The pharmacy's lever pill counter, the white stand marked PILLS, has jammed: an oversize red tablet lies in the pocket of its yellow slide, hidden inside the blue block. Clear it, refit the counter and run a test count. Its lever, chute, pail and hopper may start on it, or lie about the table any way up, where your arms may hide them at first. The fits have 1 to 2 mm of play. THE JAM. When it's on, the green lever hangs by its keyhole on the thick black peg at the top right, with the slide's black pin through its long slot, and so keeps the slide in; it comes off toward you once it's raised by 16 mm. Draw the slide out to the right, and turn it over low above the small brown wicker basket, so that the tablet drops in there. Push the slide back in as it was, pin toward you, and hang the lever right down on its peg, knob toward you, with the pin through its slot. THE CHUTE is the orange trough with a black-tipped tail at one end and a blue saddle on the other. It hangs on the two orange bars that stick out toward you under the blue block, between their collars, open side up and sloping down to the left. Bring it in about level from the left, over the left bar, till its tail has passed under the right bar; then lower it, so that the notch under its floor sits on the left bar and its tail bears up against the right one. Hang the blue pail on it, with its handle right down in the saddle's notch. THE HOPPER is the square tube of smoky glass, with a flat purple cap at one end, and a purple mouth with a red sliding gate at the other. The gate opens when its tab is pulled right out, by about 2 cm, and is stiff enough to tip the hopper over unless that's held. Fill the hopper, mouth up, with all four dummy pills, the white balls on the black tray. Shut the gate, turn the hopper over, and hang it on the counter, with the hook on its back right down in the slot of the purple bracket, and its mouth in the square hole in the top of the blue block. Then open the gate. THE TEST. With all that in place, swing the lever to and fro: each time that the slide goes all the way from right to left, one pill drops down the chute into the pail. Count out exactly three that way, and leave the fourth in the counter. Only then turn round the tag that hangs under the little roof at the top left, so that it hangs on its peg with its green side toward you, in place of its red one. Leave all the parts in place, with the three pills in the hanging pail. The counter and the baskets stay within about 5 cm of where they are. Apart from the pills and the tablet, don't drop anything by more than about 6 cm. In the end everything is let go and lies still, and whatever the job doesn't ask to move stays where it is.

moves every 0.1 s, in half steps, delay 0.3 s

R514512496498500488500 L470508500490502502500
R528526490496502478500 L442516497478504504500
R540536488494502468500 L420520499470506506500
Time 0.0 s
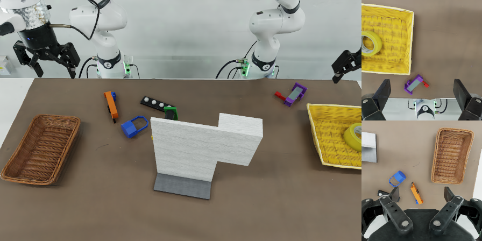C553 R416627378499600497400500503087e410582497 L624630382499600506400500497088e613584495

R544544486494502462492 L404522513466506506493
R544544490494502460492 L398522527464504506493
R542540492494502460492 L402520531464502508493
R542538494494502460500 L402522533462500508500
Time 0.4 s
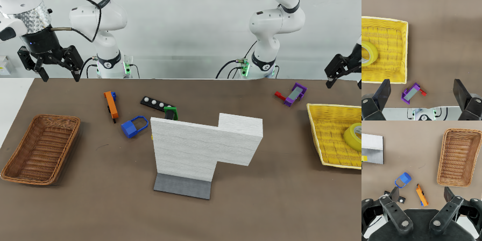C553 R421630377508600496400508504087e409582497 L617632378499600497400499501088e612583498

R544536494492502458500 L404524529462500508500
R544534496492502460500 L406524527462500508500
R544536496492502460492 L406526527462502508492
R544534498492502458492 L404524527462502508492
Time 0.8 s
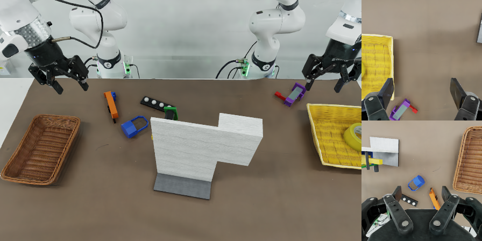C553 R427637374526596495404527505080e409582497 L603635377496598479400497505081e609581511

R542532498492502460493 L408522525464502508493
R542534496492504460500 L408520525464500508500
R542534494492504460500 L408520525462500508500
R542534494494504460500 L412518525464502508500
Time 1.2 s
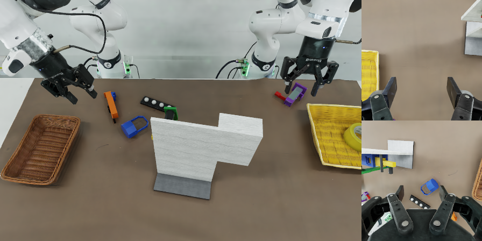C553 R434643372544589492411545505072e408582497 L589639377494592462400497509073e607582521

R540534490494504460492 L412518525464502508493
R540536486494504460492 L412516525462502506493
R540536484494504460492 L416514523464502506493
R540538482494502460495 L418516523462500504500
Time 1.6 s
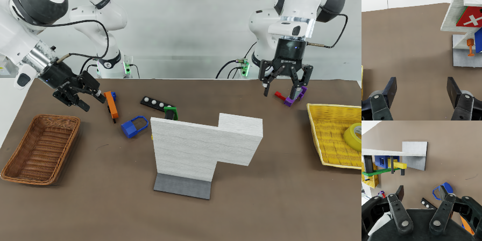C553 R441648371560579490421561505072e408582497 L574642377491584446401498513073e605582527

R540538480494502460500 L422514519462500502500
R538536480494504462500 L430512515462498500500
R538536480494504462500 L430514513462500500492
R540536480494504460500 L428512511462500498492
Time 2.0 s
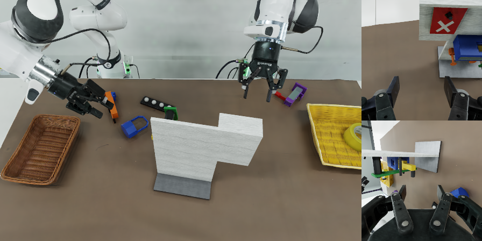C553 R448654370575566489434575505062e408583494 L558646377486573433401497516066e602583530

R538534482494502460500 L432512511462498498493
R540534482494502460493 L432512511462498496500
R540532482494502458493 L434512511460496496500
R538530482496502460493 L440512509460494494500
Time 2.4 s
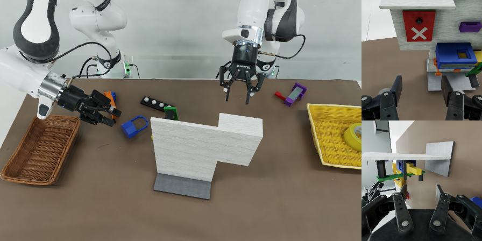C553 R455660367585551487449586504059e408584488 L544649378483559421402498519058e593585529

R538530482496502460495 L440514509458492492493
R538530480496502458500 L440512505456490492493
R540528480494502458500 L440506503456490494493
R540530480494502458500 L434502499452490493500
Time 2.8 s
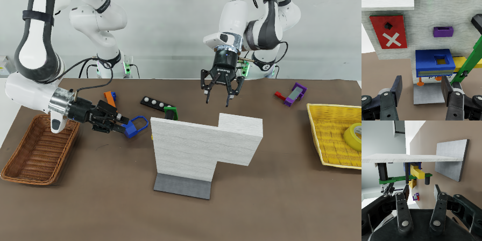C553 R461666365593534486466594503052e409587480 L529653378480546413403500523059e576592530

R538530478494502458500 L430498495452490493500
R536526476494502460500 L430498493452492493500
R524516476494502470500 L448492493460492496500
R512504476496502480500 L454490493462494496493
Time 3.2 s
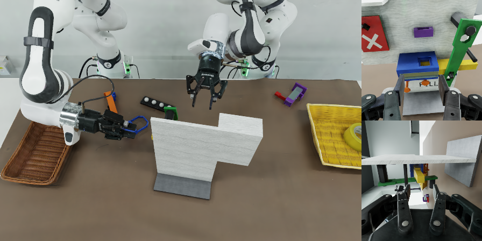C553 R468673364598513486487599502048e409592470 L517658380481530407402505522052e555610535

R502490478496502488500 L460486494466496498493
R498480480496502492500 L462486494468496500493
R498478482496504492500 L464488494472496500500
R498482486496504492500 L470490494476496500500
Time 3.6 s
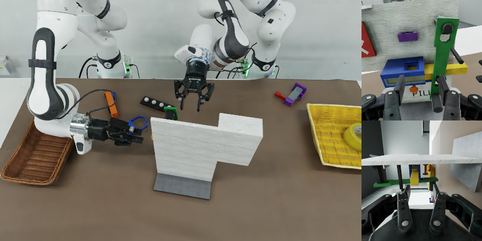C553 R472678363599504486497600502048e409597464 L509660379483517403402511519045e543628540

R498488490498502494500 L474490494478496500500
R498494494 L478490496480498502500
R500500496 L480490496480498502500
R502502496 L480492496482498502500
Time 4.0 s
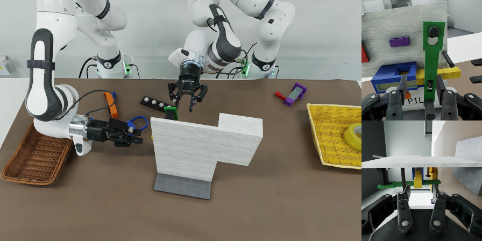C553 R472675362599501485499600501048e409597463 L504660379483511402402513518045e539639541

R502504498 L482492496482496502500
R502504498 L488492498484496502500
L492492498486498502500
L496490498488498502500
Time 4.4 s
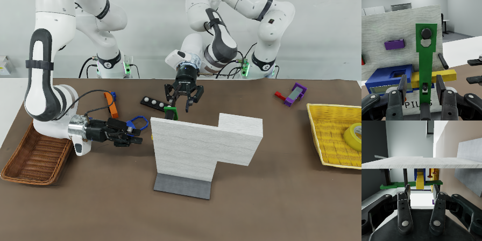C553 R471674361599500485500600501048e409597463 L501660379483506402402514517045e537646542

L500490498490498502500
L500488498490498504500
L498488498490498504500
L498490498490498502500
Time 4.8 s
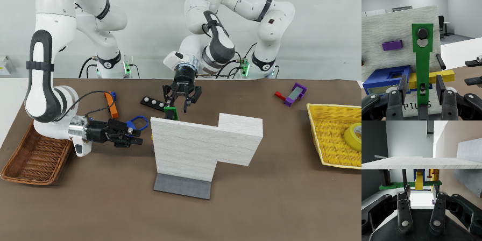C553 R472675361599500485500600501048e409598463 L500661379484505401402514517045e536650542

L498494500492498498500
L500494500492498496500
L500494500494500496500
L502494500
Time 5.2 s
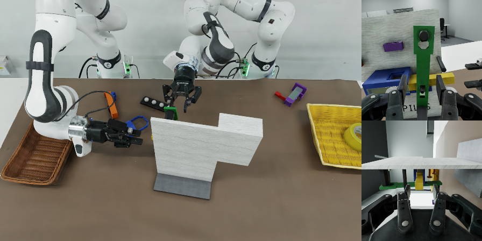C553 R472675361599500485500600501048e409598463 L500660379484502401402512516045e536652542

L502496500
hold
hold
hold
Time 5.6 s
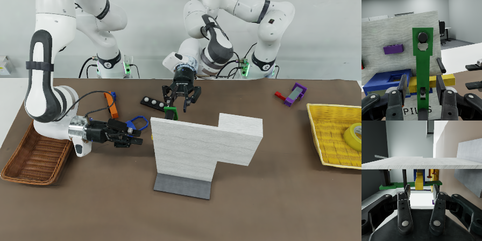C553 R472675361599500485500600501048e409598463 L500659379485499401402514515045e535656542

hold
hold
hold
hold
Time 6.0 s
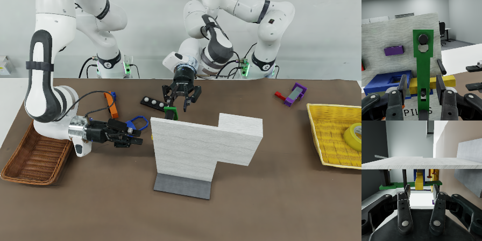C553 R472675361599500485500600501048e409598463 L500659378485499401402514515045e535657541

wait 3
R514494508 L494496486
R528488514500502500500 L488490470
R542486514 L485490452
R550486513 L481492440
R538490512 L481494452
R534492508500506504500 L481498454
R528492504500506504500 L480500462504504496500
R526494504500506504500 L480504466504504496500
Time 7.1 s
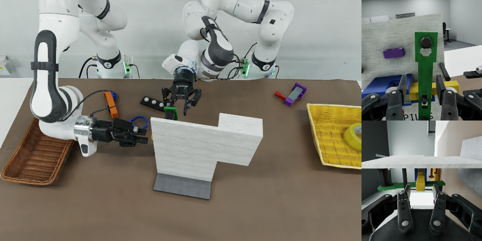C553 R477674362599499486502600501048e410598463 L500658373485499401402513514045e534656537

R522494506500506504500 L482506474504504494500
R520494504 L484508482504502494500
R518494504 L484508492504502494500
R518494504 L486508498504502494500
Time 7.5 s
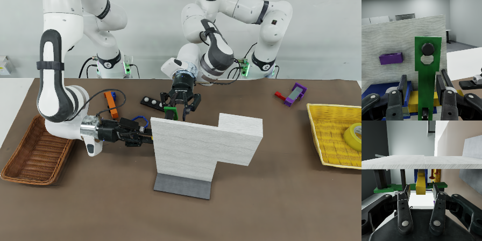C553 R482674361599499486501600501048e412597463 L499657367485498401402512515045e532655531

R520494502 L488508500504502494500
R520494502 L490508498504502494500
R516494502 L492506498
R510494502 L494504498
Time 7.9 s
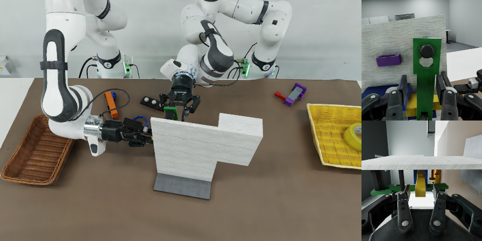C553 R484674361599499485501600501048e413597463 L498657366484498401402512515045e532655529

R506492500 L498502498
R502492500
R502492502
R502494506
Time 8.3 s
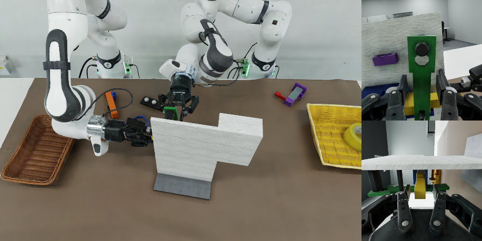C553 R486674361599499485501600501048e413597463 L497657366483500401402514516045e532653529

R500498508
R500502508
R498504506
hold
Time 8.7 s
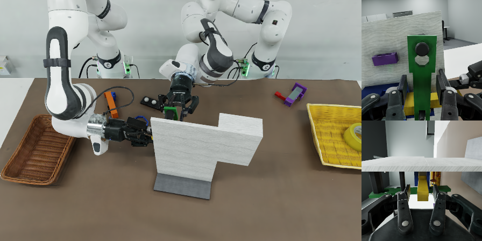C553 R487672361599501484499600500048e413596464 L497658366484501401402514516045e532652529

hold
hold
hold
hold
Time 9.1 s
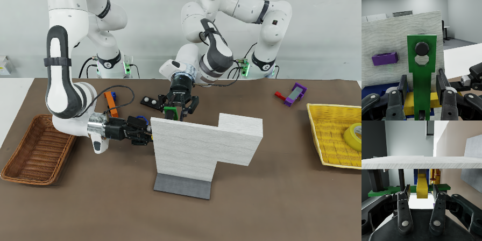C553 R487673362599501483499600501048e413596465 L497658366484501401402514516045e532652529

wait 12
L500500500498500500460
L500500500498500500460
L500500500498500500460
L500500500498500500473
L500500500500498500475
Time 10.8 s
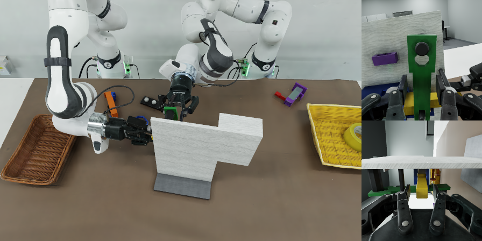C553 R487673362599501483499600501048e413596465 L497658366483501401402514516028e532652529

L500500500500498500475
L500500500500498500475
hold
hold
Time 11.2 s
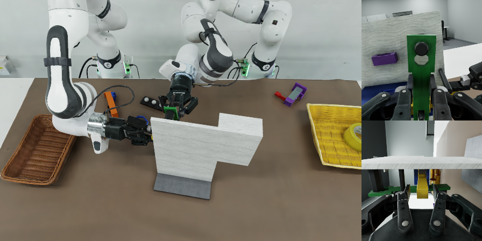C553 R487673362599501483499600500048e413596465 L497658366483501401402514516025e532653529

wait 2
L498490500
L498480500
L496470502
L496462502500502502490
L498472502
L500484500
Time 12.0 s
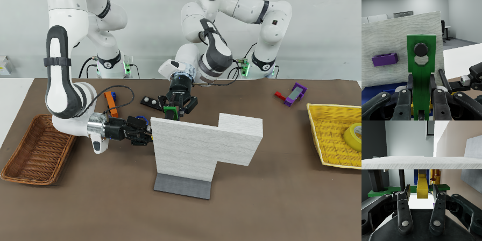C553 R487673362599501483499600500048e413596465 L497657366484500401402515516025e532653529

L502494500
L502494500
L502494500
L502494500
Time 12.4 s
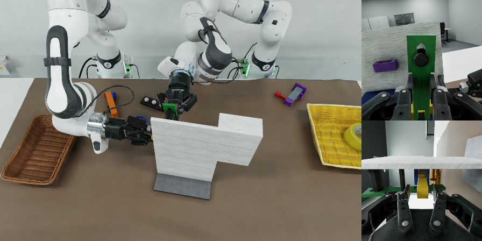C553 R487673362599501483500600500048e413596465 L496654366484499401402514516025e532653529

L502494500
L502494500
L502496500
L502496500
L504498500
hold
L504502500
L504504500
L504506500
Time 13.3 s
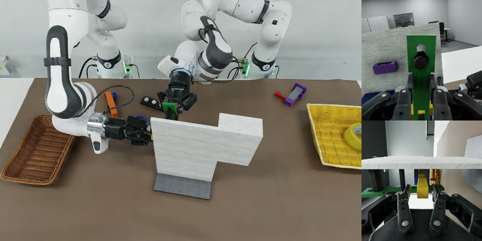C553 R487673362599501483500600500048e413596465 L496653366484500401402514516025e533651529

L504506500
L504506500
L502506500
L500504500
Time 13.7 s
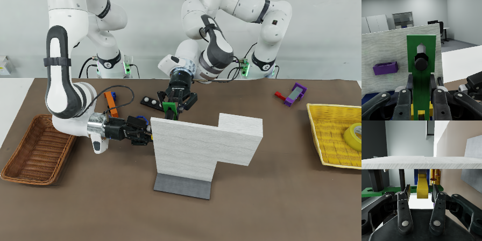C553 R487673362599501483500600500048e413596465 L496653366483500401402514517025e533649529

hold
hold
hold
L500500506
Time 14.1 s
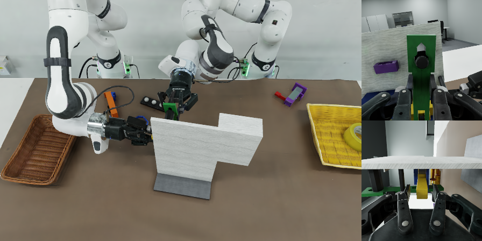C553 R487673362599500483500600501048e413596465 L496654366483501401402514517025e533649529

L502500512
L502500518
L502500522
L502498520
L502498518
L502496514
L502496510
L502494510
L502494508
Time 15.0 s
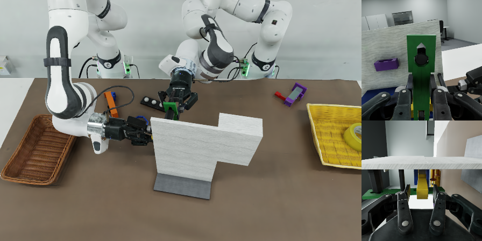C553 R487673361599500483500600501048e413596465 L497654367483501401402514517025e533649531

L502494508
L502494506
L502494504
L502494502
L500496500
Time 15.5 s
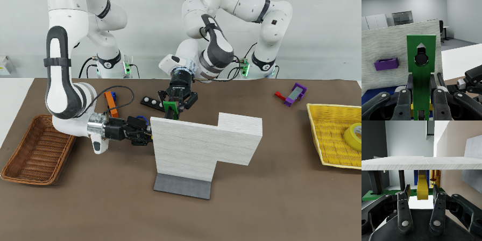C553 R487673361599500483500600501048e413596465 L496654368483501401403514517025e533649531

hold
hold
hold
hold
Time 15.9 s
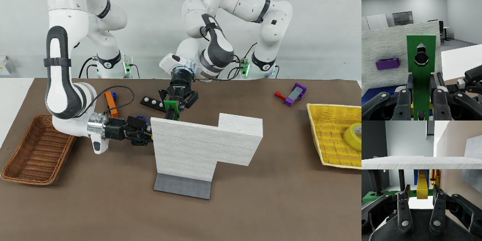C553 R487673361599500483500600501048e413596465 L497654369483501401402514517025e533649532

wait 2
R500500500500498500460 L500500506
R500500500500498500460 L502500516
R500500500500500500460 L504500524
R500502500500500500471 L506500532
R500500500500500500479 L506500530500498502490
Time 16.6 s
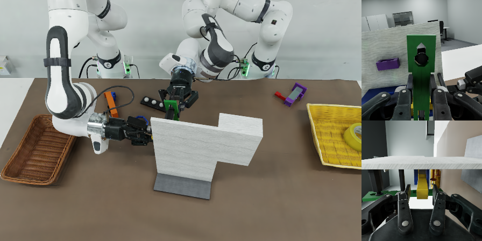C553 R487673361599500483500600500038e413596465 L497654369483501401402514517025e533649532

R500500500500500500479 L508500526500498506490
R500500500500500500479 L506502516500498510490
L504502506502498514490
R490500502 L502504500502498516490
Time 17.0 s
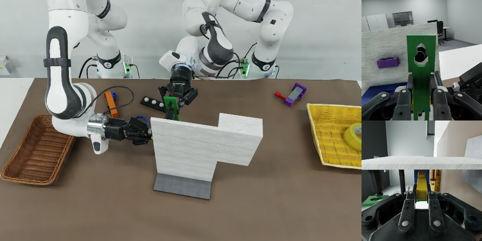C553 R487673361599500483500600500021e413596465 L497653373483501401402513517025e534649535

R478500504 L498506498502498518490
R456500508 L494508498504500522490
R436500513 L490512498504500522490
R416500517 L488514498504500518490
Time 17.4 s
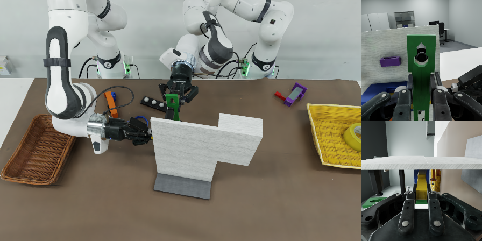C553 R486673361599500483500600500021e413596465 L497652374484500401402508516025e535649537

R406500521 L488514496504500514490
R402498525 L486514496502502510490
R402498529 L488512498502502508490
R402496531 L488512498502502506490
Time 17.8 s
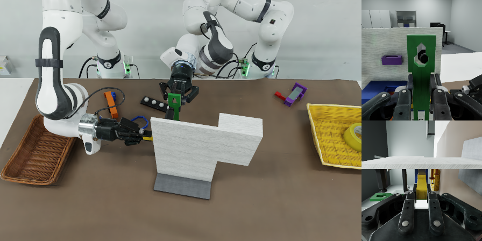C553 R476673361599500484500600500021e410596464 L498652374485500401401501515025e535649537

R406492535 L488512496502502506490
R426490533 L490510496
R428486533 L494508496
R426482535 L496504494
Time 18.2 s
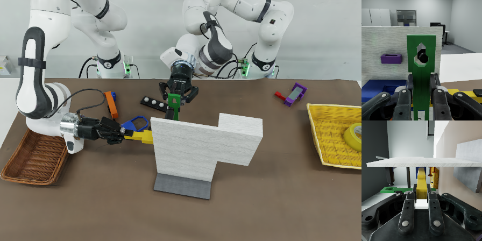C553 R462674363599499484501600500021e406596464 L497652374485500401401499515025e535649537

R418478537 L500500494
R438478531 L500498494
R436474529 L500498496
R434474531
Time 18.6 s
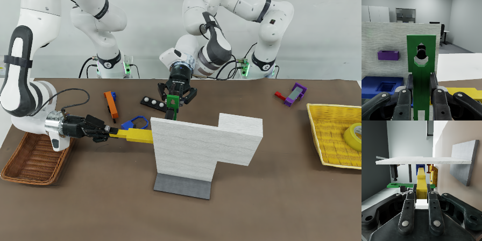C553 R450674365599500484500600501021e402596465 L496654374484501401401497516025e535649537

R424472533500500502490
R440472525
R436476527500508504490
R434482533502514508490
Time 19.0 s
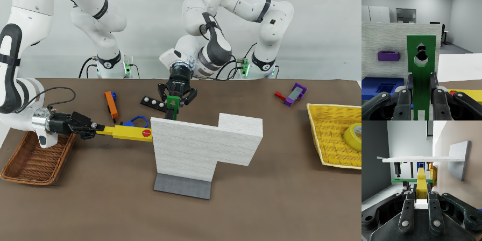C553 R439674368599500483500600501021e399596466 L496654373485501401401497515025e535650537

R426486541504518510490
R446482539504514508490
R445484545504520510490
R443488547504524510490
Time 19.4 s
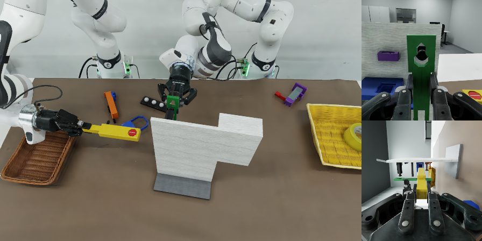C553 R427674369598502480498600502021e396596467 L496654373485501401401497515025e534650536

R433494553506528512490
R451490549504522510490
R447490551504524510490
R443490551504524512490
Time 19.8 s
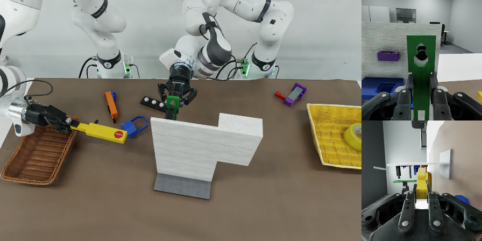C553 R414676373595507470494600505021e394593472 L496654373485501401401497515025e534650536

R433494555506528512490
R451490547504522510490
R447488549504524508490
R445490551504524510490
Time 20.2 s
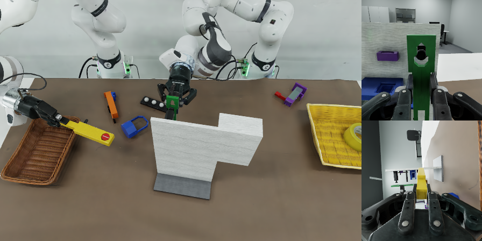C553 R405678376591513461490599509021e393590477 L496654373484501401401497516025e534650536

R435494553506528512490
R453488547504522508490
R449486549502524508490
R447488549504526508490
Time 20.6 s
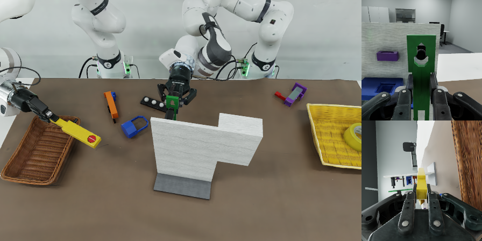C553 R394680380585518451486598513021e393588483 L496654373484501401401498516025e534650537

R435494553504528510490
R455488547502522508490
R451488549502522508490
R447490549502524508490
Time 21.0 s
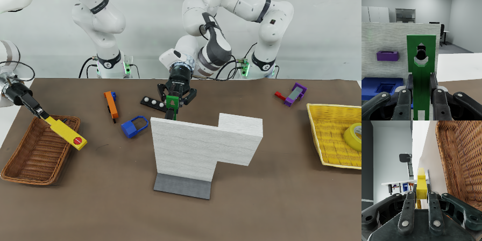C553 R381682385577524441483597518021e392586489 L496654373484501401401497516025e534650537

R441492551504526510490
R455488546502522508490
R464486544502520506490
R474484540500518504490
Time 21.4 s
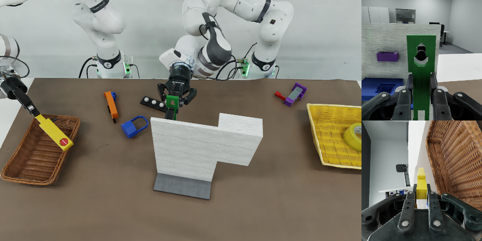C553 R372684389569528434482596522021e392585493 L496653373484501401401497516025e534650537

R478484536500516504490
R482484534500514504490
R488482530498512504490
R494480528498510504490
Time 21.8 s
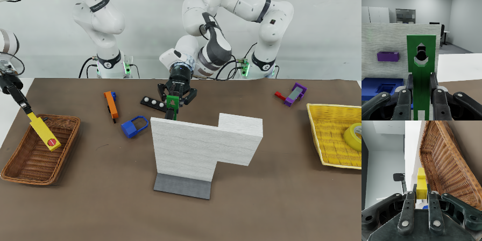C553 R363685392562532428481595526021e392584496 L496653373484501401401497516025e534650537

R498480526498510502490
R498480526498510502490
R498480526498510502490
R498478524498510502490
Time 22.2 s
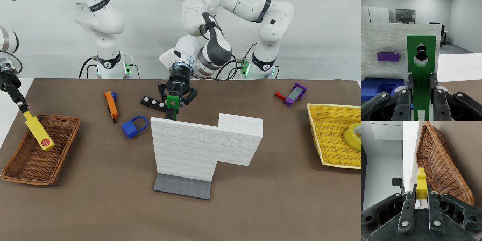C553 R359686394558534426480594528021e392584497 L496653373484501401401498516025e534650537

R504476522496508502490
R510474520496506500490
R514474518496504500490
R516476516518518468490
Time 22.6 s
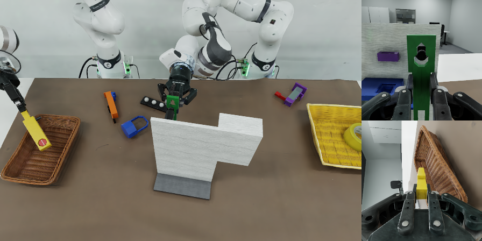C553 R356687396555536424480593529021e392583498 L496653373484501401401498516025e534650537

R516476516543534434490
R516476516559544411490
R516476516567550401490
R516476516569550397490
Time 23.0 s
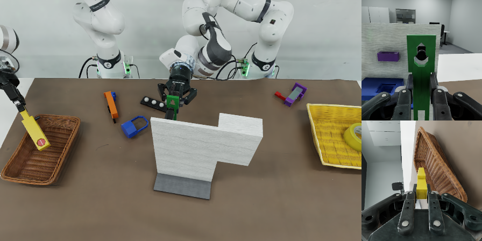C553 R355687396554536424494592539021e392583499 L496653374484501401401498516025e534650537

R516476516571550395490
R518476516571550395490
R518478516571550395490
R518476516571550395490
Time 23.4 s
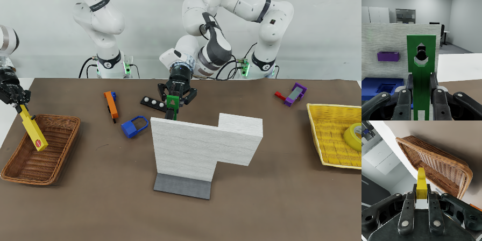C553 R355687396554536424544565562021e392583499 L496653374484501401401498516025e534650537

R518476516571550395490
R518476518569550393490
R518476518569550393490
R518476518569550393490
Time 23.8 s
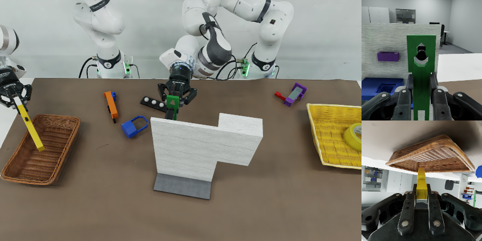C553 R355687396554536424581503558021e392583499 L496653374484501401401498516025e534650537

R518476518569550393490
R520476516569550393490
R520476516569550393490
R520476516547534425490
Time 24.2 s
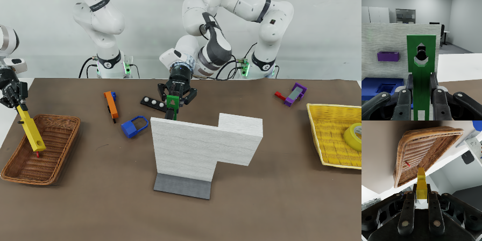C553 R355687396554536424572433519021e392583499 L496653374484501401401498516025e534650537

R520476516522520456490
R520476516506508482490
R518476516500504492490
R518476516498504494490
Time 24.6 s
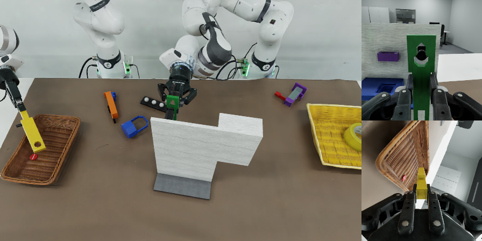C553 R355687396554536424540409485021e392583499 L496653374484501401401498516025e534650537

R518476516
R518476514
R514476510
R508480506
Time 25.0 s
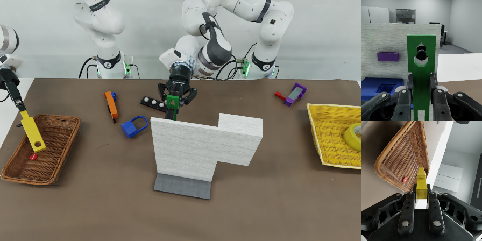C553 R355687396554536424534408481021e392583499 L496653374484501401401498516025e534650537

R504488502
hold
R498506496
R496512496
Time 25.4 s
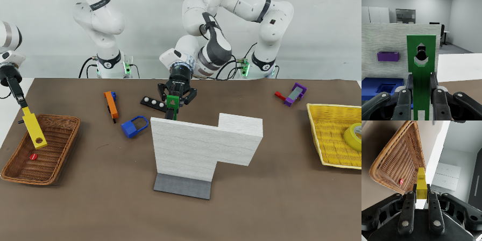C553 R358684398554533422533407482021e394582503 L496653374484501401401498516025e534650537

R496510496
R496510498
R496508498
R496508498
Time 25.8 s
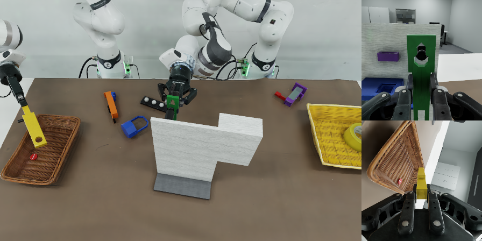C553 R358683398553534422533407483021e395582504 L496653374484501401401498516025e534650537

R496506498
R496506498
R496506498
R496506498
R496506498
R496504498
R496500496
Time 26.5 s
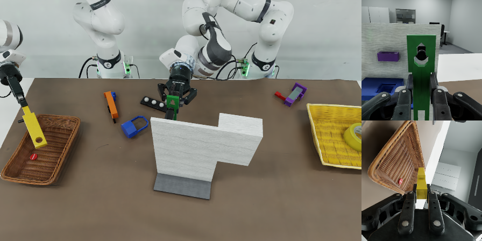C553 R358684398553534422533407482021e395582504 L496653374484501401401498516025e534650537

R496498496
R496496496
hold
hold
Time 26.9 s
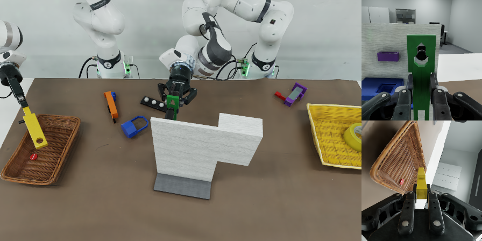C553 R358684398553535423533407481021e394582504 L496653374484501401401498516025e534650537

hold
hold
hold
hold
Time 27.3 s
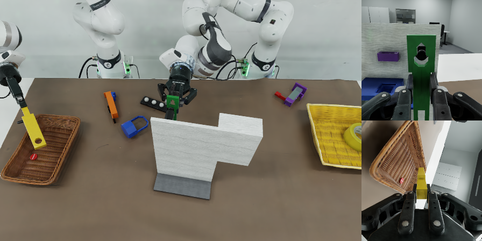C553 R357684398553535423533408482021e394582503 L496653374484501401401498516025e534650537

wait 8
R500500502476484536490
R500500502451468569490
R500500502433456597490
R500502500425452607490
R498502500423450611490
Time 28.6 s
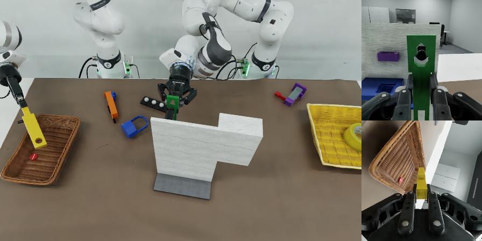C553 R357684398553534423541410489021e394582503 L496653374484501401401498516025e534650537

R498500500421450613490
R498500500421450615490
R498498500421448615490
R498498500421448615490
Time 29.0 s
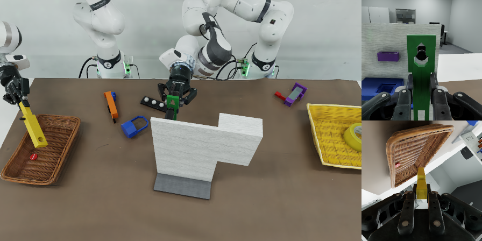C553 R358684398554534423579448532021e394582503 L496653374484501401401498516025e534650537

R498498500421448615490
R498498500419450615490
R498500500419450615490
R498500500419450615490
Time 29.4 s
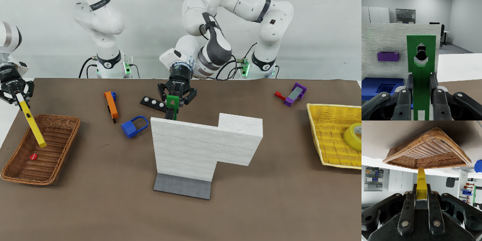C553 R358684398554534423577517562021e394582503 L496653374484501401401498516025e534650537

R498500500419450617490
R498498500419450617490
R498498500421450615490
R526494488441458577490
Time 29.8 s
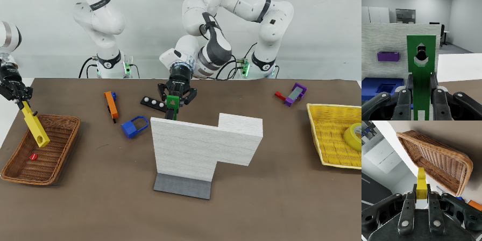C553 R358684398554534423530577556021e394582503 L496653374484501401401498516025e534650537

R554488479466466538490
R580484469484470510490
R566490471492478504490
R570492469496480500490
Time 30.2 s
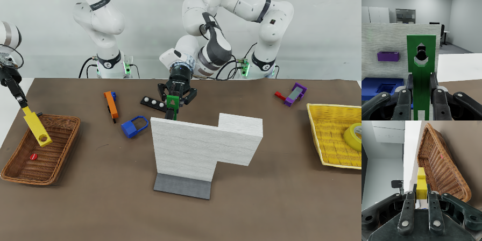C553 R360683398556533424474594522021e394582502 L496653374484501401401498516025e534650537

R574492469496478496490
R584490467496476492490
R564494473498482494490
R564494471498482494490
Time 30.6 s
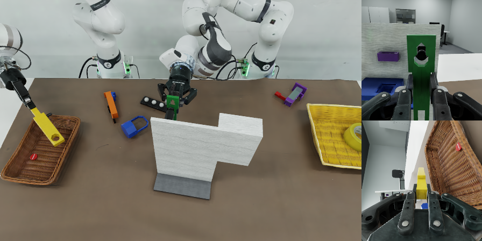C553 R369681394564530429473595516021e395582501 L496653374484501401401498516025e534650537

R570490467498482492490
R582484463498478488490
R564490467498484492490
R566490463498484490490
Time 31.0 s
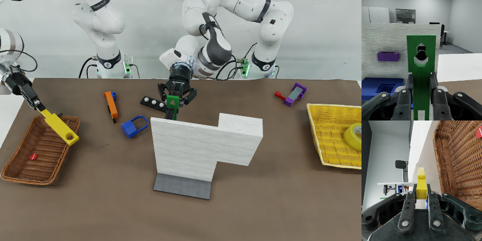C553 R380680391573526437475596512021e395583498 L496653374484501401401498516025e534650537

R570488461498484490490
R583482455498482486490
R562486461498488490490
R567484455498488488490
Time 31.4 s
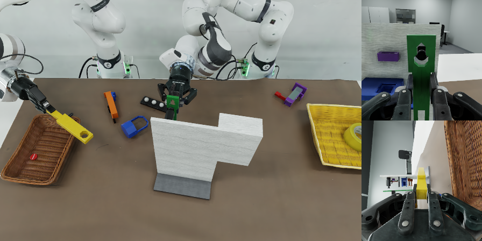C553 R391678388580523445478597509021e395584494 L496654374484501401401498516025e534650537

R571482453496486486490
R581478449496484484490
R563484453498490488490
R567484451498490488490
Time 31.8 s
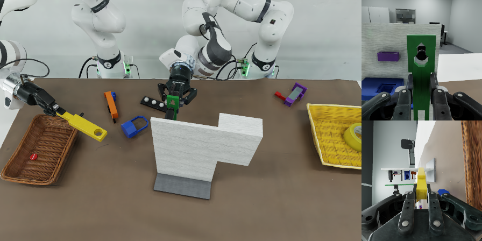C553 R401677385587519455482598506021e395585489 L496654373484501401401498516025e534650537

R573480451498488486490
R583476447496484484490
R565482455496490486490
R569484451496488486490
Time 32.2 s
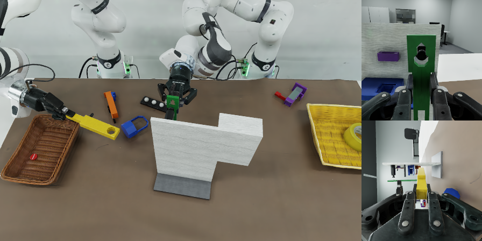C553 R412675382592515464486599504021e396587484 L496654374484501401401498516025e534650537

R573482451498488486490
R585478447498484484490
R567480453498490486490
R573484453498492488490
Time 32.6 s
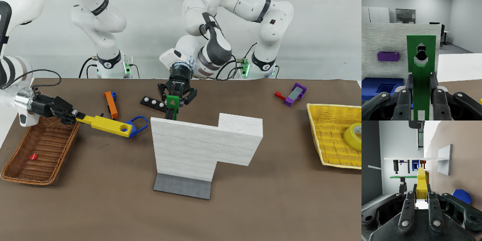C553 R422673378596510473491600502021e397589478 L496654373484501401401498516025e534650537

R577484453498494488490
R579484455498494488490
R590486457498496490490
R594490459498500492490
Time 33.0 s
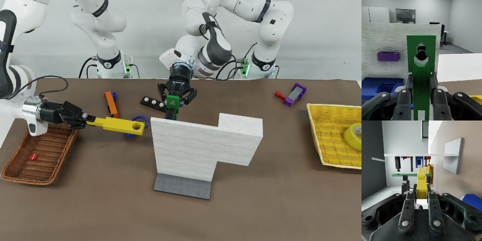C553 R432672374598505482495600501021e398592473 L496654374484501401401498516025e534650537

R578494463500504494490
R574498465500508496490
R566498467500510496490
R560496469500510496490
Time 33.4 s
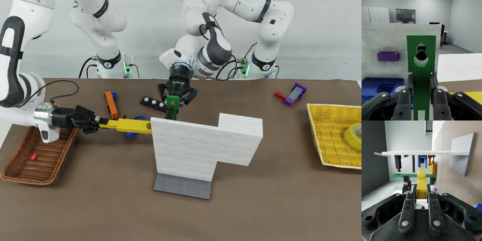C553 R444671371599502488498600500021e400594469 L496654373484501401401498516025e534650537

R552498473500510498490
R546500475500510498490
R538500474500510498490
R534500476500510496490
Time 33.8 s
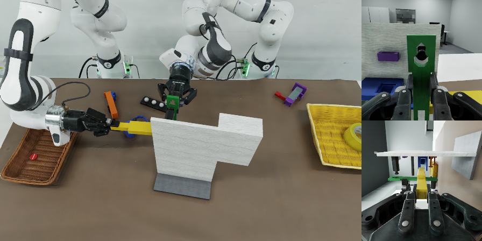C553 R453671369599501488499600500021e403594468 L496654373484501401401498516025e534650537

R532500476500510496490
R530502478500510496490
R530502478500510498490
R530502478500510498490
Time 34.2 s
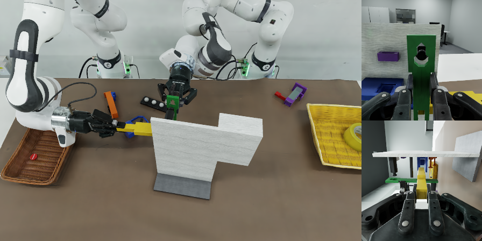C553 R458671369599501488499600500021e404594468 L496654373484501401401498516025e534650537

R526500478500510498490
R520498480500510498490
R514498480500510496490
R512498480500510496490
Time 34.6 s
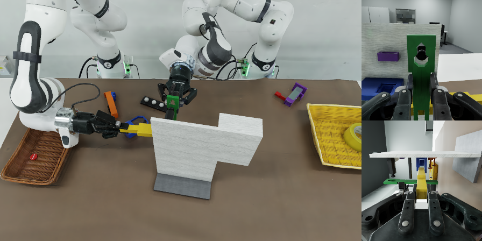C553 R460672368599501488499600501021e405594468 L496654373484501401401498516025e534650537

R512498480500510496490
R512496480500508498490
R512498486500506498490
R508498492
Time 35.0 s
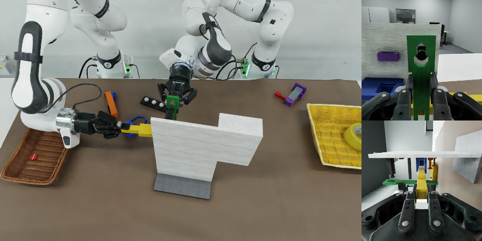C553 R461672368599501487499600501021e405594467 L496654373484501401401498516025e534650537

R504498496
hold
hold
hold
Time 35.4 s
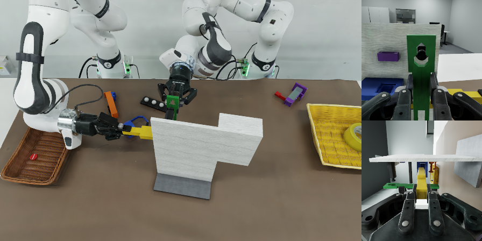C553 R463672366599500484500600501021e406594467 L496654373484501401401498516025e534650537

hold
R504506500498506500490
R510512498498510500490
R510512500496510500490
R510508506496506500490
R506502508
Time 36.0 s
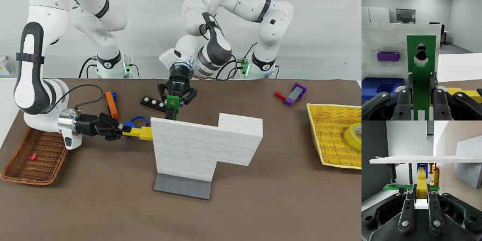C553 R463673364598500482500600501021e406594467 L496654373484501401401498516025e534650537

R502498508
R502498506
R502498506
R502498506
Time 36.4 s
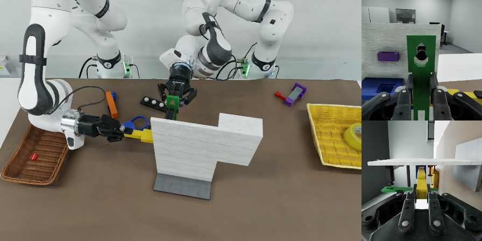C553 R464674364598499480501600501021e407594467 L496654373484501401401498516025e534650537

R508496506
R514496504
R516496504
R518496504
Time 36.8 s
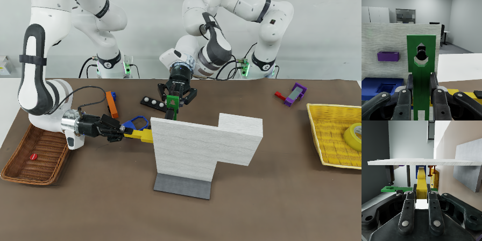C553 R464674364598499479501600500021e407594467 L496654373484501401401498516025e534650537

R518494502
R518494502
R518494502
R518494502
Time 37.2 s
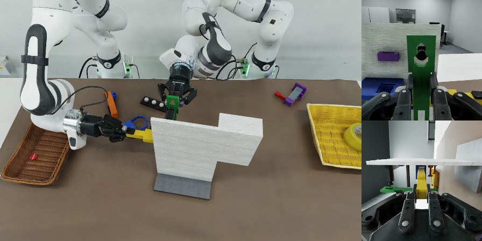C553 R465674364598499479501600499021e407594467 L496654373484501401401498516025e534650537

R518496502
R518496502
R518496502
R518496502
R518496502
R518494502
R510494502
R504494504
R500494504
R494494506
R488494506
R484492508
R484492508
R484492508
R486494508
R486494508
R488494510
R492494510
R498496510
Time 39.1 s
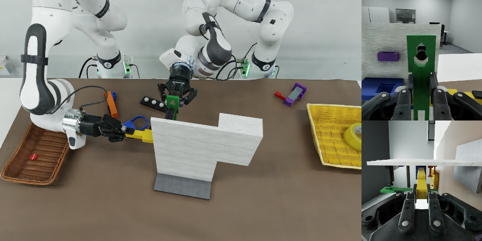C553 R465674364598499478501600499021e407594468 L496654373484501401401498516025e534650537

R502498510
R502500506
R502500504
hold
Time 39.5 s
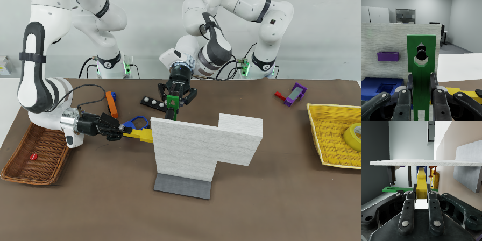C553 R463673365598499478500600499021e407593469 L496654373484501401401498516025e534650537

hold
hold
hold
hold
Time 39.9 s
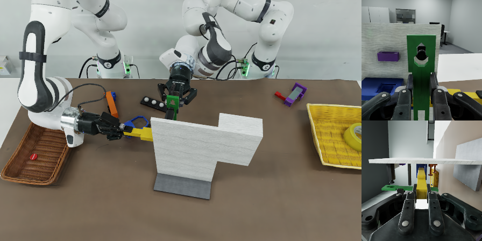C553 R463673365598500479500600499021e407593469 L496654373484501401401498516025e534650537

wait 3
R502502496
R506504496500500502490
R506504496
R506504496
R506504496
R506504496
R506504496
R504504496
R510504494
R516502494
R516502494
R518500492
R518498492
R518498492
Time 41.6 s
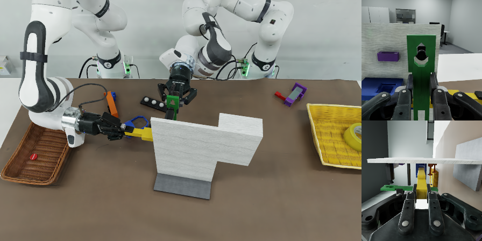C553 R465673365598500479499600499021e407593469 L496654373484501401401498516025e534650537

R516500492
R512500494
R508500494
R508500494
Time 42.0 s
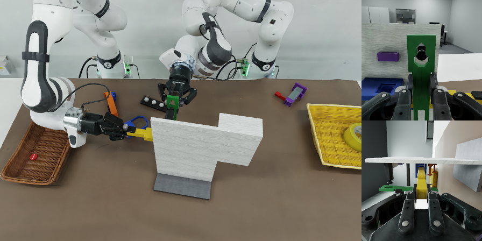C553 R466673365598501480499600498021e407593469 L496653373484501401401498516025e534650537

R508500494
R508500494
R506500494
R504500494
R500500494
R498500496
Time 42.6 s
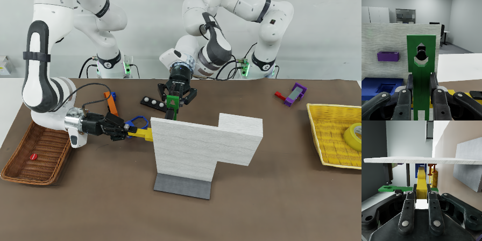C553 R467673365598501480498600499021e408593469 L496653373484501401401498516025e534650537

R494500496
R494500496
R494502498
R494500498
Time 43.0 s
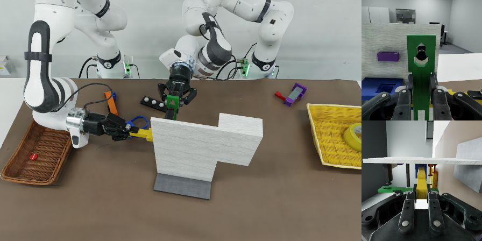C553 R468673365598501480499600499021e408593469 L496653373484501401401497516025e534650537

R494500498
R494500498
R494500498
R494500500
R496500500
R496498500
R496498500
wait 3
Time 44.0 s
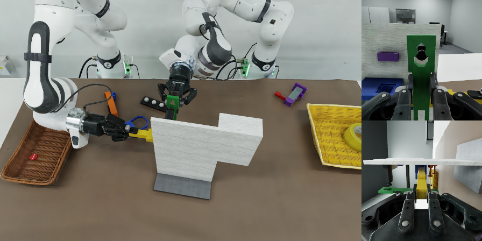C553 R468673364598501479499600499021e408593468 L496653373484501401401497516025e534650537

R502500502
R504500502
R518500500
R532500498
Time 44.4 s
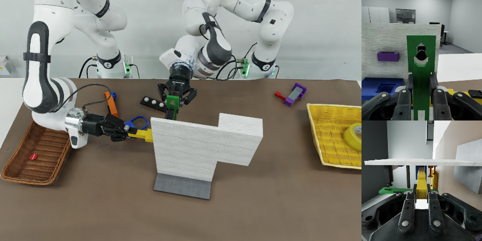C553 R467673364598500479499600499021e408594468 L496653373484501401401497516025e534650537

R546500497
R556498495
R560498493
R554498491
R546500491
R534500492
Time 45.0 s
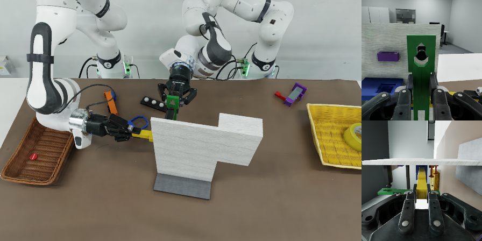C553 R471673364598499479501600500021e409594468 L496653373484501401401497516025e534650537

R530500490
R530502490
R534502490
R536502490
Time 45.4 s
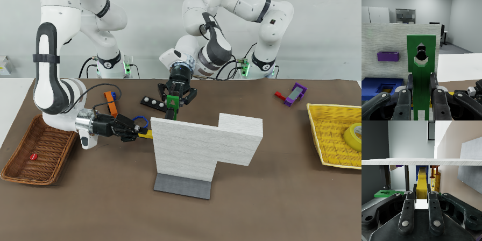C553 R476673364598499479501600500021e410594468 L496653373484501401401497516025e534650537

R536502490
R530502490
R524502490
R520502492
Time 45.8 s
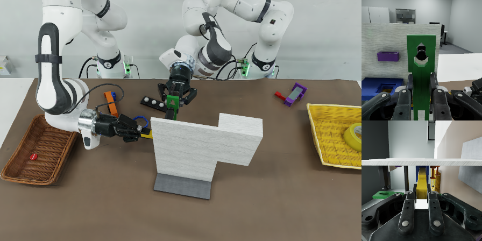C553 R478673363598499479501600500021e411594468 L496653373484501401401497516025e534650537

R518502492
R516502492
R516502492
R514502494
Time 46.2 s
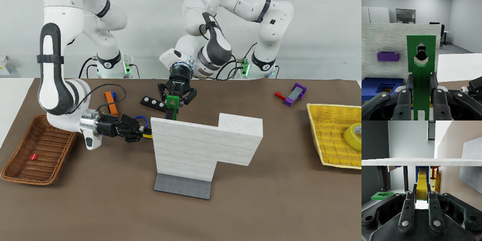C553 R480673363598499479501600500021e411594468 L496653373484501401401497516025e534650537

R510502494
R504502496
R498504498
R496504498
R496504500
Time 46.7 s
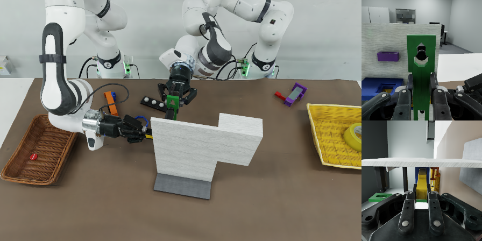C553 R482672362598500479500600499021e412594467 L496653373484501401401497516025e534650537

R496504500
R498504500
R498504500
R498504500
R498504500
R498502500
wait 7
L498500496
L498500490
L498500490
L498502492
L498502490
L496502486
L496504482
L496504486
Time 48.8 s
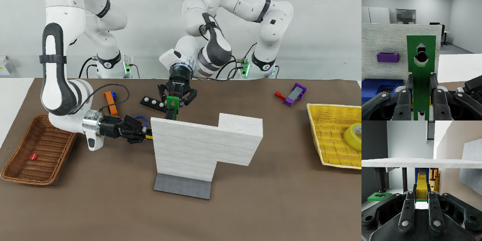C553 R482673362598500479499600499021e412594467 L496653372485500401401497515025e534650536

L496506490
L496506496
L496508498
L498508500
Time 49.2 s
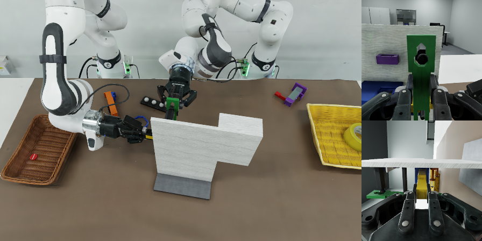C553 R482673362598500479499600499021e412594467 L496653370485500401401497515025e534650534

L498506498
hold
hold
hold
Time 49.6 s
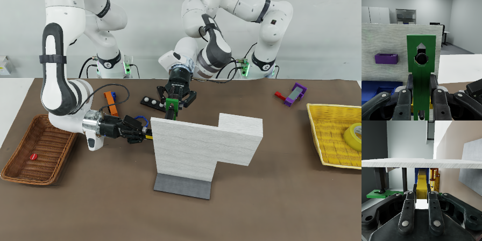C553 R482673362598500479499600499021e412594467 L496654370485501401401497515025e534650533

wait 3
L498500496
L498500490
L498500488
L496500482
L496500480
L496500482
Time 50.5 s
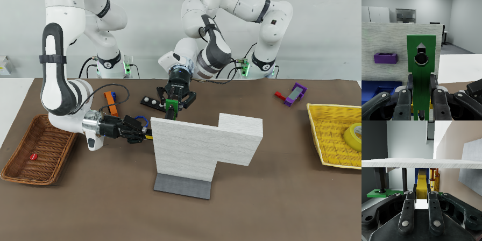C553 R482673362598500479499600499021e412594467 L495654369485501401401497515025e533650533

L498500488
L498500494
hold
hold
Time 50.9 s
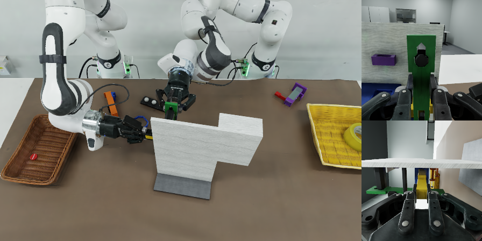C553 R482673362598500479499600499021e412594467 L495654367485501401401497515025e533650530

hold
L500508502
L502516500
L502516500
L502518500
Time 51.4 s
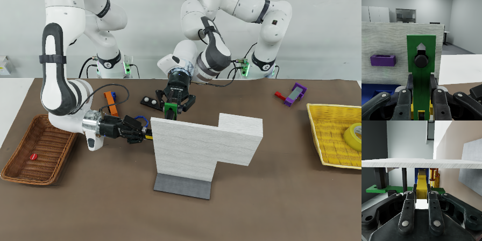C553 R482673362598500479499600499021e412594467 L495654366485501401401497515025e533650530

L504520500
L504524500
L504530500
L504536500
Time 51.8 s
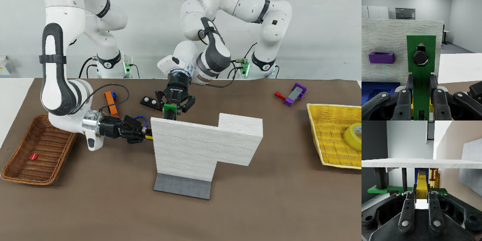C553 R482673362598500479499600499021e412594467 L495655366484501401401497516025e533650529

L504540500
L504536500
L504524500
L504520500
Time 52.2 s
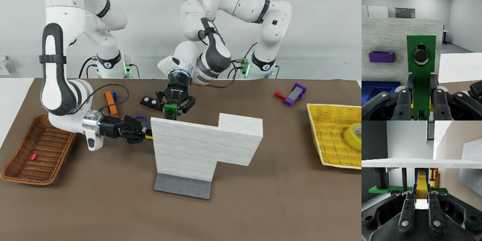C553 R482673362598500479499600499021e412594467 L495656366484502401401498516025e533651529

L504520500
L504520500
L504518500
L504518500
L504518500
L504518500
R500500502500500500523 L504518500496498504519
R500500500500500500523 L504518500496498504519
R500500500500500500523 L504518500496498504519
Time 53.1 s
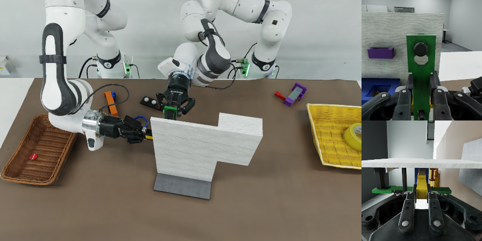C553 R482673362598500479499600499021e412594467 L495658366484502401401498516025e533651529

R500498500500500500514 L504514500496498504512
L500506502
L498504504
L496504504
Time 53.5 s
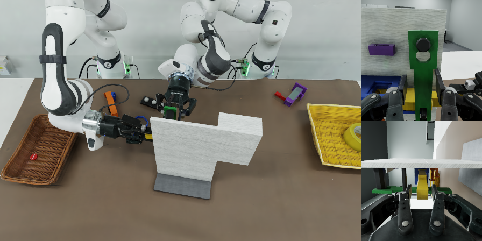C553 R482673362598500479499600499043e412594467 L495659366484502401401498516044e532652529

L496504504
L496502504
L494502504
L494502504
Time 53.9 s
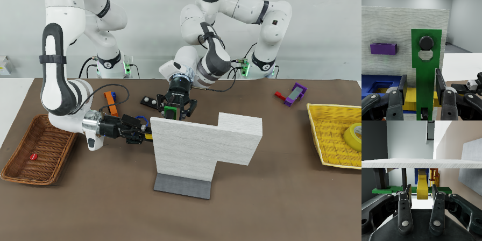C553 R482673362598500479499600499044e412594467 L496660366484500401401497516044e532655529

L494502504
R486498504 L498502518
R474498506 L500502532
R446500515500500502500 L511502560504500500500
R426504525500498504500 L523502588506500500500
R418504531500498506500 L531502600508500500500
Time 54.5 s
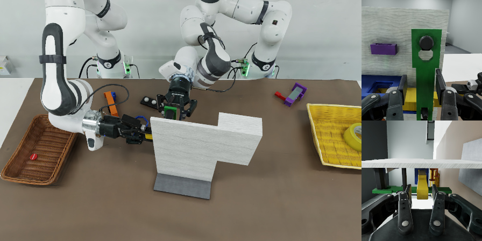C553 R481673362598500479499600499044e412594467 L496660366484500401401497516044e532656530

R432508541498500514500 L561496591516500500505
R449512549496500524500 L591490571524500502505
R467516558496498530500 L611488551532500504505
R481512548496498526500 L594498533534500502500
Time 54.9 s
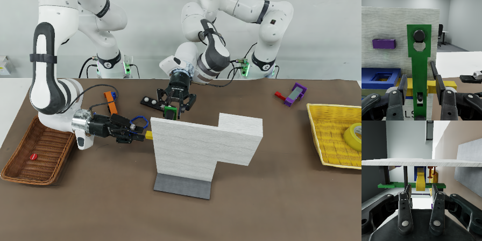C553 R470674364598503479497600499044e409593469 L496661377483500401401498517044e535653538

R481512548496500528500 L592512531540502500505
R477518548496500530500 L588520535544506498505
R473526552496498534500 L594522543546508497505
R480518544496500528500 L576528541540508496500
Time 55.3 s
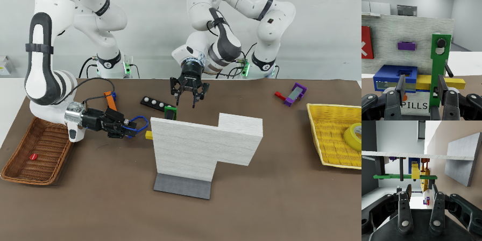C553 R466676370597512480487599497044e408590474 L508656382485504401401493515049e539643545

R480516544496498528500 L577538545544510496500
R477518548496498530500 L579546547546510497500
R473522552496498534500 L589546549548510497500
R480516542496498526500 L572554541542510496500
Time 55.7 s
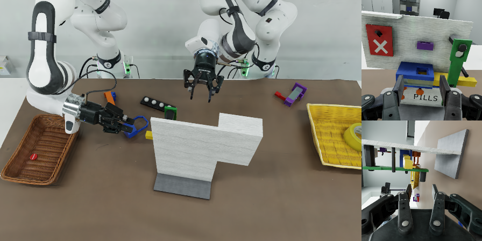C553 R462679375595525480474596495044e408587481 L519653385485515402401490513054e548624546

R480514544496498526500 L572568543546512495508
R475516546496496530500 L574574543548512495508
R471520550496496534500 L583572545550512495508
R480512540498498526500 L562578539544514492500
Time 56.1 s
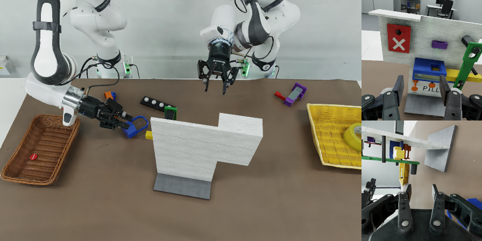C553 R458682381591537481461592492044e408584488 L531649390485525404402487512054e563608549

R480510544498498526500 L560590541546514493505
R477512546500498528500 L564594539546514491500
R473516550500498532500 L576588541548514489500
R482508540500500526500 L556588535540516488500
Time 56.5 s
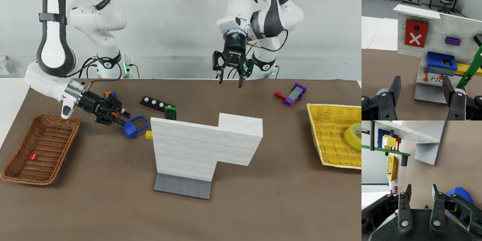C553 R455686387585549482449585488044e408582495 L543646394484537408402482510062e582597552

R484508542500498526500 L554590537540516486500
R481510546500498530500 L560590539540514484500
R475514550500496534500 L576584543542514484500
R484508538498498526500 L562576541534514482500
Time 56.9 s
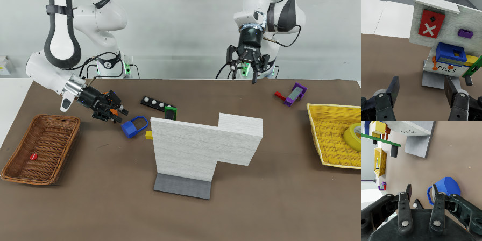C553 R451689393579559484438578486044e408581501 L555646398482549415403478508067e601592554

R482506540498498526500 L563570547534514484508
R478508542498498528500 L567570551536514482508
R473514548500496532500 L581570555538514482508
R482506538500498524500 L561566547532514484500
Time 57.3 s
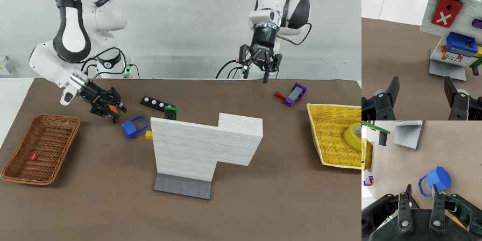C553 R447692399570570486429568483044e408580507 L565647401481560422403476505067e614592556

R480506540498498526500 L561560545532514484505
R476508540498498528500 L561560545534516484500
R469510546498496532500 L573560545538516484500
R476504536498498526500 L558556535532516486500
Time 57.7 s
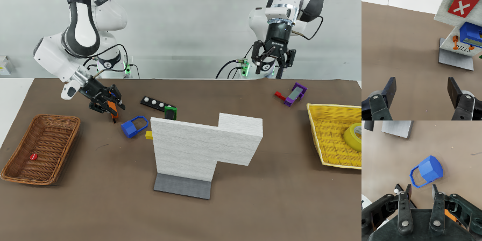C553 R444695405561578488421559480044e409580513 L577648406481569430403475502075e622597562

R474504538498498526500 L562554535532514486500
R470506540498498528500 L568554537534514486500
R464510544500496532500 L582554539538514484500e512492486
R472504534498498526500 L568552529532514484500
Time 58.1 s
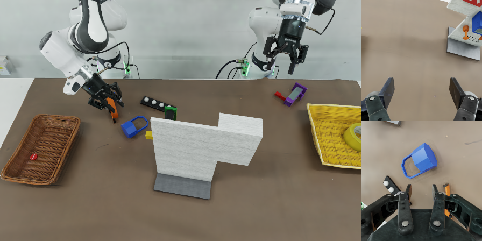C553 R441698411551586491415548476044e410580519 L587648411481577439403475499079e626601566

R472504534498498526500 L574550529532514484508
R468504536498496528500 L580552531534512482508
R464508542498496532500 L592552535538512482508
R472504532498498526500 L576550527532512482500
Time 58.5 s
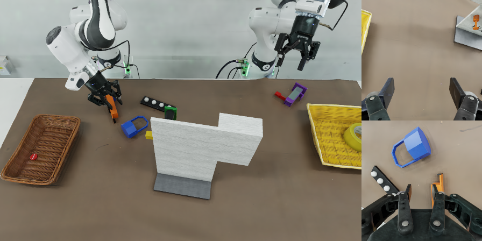C553 R437701417540592494411537473044e411581524 L597648416480583449403474497080e627602567

R470506538498496528500 L552550515524514484500
R466506540498494530500 L528554504518514484500
R464508540498494532500 L516558500516514482500
R472500528496498524500 L512558500516514482500
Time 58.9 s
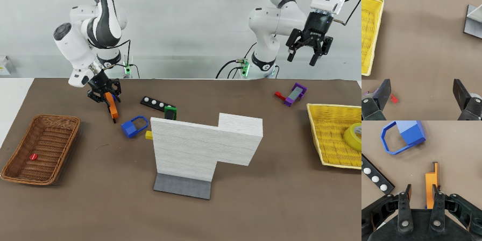C553 R433704423528596497408526469044e413582528 L607647421480588458403475493087e627603568

R476498524496498522500 L512558498516514482500
R476496520496498520500 L512558498516514484500
R476496518496498518500 L508552494514512486500
R478494516498500518500 L504544492512508492500
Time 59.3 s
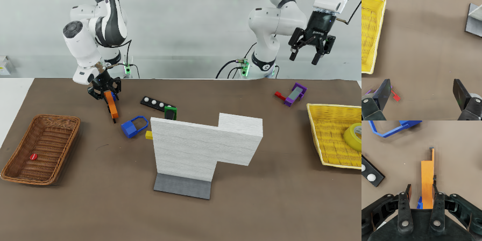C553 R429707429515599499407514465044e415583533 L608648422481589460403477494087e627602567

R480494514498500516500 L500534492508504496500
R482492512498500516500 L498520494
R484492512498500514500 L496506494
R484492512498500514500 L498494496
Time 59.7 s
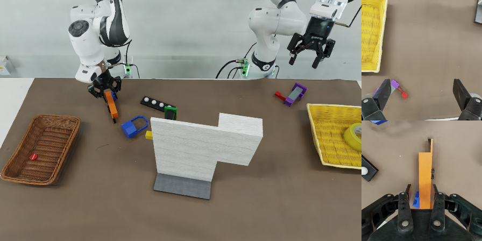C553 R427709432509600500408508463044e416584535 L610653422484592465402482497087e627600565

R486488508496500512500 L498490498
R488486504496502510500e518512530 L500490500
R490484500496502508500 L500492500
R490484498496504506500 L500494502
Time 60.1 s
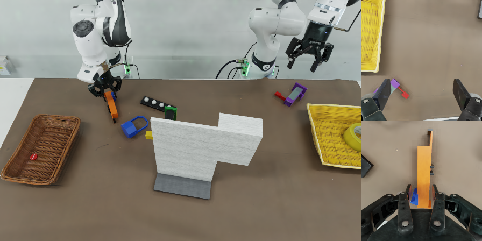C553 R426710434504600501408504461044e418584536 L609655421484593467402483498087e627599563

R494484496496504504500 L498496504
R494484496496504504500 L498498504
R496486498496502504500 L498500504
R498488498 L498500504
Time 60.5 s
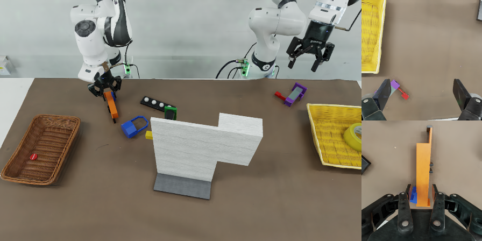C553 R425710435502600501408502461044e419585537 L610654420484593466402482498087e627599563

R498494500 L498500504
L498500504
L498500504
R500504500 L498500504
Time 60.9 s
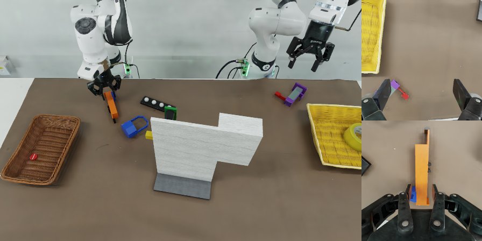C553 R425708434501600499408500462044e420585539 L610654420484593466402482498087e627599563

L498500504
L498502504
L498504504
L498504504
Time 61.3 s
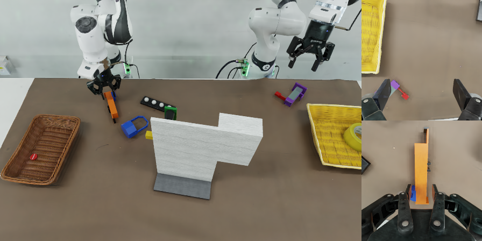C553 R424708435500600499408500462044e420586540 L610654420484593466402482498087e627599563

L498504502
hold
hold
hold
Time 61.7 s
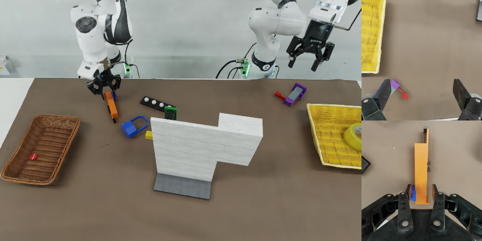C553 R424708435500600499408499462044e420586540 L610654421484593466402482498087e627599564

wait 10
R502520498
R502534498
R502540500
R502542504
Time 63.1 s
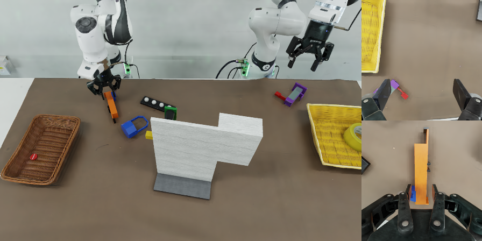C553 R424708434500600499408499462044e420585540 L609654421484593466402482497087e627599564

R502538506
R502532506
R500528506500504500500
R500524506
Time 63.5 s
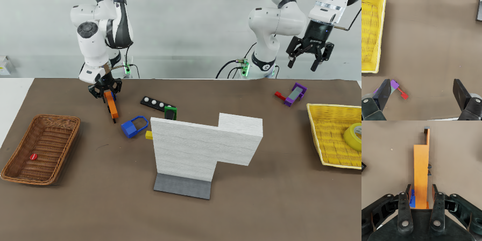C553 R425713434500600499408500461044e419584535 L609654421484593466402482497087e627599564

R500520506
R498516506
R498514506
R496512506
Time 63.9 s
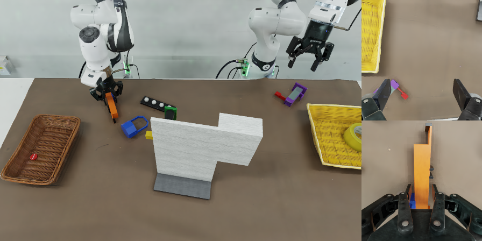C553 R425717434500600499408500462044e419583530 L609654421484593466402482497087e627599564

R496512506
R496510506
R496506506
R496504504
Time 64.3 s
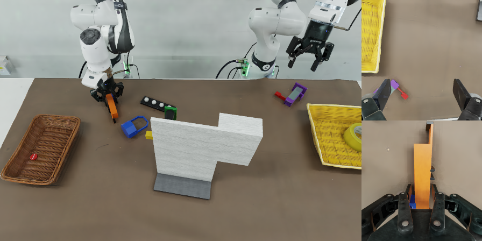C553 R425718434500600499408500462044e419582529 L609654421484593466402482497087e627599564

R496504504
R496502504
R496502504
R498502504
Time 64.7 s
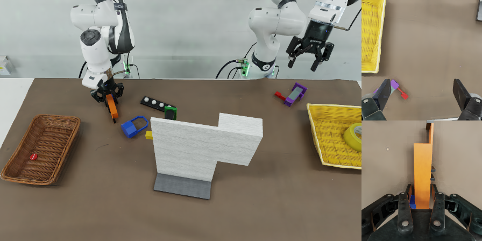C553 R425719434500600499408500462044e419582528 L609654421484593466402482497087e627599564

hold
hold
hold
hold
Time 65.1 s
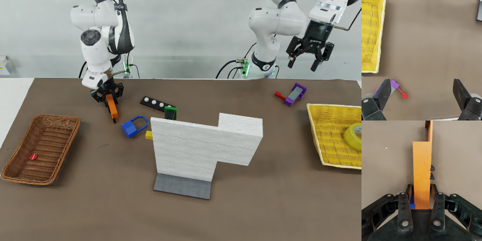C553 R425720434500600499407499462044e419582528 L609654421484593466402482497087e627599564

hold
hold
hold
hold
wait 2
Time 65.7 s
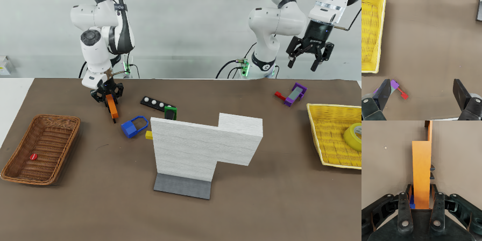C553 R425720434500600499407500463044e419582528 L609654421484593466402482497087e627599564

hold
R498496500500498500460
R498496500500498500460
R498496500500498500460
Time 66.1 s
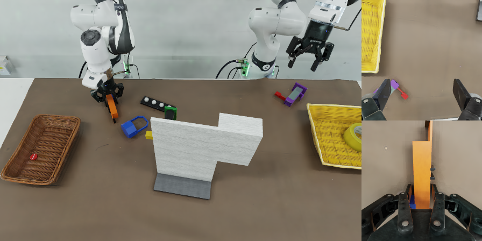C553 R425720434500600499407500463044e419582528 L609654421484593466402482497087e627599564

R498492502500498500474
R498492502500498500474
R498492502500498500474
R498492502
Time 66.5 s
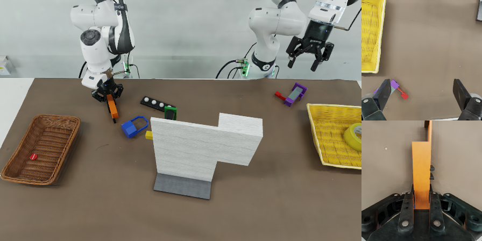C553 R425719434500600499407500463026e419582528 L609654421484593466402482498087e627599564

R498492502
R498492502
R498494502
R498472502 L530492502
R498452502 L558484505
R498442500 L576480507
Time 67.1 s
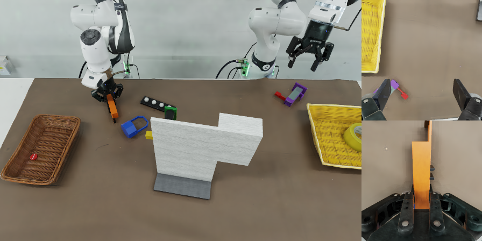C553 R425719434500600499407500463026e419582529 L609654421484593466402482498087e627599564

R506424492 L596478511
R514412488494500500490 L606476515502504496500
R518414486494500500490 L600478517502506496500
R542432476486500500490 L600478517502506494500
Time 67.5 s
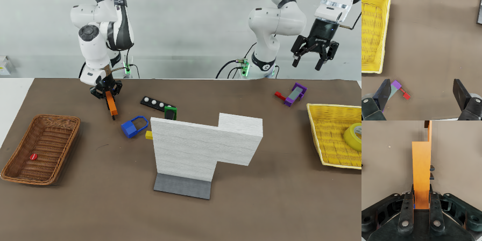C553 R425714435500600500407500463026e420584535 L614652420483592465402480496087e627599564

R564452467480500502490 L600478517502506494500
R580470463478502502490 L600478515502506494500
R590482457476504504490 L600480515502504496500
R595488451474504504490 L600480513504504496500
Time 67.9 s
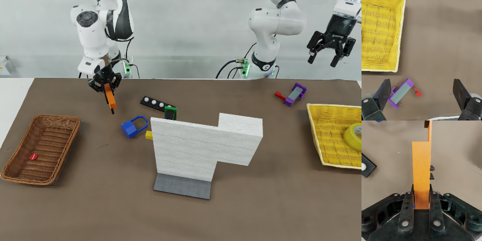C553 R427702432500600495408498461026e421587544 L627649421483592465402480496087e627600564

R597488447474504502490 L600482513504504494500
R578494459482504500490 L580488509504506494500
R582496457482504500490 L558496505506504494500
R589496453480504498490 L540504502506504494500
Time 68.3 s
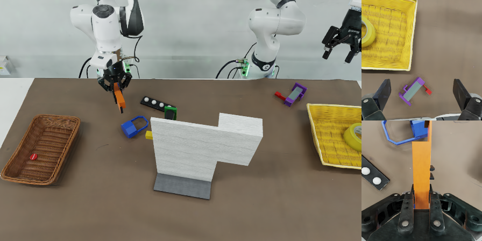C553 R438698427497598482408490462026e421589547 L638645423483591464402480496087e628600565

R601496445478504498490 L530508500506504492500
R583502455484502498490 L528508500506504492500
R585504451486502500490 L528508500506504492500
R587504443484502500490 L528508500506504492500
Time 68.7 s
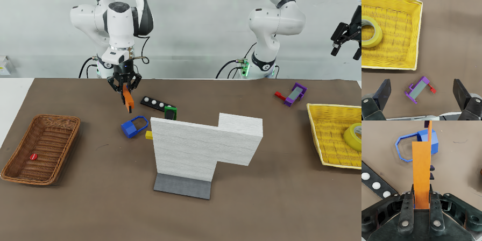C553 R450695422494595468408483464026e424590548 L643643424482591463402479496087e629601565

R599502435480502500490 L526506500506504494500
R585506445486500500490 L520504498506502496500
R591504445486500498490 L512502498
R597500443482500498490 L504500500
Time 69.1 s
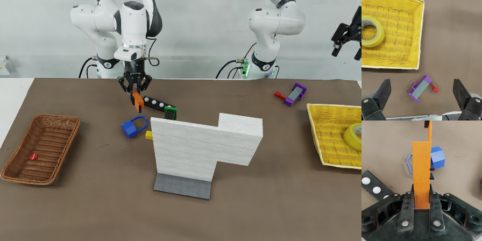C553 R459693417492591458408477467026e429590547 L646644424484592465402482497087e628600564

R609496437478500498490
R595500449484498496490 L496498502
R599496449484498494490 L496498504
R603490447482498494490 L496498504
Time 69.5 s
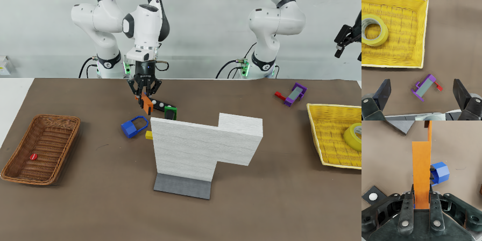C553 R468692411489585449409471471026e437592544 L647644424485593467402483497087e628598562

R615484441478498494490 L496498504
R599484451482496494490 L496498504
R599478451478498496490 L496498504
R599470447474498498490 L496498502
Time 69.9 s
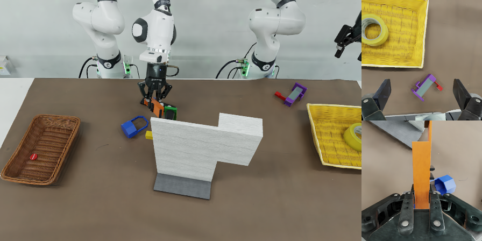C553 R479693406488581442409467473026e445594541 L647644424485593467402483497087e628598562

R611464441468498498490 L496498502
R593464449470498500490 L496498504
R595462447468498500490 L496498502
R601458445466498500490 L496498502
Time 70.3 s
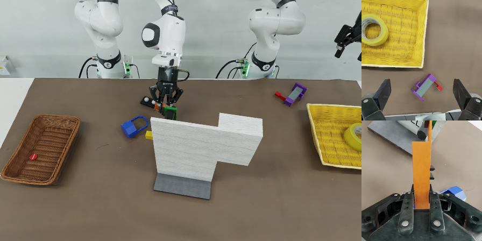C553 R488693401488578438410466474026e452597538 L647644424485593467402483497087e628598562

R615454441462498500490 L496498502
R601458449468498498490 L496500502
R605456447466498498490 L496500502
R611454445466496498490 L496502502
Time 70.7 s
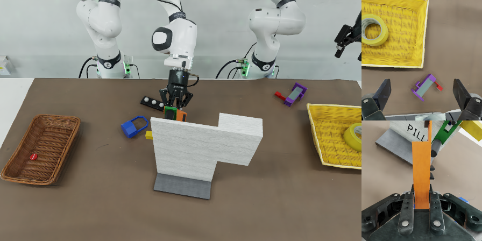C553 R497692396486571431410461478026e461604538 L647644424485593467402483497087e628598562

R623450441464496498490 L496502502
R609452451468496496490 L496504500
R613452451468496496490 L496504500
R619452451466496496490 L496502500
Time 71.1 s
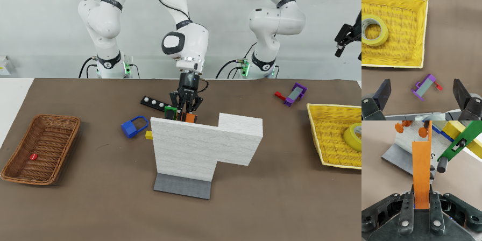C553 R506691391484562423412456483026e470614539 L647644424485593466402483497087e628598562

R633448447464496494490
R616450457468496494490
R621450455468496494490
R627448453466494494490e540582468
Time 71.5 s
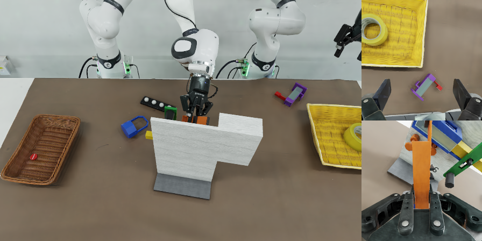C553 R517689384483552416413452488026e478626538 L647644424484593467402483498087e628598562

R639444450464494494490
R622446459468492492490
R623444453468492494490
R625442449466490494490
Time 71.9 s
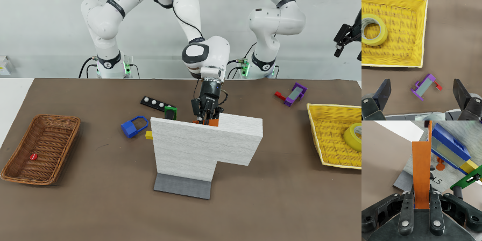C553 R525688379481543412414449494026e483637535 L647644424484593467402483498087e628598562

R635436444462490494490
R618434457468490494490
R600434473474490494490
R604428469470490494490
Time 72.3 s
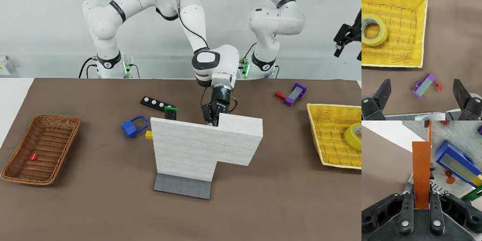C553 R535688371480532408415447500026e488649529 L647644424484593467402483498087e628598562

R616420461466490492490
R631414447462488492490e507538412
R618420457466488492490e505520424
R602426471474486492490
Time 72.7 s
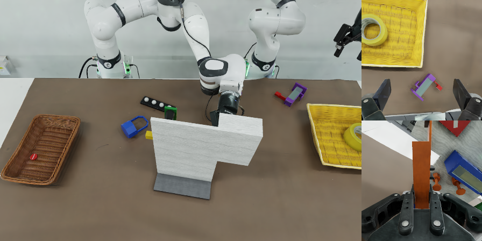C553 R540689366479526406416445504026e490656523 L647644424484593467402483498087e628598562

R606422469472486492490
R614416465470488492490
R622410461466486492490
R612414471470486492490e493498416
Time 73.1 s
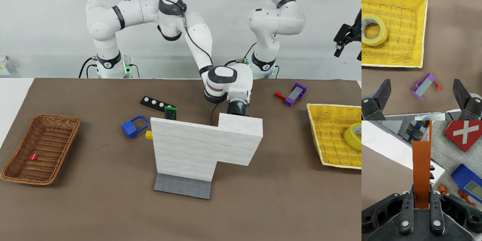C553 R547688357478516404418444509026e491663512 L647644424484593466402483497087e628598562

R608416473470484492490e489492416
R594416489476484488490
R586410501490482532490
R578408511501482576490
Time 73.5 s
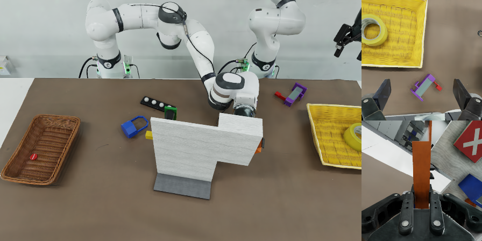C553 R553688352477508403419443514026e490666504 L647644424484593466402483497087e628598562

R572408517511484612490
R570408519519486624490e496422482
R570402517523486630490e496414480
R568396515525486630490
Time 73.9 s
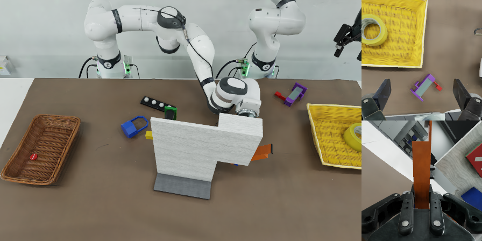C553 R555689349479501402445418511026e489666497 L647644424484593466402483497087e628598562

R568388511525486630490
R566388511523486630490
R564392511523486632490
R564394511523486632490
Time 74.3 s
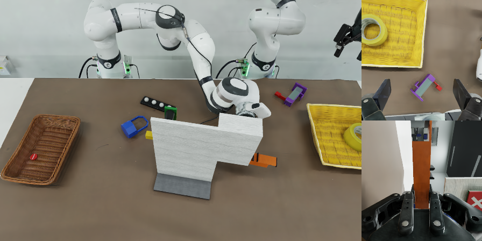C553 R556691350479501402519402495026e489662496 L647644424484593466402483497087e628598562

R564394511523486632490
R564392511523486632490
R564390511521484632490
R564386509521484632490
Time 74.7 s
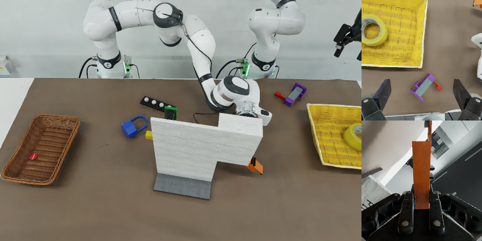C553 R556691350478502402576438482026e489658494 L647644424484593466402483497087e628598562

R564386509521484632490
R562386509521486632490
R562384509521486632490
R562382507521484632490
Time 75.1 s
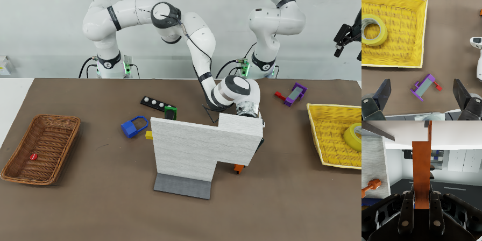C553 R556692350478503402595523479026e488655492 L647644424484593466402483497087e628598562

R562382507521484632490
R562380507521484632490e490454492
R550380499511486586490e492456494
R544380490502486542490
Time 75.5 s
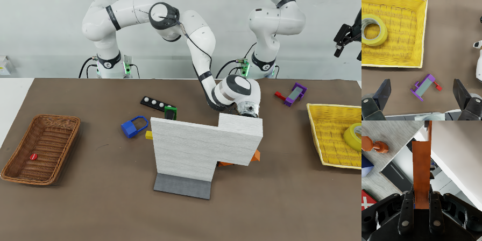C553 R556692350478503402558580489026e487653491 L647644424484593466402483497087e628598562

R538384486494486510490
R540384490492486496490
R542384492490484490490
R544386494490484488490
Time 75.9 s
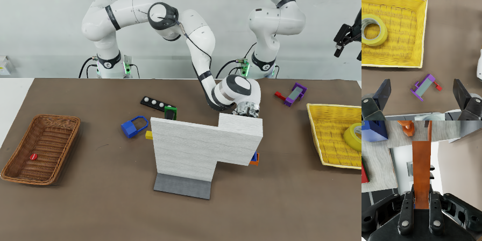C553 R555692349478504403512599501026e487652490 L647644424484593466402483497087e628598562

R544386494490484488490
R542388494490484486490
R542388494490484486490
R544388494490484486490
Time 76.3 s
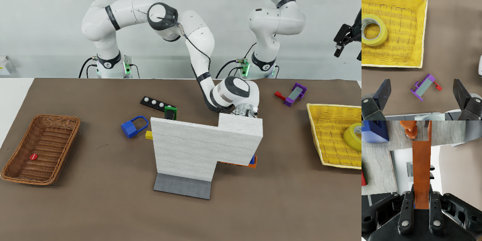C553 R553692347477504403510600501026e486652489 L647644424484593466402483497087e628598562

R548386499490484486490
R552386503490482484490
R554386505490482484490
R554386507490484484490
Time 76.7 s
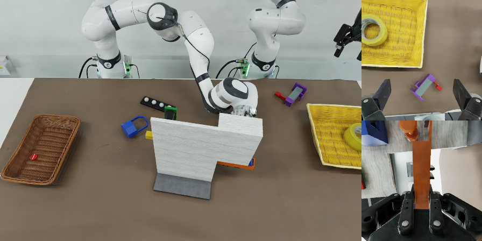C553 R551692345477503403509600501026e486652488 L647644424484593466402483497087e628598562

R554386509490484484490
R546396509492488486490
R534416508494492490490
R518440506494496494490
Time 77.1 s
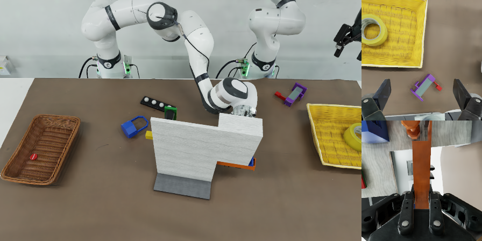C553 R553689345479503402510600501026e486651488 L647644424484593466402483497087e628598562

R508476502
R500506500
R496520498
R498518500
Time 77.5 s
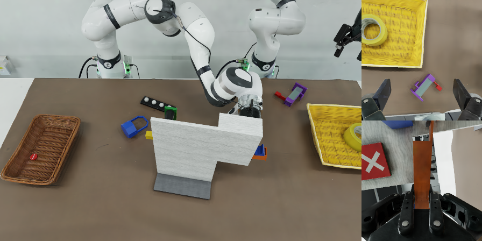C553 R558676346484501401515599498026e485645489 L647644424484593466402483497087e628598562

R500514500
R504508500
R504504500
hold
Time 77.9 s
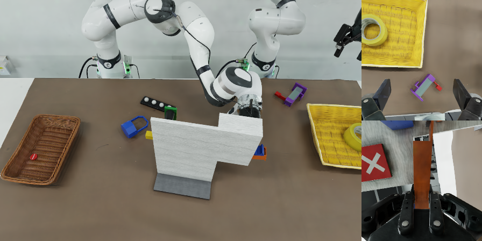C553 R557677346484501401516599498026e485645489 L647644424484593466402483497087e628598562

R504494498
R502492498
R502492498
R502494498
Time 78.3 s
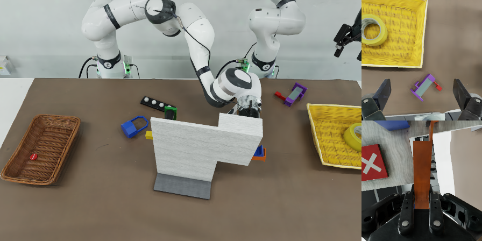C553 R558678346484501401515599498026e486646489 L647644424484593466402483497087e628598562

R502494498
hold
hold
hold
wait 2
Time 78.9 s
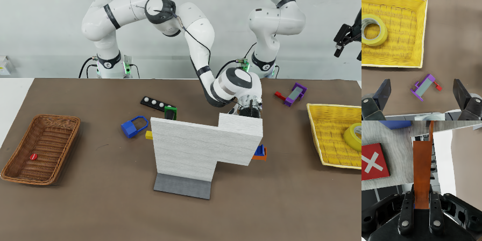C553 R558677346484500401516599498026e486646489 L647644424484593466402483497087e628598562

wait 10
R498504502
R494504500504500502490
R490506500
R486506500506500504490
R486506502506500504490
R488506502506500504490
R490506504504500504490
R490506504504500504490
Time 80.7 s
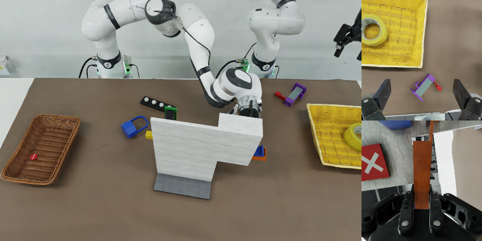C553 R557677345484500401515599497026e486646489 L647644424484593466402483497087e628598562

R478508506
R466508510
R456508512
R450504517
R460500520
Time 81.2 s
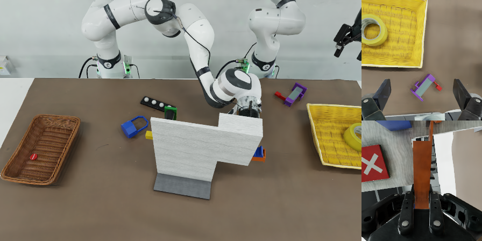C553 R556679345483500401514599498026e486646489 L647644424484593466402483497087e628598562

R460500524
R462498524506498496490
R462498524506498496490
R468500522506498496490
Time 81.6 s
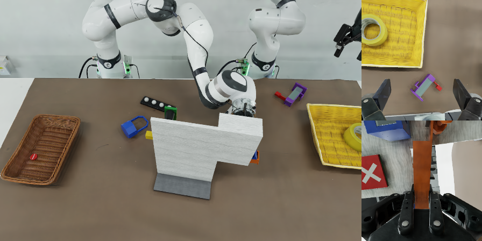C553 R552679344483499401512599497026e486645491 L647644424484593466402483497087e628598562

R468502522506500498490
R470502522506500498490
R470504522
R468504522504498496490
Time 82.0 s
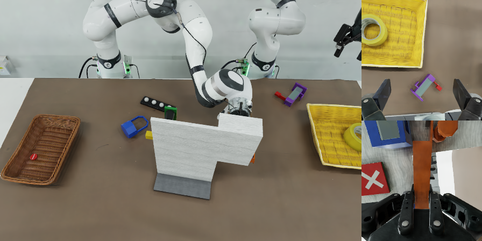C553 R549679345484499401512599497026e486643494 L647644424484593466402483497087e628598562

R472502522504498496490
R476502522506498496490
R482502520506500498490
R486502520506498498490
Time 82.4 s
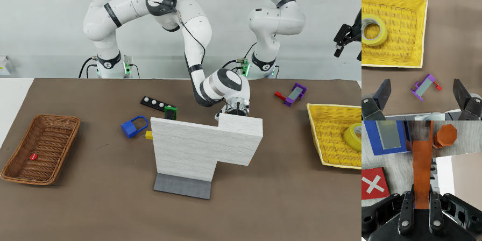C553 R546679345483499401512599497026e486642496 L647644424484593466402483497087e628598562

R486502518506498498490
R486502518506498498490
R484502516
R482504512
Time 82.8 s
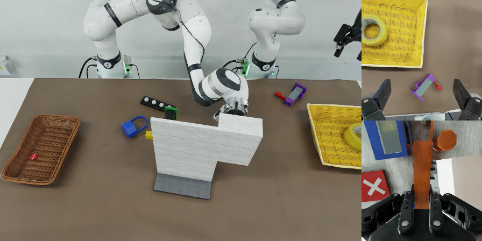C553 R545679346484499401512599497026e486641497 L647644424484593466402483497087e628598562

R486508506
R490508500
R496506496
R502506496
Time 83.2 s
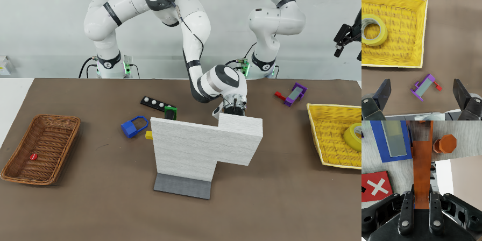C553 R544679348485501401513599499026e486638499 L647644424484593466402483497087e628598562

R506504496
R506502496
R506500496
R504498494
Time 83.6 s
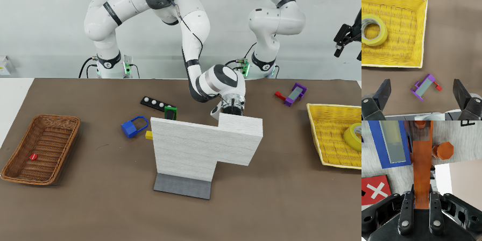C553 R543680348484502401513599500026e486637499 L647644424484593466402483497087e628598562

R504498494
R504498494
R504498494
R504498494
R504498496
R504500498
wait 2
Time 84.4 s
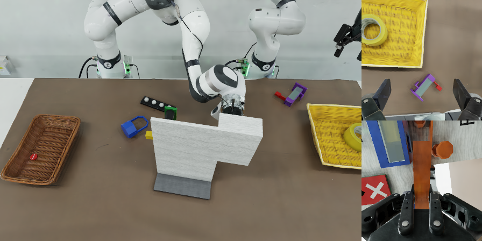C553 R543680348484502401514599500026e486637499 L647644424484593466402483497087e628598562

hold
hold
hold
hold
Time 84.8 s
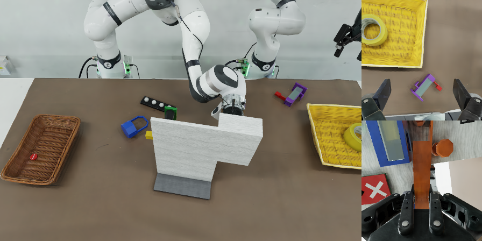C553 R543680348484502401514599500026e486637499 L647644424484593466402483497087e628598562

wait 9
R494498500
R488498502498502500490
R480498504
R476500506
R470502508
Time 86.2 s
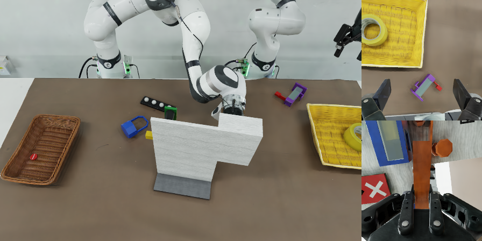C553 R544680348484502401513599500026e486638499 L647644424484593466402483497087e628598562

R466504512
R466504514
R462504516
R464502516
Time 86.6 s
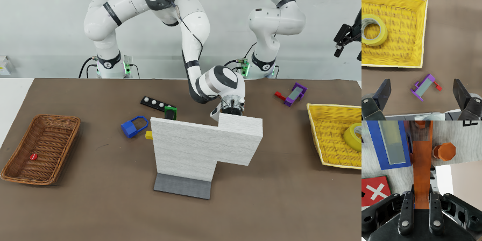C553 R542679347484501401513599498026e486638499 L647644424484593466402483497087e628598562

R460500514
R456498514
R456498512
R456496512
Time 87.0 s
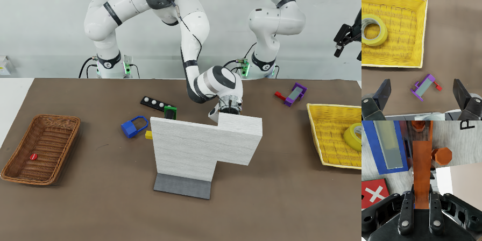C553 R541680348485501401514599499026e486638500 L647644424484593466402483497087e628598562

R468494512
R472496512
R472496512
R472496512
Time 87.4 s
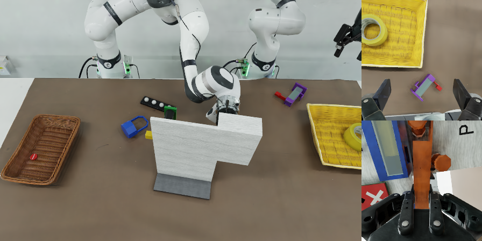C553 R539680348485500401514599498026e486637501 L647644424484593466402483497087e628598562

R472496512
R472498510502504502490
R474498508502506504490
R476498506504504502490
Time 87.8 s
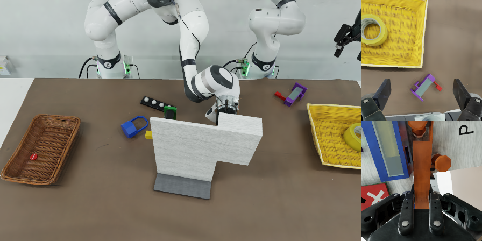C553 R538680348485500401515599498026e486637502 L647644424484593466402483497087e628598562

R488504504
R494502504
R496502502
hold
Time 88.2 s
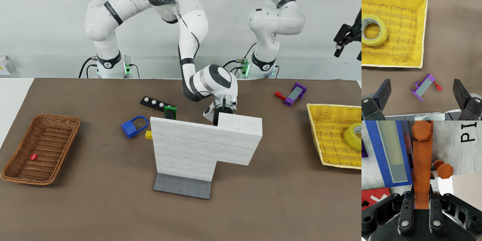C553 R536680349484499401513599497026e486637503 L647644424484593466402483497087e628598562

hold
R506500500
R508500500
R508500498
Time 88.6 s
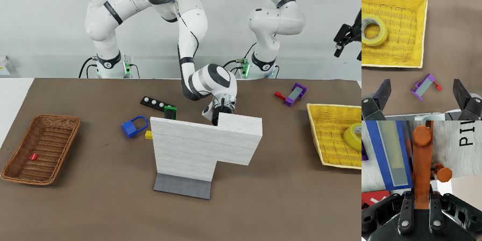C553 R534680349483501401513599499026e486635504 L647644424484593466402483497087e628598562

R506498498
R506498498
R518498496
R530498494
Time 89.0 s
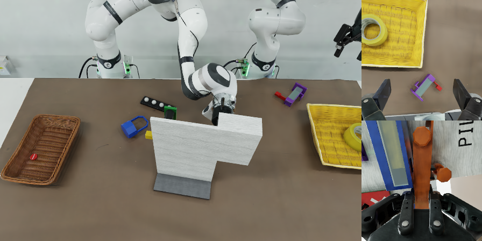C553 R534680350483502401513599500026e485635504 L647644424484593466402483497087e628598562

R542496492
R550496491
R548496489
R544496486
R538498488
R524500488
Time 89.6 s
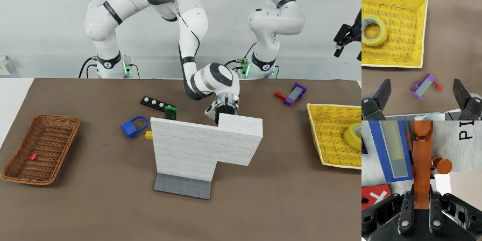C553 R538680350484502401512599500026e485635502 L647644424484593466402483497087e628598562

R522500488
R522502488498506498490
R524500488498506500490
R526500488
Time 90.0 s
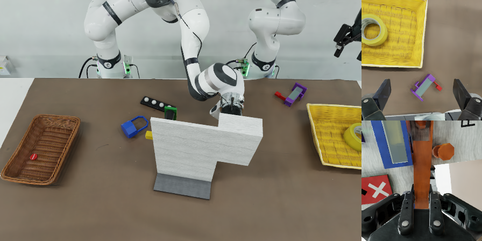C553 R543679349485503401513599501026e485635500 L647644424484593466402483497087e628598562

R522502488
R516502490
R512502490
R508504492
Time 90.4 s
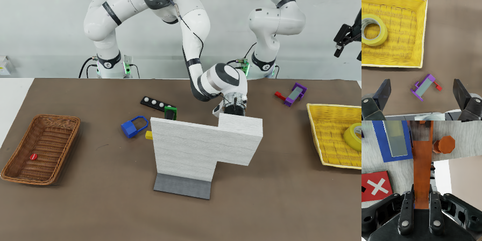C553 R545679349484503401513599501026e485636498 L647644424484593466402483497087e628598562

R508504492
R508504492
R508504492
R510504492494500500490
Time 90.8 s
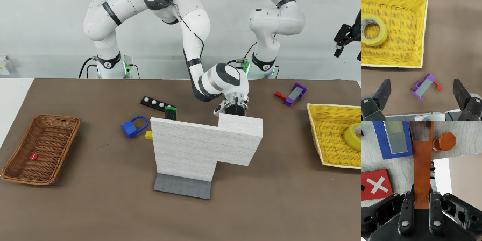C553 R546679349484504401513599502026e485636497 L647644424484593466402483497087e628598562

R508504494
R502504496
R498506498
R496506500
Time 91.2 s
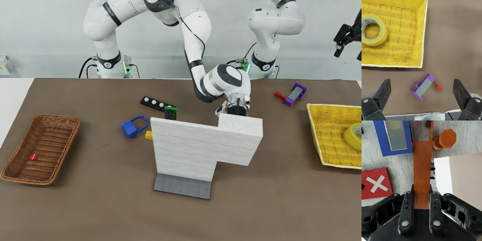C553 R547678348483502401513599500026e485638497 L647644424484593466402483497087e628598562

R496506502
R496506502
R496506502
R496506502
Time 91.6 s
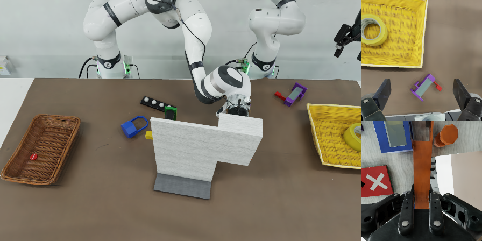C553 R547678347483500401512599498026e486640496 L647644424484593466402483497087e628598562

R496508502
R496508502
R494506502
R494504502
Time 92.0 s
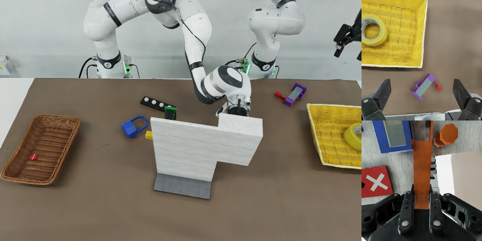C553 R547678347483500401513599498026e486640496 L647644424484593466402483497087e628598562

R496502504
R498500504
R500498504
R500498504
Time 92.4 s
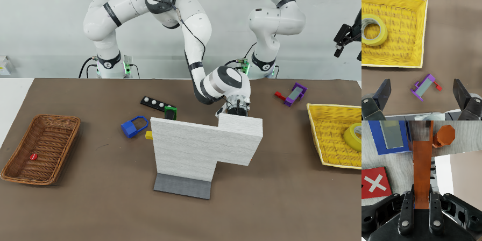C553 R547679347483501401514599499026e486640496 L647644424484593466402483497087e628598562

R500498504
R500498504
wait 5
R494500502
R490500502
R486502502500502500490
R486502504
R486502504
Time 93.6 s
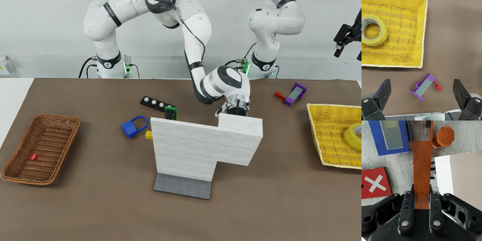C553 R547679347483501401513599499026e486640497 L647644424484593466402483497087e628598562

R486502504
R490500502
R494500502
hold
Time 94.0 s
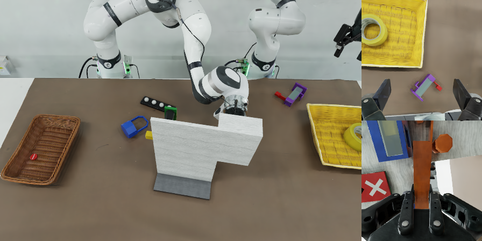C553 R544680348482501402514599498026e486640498 L647644424484593466402483497087e628598562

hold
R496498502
R488498504
R482498504
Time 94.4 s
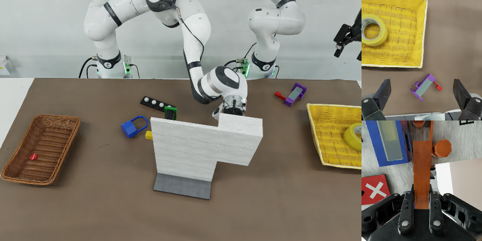C553 R543680348482501402514599498026e486639499 L647644424484593466402483497087e628598562

R480498506
R480498506
R480498506
R480498506
R482498506
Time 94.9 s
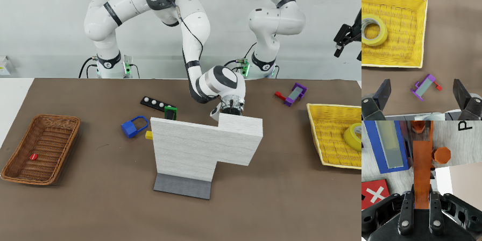C553 R541680348481502402515599499026e486638500 L647644424484593466402483497087e628598562

R486498504
R488496504
R488496504
R490496504
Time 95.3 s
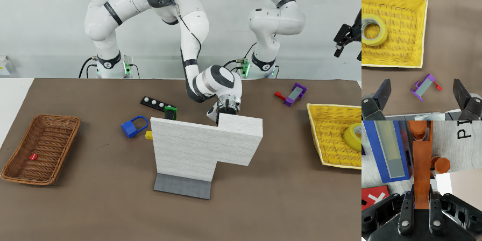C553 R537680349481502402515599499026e486637502 L647644424484593466402483497087e628598562

R494498504
hold
R504498502
R506496500
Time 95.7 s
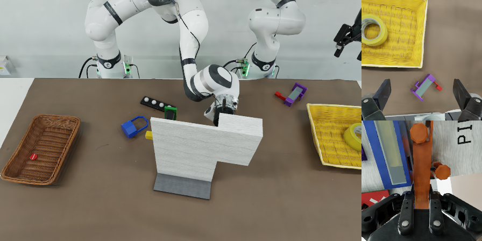C553 R535680349481502402515599499026e486636503 L647644424484593466402483497087e628598562

R506496500
R504498500
hold
hold
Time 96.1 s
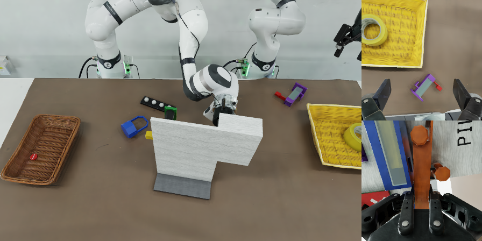C553 R535680349482501402514599499026e486636503 L647644424484593466402483497087e628598562

hold
hold
hold
R502508500502502504490
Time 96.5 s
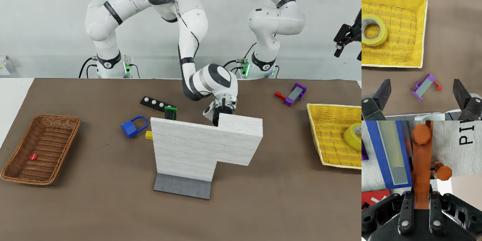C553 R535680349483501401513599499026e486636503 L647644424484593466402483497087e628598562

R502516498504502510490
R502520498504502514490
R500522496504502518490
R502522494504502522490
R504524494504502524490
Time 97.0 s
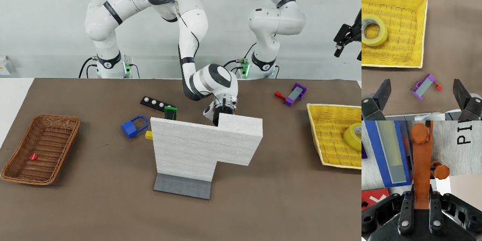C553 R535681350483502401512599499026e486636503 L647644424484593466402483497087e628598562

R504526494504502530490
R504528494504502532490
R504528494506504536490
R502530494506504536490
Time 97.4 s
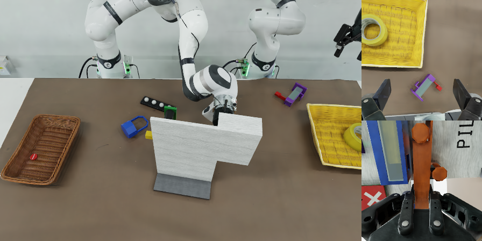C553 R536683350483502401503600501026e486636503 L647644424484593466402483497087e628598562

R502530494506504538490
R502530494506504538490
R506520494502502528490
R504516494500502520490
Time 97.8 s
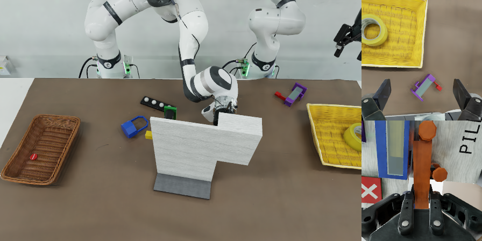C553 R536684350483502401487599504026e486636502 L647644424484593466402483497087e628598562

R504510494500502514490
R502508494498502512490
R502508494498504512490
R502508494498504512490
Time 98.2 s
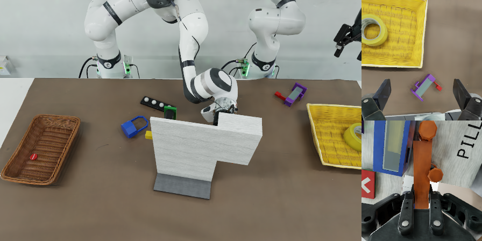C553 R536687350483502401478597506026e486637501 L647644424484593466402483497087e628598562

R502506494498504512490
R502506494498504510490
R502506494498502510490
R502506494498502510490
R500500494496504496490
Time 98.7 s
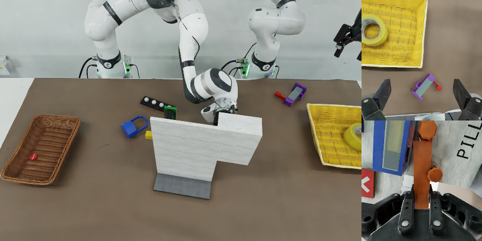C553 R536687350483502401477597506026e486637501 L647644424484593466402483497087e628598562

R498494494494504482490
R498488494492504470490
R496484494490504460490
R496478496490502456490
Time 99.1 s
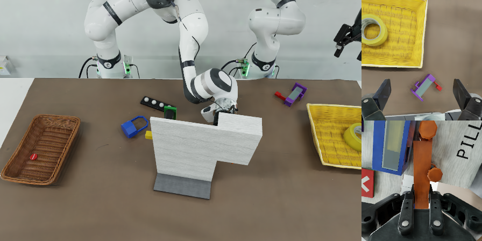C553 R536687350483502401477597506026e486637501 L647644424484593466402483497087e628598562

R494474496490502456490
R494470498492502460490
R494468500494502462490
R492474500498502472490
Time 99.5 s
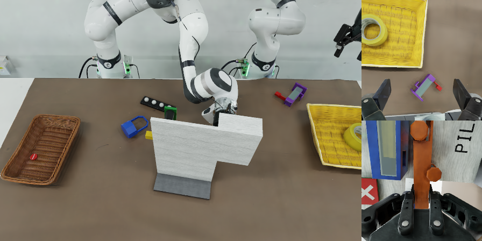C553 R536685349483501402497600502026e486636501 L647644424484593466402483497087e628598562

R490484500500502482490
R488492500502502488490
R488496500502502490490
R490498500500502492490
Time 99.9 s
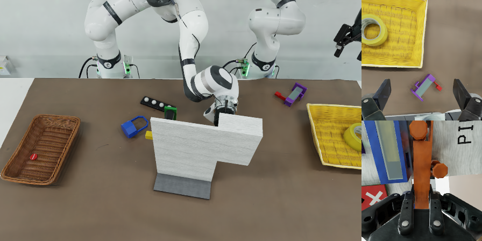C553 R536682349483500401509600499026e486636502 L647644424484593466402483497087e628598562

R490498500500504492490
R490498500500504494490
R494500500
R496502500
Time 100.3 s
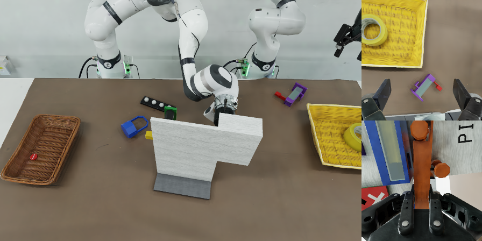C553 R536681349483501401512599499026e485635502 L647644424484593466402483497087e628598562

R498504500
R504504500
R506504500
R506502500
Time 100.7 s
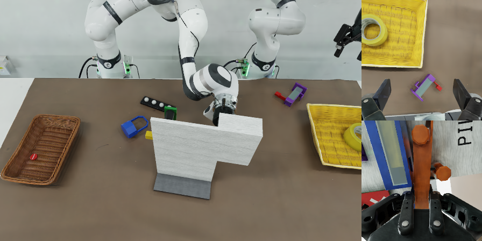C553 R534680349482502402514599499026e485635503 L647644424484593466402483497087e628598562

R506502500
R506502498
R504500498
R504500498
R504498496
R504496498
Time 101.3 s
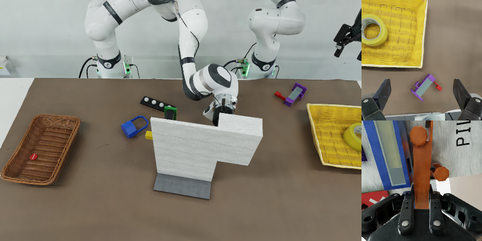C553 R534681350482502402514599500026e486635503 L647644424484593466402483497087e628598562

R504496498
R506498498
R504498498
hold
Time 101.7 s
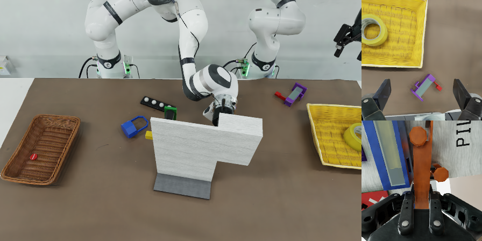C553 R534681350482502402513599499026e486635503 L647644424484593466402483497087e628598562

hold
hold
hold
hold
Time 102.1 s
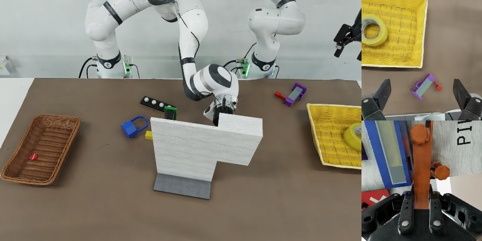C553 R535681350482501402513599499026e486636503 L647644424484593466402483497087e628598562

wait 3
R500508498502500506490
R502514498502500510490
R502520498502500516490
R504524500502500518490
R504524500504500520490
R506522500504500524490
R506518500506502528490
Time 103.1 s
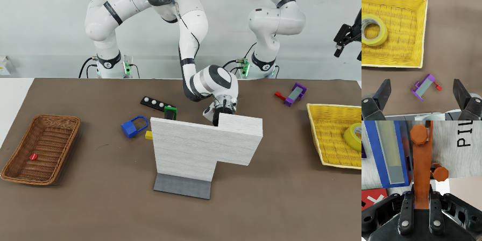C553 R535682349482501402507600499026e486637503 L647644424484593466402483497087e628598562

R504514500506502530490
R504512500506502530490
R504512500504500530490
R502512500504500530490
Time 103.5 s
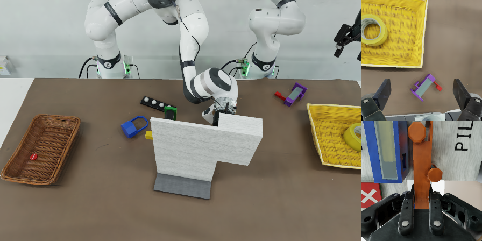C553 R536685349482501402496600501026e487639502 L647644424484593466402483497087e628598562

R502512500504500532490
R502508500502500524490
R502502500500500514490
R500500500500500508490
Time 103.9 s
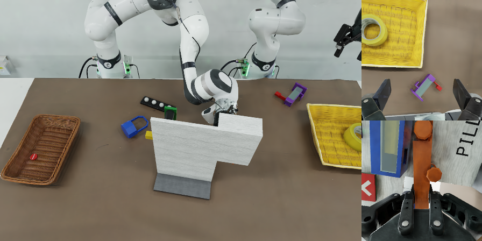C553 R536687349482501402481598504026e487639501 L647644424484593466402483497087e628598562

hold
hold
hold
hold
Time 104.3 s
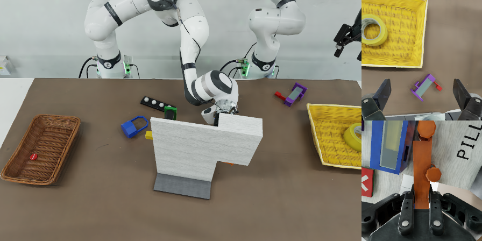C553 R536688349482500402475597505026e487640501 L647644424484593466402483497087e628598562

hold
hold
hold
hold
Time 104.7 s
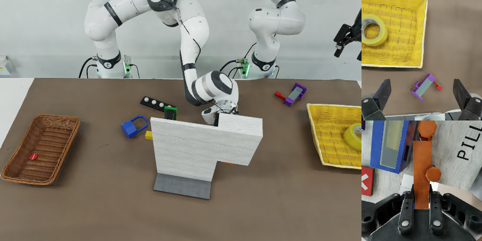C553 R536688349482499402473596504026e487640501 L647644424484593466402483497087e628598562

hold
hold
hold
hold
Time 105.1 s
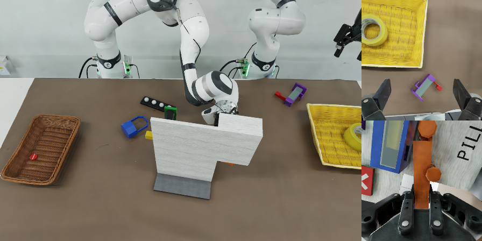C553 R536688349482499402473596504026e487640500 L647644424484593466402483497087e628598562

hold
hold
R500498502500500498518
R500498502500500498518
R500498502500500498518
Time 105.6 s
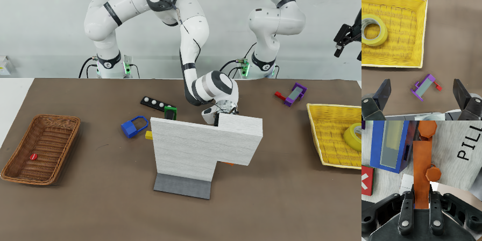C553 R536688349482500402473596505026e487639500 L647644424484593466402483497087e628598562

R500498502500500498511
hold
R498504502
R498506502
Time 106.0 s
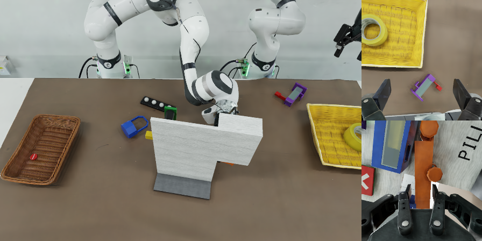C553 R537687349482499402473596504044e486639500 L647644424484593466402483497087e628598562

R498506502
R498506502
R498504502
R498504502
R502502516
R506502530
R511500560
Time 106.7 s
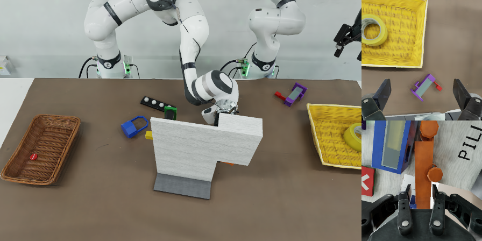C553 R536687349482500402473596505044e486639500 L647644424484593466402483497087e628598562

R513498584
R511494592
R505492572492502458500
R499490546485502414500e498486540
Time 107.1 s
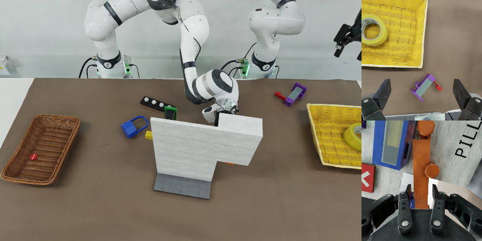C553 R538689352483500401473596505044e487638503 L647644424484593466402483497087e628598562

R488490520481504382500
R482492504479506368500
R486494500480504362500
R490496502478504360500
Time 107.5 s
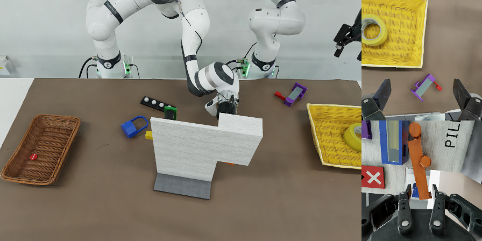C553 R541688363484499401506600498044e487637510 L647644424484593466402483497087e628598562

R496496504476504360500
R500498506474504362500
R502500506470504362500e520570540
R504500504468504362500e520580542
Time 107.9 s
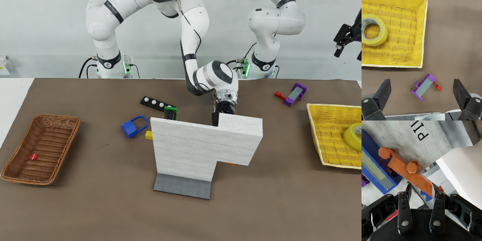C553 R539688362483502401565575490044e487637512 L647644424484593466402483497087e628598562

R504500504468504364500
R508498504466502364500
R506498504466502364500
R506496502466502364500
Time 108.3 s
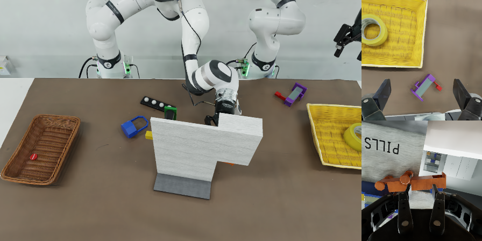C553 R538688362482504402598509482044e488640515 L647644424484593466402483497087e628598562

R504496502466502364500
R506496502466502362500
R506494504469502378500 L472510496498504500500
R506494504471500394500 L444518493498508500500
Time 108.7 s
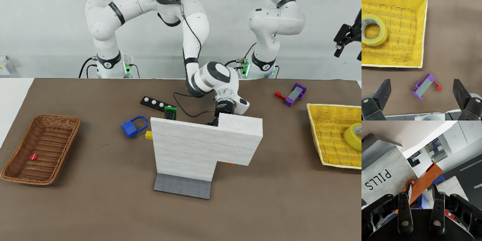C553 R538688362482504402577439483044e489648518 L647644424484593466402483497087e628598562

R504494504473500406500 L416528489496512500500
R502496504479500434500e502538512 L424524491496510500500
R502496504481500436500e500532510 L418526493494510500500
R502496504481500428500 L414526495492508502500
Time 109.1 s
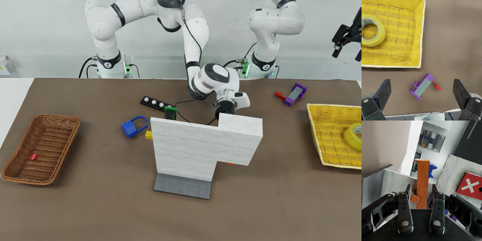C553 R539688362482503402523403492044e490655521 L644645423484593467402483500087e628598562

R500496504479500420500 L402530495492510502500
R500496504483500440500 L420524499492506502500
R500498504481500438500e500536510 L416524501492506504500
R502498504479500430500e500538510 L412522501492506504500
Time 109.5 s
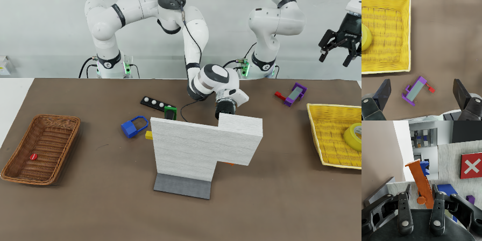C553 R539688362482503402484401500044e490658521 L633649421482593468402483507087e629598561

R500498504477500420500 L400526501490506504500
R500498504483500440500 L418520505492504504500
R500498504481500438500 L416522505492504504500
R500498504479500430500e500540510 L412522505492506504500
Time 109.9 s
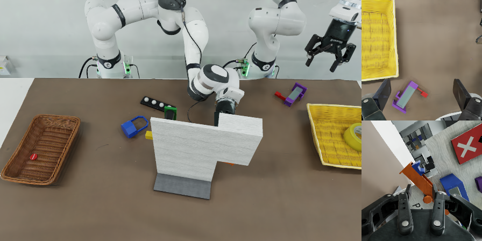C553 R539688362482503402450414507044e490659522 L622652419480593468402483513087e630598561

R502496504477502418500e498540510 L402526503490506504500
R500498504481500438500 L420522505492504504500
R500496504481500438500 L418524505492504504500
R500496504481502430500e498538508 L416526503492506504500
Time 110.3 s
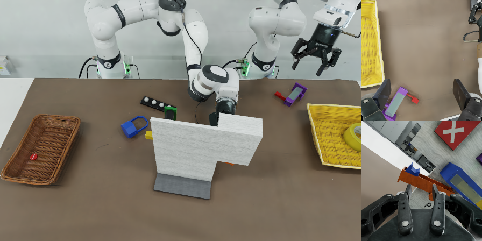C553 R539688362482503402422439513044e490661522 L611655418478592467403484518087e632597560

R502498504477500420500e498542510 L406530499492506504500
R502498504481500438500 L424526501494504504500e500496494
R474488514494498462505 L422530499496504502500
R448478523506496482505 L420532495496504502500
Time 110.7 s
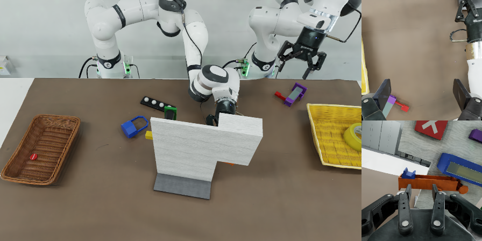C553 R539688362482503402404478517044e490662523 L598659417475590465405484525087e633597558

R422470533516494490500e487434558 L408536491496506502500
R428474533516498492500e487432550 L426532493
R422476539524498492500 L422534493496504502500
R422478541528496494500 L420534493496506502500
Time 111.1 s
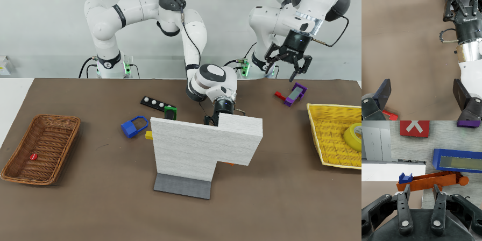C553 R535686363485504401401492515049e490660525 L586662416473589465406484530087e633595555

R414476543532494496500 L408536493494506502500
R430482535526494498500 L426532497
R428484537528494498509 L424534495496504502500
R426484541530492500509 L422534493496506502500
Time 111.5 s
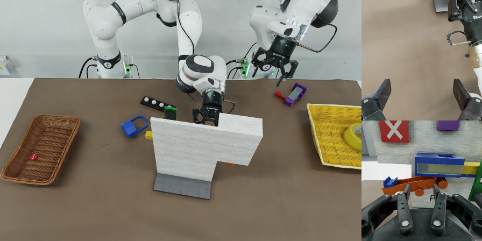C553 R526682366487512402401496513049e488651531 L577665415471589464408484535087e633592550

R418478543532492500508 L410536493496508502500
R434484537526494500500 L428530495
R432486539528494498504 L424530493498504502500
R432486541530492498500 L420528491496504502500
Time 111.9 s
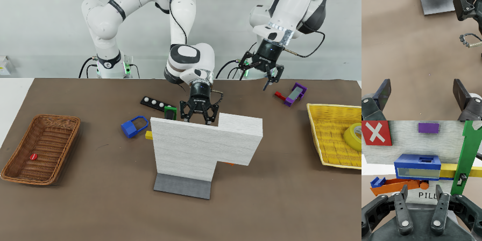C553 R515678370490524403401497509058e484638534 L565668413469588464409485540087e632589544

R424480543532490498500 L408528489494506502500
R438486535528490498500 L424524491
R436490539530490498505 L422528489498504502500
R434490539532488498505 L418528487498506502500
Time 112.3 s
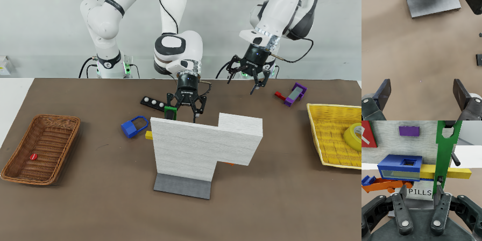C553 R503672375493535407400498507062e476621535 L553673413467587463412486545087e628586535

R428484543532488496500 L408530487496506502500
R444492535528490496500 L424524489496504502500
R442498537530488496500 L422526489496504502500
R438500537532488498500 L418528487496506504500
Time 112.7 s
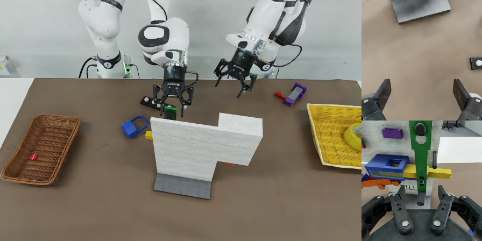C553 R494669378496544410400499504067e465607535 L544676411466587463414487549087e624583529

R428490537534488498500 L408528487496506504500
R446498531528490500500 L424524491498504504500
R446506533530488500509e362444480 L422526489498506502500
R444504531530488500509 L418528487496506504500
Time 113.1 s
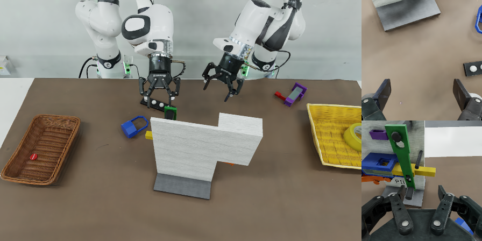C553 R483664383501554416400502500067e448594535 L532679410465586463416489554087e618582521

R430488535530490498508 L408528487494508504500
R448490529524492498500 L426524491496504504500
R448486533524492498504 L422526489496506502500
R442484537526492496505 L418526487496506502500
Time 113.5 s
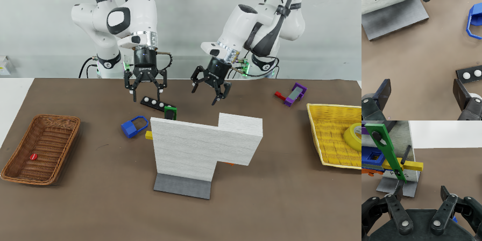C553 R471661387505566425400504496076e425585533 L520683408462585463420490559087e610581512

R428474541528490496505 L408528487494508504500
R442470537520492498500 L426524489496504504500
R440462543520492496500 L424526487494506502500
R437458549522490496500 L420526485494506502500
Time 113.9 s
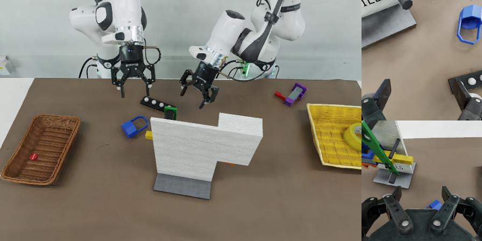C553 R464661390509574433400506494080e412583534 L510686408461584463422491562087e604582506

R427454553526488494500 L410526485492508502500
R443456545518490494500 L426522487494506502500
R444458543520488494507 L422524487494506502500
R441466545522488492507 L418526485492506502500
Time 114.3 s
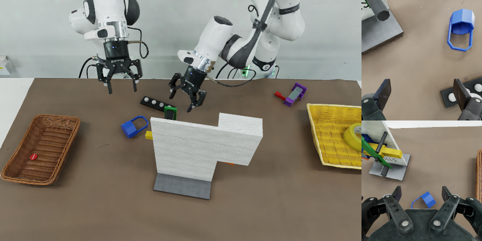C553 R453658393511581442401508492080e402584536 L499690406459583463425492566087e597584500

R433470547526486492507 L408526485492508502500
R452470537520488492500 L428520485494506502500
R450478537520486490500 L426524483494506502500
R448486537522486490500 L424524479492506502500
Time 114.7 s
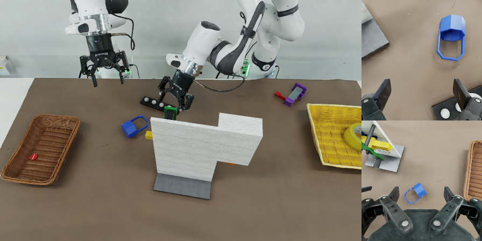C553 R441655398513586451401510491087e394586541 L488694405457582463428494570087e589587494

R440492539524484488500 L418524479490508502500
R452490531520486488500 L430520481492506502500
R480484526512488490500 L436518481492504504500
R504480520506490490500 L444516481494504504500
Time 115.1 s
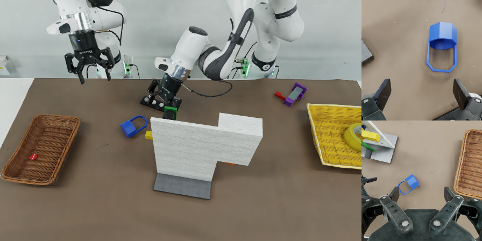C553 R430655401515591462401512490087e391588542 L476697404455582463432496573087e582591489

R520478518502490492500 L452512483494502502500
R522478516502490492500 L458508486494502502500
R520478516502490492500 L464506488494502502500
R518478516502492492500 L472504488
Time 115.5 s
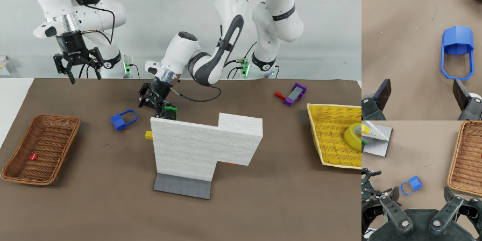C553 R423656403517593468402514490087e389588541 L467700403454581463435497576087e576596486

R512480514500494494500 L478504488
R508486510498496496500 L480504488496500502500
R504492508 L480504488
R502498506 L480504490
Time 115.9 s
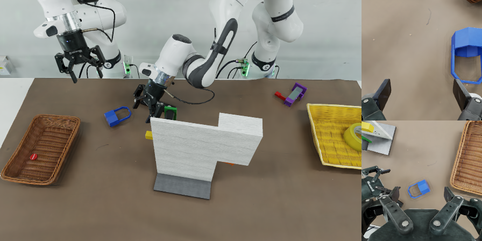C553 R425655404519593469402516487087e389588542 L462702403453580463437498577087e572599484

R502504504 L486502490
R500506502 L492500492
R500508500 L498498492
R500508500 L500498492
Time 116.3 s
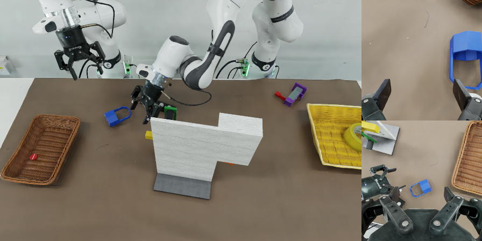C553 R426653405521593469403518486087e388589543 L459703402452580463437498578087e570600483

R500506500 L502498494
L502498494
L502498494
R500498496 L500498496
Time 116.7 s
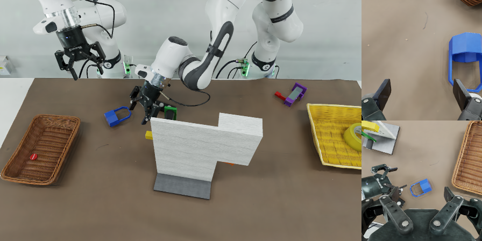C553 R426653405521593469403518486087e388589543 L458703402452580463437498578087e570601483

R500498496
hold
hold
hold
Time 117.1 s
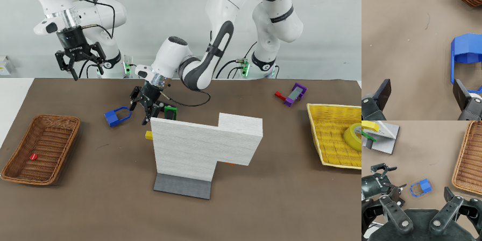C553 R426654405521593469403518486087e388589543 L458703401452579462437499577087e570601483

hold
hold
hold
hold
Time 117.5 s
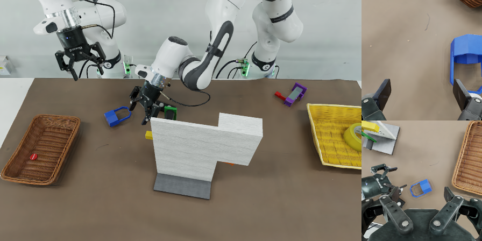C553 R426653405521593469403518485087e388589543 L458703401452579462437499577087e569601483

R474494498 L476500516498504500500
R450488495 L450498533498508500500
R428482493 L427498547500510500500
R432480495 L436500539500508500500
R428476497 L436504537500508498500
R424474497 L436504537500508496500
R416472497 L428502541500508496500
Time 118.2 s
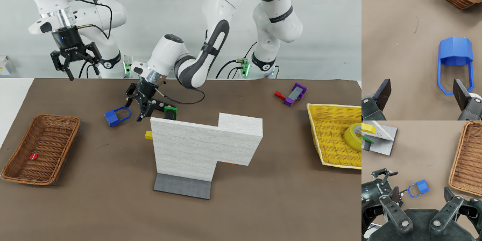C553 R421653404522592468403518486087e388589544 L452702406450578463440499580087e567602484

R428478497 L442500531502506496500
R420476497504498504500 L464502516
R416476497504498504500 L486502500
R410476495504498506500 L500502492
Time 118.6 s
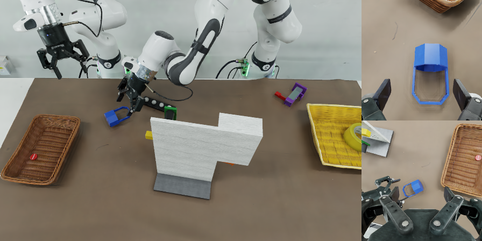C553 R412650403523592467403519486087e387590545 L441702413448578465444499583087e563605485

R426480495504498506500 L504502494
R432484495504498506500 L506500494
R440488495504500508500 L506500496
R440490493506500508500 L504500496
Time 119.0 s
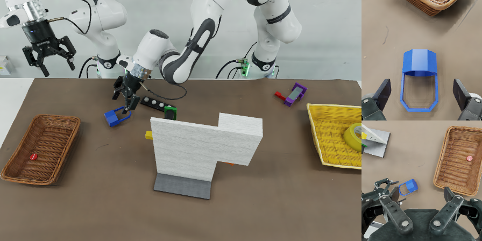C553 R403647403524591467403520486087e386590545 L438702415448578466445499583087e561606486

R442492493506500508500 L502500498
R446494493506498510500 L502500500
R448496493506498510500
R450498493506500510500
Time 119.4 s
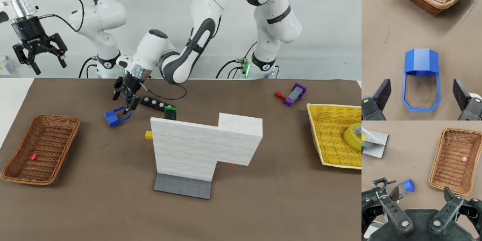C553 R398645403525591467403521486087e386590545 L438703414449579466444500583087e561606485

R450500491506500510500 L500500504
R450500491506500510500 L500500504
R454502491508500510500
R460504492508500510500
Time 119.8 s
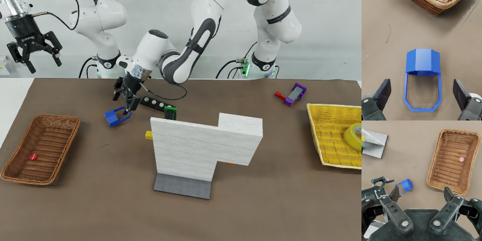C553 R394643403525591466403522485087e385591545 L438703414449579466444500583087e561606485

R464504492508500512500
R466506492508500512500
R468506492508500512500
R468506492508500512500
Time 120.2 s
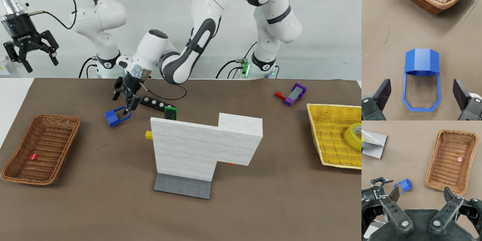C553 R392643403526590466404522485087e385591545 L438703414449579466444499583087e561606485

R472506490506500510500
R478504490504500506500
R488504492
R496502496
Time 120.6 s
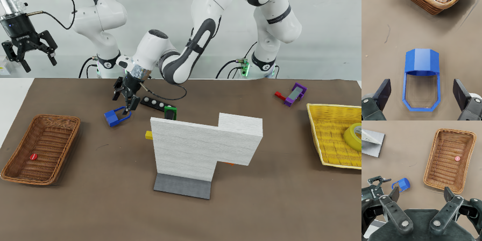C553 R390643403523592467403520486087e385590544 L438703414449579466444499583087e561606485

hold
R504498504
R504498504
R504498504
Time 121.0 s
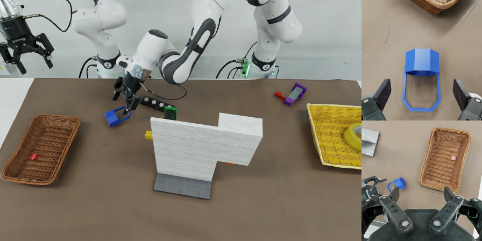C553 R388644401521593469403517486087e386589541 L438703414449579466444499583087e561606485

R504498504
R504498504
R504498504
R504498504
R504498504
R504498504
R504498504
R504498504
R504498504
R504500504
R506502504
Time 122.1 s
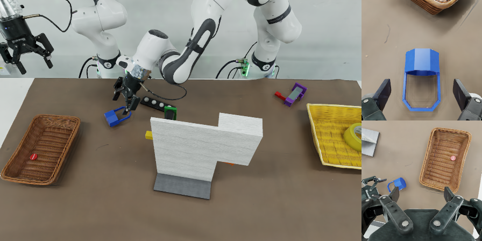C553 R388643401521593469403517486087e386589542 L438703414449579466444499583087e561606485

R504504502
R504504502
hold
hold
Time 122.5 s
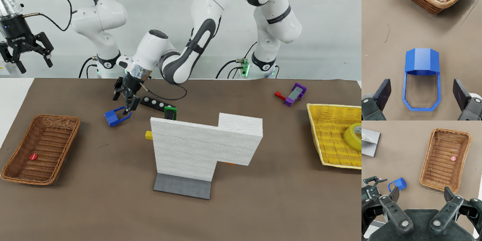C553 R388643402521593469403518486087e386589542 L438703414449579467444499583087e561606485

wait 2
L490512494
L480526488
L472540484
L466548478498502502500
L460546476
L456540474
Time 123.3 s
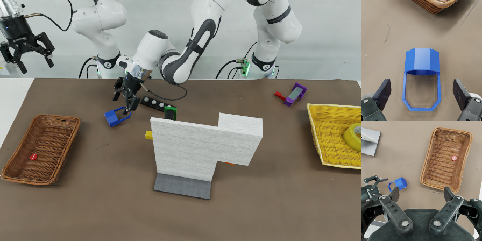C553 R388643402522593469403518485087e386589542 L438704414450580467444499583087e560607485

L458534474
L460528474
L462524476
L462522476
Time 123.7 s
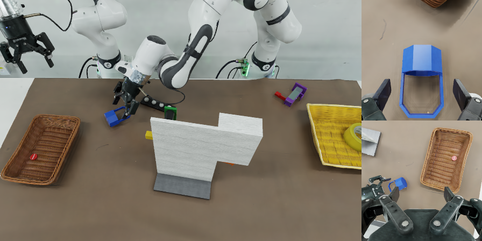C553 R388643402522593469403518485087e386589542 L437709413450580467445500583087e558610483

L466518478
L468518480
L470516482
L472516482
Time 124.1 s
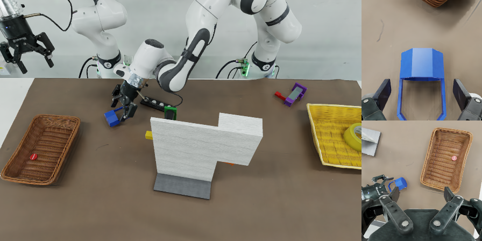C553 R388643402522593469403518485087e386589542 L435712412450580467445500583087e556613482

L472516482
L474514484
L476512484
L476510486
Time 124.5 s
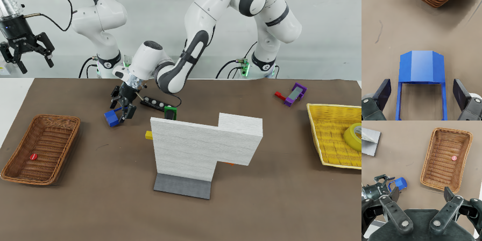C553 R388643402522593469403518486087e386589542 L434713411450580467445500583087e555614482

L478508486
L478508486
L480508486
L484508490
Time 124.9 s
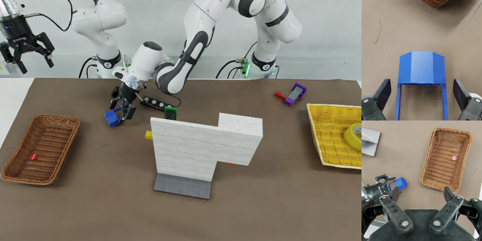C553 R388643402522593469403518486087e386589542 L433713411450580467445500583087e555615481

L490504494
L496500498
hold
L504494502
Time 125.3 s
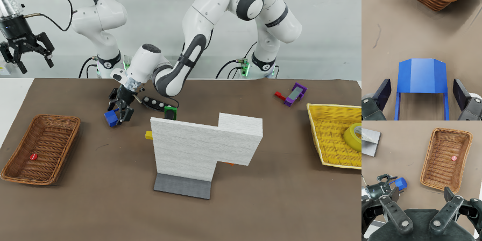C553 R388643402522592469403518486087e386589542 L431715409449579466445499583087e553617480

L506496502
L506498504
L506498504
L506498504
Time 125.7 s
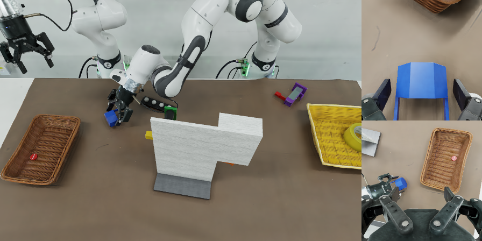C553 R388643402522592469403518486087e386589542 L430715409448578466445499583087e553618480

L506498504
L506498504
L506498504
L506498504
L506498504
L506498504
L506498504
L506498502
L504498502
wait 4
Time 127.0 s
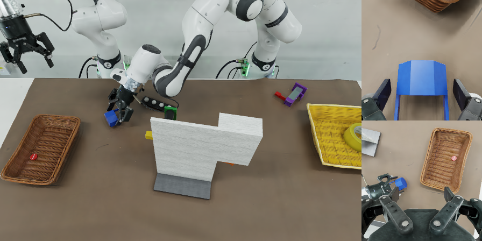C553 R388643402522592469403518486087e386589542 L431714409448579466445499583087e553618480

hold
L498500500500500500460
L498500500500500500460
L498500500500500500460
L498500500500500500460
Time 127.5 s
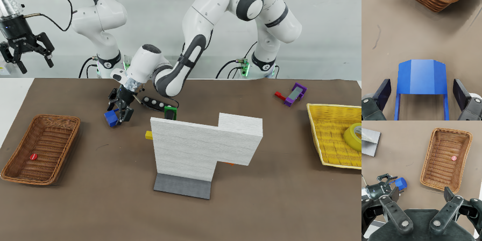C553 R388643402522592469403518486087e386589542 L431714409448579466445499583087e553617480

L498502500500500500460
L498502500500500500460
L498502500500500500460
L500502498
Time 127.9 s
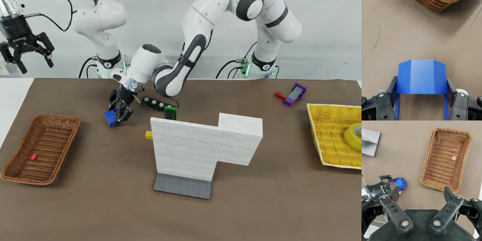C553 R388643402522592469403518486087e386589542 L431714409448579466445499583066e553617480

L500502498
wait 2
L500472498
L500442498
L508404500
L520374502
L548384509
L576408515
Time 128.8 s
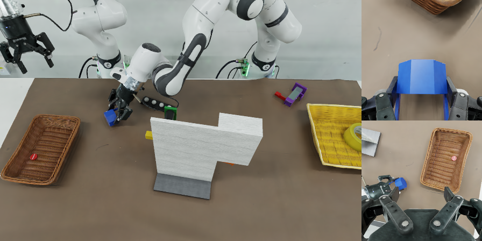C553 R388643402522592469403518486087e386589542 L430711409448578466445499583066e555616481

L596438521
L606458525
L608462527
L608460527
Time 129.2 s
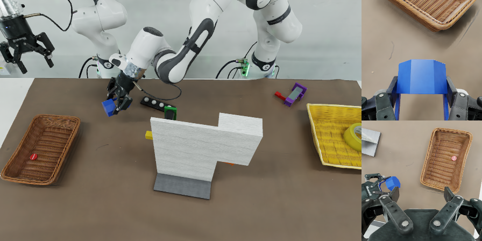C553 R388643402522592469403518486087e386589542 L434695409448578465445500583066e561607483

L582468523
L582464523
L584462523
L590458523
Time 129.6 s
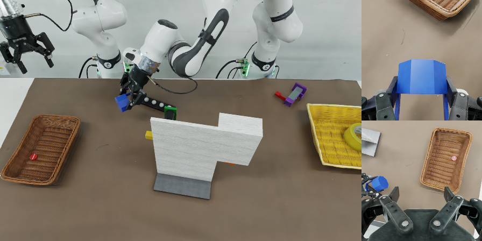C553 R388643402522592469403518486087e386589542 L448690411449579466445500583066e571598487

L574464519
L578460521
L582458521
L590456523
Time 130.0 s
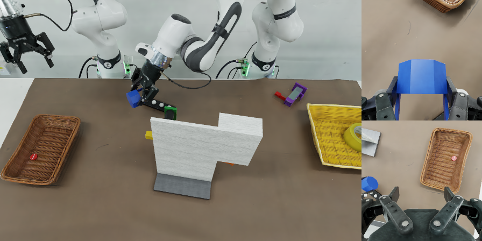C553 R388643402522592469403518486087e386589542 L459687413449580467445499583066e580592490

L574462519
L578460517498498504490
L582458517500496504490
L580460515502496506490
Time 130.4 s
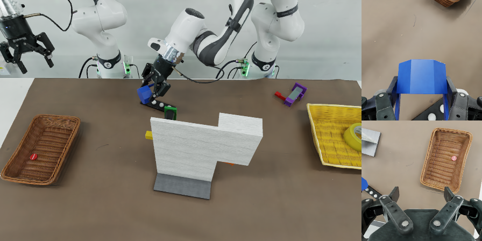C553 R388643402522592469403518486087e386589542 L470683415449580468445499584066e588587496

L590460511506490508490
L596462509512486510490
L594468501518480514490
L588472493524474516490
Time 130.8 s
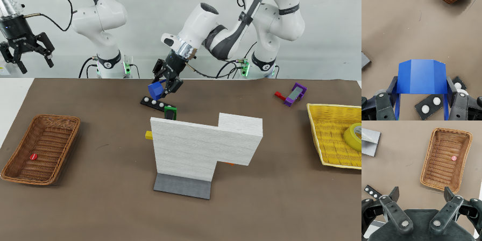C553 R388643402522592469403518486087e386589542 L481679417448579468444497583066e595584502

L574478489528472518490
L564484487530470520490
L556486485532468522490
L554488483534468522490
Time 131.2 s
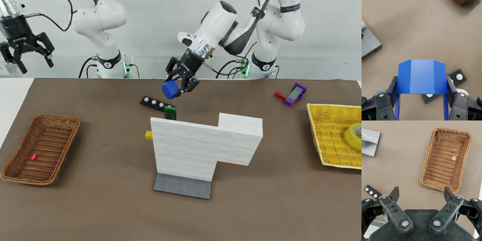C553 R388643402522592469403518486087e386589542 L495676415447579470435485575066e602582509

L552488483534468522490
L552486483536468522490
L552484483536466522490
L554484481538464522490
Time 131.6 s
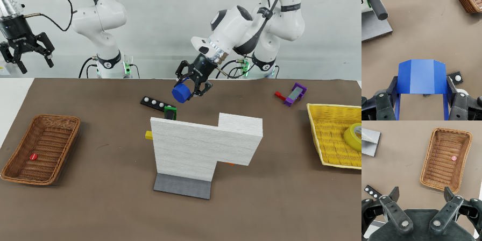C553 R388643402522593469403518486087e386589542 L504677412444579474426467559066e606581510

L556482479540462522490
L556482479540462520490
L556482479540462520490
L556482477540462518490
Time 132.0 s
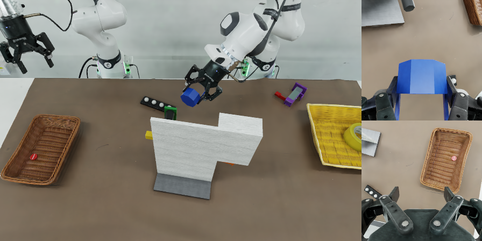C553 R388643402522593469403518486087e386589542 L513678408440577480422449537066e609581510

L554482477542462518490
L554482475542462518490
L552480471542462518490
L550478467542462516490
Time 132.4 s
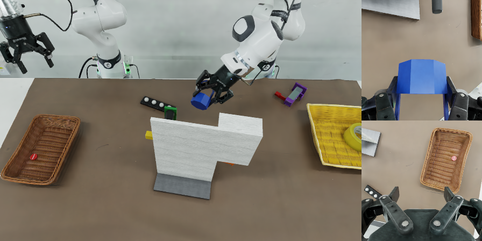C553 R388643402522593469403518486087e386589542 L522679405437576484422439515066e611581510

L550478465542462516490
L550480463544462514490
L550484461544464514490
L550488459544464512490
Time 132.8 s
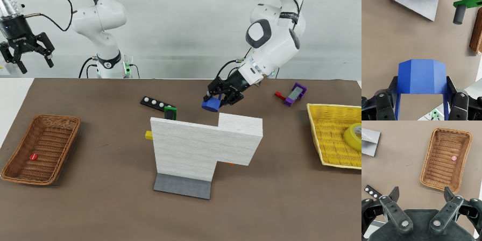C553 R388643402522593469403518486087e386589542 L532679402434574490427433485066e613581509

L551494455546464511490
L549498451546464509490
L551502447548464507490
L551504445548466505490
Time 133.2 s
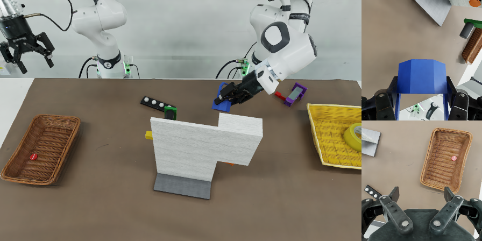C553 R388643402522593469403518486087e386589542 L540677400430571494435433463066e614581508

L553506445548466505490
L555508445548468503490
L557508445550468501490
L559508447550468501490
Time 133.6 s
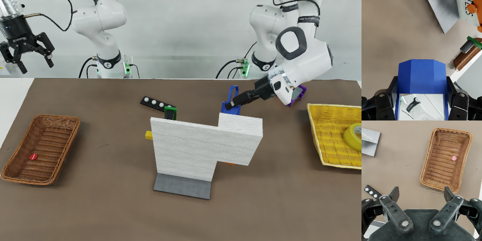C553 R388643402522593469403518486087e386589542 L549677396427568499448443436066e613582504

L561510447550468499490
L561510449552470499490
L563512449552470497490
L563512449552472495490
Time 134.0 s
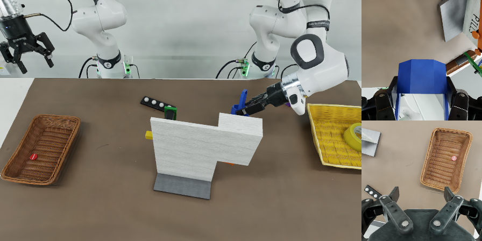C553 R388643402522593469403518486087e386589542 L556677392424565503459456420066e612583499

L557520443550474495490
L551526437546476493490
L535544424540480492490
L519556412534482492490
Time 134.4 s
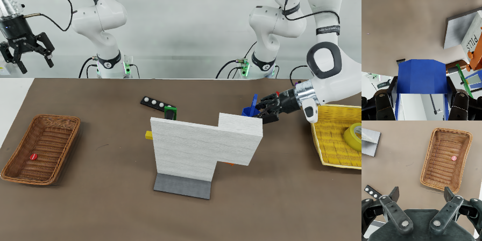C553 R388643402522593469403518486087e386589542 L564678388422562507472476407066e611585491

L499566404526488494490
L485570400520490494490
L479570404516494496490e475566394
L475568404512494496490e481568400
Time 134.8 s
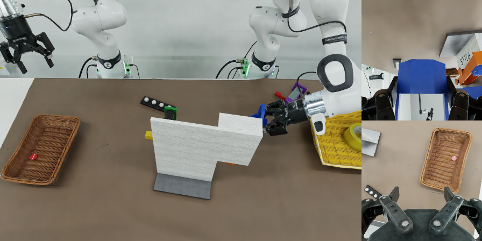C553 R388643402522593469403518486087e386589542 L569682381422561511481492402066e609589481

L473566404510496498490
L475562406508494498490
L481552420506494496490
L483548428506494496490
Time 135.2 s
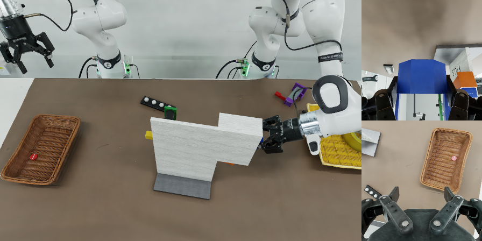C553 R388643402522593469403518486087e386589542 L565691370422561513482497402066e605596469

L485542434506494496490
L487536438506494498490
L489534444506494498490
L493532450506494498490
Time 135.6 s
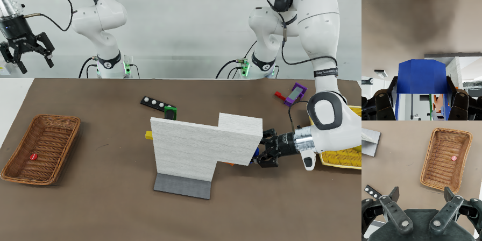C553 R388643402522593469403518486087e386589542 L562698362422561513482498402066e603603460

L492528456506494498490
L494524458506494498490
L494522460506494498490
L494520462506494498490
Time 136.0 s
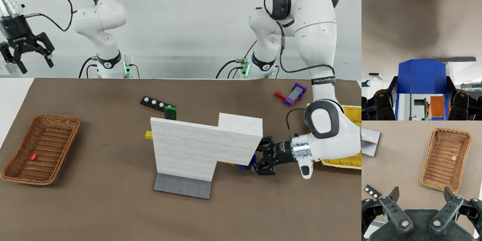C553 R388643402522593469403518486087e386589542 L560702357422562513482498402066e602607455

L494522464506494498490
L496520468506494498490
L498516472506494498490
L498512476506494498490
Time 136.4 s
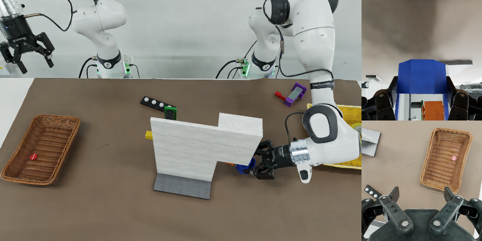C553 R388643402522593469403518486087e386589542 L559704354422562513482497402066e602610453

L500510478506494498490
L500510480506494500490
L500510482506494500490
L500508486
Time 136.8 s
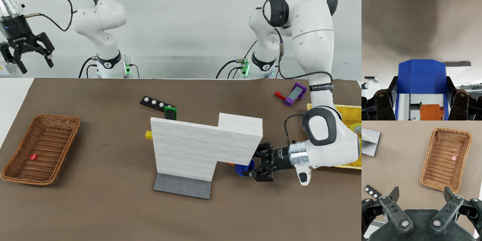C553 R388643402522593469403518486087e386589542 L559705353423562513482498402066e601611452

L500506492
hold
L498496502
L500494504
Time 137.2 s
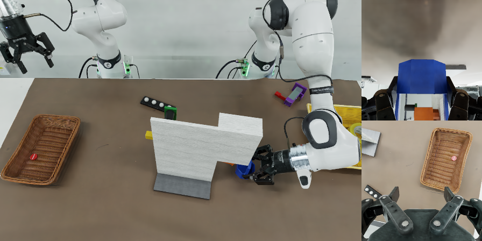C553 R388643402522593469403518486087e386589542 L559706351422562512484500401066e602613451

L500494506
L500496504
L502496504
L502496504
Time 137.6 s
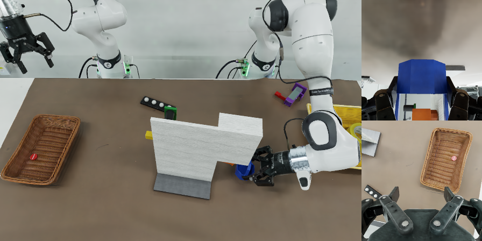C553 R388643402522593469403518486087e386589542 L559706350422562512484500401066e602614450

L502496504
L500498504
L500498504
L500498504
L500498504
L500498504
L500498504
L500498504
L500498504
L500498504
L500500504
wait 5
L496498498
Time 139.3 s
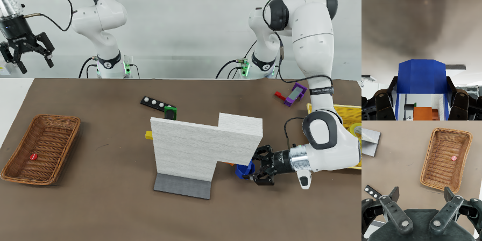C553 R388643402522593469403518486087e386589542 L559706351422562513485501401066e602613450

L494496498
L492494496498498502490
L490494496
L494496496
L496498498
L498500496
L498502496
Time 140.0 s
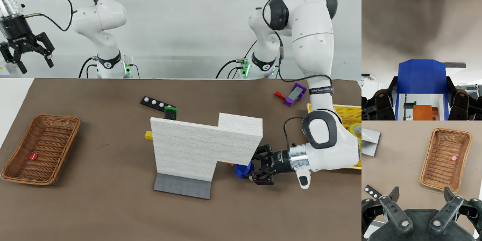C553 R388643402522593469403518486087e386589542 L558705351422561512485500401066e602613451

L488502498
L478502500
L470500500
L466500502
L470496502
L474492500
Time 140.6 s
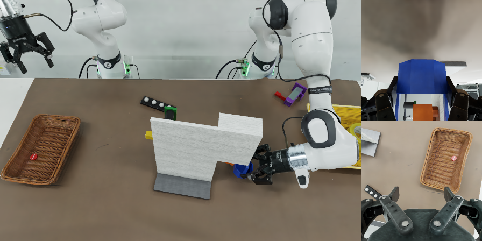C553 R388643402522593469403518486087e386589542 L556705351421560512485500401066e601613451

L482486500
L486480498
L486480498
L486480498
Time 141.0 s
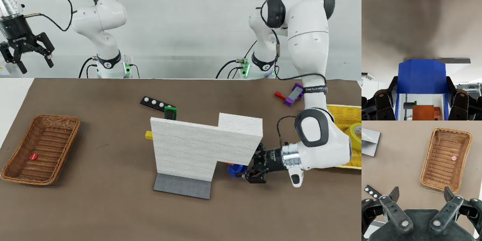C553 R388643402522593469403518486087e386589542 L551704352421561512484499401066e599612452

L480488500
L476496500
L476500500
L476502500
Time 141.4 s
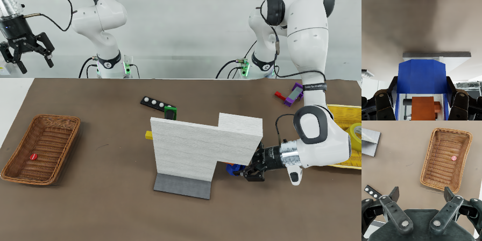C553 R388643402522593469403518486087e386589542 L549701352421560512484499401066e599611453

L480502498
L482502498
L482500498
L482500498
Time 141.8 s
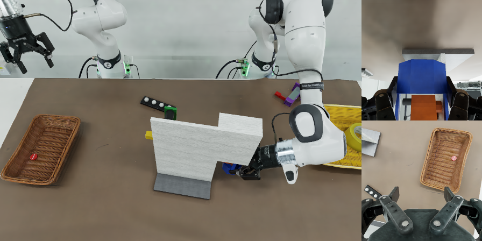C553 R388643402522593469403518486087e386589542 L546701353421561512484499401066e598610454

L488500498
L492500496
L496500496
L498500494
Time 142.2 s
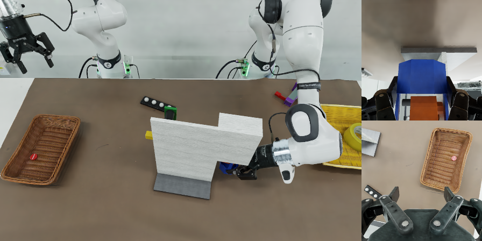C553 R388643402522593469403518486087e386589542 L544701353421561512484499401066e597610454

L498500494
L498498494
L498498496
hold
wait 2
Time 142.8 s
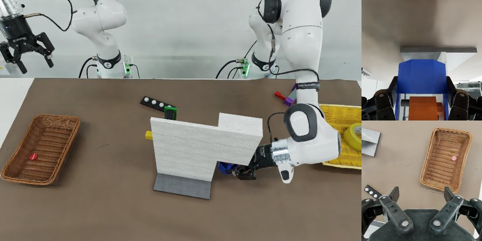C553 R388643402522593469403518486087e386589542 L543701353422561512485500401066e597610454

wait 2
L500506500
L500512500
L500518500
L500520500
L500522498
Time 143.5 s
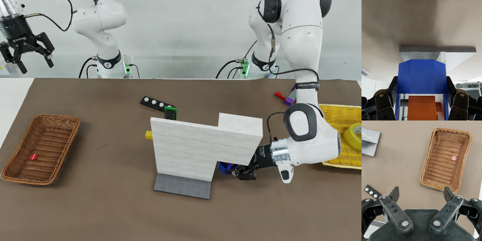C553 R388643402522593469403518486087e386589542 L543701353422561511486500401066e597610454

L500524496
L500520494
L500518494
L500516492
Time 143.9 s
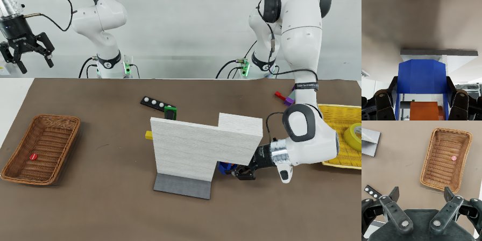C553 R388643402522593469403518486087e386589542 L543703353422561511487501401066e597610454

L500514492
L500514492
L500514492
L500514492
L500512492
L500508492
L502506494
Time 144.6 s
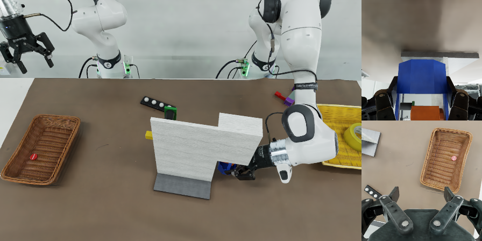C553 R388643402522593469403518486087e386589542 L543704354422561511487501401066e597610454

L502506494
L502506496
L502506498
L502506500
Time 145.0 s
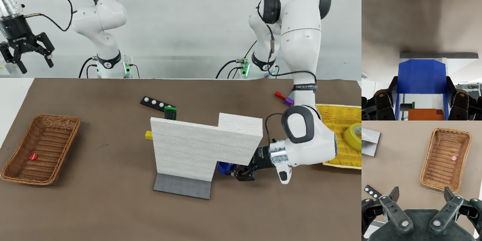C553 R388643402522593469403518486087e386589542 L543704353421561511486499401066e597611453

L502506500
L502506500
L502506500
L502506502
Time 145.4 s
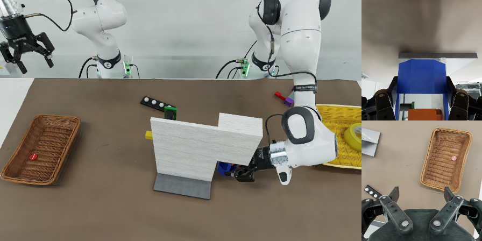C553 R388643402522593469403518486087e386589542 L543704353421561511485499401066e597611453

L502506502
L502506502502498498521
L502506502502498498521
L502506502502498498521
L502504502502498498515
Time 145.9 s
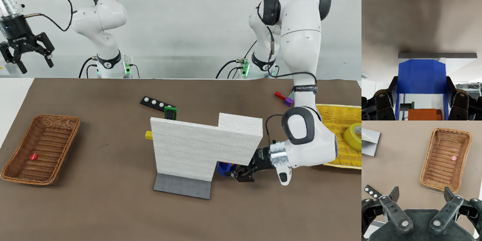C553 R388643402522593469403518486087e386589542 L542704352421561511485499401066e597612453

L502494500
L500486500
L500484500
L500486502
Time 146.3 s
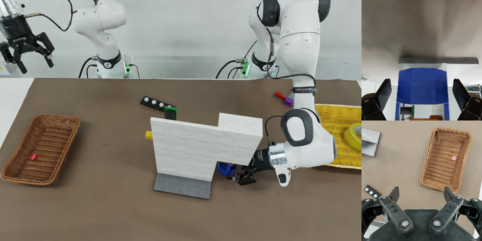C553 R388643402522593469403518486087e386589542 L543707353422561512486500401087e596612452

L502488504
L502490504
L502492506
L502494506
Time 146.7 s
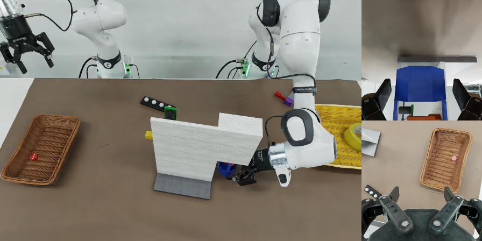C553 R388643402522593469403518486087e386589542 L543706352422561511486500401087e596612452

L514488504
L526482504
L560460505
L590438509502502498500
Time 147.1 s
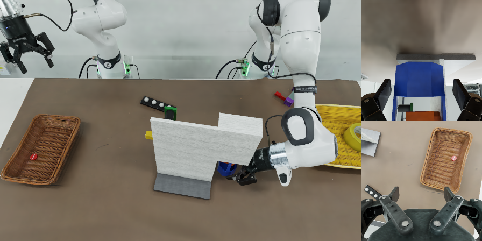C553 R388643402522593469403518486087e386589542 L543705352421561511486500401087e597612453

L596446537508498490500
L587462565514496482500
L567482585516494478500
L549496603518492476491
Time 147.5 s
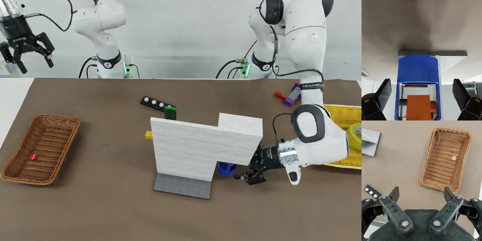C553 R388643402522593469403518486087e386589542 L550699350422561509488500401087e599610454

L543506608518490474491
L543510610516488472492
L533508590512490478500
L535508590512490478500
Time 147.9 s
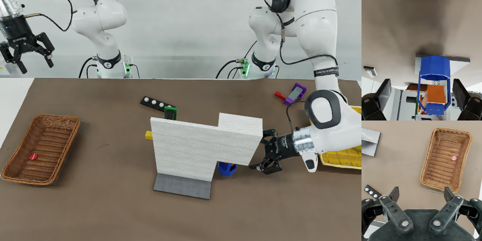C553 R388643402522593469403518486087e386589542 L562695359427568511493508401082e602602461

L541508590512488476500
L549510597512486472500
L537506580508490478500
L539502582508490478492
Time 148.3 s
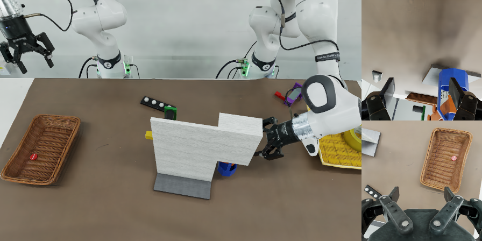C553 R388643402522593469403518486087e386589542 L568697372436576512502517401078e603594472

L545502587510488476492
L553504591510486472492
L541502574508490478500
L541500576506488480500
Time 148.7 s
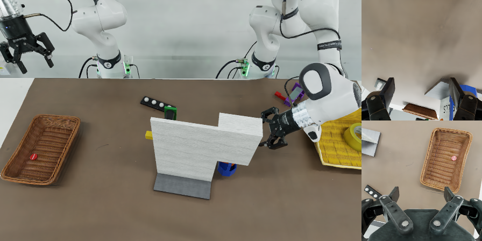C553 R388643402522593469403518486087e386589542 L574698381443581512510522403074e605589480

L547502579506488478500
L555504583506486474500
L543500570504488478500
L543496570504488480493
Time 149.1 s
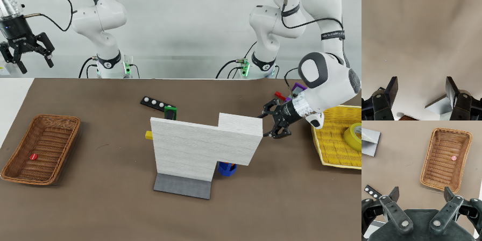C553 R388643402522593469403518486087e386589542 L581699392451586513520525405070e609585489

L549498575504486478493
L559500579504484474494
L549498565502488480500
L549494567500488480500
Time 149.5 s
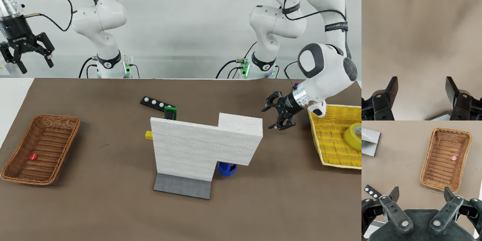C553 R388643402522593469403518486087e386589542 L588700402460591514530527409067e614583498

L553496571500486478500
L561498577500484472500
L547494563498486478500
L547494565496486478493
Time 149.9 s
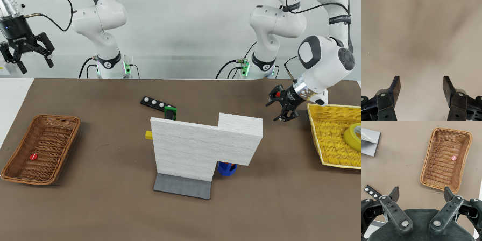C553 R388643402522593469403518486087e386589542 L596701412469594515540527412064e619582507

L553494567496486476493
L561496575498484472493e501510600
L549494561496486478500e495510586
L551494563496486476500
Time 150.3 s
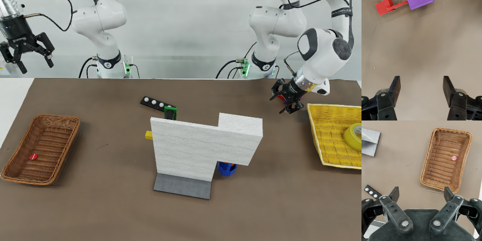C553 R388643402522593469403518486087e386589542 L605702423480597515551523417057e622582519

L559494567496484474500
L561496571496484472500
L553492563496486476500
L553492547496488478495
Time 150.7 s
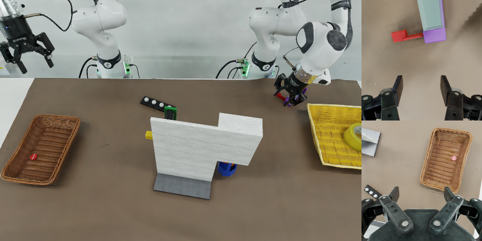C553 R388643402522593469403518486087e386589542 L611703431488598514560519422057e621583528

L554490531496490480500
L552492519496490482500
L548492513498492482500
L542494508498494484500
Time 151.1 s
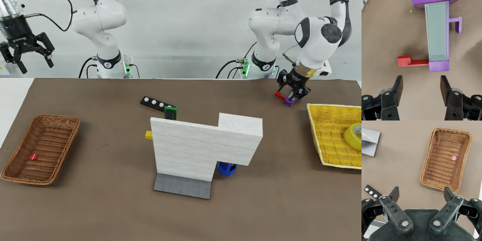C553 R388643402522593469403518486087e386589542 L619704439497599512568511428052e620585537

L536494504498496484500
L534492504498498486500
L532492502496498486500
L532492502496498486500
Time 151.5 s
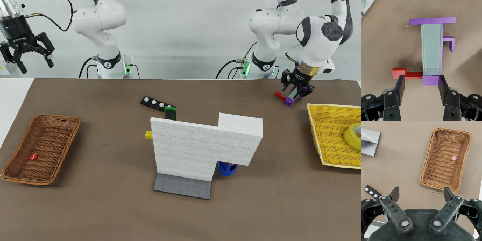C553 R388643402522593469403518486087e386589542 L624705440501599513572508431052e619585539

L530494502496498486500
L524492502496498488500
L520492500496500490500
L516490500496502492500
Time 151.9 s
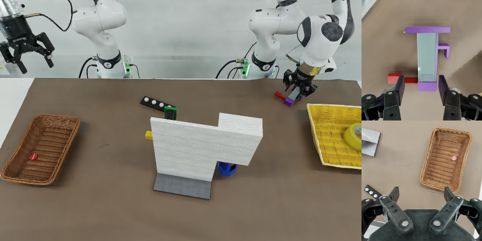C553 R388643402522593469403518486087e386589542 L627705441504599513573506432052e618585539

L514490498496502492500
L514490498496502492500
L514490498498502492500
L510490500498502494500
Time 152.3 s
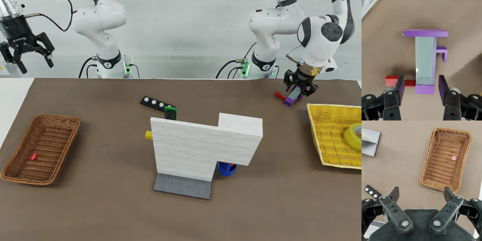C553 R388643402522593469403518486087e386589542 L628705441505599513574505433052e618585540

L506492502
L504496502
L502498504
hold
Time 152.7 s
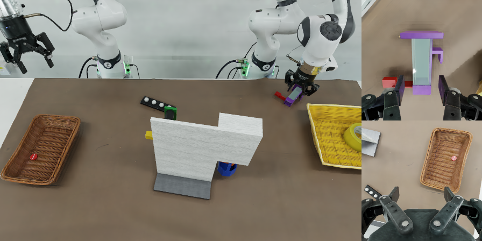C553 R388643402522593469403518486087e386589542 L629704441508599511574502433052e617585540

hold
hold
hold
hold
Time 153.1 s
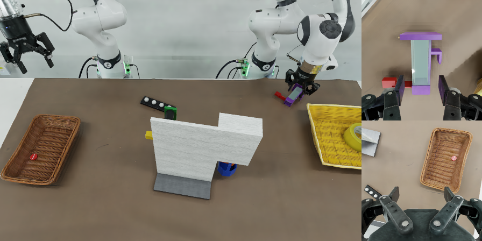C553 R388643402522593469403518486087e386589542 L629704441508599511574501432052e617586541

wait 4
L500516498
L500530500
L502536500
L502542498
L504544496
L506542494
L508542492
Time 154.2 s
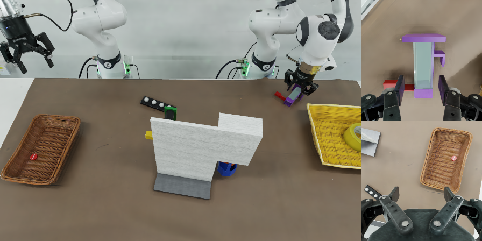C553 R388643402522593469403518486087e386589542 L629706442509599511574501432052e617586541

L508540492
L508536490
L508532490
L508528490
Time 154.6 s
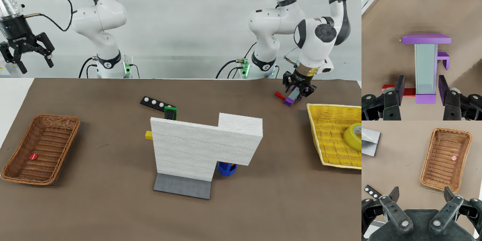C553 R388643402522593469403518486087e386589542 L629709443509599511573501432052e617585540

L508528492
L508528492
L508526492
L508522492
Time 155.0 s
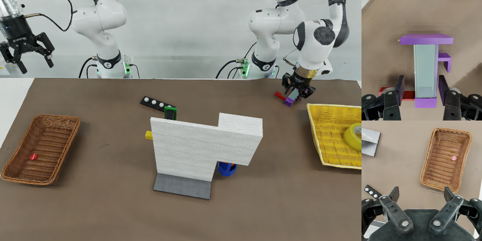C553 R388643402522593469403518486087e386589542 L629711443509599511573501432052e617585538

L508520492
L506520490
L506518492
L504514494
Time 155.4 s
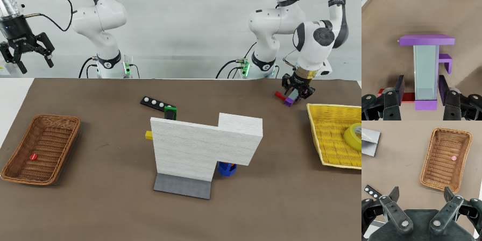C553 R388643402522593469403518486087e386589542 L629712443509599511573501432052e617584537

L502506496
L502498496
L500492494
L500490494
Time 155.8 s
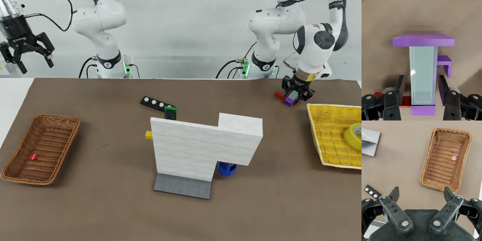C553 R388643402522593469403518486087e386589542 L630715442508599511574502432052e617584534

L500494498
L498496502
L498498504
L498498504
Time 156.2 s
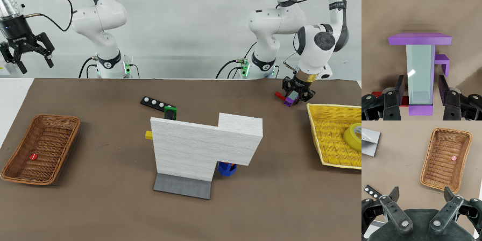C553 R388643402522593469403518486087e386589542 L630715441508599511574501433052e617583533

L498498504
L498498504
L498498502
hold
hold
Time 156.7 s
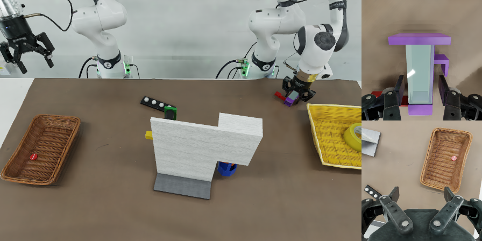C553 R388643402522593469403518486087e386589542 L630715442508599512574502433052e617583533

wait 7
L500498502500498500460
L500498502500498500460
L500498500500498500460
L498498500498500502465
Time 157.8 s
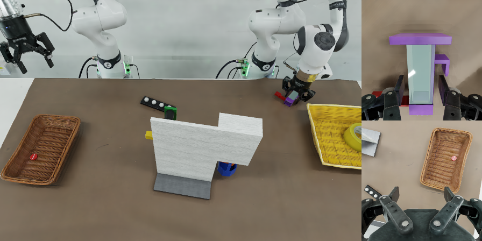C553 R388643402522593469403518486087e386589542 L630715442508599512574502432051e617583533

L498498500498500502468
L498498500498500502468
L498498500498500502468
hold
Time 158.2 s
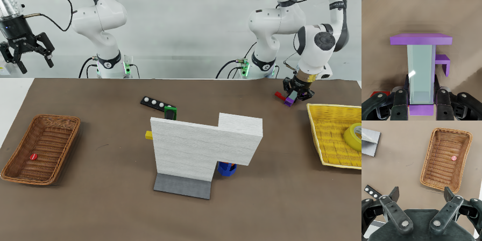C553 R388643402522593469403518486087e386589542 L630715442508599512574502433032e617583533

hold
hold
hold
R524516506502494504500 L498484502
R550532513502486508500 L498464504
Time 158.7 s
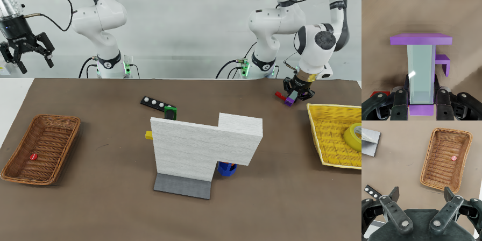C553 R388643402522593469403518486087e386589542 L630714442508599511574501433032e617584534

R572548519502480512500 L498448502
R582558523502478512492 L494428498
R584562525502478514492 L488416494500504504490
R582560525502476514492 L482410492500504506490
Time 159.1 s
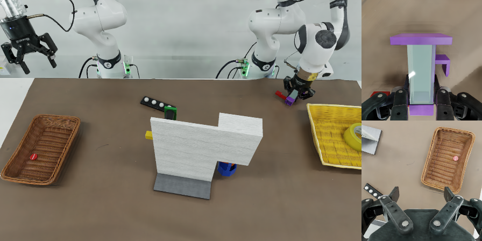C553 R392645402521593470403516482087e386589542 L630712442508599512574502433032e617584536

R582558527500476514495 L462430486502508516490
R582554525500474514495 L446450479502512524490
R580554525498474514495 L436470475504516528490
R578554525498474514495 L432482471504518532490
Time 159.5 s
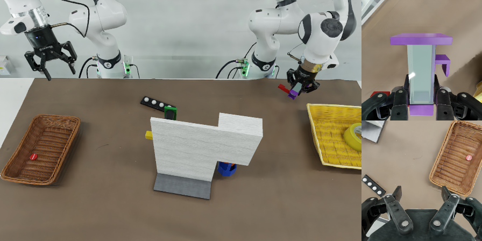C553 R405653405519595475405512472079e388589542 L630701442508599511574502433032e618587544

R578554525498474514500 L430488467504518534490
R576556525500474516500 L430492465506518534490
R576556523500474516500 L430494463506516534490
R576556521500474516500 L432496459506516532490
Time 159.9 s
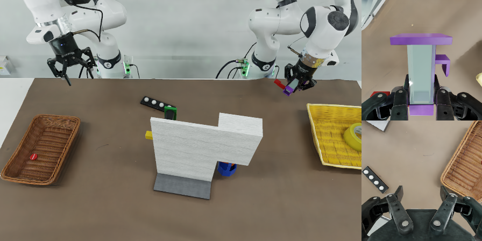C553 R417661409518596479408508461072e388588541 L621696440495599510569511428032e621588546

R576556519500474516500 L432500457506518532490
R576556519500472516492 L435502455504518532490
R578556519500472516492 L435502453504516532490
R578554519500472514492 L435502451502516530490e489474414
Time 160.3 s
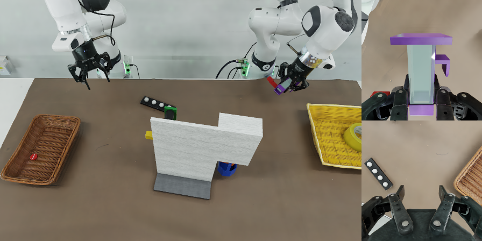C553 R431670413515597483414505449070e389587538 L608693437477597511559522422032e625587543

R578554517500472514495 L437502449500516530490e485474414
R580554517500472512495 L437504449500514530490
R580554519500472512500 L437504449500514530490
R582554519502472512500 L437506447498514530490
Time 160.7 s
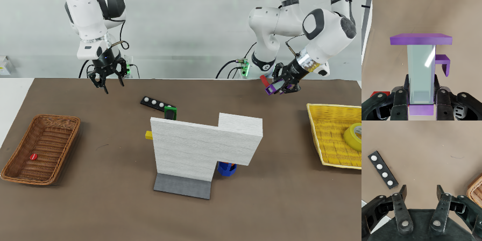C553 R443678416512598487421501439062e391585532 L597692434462592513547531417032e628586537

R584554521502472510500 L437506447496514530490
R586552519502472510500 L437508445496512530490
R588550519502472508492 L437508445494512530490
R592548519504474508492 L439510443494510528490
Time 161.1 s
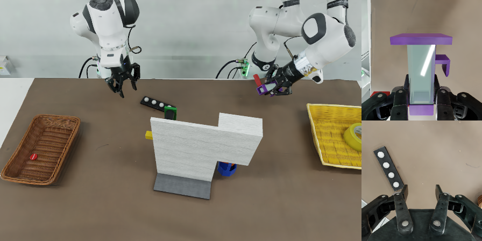C553 R453685419508599490428499430057e394583526 L588690432450585514537536414032e628585532

R594546517504474506492 L439510443492510528490
R596544515504474506495 L439510443492510528490
R598546513506472506495 L439512443492510528490
R598546513506472506495 L439512443492508528490
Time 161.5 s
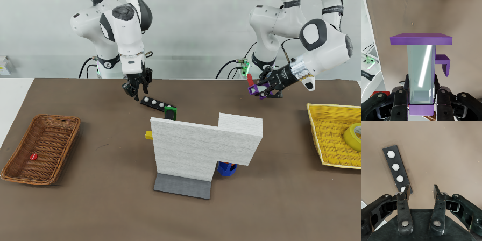C553 R464694422505600493438498422049e400581518 L578688428437576515525538411032e628584525

R574530507504480504500 L461518450494506518490
R574530507504480504500 L461518448492504518490
R578532511504478502500 L455516445490504520490
R588536515504476502500 L445514443488504526490
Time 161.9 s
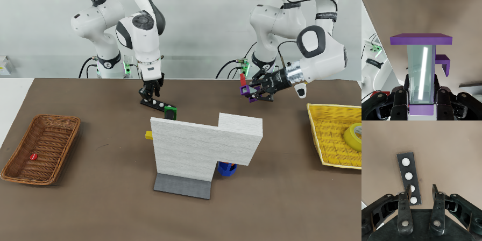C553 R476701425502600497448499415044e408580510 L568687425426565515514537408032e627583518

R572526513502482502500 L431516441486506530490
R550514507500488502500 L421518437484506534490
R530502500500494500500 L439526441488504524490
R518492498 L437530437486504524490
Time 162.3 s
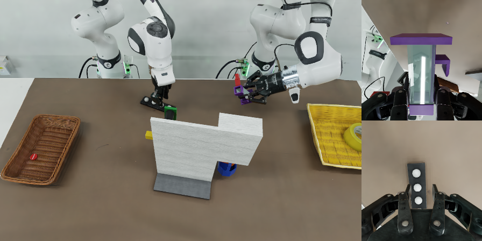C553 R485707427501600500456500410044e416581504 L559685422418555515506533406032e624582512

R514488500 L433528433484502528490
R512488500 L445526439486500522490
R510490502 L439532439484500524490
R506492504 L431530437482500528490
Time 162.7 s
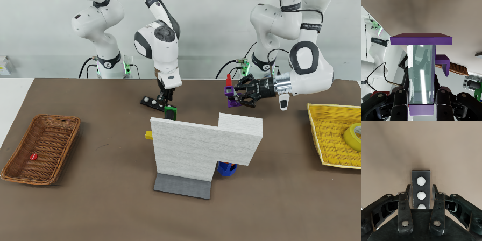C553 R489710427500600501459501409044e420582501 L547682418409538514496526403032e617582502

R502494502 L441532443484498522490
R498496502 L437538443484498522490
R496496500 L437540443484498522490
R496496502 L437536445484496522490
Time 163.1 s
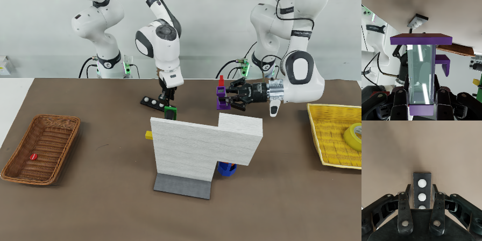C553 R491709428500600500460501408044e420582501 L537679414404523513491517402032e610584494

R496496502 L453544451490496512490
R498496502 L460546456490496510490
R498496502 L464542458492496510490
R498496502 L466540458492494510490
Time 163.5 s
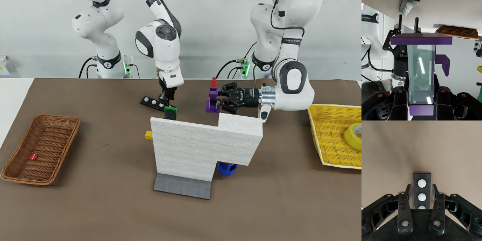C553 R491709427500600500460501408044e420582501 L530678411402513512489510401032e604586488

R498496502 L468544460492494508490
R498496502 L472546462494494506490
R498498502 L474546464494494506490
R498498502 L476546464496494506490
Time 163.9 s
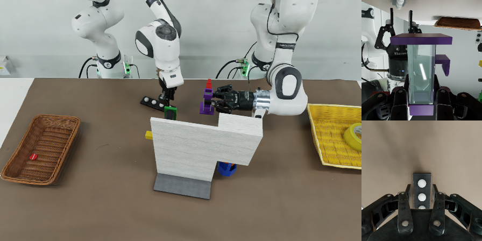C553 R491709427500600500460501408044e420582501 L524678408401505512488504401032e600588484

L476546464496494506490e473530450
L480548464496494504490e475528452
L488546464496494502490
L494546466498492500490
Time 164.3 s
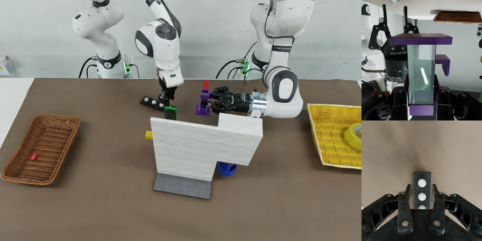C553 R491708428500600500460501408044e419582501 L522677408401502512488502401032e598589482

L498546466500492500490
L498546470500492500490
L498546470500494498490
L498546476
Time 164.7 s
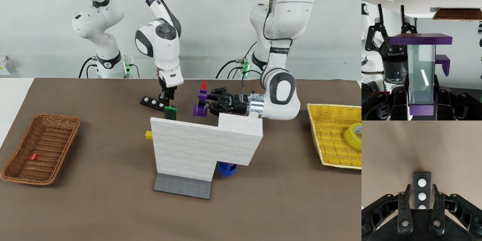C553 R491708428500600500460501408044e419582501 L520677407401500512488500401032e598590480

L498540482
L498530490
L498516496
hold
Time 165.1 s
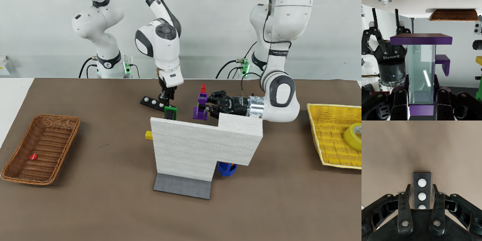C553 R491708428500600500460501408044e419582501 L520680404400500510490499400032e596592478

L502494504
L502492504
L502492504
L502492504
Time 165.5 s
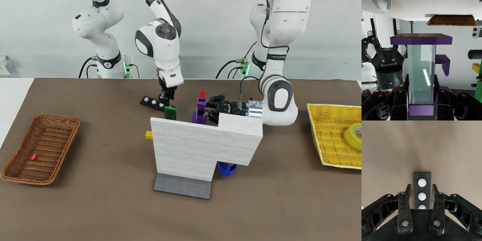C553 R491708428500600500460501408044e419582501 L519684403400501509491500400032e595593475

L502492504
L502492504
L502492504
L502494504
L502494504
L502496504
L504498504
L504500506
L504502506
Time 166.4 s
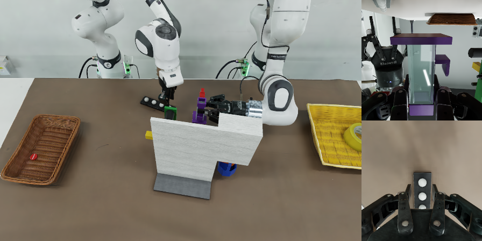C553 R490708428500600501460501408044e419582501 L519683403400501510490499400032e595593475

L504502504
hold
hold
hold
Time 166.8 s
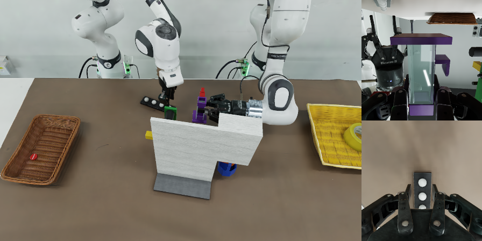C553 R491708428500600501460501408044e419582501 L519683403400500509491500400032e595593476

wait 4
R498512500
R498522498
R500526498
R500528496
R502530494
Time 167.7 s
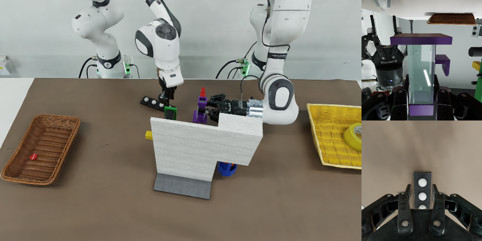C553 R490709428500600501460501408044e419582501 L520683403400501509491500400032e595593476

R504532492
R506534492
R506532490
R508530490
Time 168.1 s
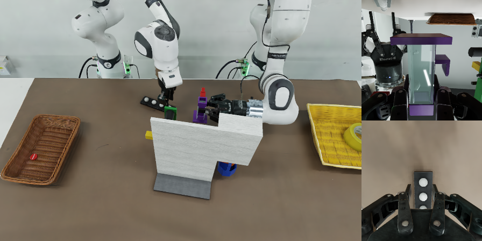C553 R490711429501600500460500408044e419582501 L520683403400501509491500400032e595593476

R508530488
R508528488
R506528488
R506526488
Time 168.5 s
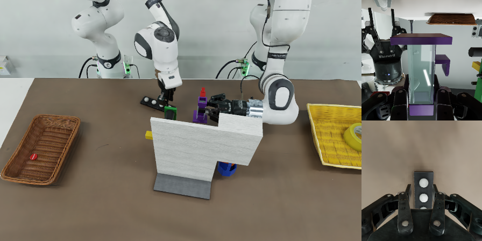C553 R490712429501600500460500408044e420582501 L520683403400501509491500400032e595593476

R506524490
R508522490
R508520490
R508520490
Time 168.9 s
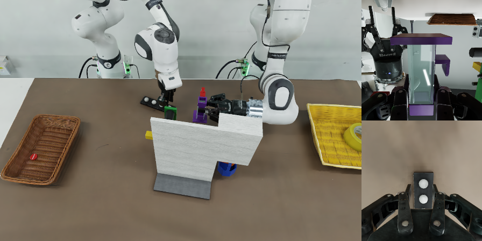C553 R490713429501600500460500408044e421582500 L520683403400501509491500400032e595593476

R508520488
R506518490
R506514490
R508506492
R508498492
R506494496
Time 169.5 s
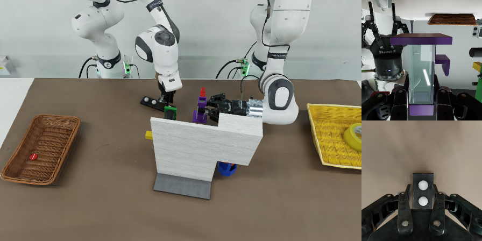C553 R489716429500600500460500408044e422583499 L520683403400501509491500400032e595593476

R502494500
R498496504
R496498504
R496498506
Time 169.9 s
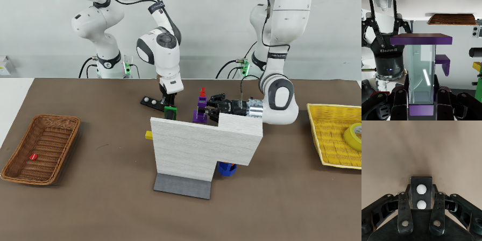C553 R491716427500600500460500408044e423583497 L520683403400501509491500400032e595593476

R496498506
R498498504
R498496504
R498496502
R500496502
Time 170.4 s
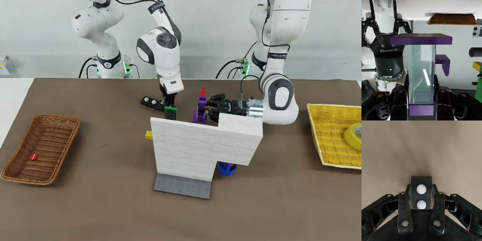C553 R491716427500600500460500408044e423583497 L520683403400501509491500400032e595593476

R500496502
R500496502
R500496502
R500496502
R500496502
R500496502500500500460
R500496502500500500460
R500496502500500500460
R498498502498500500475
R498498500498500500482
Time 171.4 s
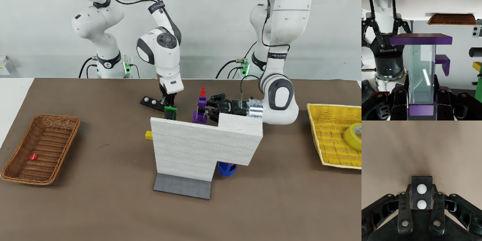C553 R491716427500600500460500408034e423583497 L520683403400501509491500400032e595593476

R498500502500500500482
R498502502500500500482
R496502502
hold
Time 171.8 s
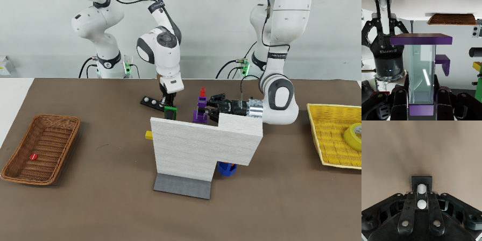C553 R491716427500600500460500408018e423583498 L520683403400501509491500400032e595593476

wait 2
R498470502
R500440500
R512396490
R528362478
R544346464
R555346455
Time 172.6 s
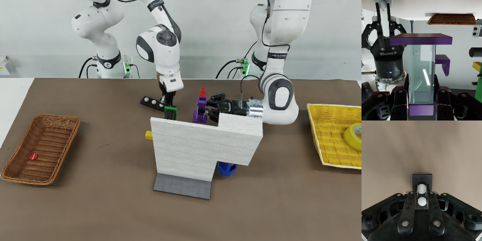C553 R490713428500600501460501408018e421582499 L520683403400501509491500400032e595593476

R567360443
R577374435
R587386427
R597396419
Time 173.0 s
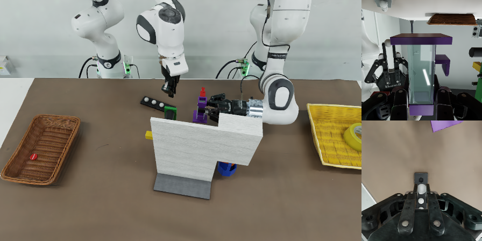C553 R495690425501600500461500408018e416581505 L520683403400501509491500400032e595593476

R607408411
R613414407
R605466411504504504490
R593510421
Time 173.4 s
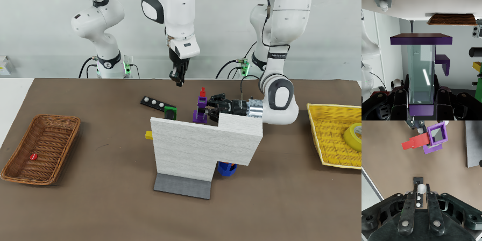C553 R504668418501600498462499408018e419582503 L520683403400501509491500400032e595593476

R579544433
R563554445
R546550459
R536544468
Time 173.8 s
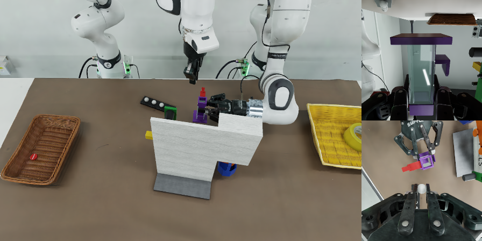C553 R515659409501600499462499408018e428585494 L520683403400501509491500400032e595593476

R528538474
R524536478
R524536478
R524538476
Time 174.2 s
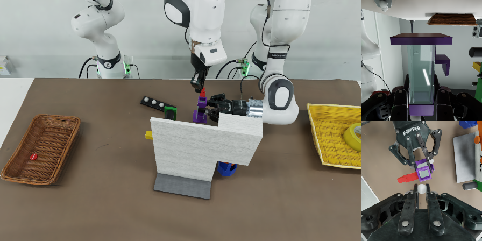C553 R519665405499600500462500408018e433588489 L520683403400501509491500400032e595593476

R524542478
R524540478
R522536480
R520532482
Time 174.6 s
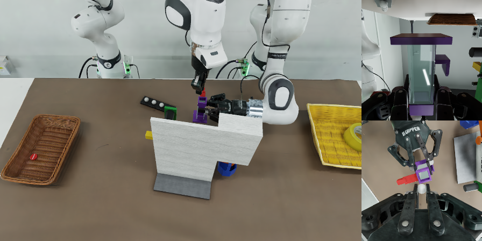C553 R520666405499600500461500408018e434588488 L520683403400501509491500400032e595593476

R518528482
R518526482
R518526482
R516524484
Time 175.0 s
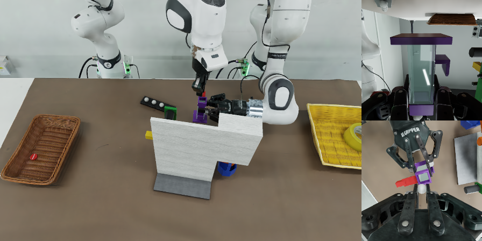C553 R520667404499600501461500408018e435589487 L520683403400501509491500400032e595593476

R512518488
R508506490
R504496494
R502490496
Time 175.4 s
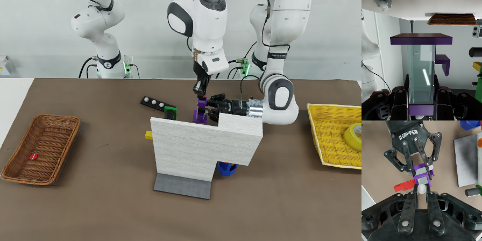C553 R522670403500600500460500408018e436590486 L520683403400501509491500400032e595593476

R498492500
R496496502
R494500504
R494500504
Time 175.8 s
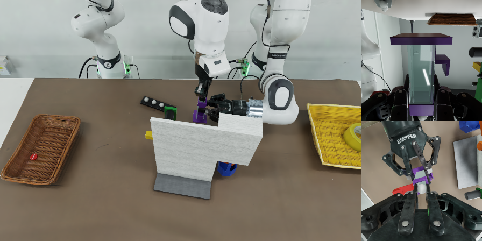C553 R523671402500600500460500408018e437590485 L520683403400501509491500400032e595593476

R494500502
R494500502
R496500500
hold
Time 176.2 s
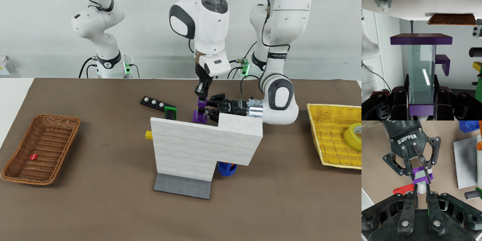C553 R523671402500600500460500408018e437590485 L520683403400501509491500400032e595593476

hold
R498498500500500500522
R498498500500500500522
R498498500500500500522
R498498500500500500512
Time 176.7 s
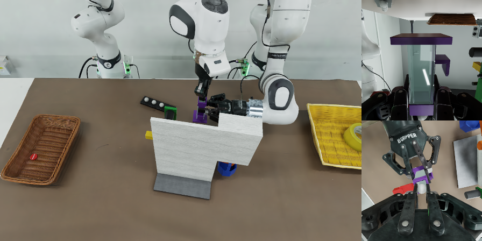C553 R523671402500600500460500408018e437590485 L520683403400501509491500400032e595593476

hold
hold
hold
hold
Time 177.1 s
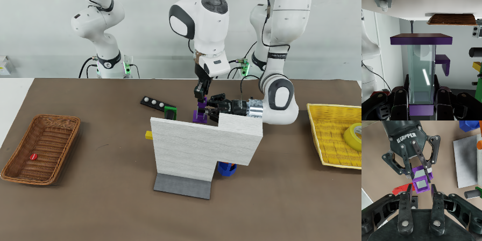C553 R523671402500600500460500408040e437590485 L520683403400501509491500400032e595593476

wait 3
R490488508
R480474516
R458480532
R437492547
R425506557
R417532563
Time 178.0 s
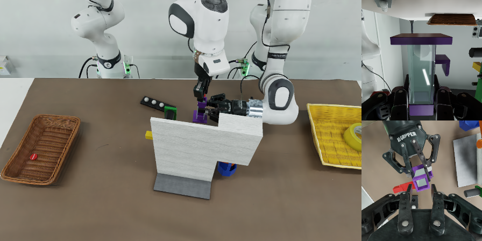C553 R522669403499600501460500408040e436590486 L520683403400501509491500400032e595593476

R419550561
R423562559496496496500
R423568557496496496500
R423568557496496496500
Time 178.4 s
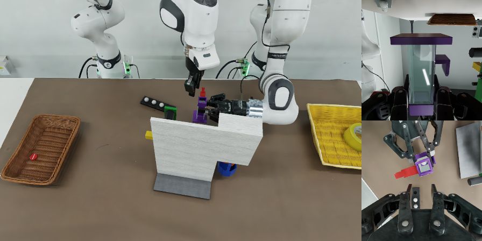C553 R513669408498600501459501409040e430586491 L520683403400501509491500400032e595593476

R423564555498496496500
R423562553498496496500
R425562553496496496500
R427560553496496494500
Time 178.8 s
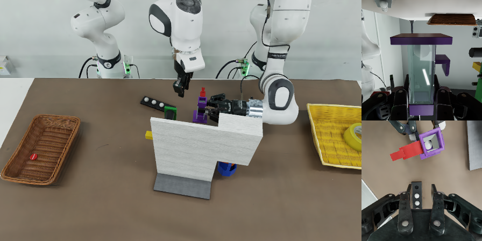C553 R504679415498600501459500409040e424583498 L520683403400501509491500400032e595593476

R429566551496496494500
R433568547496496494500
R440566543498496494500
R454548531498498494500
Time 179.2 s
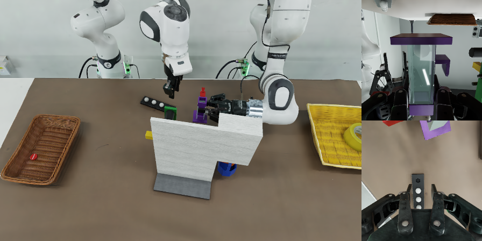C553 R495689422498600501459500409040e419581503 L520683403400501509491500400032e595593476

R464540526498498494500
R472534520496498494500
R474532518496498494500
R476530516498498494500
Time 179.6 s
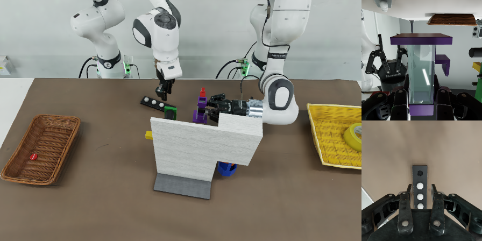C553 R487698427498600501459500409040e416581506 L520683403400501509491500400032e595593476

R478524514498498496500
R480518510498498496500
R484516508496498494500
R484516506496498494500
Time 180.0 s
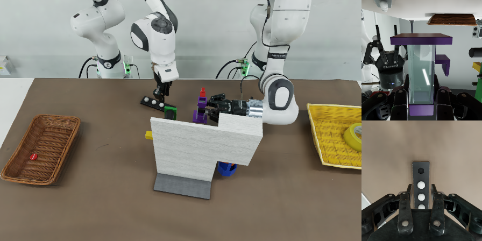C553 R485704430498600501459500409040e415581506 L520683403400501509491500400032e595593476

R484516508496498494500
R484516508
R486510506
R488504504
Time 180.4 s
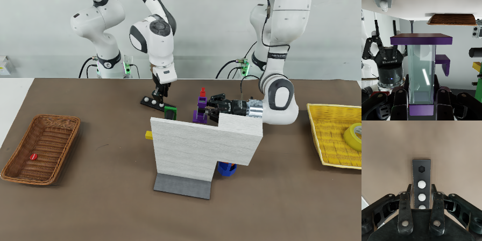C553 R484707431498600501459500409040e415581506 L520683403400501509491500400032e595593476

R490500502
R492498500
R492498502
R494496504
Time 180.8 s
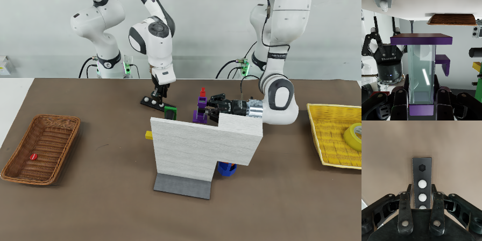C553 R483708431498600501459500409040e415581506 L520683403400501509491500400032e595593476

R496496504
R500496504
hold
hold
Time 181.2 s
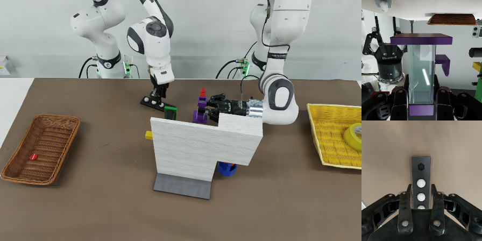C553 R482708431500600499460499408040e414581507 L520683403400501509491500400032e595593476

R504502500
R504502500
R504502500
R504502500
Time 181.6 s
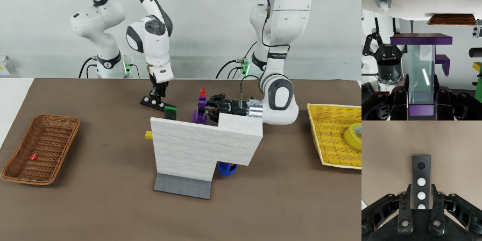C553 R481708431500600499460499408040e414581508 L520683403400501509491500400032e595593476

R504502500
R504502500
R504502500
R504502500
R504502500
R504502500
R504502500
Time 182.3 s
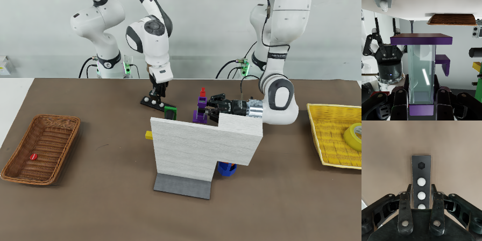C553 R481708431501600499460500408040e414581508 L520683403400501509491500400032e595593476

R504502500
R504502500
R504502500
R502502498
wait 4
R502514498
R502524498
R502526498
R504528498
R502526498
R502524498
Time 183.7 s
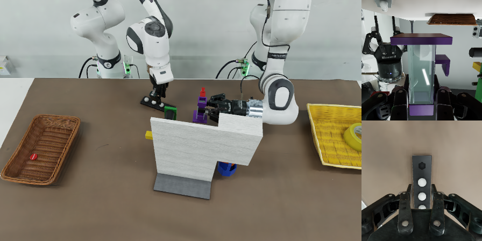C553 R481709432500600500460500408040e414581507 L520683403400501509491500400032e595593476

R502522498
R500516500
R500512500
R498510500
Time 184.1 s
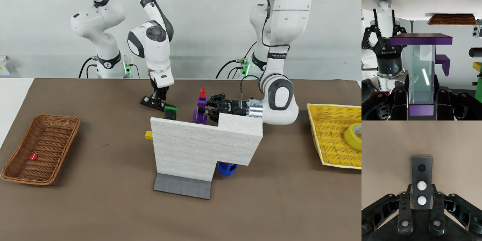C553 R482714431500600500460500408040e417581504 L520683403400501509490500400032e595593476

R498508500
R498508502
R498508502
R498506502
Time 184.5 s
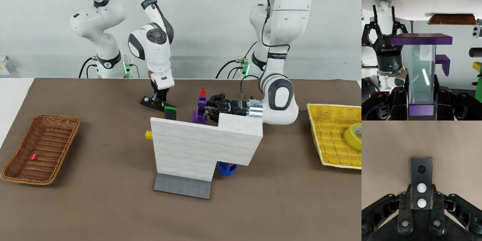C553 R482715431500600501460501408040e418581503 L520683403400501510490500400032e595593476

R498504502
R498504502
R498502502
R496502502
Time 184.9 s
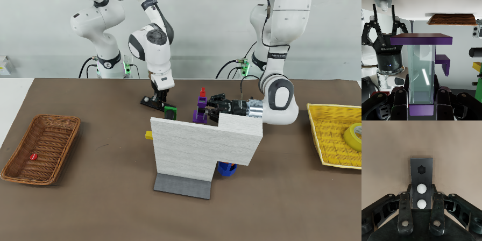C553 R482716431500600501460501408040e418581503 L520683403400501510490500400032e595593476

R496502504
R496502504
R496500502
hold
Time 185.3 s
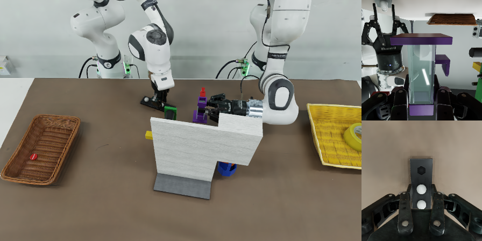C553 R482716431500600500460500408040e418581503 L520683403400501510490500400032e595593476

R498496500
R498496500
R498496500
R498496500
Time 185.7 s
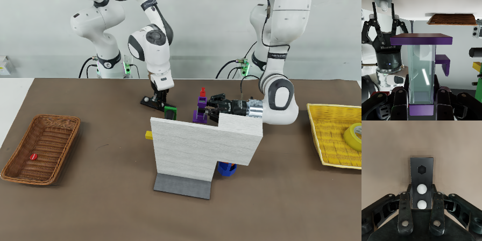C553 R482717431501600500460500408040e418581503 L520683403400501509491500400032e595593476

R498496500
R498496498
R496496498
R496496498
R498496500
R498496500
R500496500
R500496500
hold
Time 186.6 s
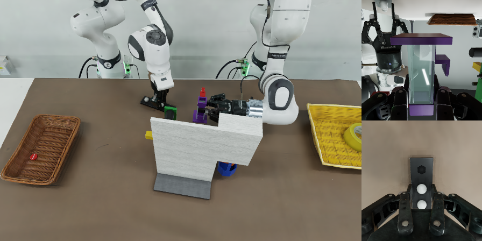C553 R482716431501600500460500408040e418581503 L520683403400501509491500400032e595593476

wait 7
R498496502
R498492502
R498492502500500502460
R498494500500500502460
R498496500500500502461
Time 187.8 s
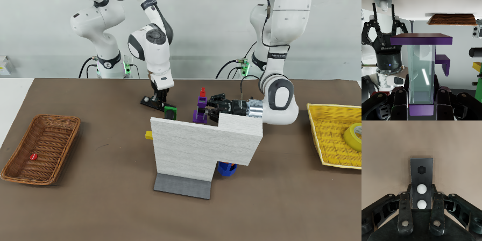C553 R482716431501600500460500408040e418581503 L520683403400501509491500400032e595593476

R498498500500500502478
R498498498500500502482
R498498498500500502482
R498498498500500500482
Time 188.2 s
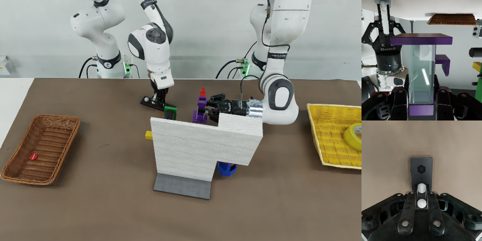C553 R482715431501600500460500408018e417581504 L520683403400501509491500400032e595593476

hold
hold
hold
hold
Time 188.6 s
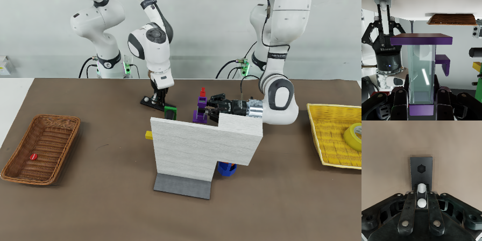C553 R482715431500600500460500408018e417581505 L520683403400501509491500400032e595593476

R502472500
R502446500
R514406490
R528378480
R542364472
R552362467
R566376459
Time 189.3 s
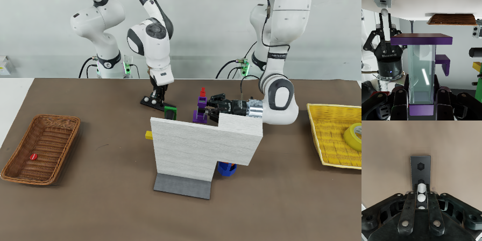C553 R482708431499600500460500408018e415581507 L520683403400501509491500400032e595593476

R577388453
R591404443
R603418433
R615432423506500500490
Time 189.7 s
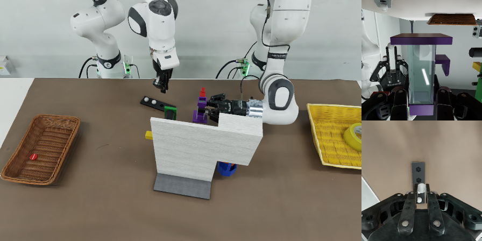C553 R487686427500600498460498408018e412580512 L520683403400501509491500400032e595593476

R625442415508500502490
R629450409508500502490
R631454405506500502490
R619488415
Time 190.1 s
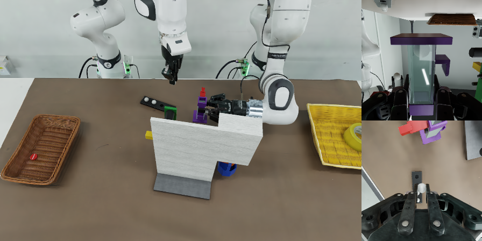C553 R497669420501600497460497408018e415581508 L520683403400501509491500400032e595593476

R603520427
R585542443506498500490
R571550455
R556542467
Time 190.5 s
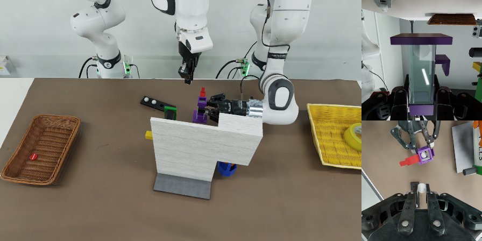C553 R511659410500600497459498409018e425584496 L520683403400501509491500400032e595593476

R546540477
R538540484
R534542488
R532544488
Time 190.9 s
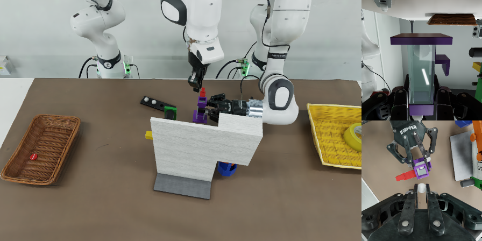C553 R518663404500600499460499409018e431587489 L520683403400501509491500400032e595593476

R532546488
R532548486
R532546486
R532542488
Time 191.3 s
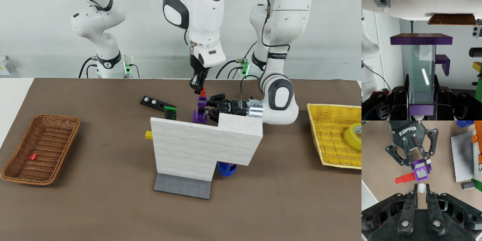C553 R519665404500600500460499409018e432588488 L520683403400501509491500400032e595593476

R530538490
R530534490
R528532490
R528532490
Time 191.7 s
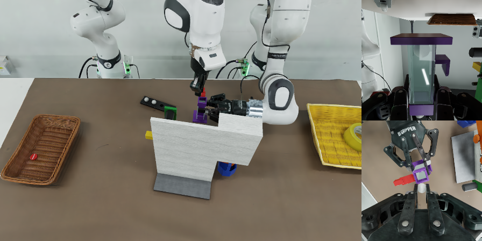C553 R519667403499600500460500409018e433588487 L520683403400501509491500400032e595593476

R528532490
R524530492
R518522492
R512508494
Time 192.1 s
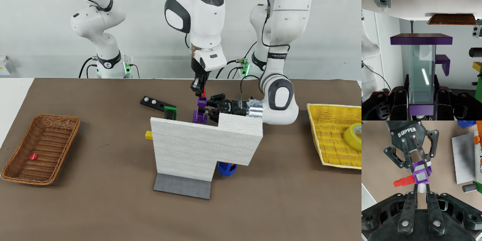C553 R520668403500600500460500408018e434589486 L520683403400501509491500400032e595593476

R506496496
R502490498
R500490502
R496494504
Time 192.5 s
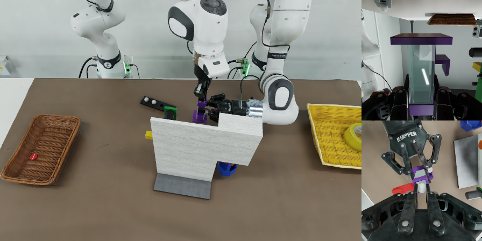C553 R523672402500600500460500408018e435590484 L520683403400501509491500400032e595593476

R496498506
R494500508
R494500506
R496500506
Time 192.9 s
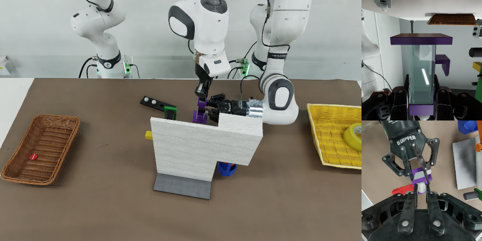C553 R523671401501600500460500408018e436590484 L520683403400501509491500400032e595593476

R496498504
R498498504
hold
hold
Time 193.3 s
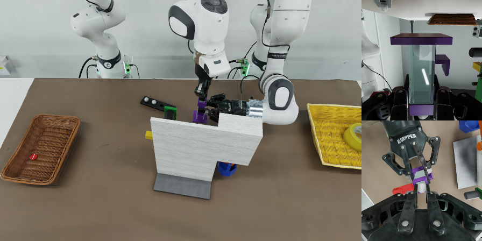C553 R523671402500600500460500408018e436590484 L520683403400501509491500400032e595593476

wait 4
R498498502500500500522
R498498502500500500522
R498500502500500500522
R498500502500500500513
hold
hold
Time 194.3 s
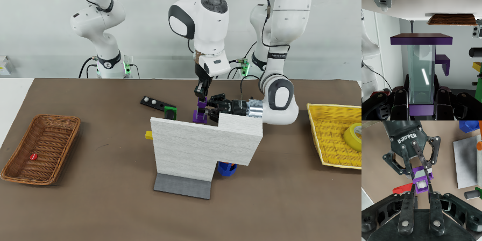C553 R523671402500600500460500408033e436590484 L520683403400501509491500400032e595593476

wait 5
R486488508
R474474518
R450482531
R429492545
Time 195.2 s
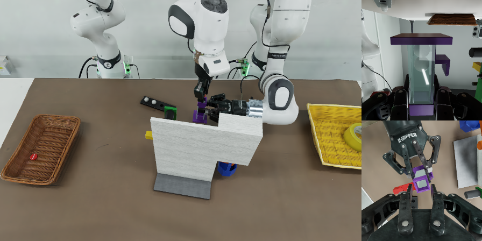C553 R523671402500600500460500408039e435590485 L520683403400501509491500400032e595593476

R413506553
R432508539
R438524537
R442538535500498494500
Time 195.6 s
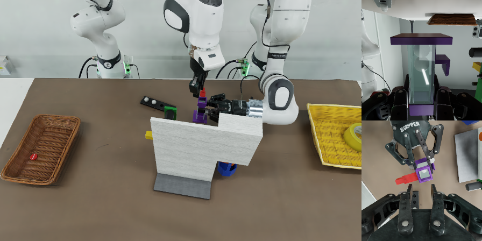C553 R517668407498600500460499408039e431587489 L520683403400501509491500400032e595593476

R440550537500496494500
R452542529502496494500
R448540533502496492500
R446540535502498492500
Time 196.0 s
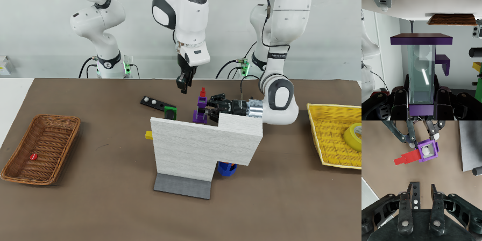C553 R507672413497600499459498409039e425583497 L520683403400501509491500400032e595593476

R442544539502498490500
R454534531502498490500
R454534533502498490500
R452534535502498490500
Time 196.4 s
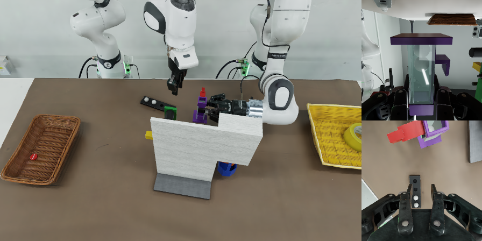C553 R497681419495600499459497409039e420582503 L520683403400501509491500400032e595593476

R446540539502498488500
R458530532502498488500
R458536532500498488500
R458540530500498490500
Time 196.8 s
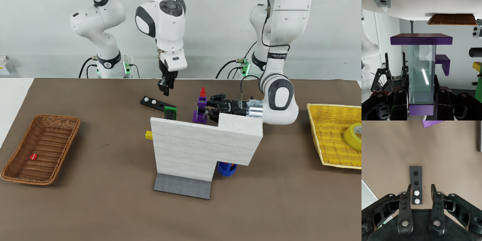C553 R489687424495600499460498409039e416581508 L520683403400501509491500400032e595593476

R458548532500498490500
R468538524502498490500
R474534518502500490500
R482528510500500490500
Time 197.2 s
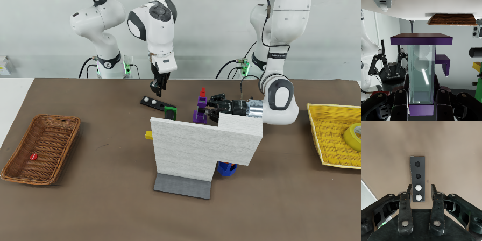C553 R481695429496600499460498408039e412580513 L520683403400501509491500400032e595593476

R488524506500500490500
R492520504500498490500
R494514500500498490500
R498508498500498490500
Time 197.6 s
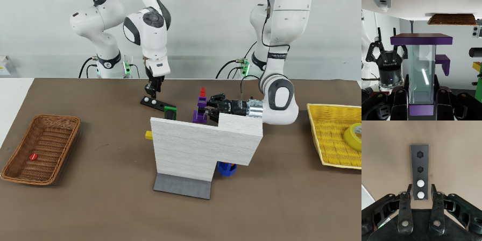C553 R476702434496600500460498408039e411580515 L520683403400501509491500400032e595593476

R498504496500500490500
R500502494500500490500
R500502494500500490500
R500502494500498490500
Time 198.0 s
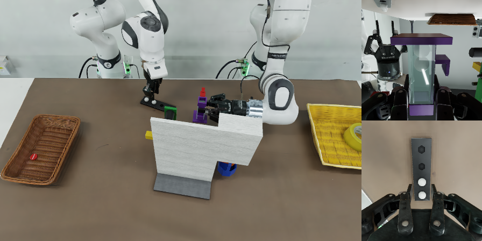C553 R474707435496600500460498408039e411580515 L520683403400501509491500400032e595593476

R504498492500498490500
R506494490500500490500
R508490488500500490500
R510486488500500492500
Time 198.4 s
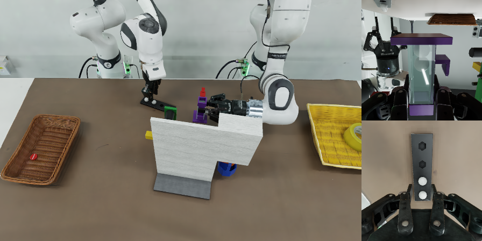C553 R472710437496600499460498408039e411580515 L520683403400501509491500400032e595593476

R510486488500500492500
R510486488500500492500
R508486488500500492500
R506488490
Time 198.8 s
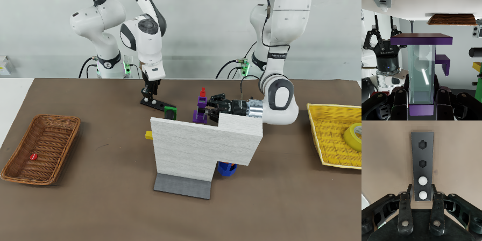C553 R472710437497600499460498408039e410580515 L520683403400501509491500400032e595593476

R506492494
R504496498
R504500500
R504502500
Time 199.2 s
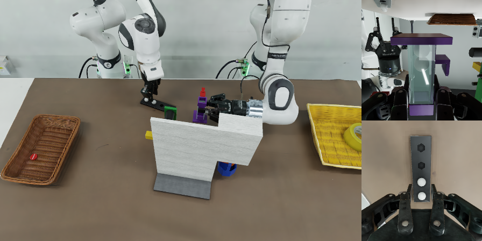C553 R472708435500600499460500408039e410580515 L520683403400501509491500400032e595593476

R504502500
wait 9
R502516500
R502526500
R502528500
R502532498
R502532496
R500532496
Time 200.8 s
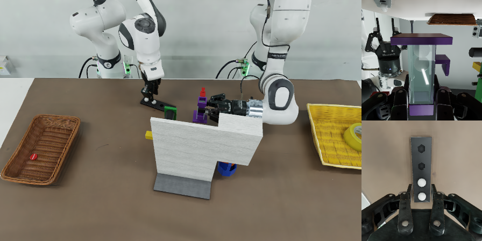C553 R473709435500600500460500408039e410580515 L520683403400501509491500400032e595593476

R500532498
R498526498
R498522498
R498520500
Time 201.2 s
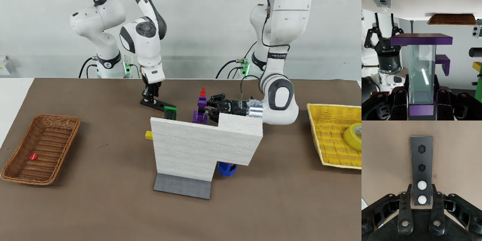C553 R473712435500600500460500408039e412580513 L520683403400501509491500400032e595593476

R496518500
R496518500
R496516500
R496514500
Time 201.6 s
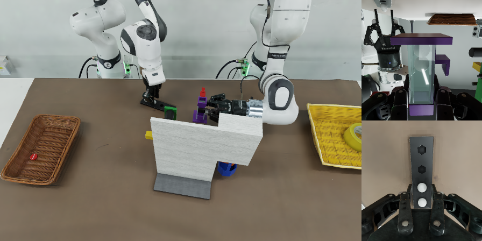C553 R474714435500600501460501408039e413580511 L520683403400501509491500400032e595593476

R494512500
R494510500
R494510500
R496506500
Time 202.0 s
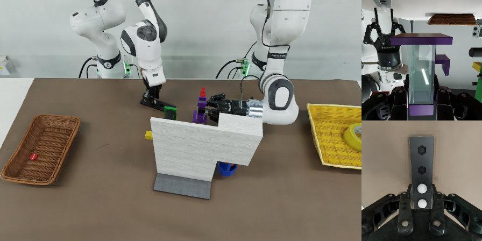C553 R474715435500600501460501408039e414580510 L520683403400501509491500400032e595593476

R496504498
hold
hold
hold
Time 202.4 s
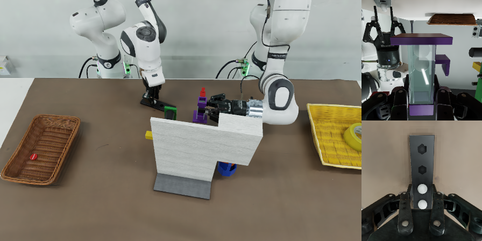C553 R473716436501600500460500408039e414580510 L520683403400501509491500400032e595593476

hold
hold
hold
hold
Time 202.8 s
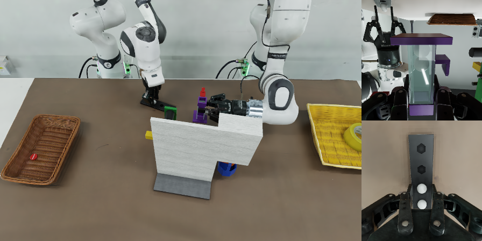C553 R473716435501600500460500408039e414580510 L520683403400501509491500400032e595593476

R500498498500498502460
R500498498500498502460
R500498498500498502462
R498498498500498502479
R498498498500500502482
R498498498500500502482
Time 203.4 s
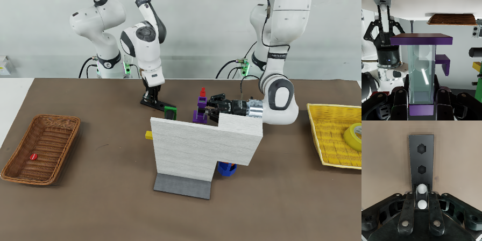C553 R473716435501600500460500408020e414580510 L520683403400501509491500400032e595593476

R500498498500500500482
hold
hold
hold
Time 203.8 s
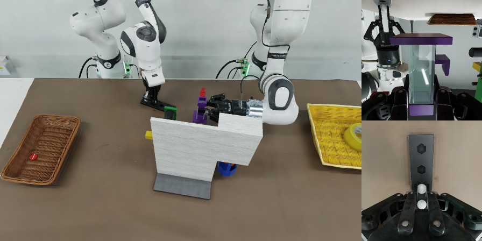C553 R473716435500600499460500408018e414580510 L520683403400501509491500400032e595593476

hold
R500470500
R500442500
R516404488
R532372480
R548354471
R560352469
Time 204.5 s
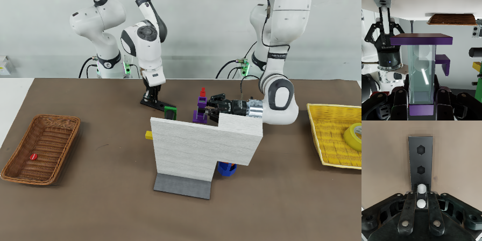C553 R474714434499600500460500408018e413580510 L520683403400501509491500400032e595593476

R574366465
R584380459
R597396451
R607410443
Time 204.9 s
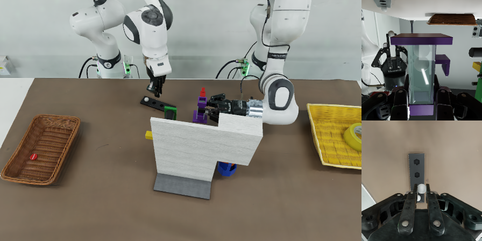C553 R481694428499600500460499408018e412580513 L520683403400501509491500400032e595593476

R615422433
R619428427
R621428425
R621426425
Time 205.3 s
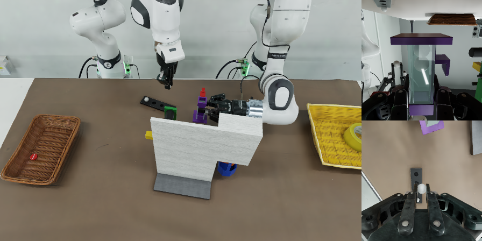C553 R493676421501600498460498408018e415581510 L520683403400501509491500400032e595593476

R611456435
R597484447
R580506461
R566514473
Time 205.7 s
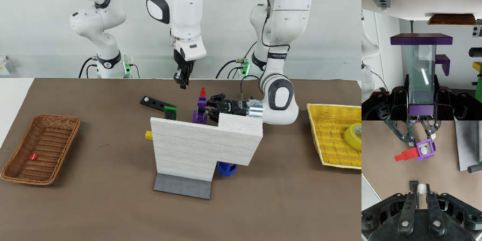C553 R508665410500600498460499409018e424583497 L520683403400501509491500400032e595593476

R554510485
R542510496
R532510504
R526512510
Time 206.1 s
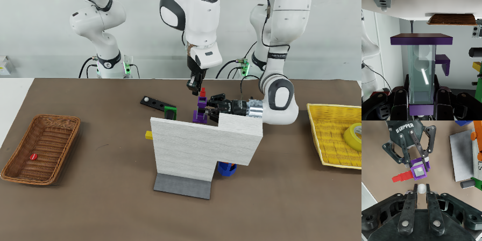C553 R517666403500600499459499409018e431588487 L520683403400501509491500400032e595593476

R522514512
R522514512
R524516510
R524516510
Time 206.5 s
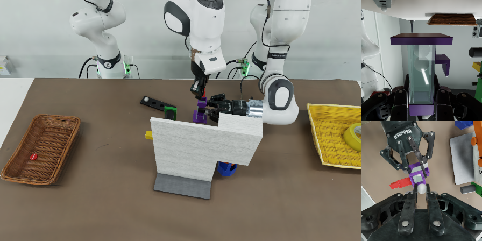C553 R520668401500600500459500409018e433590484 L520683403400501509491500400032e595593476

R524512510
R522508510
R522504512
R520500512
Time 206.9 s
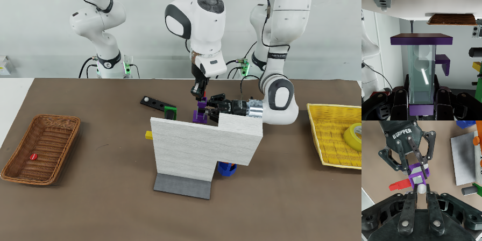C553 R520670401499600501459500409018e434590483 L520683403400501509491500400032e595593476

R520500512
R516500512
R510502508
R502502504
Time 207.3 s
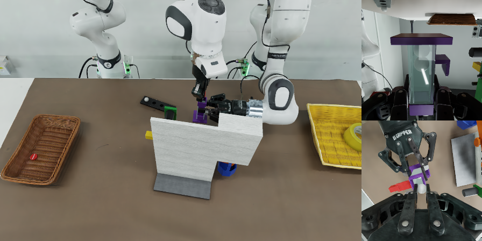C553 R521671401500600500459500409018e434590483 L520683403400501509491500400032e595593476

hold
R494502500
R494502500
R496500500
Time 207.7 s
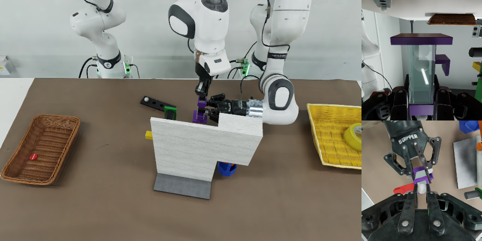C553 R523670402500600500460500408018e435590483 L520683403400501509491500400032e595593476

R496500498
R496498498
R496498500
hold
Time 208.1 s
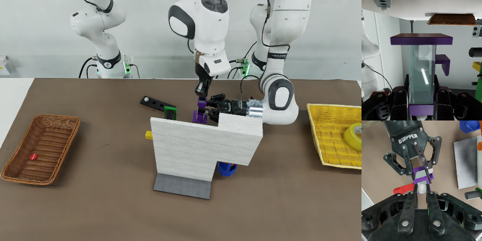C553 R523671402500600500460500408018e435590483 L520683403400501509491500400032e595593476

hold
hold
R498498502500500500522
R498498502500500500522
R498498502500500500522
R498498502500500500512
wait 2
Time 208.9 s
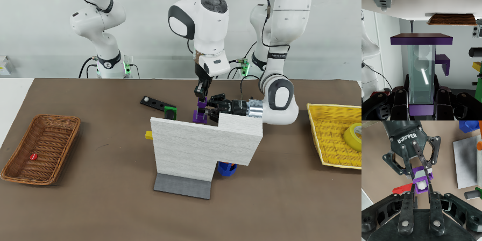C553 R523671402500600500460500408034e435590483 L520683403400501509491500400032e595593476

hold
hold
hold
hold
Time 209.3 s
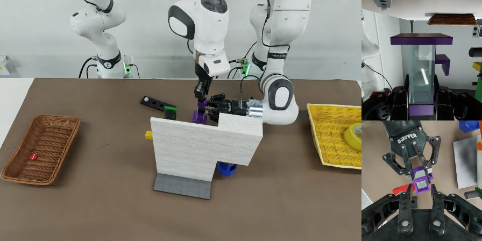C553 R523671402500600500460500408040e434590483 L520683403400501509491500400032e595593476

hold
R488492508
R478486514
R458500526
R440514539
R427530549
R421538557
R419538561
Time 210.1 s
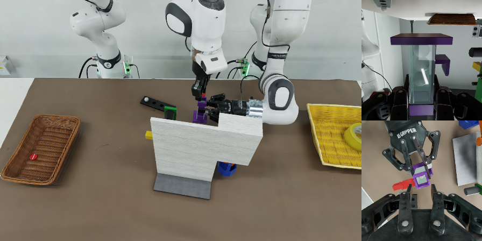C553 R520670404499600499460499409040e432588486 L520683403400501509491500400032e595593476

R421538563504498496500
R447524549504498494500
R451522549506498492500
R449522549506498490500
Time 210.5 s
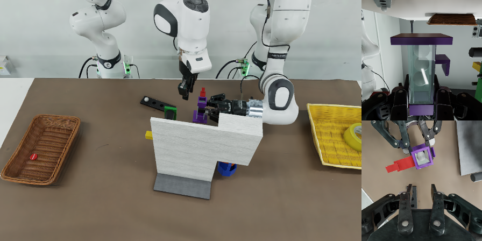C553 R506677411497600498459497409040e425584495 L520683403400501509491500400032e595593476

R441528551506498490500
R458518540504498492500
R456518542504498492500
R453520545504498492500
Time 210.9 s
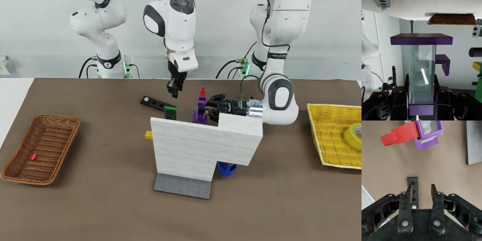C553 R497682417496600498459497409040e420582502 L520683403400501509491500400032e595593476

R445526551504498490500
R460516540504498490500
R456516542502498490500
R454516543502498490500
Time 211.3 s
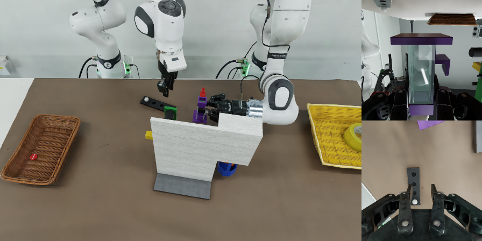C553 R488687422496600499459497409040e416581509 L520683403400501509491500400032e595593476

R445522547502498490500
R443534549502498490500
R445540547502498490500
R452542543502498490500
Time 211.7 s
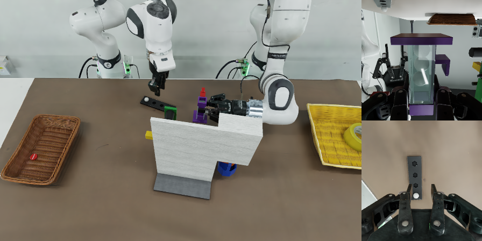C553 R480691427496600499460497409040e413580515 L520683403400501509491500400032e595593476

R470526530502498492500
R482522522502498492500
R490518514502498490500
R494518512502498490500
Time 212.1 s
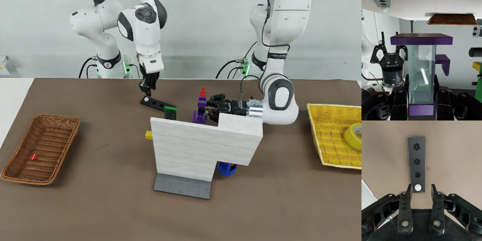C553 R470699434496600499460498408040e409581521 L520683403400501509491500400032e595593476

R496516510502500490500
R498510506502500492500
R502504504502500492500
R504500502502498492500
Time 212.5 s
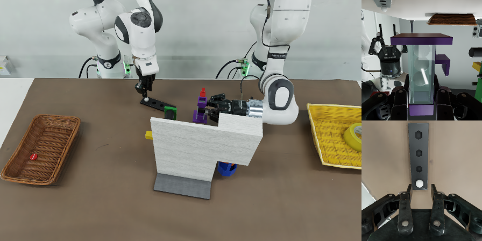C553 R466705437496600499460498408040e408581523 L520683403400501509491500400032e595593476

R506498500502498490500
R506498500500498490500
R506498500500500492500
R508494500502500492500
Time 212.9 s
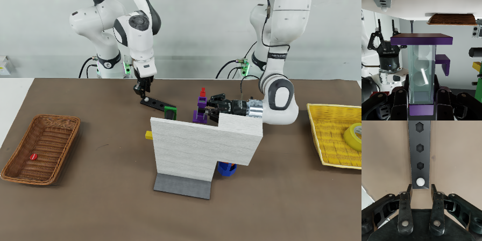C553 R464708439496600499460498408040e408581523 L520683403400501509491500400032e595593476

R510488498502500492500
R512484494502500492500
R514484494500500492500
R514482494500500492500
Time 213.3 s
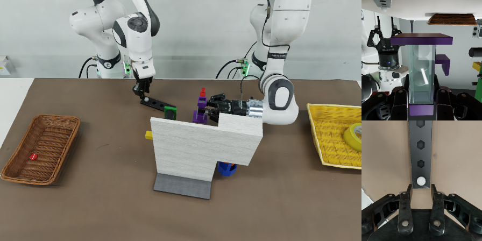C553 R463710440496600499460498408040e408581523 L520683403400501509491500400032e595593476

R514482494500500492500
R512484494500498492500
R508488494
R506492496
R504498498
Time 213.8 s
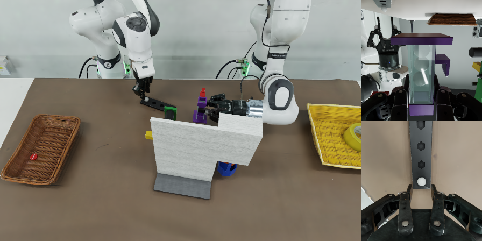C553 R463709440499600499460499408040e407581523 L520683403400501509491500400032e595593476

hold
hold
hold
R502514498
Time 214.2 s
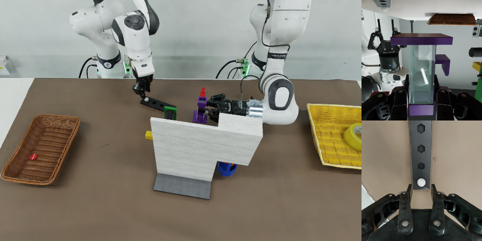C553 R464708439501600499461499408040e407581524 L520683403400501509491500400032e595593476

R502524498
R502528498
R502536500
R502540500
R502544500
R504544500
R504538500
R504534500
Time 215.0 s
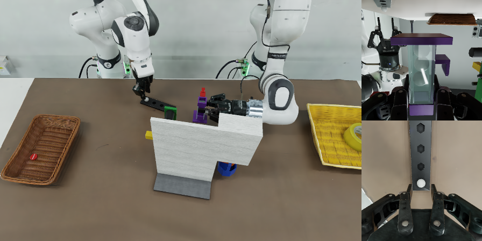C553 R464710439501600498460499408040e407581523 L520683403400501509491500400032e595593476

R504530500
R502530500
R502530500
R502528500
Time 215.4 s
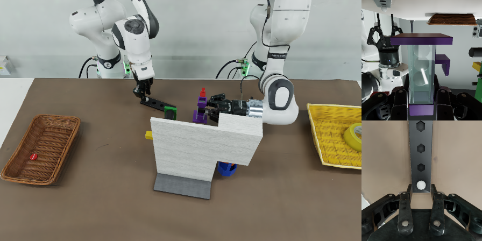C553 R464712439501600499460499408040e408581521 L520683403400501509491500400032e595593476

R502524500
R502522500
R502522500
R502520500
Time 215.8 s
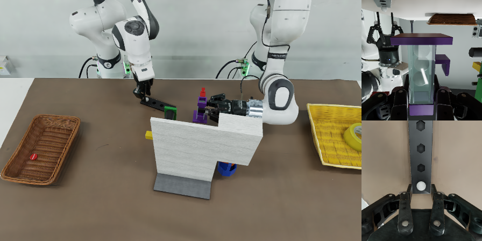C553 R464713439501600499460499408040e409581520 L520683403400501509491500400032e595593476

R502514500
R502508498
hold
R502496496
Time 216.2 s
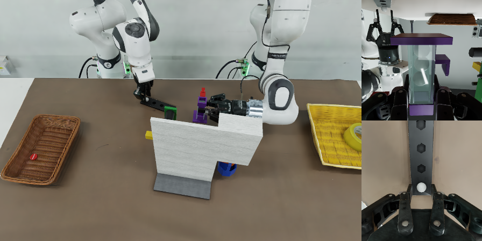C553 R464716439501600499460500408040e410580519 L520683403400501509491500400032e595593476

R502492496
R502492496
R500494496
R498496498
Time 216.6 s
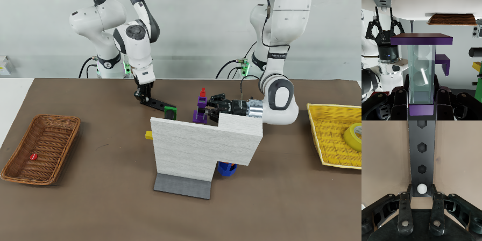C553 R464717439501600500461500408040e411580517 L520683403400501509491500400032e595593476

R498496500
R498498502
R498498502
R496498502
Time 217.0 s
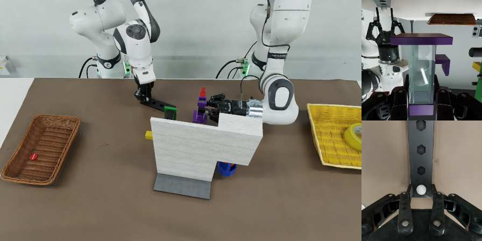C553 R465716439501600499461500408040e411580517 L520683403400501509491500400032e595593476

R496498502
R498498502
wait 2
R498498500500500502460
R498498500500500502460
R498498500500502502462
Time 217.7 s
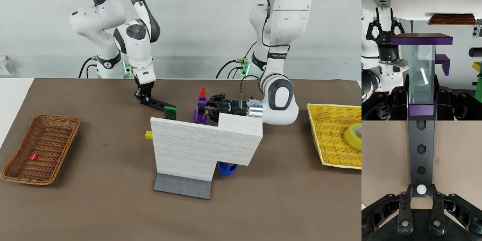C553 R465716439501600500461500408040e411580517 L520683403400501509491500400032e595593476

R498498500500502500479
R500500500500502500482
R500500500500500500482
R500500500500500500482
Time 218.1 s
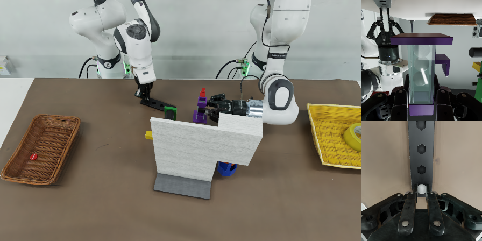C553 R464716439500600500461500408018e411580517 L520683403400501509491500400032e595593476

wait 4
R500468500
R500438498
R524400484
R546374471
R568368459
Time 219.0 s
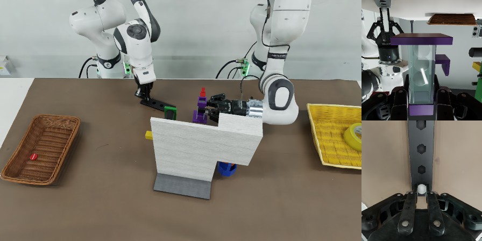C553 R464715439500600501460501408018e410580518 L520683403400501509491500400032e595593476

R585374451
R599390443
R609406437
R619424429
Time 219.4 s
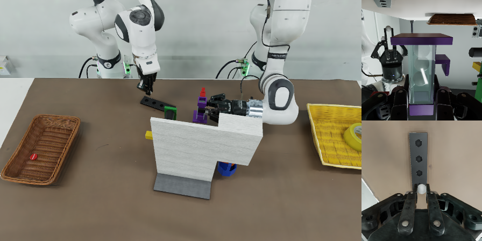C553 R471698434500600500460500408018e408581522 L520683403400501509491500400032e595593476

R629438421
R633446415508498500490
R637448412508498500490
R639446410508500500490
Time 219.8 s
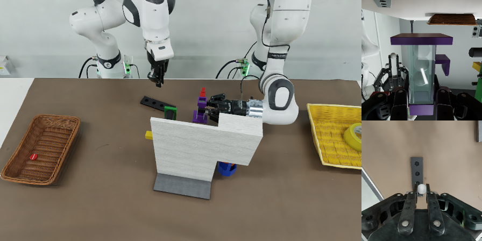C553 R484679427500600497460497408018e411581519 L520683403400501509491500400032e595593476

R641444412508500500490
R629468419506498500490
R613494431506498500490
R597516445506498498490
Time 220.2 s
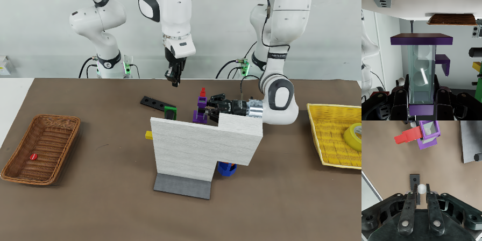C553 R501668416500600497460497409018e419581505 L520683403400501509491500400032e595593476

R580526459506498500490
R570526471506498500490
R556530481
R546532489
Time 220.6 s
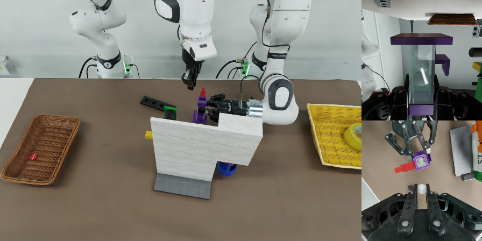C553 R513663406500600498459498409018e427585492 L520683403400501509491500400032e595593476

R536536494
R532538498
R532540498
R532540498
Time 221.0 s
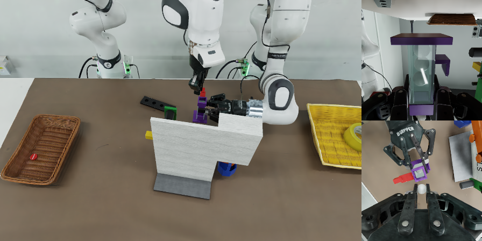C553 R518664403500600499459499409018e431588486 L520683403400501509491500400032e595593476

R534540496
R532534496
R532530496
R530526498
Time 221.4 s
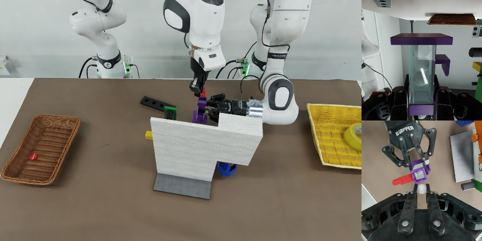C553 R519667403499600500459499409018e432589485 L520683403400501509491500400032e595593476

R530524498
R530524498
R530524498
R526522498
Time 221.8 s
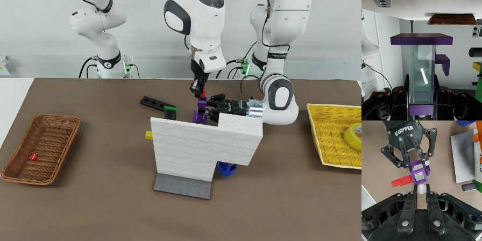C553 R519668403498600500459499409018e432589484 L520683403400501509491500400032e595593476

R518516496
R508508494
R502500494
R496496496
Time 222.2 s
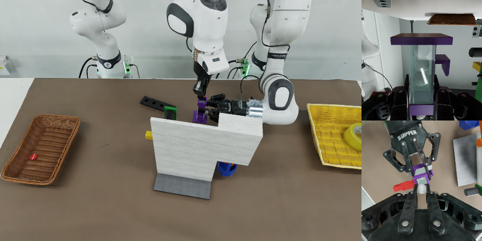C553 R522670403499600500460500408018e433590483 L520683403400501509491500400032e595593476

R496494500
R496496504
R496498504
R494498504
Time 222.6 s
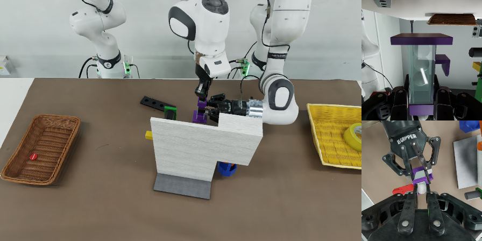C553 R523671402500600500460500408018e434591482 L520683403400501509491500400032e595593476

R494498504
R494498504
R494498504
R494498504
R494498504
R494498504
R494498504
R496498504
R496498504
R496498504
R496500502
R498502502
R498502502
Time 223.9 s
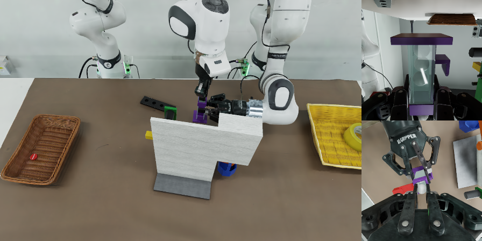C553 R523671402500600500460500408018e434591482 L520683403400501509491500400032e595593476

hold
hold
hold
hold
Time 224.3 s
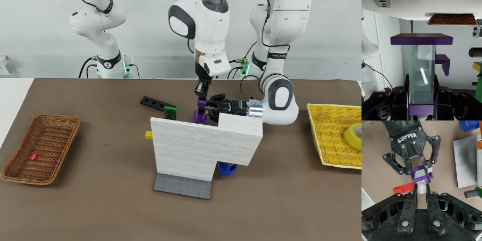C553 R523671402499600500460500408018e434591482 L520683403400501509491500400032e595593476

hold
R500500498500500498522
R500502498500500498522
R500502498500500498522
R502500498500498498512
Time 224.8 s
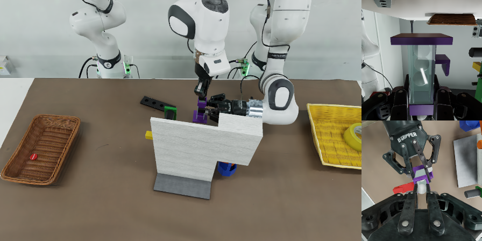C553 R523671402499600500460500408018e434590482 L520683403400501509491500400032e595593476

hold
hold
hold
hold
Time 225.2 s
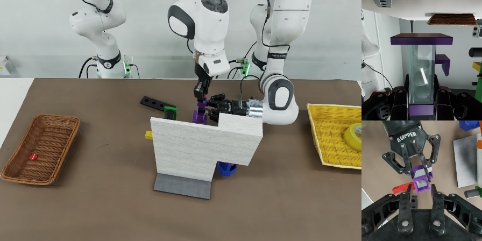C553 R522671402499600500460500408040e434590482 L520683403400501509491500400032e595593476

hold
hold
R502500504
R502490506500506500500
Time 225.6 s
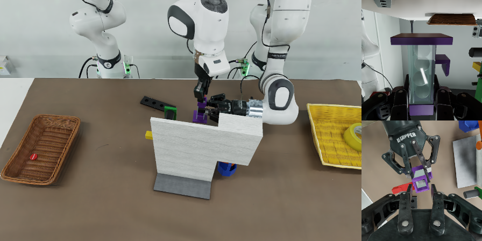C553 R522671402500600500461500408040e434590482 L520683403400501509491500400032e595593476

R502478510500510500500
R504480520500526500495
R504486532502540500495
R506496542504550500491
R505502548504554502500
R505504550504556500492
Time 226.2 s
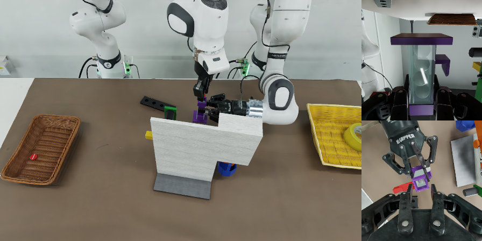C553 R522669402500600499455499410037e433590483 L520683403400501509491500400032e595593476

R507504550504556500500
R509504550504556500493
R509504548504556498500
R511504548504556498492
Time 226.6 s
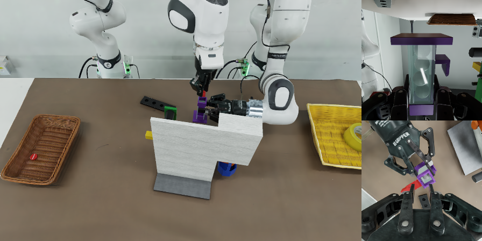C553 R522669407499600499434499424029e432589486 L520683403400501509491500400032e595593476

R511504548502558498495
R511502548502558498492
R513502548502556498500
R513502548502556498492
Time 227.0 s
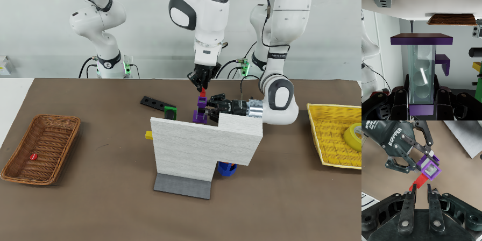C553 R522670412498600500417498445021e432587489 L520683403400501509491500400032e595593476

R513502546502556498500
R513502546502556496492
R513502546502556496500
R512502544502554496493
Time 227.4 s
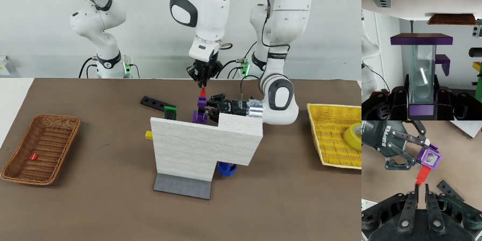C553 R523671418497600500404497472010e431586492 L520683403400501509491500400032e595593476

R512504542502550498500
R512508532502536498500
R512512522504526498500
R512516514504516496500
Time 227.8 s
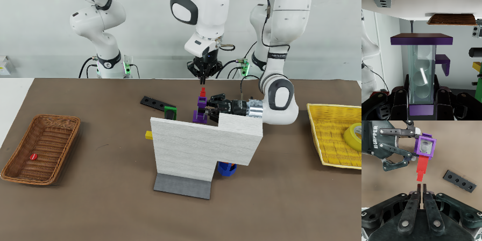C553 R523672423498600500400498495005e430585494 L520683403400501509491500400032e595593476

R512520508504510496500
R512522504502508496497
R512522502502508496497
R510516492504506498497
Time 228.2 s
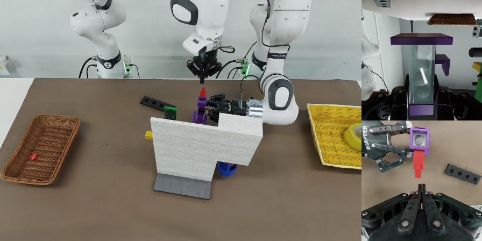C553 R523674425497600500400497506003e429585495 L520683403400501509491500400032e595593476

R510508482504506498500
R510502474504506498500
R512502468504506498500
R516502466
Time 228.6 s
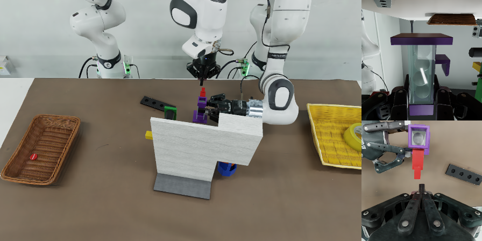C553 R523677425498600500400498506000e429585495 L520683403400501509491500400032e595593476

R520502466
R524502468
R526502466
R526504466
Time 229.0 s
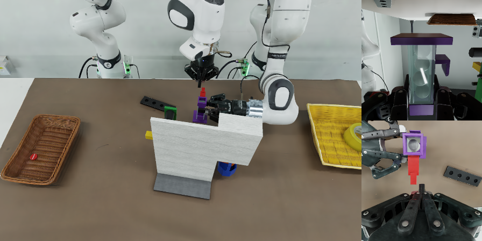C553 R521677422498600500400498509000e429585494 L520683403400501509491500400032e595593476

R524504466
R522504470
R522504476
R522502480
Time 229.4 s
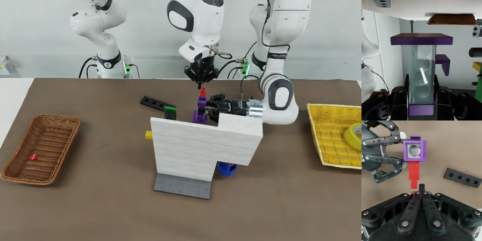C553 R521677420498600500400498509000e430585493 L520683403400501509491500400032e595593476

R524502482
R524502484
R522502484
R522502486
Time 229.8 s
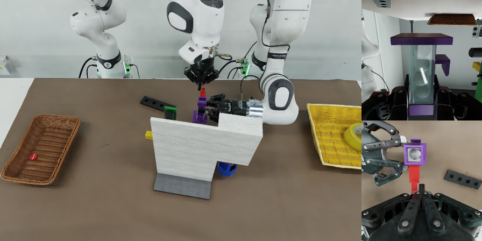C553 R521677419498600500400498509000e430586492 L520683403400501509491500400032e595593476

R520500488 L496496504
R518498492 L492494504
R516498496 L490494504
R516498498 L490494504
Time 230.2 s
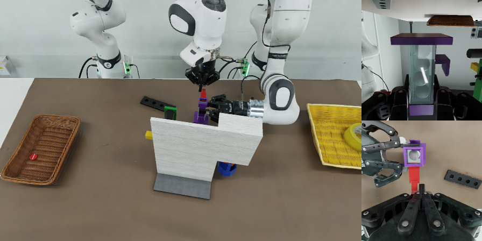C553 R522677417497600503400497510000e431587490 L521684403400502509491500400032e596593476

R516498500 L490494504
R516498500 L490494504
R512488500 L490494504
R506476500 L490494504
R506468502496498496514 L490494504
R504462502496500496509 L492494502
R510466504498502494535 L494496500
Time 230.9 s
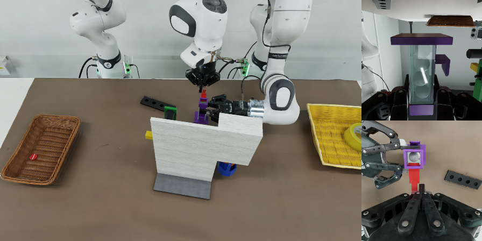C553 R522677417497600503401497510000e432587489 L521684403400502509491500400032e596593476

R518470506498502492523 L494496500
R518476512498504494525 L500500494
R516484516500504494511 L508502490
R512486516 L512504488
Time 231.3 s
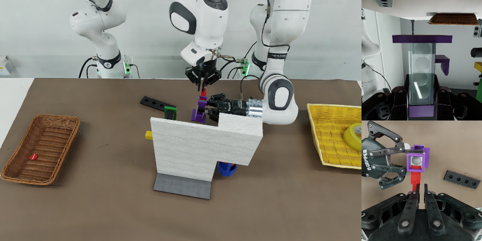C553 R522674416498600503400497509024e432587489 L519683405401500511489500401032e595593476

R510488514 L512504488
R508488514 L510504488
R508488514 L508502492
R508488514 L504502496
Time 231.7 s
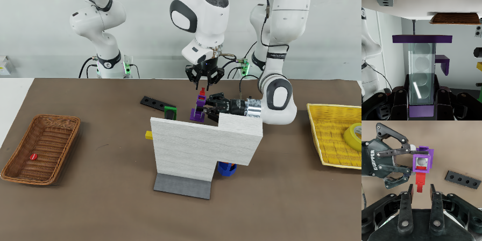C553 R523673416498600502400498509036e432587489 L518683404401501511489500401032e595593476

R506490512
R502490510
R498492508
R494492506
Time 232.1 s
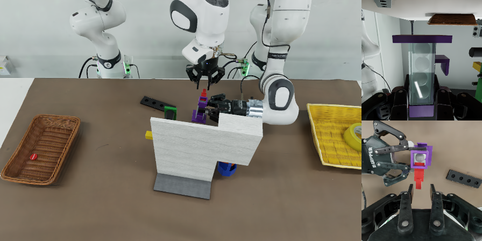C553 R524673417500600503401499510036e432587489 L520683403400501510490500400032e595593476

R494494504
R492496504
R492500504
R492502504
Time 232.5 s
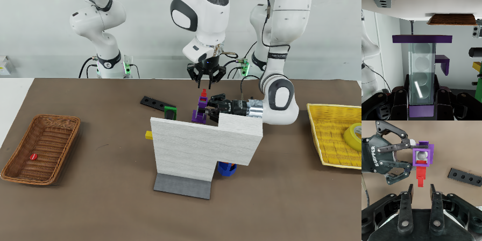C553 R525672417500600503401500511036e432587489 L520683403400501510490500400032e595593476

R492504504
R494504504
R496504502
hold
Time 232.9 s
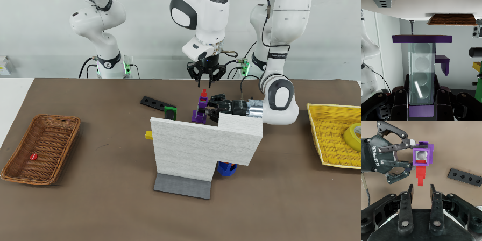C553 R525671417501600503401500511036e431587490 L520683403400501510490500400032e595593476

hold
hold
hold
hold
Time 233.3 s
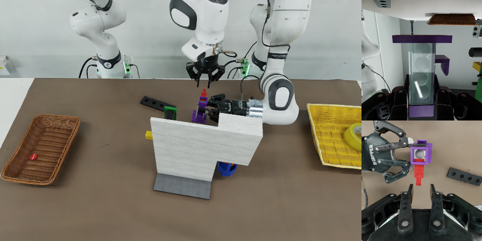C553 R524672418500600503401500511036e431587490 L520683403400501510490500400032e595593476

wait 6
R504510500502502508500
R510520502502506516500
R508532502502506516500
R512540496500502514500
R512534486498498510500
R510526482496498510500
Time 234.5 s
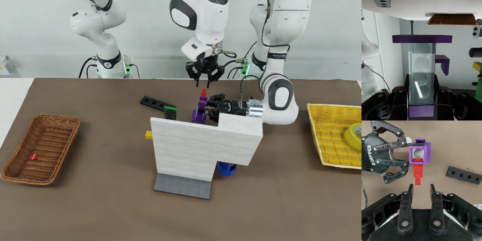C553 R524673419499600504401498514036e431587490 L520683403400501509491500400032e595593476

R510516480496498508500
R510510480494498508500
R510508480494496508500
R510508480494496508464
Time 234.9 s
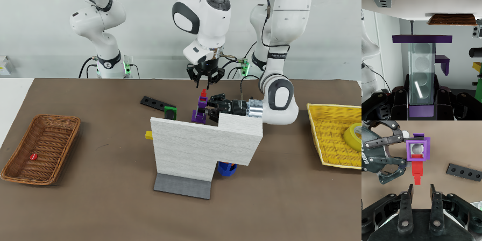C553 R524676420497600506401496515036e433588489 L520683403400501509491500400032e595593476

R512508484496498506464
R512506488498498504466
R502506492500500504483
R498502494500500502489
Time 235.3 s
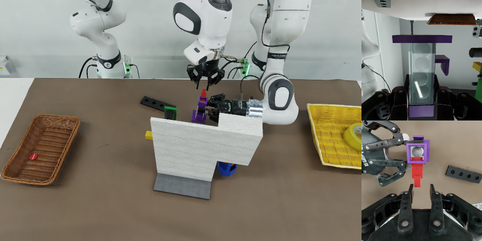C553 R524677419495600504401495514026e433588488 L520683403400501509491500400032e595593476

R498502498500500500489 L502496500
R498502500500500500489 L500496500
L500496502
L500496502
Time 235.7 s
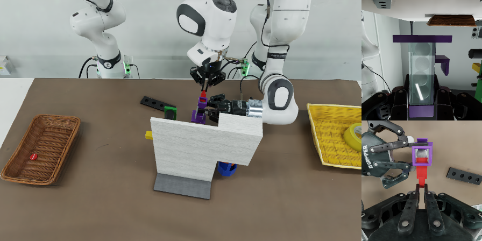C553 R525677418493600503401493514011e435589486 L520684403400502509491500400032e595593476

L500496502
L500496502
R496502494 L500496502
R496502488 L500496502
R496502488 L500496502
R494502482 L500496502
R494502478
R494502478
R494504476
R494504474
R494504478
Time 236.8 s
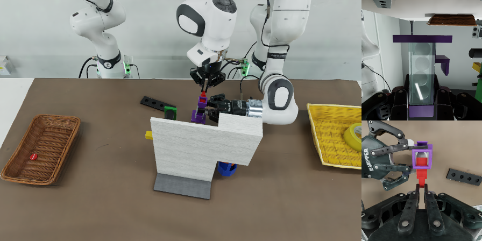C553 R525677417493600503401493514011e435589486 L519683403400501509491500400032e595593476

R496506482
R494506482
R494506484
R492506484
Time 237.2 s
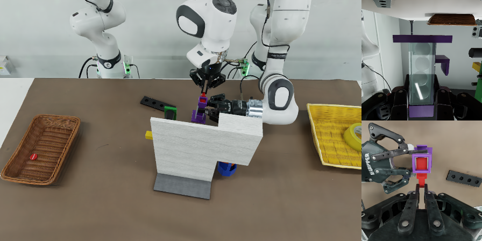C553 R525677415493600503401493515011e435590485 L520683403400501509491500400032e595593476

R492506484
R492506484
R492506484
R492506484
R492506484502498500525
R492506484502498500525
R492506484502498500525
R496502486502498500514 L500506498
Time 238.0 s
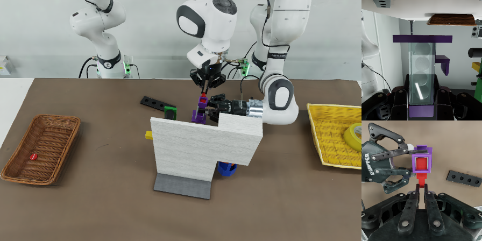C553 R525677415494600503401493515011e435590484 L520683403400501509491500400032e595593476

R500496492 L502510494
R504490498 L504510494
R502490504 L504510494
R500492506 L502510494
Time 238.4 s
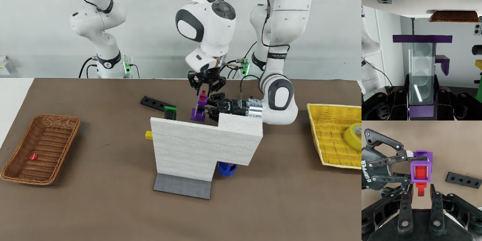C553 R524679413493600504401492515036e436591483 L519682404401499510490500401032e595593476

R500494508 L502506496
R500496508
R500498508
R502484516
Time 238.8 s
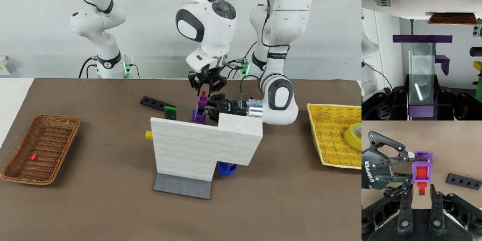C553 R524678412493600504401493514036e436591483 L520683403400501509491500400032e595593476

R504472524498502500500
R504446536
R503426548496502498500
R500432542496504498500
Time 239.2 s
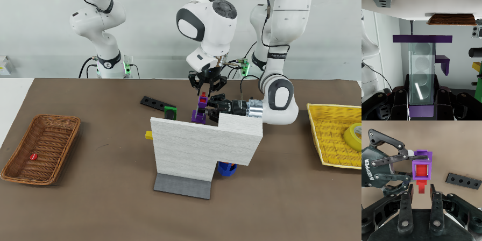C553 R525677412493600504401492513036e436591483 L520683403400501509491500400032e595593476

R490438534484502492500
R484450526472502488500
R474460520460500484505
R462468518450498483505
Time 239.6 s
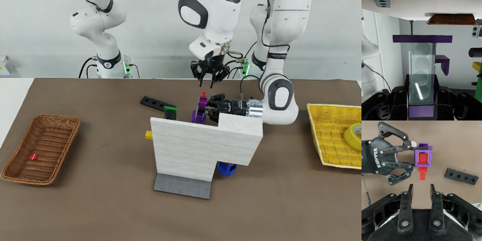C553 R527667417494600501401494511036e434588488 L520683403400501509491500400032e595593476

R454472517448498483506 L504470498508494494490
R448474519448498485500 L508442494514488486490
R450482517458500488500 L510430496516488484490
R454482515458500488500 L512408506520484482490
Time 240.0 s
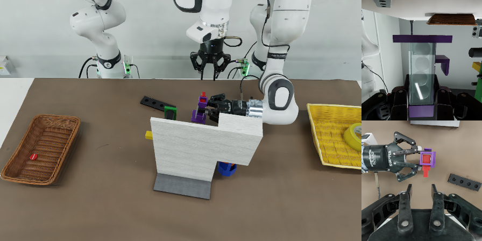C553 R527661417502599485400503509041e429585496 L520683403400501509491500400032e596592477

R458482510458498486500 L516402514524482482490
R462484508462500488500 L516416518522484484490
R460482510462500488505 L518414520522484484490
R458478508460500486505 L518414518524482482490
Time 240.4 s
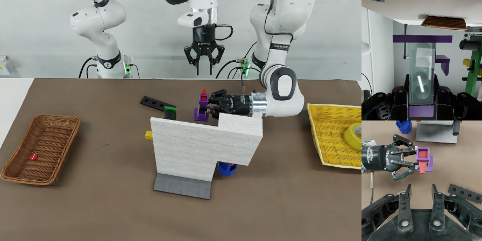C553 R524657418509593464401511504042e420581509 L520674399400509502498507400032e601588485

R462480506464500486505 L514428516522484484490
R460480504460500486500 L506420514524482484490
R460480500454500485500 L502418514526480484490
R464486500462500488500 L500438514522484486490
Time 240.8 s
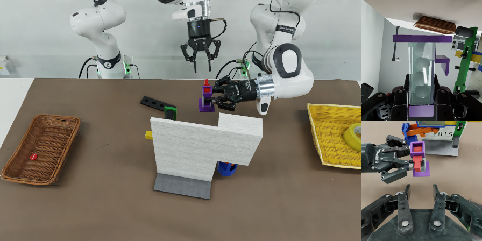C553 R522654419515585449401516498047e415581518 L523662398402519494509517402032e610583498

R464492500466500488500 L478452510520484488490
R468492496468500488500 L464468504518484488490
R472490492468500488500 L452482499518484488490
R472492494472502488500 L452486497516488488490
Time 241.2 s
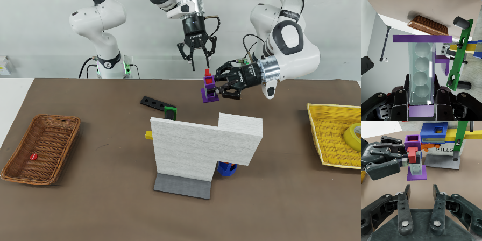C553 R520652418521571433403521491047e413581526 L523649397405528486522527406032e617581509

R474494488468502488500 L466490498512492492490
R478494484466500488500e541522564 L480494498508496496490
R478496484466500488500e553526569 L492498498
R476500486468500488505 L494502500
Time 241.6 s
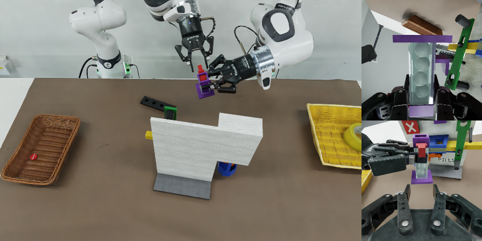C553 R520651416525561425404523487047e415582530 L518647397408533481530531410032e617581512

R478498488470502490505 L494502502
R478496488470502490500 L494502502
R482490486470502490500 L494502502
R486488492478502492500e551532553 L494500500
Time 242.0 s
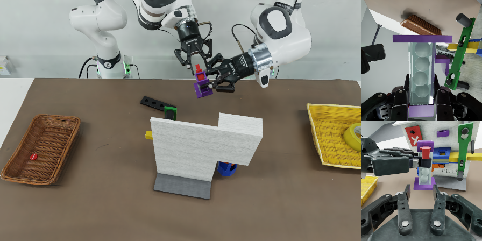C553 R520651412530547417405526481050e422584535 L517646397408534480531532411032e617581512

R486488496486502496500e530524538 L496500498
R490490502494502498500
R490492502
R490494502 L502504498
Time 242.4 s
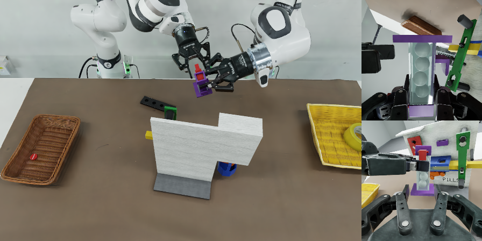C553 R519651410531536412406526477052e430588541 L516646397408535481531533411032e617581512

R488494502 L502504498
R488494502 L500504498
R490496504
R492500506
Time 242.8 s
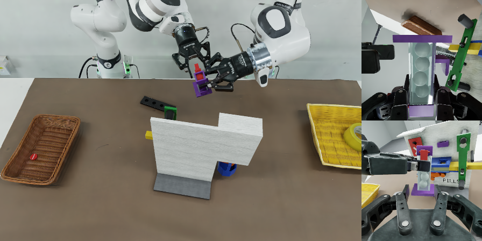C553 R519651410531535412406526477052e431589542 L516646397408535481531534411032e617581512

R494504506
R494506504
R496506502
R498504500
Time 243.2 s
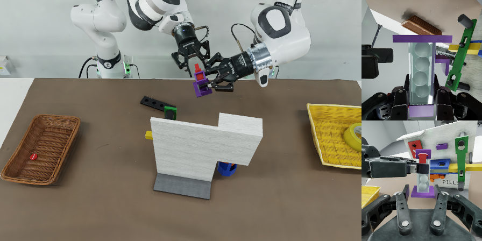C553 R518649410531533411406527477052e432590544 L516646397408535481531534411032e617581512

hold
hold
hold
hold
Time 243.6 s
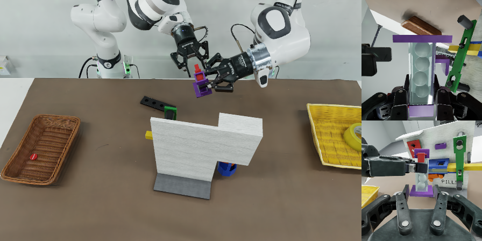C553 R517650411530533411406526478052e432590545 L516646397408535481531534411032e617581511

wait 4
R506506484
R512510468502502500500
R516514458
R525516454502504500500
R530518456
R530514466e487468422
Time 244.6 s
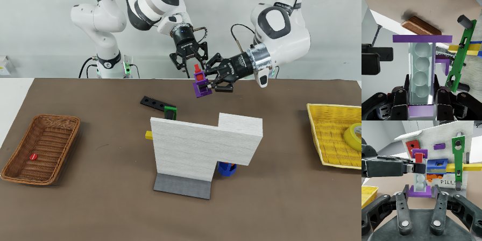C553 R516650409530533410406526479052e433590544 L516646397408535481531534411032e617581511

R530512470e481470424
R528512474
R530514476506500498500
R530514476
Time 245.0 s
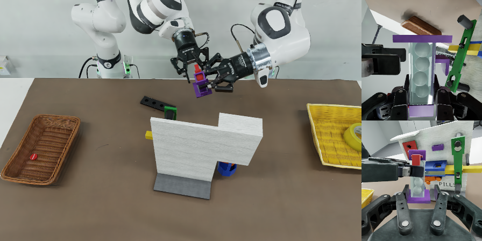C553 R517652404527532409405525481052e435589540 L516646397408535481531534411032e617581511

R530512476
R526512476
R522510480
R520508484
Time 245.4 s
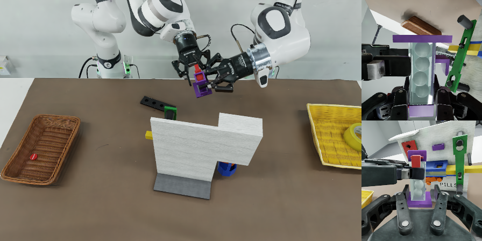C553 R518653402527533409405526482052e434587535 L516646397408535481531534411032e617581511

R520506488
R520504490
R518506492
R512508494
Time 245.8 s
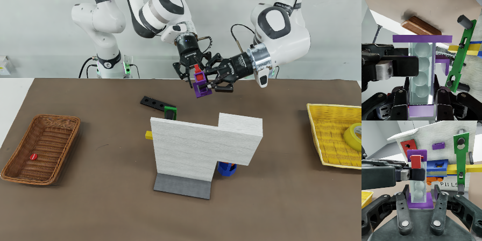C553 R519653400526533410405527482052e433586531 L516646397408535481531533411032e617581511

R504508494
R500506498
hold
hold
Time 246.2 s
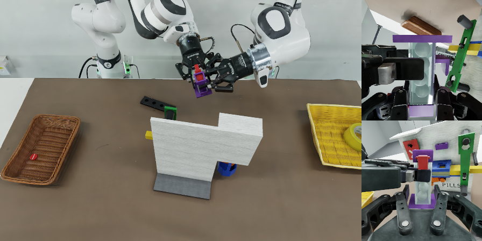C553 R521653399527534410405526481052e433585529 L516646397408535481531533411032e617581511

R498496504
R498496504
R498496504
R498496504
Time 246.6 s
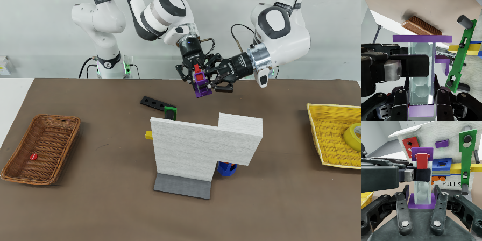C553 R522654399528535411405527481052e432585527 L516646397408535481531533411032e617581511

R498496504
R496496502
R496496502
R496496502
R496496502
R496496502
R496496502
R496496502
R496496502
R496498502
R496502502
R496504502
R496506502
R496504502
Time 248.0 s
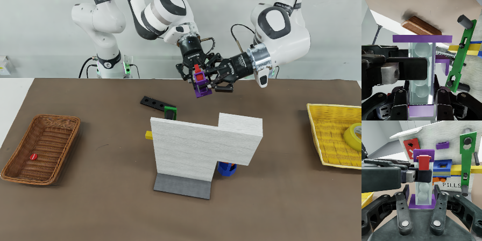C553 R522653399527534410405526481052e433585527 L516646397408535481531533411032e617581511

hold
hold
R500500500500500500460
R500500500500500500460
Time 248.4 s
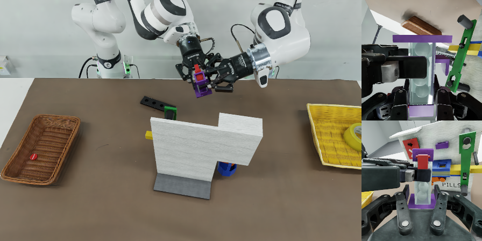C553 R521654399527534410405526481052e433585528 L516646397408535481531533411032e617581511

R500500500500500500460
R500500500500500500466
R502500500500500500469
R502500500500500500469
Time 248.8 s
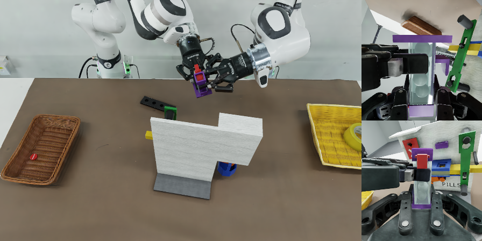C553 R521654399527534410405526481032e433585528 L516646397408535481531533411032e617581511

R502500500500500500469
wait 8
L500500500500500500522
L500500500500500500522
L500500500500500500522
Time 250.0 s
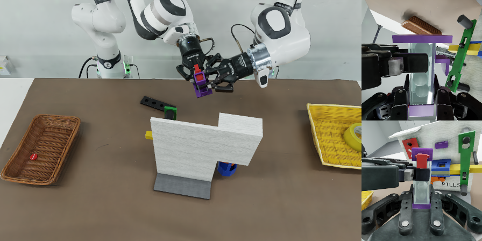C553 R521654399527534410405526481031e433585528 L516646397408535481531533411032e617581511

L500500500500500500516
hold
hold
hold
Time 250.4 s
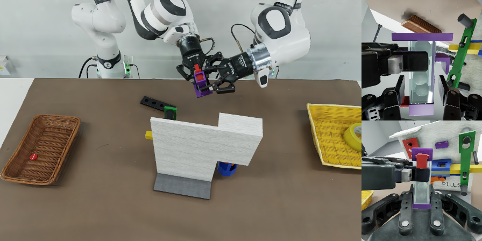C553 R521654399527534410405526481031e433585528 L516646397408535481531534411052e617581511

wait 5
L514498504
L528492506
L556482513
L578472523
L596462533
L578466539
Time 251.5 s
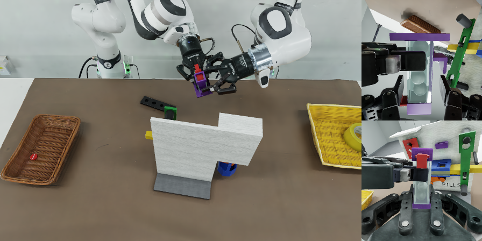C553 R521654399527534410405526481031e433585528 L517646396408534481531534411054e617581512

L581472545492504492500
L581480551486506486500
L579490551476510478500
L577496551468512474500
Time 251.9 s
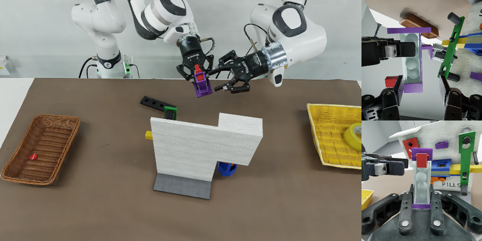C553 R521654399527534410405526481031e433585528 L528642395408534480531532410054e621582515

R500500500490486538490 L571502549460514470505
R500500500477472576490 L569506547458514468505
R498500498469460608490e504502504 L567508545456516466507
R498496498465454620490e508504508 L566508543456516464500
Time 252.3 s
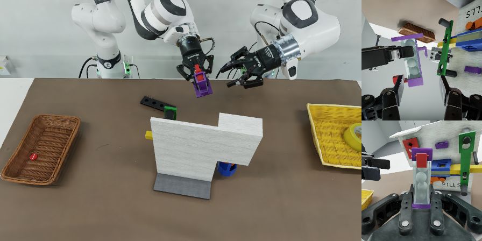C553 R521654399527534410405524481031e433585528 L538641398411540479530518406054e625583522

R498494498463452626490 L566508541456516464500
R500494498461450628490 L566508539456516464500
R500492500461450628490 L566508539458518464500
R500490502461450628490 L566508539458518462500
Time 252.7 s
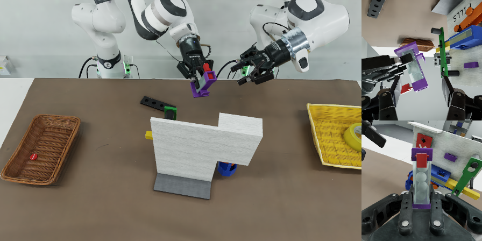C553 R521655399527535410416463461031e433585528 L547643402417551478521491403061e628584529

R500486502459448628490e528516532 L566508539458520462506
R498484502457450628490e530520536 L566508539458522462506
R500484504457448628490 L566508537460522462508
R500486504457448628490 L566508537462522462500
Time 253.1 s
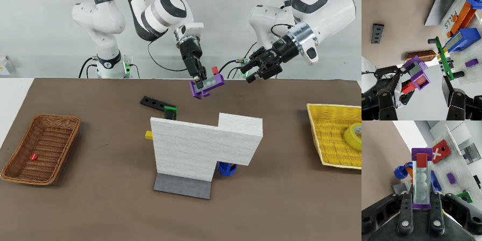C553 R521656399527536411461420456031e435586528 L555645404423558476509472404061e629585534

R498486502457448630490 L566508539462524462500
R498484500457448630490 L566508539464526462500
R498482500455448631490e555540553 L566508541466528462500
R498482500453450631490e559546553 L566508541466528460500
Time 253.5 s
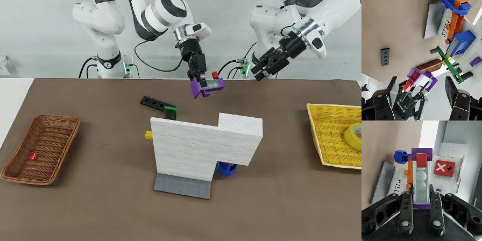C553 R522656399528536411529409472031e438587531 L564646406431567473492455411069e630587540

R500484502455450629490 L566508541466530460506
R500484502457450630490 L566508539468530460506
R494472472461476594490 L562506539470528462507
R489458442463502558490e602586543 L560506537472528464500
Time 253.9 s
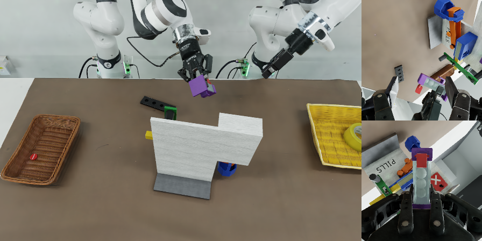C553 R521656399528537411588453508031e445592535 L573648408440575471468444423069e630589545

R489460438468514530490 L548504535478522470500
R489458430470520520490 L548504533478522470500
R487452422468524514490e558544495 L552506533478524468500
R493452430472522510490 L546504531480520470500
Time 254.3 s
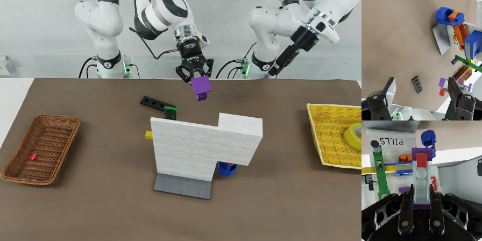C553 R520654395523534409597488520031e452597539 L580649411447580470450443435076e631591549

R495448424474522508490 L550504531480522470500
R493446418474524506490 L552504533480524468500
R495448426476520506490 L546502531482520472500
R497448422474522506490 L550502531482522470506
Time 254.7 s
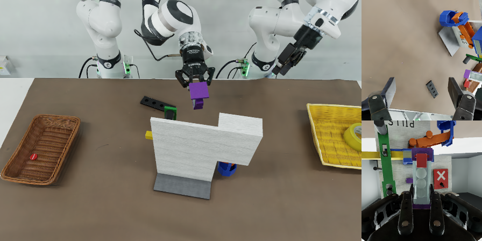C553 R517651385509523403600496509031e460603538 L586651412454583470436445447076e630592551

R497444418472524508490 L552504531482524468506
R501448428474522508490 L548502529484522472506
R505452430476518508490 L552504531482524468500
R505456432478514508490 L558504531482528466500
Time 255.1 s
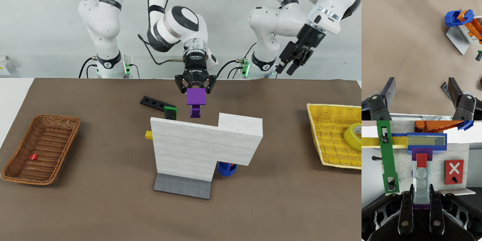C553 R514647374497514401600497496031e464605532 L591652414461587469423451459079e630593554

R507460450482510508490 L548502529484522472500
R508466456486506506490 L550502531486522472500
R512468464490502506490 L552502529486524470500
R512470470492500504490 L550502529486522472500
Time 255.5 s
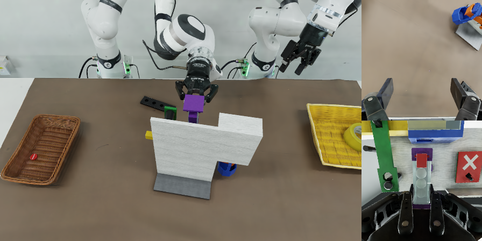C553 R512644364486505401599498486031e470609526 L597653416469590469413460472082e630595556

R512470474492498504490 L546500527488520476506
R512472476494498504490 L542500524488518478506
R516472478494498504490 L540500524488516480506
R518474478494498504490 L538498522490514480500
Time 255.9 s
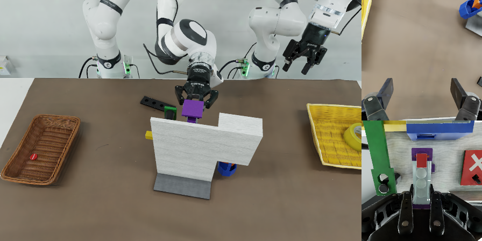C553 R511643359484503401599499484031e473611522 L602654417476592469406470485082e630596558

R518474480494496504490 L536498522490514482500
R516472482494496504490 L530496520490510484500
R516478486494496504490 L524496518492506488500
R518482488494496504490 L520496518492502492500
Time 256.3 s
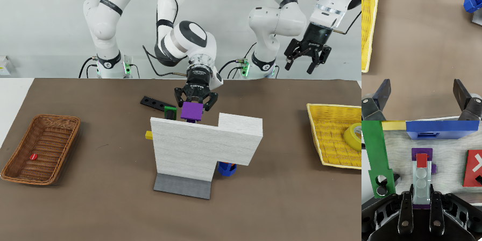C553 R510643357483503401599499483031e473612520 L606655419480593469403477494088e630597559

R518480490494496504490 L518496516492500492500
R518478490492496502490 L518494516492500494500
R518474490492496502490 L518494516492500494500
R518472490492496502490 L514492514492498496500
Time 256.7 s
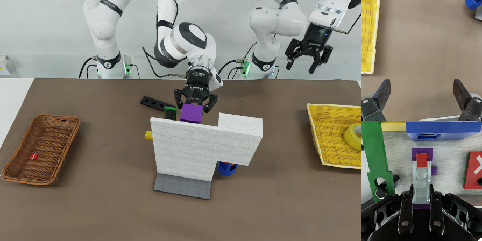C553 R510644356483503401599500483031e474612519 L607655419482593469402480497088e630597560

R518472490492496500490 L508492512494498498500
R518472492494496500490 L504494506
R516474492494498500490 L500496502
R510478494
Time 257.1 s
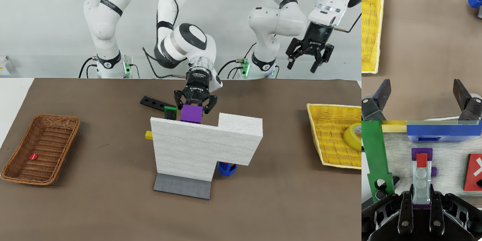C553 R510645356483503401599501483031e474613519 L609655420484593467402483499088e631599562

R504486498 L500500494
R498494500 L500502494
R496498502 L498500494
R494500502 L498500494
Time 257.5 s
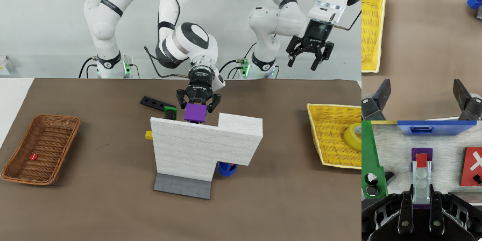C553 R513642355485500401599500485031e475615519 L610654422484593466402482498088e632601564

R496502502 L498500494
R496502502 L498500494
R496502502 L498500494
R496502502 L498500494
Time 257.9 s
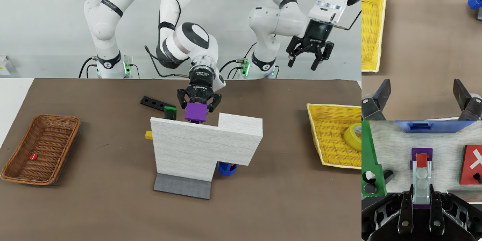C553 R513641355485499401599500485031e476616519 L610654422484593466402482498088e632601564

R496502502 L498500494
R496504502 L498500494
R496504502 L498500494
R496504502 L498498494
R496504502 L498496494
R498502502 L498496496
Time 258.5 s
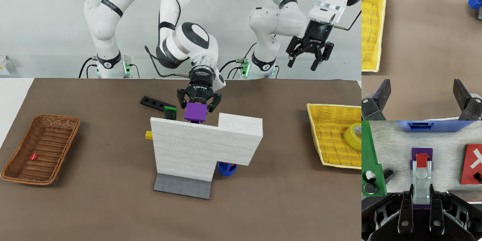C553 R513641355485499401599500485031e476616519 L610655422484593466402482498088e632601564

hold
hold
hold
hold
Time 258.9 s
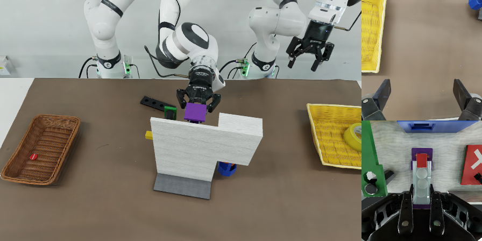C553 R513641355484500401599500484031e476616519 L610654421484593466402483498088e632600563

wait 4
R500506504
R500512504504502500490
R498518504
R498522504506504502490
R498518502
R500512502
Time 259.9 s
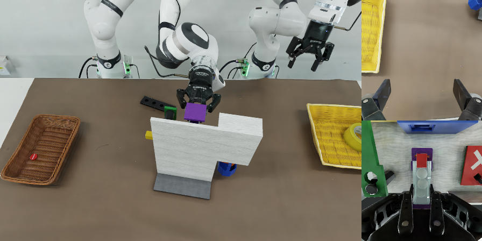C553 R513642355484500401599501484031e476616519 L610654421484593466402483498088e632600563

R500506500
hold
hold
hold
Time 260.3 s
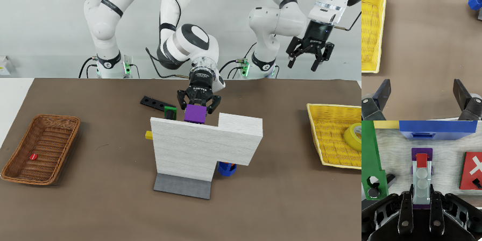C553 R513644355483502401599502483031e476615519 L610654421484593466402483498088e632600563

hold
hold
hold
hold
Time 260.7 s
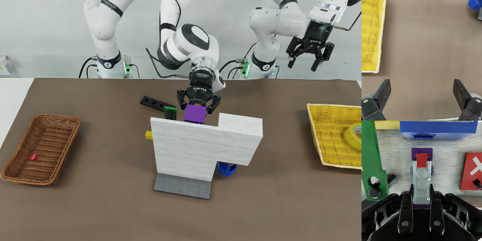C553 R512644356483502402598502483031e476615519 L610654421484593466402483498088e632600563

hold
hold
hold
hold
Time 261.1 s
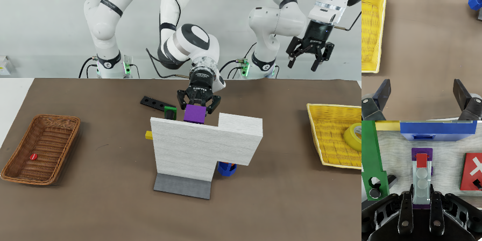C553 R512644356482503402598502482031e475614519 L610654421484593466402483498088e632600563

hold
hold
hold
hold
hold
R502498498
R502498498
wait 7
R502506500
R502512500
R502518500
R500520500
R498516500
R498516500
R498516500
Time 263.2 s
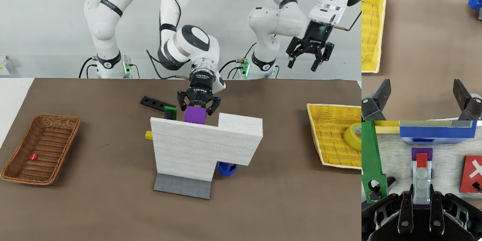C553 R513646355482503402598502483031e475614518 L610654421485593466402483498088e632600563

R498514500
R498516500
R498518500
R498516502
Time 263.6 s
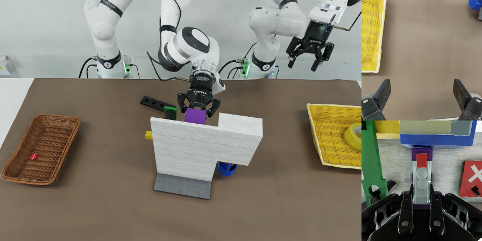C553 R513648355482504402598502483031e475615518 L610654421485593466402483498088e632600563

R498512502
R498510502
R498510502
R498510502
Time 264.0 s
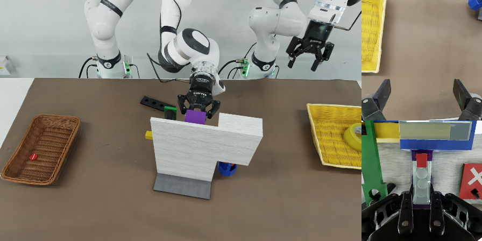C553 R513649355482504402598502482031e476615518 L610654421484593466402483498088e632600563

R498510502
R498510502
R498510502
R498510502
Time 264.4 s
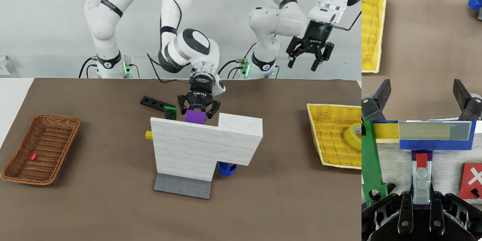C553 R513649355482504402598502482031e476616518 L610654421484593466402483498088e632600563

R498510502
R498510502500498500490
R498508502504498500490
R498508502506498498490
R498508502510498498490
R498508502510498498490
R498508502510498498490
R498508502510498498490
R498508502510498498490
R498508502510498498490
R498508502510498498490
R498508502510498498490
R498508502510498498490
R498508502510498498490
R498508502510498498490
R498508502510498496515
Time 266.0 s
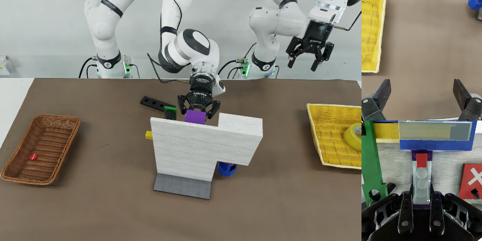C553 R513649355482503402598502482031e476616518 L609654421484593466402483498088e632600563

R498508502510498496515
R498508502510498496515
R496506502510498496509
R494502502508500498500
R494502504506502498500
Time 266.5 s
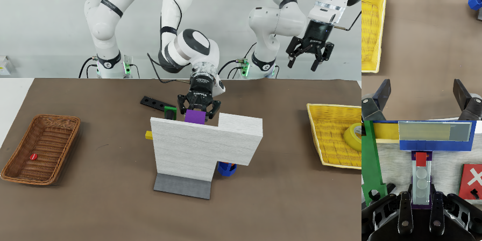C553 R513650355483504402598502483041e476616518 L609654421484593466402483498088e632600563

R496502504
R496506504
R498508504
R498508504
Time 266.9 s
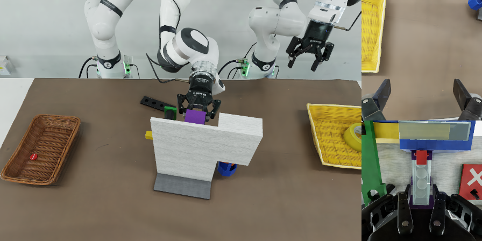C553 R513649355484507402599502484046e475614517 L609654421484593466402483498088e632600563

R496506504
R500514520
R504522538
R507530554
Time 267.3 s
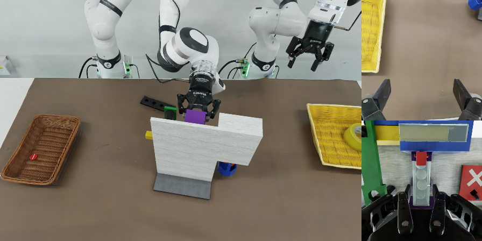C553 R513650355483509402599502484046e474613517 L609654421484593466402483498088e632600563

R509534566
R507536558
R503536546494500498500
R498536524494500496492
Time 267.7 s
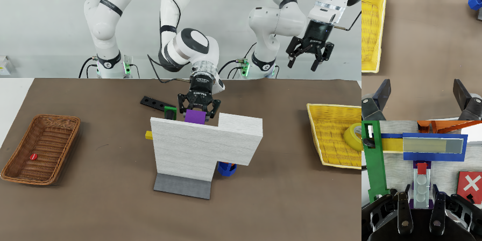C553 R514654359483510402599503483046e474613519 L609654421484593466402483498088e632600563

R496534508492502498492
R496520498490502498492
R500508496490500500500
R502498492488500500500
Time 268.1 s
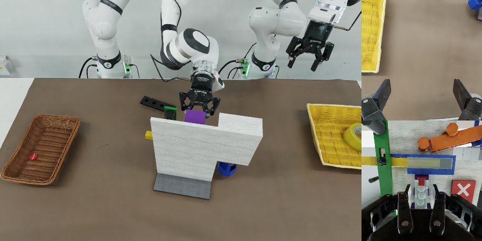C553 R514662366483512402599503483038e474613524 L609654421484593466402483498088e632600563

R502494492488500500500
R504492490488500500500
R504492490488500500500
R504492492488500502500
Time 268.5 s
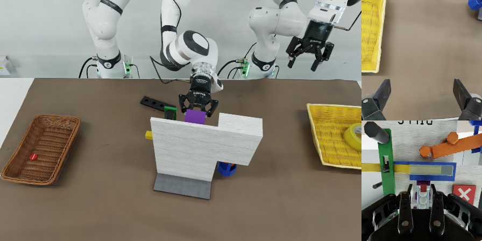C553 R514664367483513402598502483038e474614524 L609654421484593466402483498088e632600563

R506490492490498504462
R508490494492498504462
R508492494494498504464
R508494496498498502481
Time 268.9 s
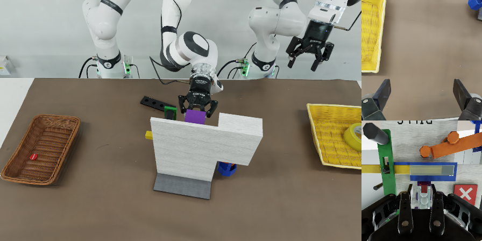C553 R513664366482510402598501482036e475616525 L609654421484593466402483498088e632600563

R502496498500498500488
R502496498502498500488
R502496498502498500488
R502496498
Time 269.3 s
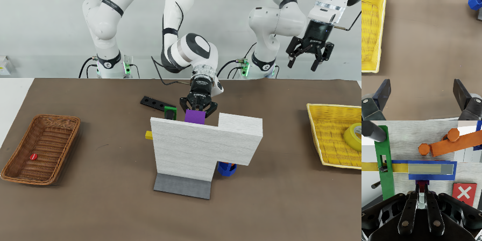C553 R514664366482507402598502482012e477619526 L609654421484593466402483498088e632600563

hold
hold
hold
R502498508
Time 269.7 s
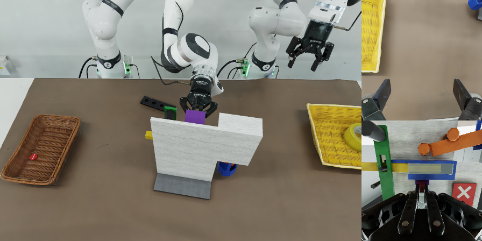C553 R514663366483507402598501483012e477619526 L609654421484593466402483498088e632600563

R504498516
R504498516
R504498524
R506498530
R506498534
R506498538
R506500542
R506500544
R504502538
R502502534
R500504528
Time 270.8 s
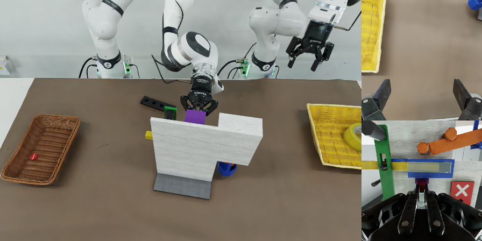C553 R515663368483507402599502483012e477619527 L609654421484593466402483498088e632600563

R498504524
R498506524
R498506522
R498506522
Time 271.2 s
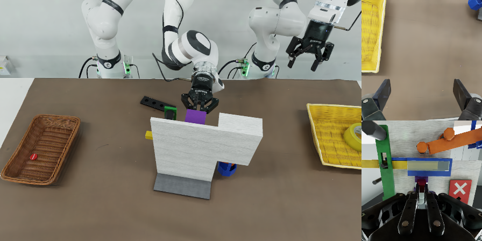C553 R516663370484506402599502484012e476619529 L609654421484593466402483498088e632600563

R496506516
R494506510
R494506502506502498490
R494506500506502498490
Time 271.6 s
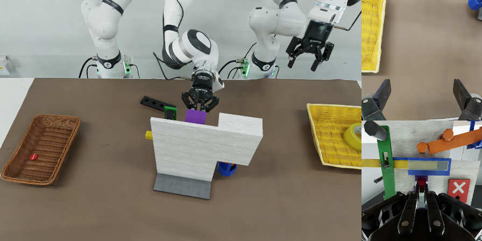C553 R516662372484505402599502484012e476618530 L609654421484593466402482498088e632600563

R494506500
R494508500
R494508500
R496510500
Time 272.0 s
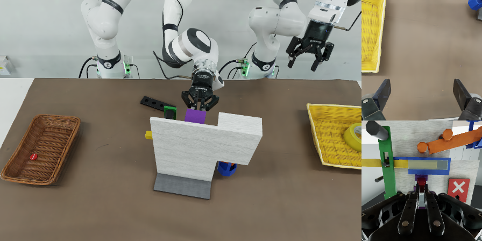C553 R516662372484506402599502484012e475617531 L609654421484593466402482498088e632600563

R496510500
R496510498
R496510498
R496510498
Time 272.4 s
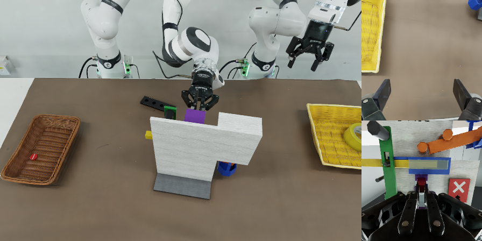C553 R516662373483508402599502483012e474616530 L609654421484593466402482498088e632600563

R496506498498498500490
R496504498494498500490
R496500496490496500490
R496498496488494502490
R496498496488494502490
R496498496488494502490
R496496496488494502490
R496496496488494502490
R498500496488494502490
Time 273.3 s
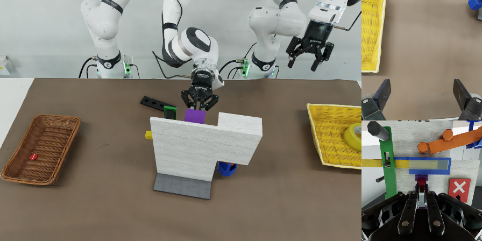C553 R515662373483507402599501483012e474616530 L609654421484593466402482498088e632600563

R498502496490496502490
R500504496490498502490
R502506498492498502490
R502506498492498502490
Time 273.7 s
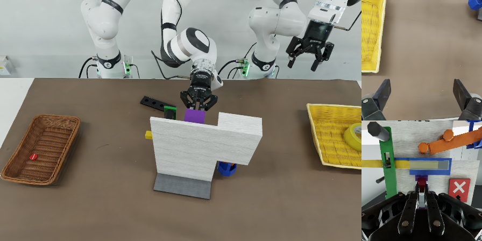C553 R515663372485506401599501485012e475617531 L609654421484593466402482498088e632600563

R502504498494498500490
R502504498
R502504498
R502504498
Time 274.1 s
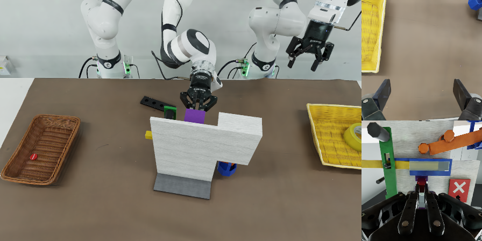C553 R515663372485504401599501485012e476619532 L609654421484593466402482498088e632600563

R502504498
R502504498
R502504498
R502502494
R504500488
R504500486
R504500482
R504504482
R504506484
R504506484
R504506484
R504506484
R504506484
R504504484
R504502484
R504500486
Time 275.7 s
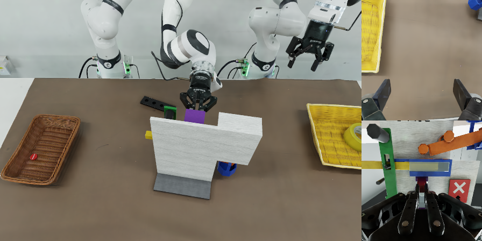C553 R515664372485504401599501485012e476619532 L609654421484593466402483498088e632600563

R504500488
R506500494
R506500498
R506500502
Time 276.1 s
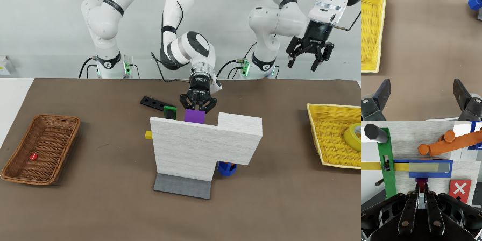C553 R515664371485503401599501485012e478621531 L609654421484593466402483498088e632600563

R506500504
R506500504
R506500504
R506500504
R506500504
R506500504
R506500504
R506500502
R506500502
R506500502
R506500502
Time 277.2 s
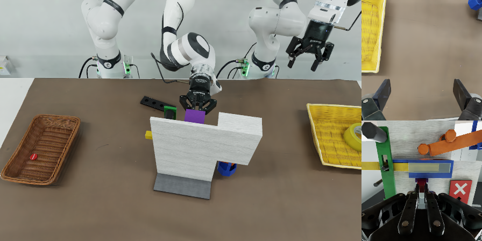C553 R515664370485502401599501485012e478622531 L609654421484593466402483498088e632600563

R504500502
hold
hold
hold
R502500504
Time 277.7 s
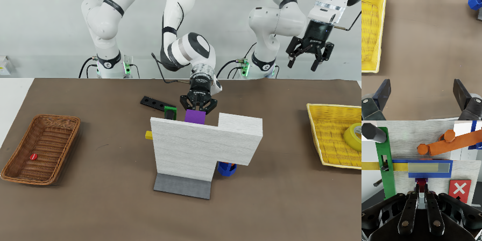C553 R515664370485502401599501485012e478622531 L609654421484593466402483498088e632600563

R502500506
R504500508
R504500510
R504500512
R504500514
R506500516
R504500518
R504500516
R504500516
R504500514
R502502514
R502502514
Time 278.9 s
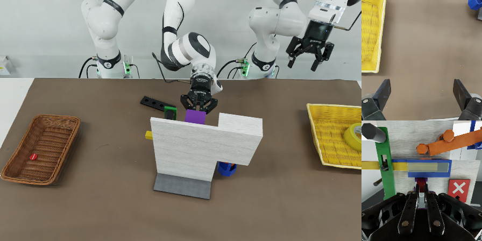C553 R516664371486501401599501486012e478622531 L609654421484593466402483498088e632600563

R502502514
R502502514
R502502514
R500502516
R496502516
R492502518
R490502520
R490502518
R490502516
R488502514
R488502512
R488502512
R488502512
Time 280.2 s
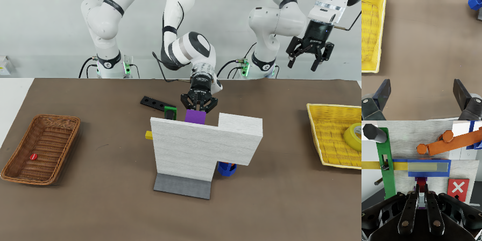C553 R516664372486501401599501486012e478622532 L609654421484593466402483498088e632600563

R488502512
R488502512
R488502512
R488502512
R488502512502500500532
R488502512502500500532
R488502512502500500532
R482494510500502498521
R478490504500504498507
R478486500
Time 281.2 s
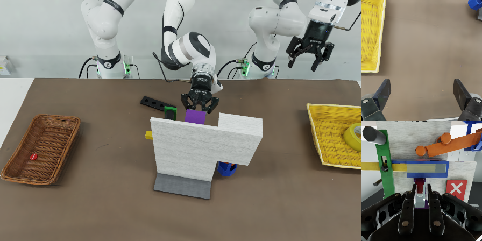C553 R517665372487502401599502487030e478622532 L609654421484593466402483498088e632600563

R482486498
R490492500
R496496500
hold
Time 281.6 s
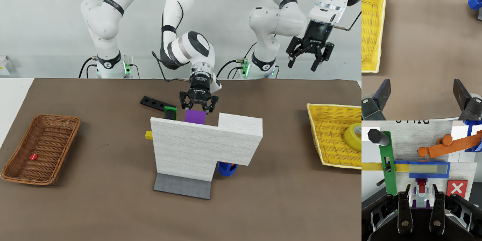C553 R515665373486502401599502486044e477622533 L609654421484593466402483498088e632600563

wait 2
R502502514
R504502526
R499508546506502500500
R491516560514502498500
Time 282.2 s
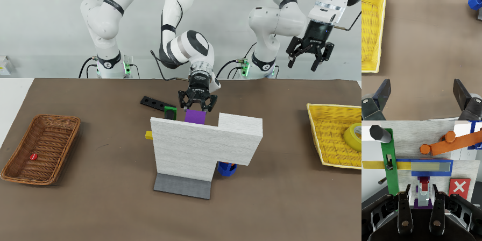C553 R514664373486502401599501486044e477622534 L609654421484593466402483498088e632600563

R471532546528504498500
R450546523542504496500
R436556503552506495500
R432564491558506493500
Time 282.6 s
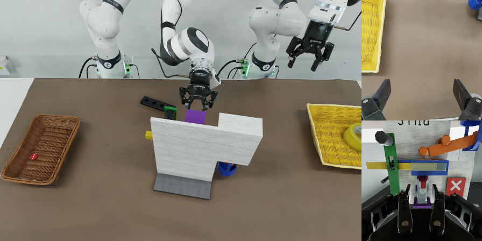C553 R515665379487504401599501487044e474618536 L609654421484593466402483498088e632600563

R440564489558504491500
R452558489552504491500
R464550492546502491500
R480534494532500492500
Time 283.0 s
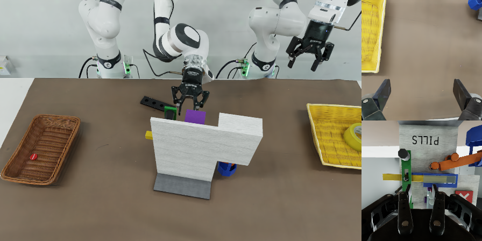C553 R506672381485524404599503485044e466607533 L609654421484593466402483498088e632600563

R486528494526500494500
R490524494522500494500
R490522494520502496500
R490520492518502496500
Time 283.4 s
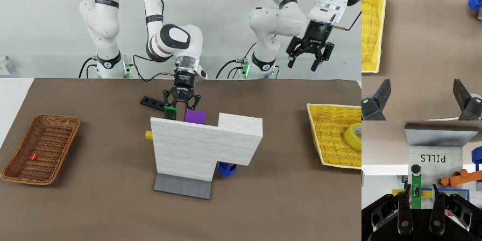C553 R500678380485544411599503485044e456596522 L609654421484593466402483498088e632600563

R492520492518502496500
R492520492518502496500
R490518492518502496500
R494514492514500498500
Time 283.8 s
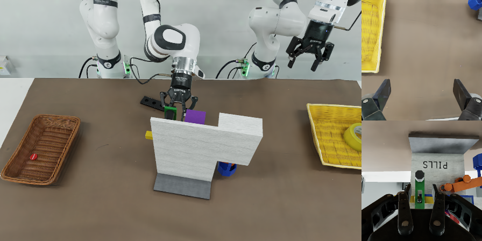C553 R498680380485550414599503485044e452593519 L609654421484593466402483498088e632600563

R498508492510500498500
R502506492508502498500
R504504492
R504502492
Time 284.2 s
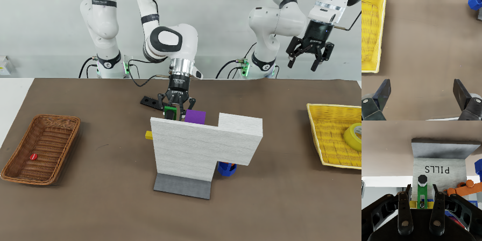C553 R496683380486555418599503485044e449591515 L609654421484593466402483498088e632600563

R502500490
R502496490
R504492490
R506492492
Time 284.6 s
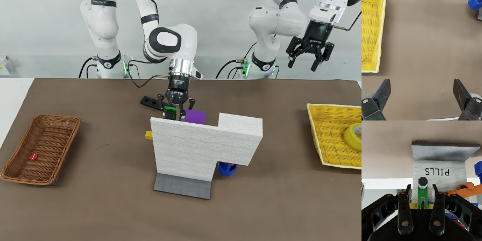C553 R496684380486557419599503485044e448590514 L609654421484593466402483498088e632600563

R504494496
R502496500
hold
hold
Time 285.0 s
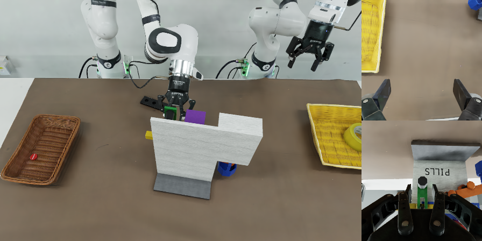C553 R496683379486558419599503484044e448590513 L609654421484593466402483498088e632600563

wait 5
R498510490
R496516480
R494522470
R496516470
R496514468
R498512470
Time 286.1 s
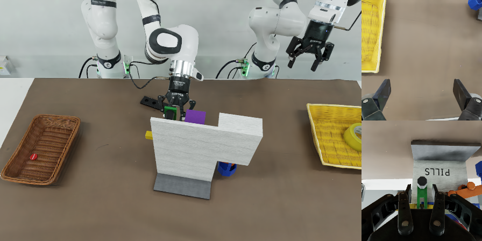C553 R496685378485558420599503484044e449591512 L609654421484593466402483498088e632600563

R500514472
R500516470
R500516470494498502500
R498516468494498502500
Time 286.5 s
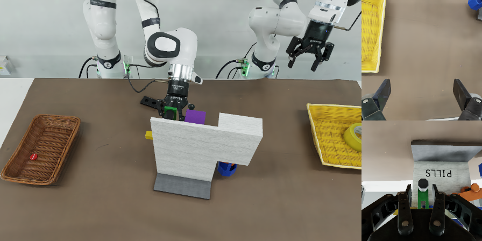C553 R495686376485559421599503484044e450591510 L609654421484593466402483498088e632600563

R498514470492498504500
R500512474492498504500
R500510476492498504500
R502508480492498504500
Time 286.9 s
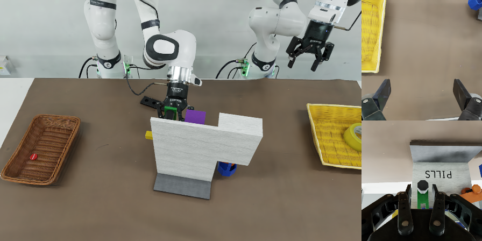C553 R495687374486560421599501484044e450591508 L609654421484593466402483498088e632600563

R502508480492500504500
R500508480492500504500
R498508482492500504500
R496510486494502504500
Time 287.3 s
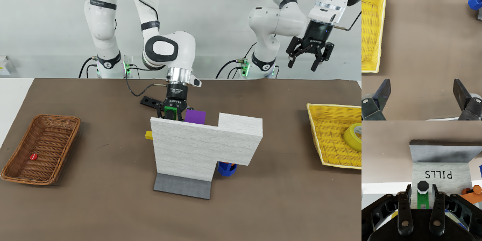C553 R495688374487560421599501485044e451592508 L609654421484593466402483498088e632600563

R496508492494502506500
R498506496496502504500
hold
hold
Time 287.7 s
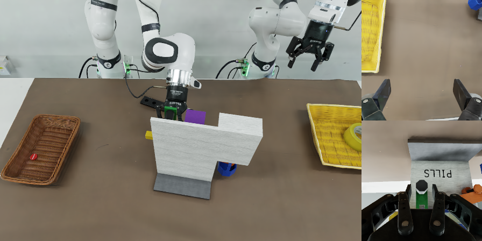C553 R495688371487558420599501485044e454594508 L609654421484593466402483498088e632600563

hold
R498496502
R498498502
R498498502
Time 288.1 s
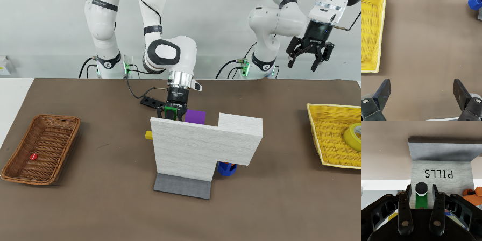C553 R495689371486556419599503484044e457596509 L609654421484593466402483498088e632600563

R498498502
R498498504
R498498504
R498498504
R500498504
R500500504
R500500506
R500500506
R500500506
R500502504
R498504504502498502460
R498504504500498504460
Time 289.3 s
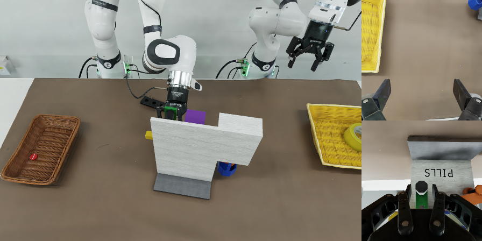C553 R495688371486557419599502484044e457596509 L609654421484593466402483498088e632600563

R498504504500498504460
R498504504500500502475
R498504504500500502478
R498504504500500502478
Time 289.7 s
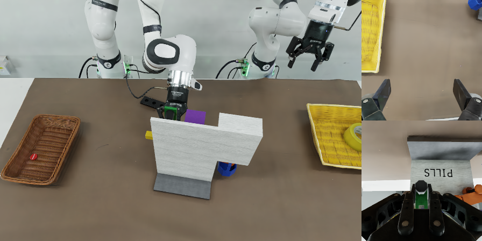C553 R495688371486557419599501484024e456595509 L609654421484593466402483498088e632600563

R498504504500500502478
R498504504
R498504504
R500504502
R500502502
R490502506502498510490
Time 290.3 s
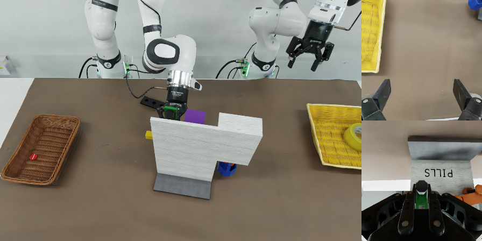C553 R495688371486557419599502484022e456595509 L609654421484593466402483498088e632600563

R480502508504498516490
R476500512506498518490
R482502512506498514490
R484502512506498510490
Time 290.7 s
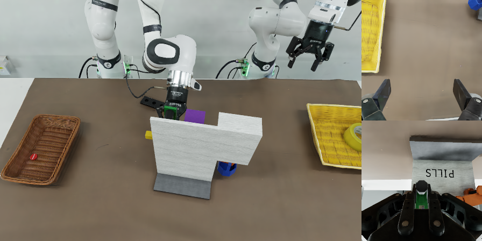C553 R494688371484557419599505484022e456595509 L609654421484593466402483498088e632600563

R486502512506498510490
R484502512508500510490
R484502514508500512490
R484504514508500512490
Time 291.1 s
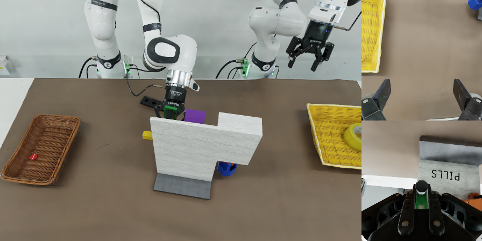C553 R491688372480556420598513485022e454594509 L609654421484593466402483498088e632600563

R490504512506500506490
R494506510506500504490
R494506506
R492506506
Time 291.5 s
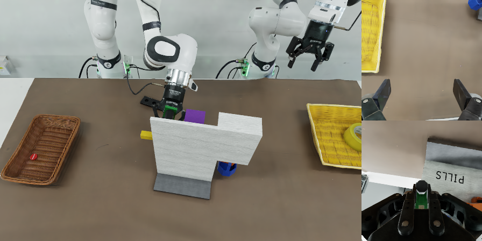C553 R488688373477556421597520485022e452593509 L609654421484593466402483498088e632600563

R492506506
R494506506
R494506506
R492506504
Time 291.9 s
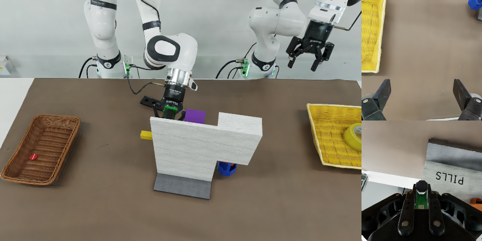C553 R488688373477557421597521486022e452592509 L609654421484593466402483498088e632600563

R492506504
R492506502
R492506502
R492506502
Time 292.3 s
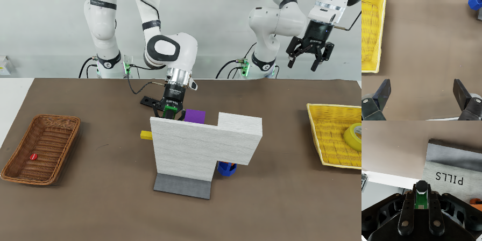C553 R488687374477557421597521487022e451592509 L609654421484593466402483498088e632600563

R492506502
R512508498498504486490
R532510496496504474490
R548512493494504462490
R556512489492504456490
R544510486494504466490
R538508482492504470490
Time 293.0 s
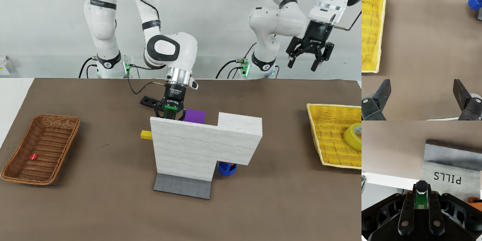C553 R490688374479558421598517487022e451592509 L609654421484593466402483498088e632600563

R536508480492506472490
R536508478490506472490
R528508476490506478490
R524508474490506482490
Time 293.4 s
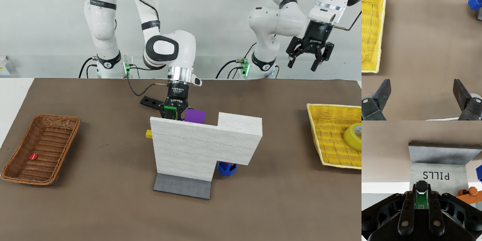C553 R497688375489561421599501487022e451592508 L609654421484593466402483498088e632600563

R522508474490506484490
R524508474490506482490
R526508474490506482490
R526508474490506482490
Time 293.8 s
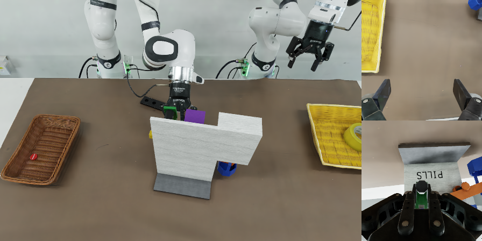C553 R500687375495561421599492487022e452592508 L609654421484593466402483498088e632600563

R520508474490506486490
R516510476490506490490
R512510476492506492490
R510510478492504492490
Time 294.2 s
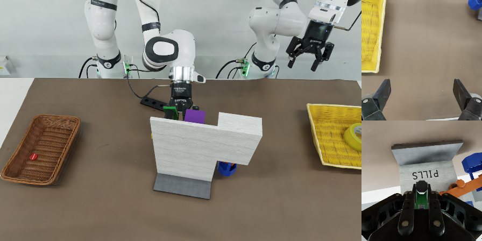C553 R503687374498561421598486486022e453593508 L609654421484593466402483498088e632600563

R510510478492504494490
R510510478492504494490
R508510478492504494490
R508510478492504494490
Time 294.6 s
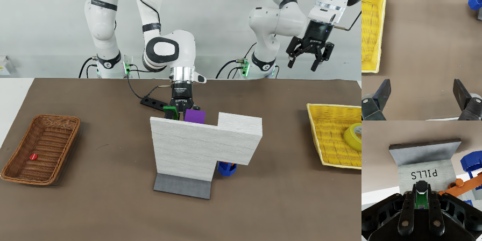C553 R504687374498560420598484486022e454594508 L609654421484593466402483498088e632600563

R508510478492504494490
R508510478492504494490
R508510478492504494490
R508510480492504494490
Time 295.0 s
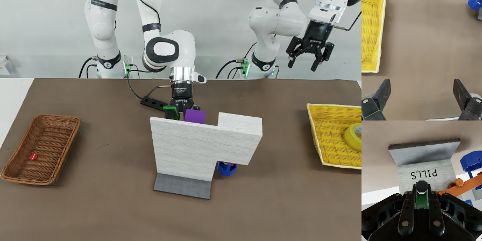C553 R504687374499560420598484486022e454594508 L609654421484593466402483498088e632600563

R508510480492504494490
R508510480492504494490
R508510480492504494490
R506498478492504496490
R506488478492504496490
R506488478492504496490
R506488478492504496490
R506488478492504496490
R506488478492504496490
R506488478492504496490
R506488478492504496490
R502494480492502498490
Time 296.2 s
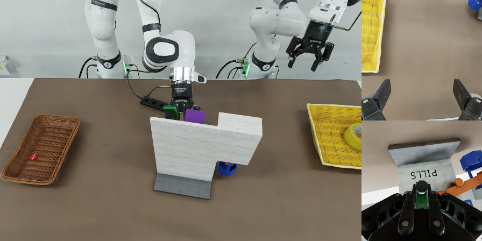C553 R504687374499560420598483486022e455594509 L609654421484593466402483498088e632600563

R502500484494502500490
R502504488
R502508494
R502510498
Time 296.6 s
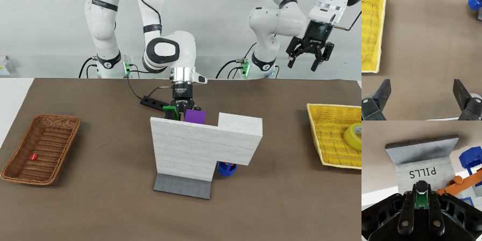C553 R504686372499559419597481485022e457596509 L609654421484593466402483498088e632600563

R502512500
R504510502
R504510502
R504510504
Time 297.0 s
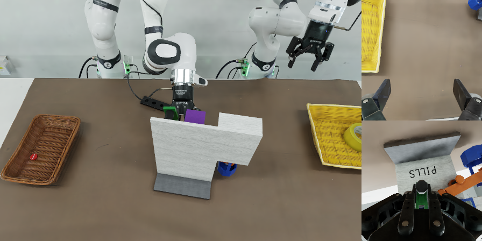C553 R504687371498557418597481484022e460598510 L609654421484593466402483498088e632600563

R504510504
R504510504
R504510504
R504510504
R504510504
R504510506
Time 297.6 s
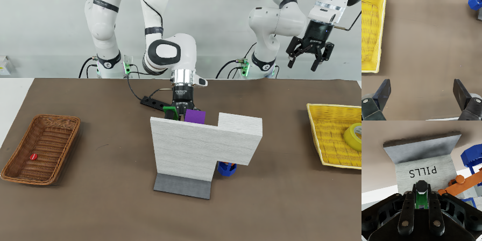C553 R504687371498557418597480484022e460598510 L609654421484593466402483498088e632600563

R504508506
R504508506
R504508506
R484506508504498514490
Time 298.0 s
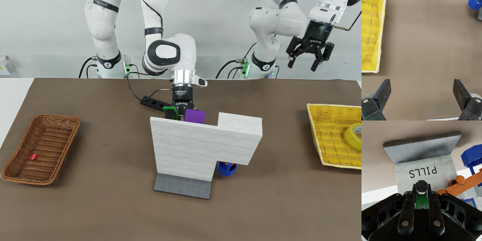C553 R504687371498557418597480484022e461599510 L609654421484593466402483498088e632600563

R466504510506498526490
R448502511508498538490
R444500515510498540490
R458498520512496530490
R454494521514498528490
R450494521514498526490
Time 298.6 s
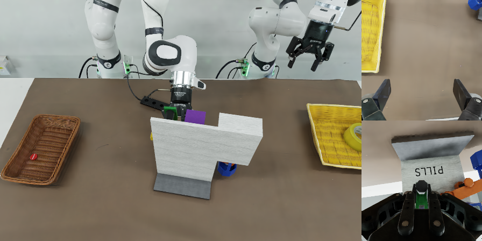C553 R500688370491556417598491484022e460598510 L609654421484593466402483498088e632600563

R450492523514498526490
R458492522512498520490
R462492520512500516490
R464490520512500516490
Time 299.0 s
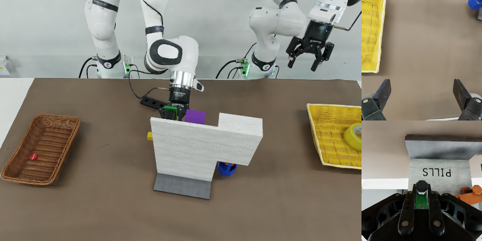C553 R496688370485555418599504485022e458597509 L609654421484593466402483498088e632600563

R462490520512500516490
R460490522512500518490
R460490522512500518490
R466490520510500514490
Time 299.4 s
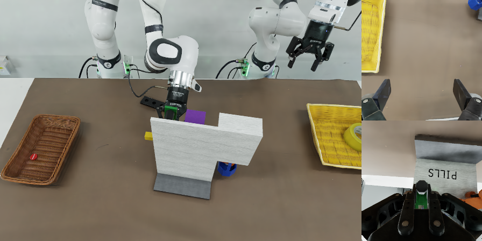C553 R492688371480555419598513485022e457596509 L609654421484593466402483498088e632600563

R472492520510500508490
R478492518510500506490
R478492518510500504490
R480492518510500504490
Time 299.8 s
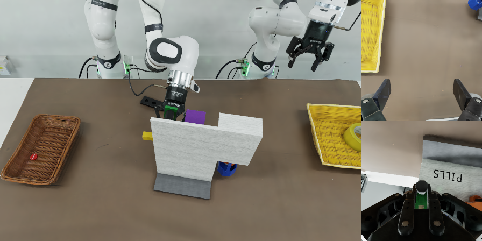C553 R490688371477555420597518485022e456595509 L609654421484593466402483498088e632600563

R480492518510500504490
R484492518508500502490
R490494514508500498490
R496494510506500494490
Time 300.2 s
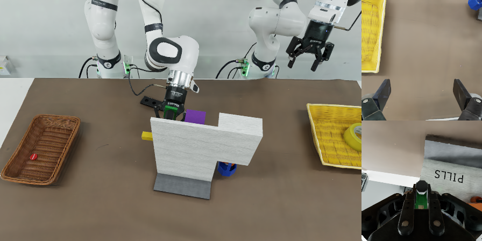C553 R489688371476555420597521485022e455594509 L609654421484593466402483498088e632600563

R496496504504502494490
R494496500
R492496498
R492498496
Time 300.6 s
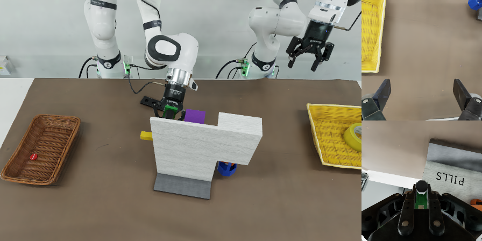C553 R488687374476557422597522487022e451592509 L609654421484593466402483498088e632600563

R492498494
R490498492
R492498492
R492498492
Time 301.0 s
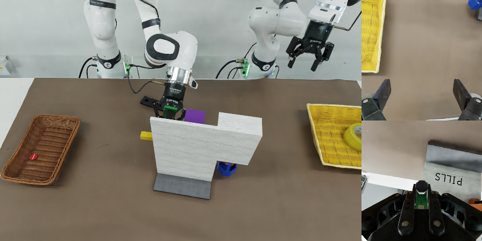C553 R489687374477559423597521487022e449591508 L609654421484593466402483498088e632600563

R492498492
R492498492
R510500488494504488490
R530502486490504474490
R546502483490504464490
R556502481488502460490
R544502478488502470490
R542500474488502474490
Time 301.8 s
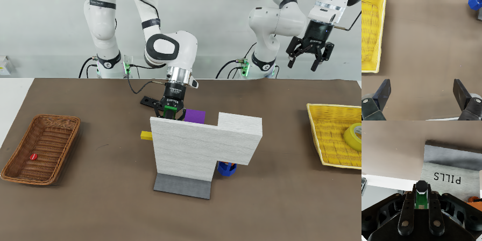C553 R491687375481560423598513486022e449591508 L609654421484593466402483498088e632600563

R540498472488502478490
R542498470486500478490
R536498470486500486490
R534498470486500488490
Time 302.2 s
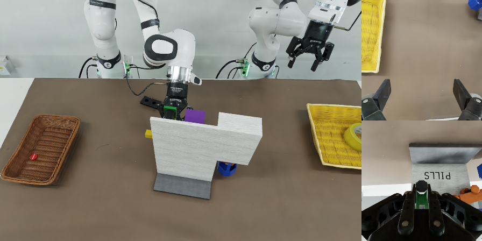C553 R496687375489562423599499484022e449591507 L609654421484593466402483498088e632600563

R534498470486500490490
R538498468486500488490
R538498468486500488490
R540496468486500488490
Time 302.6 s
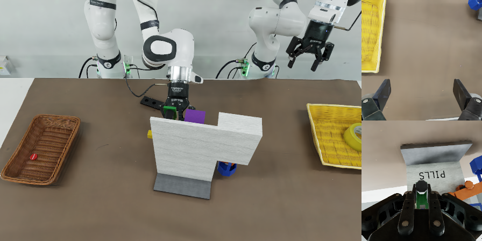C553 R499687375494563422598490484022e450591507 L609654421484593466402483498088e632600563

R534498470486500492490
R528498470486498494490
R524498472488498498490
R522498472488498500490
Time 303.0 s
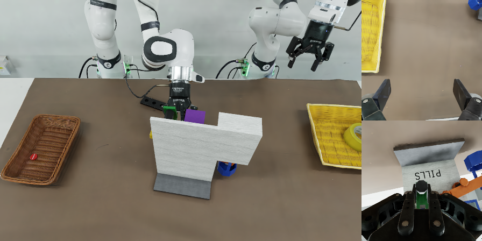C553 R501687374497562422597483483022e451592508 L609654421484593466402483498088e632600563

R520498474488498500490
R520498474488498500490
R516502476490498502490
R510506480490498508490
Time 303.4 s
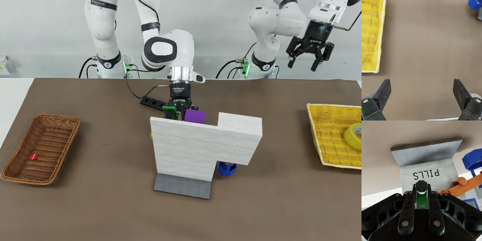C553 R502687374499561421597480483022e453593508 L609654421484593466402483498088e632600563

R506510488492498510490
R504510494496498510490
R506510500498496508490
R508506504
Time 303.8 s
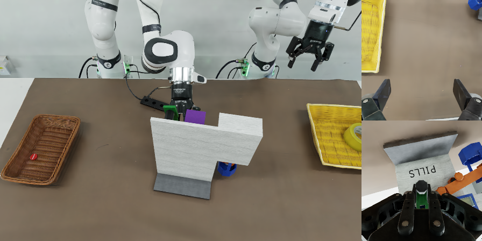C553 R504686371500559419596478483022e456595508 L609654421484593466402483498088e632600563

R508502506
R504498504
R504498504
R504498504
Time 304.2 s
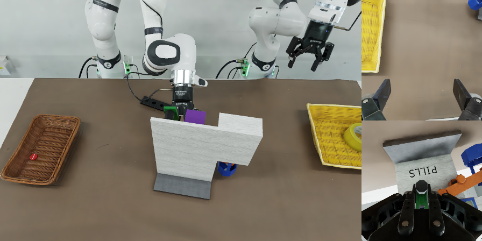C553 R504687370498557418597481484022e460598509 L609654421484593466402483498088e632600563

R504498504
R504498504
R504498504
R504498504
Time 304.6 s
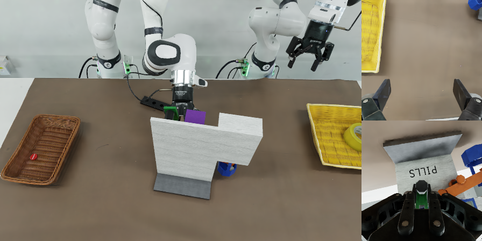C553 R504687370498557418597481484022e460598509 L609654421484593466402483498088e632600563

R504498504
R504498504
R504498504
R504498504
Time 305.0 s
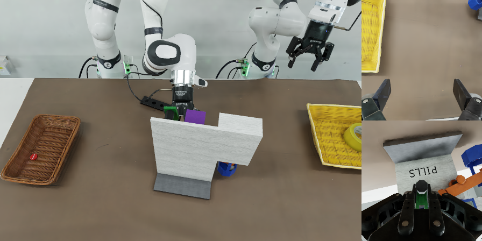C553 R504687370498557418597481485022e460598509 L609654421484593466402483498088e632600563

R486500508504500510490
R466502512506498524490
R448502513508500534490
R438502517510502536490
R448500519510502524490
R448500521510502522490
R446502521510504520490
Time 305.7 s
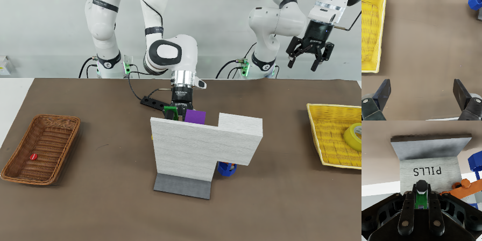C553 R501687370492556418599494486022e459597509 L609654421484593466402483498088e632600563

R444504521510504522490
R452506521508504516490
R456506520508504514490
R456506520508504514490
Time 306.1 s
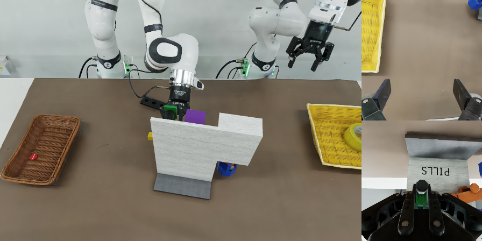C553 R497687370486556419599506487022e455595508 L609654421484593466402483498088e632600563

R454506521508504514490
R452506521508504516490
R452506521508504516490
R458506520508504512490
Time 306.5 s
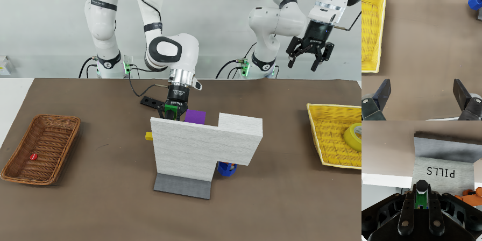C553 R494686371482556419598513487022e454594508 L609654421484593466402483498088e632600563

R464506520508504508490
R468508520506504504490
R470508518506504502490
R470508518506504502490
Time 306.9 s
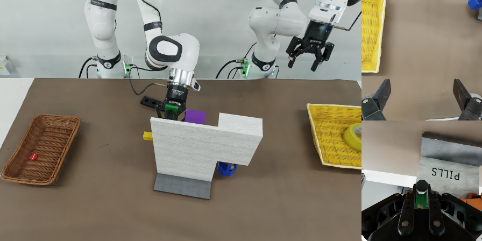C553 R491686371478556420597519487022e453593508 L609654421484593466402483498088e632600563

R470508518506506502490
R472508518506506500490
R478510516506506498490
R482510510504504498490
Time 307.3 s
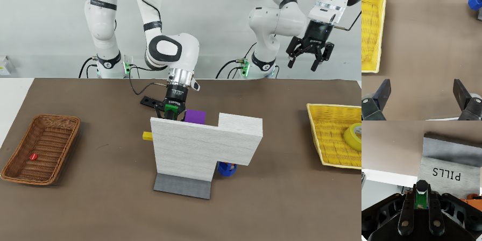C553 R490686371477556420597521487022e452592508 L609654421484593466402483498088e632600563

R484508506
R488506500
R490504498
R492502496
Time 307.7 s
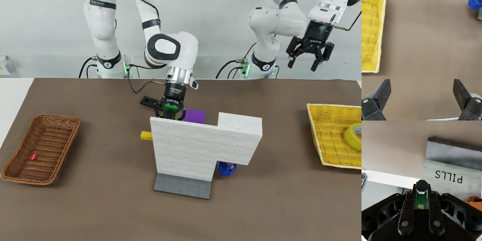C553 R489686374477557421597521487022e450591508 L609654421484593466402483498088e632600563

R492502496
R492502496
R492502496
R492502496
R492502496
R512504494496504488490
R530506490494504474490
R548506487492504464490
R556506483492502460490
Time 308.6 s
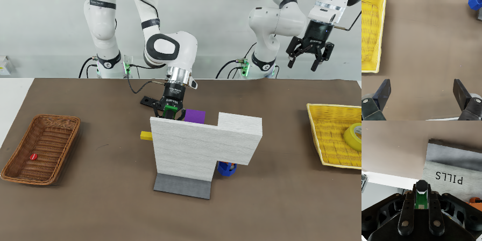C553 R489687374477558422597521487022e449591508 L610654421484593466402483498088e632600563

R546504483492502470490
R544502480490502474490
R544500478490500478490
R546500477488500478490
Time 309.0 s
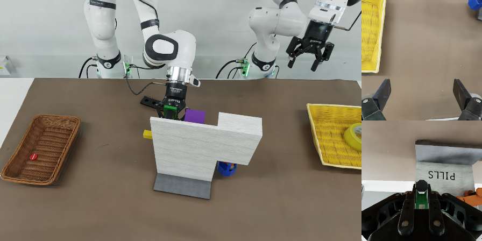C553 R493687374485561422599505485022e449591508 L610654421484593466402483498088e632600563

R538500474488500486490
R536498474488500488490
R536498474488500490490
R538498472488500488490
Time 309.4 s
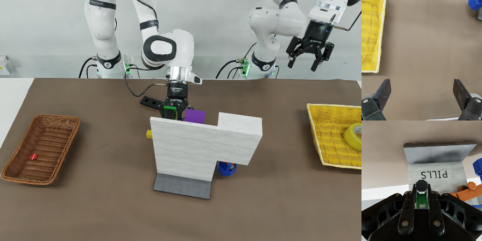C553 R498687374493562422598491484022e449591507 L610654421484593466402483498088e632600563

R538498472488500488490
R540498472486500488490
R534498472488500492490
R528498474488500496490
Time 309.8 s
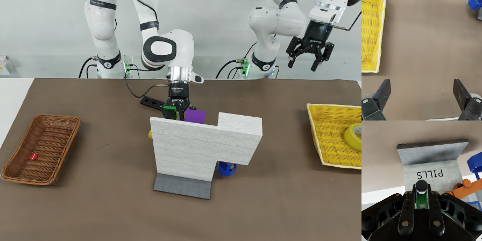C553 R500687374496562422598486484022e451592507 L610654421484593466402483498088e632600563

R524500474488500498490
R522500476490498498490
R522500476490498500490
R520500476490498500490
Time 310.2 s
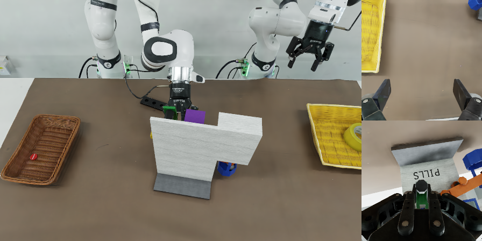C553 R502687374498561421597482483022e453593508 L610654421484593466402483498088e632600563

R516500478490500502490
R512502482492500506490
R508506488494498508490
R508508494496498508490
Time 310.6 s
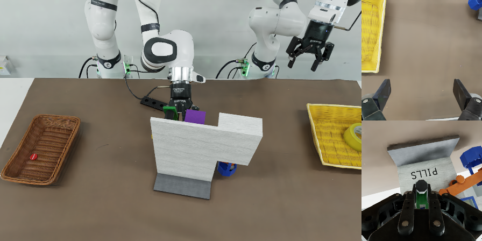C553 R503686373500560420596479484022e454594508 L610654421484593466402483498088e632600563

R508506500498498506490
R510504504
R510502506
R506498506
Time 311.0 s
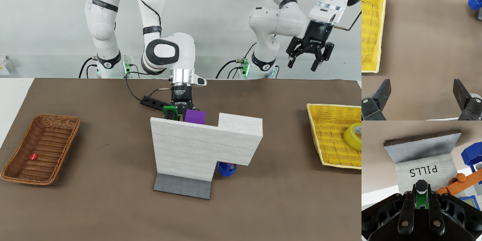C553 R503687370498558418597480484022e458597508 L610654421484593466402483498088e632600563

R506498506
R504498506
R504498506
R504498506
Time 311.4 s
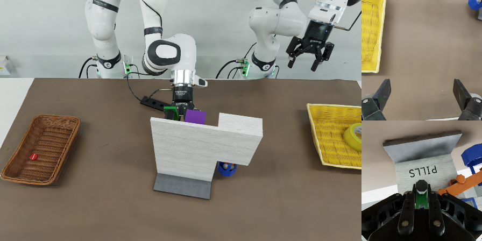C553 R504687370498557418597481484022e459598509 L610654421484593466402483498088e632600563

R504498506
R504498506502498500520
R504498506502498500520
R504498506502498500520
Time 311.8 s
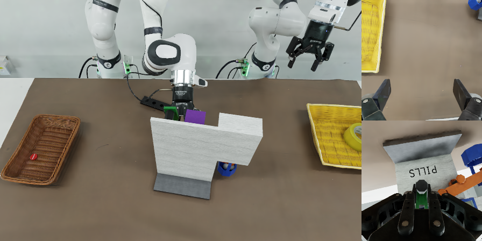C553 R504687370498557418597481484022e460598509 L610654421484593466402483498088e632600563

R500500504502500498511
R488502502
R482502500
R482502500
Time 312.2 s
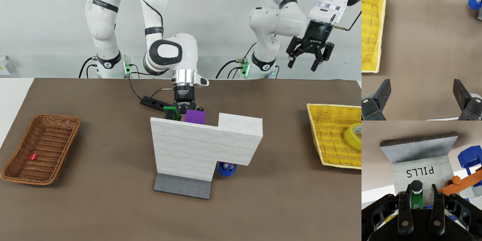C553 R506687371499557418597481486042e460598509 L610654421484593466402483498088e632600563

R482502500
R486504502
R492504504
R496502506
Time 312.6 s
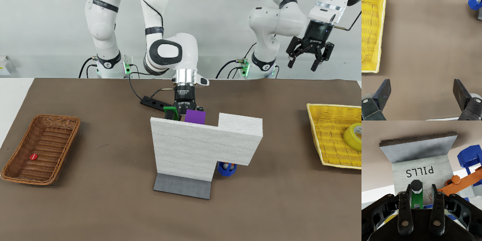C553 R506686370499557418597481486042e460598509 L610654421484593466402483498088e632600563

R500494516
R502484526
R507458556498500500500
R511436584496500502500
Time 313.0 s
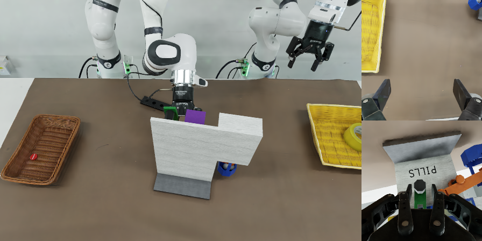C553 R504687370498557418597481485042e459597509 L610654421484593466402483498088e632600563

R523414598488500508509
R535404602480498512509
R549410581474498516516
R561412557468500518508
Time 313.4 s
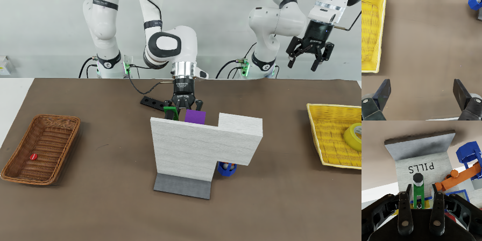C553 R506680377498555417597480484042e455594515 L610654421484593466402483498088e632600563

R572428517464502518514
R582436485462502518507
R578446467462502516507
R583458449460504516507
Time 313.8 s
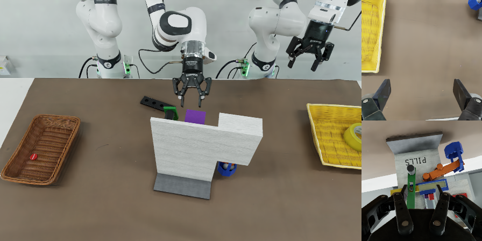C553 R513670390496549413598484486058e448591526 L610654421484593466402483498088e632600563

R585468439460504516507
R591474435460506514507
R589478425458506514505
R587480417458506516505
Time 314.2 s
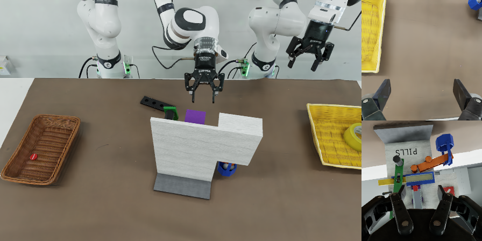C553 R523664389494540408599489488068e454595526 L610654421484593466402483498088e632600563

R577484419460504514505
R567486411460504514500
R557484405462504514500
R549484403464504512500
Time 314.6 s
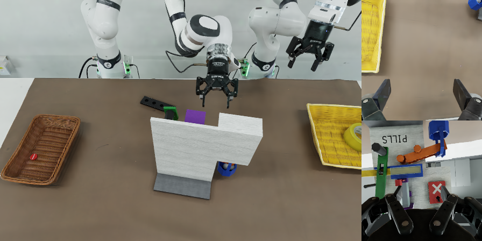C553 R534661379489526404599494487077e467606523 L610654421484593466402483498088e632600563

R543488424470502508500
R541492434472502506505
R537494444476500506505
R537494448476500506505
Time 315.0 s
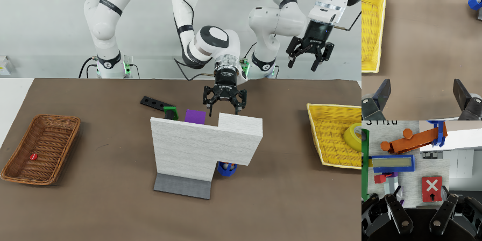C553 R537659368486515402599498486077e476615519 L610654421484593466402483498088e632600563

R533494452478500504500
R532496456480500504500
R530500462482500504500
R530500466482500502500
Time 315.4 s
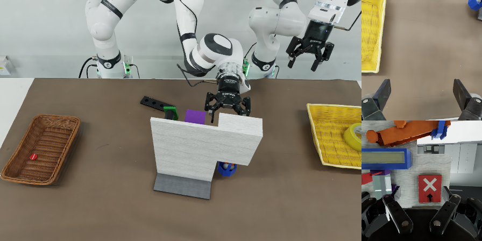C553 R538658361485509402599500485082e480621514 L610654421484593466402483498088e632600563

R530502470484500502500
R528502470484500502500
R528502470484498502500
R528504476484498502500
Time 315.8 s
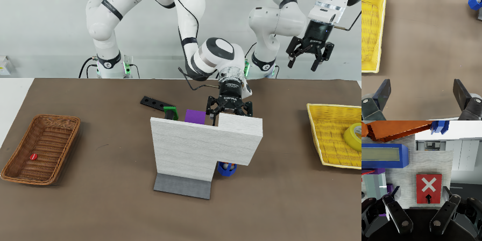C553 R539657357484505401599501484082e481624511 L610654421484593466402483498088e632600563

R526506482486498502500
R528506486488498500500
R526506488488498500500
R526504490488498500500
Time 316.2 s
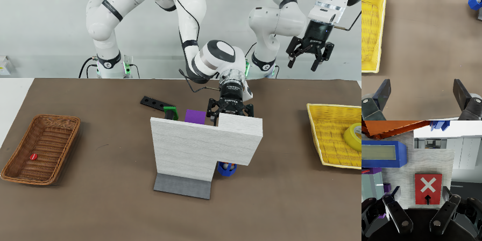C553 R539656354484503401599502484082e482626509 L610654421484593466402483498088e632600563

R524504488488498500500
R522506490490498500500
R516508492492498502500
R510506496494500502500
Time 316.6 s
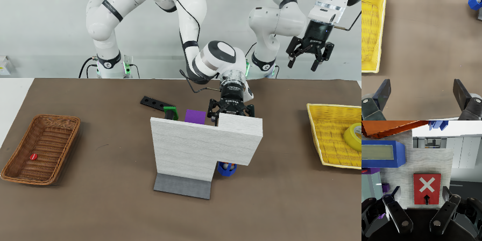C553 R540656354484502401599501484082e483627509 L610654421484593466402483498088e632600563

R504502498
R500496502
R496492502
R494492502
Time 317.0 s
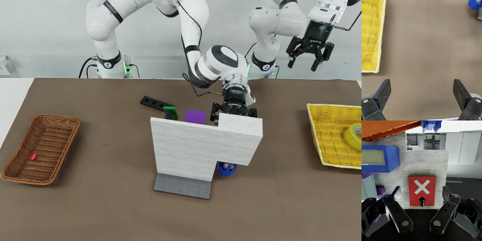C553 R542658352485497401599501485082e485631508 L610654421484593466402483498088e632600563

R494494502
R494496502
R496498502
R496500504
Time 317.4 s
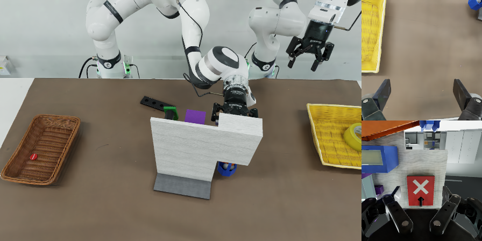C553 R543658352485496401599501485082e485632508 L610654421484593466402483498088e632600563

R496500504
R496500504
R496502504
R496504504
R498506504
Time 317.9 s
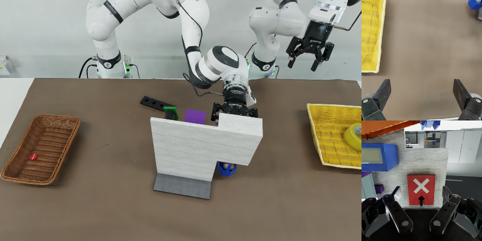C553 R543657352485496401599501484082e485632508 L610654421484593466402483498088e632600563

R498508504
R498508504
R498506504
R498504504
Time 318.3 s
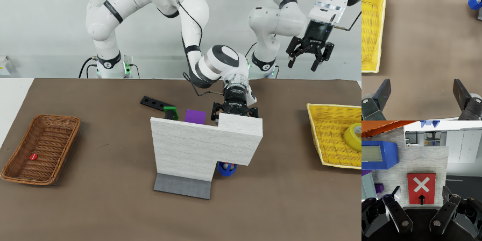C553 R542656352484496401599500484082e485631508 L610654421484593466402483498088e632600563

hold
hold
hold
hold
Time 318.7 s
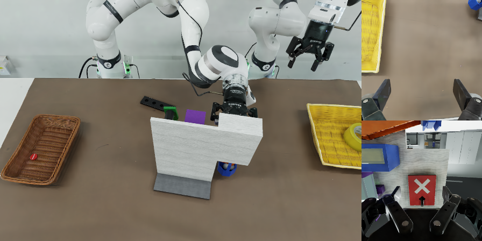C553 R542657352484497401599501484082e485631508 L610654421484593466402483498088e632600563

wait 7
R498498482
R498498470
R496498460
R500496462
R506494462
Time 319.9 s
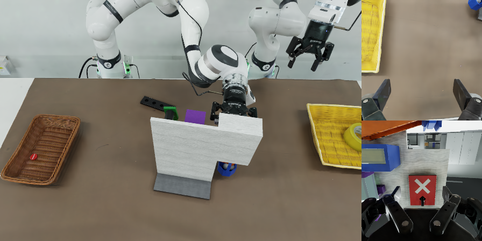C553 R542657353484498401599501484082e484631508 L610654421484593466402483498088e632600563

R510494466
R514496468
R514498468
R514498466
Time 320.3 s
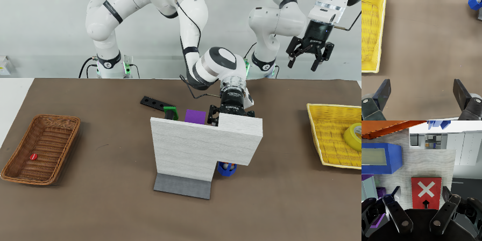C553 R539657349484499401599501484082e484631505 L610654421484593466402483498088e632600563

R514500466
R514500468498498502500
R514500474
R516500480
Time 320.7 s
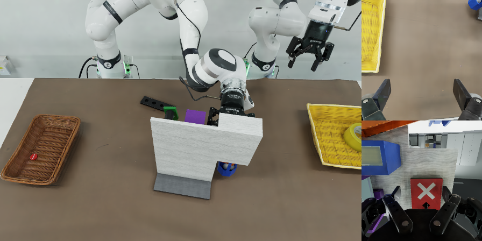C553 R539657346484499401599501484082e484631503 L610654421484593466402483498088e632600563

R516500484
R516500486
R516500486
R512500486
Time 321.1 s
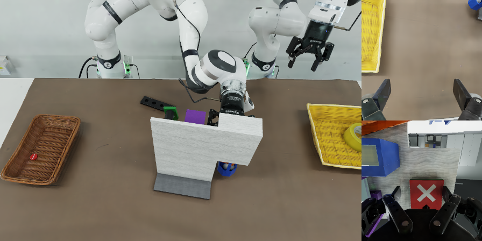C553 R539657344484499401599501484082e484631501 L610654421484593466402483498088e632600563

R508500488
R506502492
R504502498
hold
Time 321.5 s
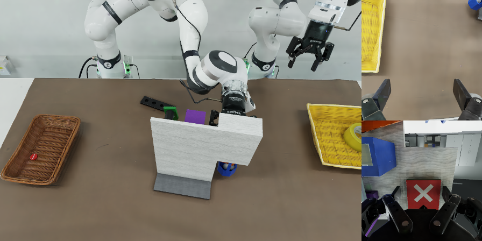C553 R540657343485499401599501485082e484632500 L610654421484593466402483498088e632600563

hold
R498494502
R496492502
R494492502
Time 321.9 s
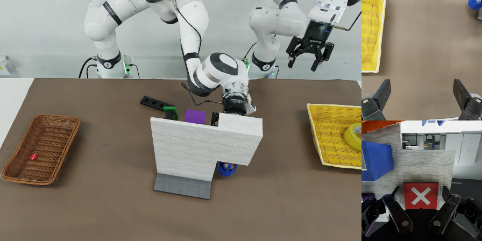C553 R541658342485499401599502485082e484633499 L610654421484593466402483498088e632600563

R496494502
R496496504
R498500504
R498500504
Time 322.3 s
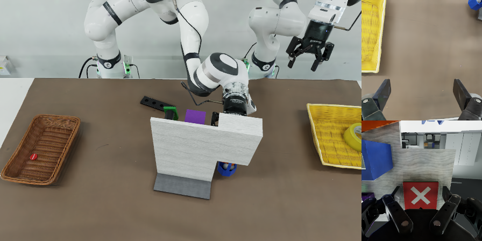C553 R541657342485498401599502485082e484633499 L610654421484593466402483498088e632600563

R498500504
R498502504
R498502504
R498502504
R496502502
R496502502
R496502500
R496502500
R496502502
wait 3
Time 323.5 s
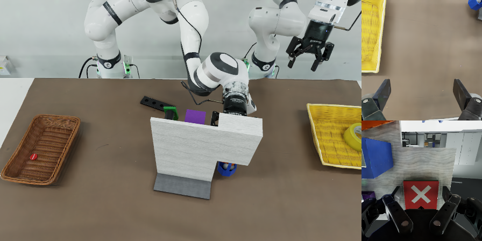C553 R541657342485498401599502485082e484633499 L610654421484593466402483498088e632600563

hold
hold
hold
R500500498500500500460
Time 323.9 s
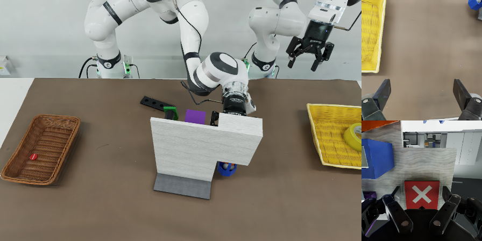C553 R541657343484498401599502484082e484633499 L610654421484593466402483498088e632600563

R500500498500500500460
R500500498500500500460
R500500498500500500460
R500500498500500500460
R500500498500500500460
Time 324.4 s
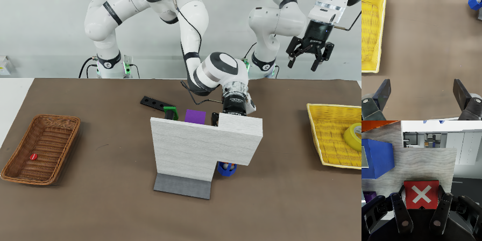C553 R541657343484498401599502484064e484633499 L610654421484593466402483498088e632600563

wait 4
R500496500
R502492500
R502494510
R504494520
R506494530
R506494538
R507496564
R509498584
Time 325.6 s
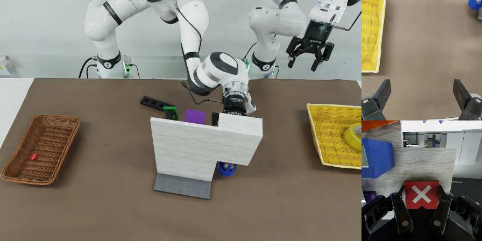C553 R541657343485497401599502484064e484633500 L610654421484593466402483498088e632600563

R511500584
R511502596512494498490
R503498600520490496490
R493496578522492496490
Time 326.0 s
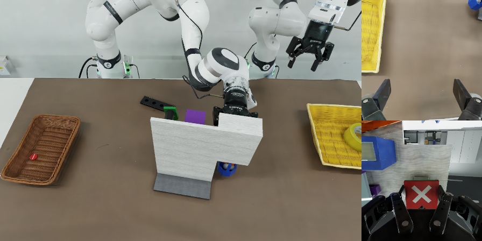C553 R543655350484496401599501484064e485632506 L610654421484593466402483498088e632600563

R487494576534486492490
R487496574544480492490
R489494578552474493490
R491494586556470493490
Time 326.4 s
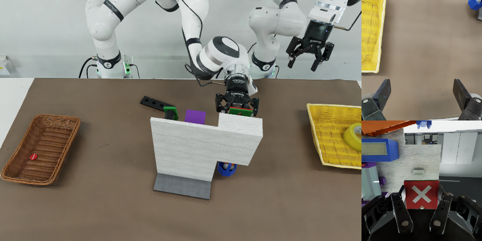C553 R546654362487499401599499488064e483627516 L610654421484593466402483498088e632600563

R493498594560468493490 L472498490504512510500
R497502600560468493490 L444496481508524518500
R499506602560466493490 L418494471512536528500
R503506606562466491490 L408490461514542532500
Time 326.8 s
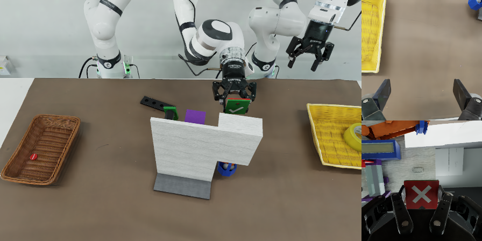C553 R545650371497518402600495496064e473612519 L609654421484593466402483498088e632600563

R507508608562464491490 L409492453516546532500
R513506612562464491490 L411492449516546532500
R509502616560464489490 L413492445514546532500
R507498622558462489490 L413490445512544532500
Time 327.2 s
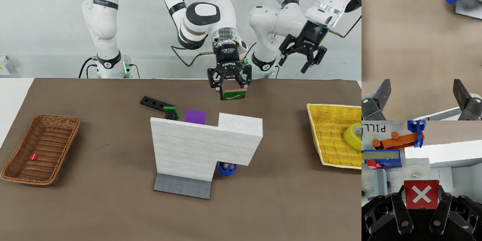C553 R543648381510540409599490506064e455595516 L598653420467590472405469511088e639599557

R497496628552460489490 L419490445508542530500
R486494634548458487490 L423488447506538530500
R487492618538462488490e304504364 L441488453504530524500
R477482616528460486490 L447488455502528522500
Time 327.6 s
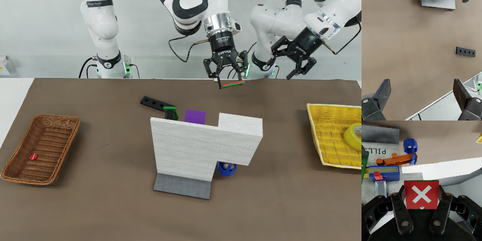C553 R543647392522560423597482514064e434585506 L584653415447584486417452528088e645594542

R471474612522460484490 L448488457500528522500
R465470614516460484490 L448486457498528524500
R455466607512458478490 L437488451498530530500
R445462599508456470490 L427486445498532534500
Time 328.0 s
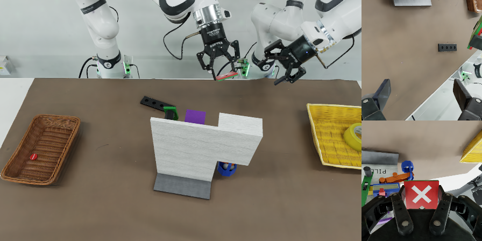C553 R540649406533572439594474521064e412583491 L573652412435576497429441538088e646590530

R445464573502458462490 L419488441496534538500
R449464551497458454490 L415488435494534538500
R458470520493462448490 L413488433492532538500
R468474498489466446490e412556465 L413486429490530538500
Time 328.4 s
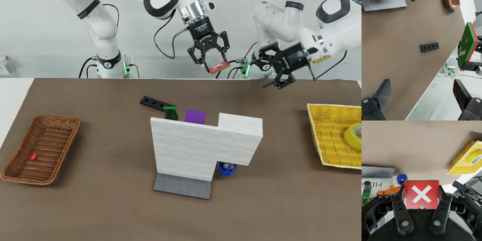C553 R534650418550573453587461532064e391589482 L562650409422561511450427547088e644588516

R476480482489470444490e454540465 L413486427486528538495
R484478482489474448490 L425490431484522532495
R494478492492478460490 L439494433478516522495
R504472486490478460490 L431500431474516520500
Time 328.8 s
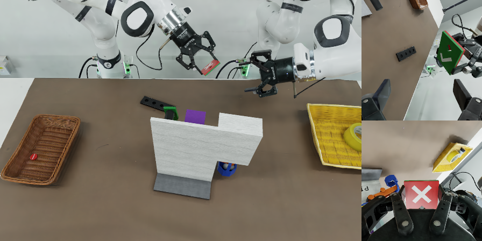C553 R528650417569559460572445543064e379595477 L550648406413542524474417550088e634586503

R512464480489478454490 L423510431474516522500
R514458484490480456490 L441524437480514516500
R508460480495480454490 L451532441484512518500
R504460482495482454490 L461520448486510522500
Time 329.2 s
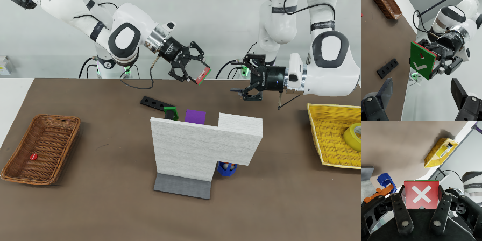C553 R524654412581546464558436550064e375601470 L539643402409525532496415553083e606585492

R502460480492484458490 L463508452486508524500
R502458480490486462490 L468508456488506522500
R504454488488488470490 L478512460488504516500
R504454488486488470490 L488516464488502512500
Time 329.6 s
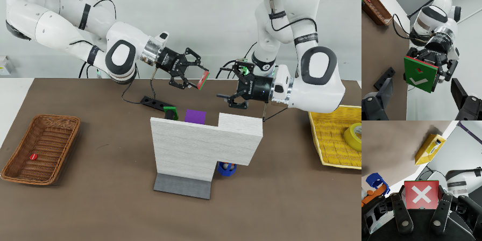C553 R524656408590533470544427553064e367621457 L530645398409517538508417556083e589591483

R502454488486488472490 L496516468490500508500
R500458484486490472490 L500516470490498506500
R500460482486490470490 L502516470490498506500
R498462482486490470490 L502516470490498506500
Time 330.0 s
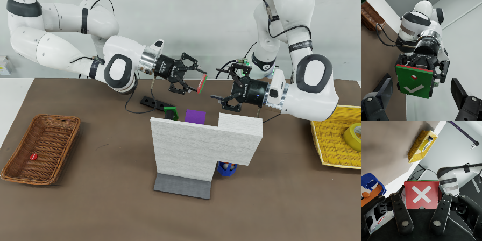C553 R523656406594523474534423554064e363636450 L527644396410512541514418556083e586594479

R498462482486490470490 L502518476492498504500
R500462486486492474490 L500518482
R502460490488494478490 L498512492
R502458496488496482490 L496504498
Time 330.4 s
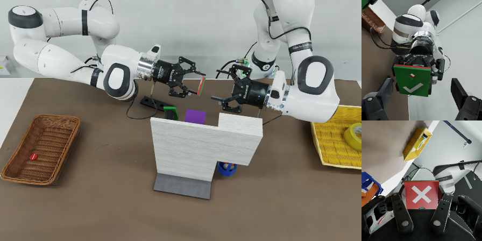C553 R523657404596516477526421556064e363643448 L527644394409511540516420558083e585595477

R502458498486496484490
R500458498486498486490 L500494502
R498458498486498488490 L502494502
R498462496490498488490 L502494502
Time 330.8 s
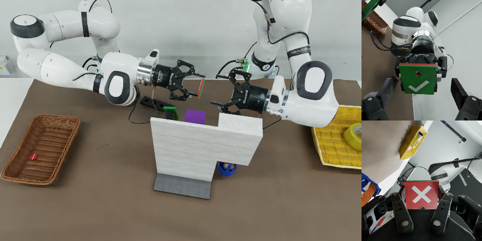C553 R523657402597511479521420556064e363650446 L527647392409512540516422560083e583597475

R500470498494500490490 L502496502
R500484500496500494490 L502496504
R502494502 L502496502
L502496504
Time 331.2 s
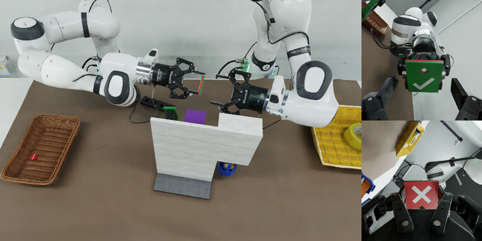C553 R523653402598506479518422560064e364652446 L526647392409512540516422560083e583597475

L502496504
L502496504
L502496504
L502496504
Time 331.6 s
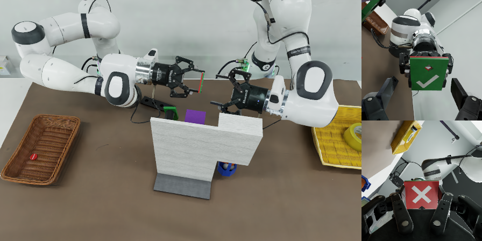C553 R523651402598503480515422561064e364655445 L526647392409512540516422560083e583597475

L502496504
L502496504
hold
hold
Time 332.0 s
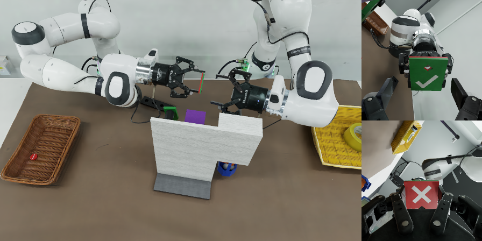C553 R523651402598503479515422561064e364656445 L526646392409512540516422560083e583597475

hold
hold
hold
hold
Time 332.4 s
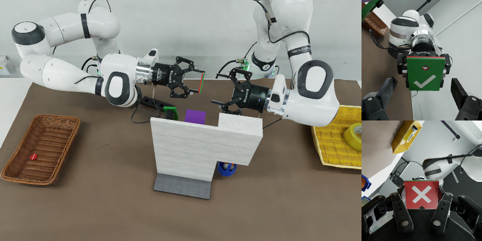C553 R523651402598503479516422561064e364656445 L527646393409511539517422560083e584597475

hold
hold
hold
hold
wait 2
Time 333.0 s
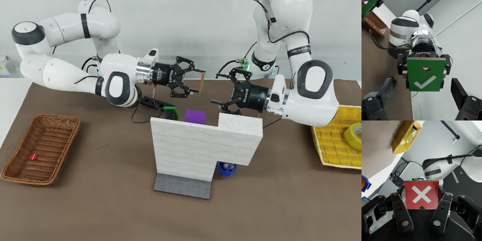C553 R523652402598503479516422561064e364655445 L527646393409511539516422560083e584597476

hold
hold
R496500498
R496500498
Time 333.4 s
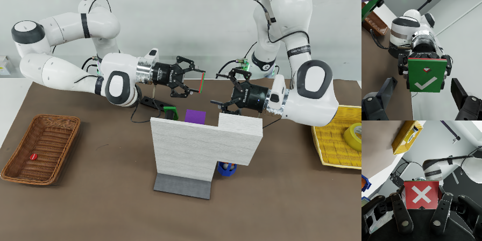C553 R523652402598504479516423561064e364655445 L527646393409511539516421560083e584597476

R496500498
R496500498
R496500498 L488498508498498502500
L478496518496496506500
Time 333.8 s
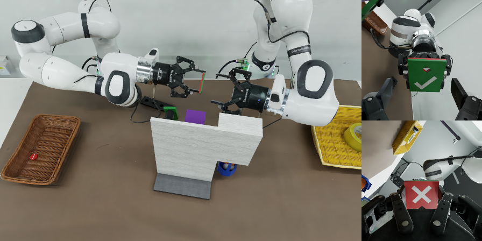C553 R523652402598504479517423561064e364654445 L527646393409512539516421560083e584597476

L468496522496496506500
L468496524496498506500
L472498520496498506500
L484500512496498506500
L488500506496498504500
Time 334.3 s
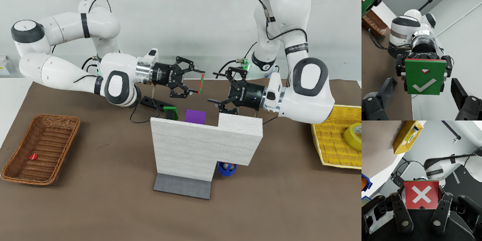C553 R523652402598504479517422561064e363654445 L523646394408512538515422560083e584595478

L488500504496498504500
L486500504496500504500
L484500506496500504500
L482500506496500504500
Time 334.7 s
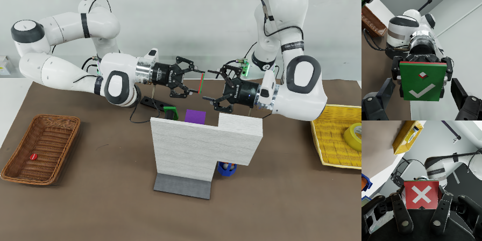C553 R523652402598504479517422561064e363654445 L520646397408511538515421560083e585594480

L486498504496498506500
L492496502496498506500
L496494498496498506500
L498494496496498506500
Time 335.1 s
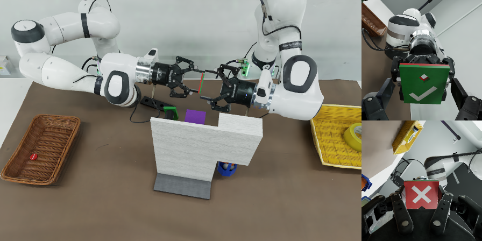C553 R523652402598504479517422561064e363654445 L518647398408512538515421560083e584594481

L498494496496498506500
L498494496496498506500
L498496496496500506500
L498496496496500506500
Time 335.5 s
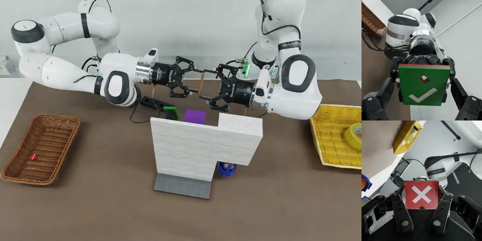C553 R523652402598504479516422561064e363654445 L517647398408511538515421560083e584593482

L496496496
L496496496
L498498498
hold
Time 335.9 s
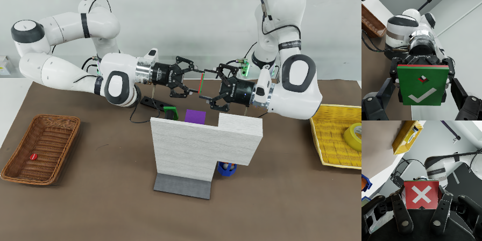C553 R523652402598504479517422561064e363654445 L517646398408511538516423562083e585593482

hold
hold
hold
hold
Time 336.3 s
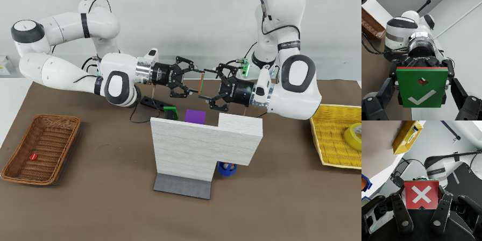C553 R523652402598504479517422561064e363654445 L517646398408510538517423562083e585593482

hold
hold
hold
hold
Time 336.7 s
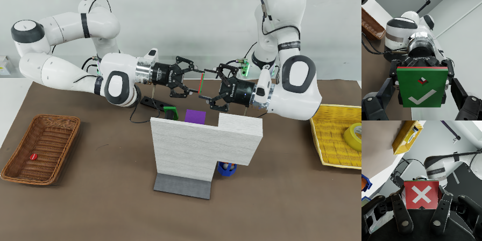C553 R523652402598504479517422561064e363654445 L517646398408509538517423562083e585593481

L498502498500500498460
L498502498500500498460
L498502498500500498460
L498502498500500498460
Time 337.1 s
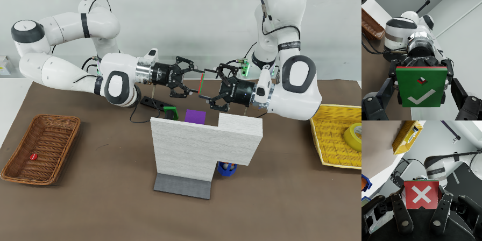C553 R523652402598504479517422561064e363654445 L517646398408509538518423561082e585593481

L498502498500500498460
L498502498500500498460
L498502498500500498460
hold
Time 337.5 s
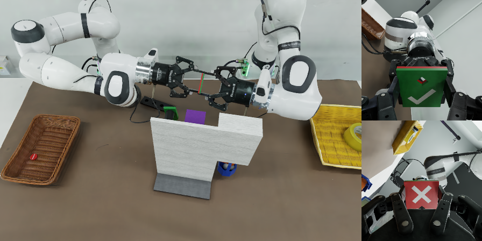C553 R523652402598504479516422561064e363654445 L517646398408509538517423561064e585593481

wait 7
R500500500500500500518
R500500500500500500518
R500500500500500500518
R502500500500500500512
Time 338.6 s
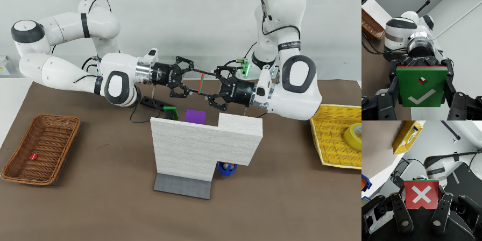C553 R523652402598504479516422561064e363654445 L517646398408509538517423561064e585593481

hold
hold
L504498502
L504498502
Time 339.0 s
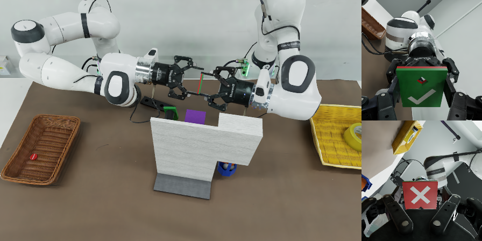C553 R523652402598504479516422560082e363654445 L517646398408510538517423562064e584594481

L504498502
L504498502
L504498502
R490500502 L504498502
R480500504 L504498502
R450500511 L502498504
R420498515 L502498504
R424500513 L502498504
R412504515 L502498504
R408506519 L502498504
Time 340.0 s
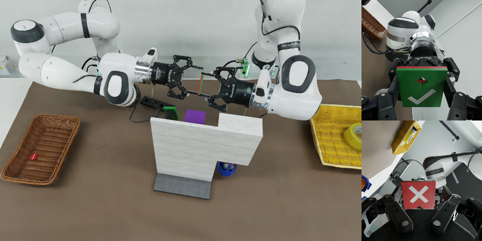C553 R520651403598503480515422561082e361654447 L517646397408510537516423562064e584594481

R426506519 L502498504
R448506513546502497500 L506494516496496486490
R474506510592502487500 L512490528490490472490
R490506510626502477500 L516482540486486462490
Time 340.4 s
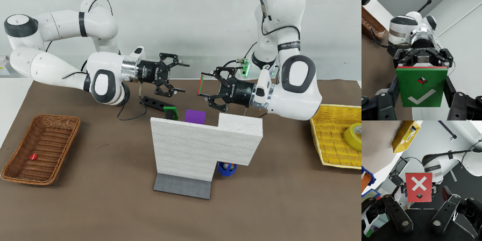C553 R508650405598501479514422561082e354652453 L517646397408510538516423562064e585593483

R498508512642502474500 L517464552484482462490
R496506512648504472500 L521454562486482466490
R492506510650504470500 L525452566486482470490
R488506510650506470500 L523442572484484476490
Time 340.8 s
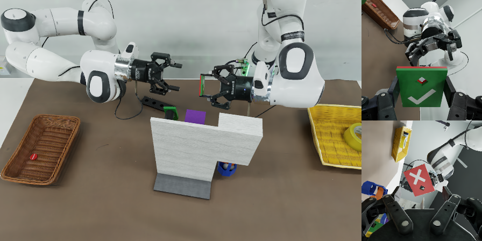C553 R505650405598503479507402521082e351650457 L518649398410530533499425567064e591589488

R486506508652506472500 L521434570480486476490
R486500510652506470500e476516524 L523442562476484470490
R486494512652506466500 L523452550474484464490
R488492512652508464500 L524460544474482462490
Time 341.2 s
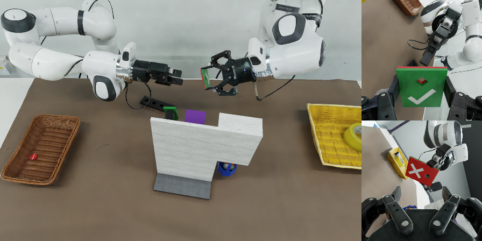C553 R506651405598504480492416446082e350650457 L521647406418553522475432569064e621584498

R490492510652508464500e494464518 L524464540474482460490
R490496510650508468500 L530466524474478462490
R490498508650508470500 L536466508474476462490
R486492508650508470500 L546470477476470466490
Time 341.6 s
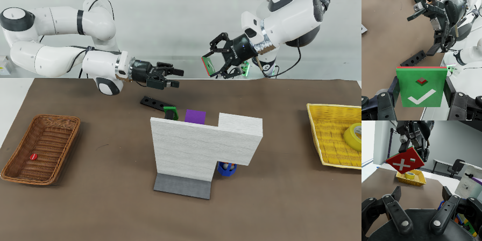C553 R506651405598504480481483403082e348650459 L524643414429570512457445572064e633584508

R486486510650508468500 L555474453476466470490
R462486510606512487500 L557478429478466478490
R440486509562512507500 L555480415478468482490
R424490507532512522500 L549482411480470484490
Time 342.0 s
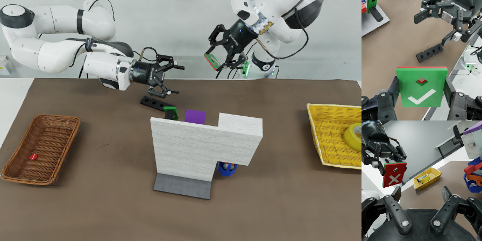C553 R506653405598504480481560422082e347647461 L529641415445584498439462569064e634584515

R406496505518514534500 L541486402476470486490
R400502505514516540500 L533490394474468488490
R414504505510514538500 L521492404476472490490
R414504505508516540500 L515496408472474492490
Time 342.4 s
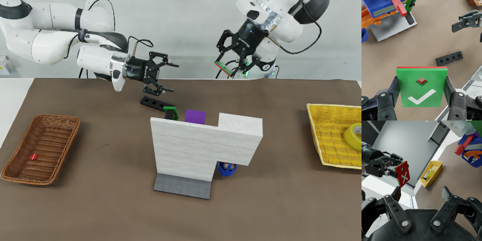C553 R499651405597511478479583449082e343643469 L538641405454587484426472561064e632584518

R412504503508516542500 L511498408468474492490
R428500501506514534500e489454594 L507496424470478494490
R420496497506514536500e493462596 L503502430466480496490
R412496497508514536500 L499502430462480500490
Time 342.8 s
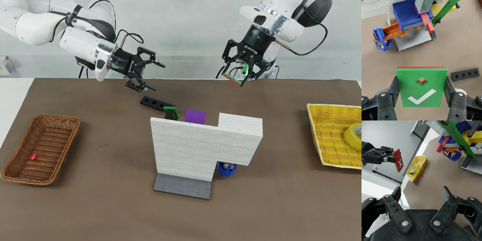C553 R486652406591531474460580455082e337635486 L543641393460586468417480552064e628583517

R424492495506514530500 L497502442466484500490
R414484489504516532500 L497504442464484500490
R406482485504516536500 L495504438462482500490
R420482483504514532500 L495500446466486500490
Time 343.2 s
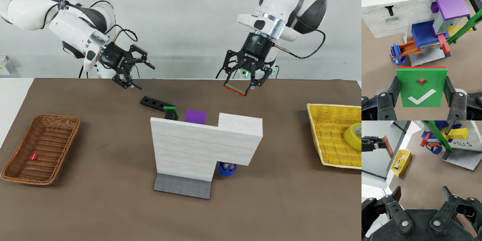C553 R475655407583549472444572460082e335630499 L543642383464580452411487545064e624582517

R412478481504516534500 L493504442466484502490
R406480481504518536500 L493506436462484502490
R418482479502516532500 L493504444468486502490
R412480477502518534505 L493502448472488502490
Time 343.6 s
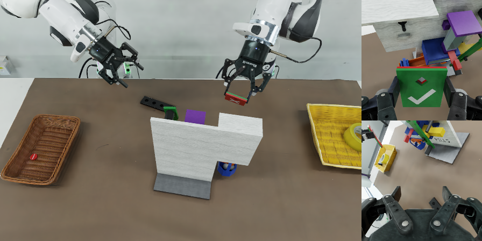C553 R464655408572563471430563465082e335627509 L544644376468570437408493538063e619581516

R436482479502514526505 L490504456476492502490
R424480479502516530500 L490486458476494502490
R444480479500512522500 L488482458480496502490
R458478480500512516500 L490488458484496502490
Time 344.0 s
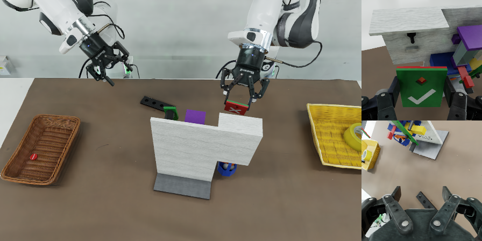C553 R452656408558576470419550470086e336624516 L544646369474558423405497530063e609581513

R472476480498510508500 L490496464490498502490e444508473
R472478482498510508500 L490498466490500502490e432512479
R446478481500512518500 L492500456480496502490
R424476481502514526500 L497496450472492504490
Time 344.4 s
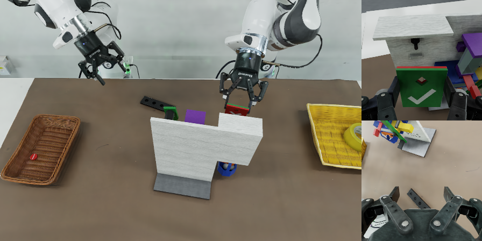C553 R447656407551581469414544473087e338621519 L544646366477552418404499527063e602582512

R414474479502516530500 L505500446466486500490e240614511
R432472477500514524500 L510520456472482494490e264610513
R440474477498512522500 L516546458474478486490e278620507
R446476479498510522500 L520548464476480484490
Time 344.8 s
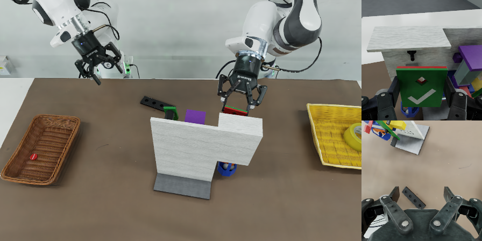C553 R442657408544585471411538476087e339619520 L541642361471545416404493529063e590585509

R446476481498510520500 L516526468478484488490
R448474479498510518500 L510508472478488490490
R452474479496510516500 L508504474482490494490
R454474479496508516500 L506504476484492496490e442556489
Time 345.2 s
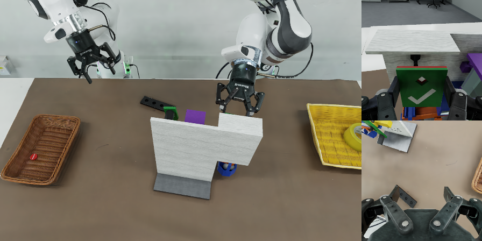C553 R435657407535589471407529479087e342616522 L541646357478537410403495522063e566596510

R456474480496508516500 L506508476486494498490e452548487
R454474479494508516500 L506512478488496496490
R456472478494508514500 L508512480488496494490
R462472478494506512500 L508508482490498494490
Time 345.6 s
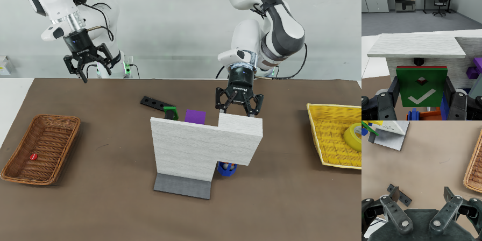C553 R432657407529592472405524482087e343614523 L541646354482530406402497518063e556604510

R466472478494506510500 L506506486492498492490
R470472478492504508500 L504506488492498492490
R472472480492504508500 L504506488494498494490
R474472480492504506500 L504506488494500494490
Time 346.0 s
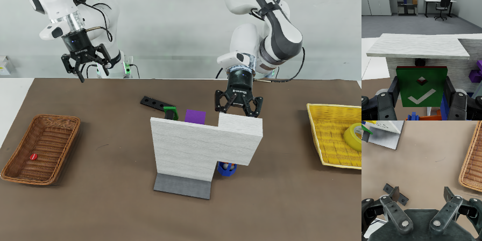C553 R429657407525593473404521483087e345612523 L542647353483528405401496516063e553606509

R474472480492504506500 L504508490494500492490
R476476482492504506500 L502506492496500494490
R482486486494502506500 L500502494
R490494492 L498498498
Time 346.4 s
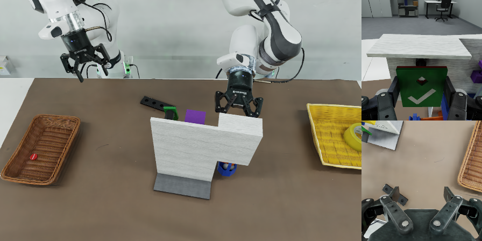C553 R429656407524593472403520484087e345612523 L542647352484527405401498516063e552608509

R496500496 L496494500
R498502498 L496494500
L498494500
L498494500
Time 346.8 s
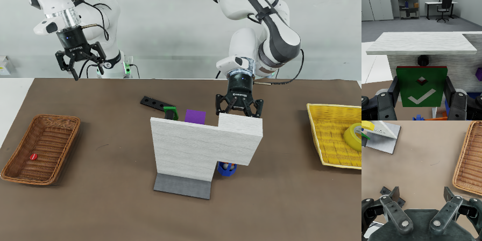C553 R426653405522593469403518484087e346610525 L543649351485526404401501516063e549611508

L500496500
hold
hold
hold
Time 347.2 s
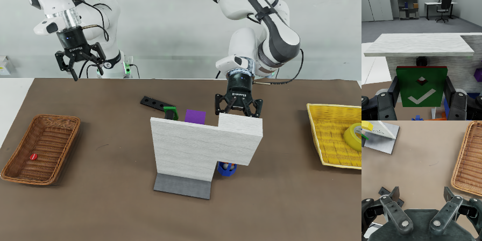C553 R426654405521593469403516484087e347610525 L542648351485525404401501516063e549611508

L502498498
L500500496
L500502496
L500502496
L498502492
L496504486
L494504482
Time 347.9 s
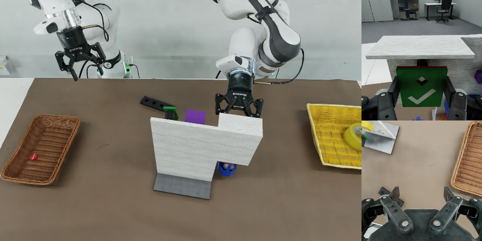C553 R426654405521593469403516484087e347610525 L542647351485525404401501516063e549611508

L492508478
L490510476
L492508476e520482474
L494508480e522478480
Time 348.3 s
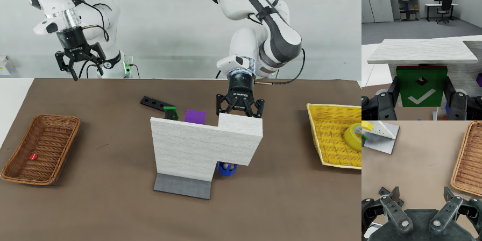C553 R426654405521593469403516484087e347610525 L542647349485524404401501516063e549611507

L494508482
L492506484
L492508488
L492508490
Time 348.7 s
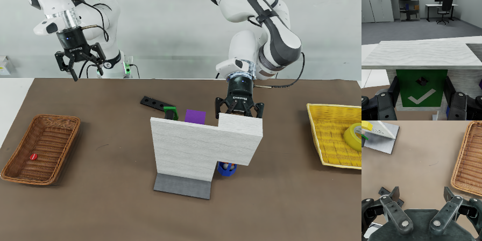C553 R425654405521593469403516484087e347610525 L542647346485524404401500515063e550611504

L494510494
R504502502 L494512496
R504502502 L494510498
L496510498e516482494
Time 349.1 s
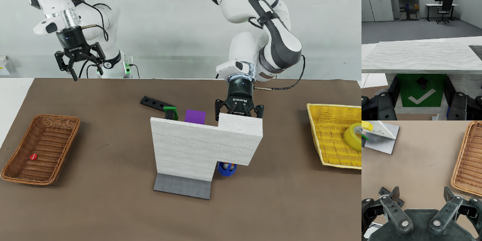C553 R425653405521593469403517484087e346610525 L542647345485524404401500515063e551610503

L496508498e516482494
L496510498
L498510500
L498508500
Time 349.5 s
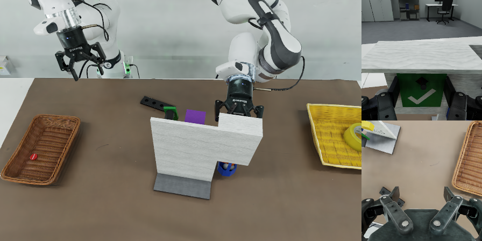C553 R426654405522593469403517484087e346611525 L541648344485524404401500515063e551610502

L498506500
L500506500
L500504500
hold
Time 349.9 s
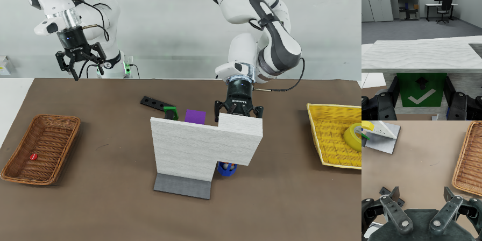C553 R426654405522593469403517484087e346611525 L541648344485525404401500516063e552609502

hold
hold
hold
hold
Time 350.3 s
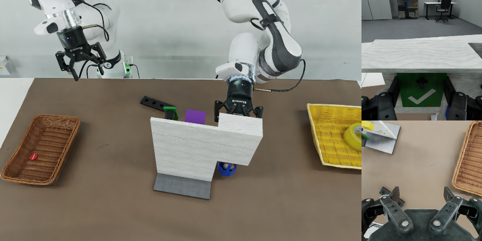C553 R426654405522593469403517484087e346611525 L541648344484526405401500516063e553608502

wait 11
L502504500498500500521
L502504500498500500521
L502502500498500500521
L500500500498500500515
L498492502
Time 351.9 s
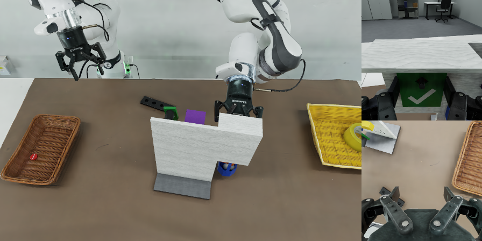C553 R426654405522593469403517484087e346611525 L541649344484526405401500516069e553608502

L496490504
L494490504
L496490504
L496492504
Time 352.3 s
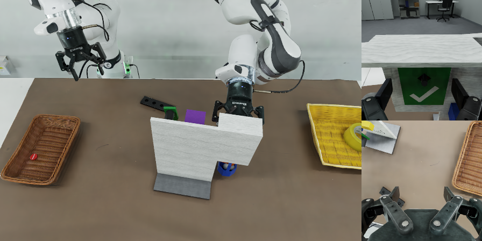C553 R426654405522593469403517484087e346611525 L542650344486526405401501515084e552609501

L498492502
L500494502
L500496502
L502494516
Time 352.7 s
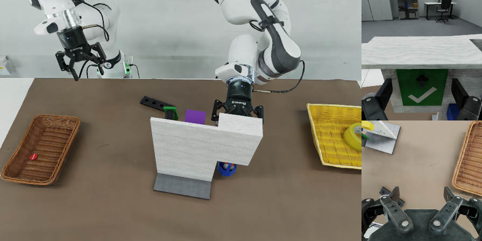C553 R426654405522593469403517484087e346611525 L541649344484525404401500516084e552609501

L502492530
L507488556
L513488580
L519488596
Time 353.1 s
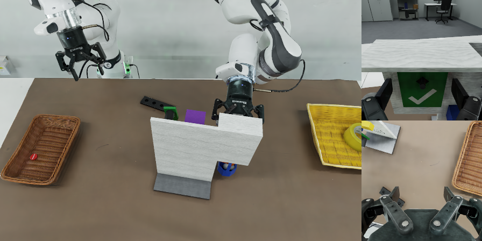C553 R426654405522593469403517484087e346611525 L541648345484524404401500516084e552609503

L527496604508500500500e545454599
L535504604512500498500e563444597
L541516598516500498500
L555536589526502496500
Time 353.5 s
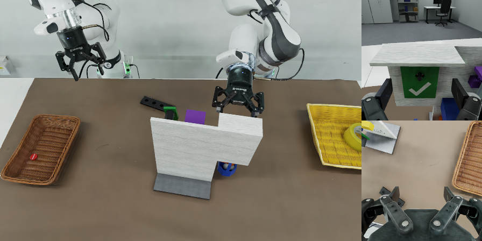C553 R426654405522593469403517484087e346611525 L542642354484522404401499516084e553607512

L567556579536504496500
L573572571546506497500
L551582545544510498500e668400504
L546598541548512499500
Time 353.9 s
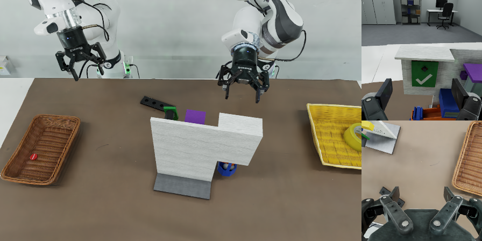C553 R426654405522593469403517484087e346611525 L548635369486521403401496513084e560602528

L544608540550514497500
L553606549552514493500
L536602538544514490500e684452480
L538608542546514489500e688470484
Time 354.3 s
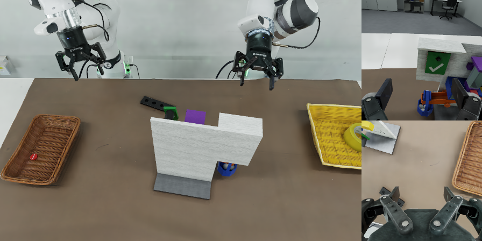C553 R426654405522593469403517484087e346611525 L559633378487532406401490511084e580592538

L541610550548514487500
L547604559548514487500
L531590550538514484500
L535576562534512484500
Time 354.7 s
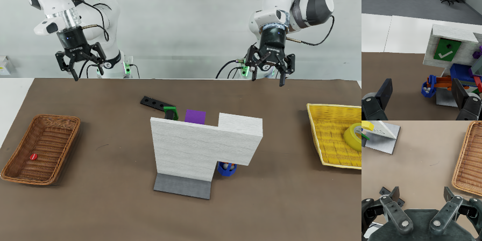C553 R426654405521593469403517484087e346611525 L569636384484546413402483510084e608586542

L543568570534512482500
L555564579538512482500
L539556566530514482500
L539554568530514482500
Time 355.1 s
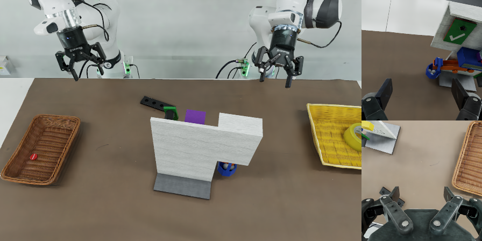C553 R426654405521593469403517484087e346611525 L578643390482561423403478506084e630589544

L543556570534514482500
L553556575538514482500
L539546558530516484500
L541538558528516484500
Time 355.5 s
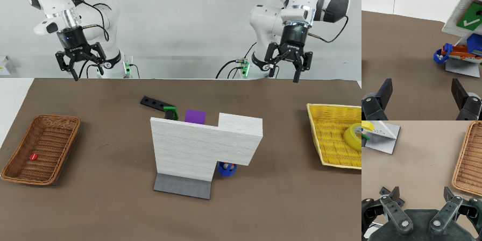C553 R426654405521593469403517484087e346611525 L586645397482570431403477503084e640595550

L547538561530516484500
L553538563534514484500
L543530550528514486500
L540526544524514486500
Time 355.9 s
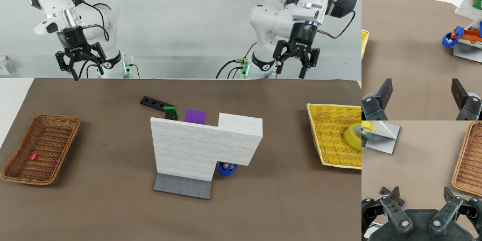C553 R426654405521593469403517484087e346611525 L594648406481579441403476499084e646601556

L536524540522514484500
L534526536522514484500
L532522532520514484500
L530520526518514484500
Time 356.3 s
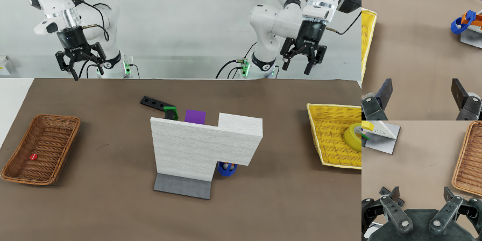C553 R426654405521593469403517484087e346611525 L601651413480585451403475496084e649605559

L528520522514512484500
L526520520512512484500
L524520520512512484500
L524518520512514484500
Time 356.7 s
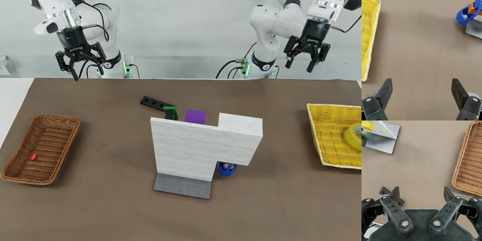C553 R426654405521593469403517484087e346611525 L605652417480589458403475494084e650607560

L524516520512514484500
L520516516510514484500
L516514512508512486500
L512514510508512486500
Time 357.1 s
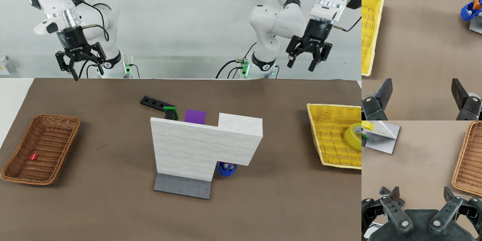C553 R426654405521593469403517484087e346611525 L608652419480590462403476493084e650607561

L510516508506514486500
L510516508506514484500
L508516508506514484500
L508512504504510486500
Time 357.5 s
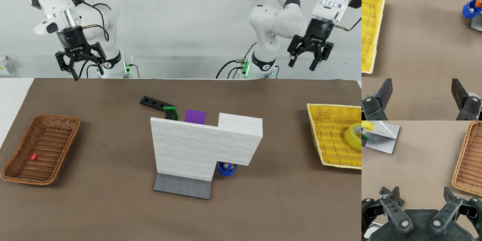C553 R426654405521593469403517484087e346611525 L608652420480591463403476493084e650607561

L506508500504506488500
L506504496502504490500
L506504494502502492500
L506504490
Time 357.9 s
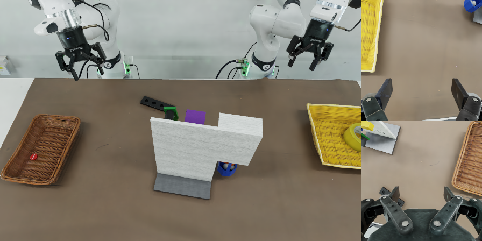C553 R426654405521593469403517484087e346611525 L609654422481592465402479497084e650607561

L504504490
L504502492
L502500494
L502500496
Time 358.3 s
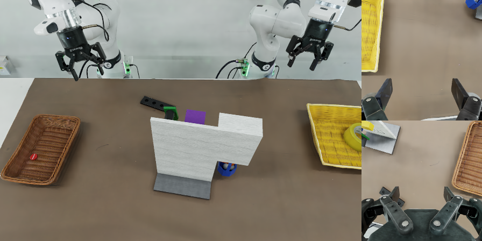C553 R426654405521593469403517484087e346611525 L609654422483593466402482499084e649606561

hold
hold
hold
hold
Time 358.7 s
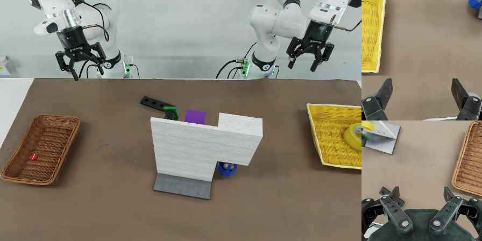C553 R426654405521593469403517484087e346611525 L609654421484593467401483498084e648605559

hold
hold
hold
hold
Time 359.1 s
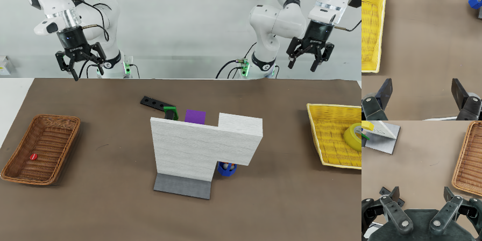C553 R426654405521593469403517484087e346611525 L610654421484593467401483498084e648604559

hold
hold
hold
hold
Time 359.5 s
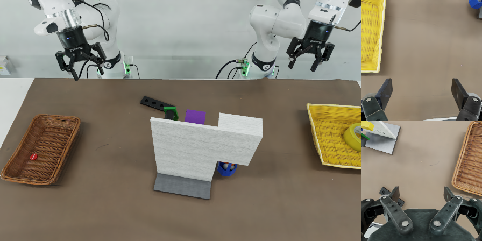C553 R426654405521593469403517484087e346611525 L610654421485593467401483498084e648604559

hold
hold
hold
hold
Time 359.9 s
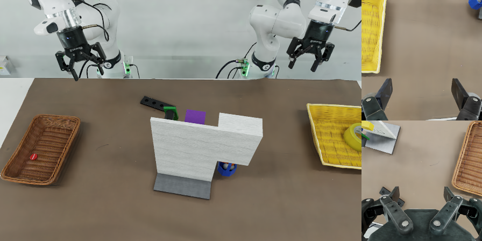C553 R426654405521593469403517484087e346611525 L610654421485593467401483498084e648604559

done
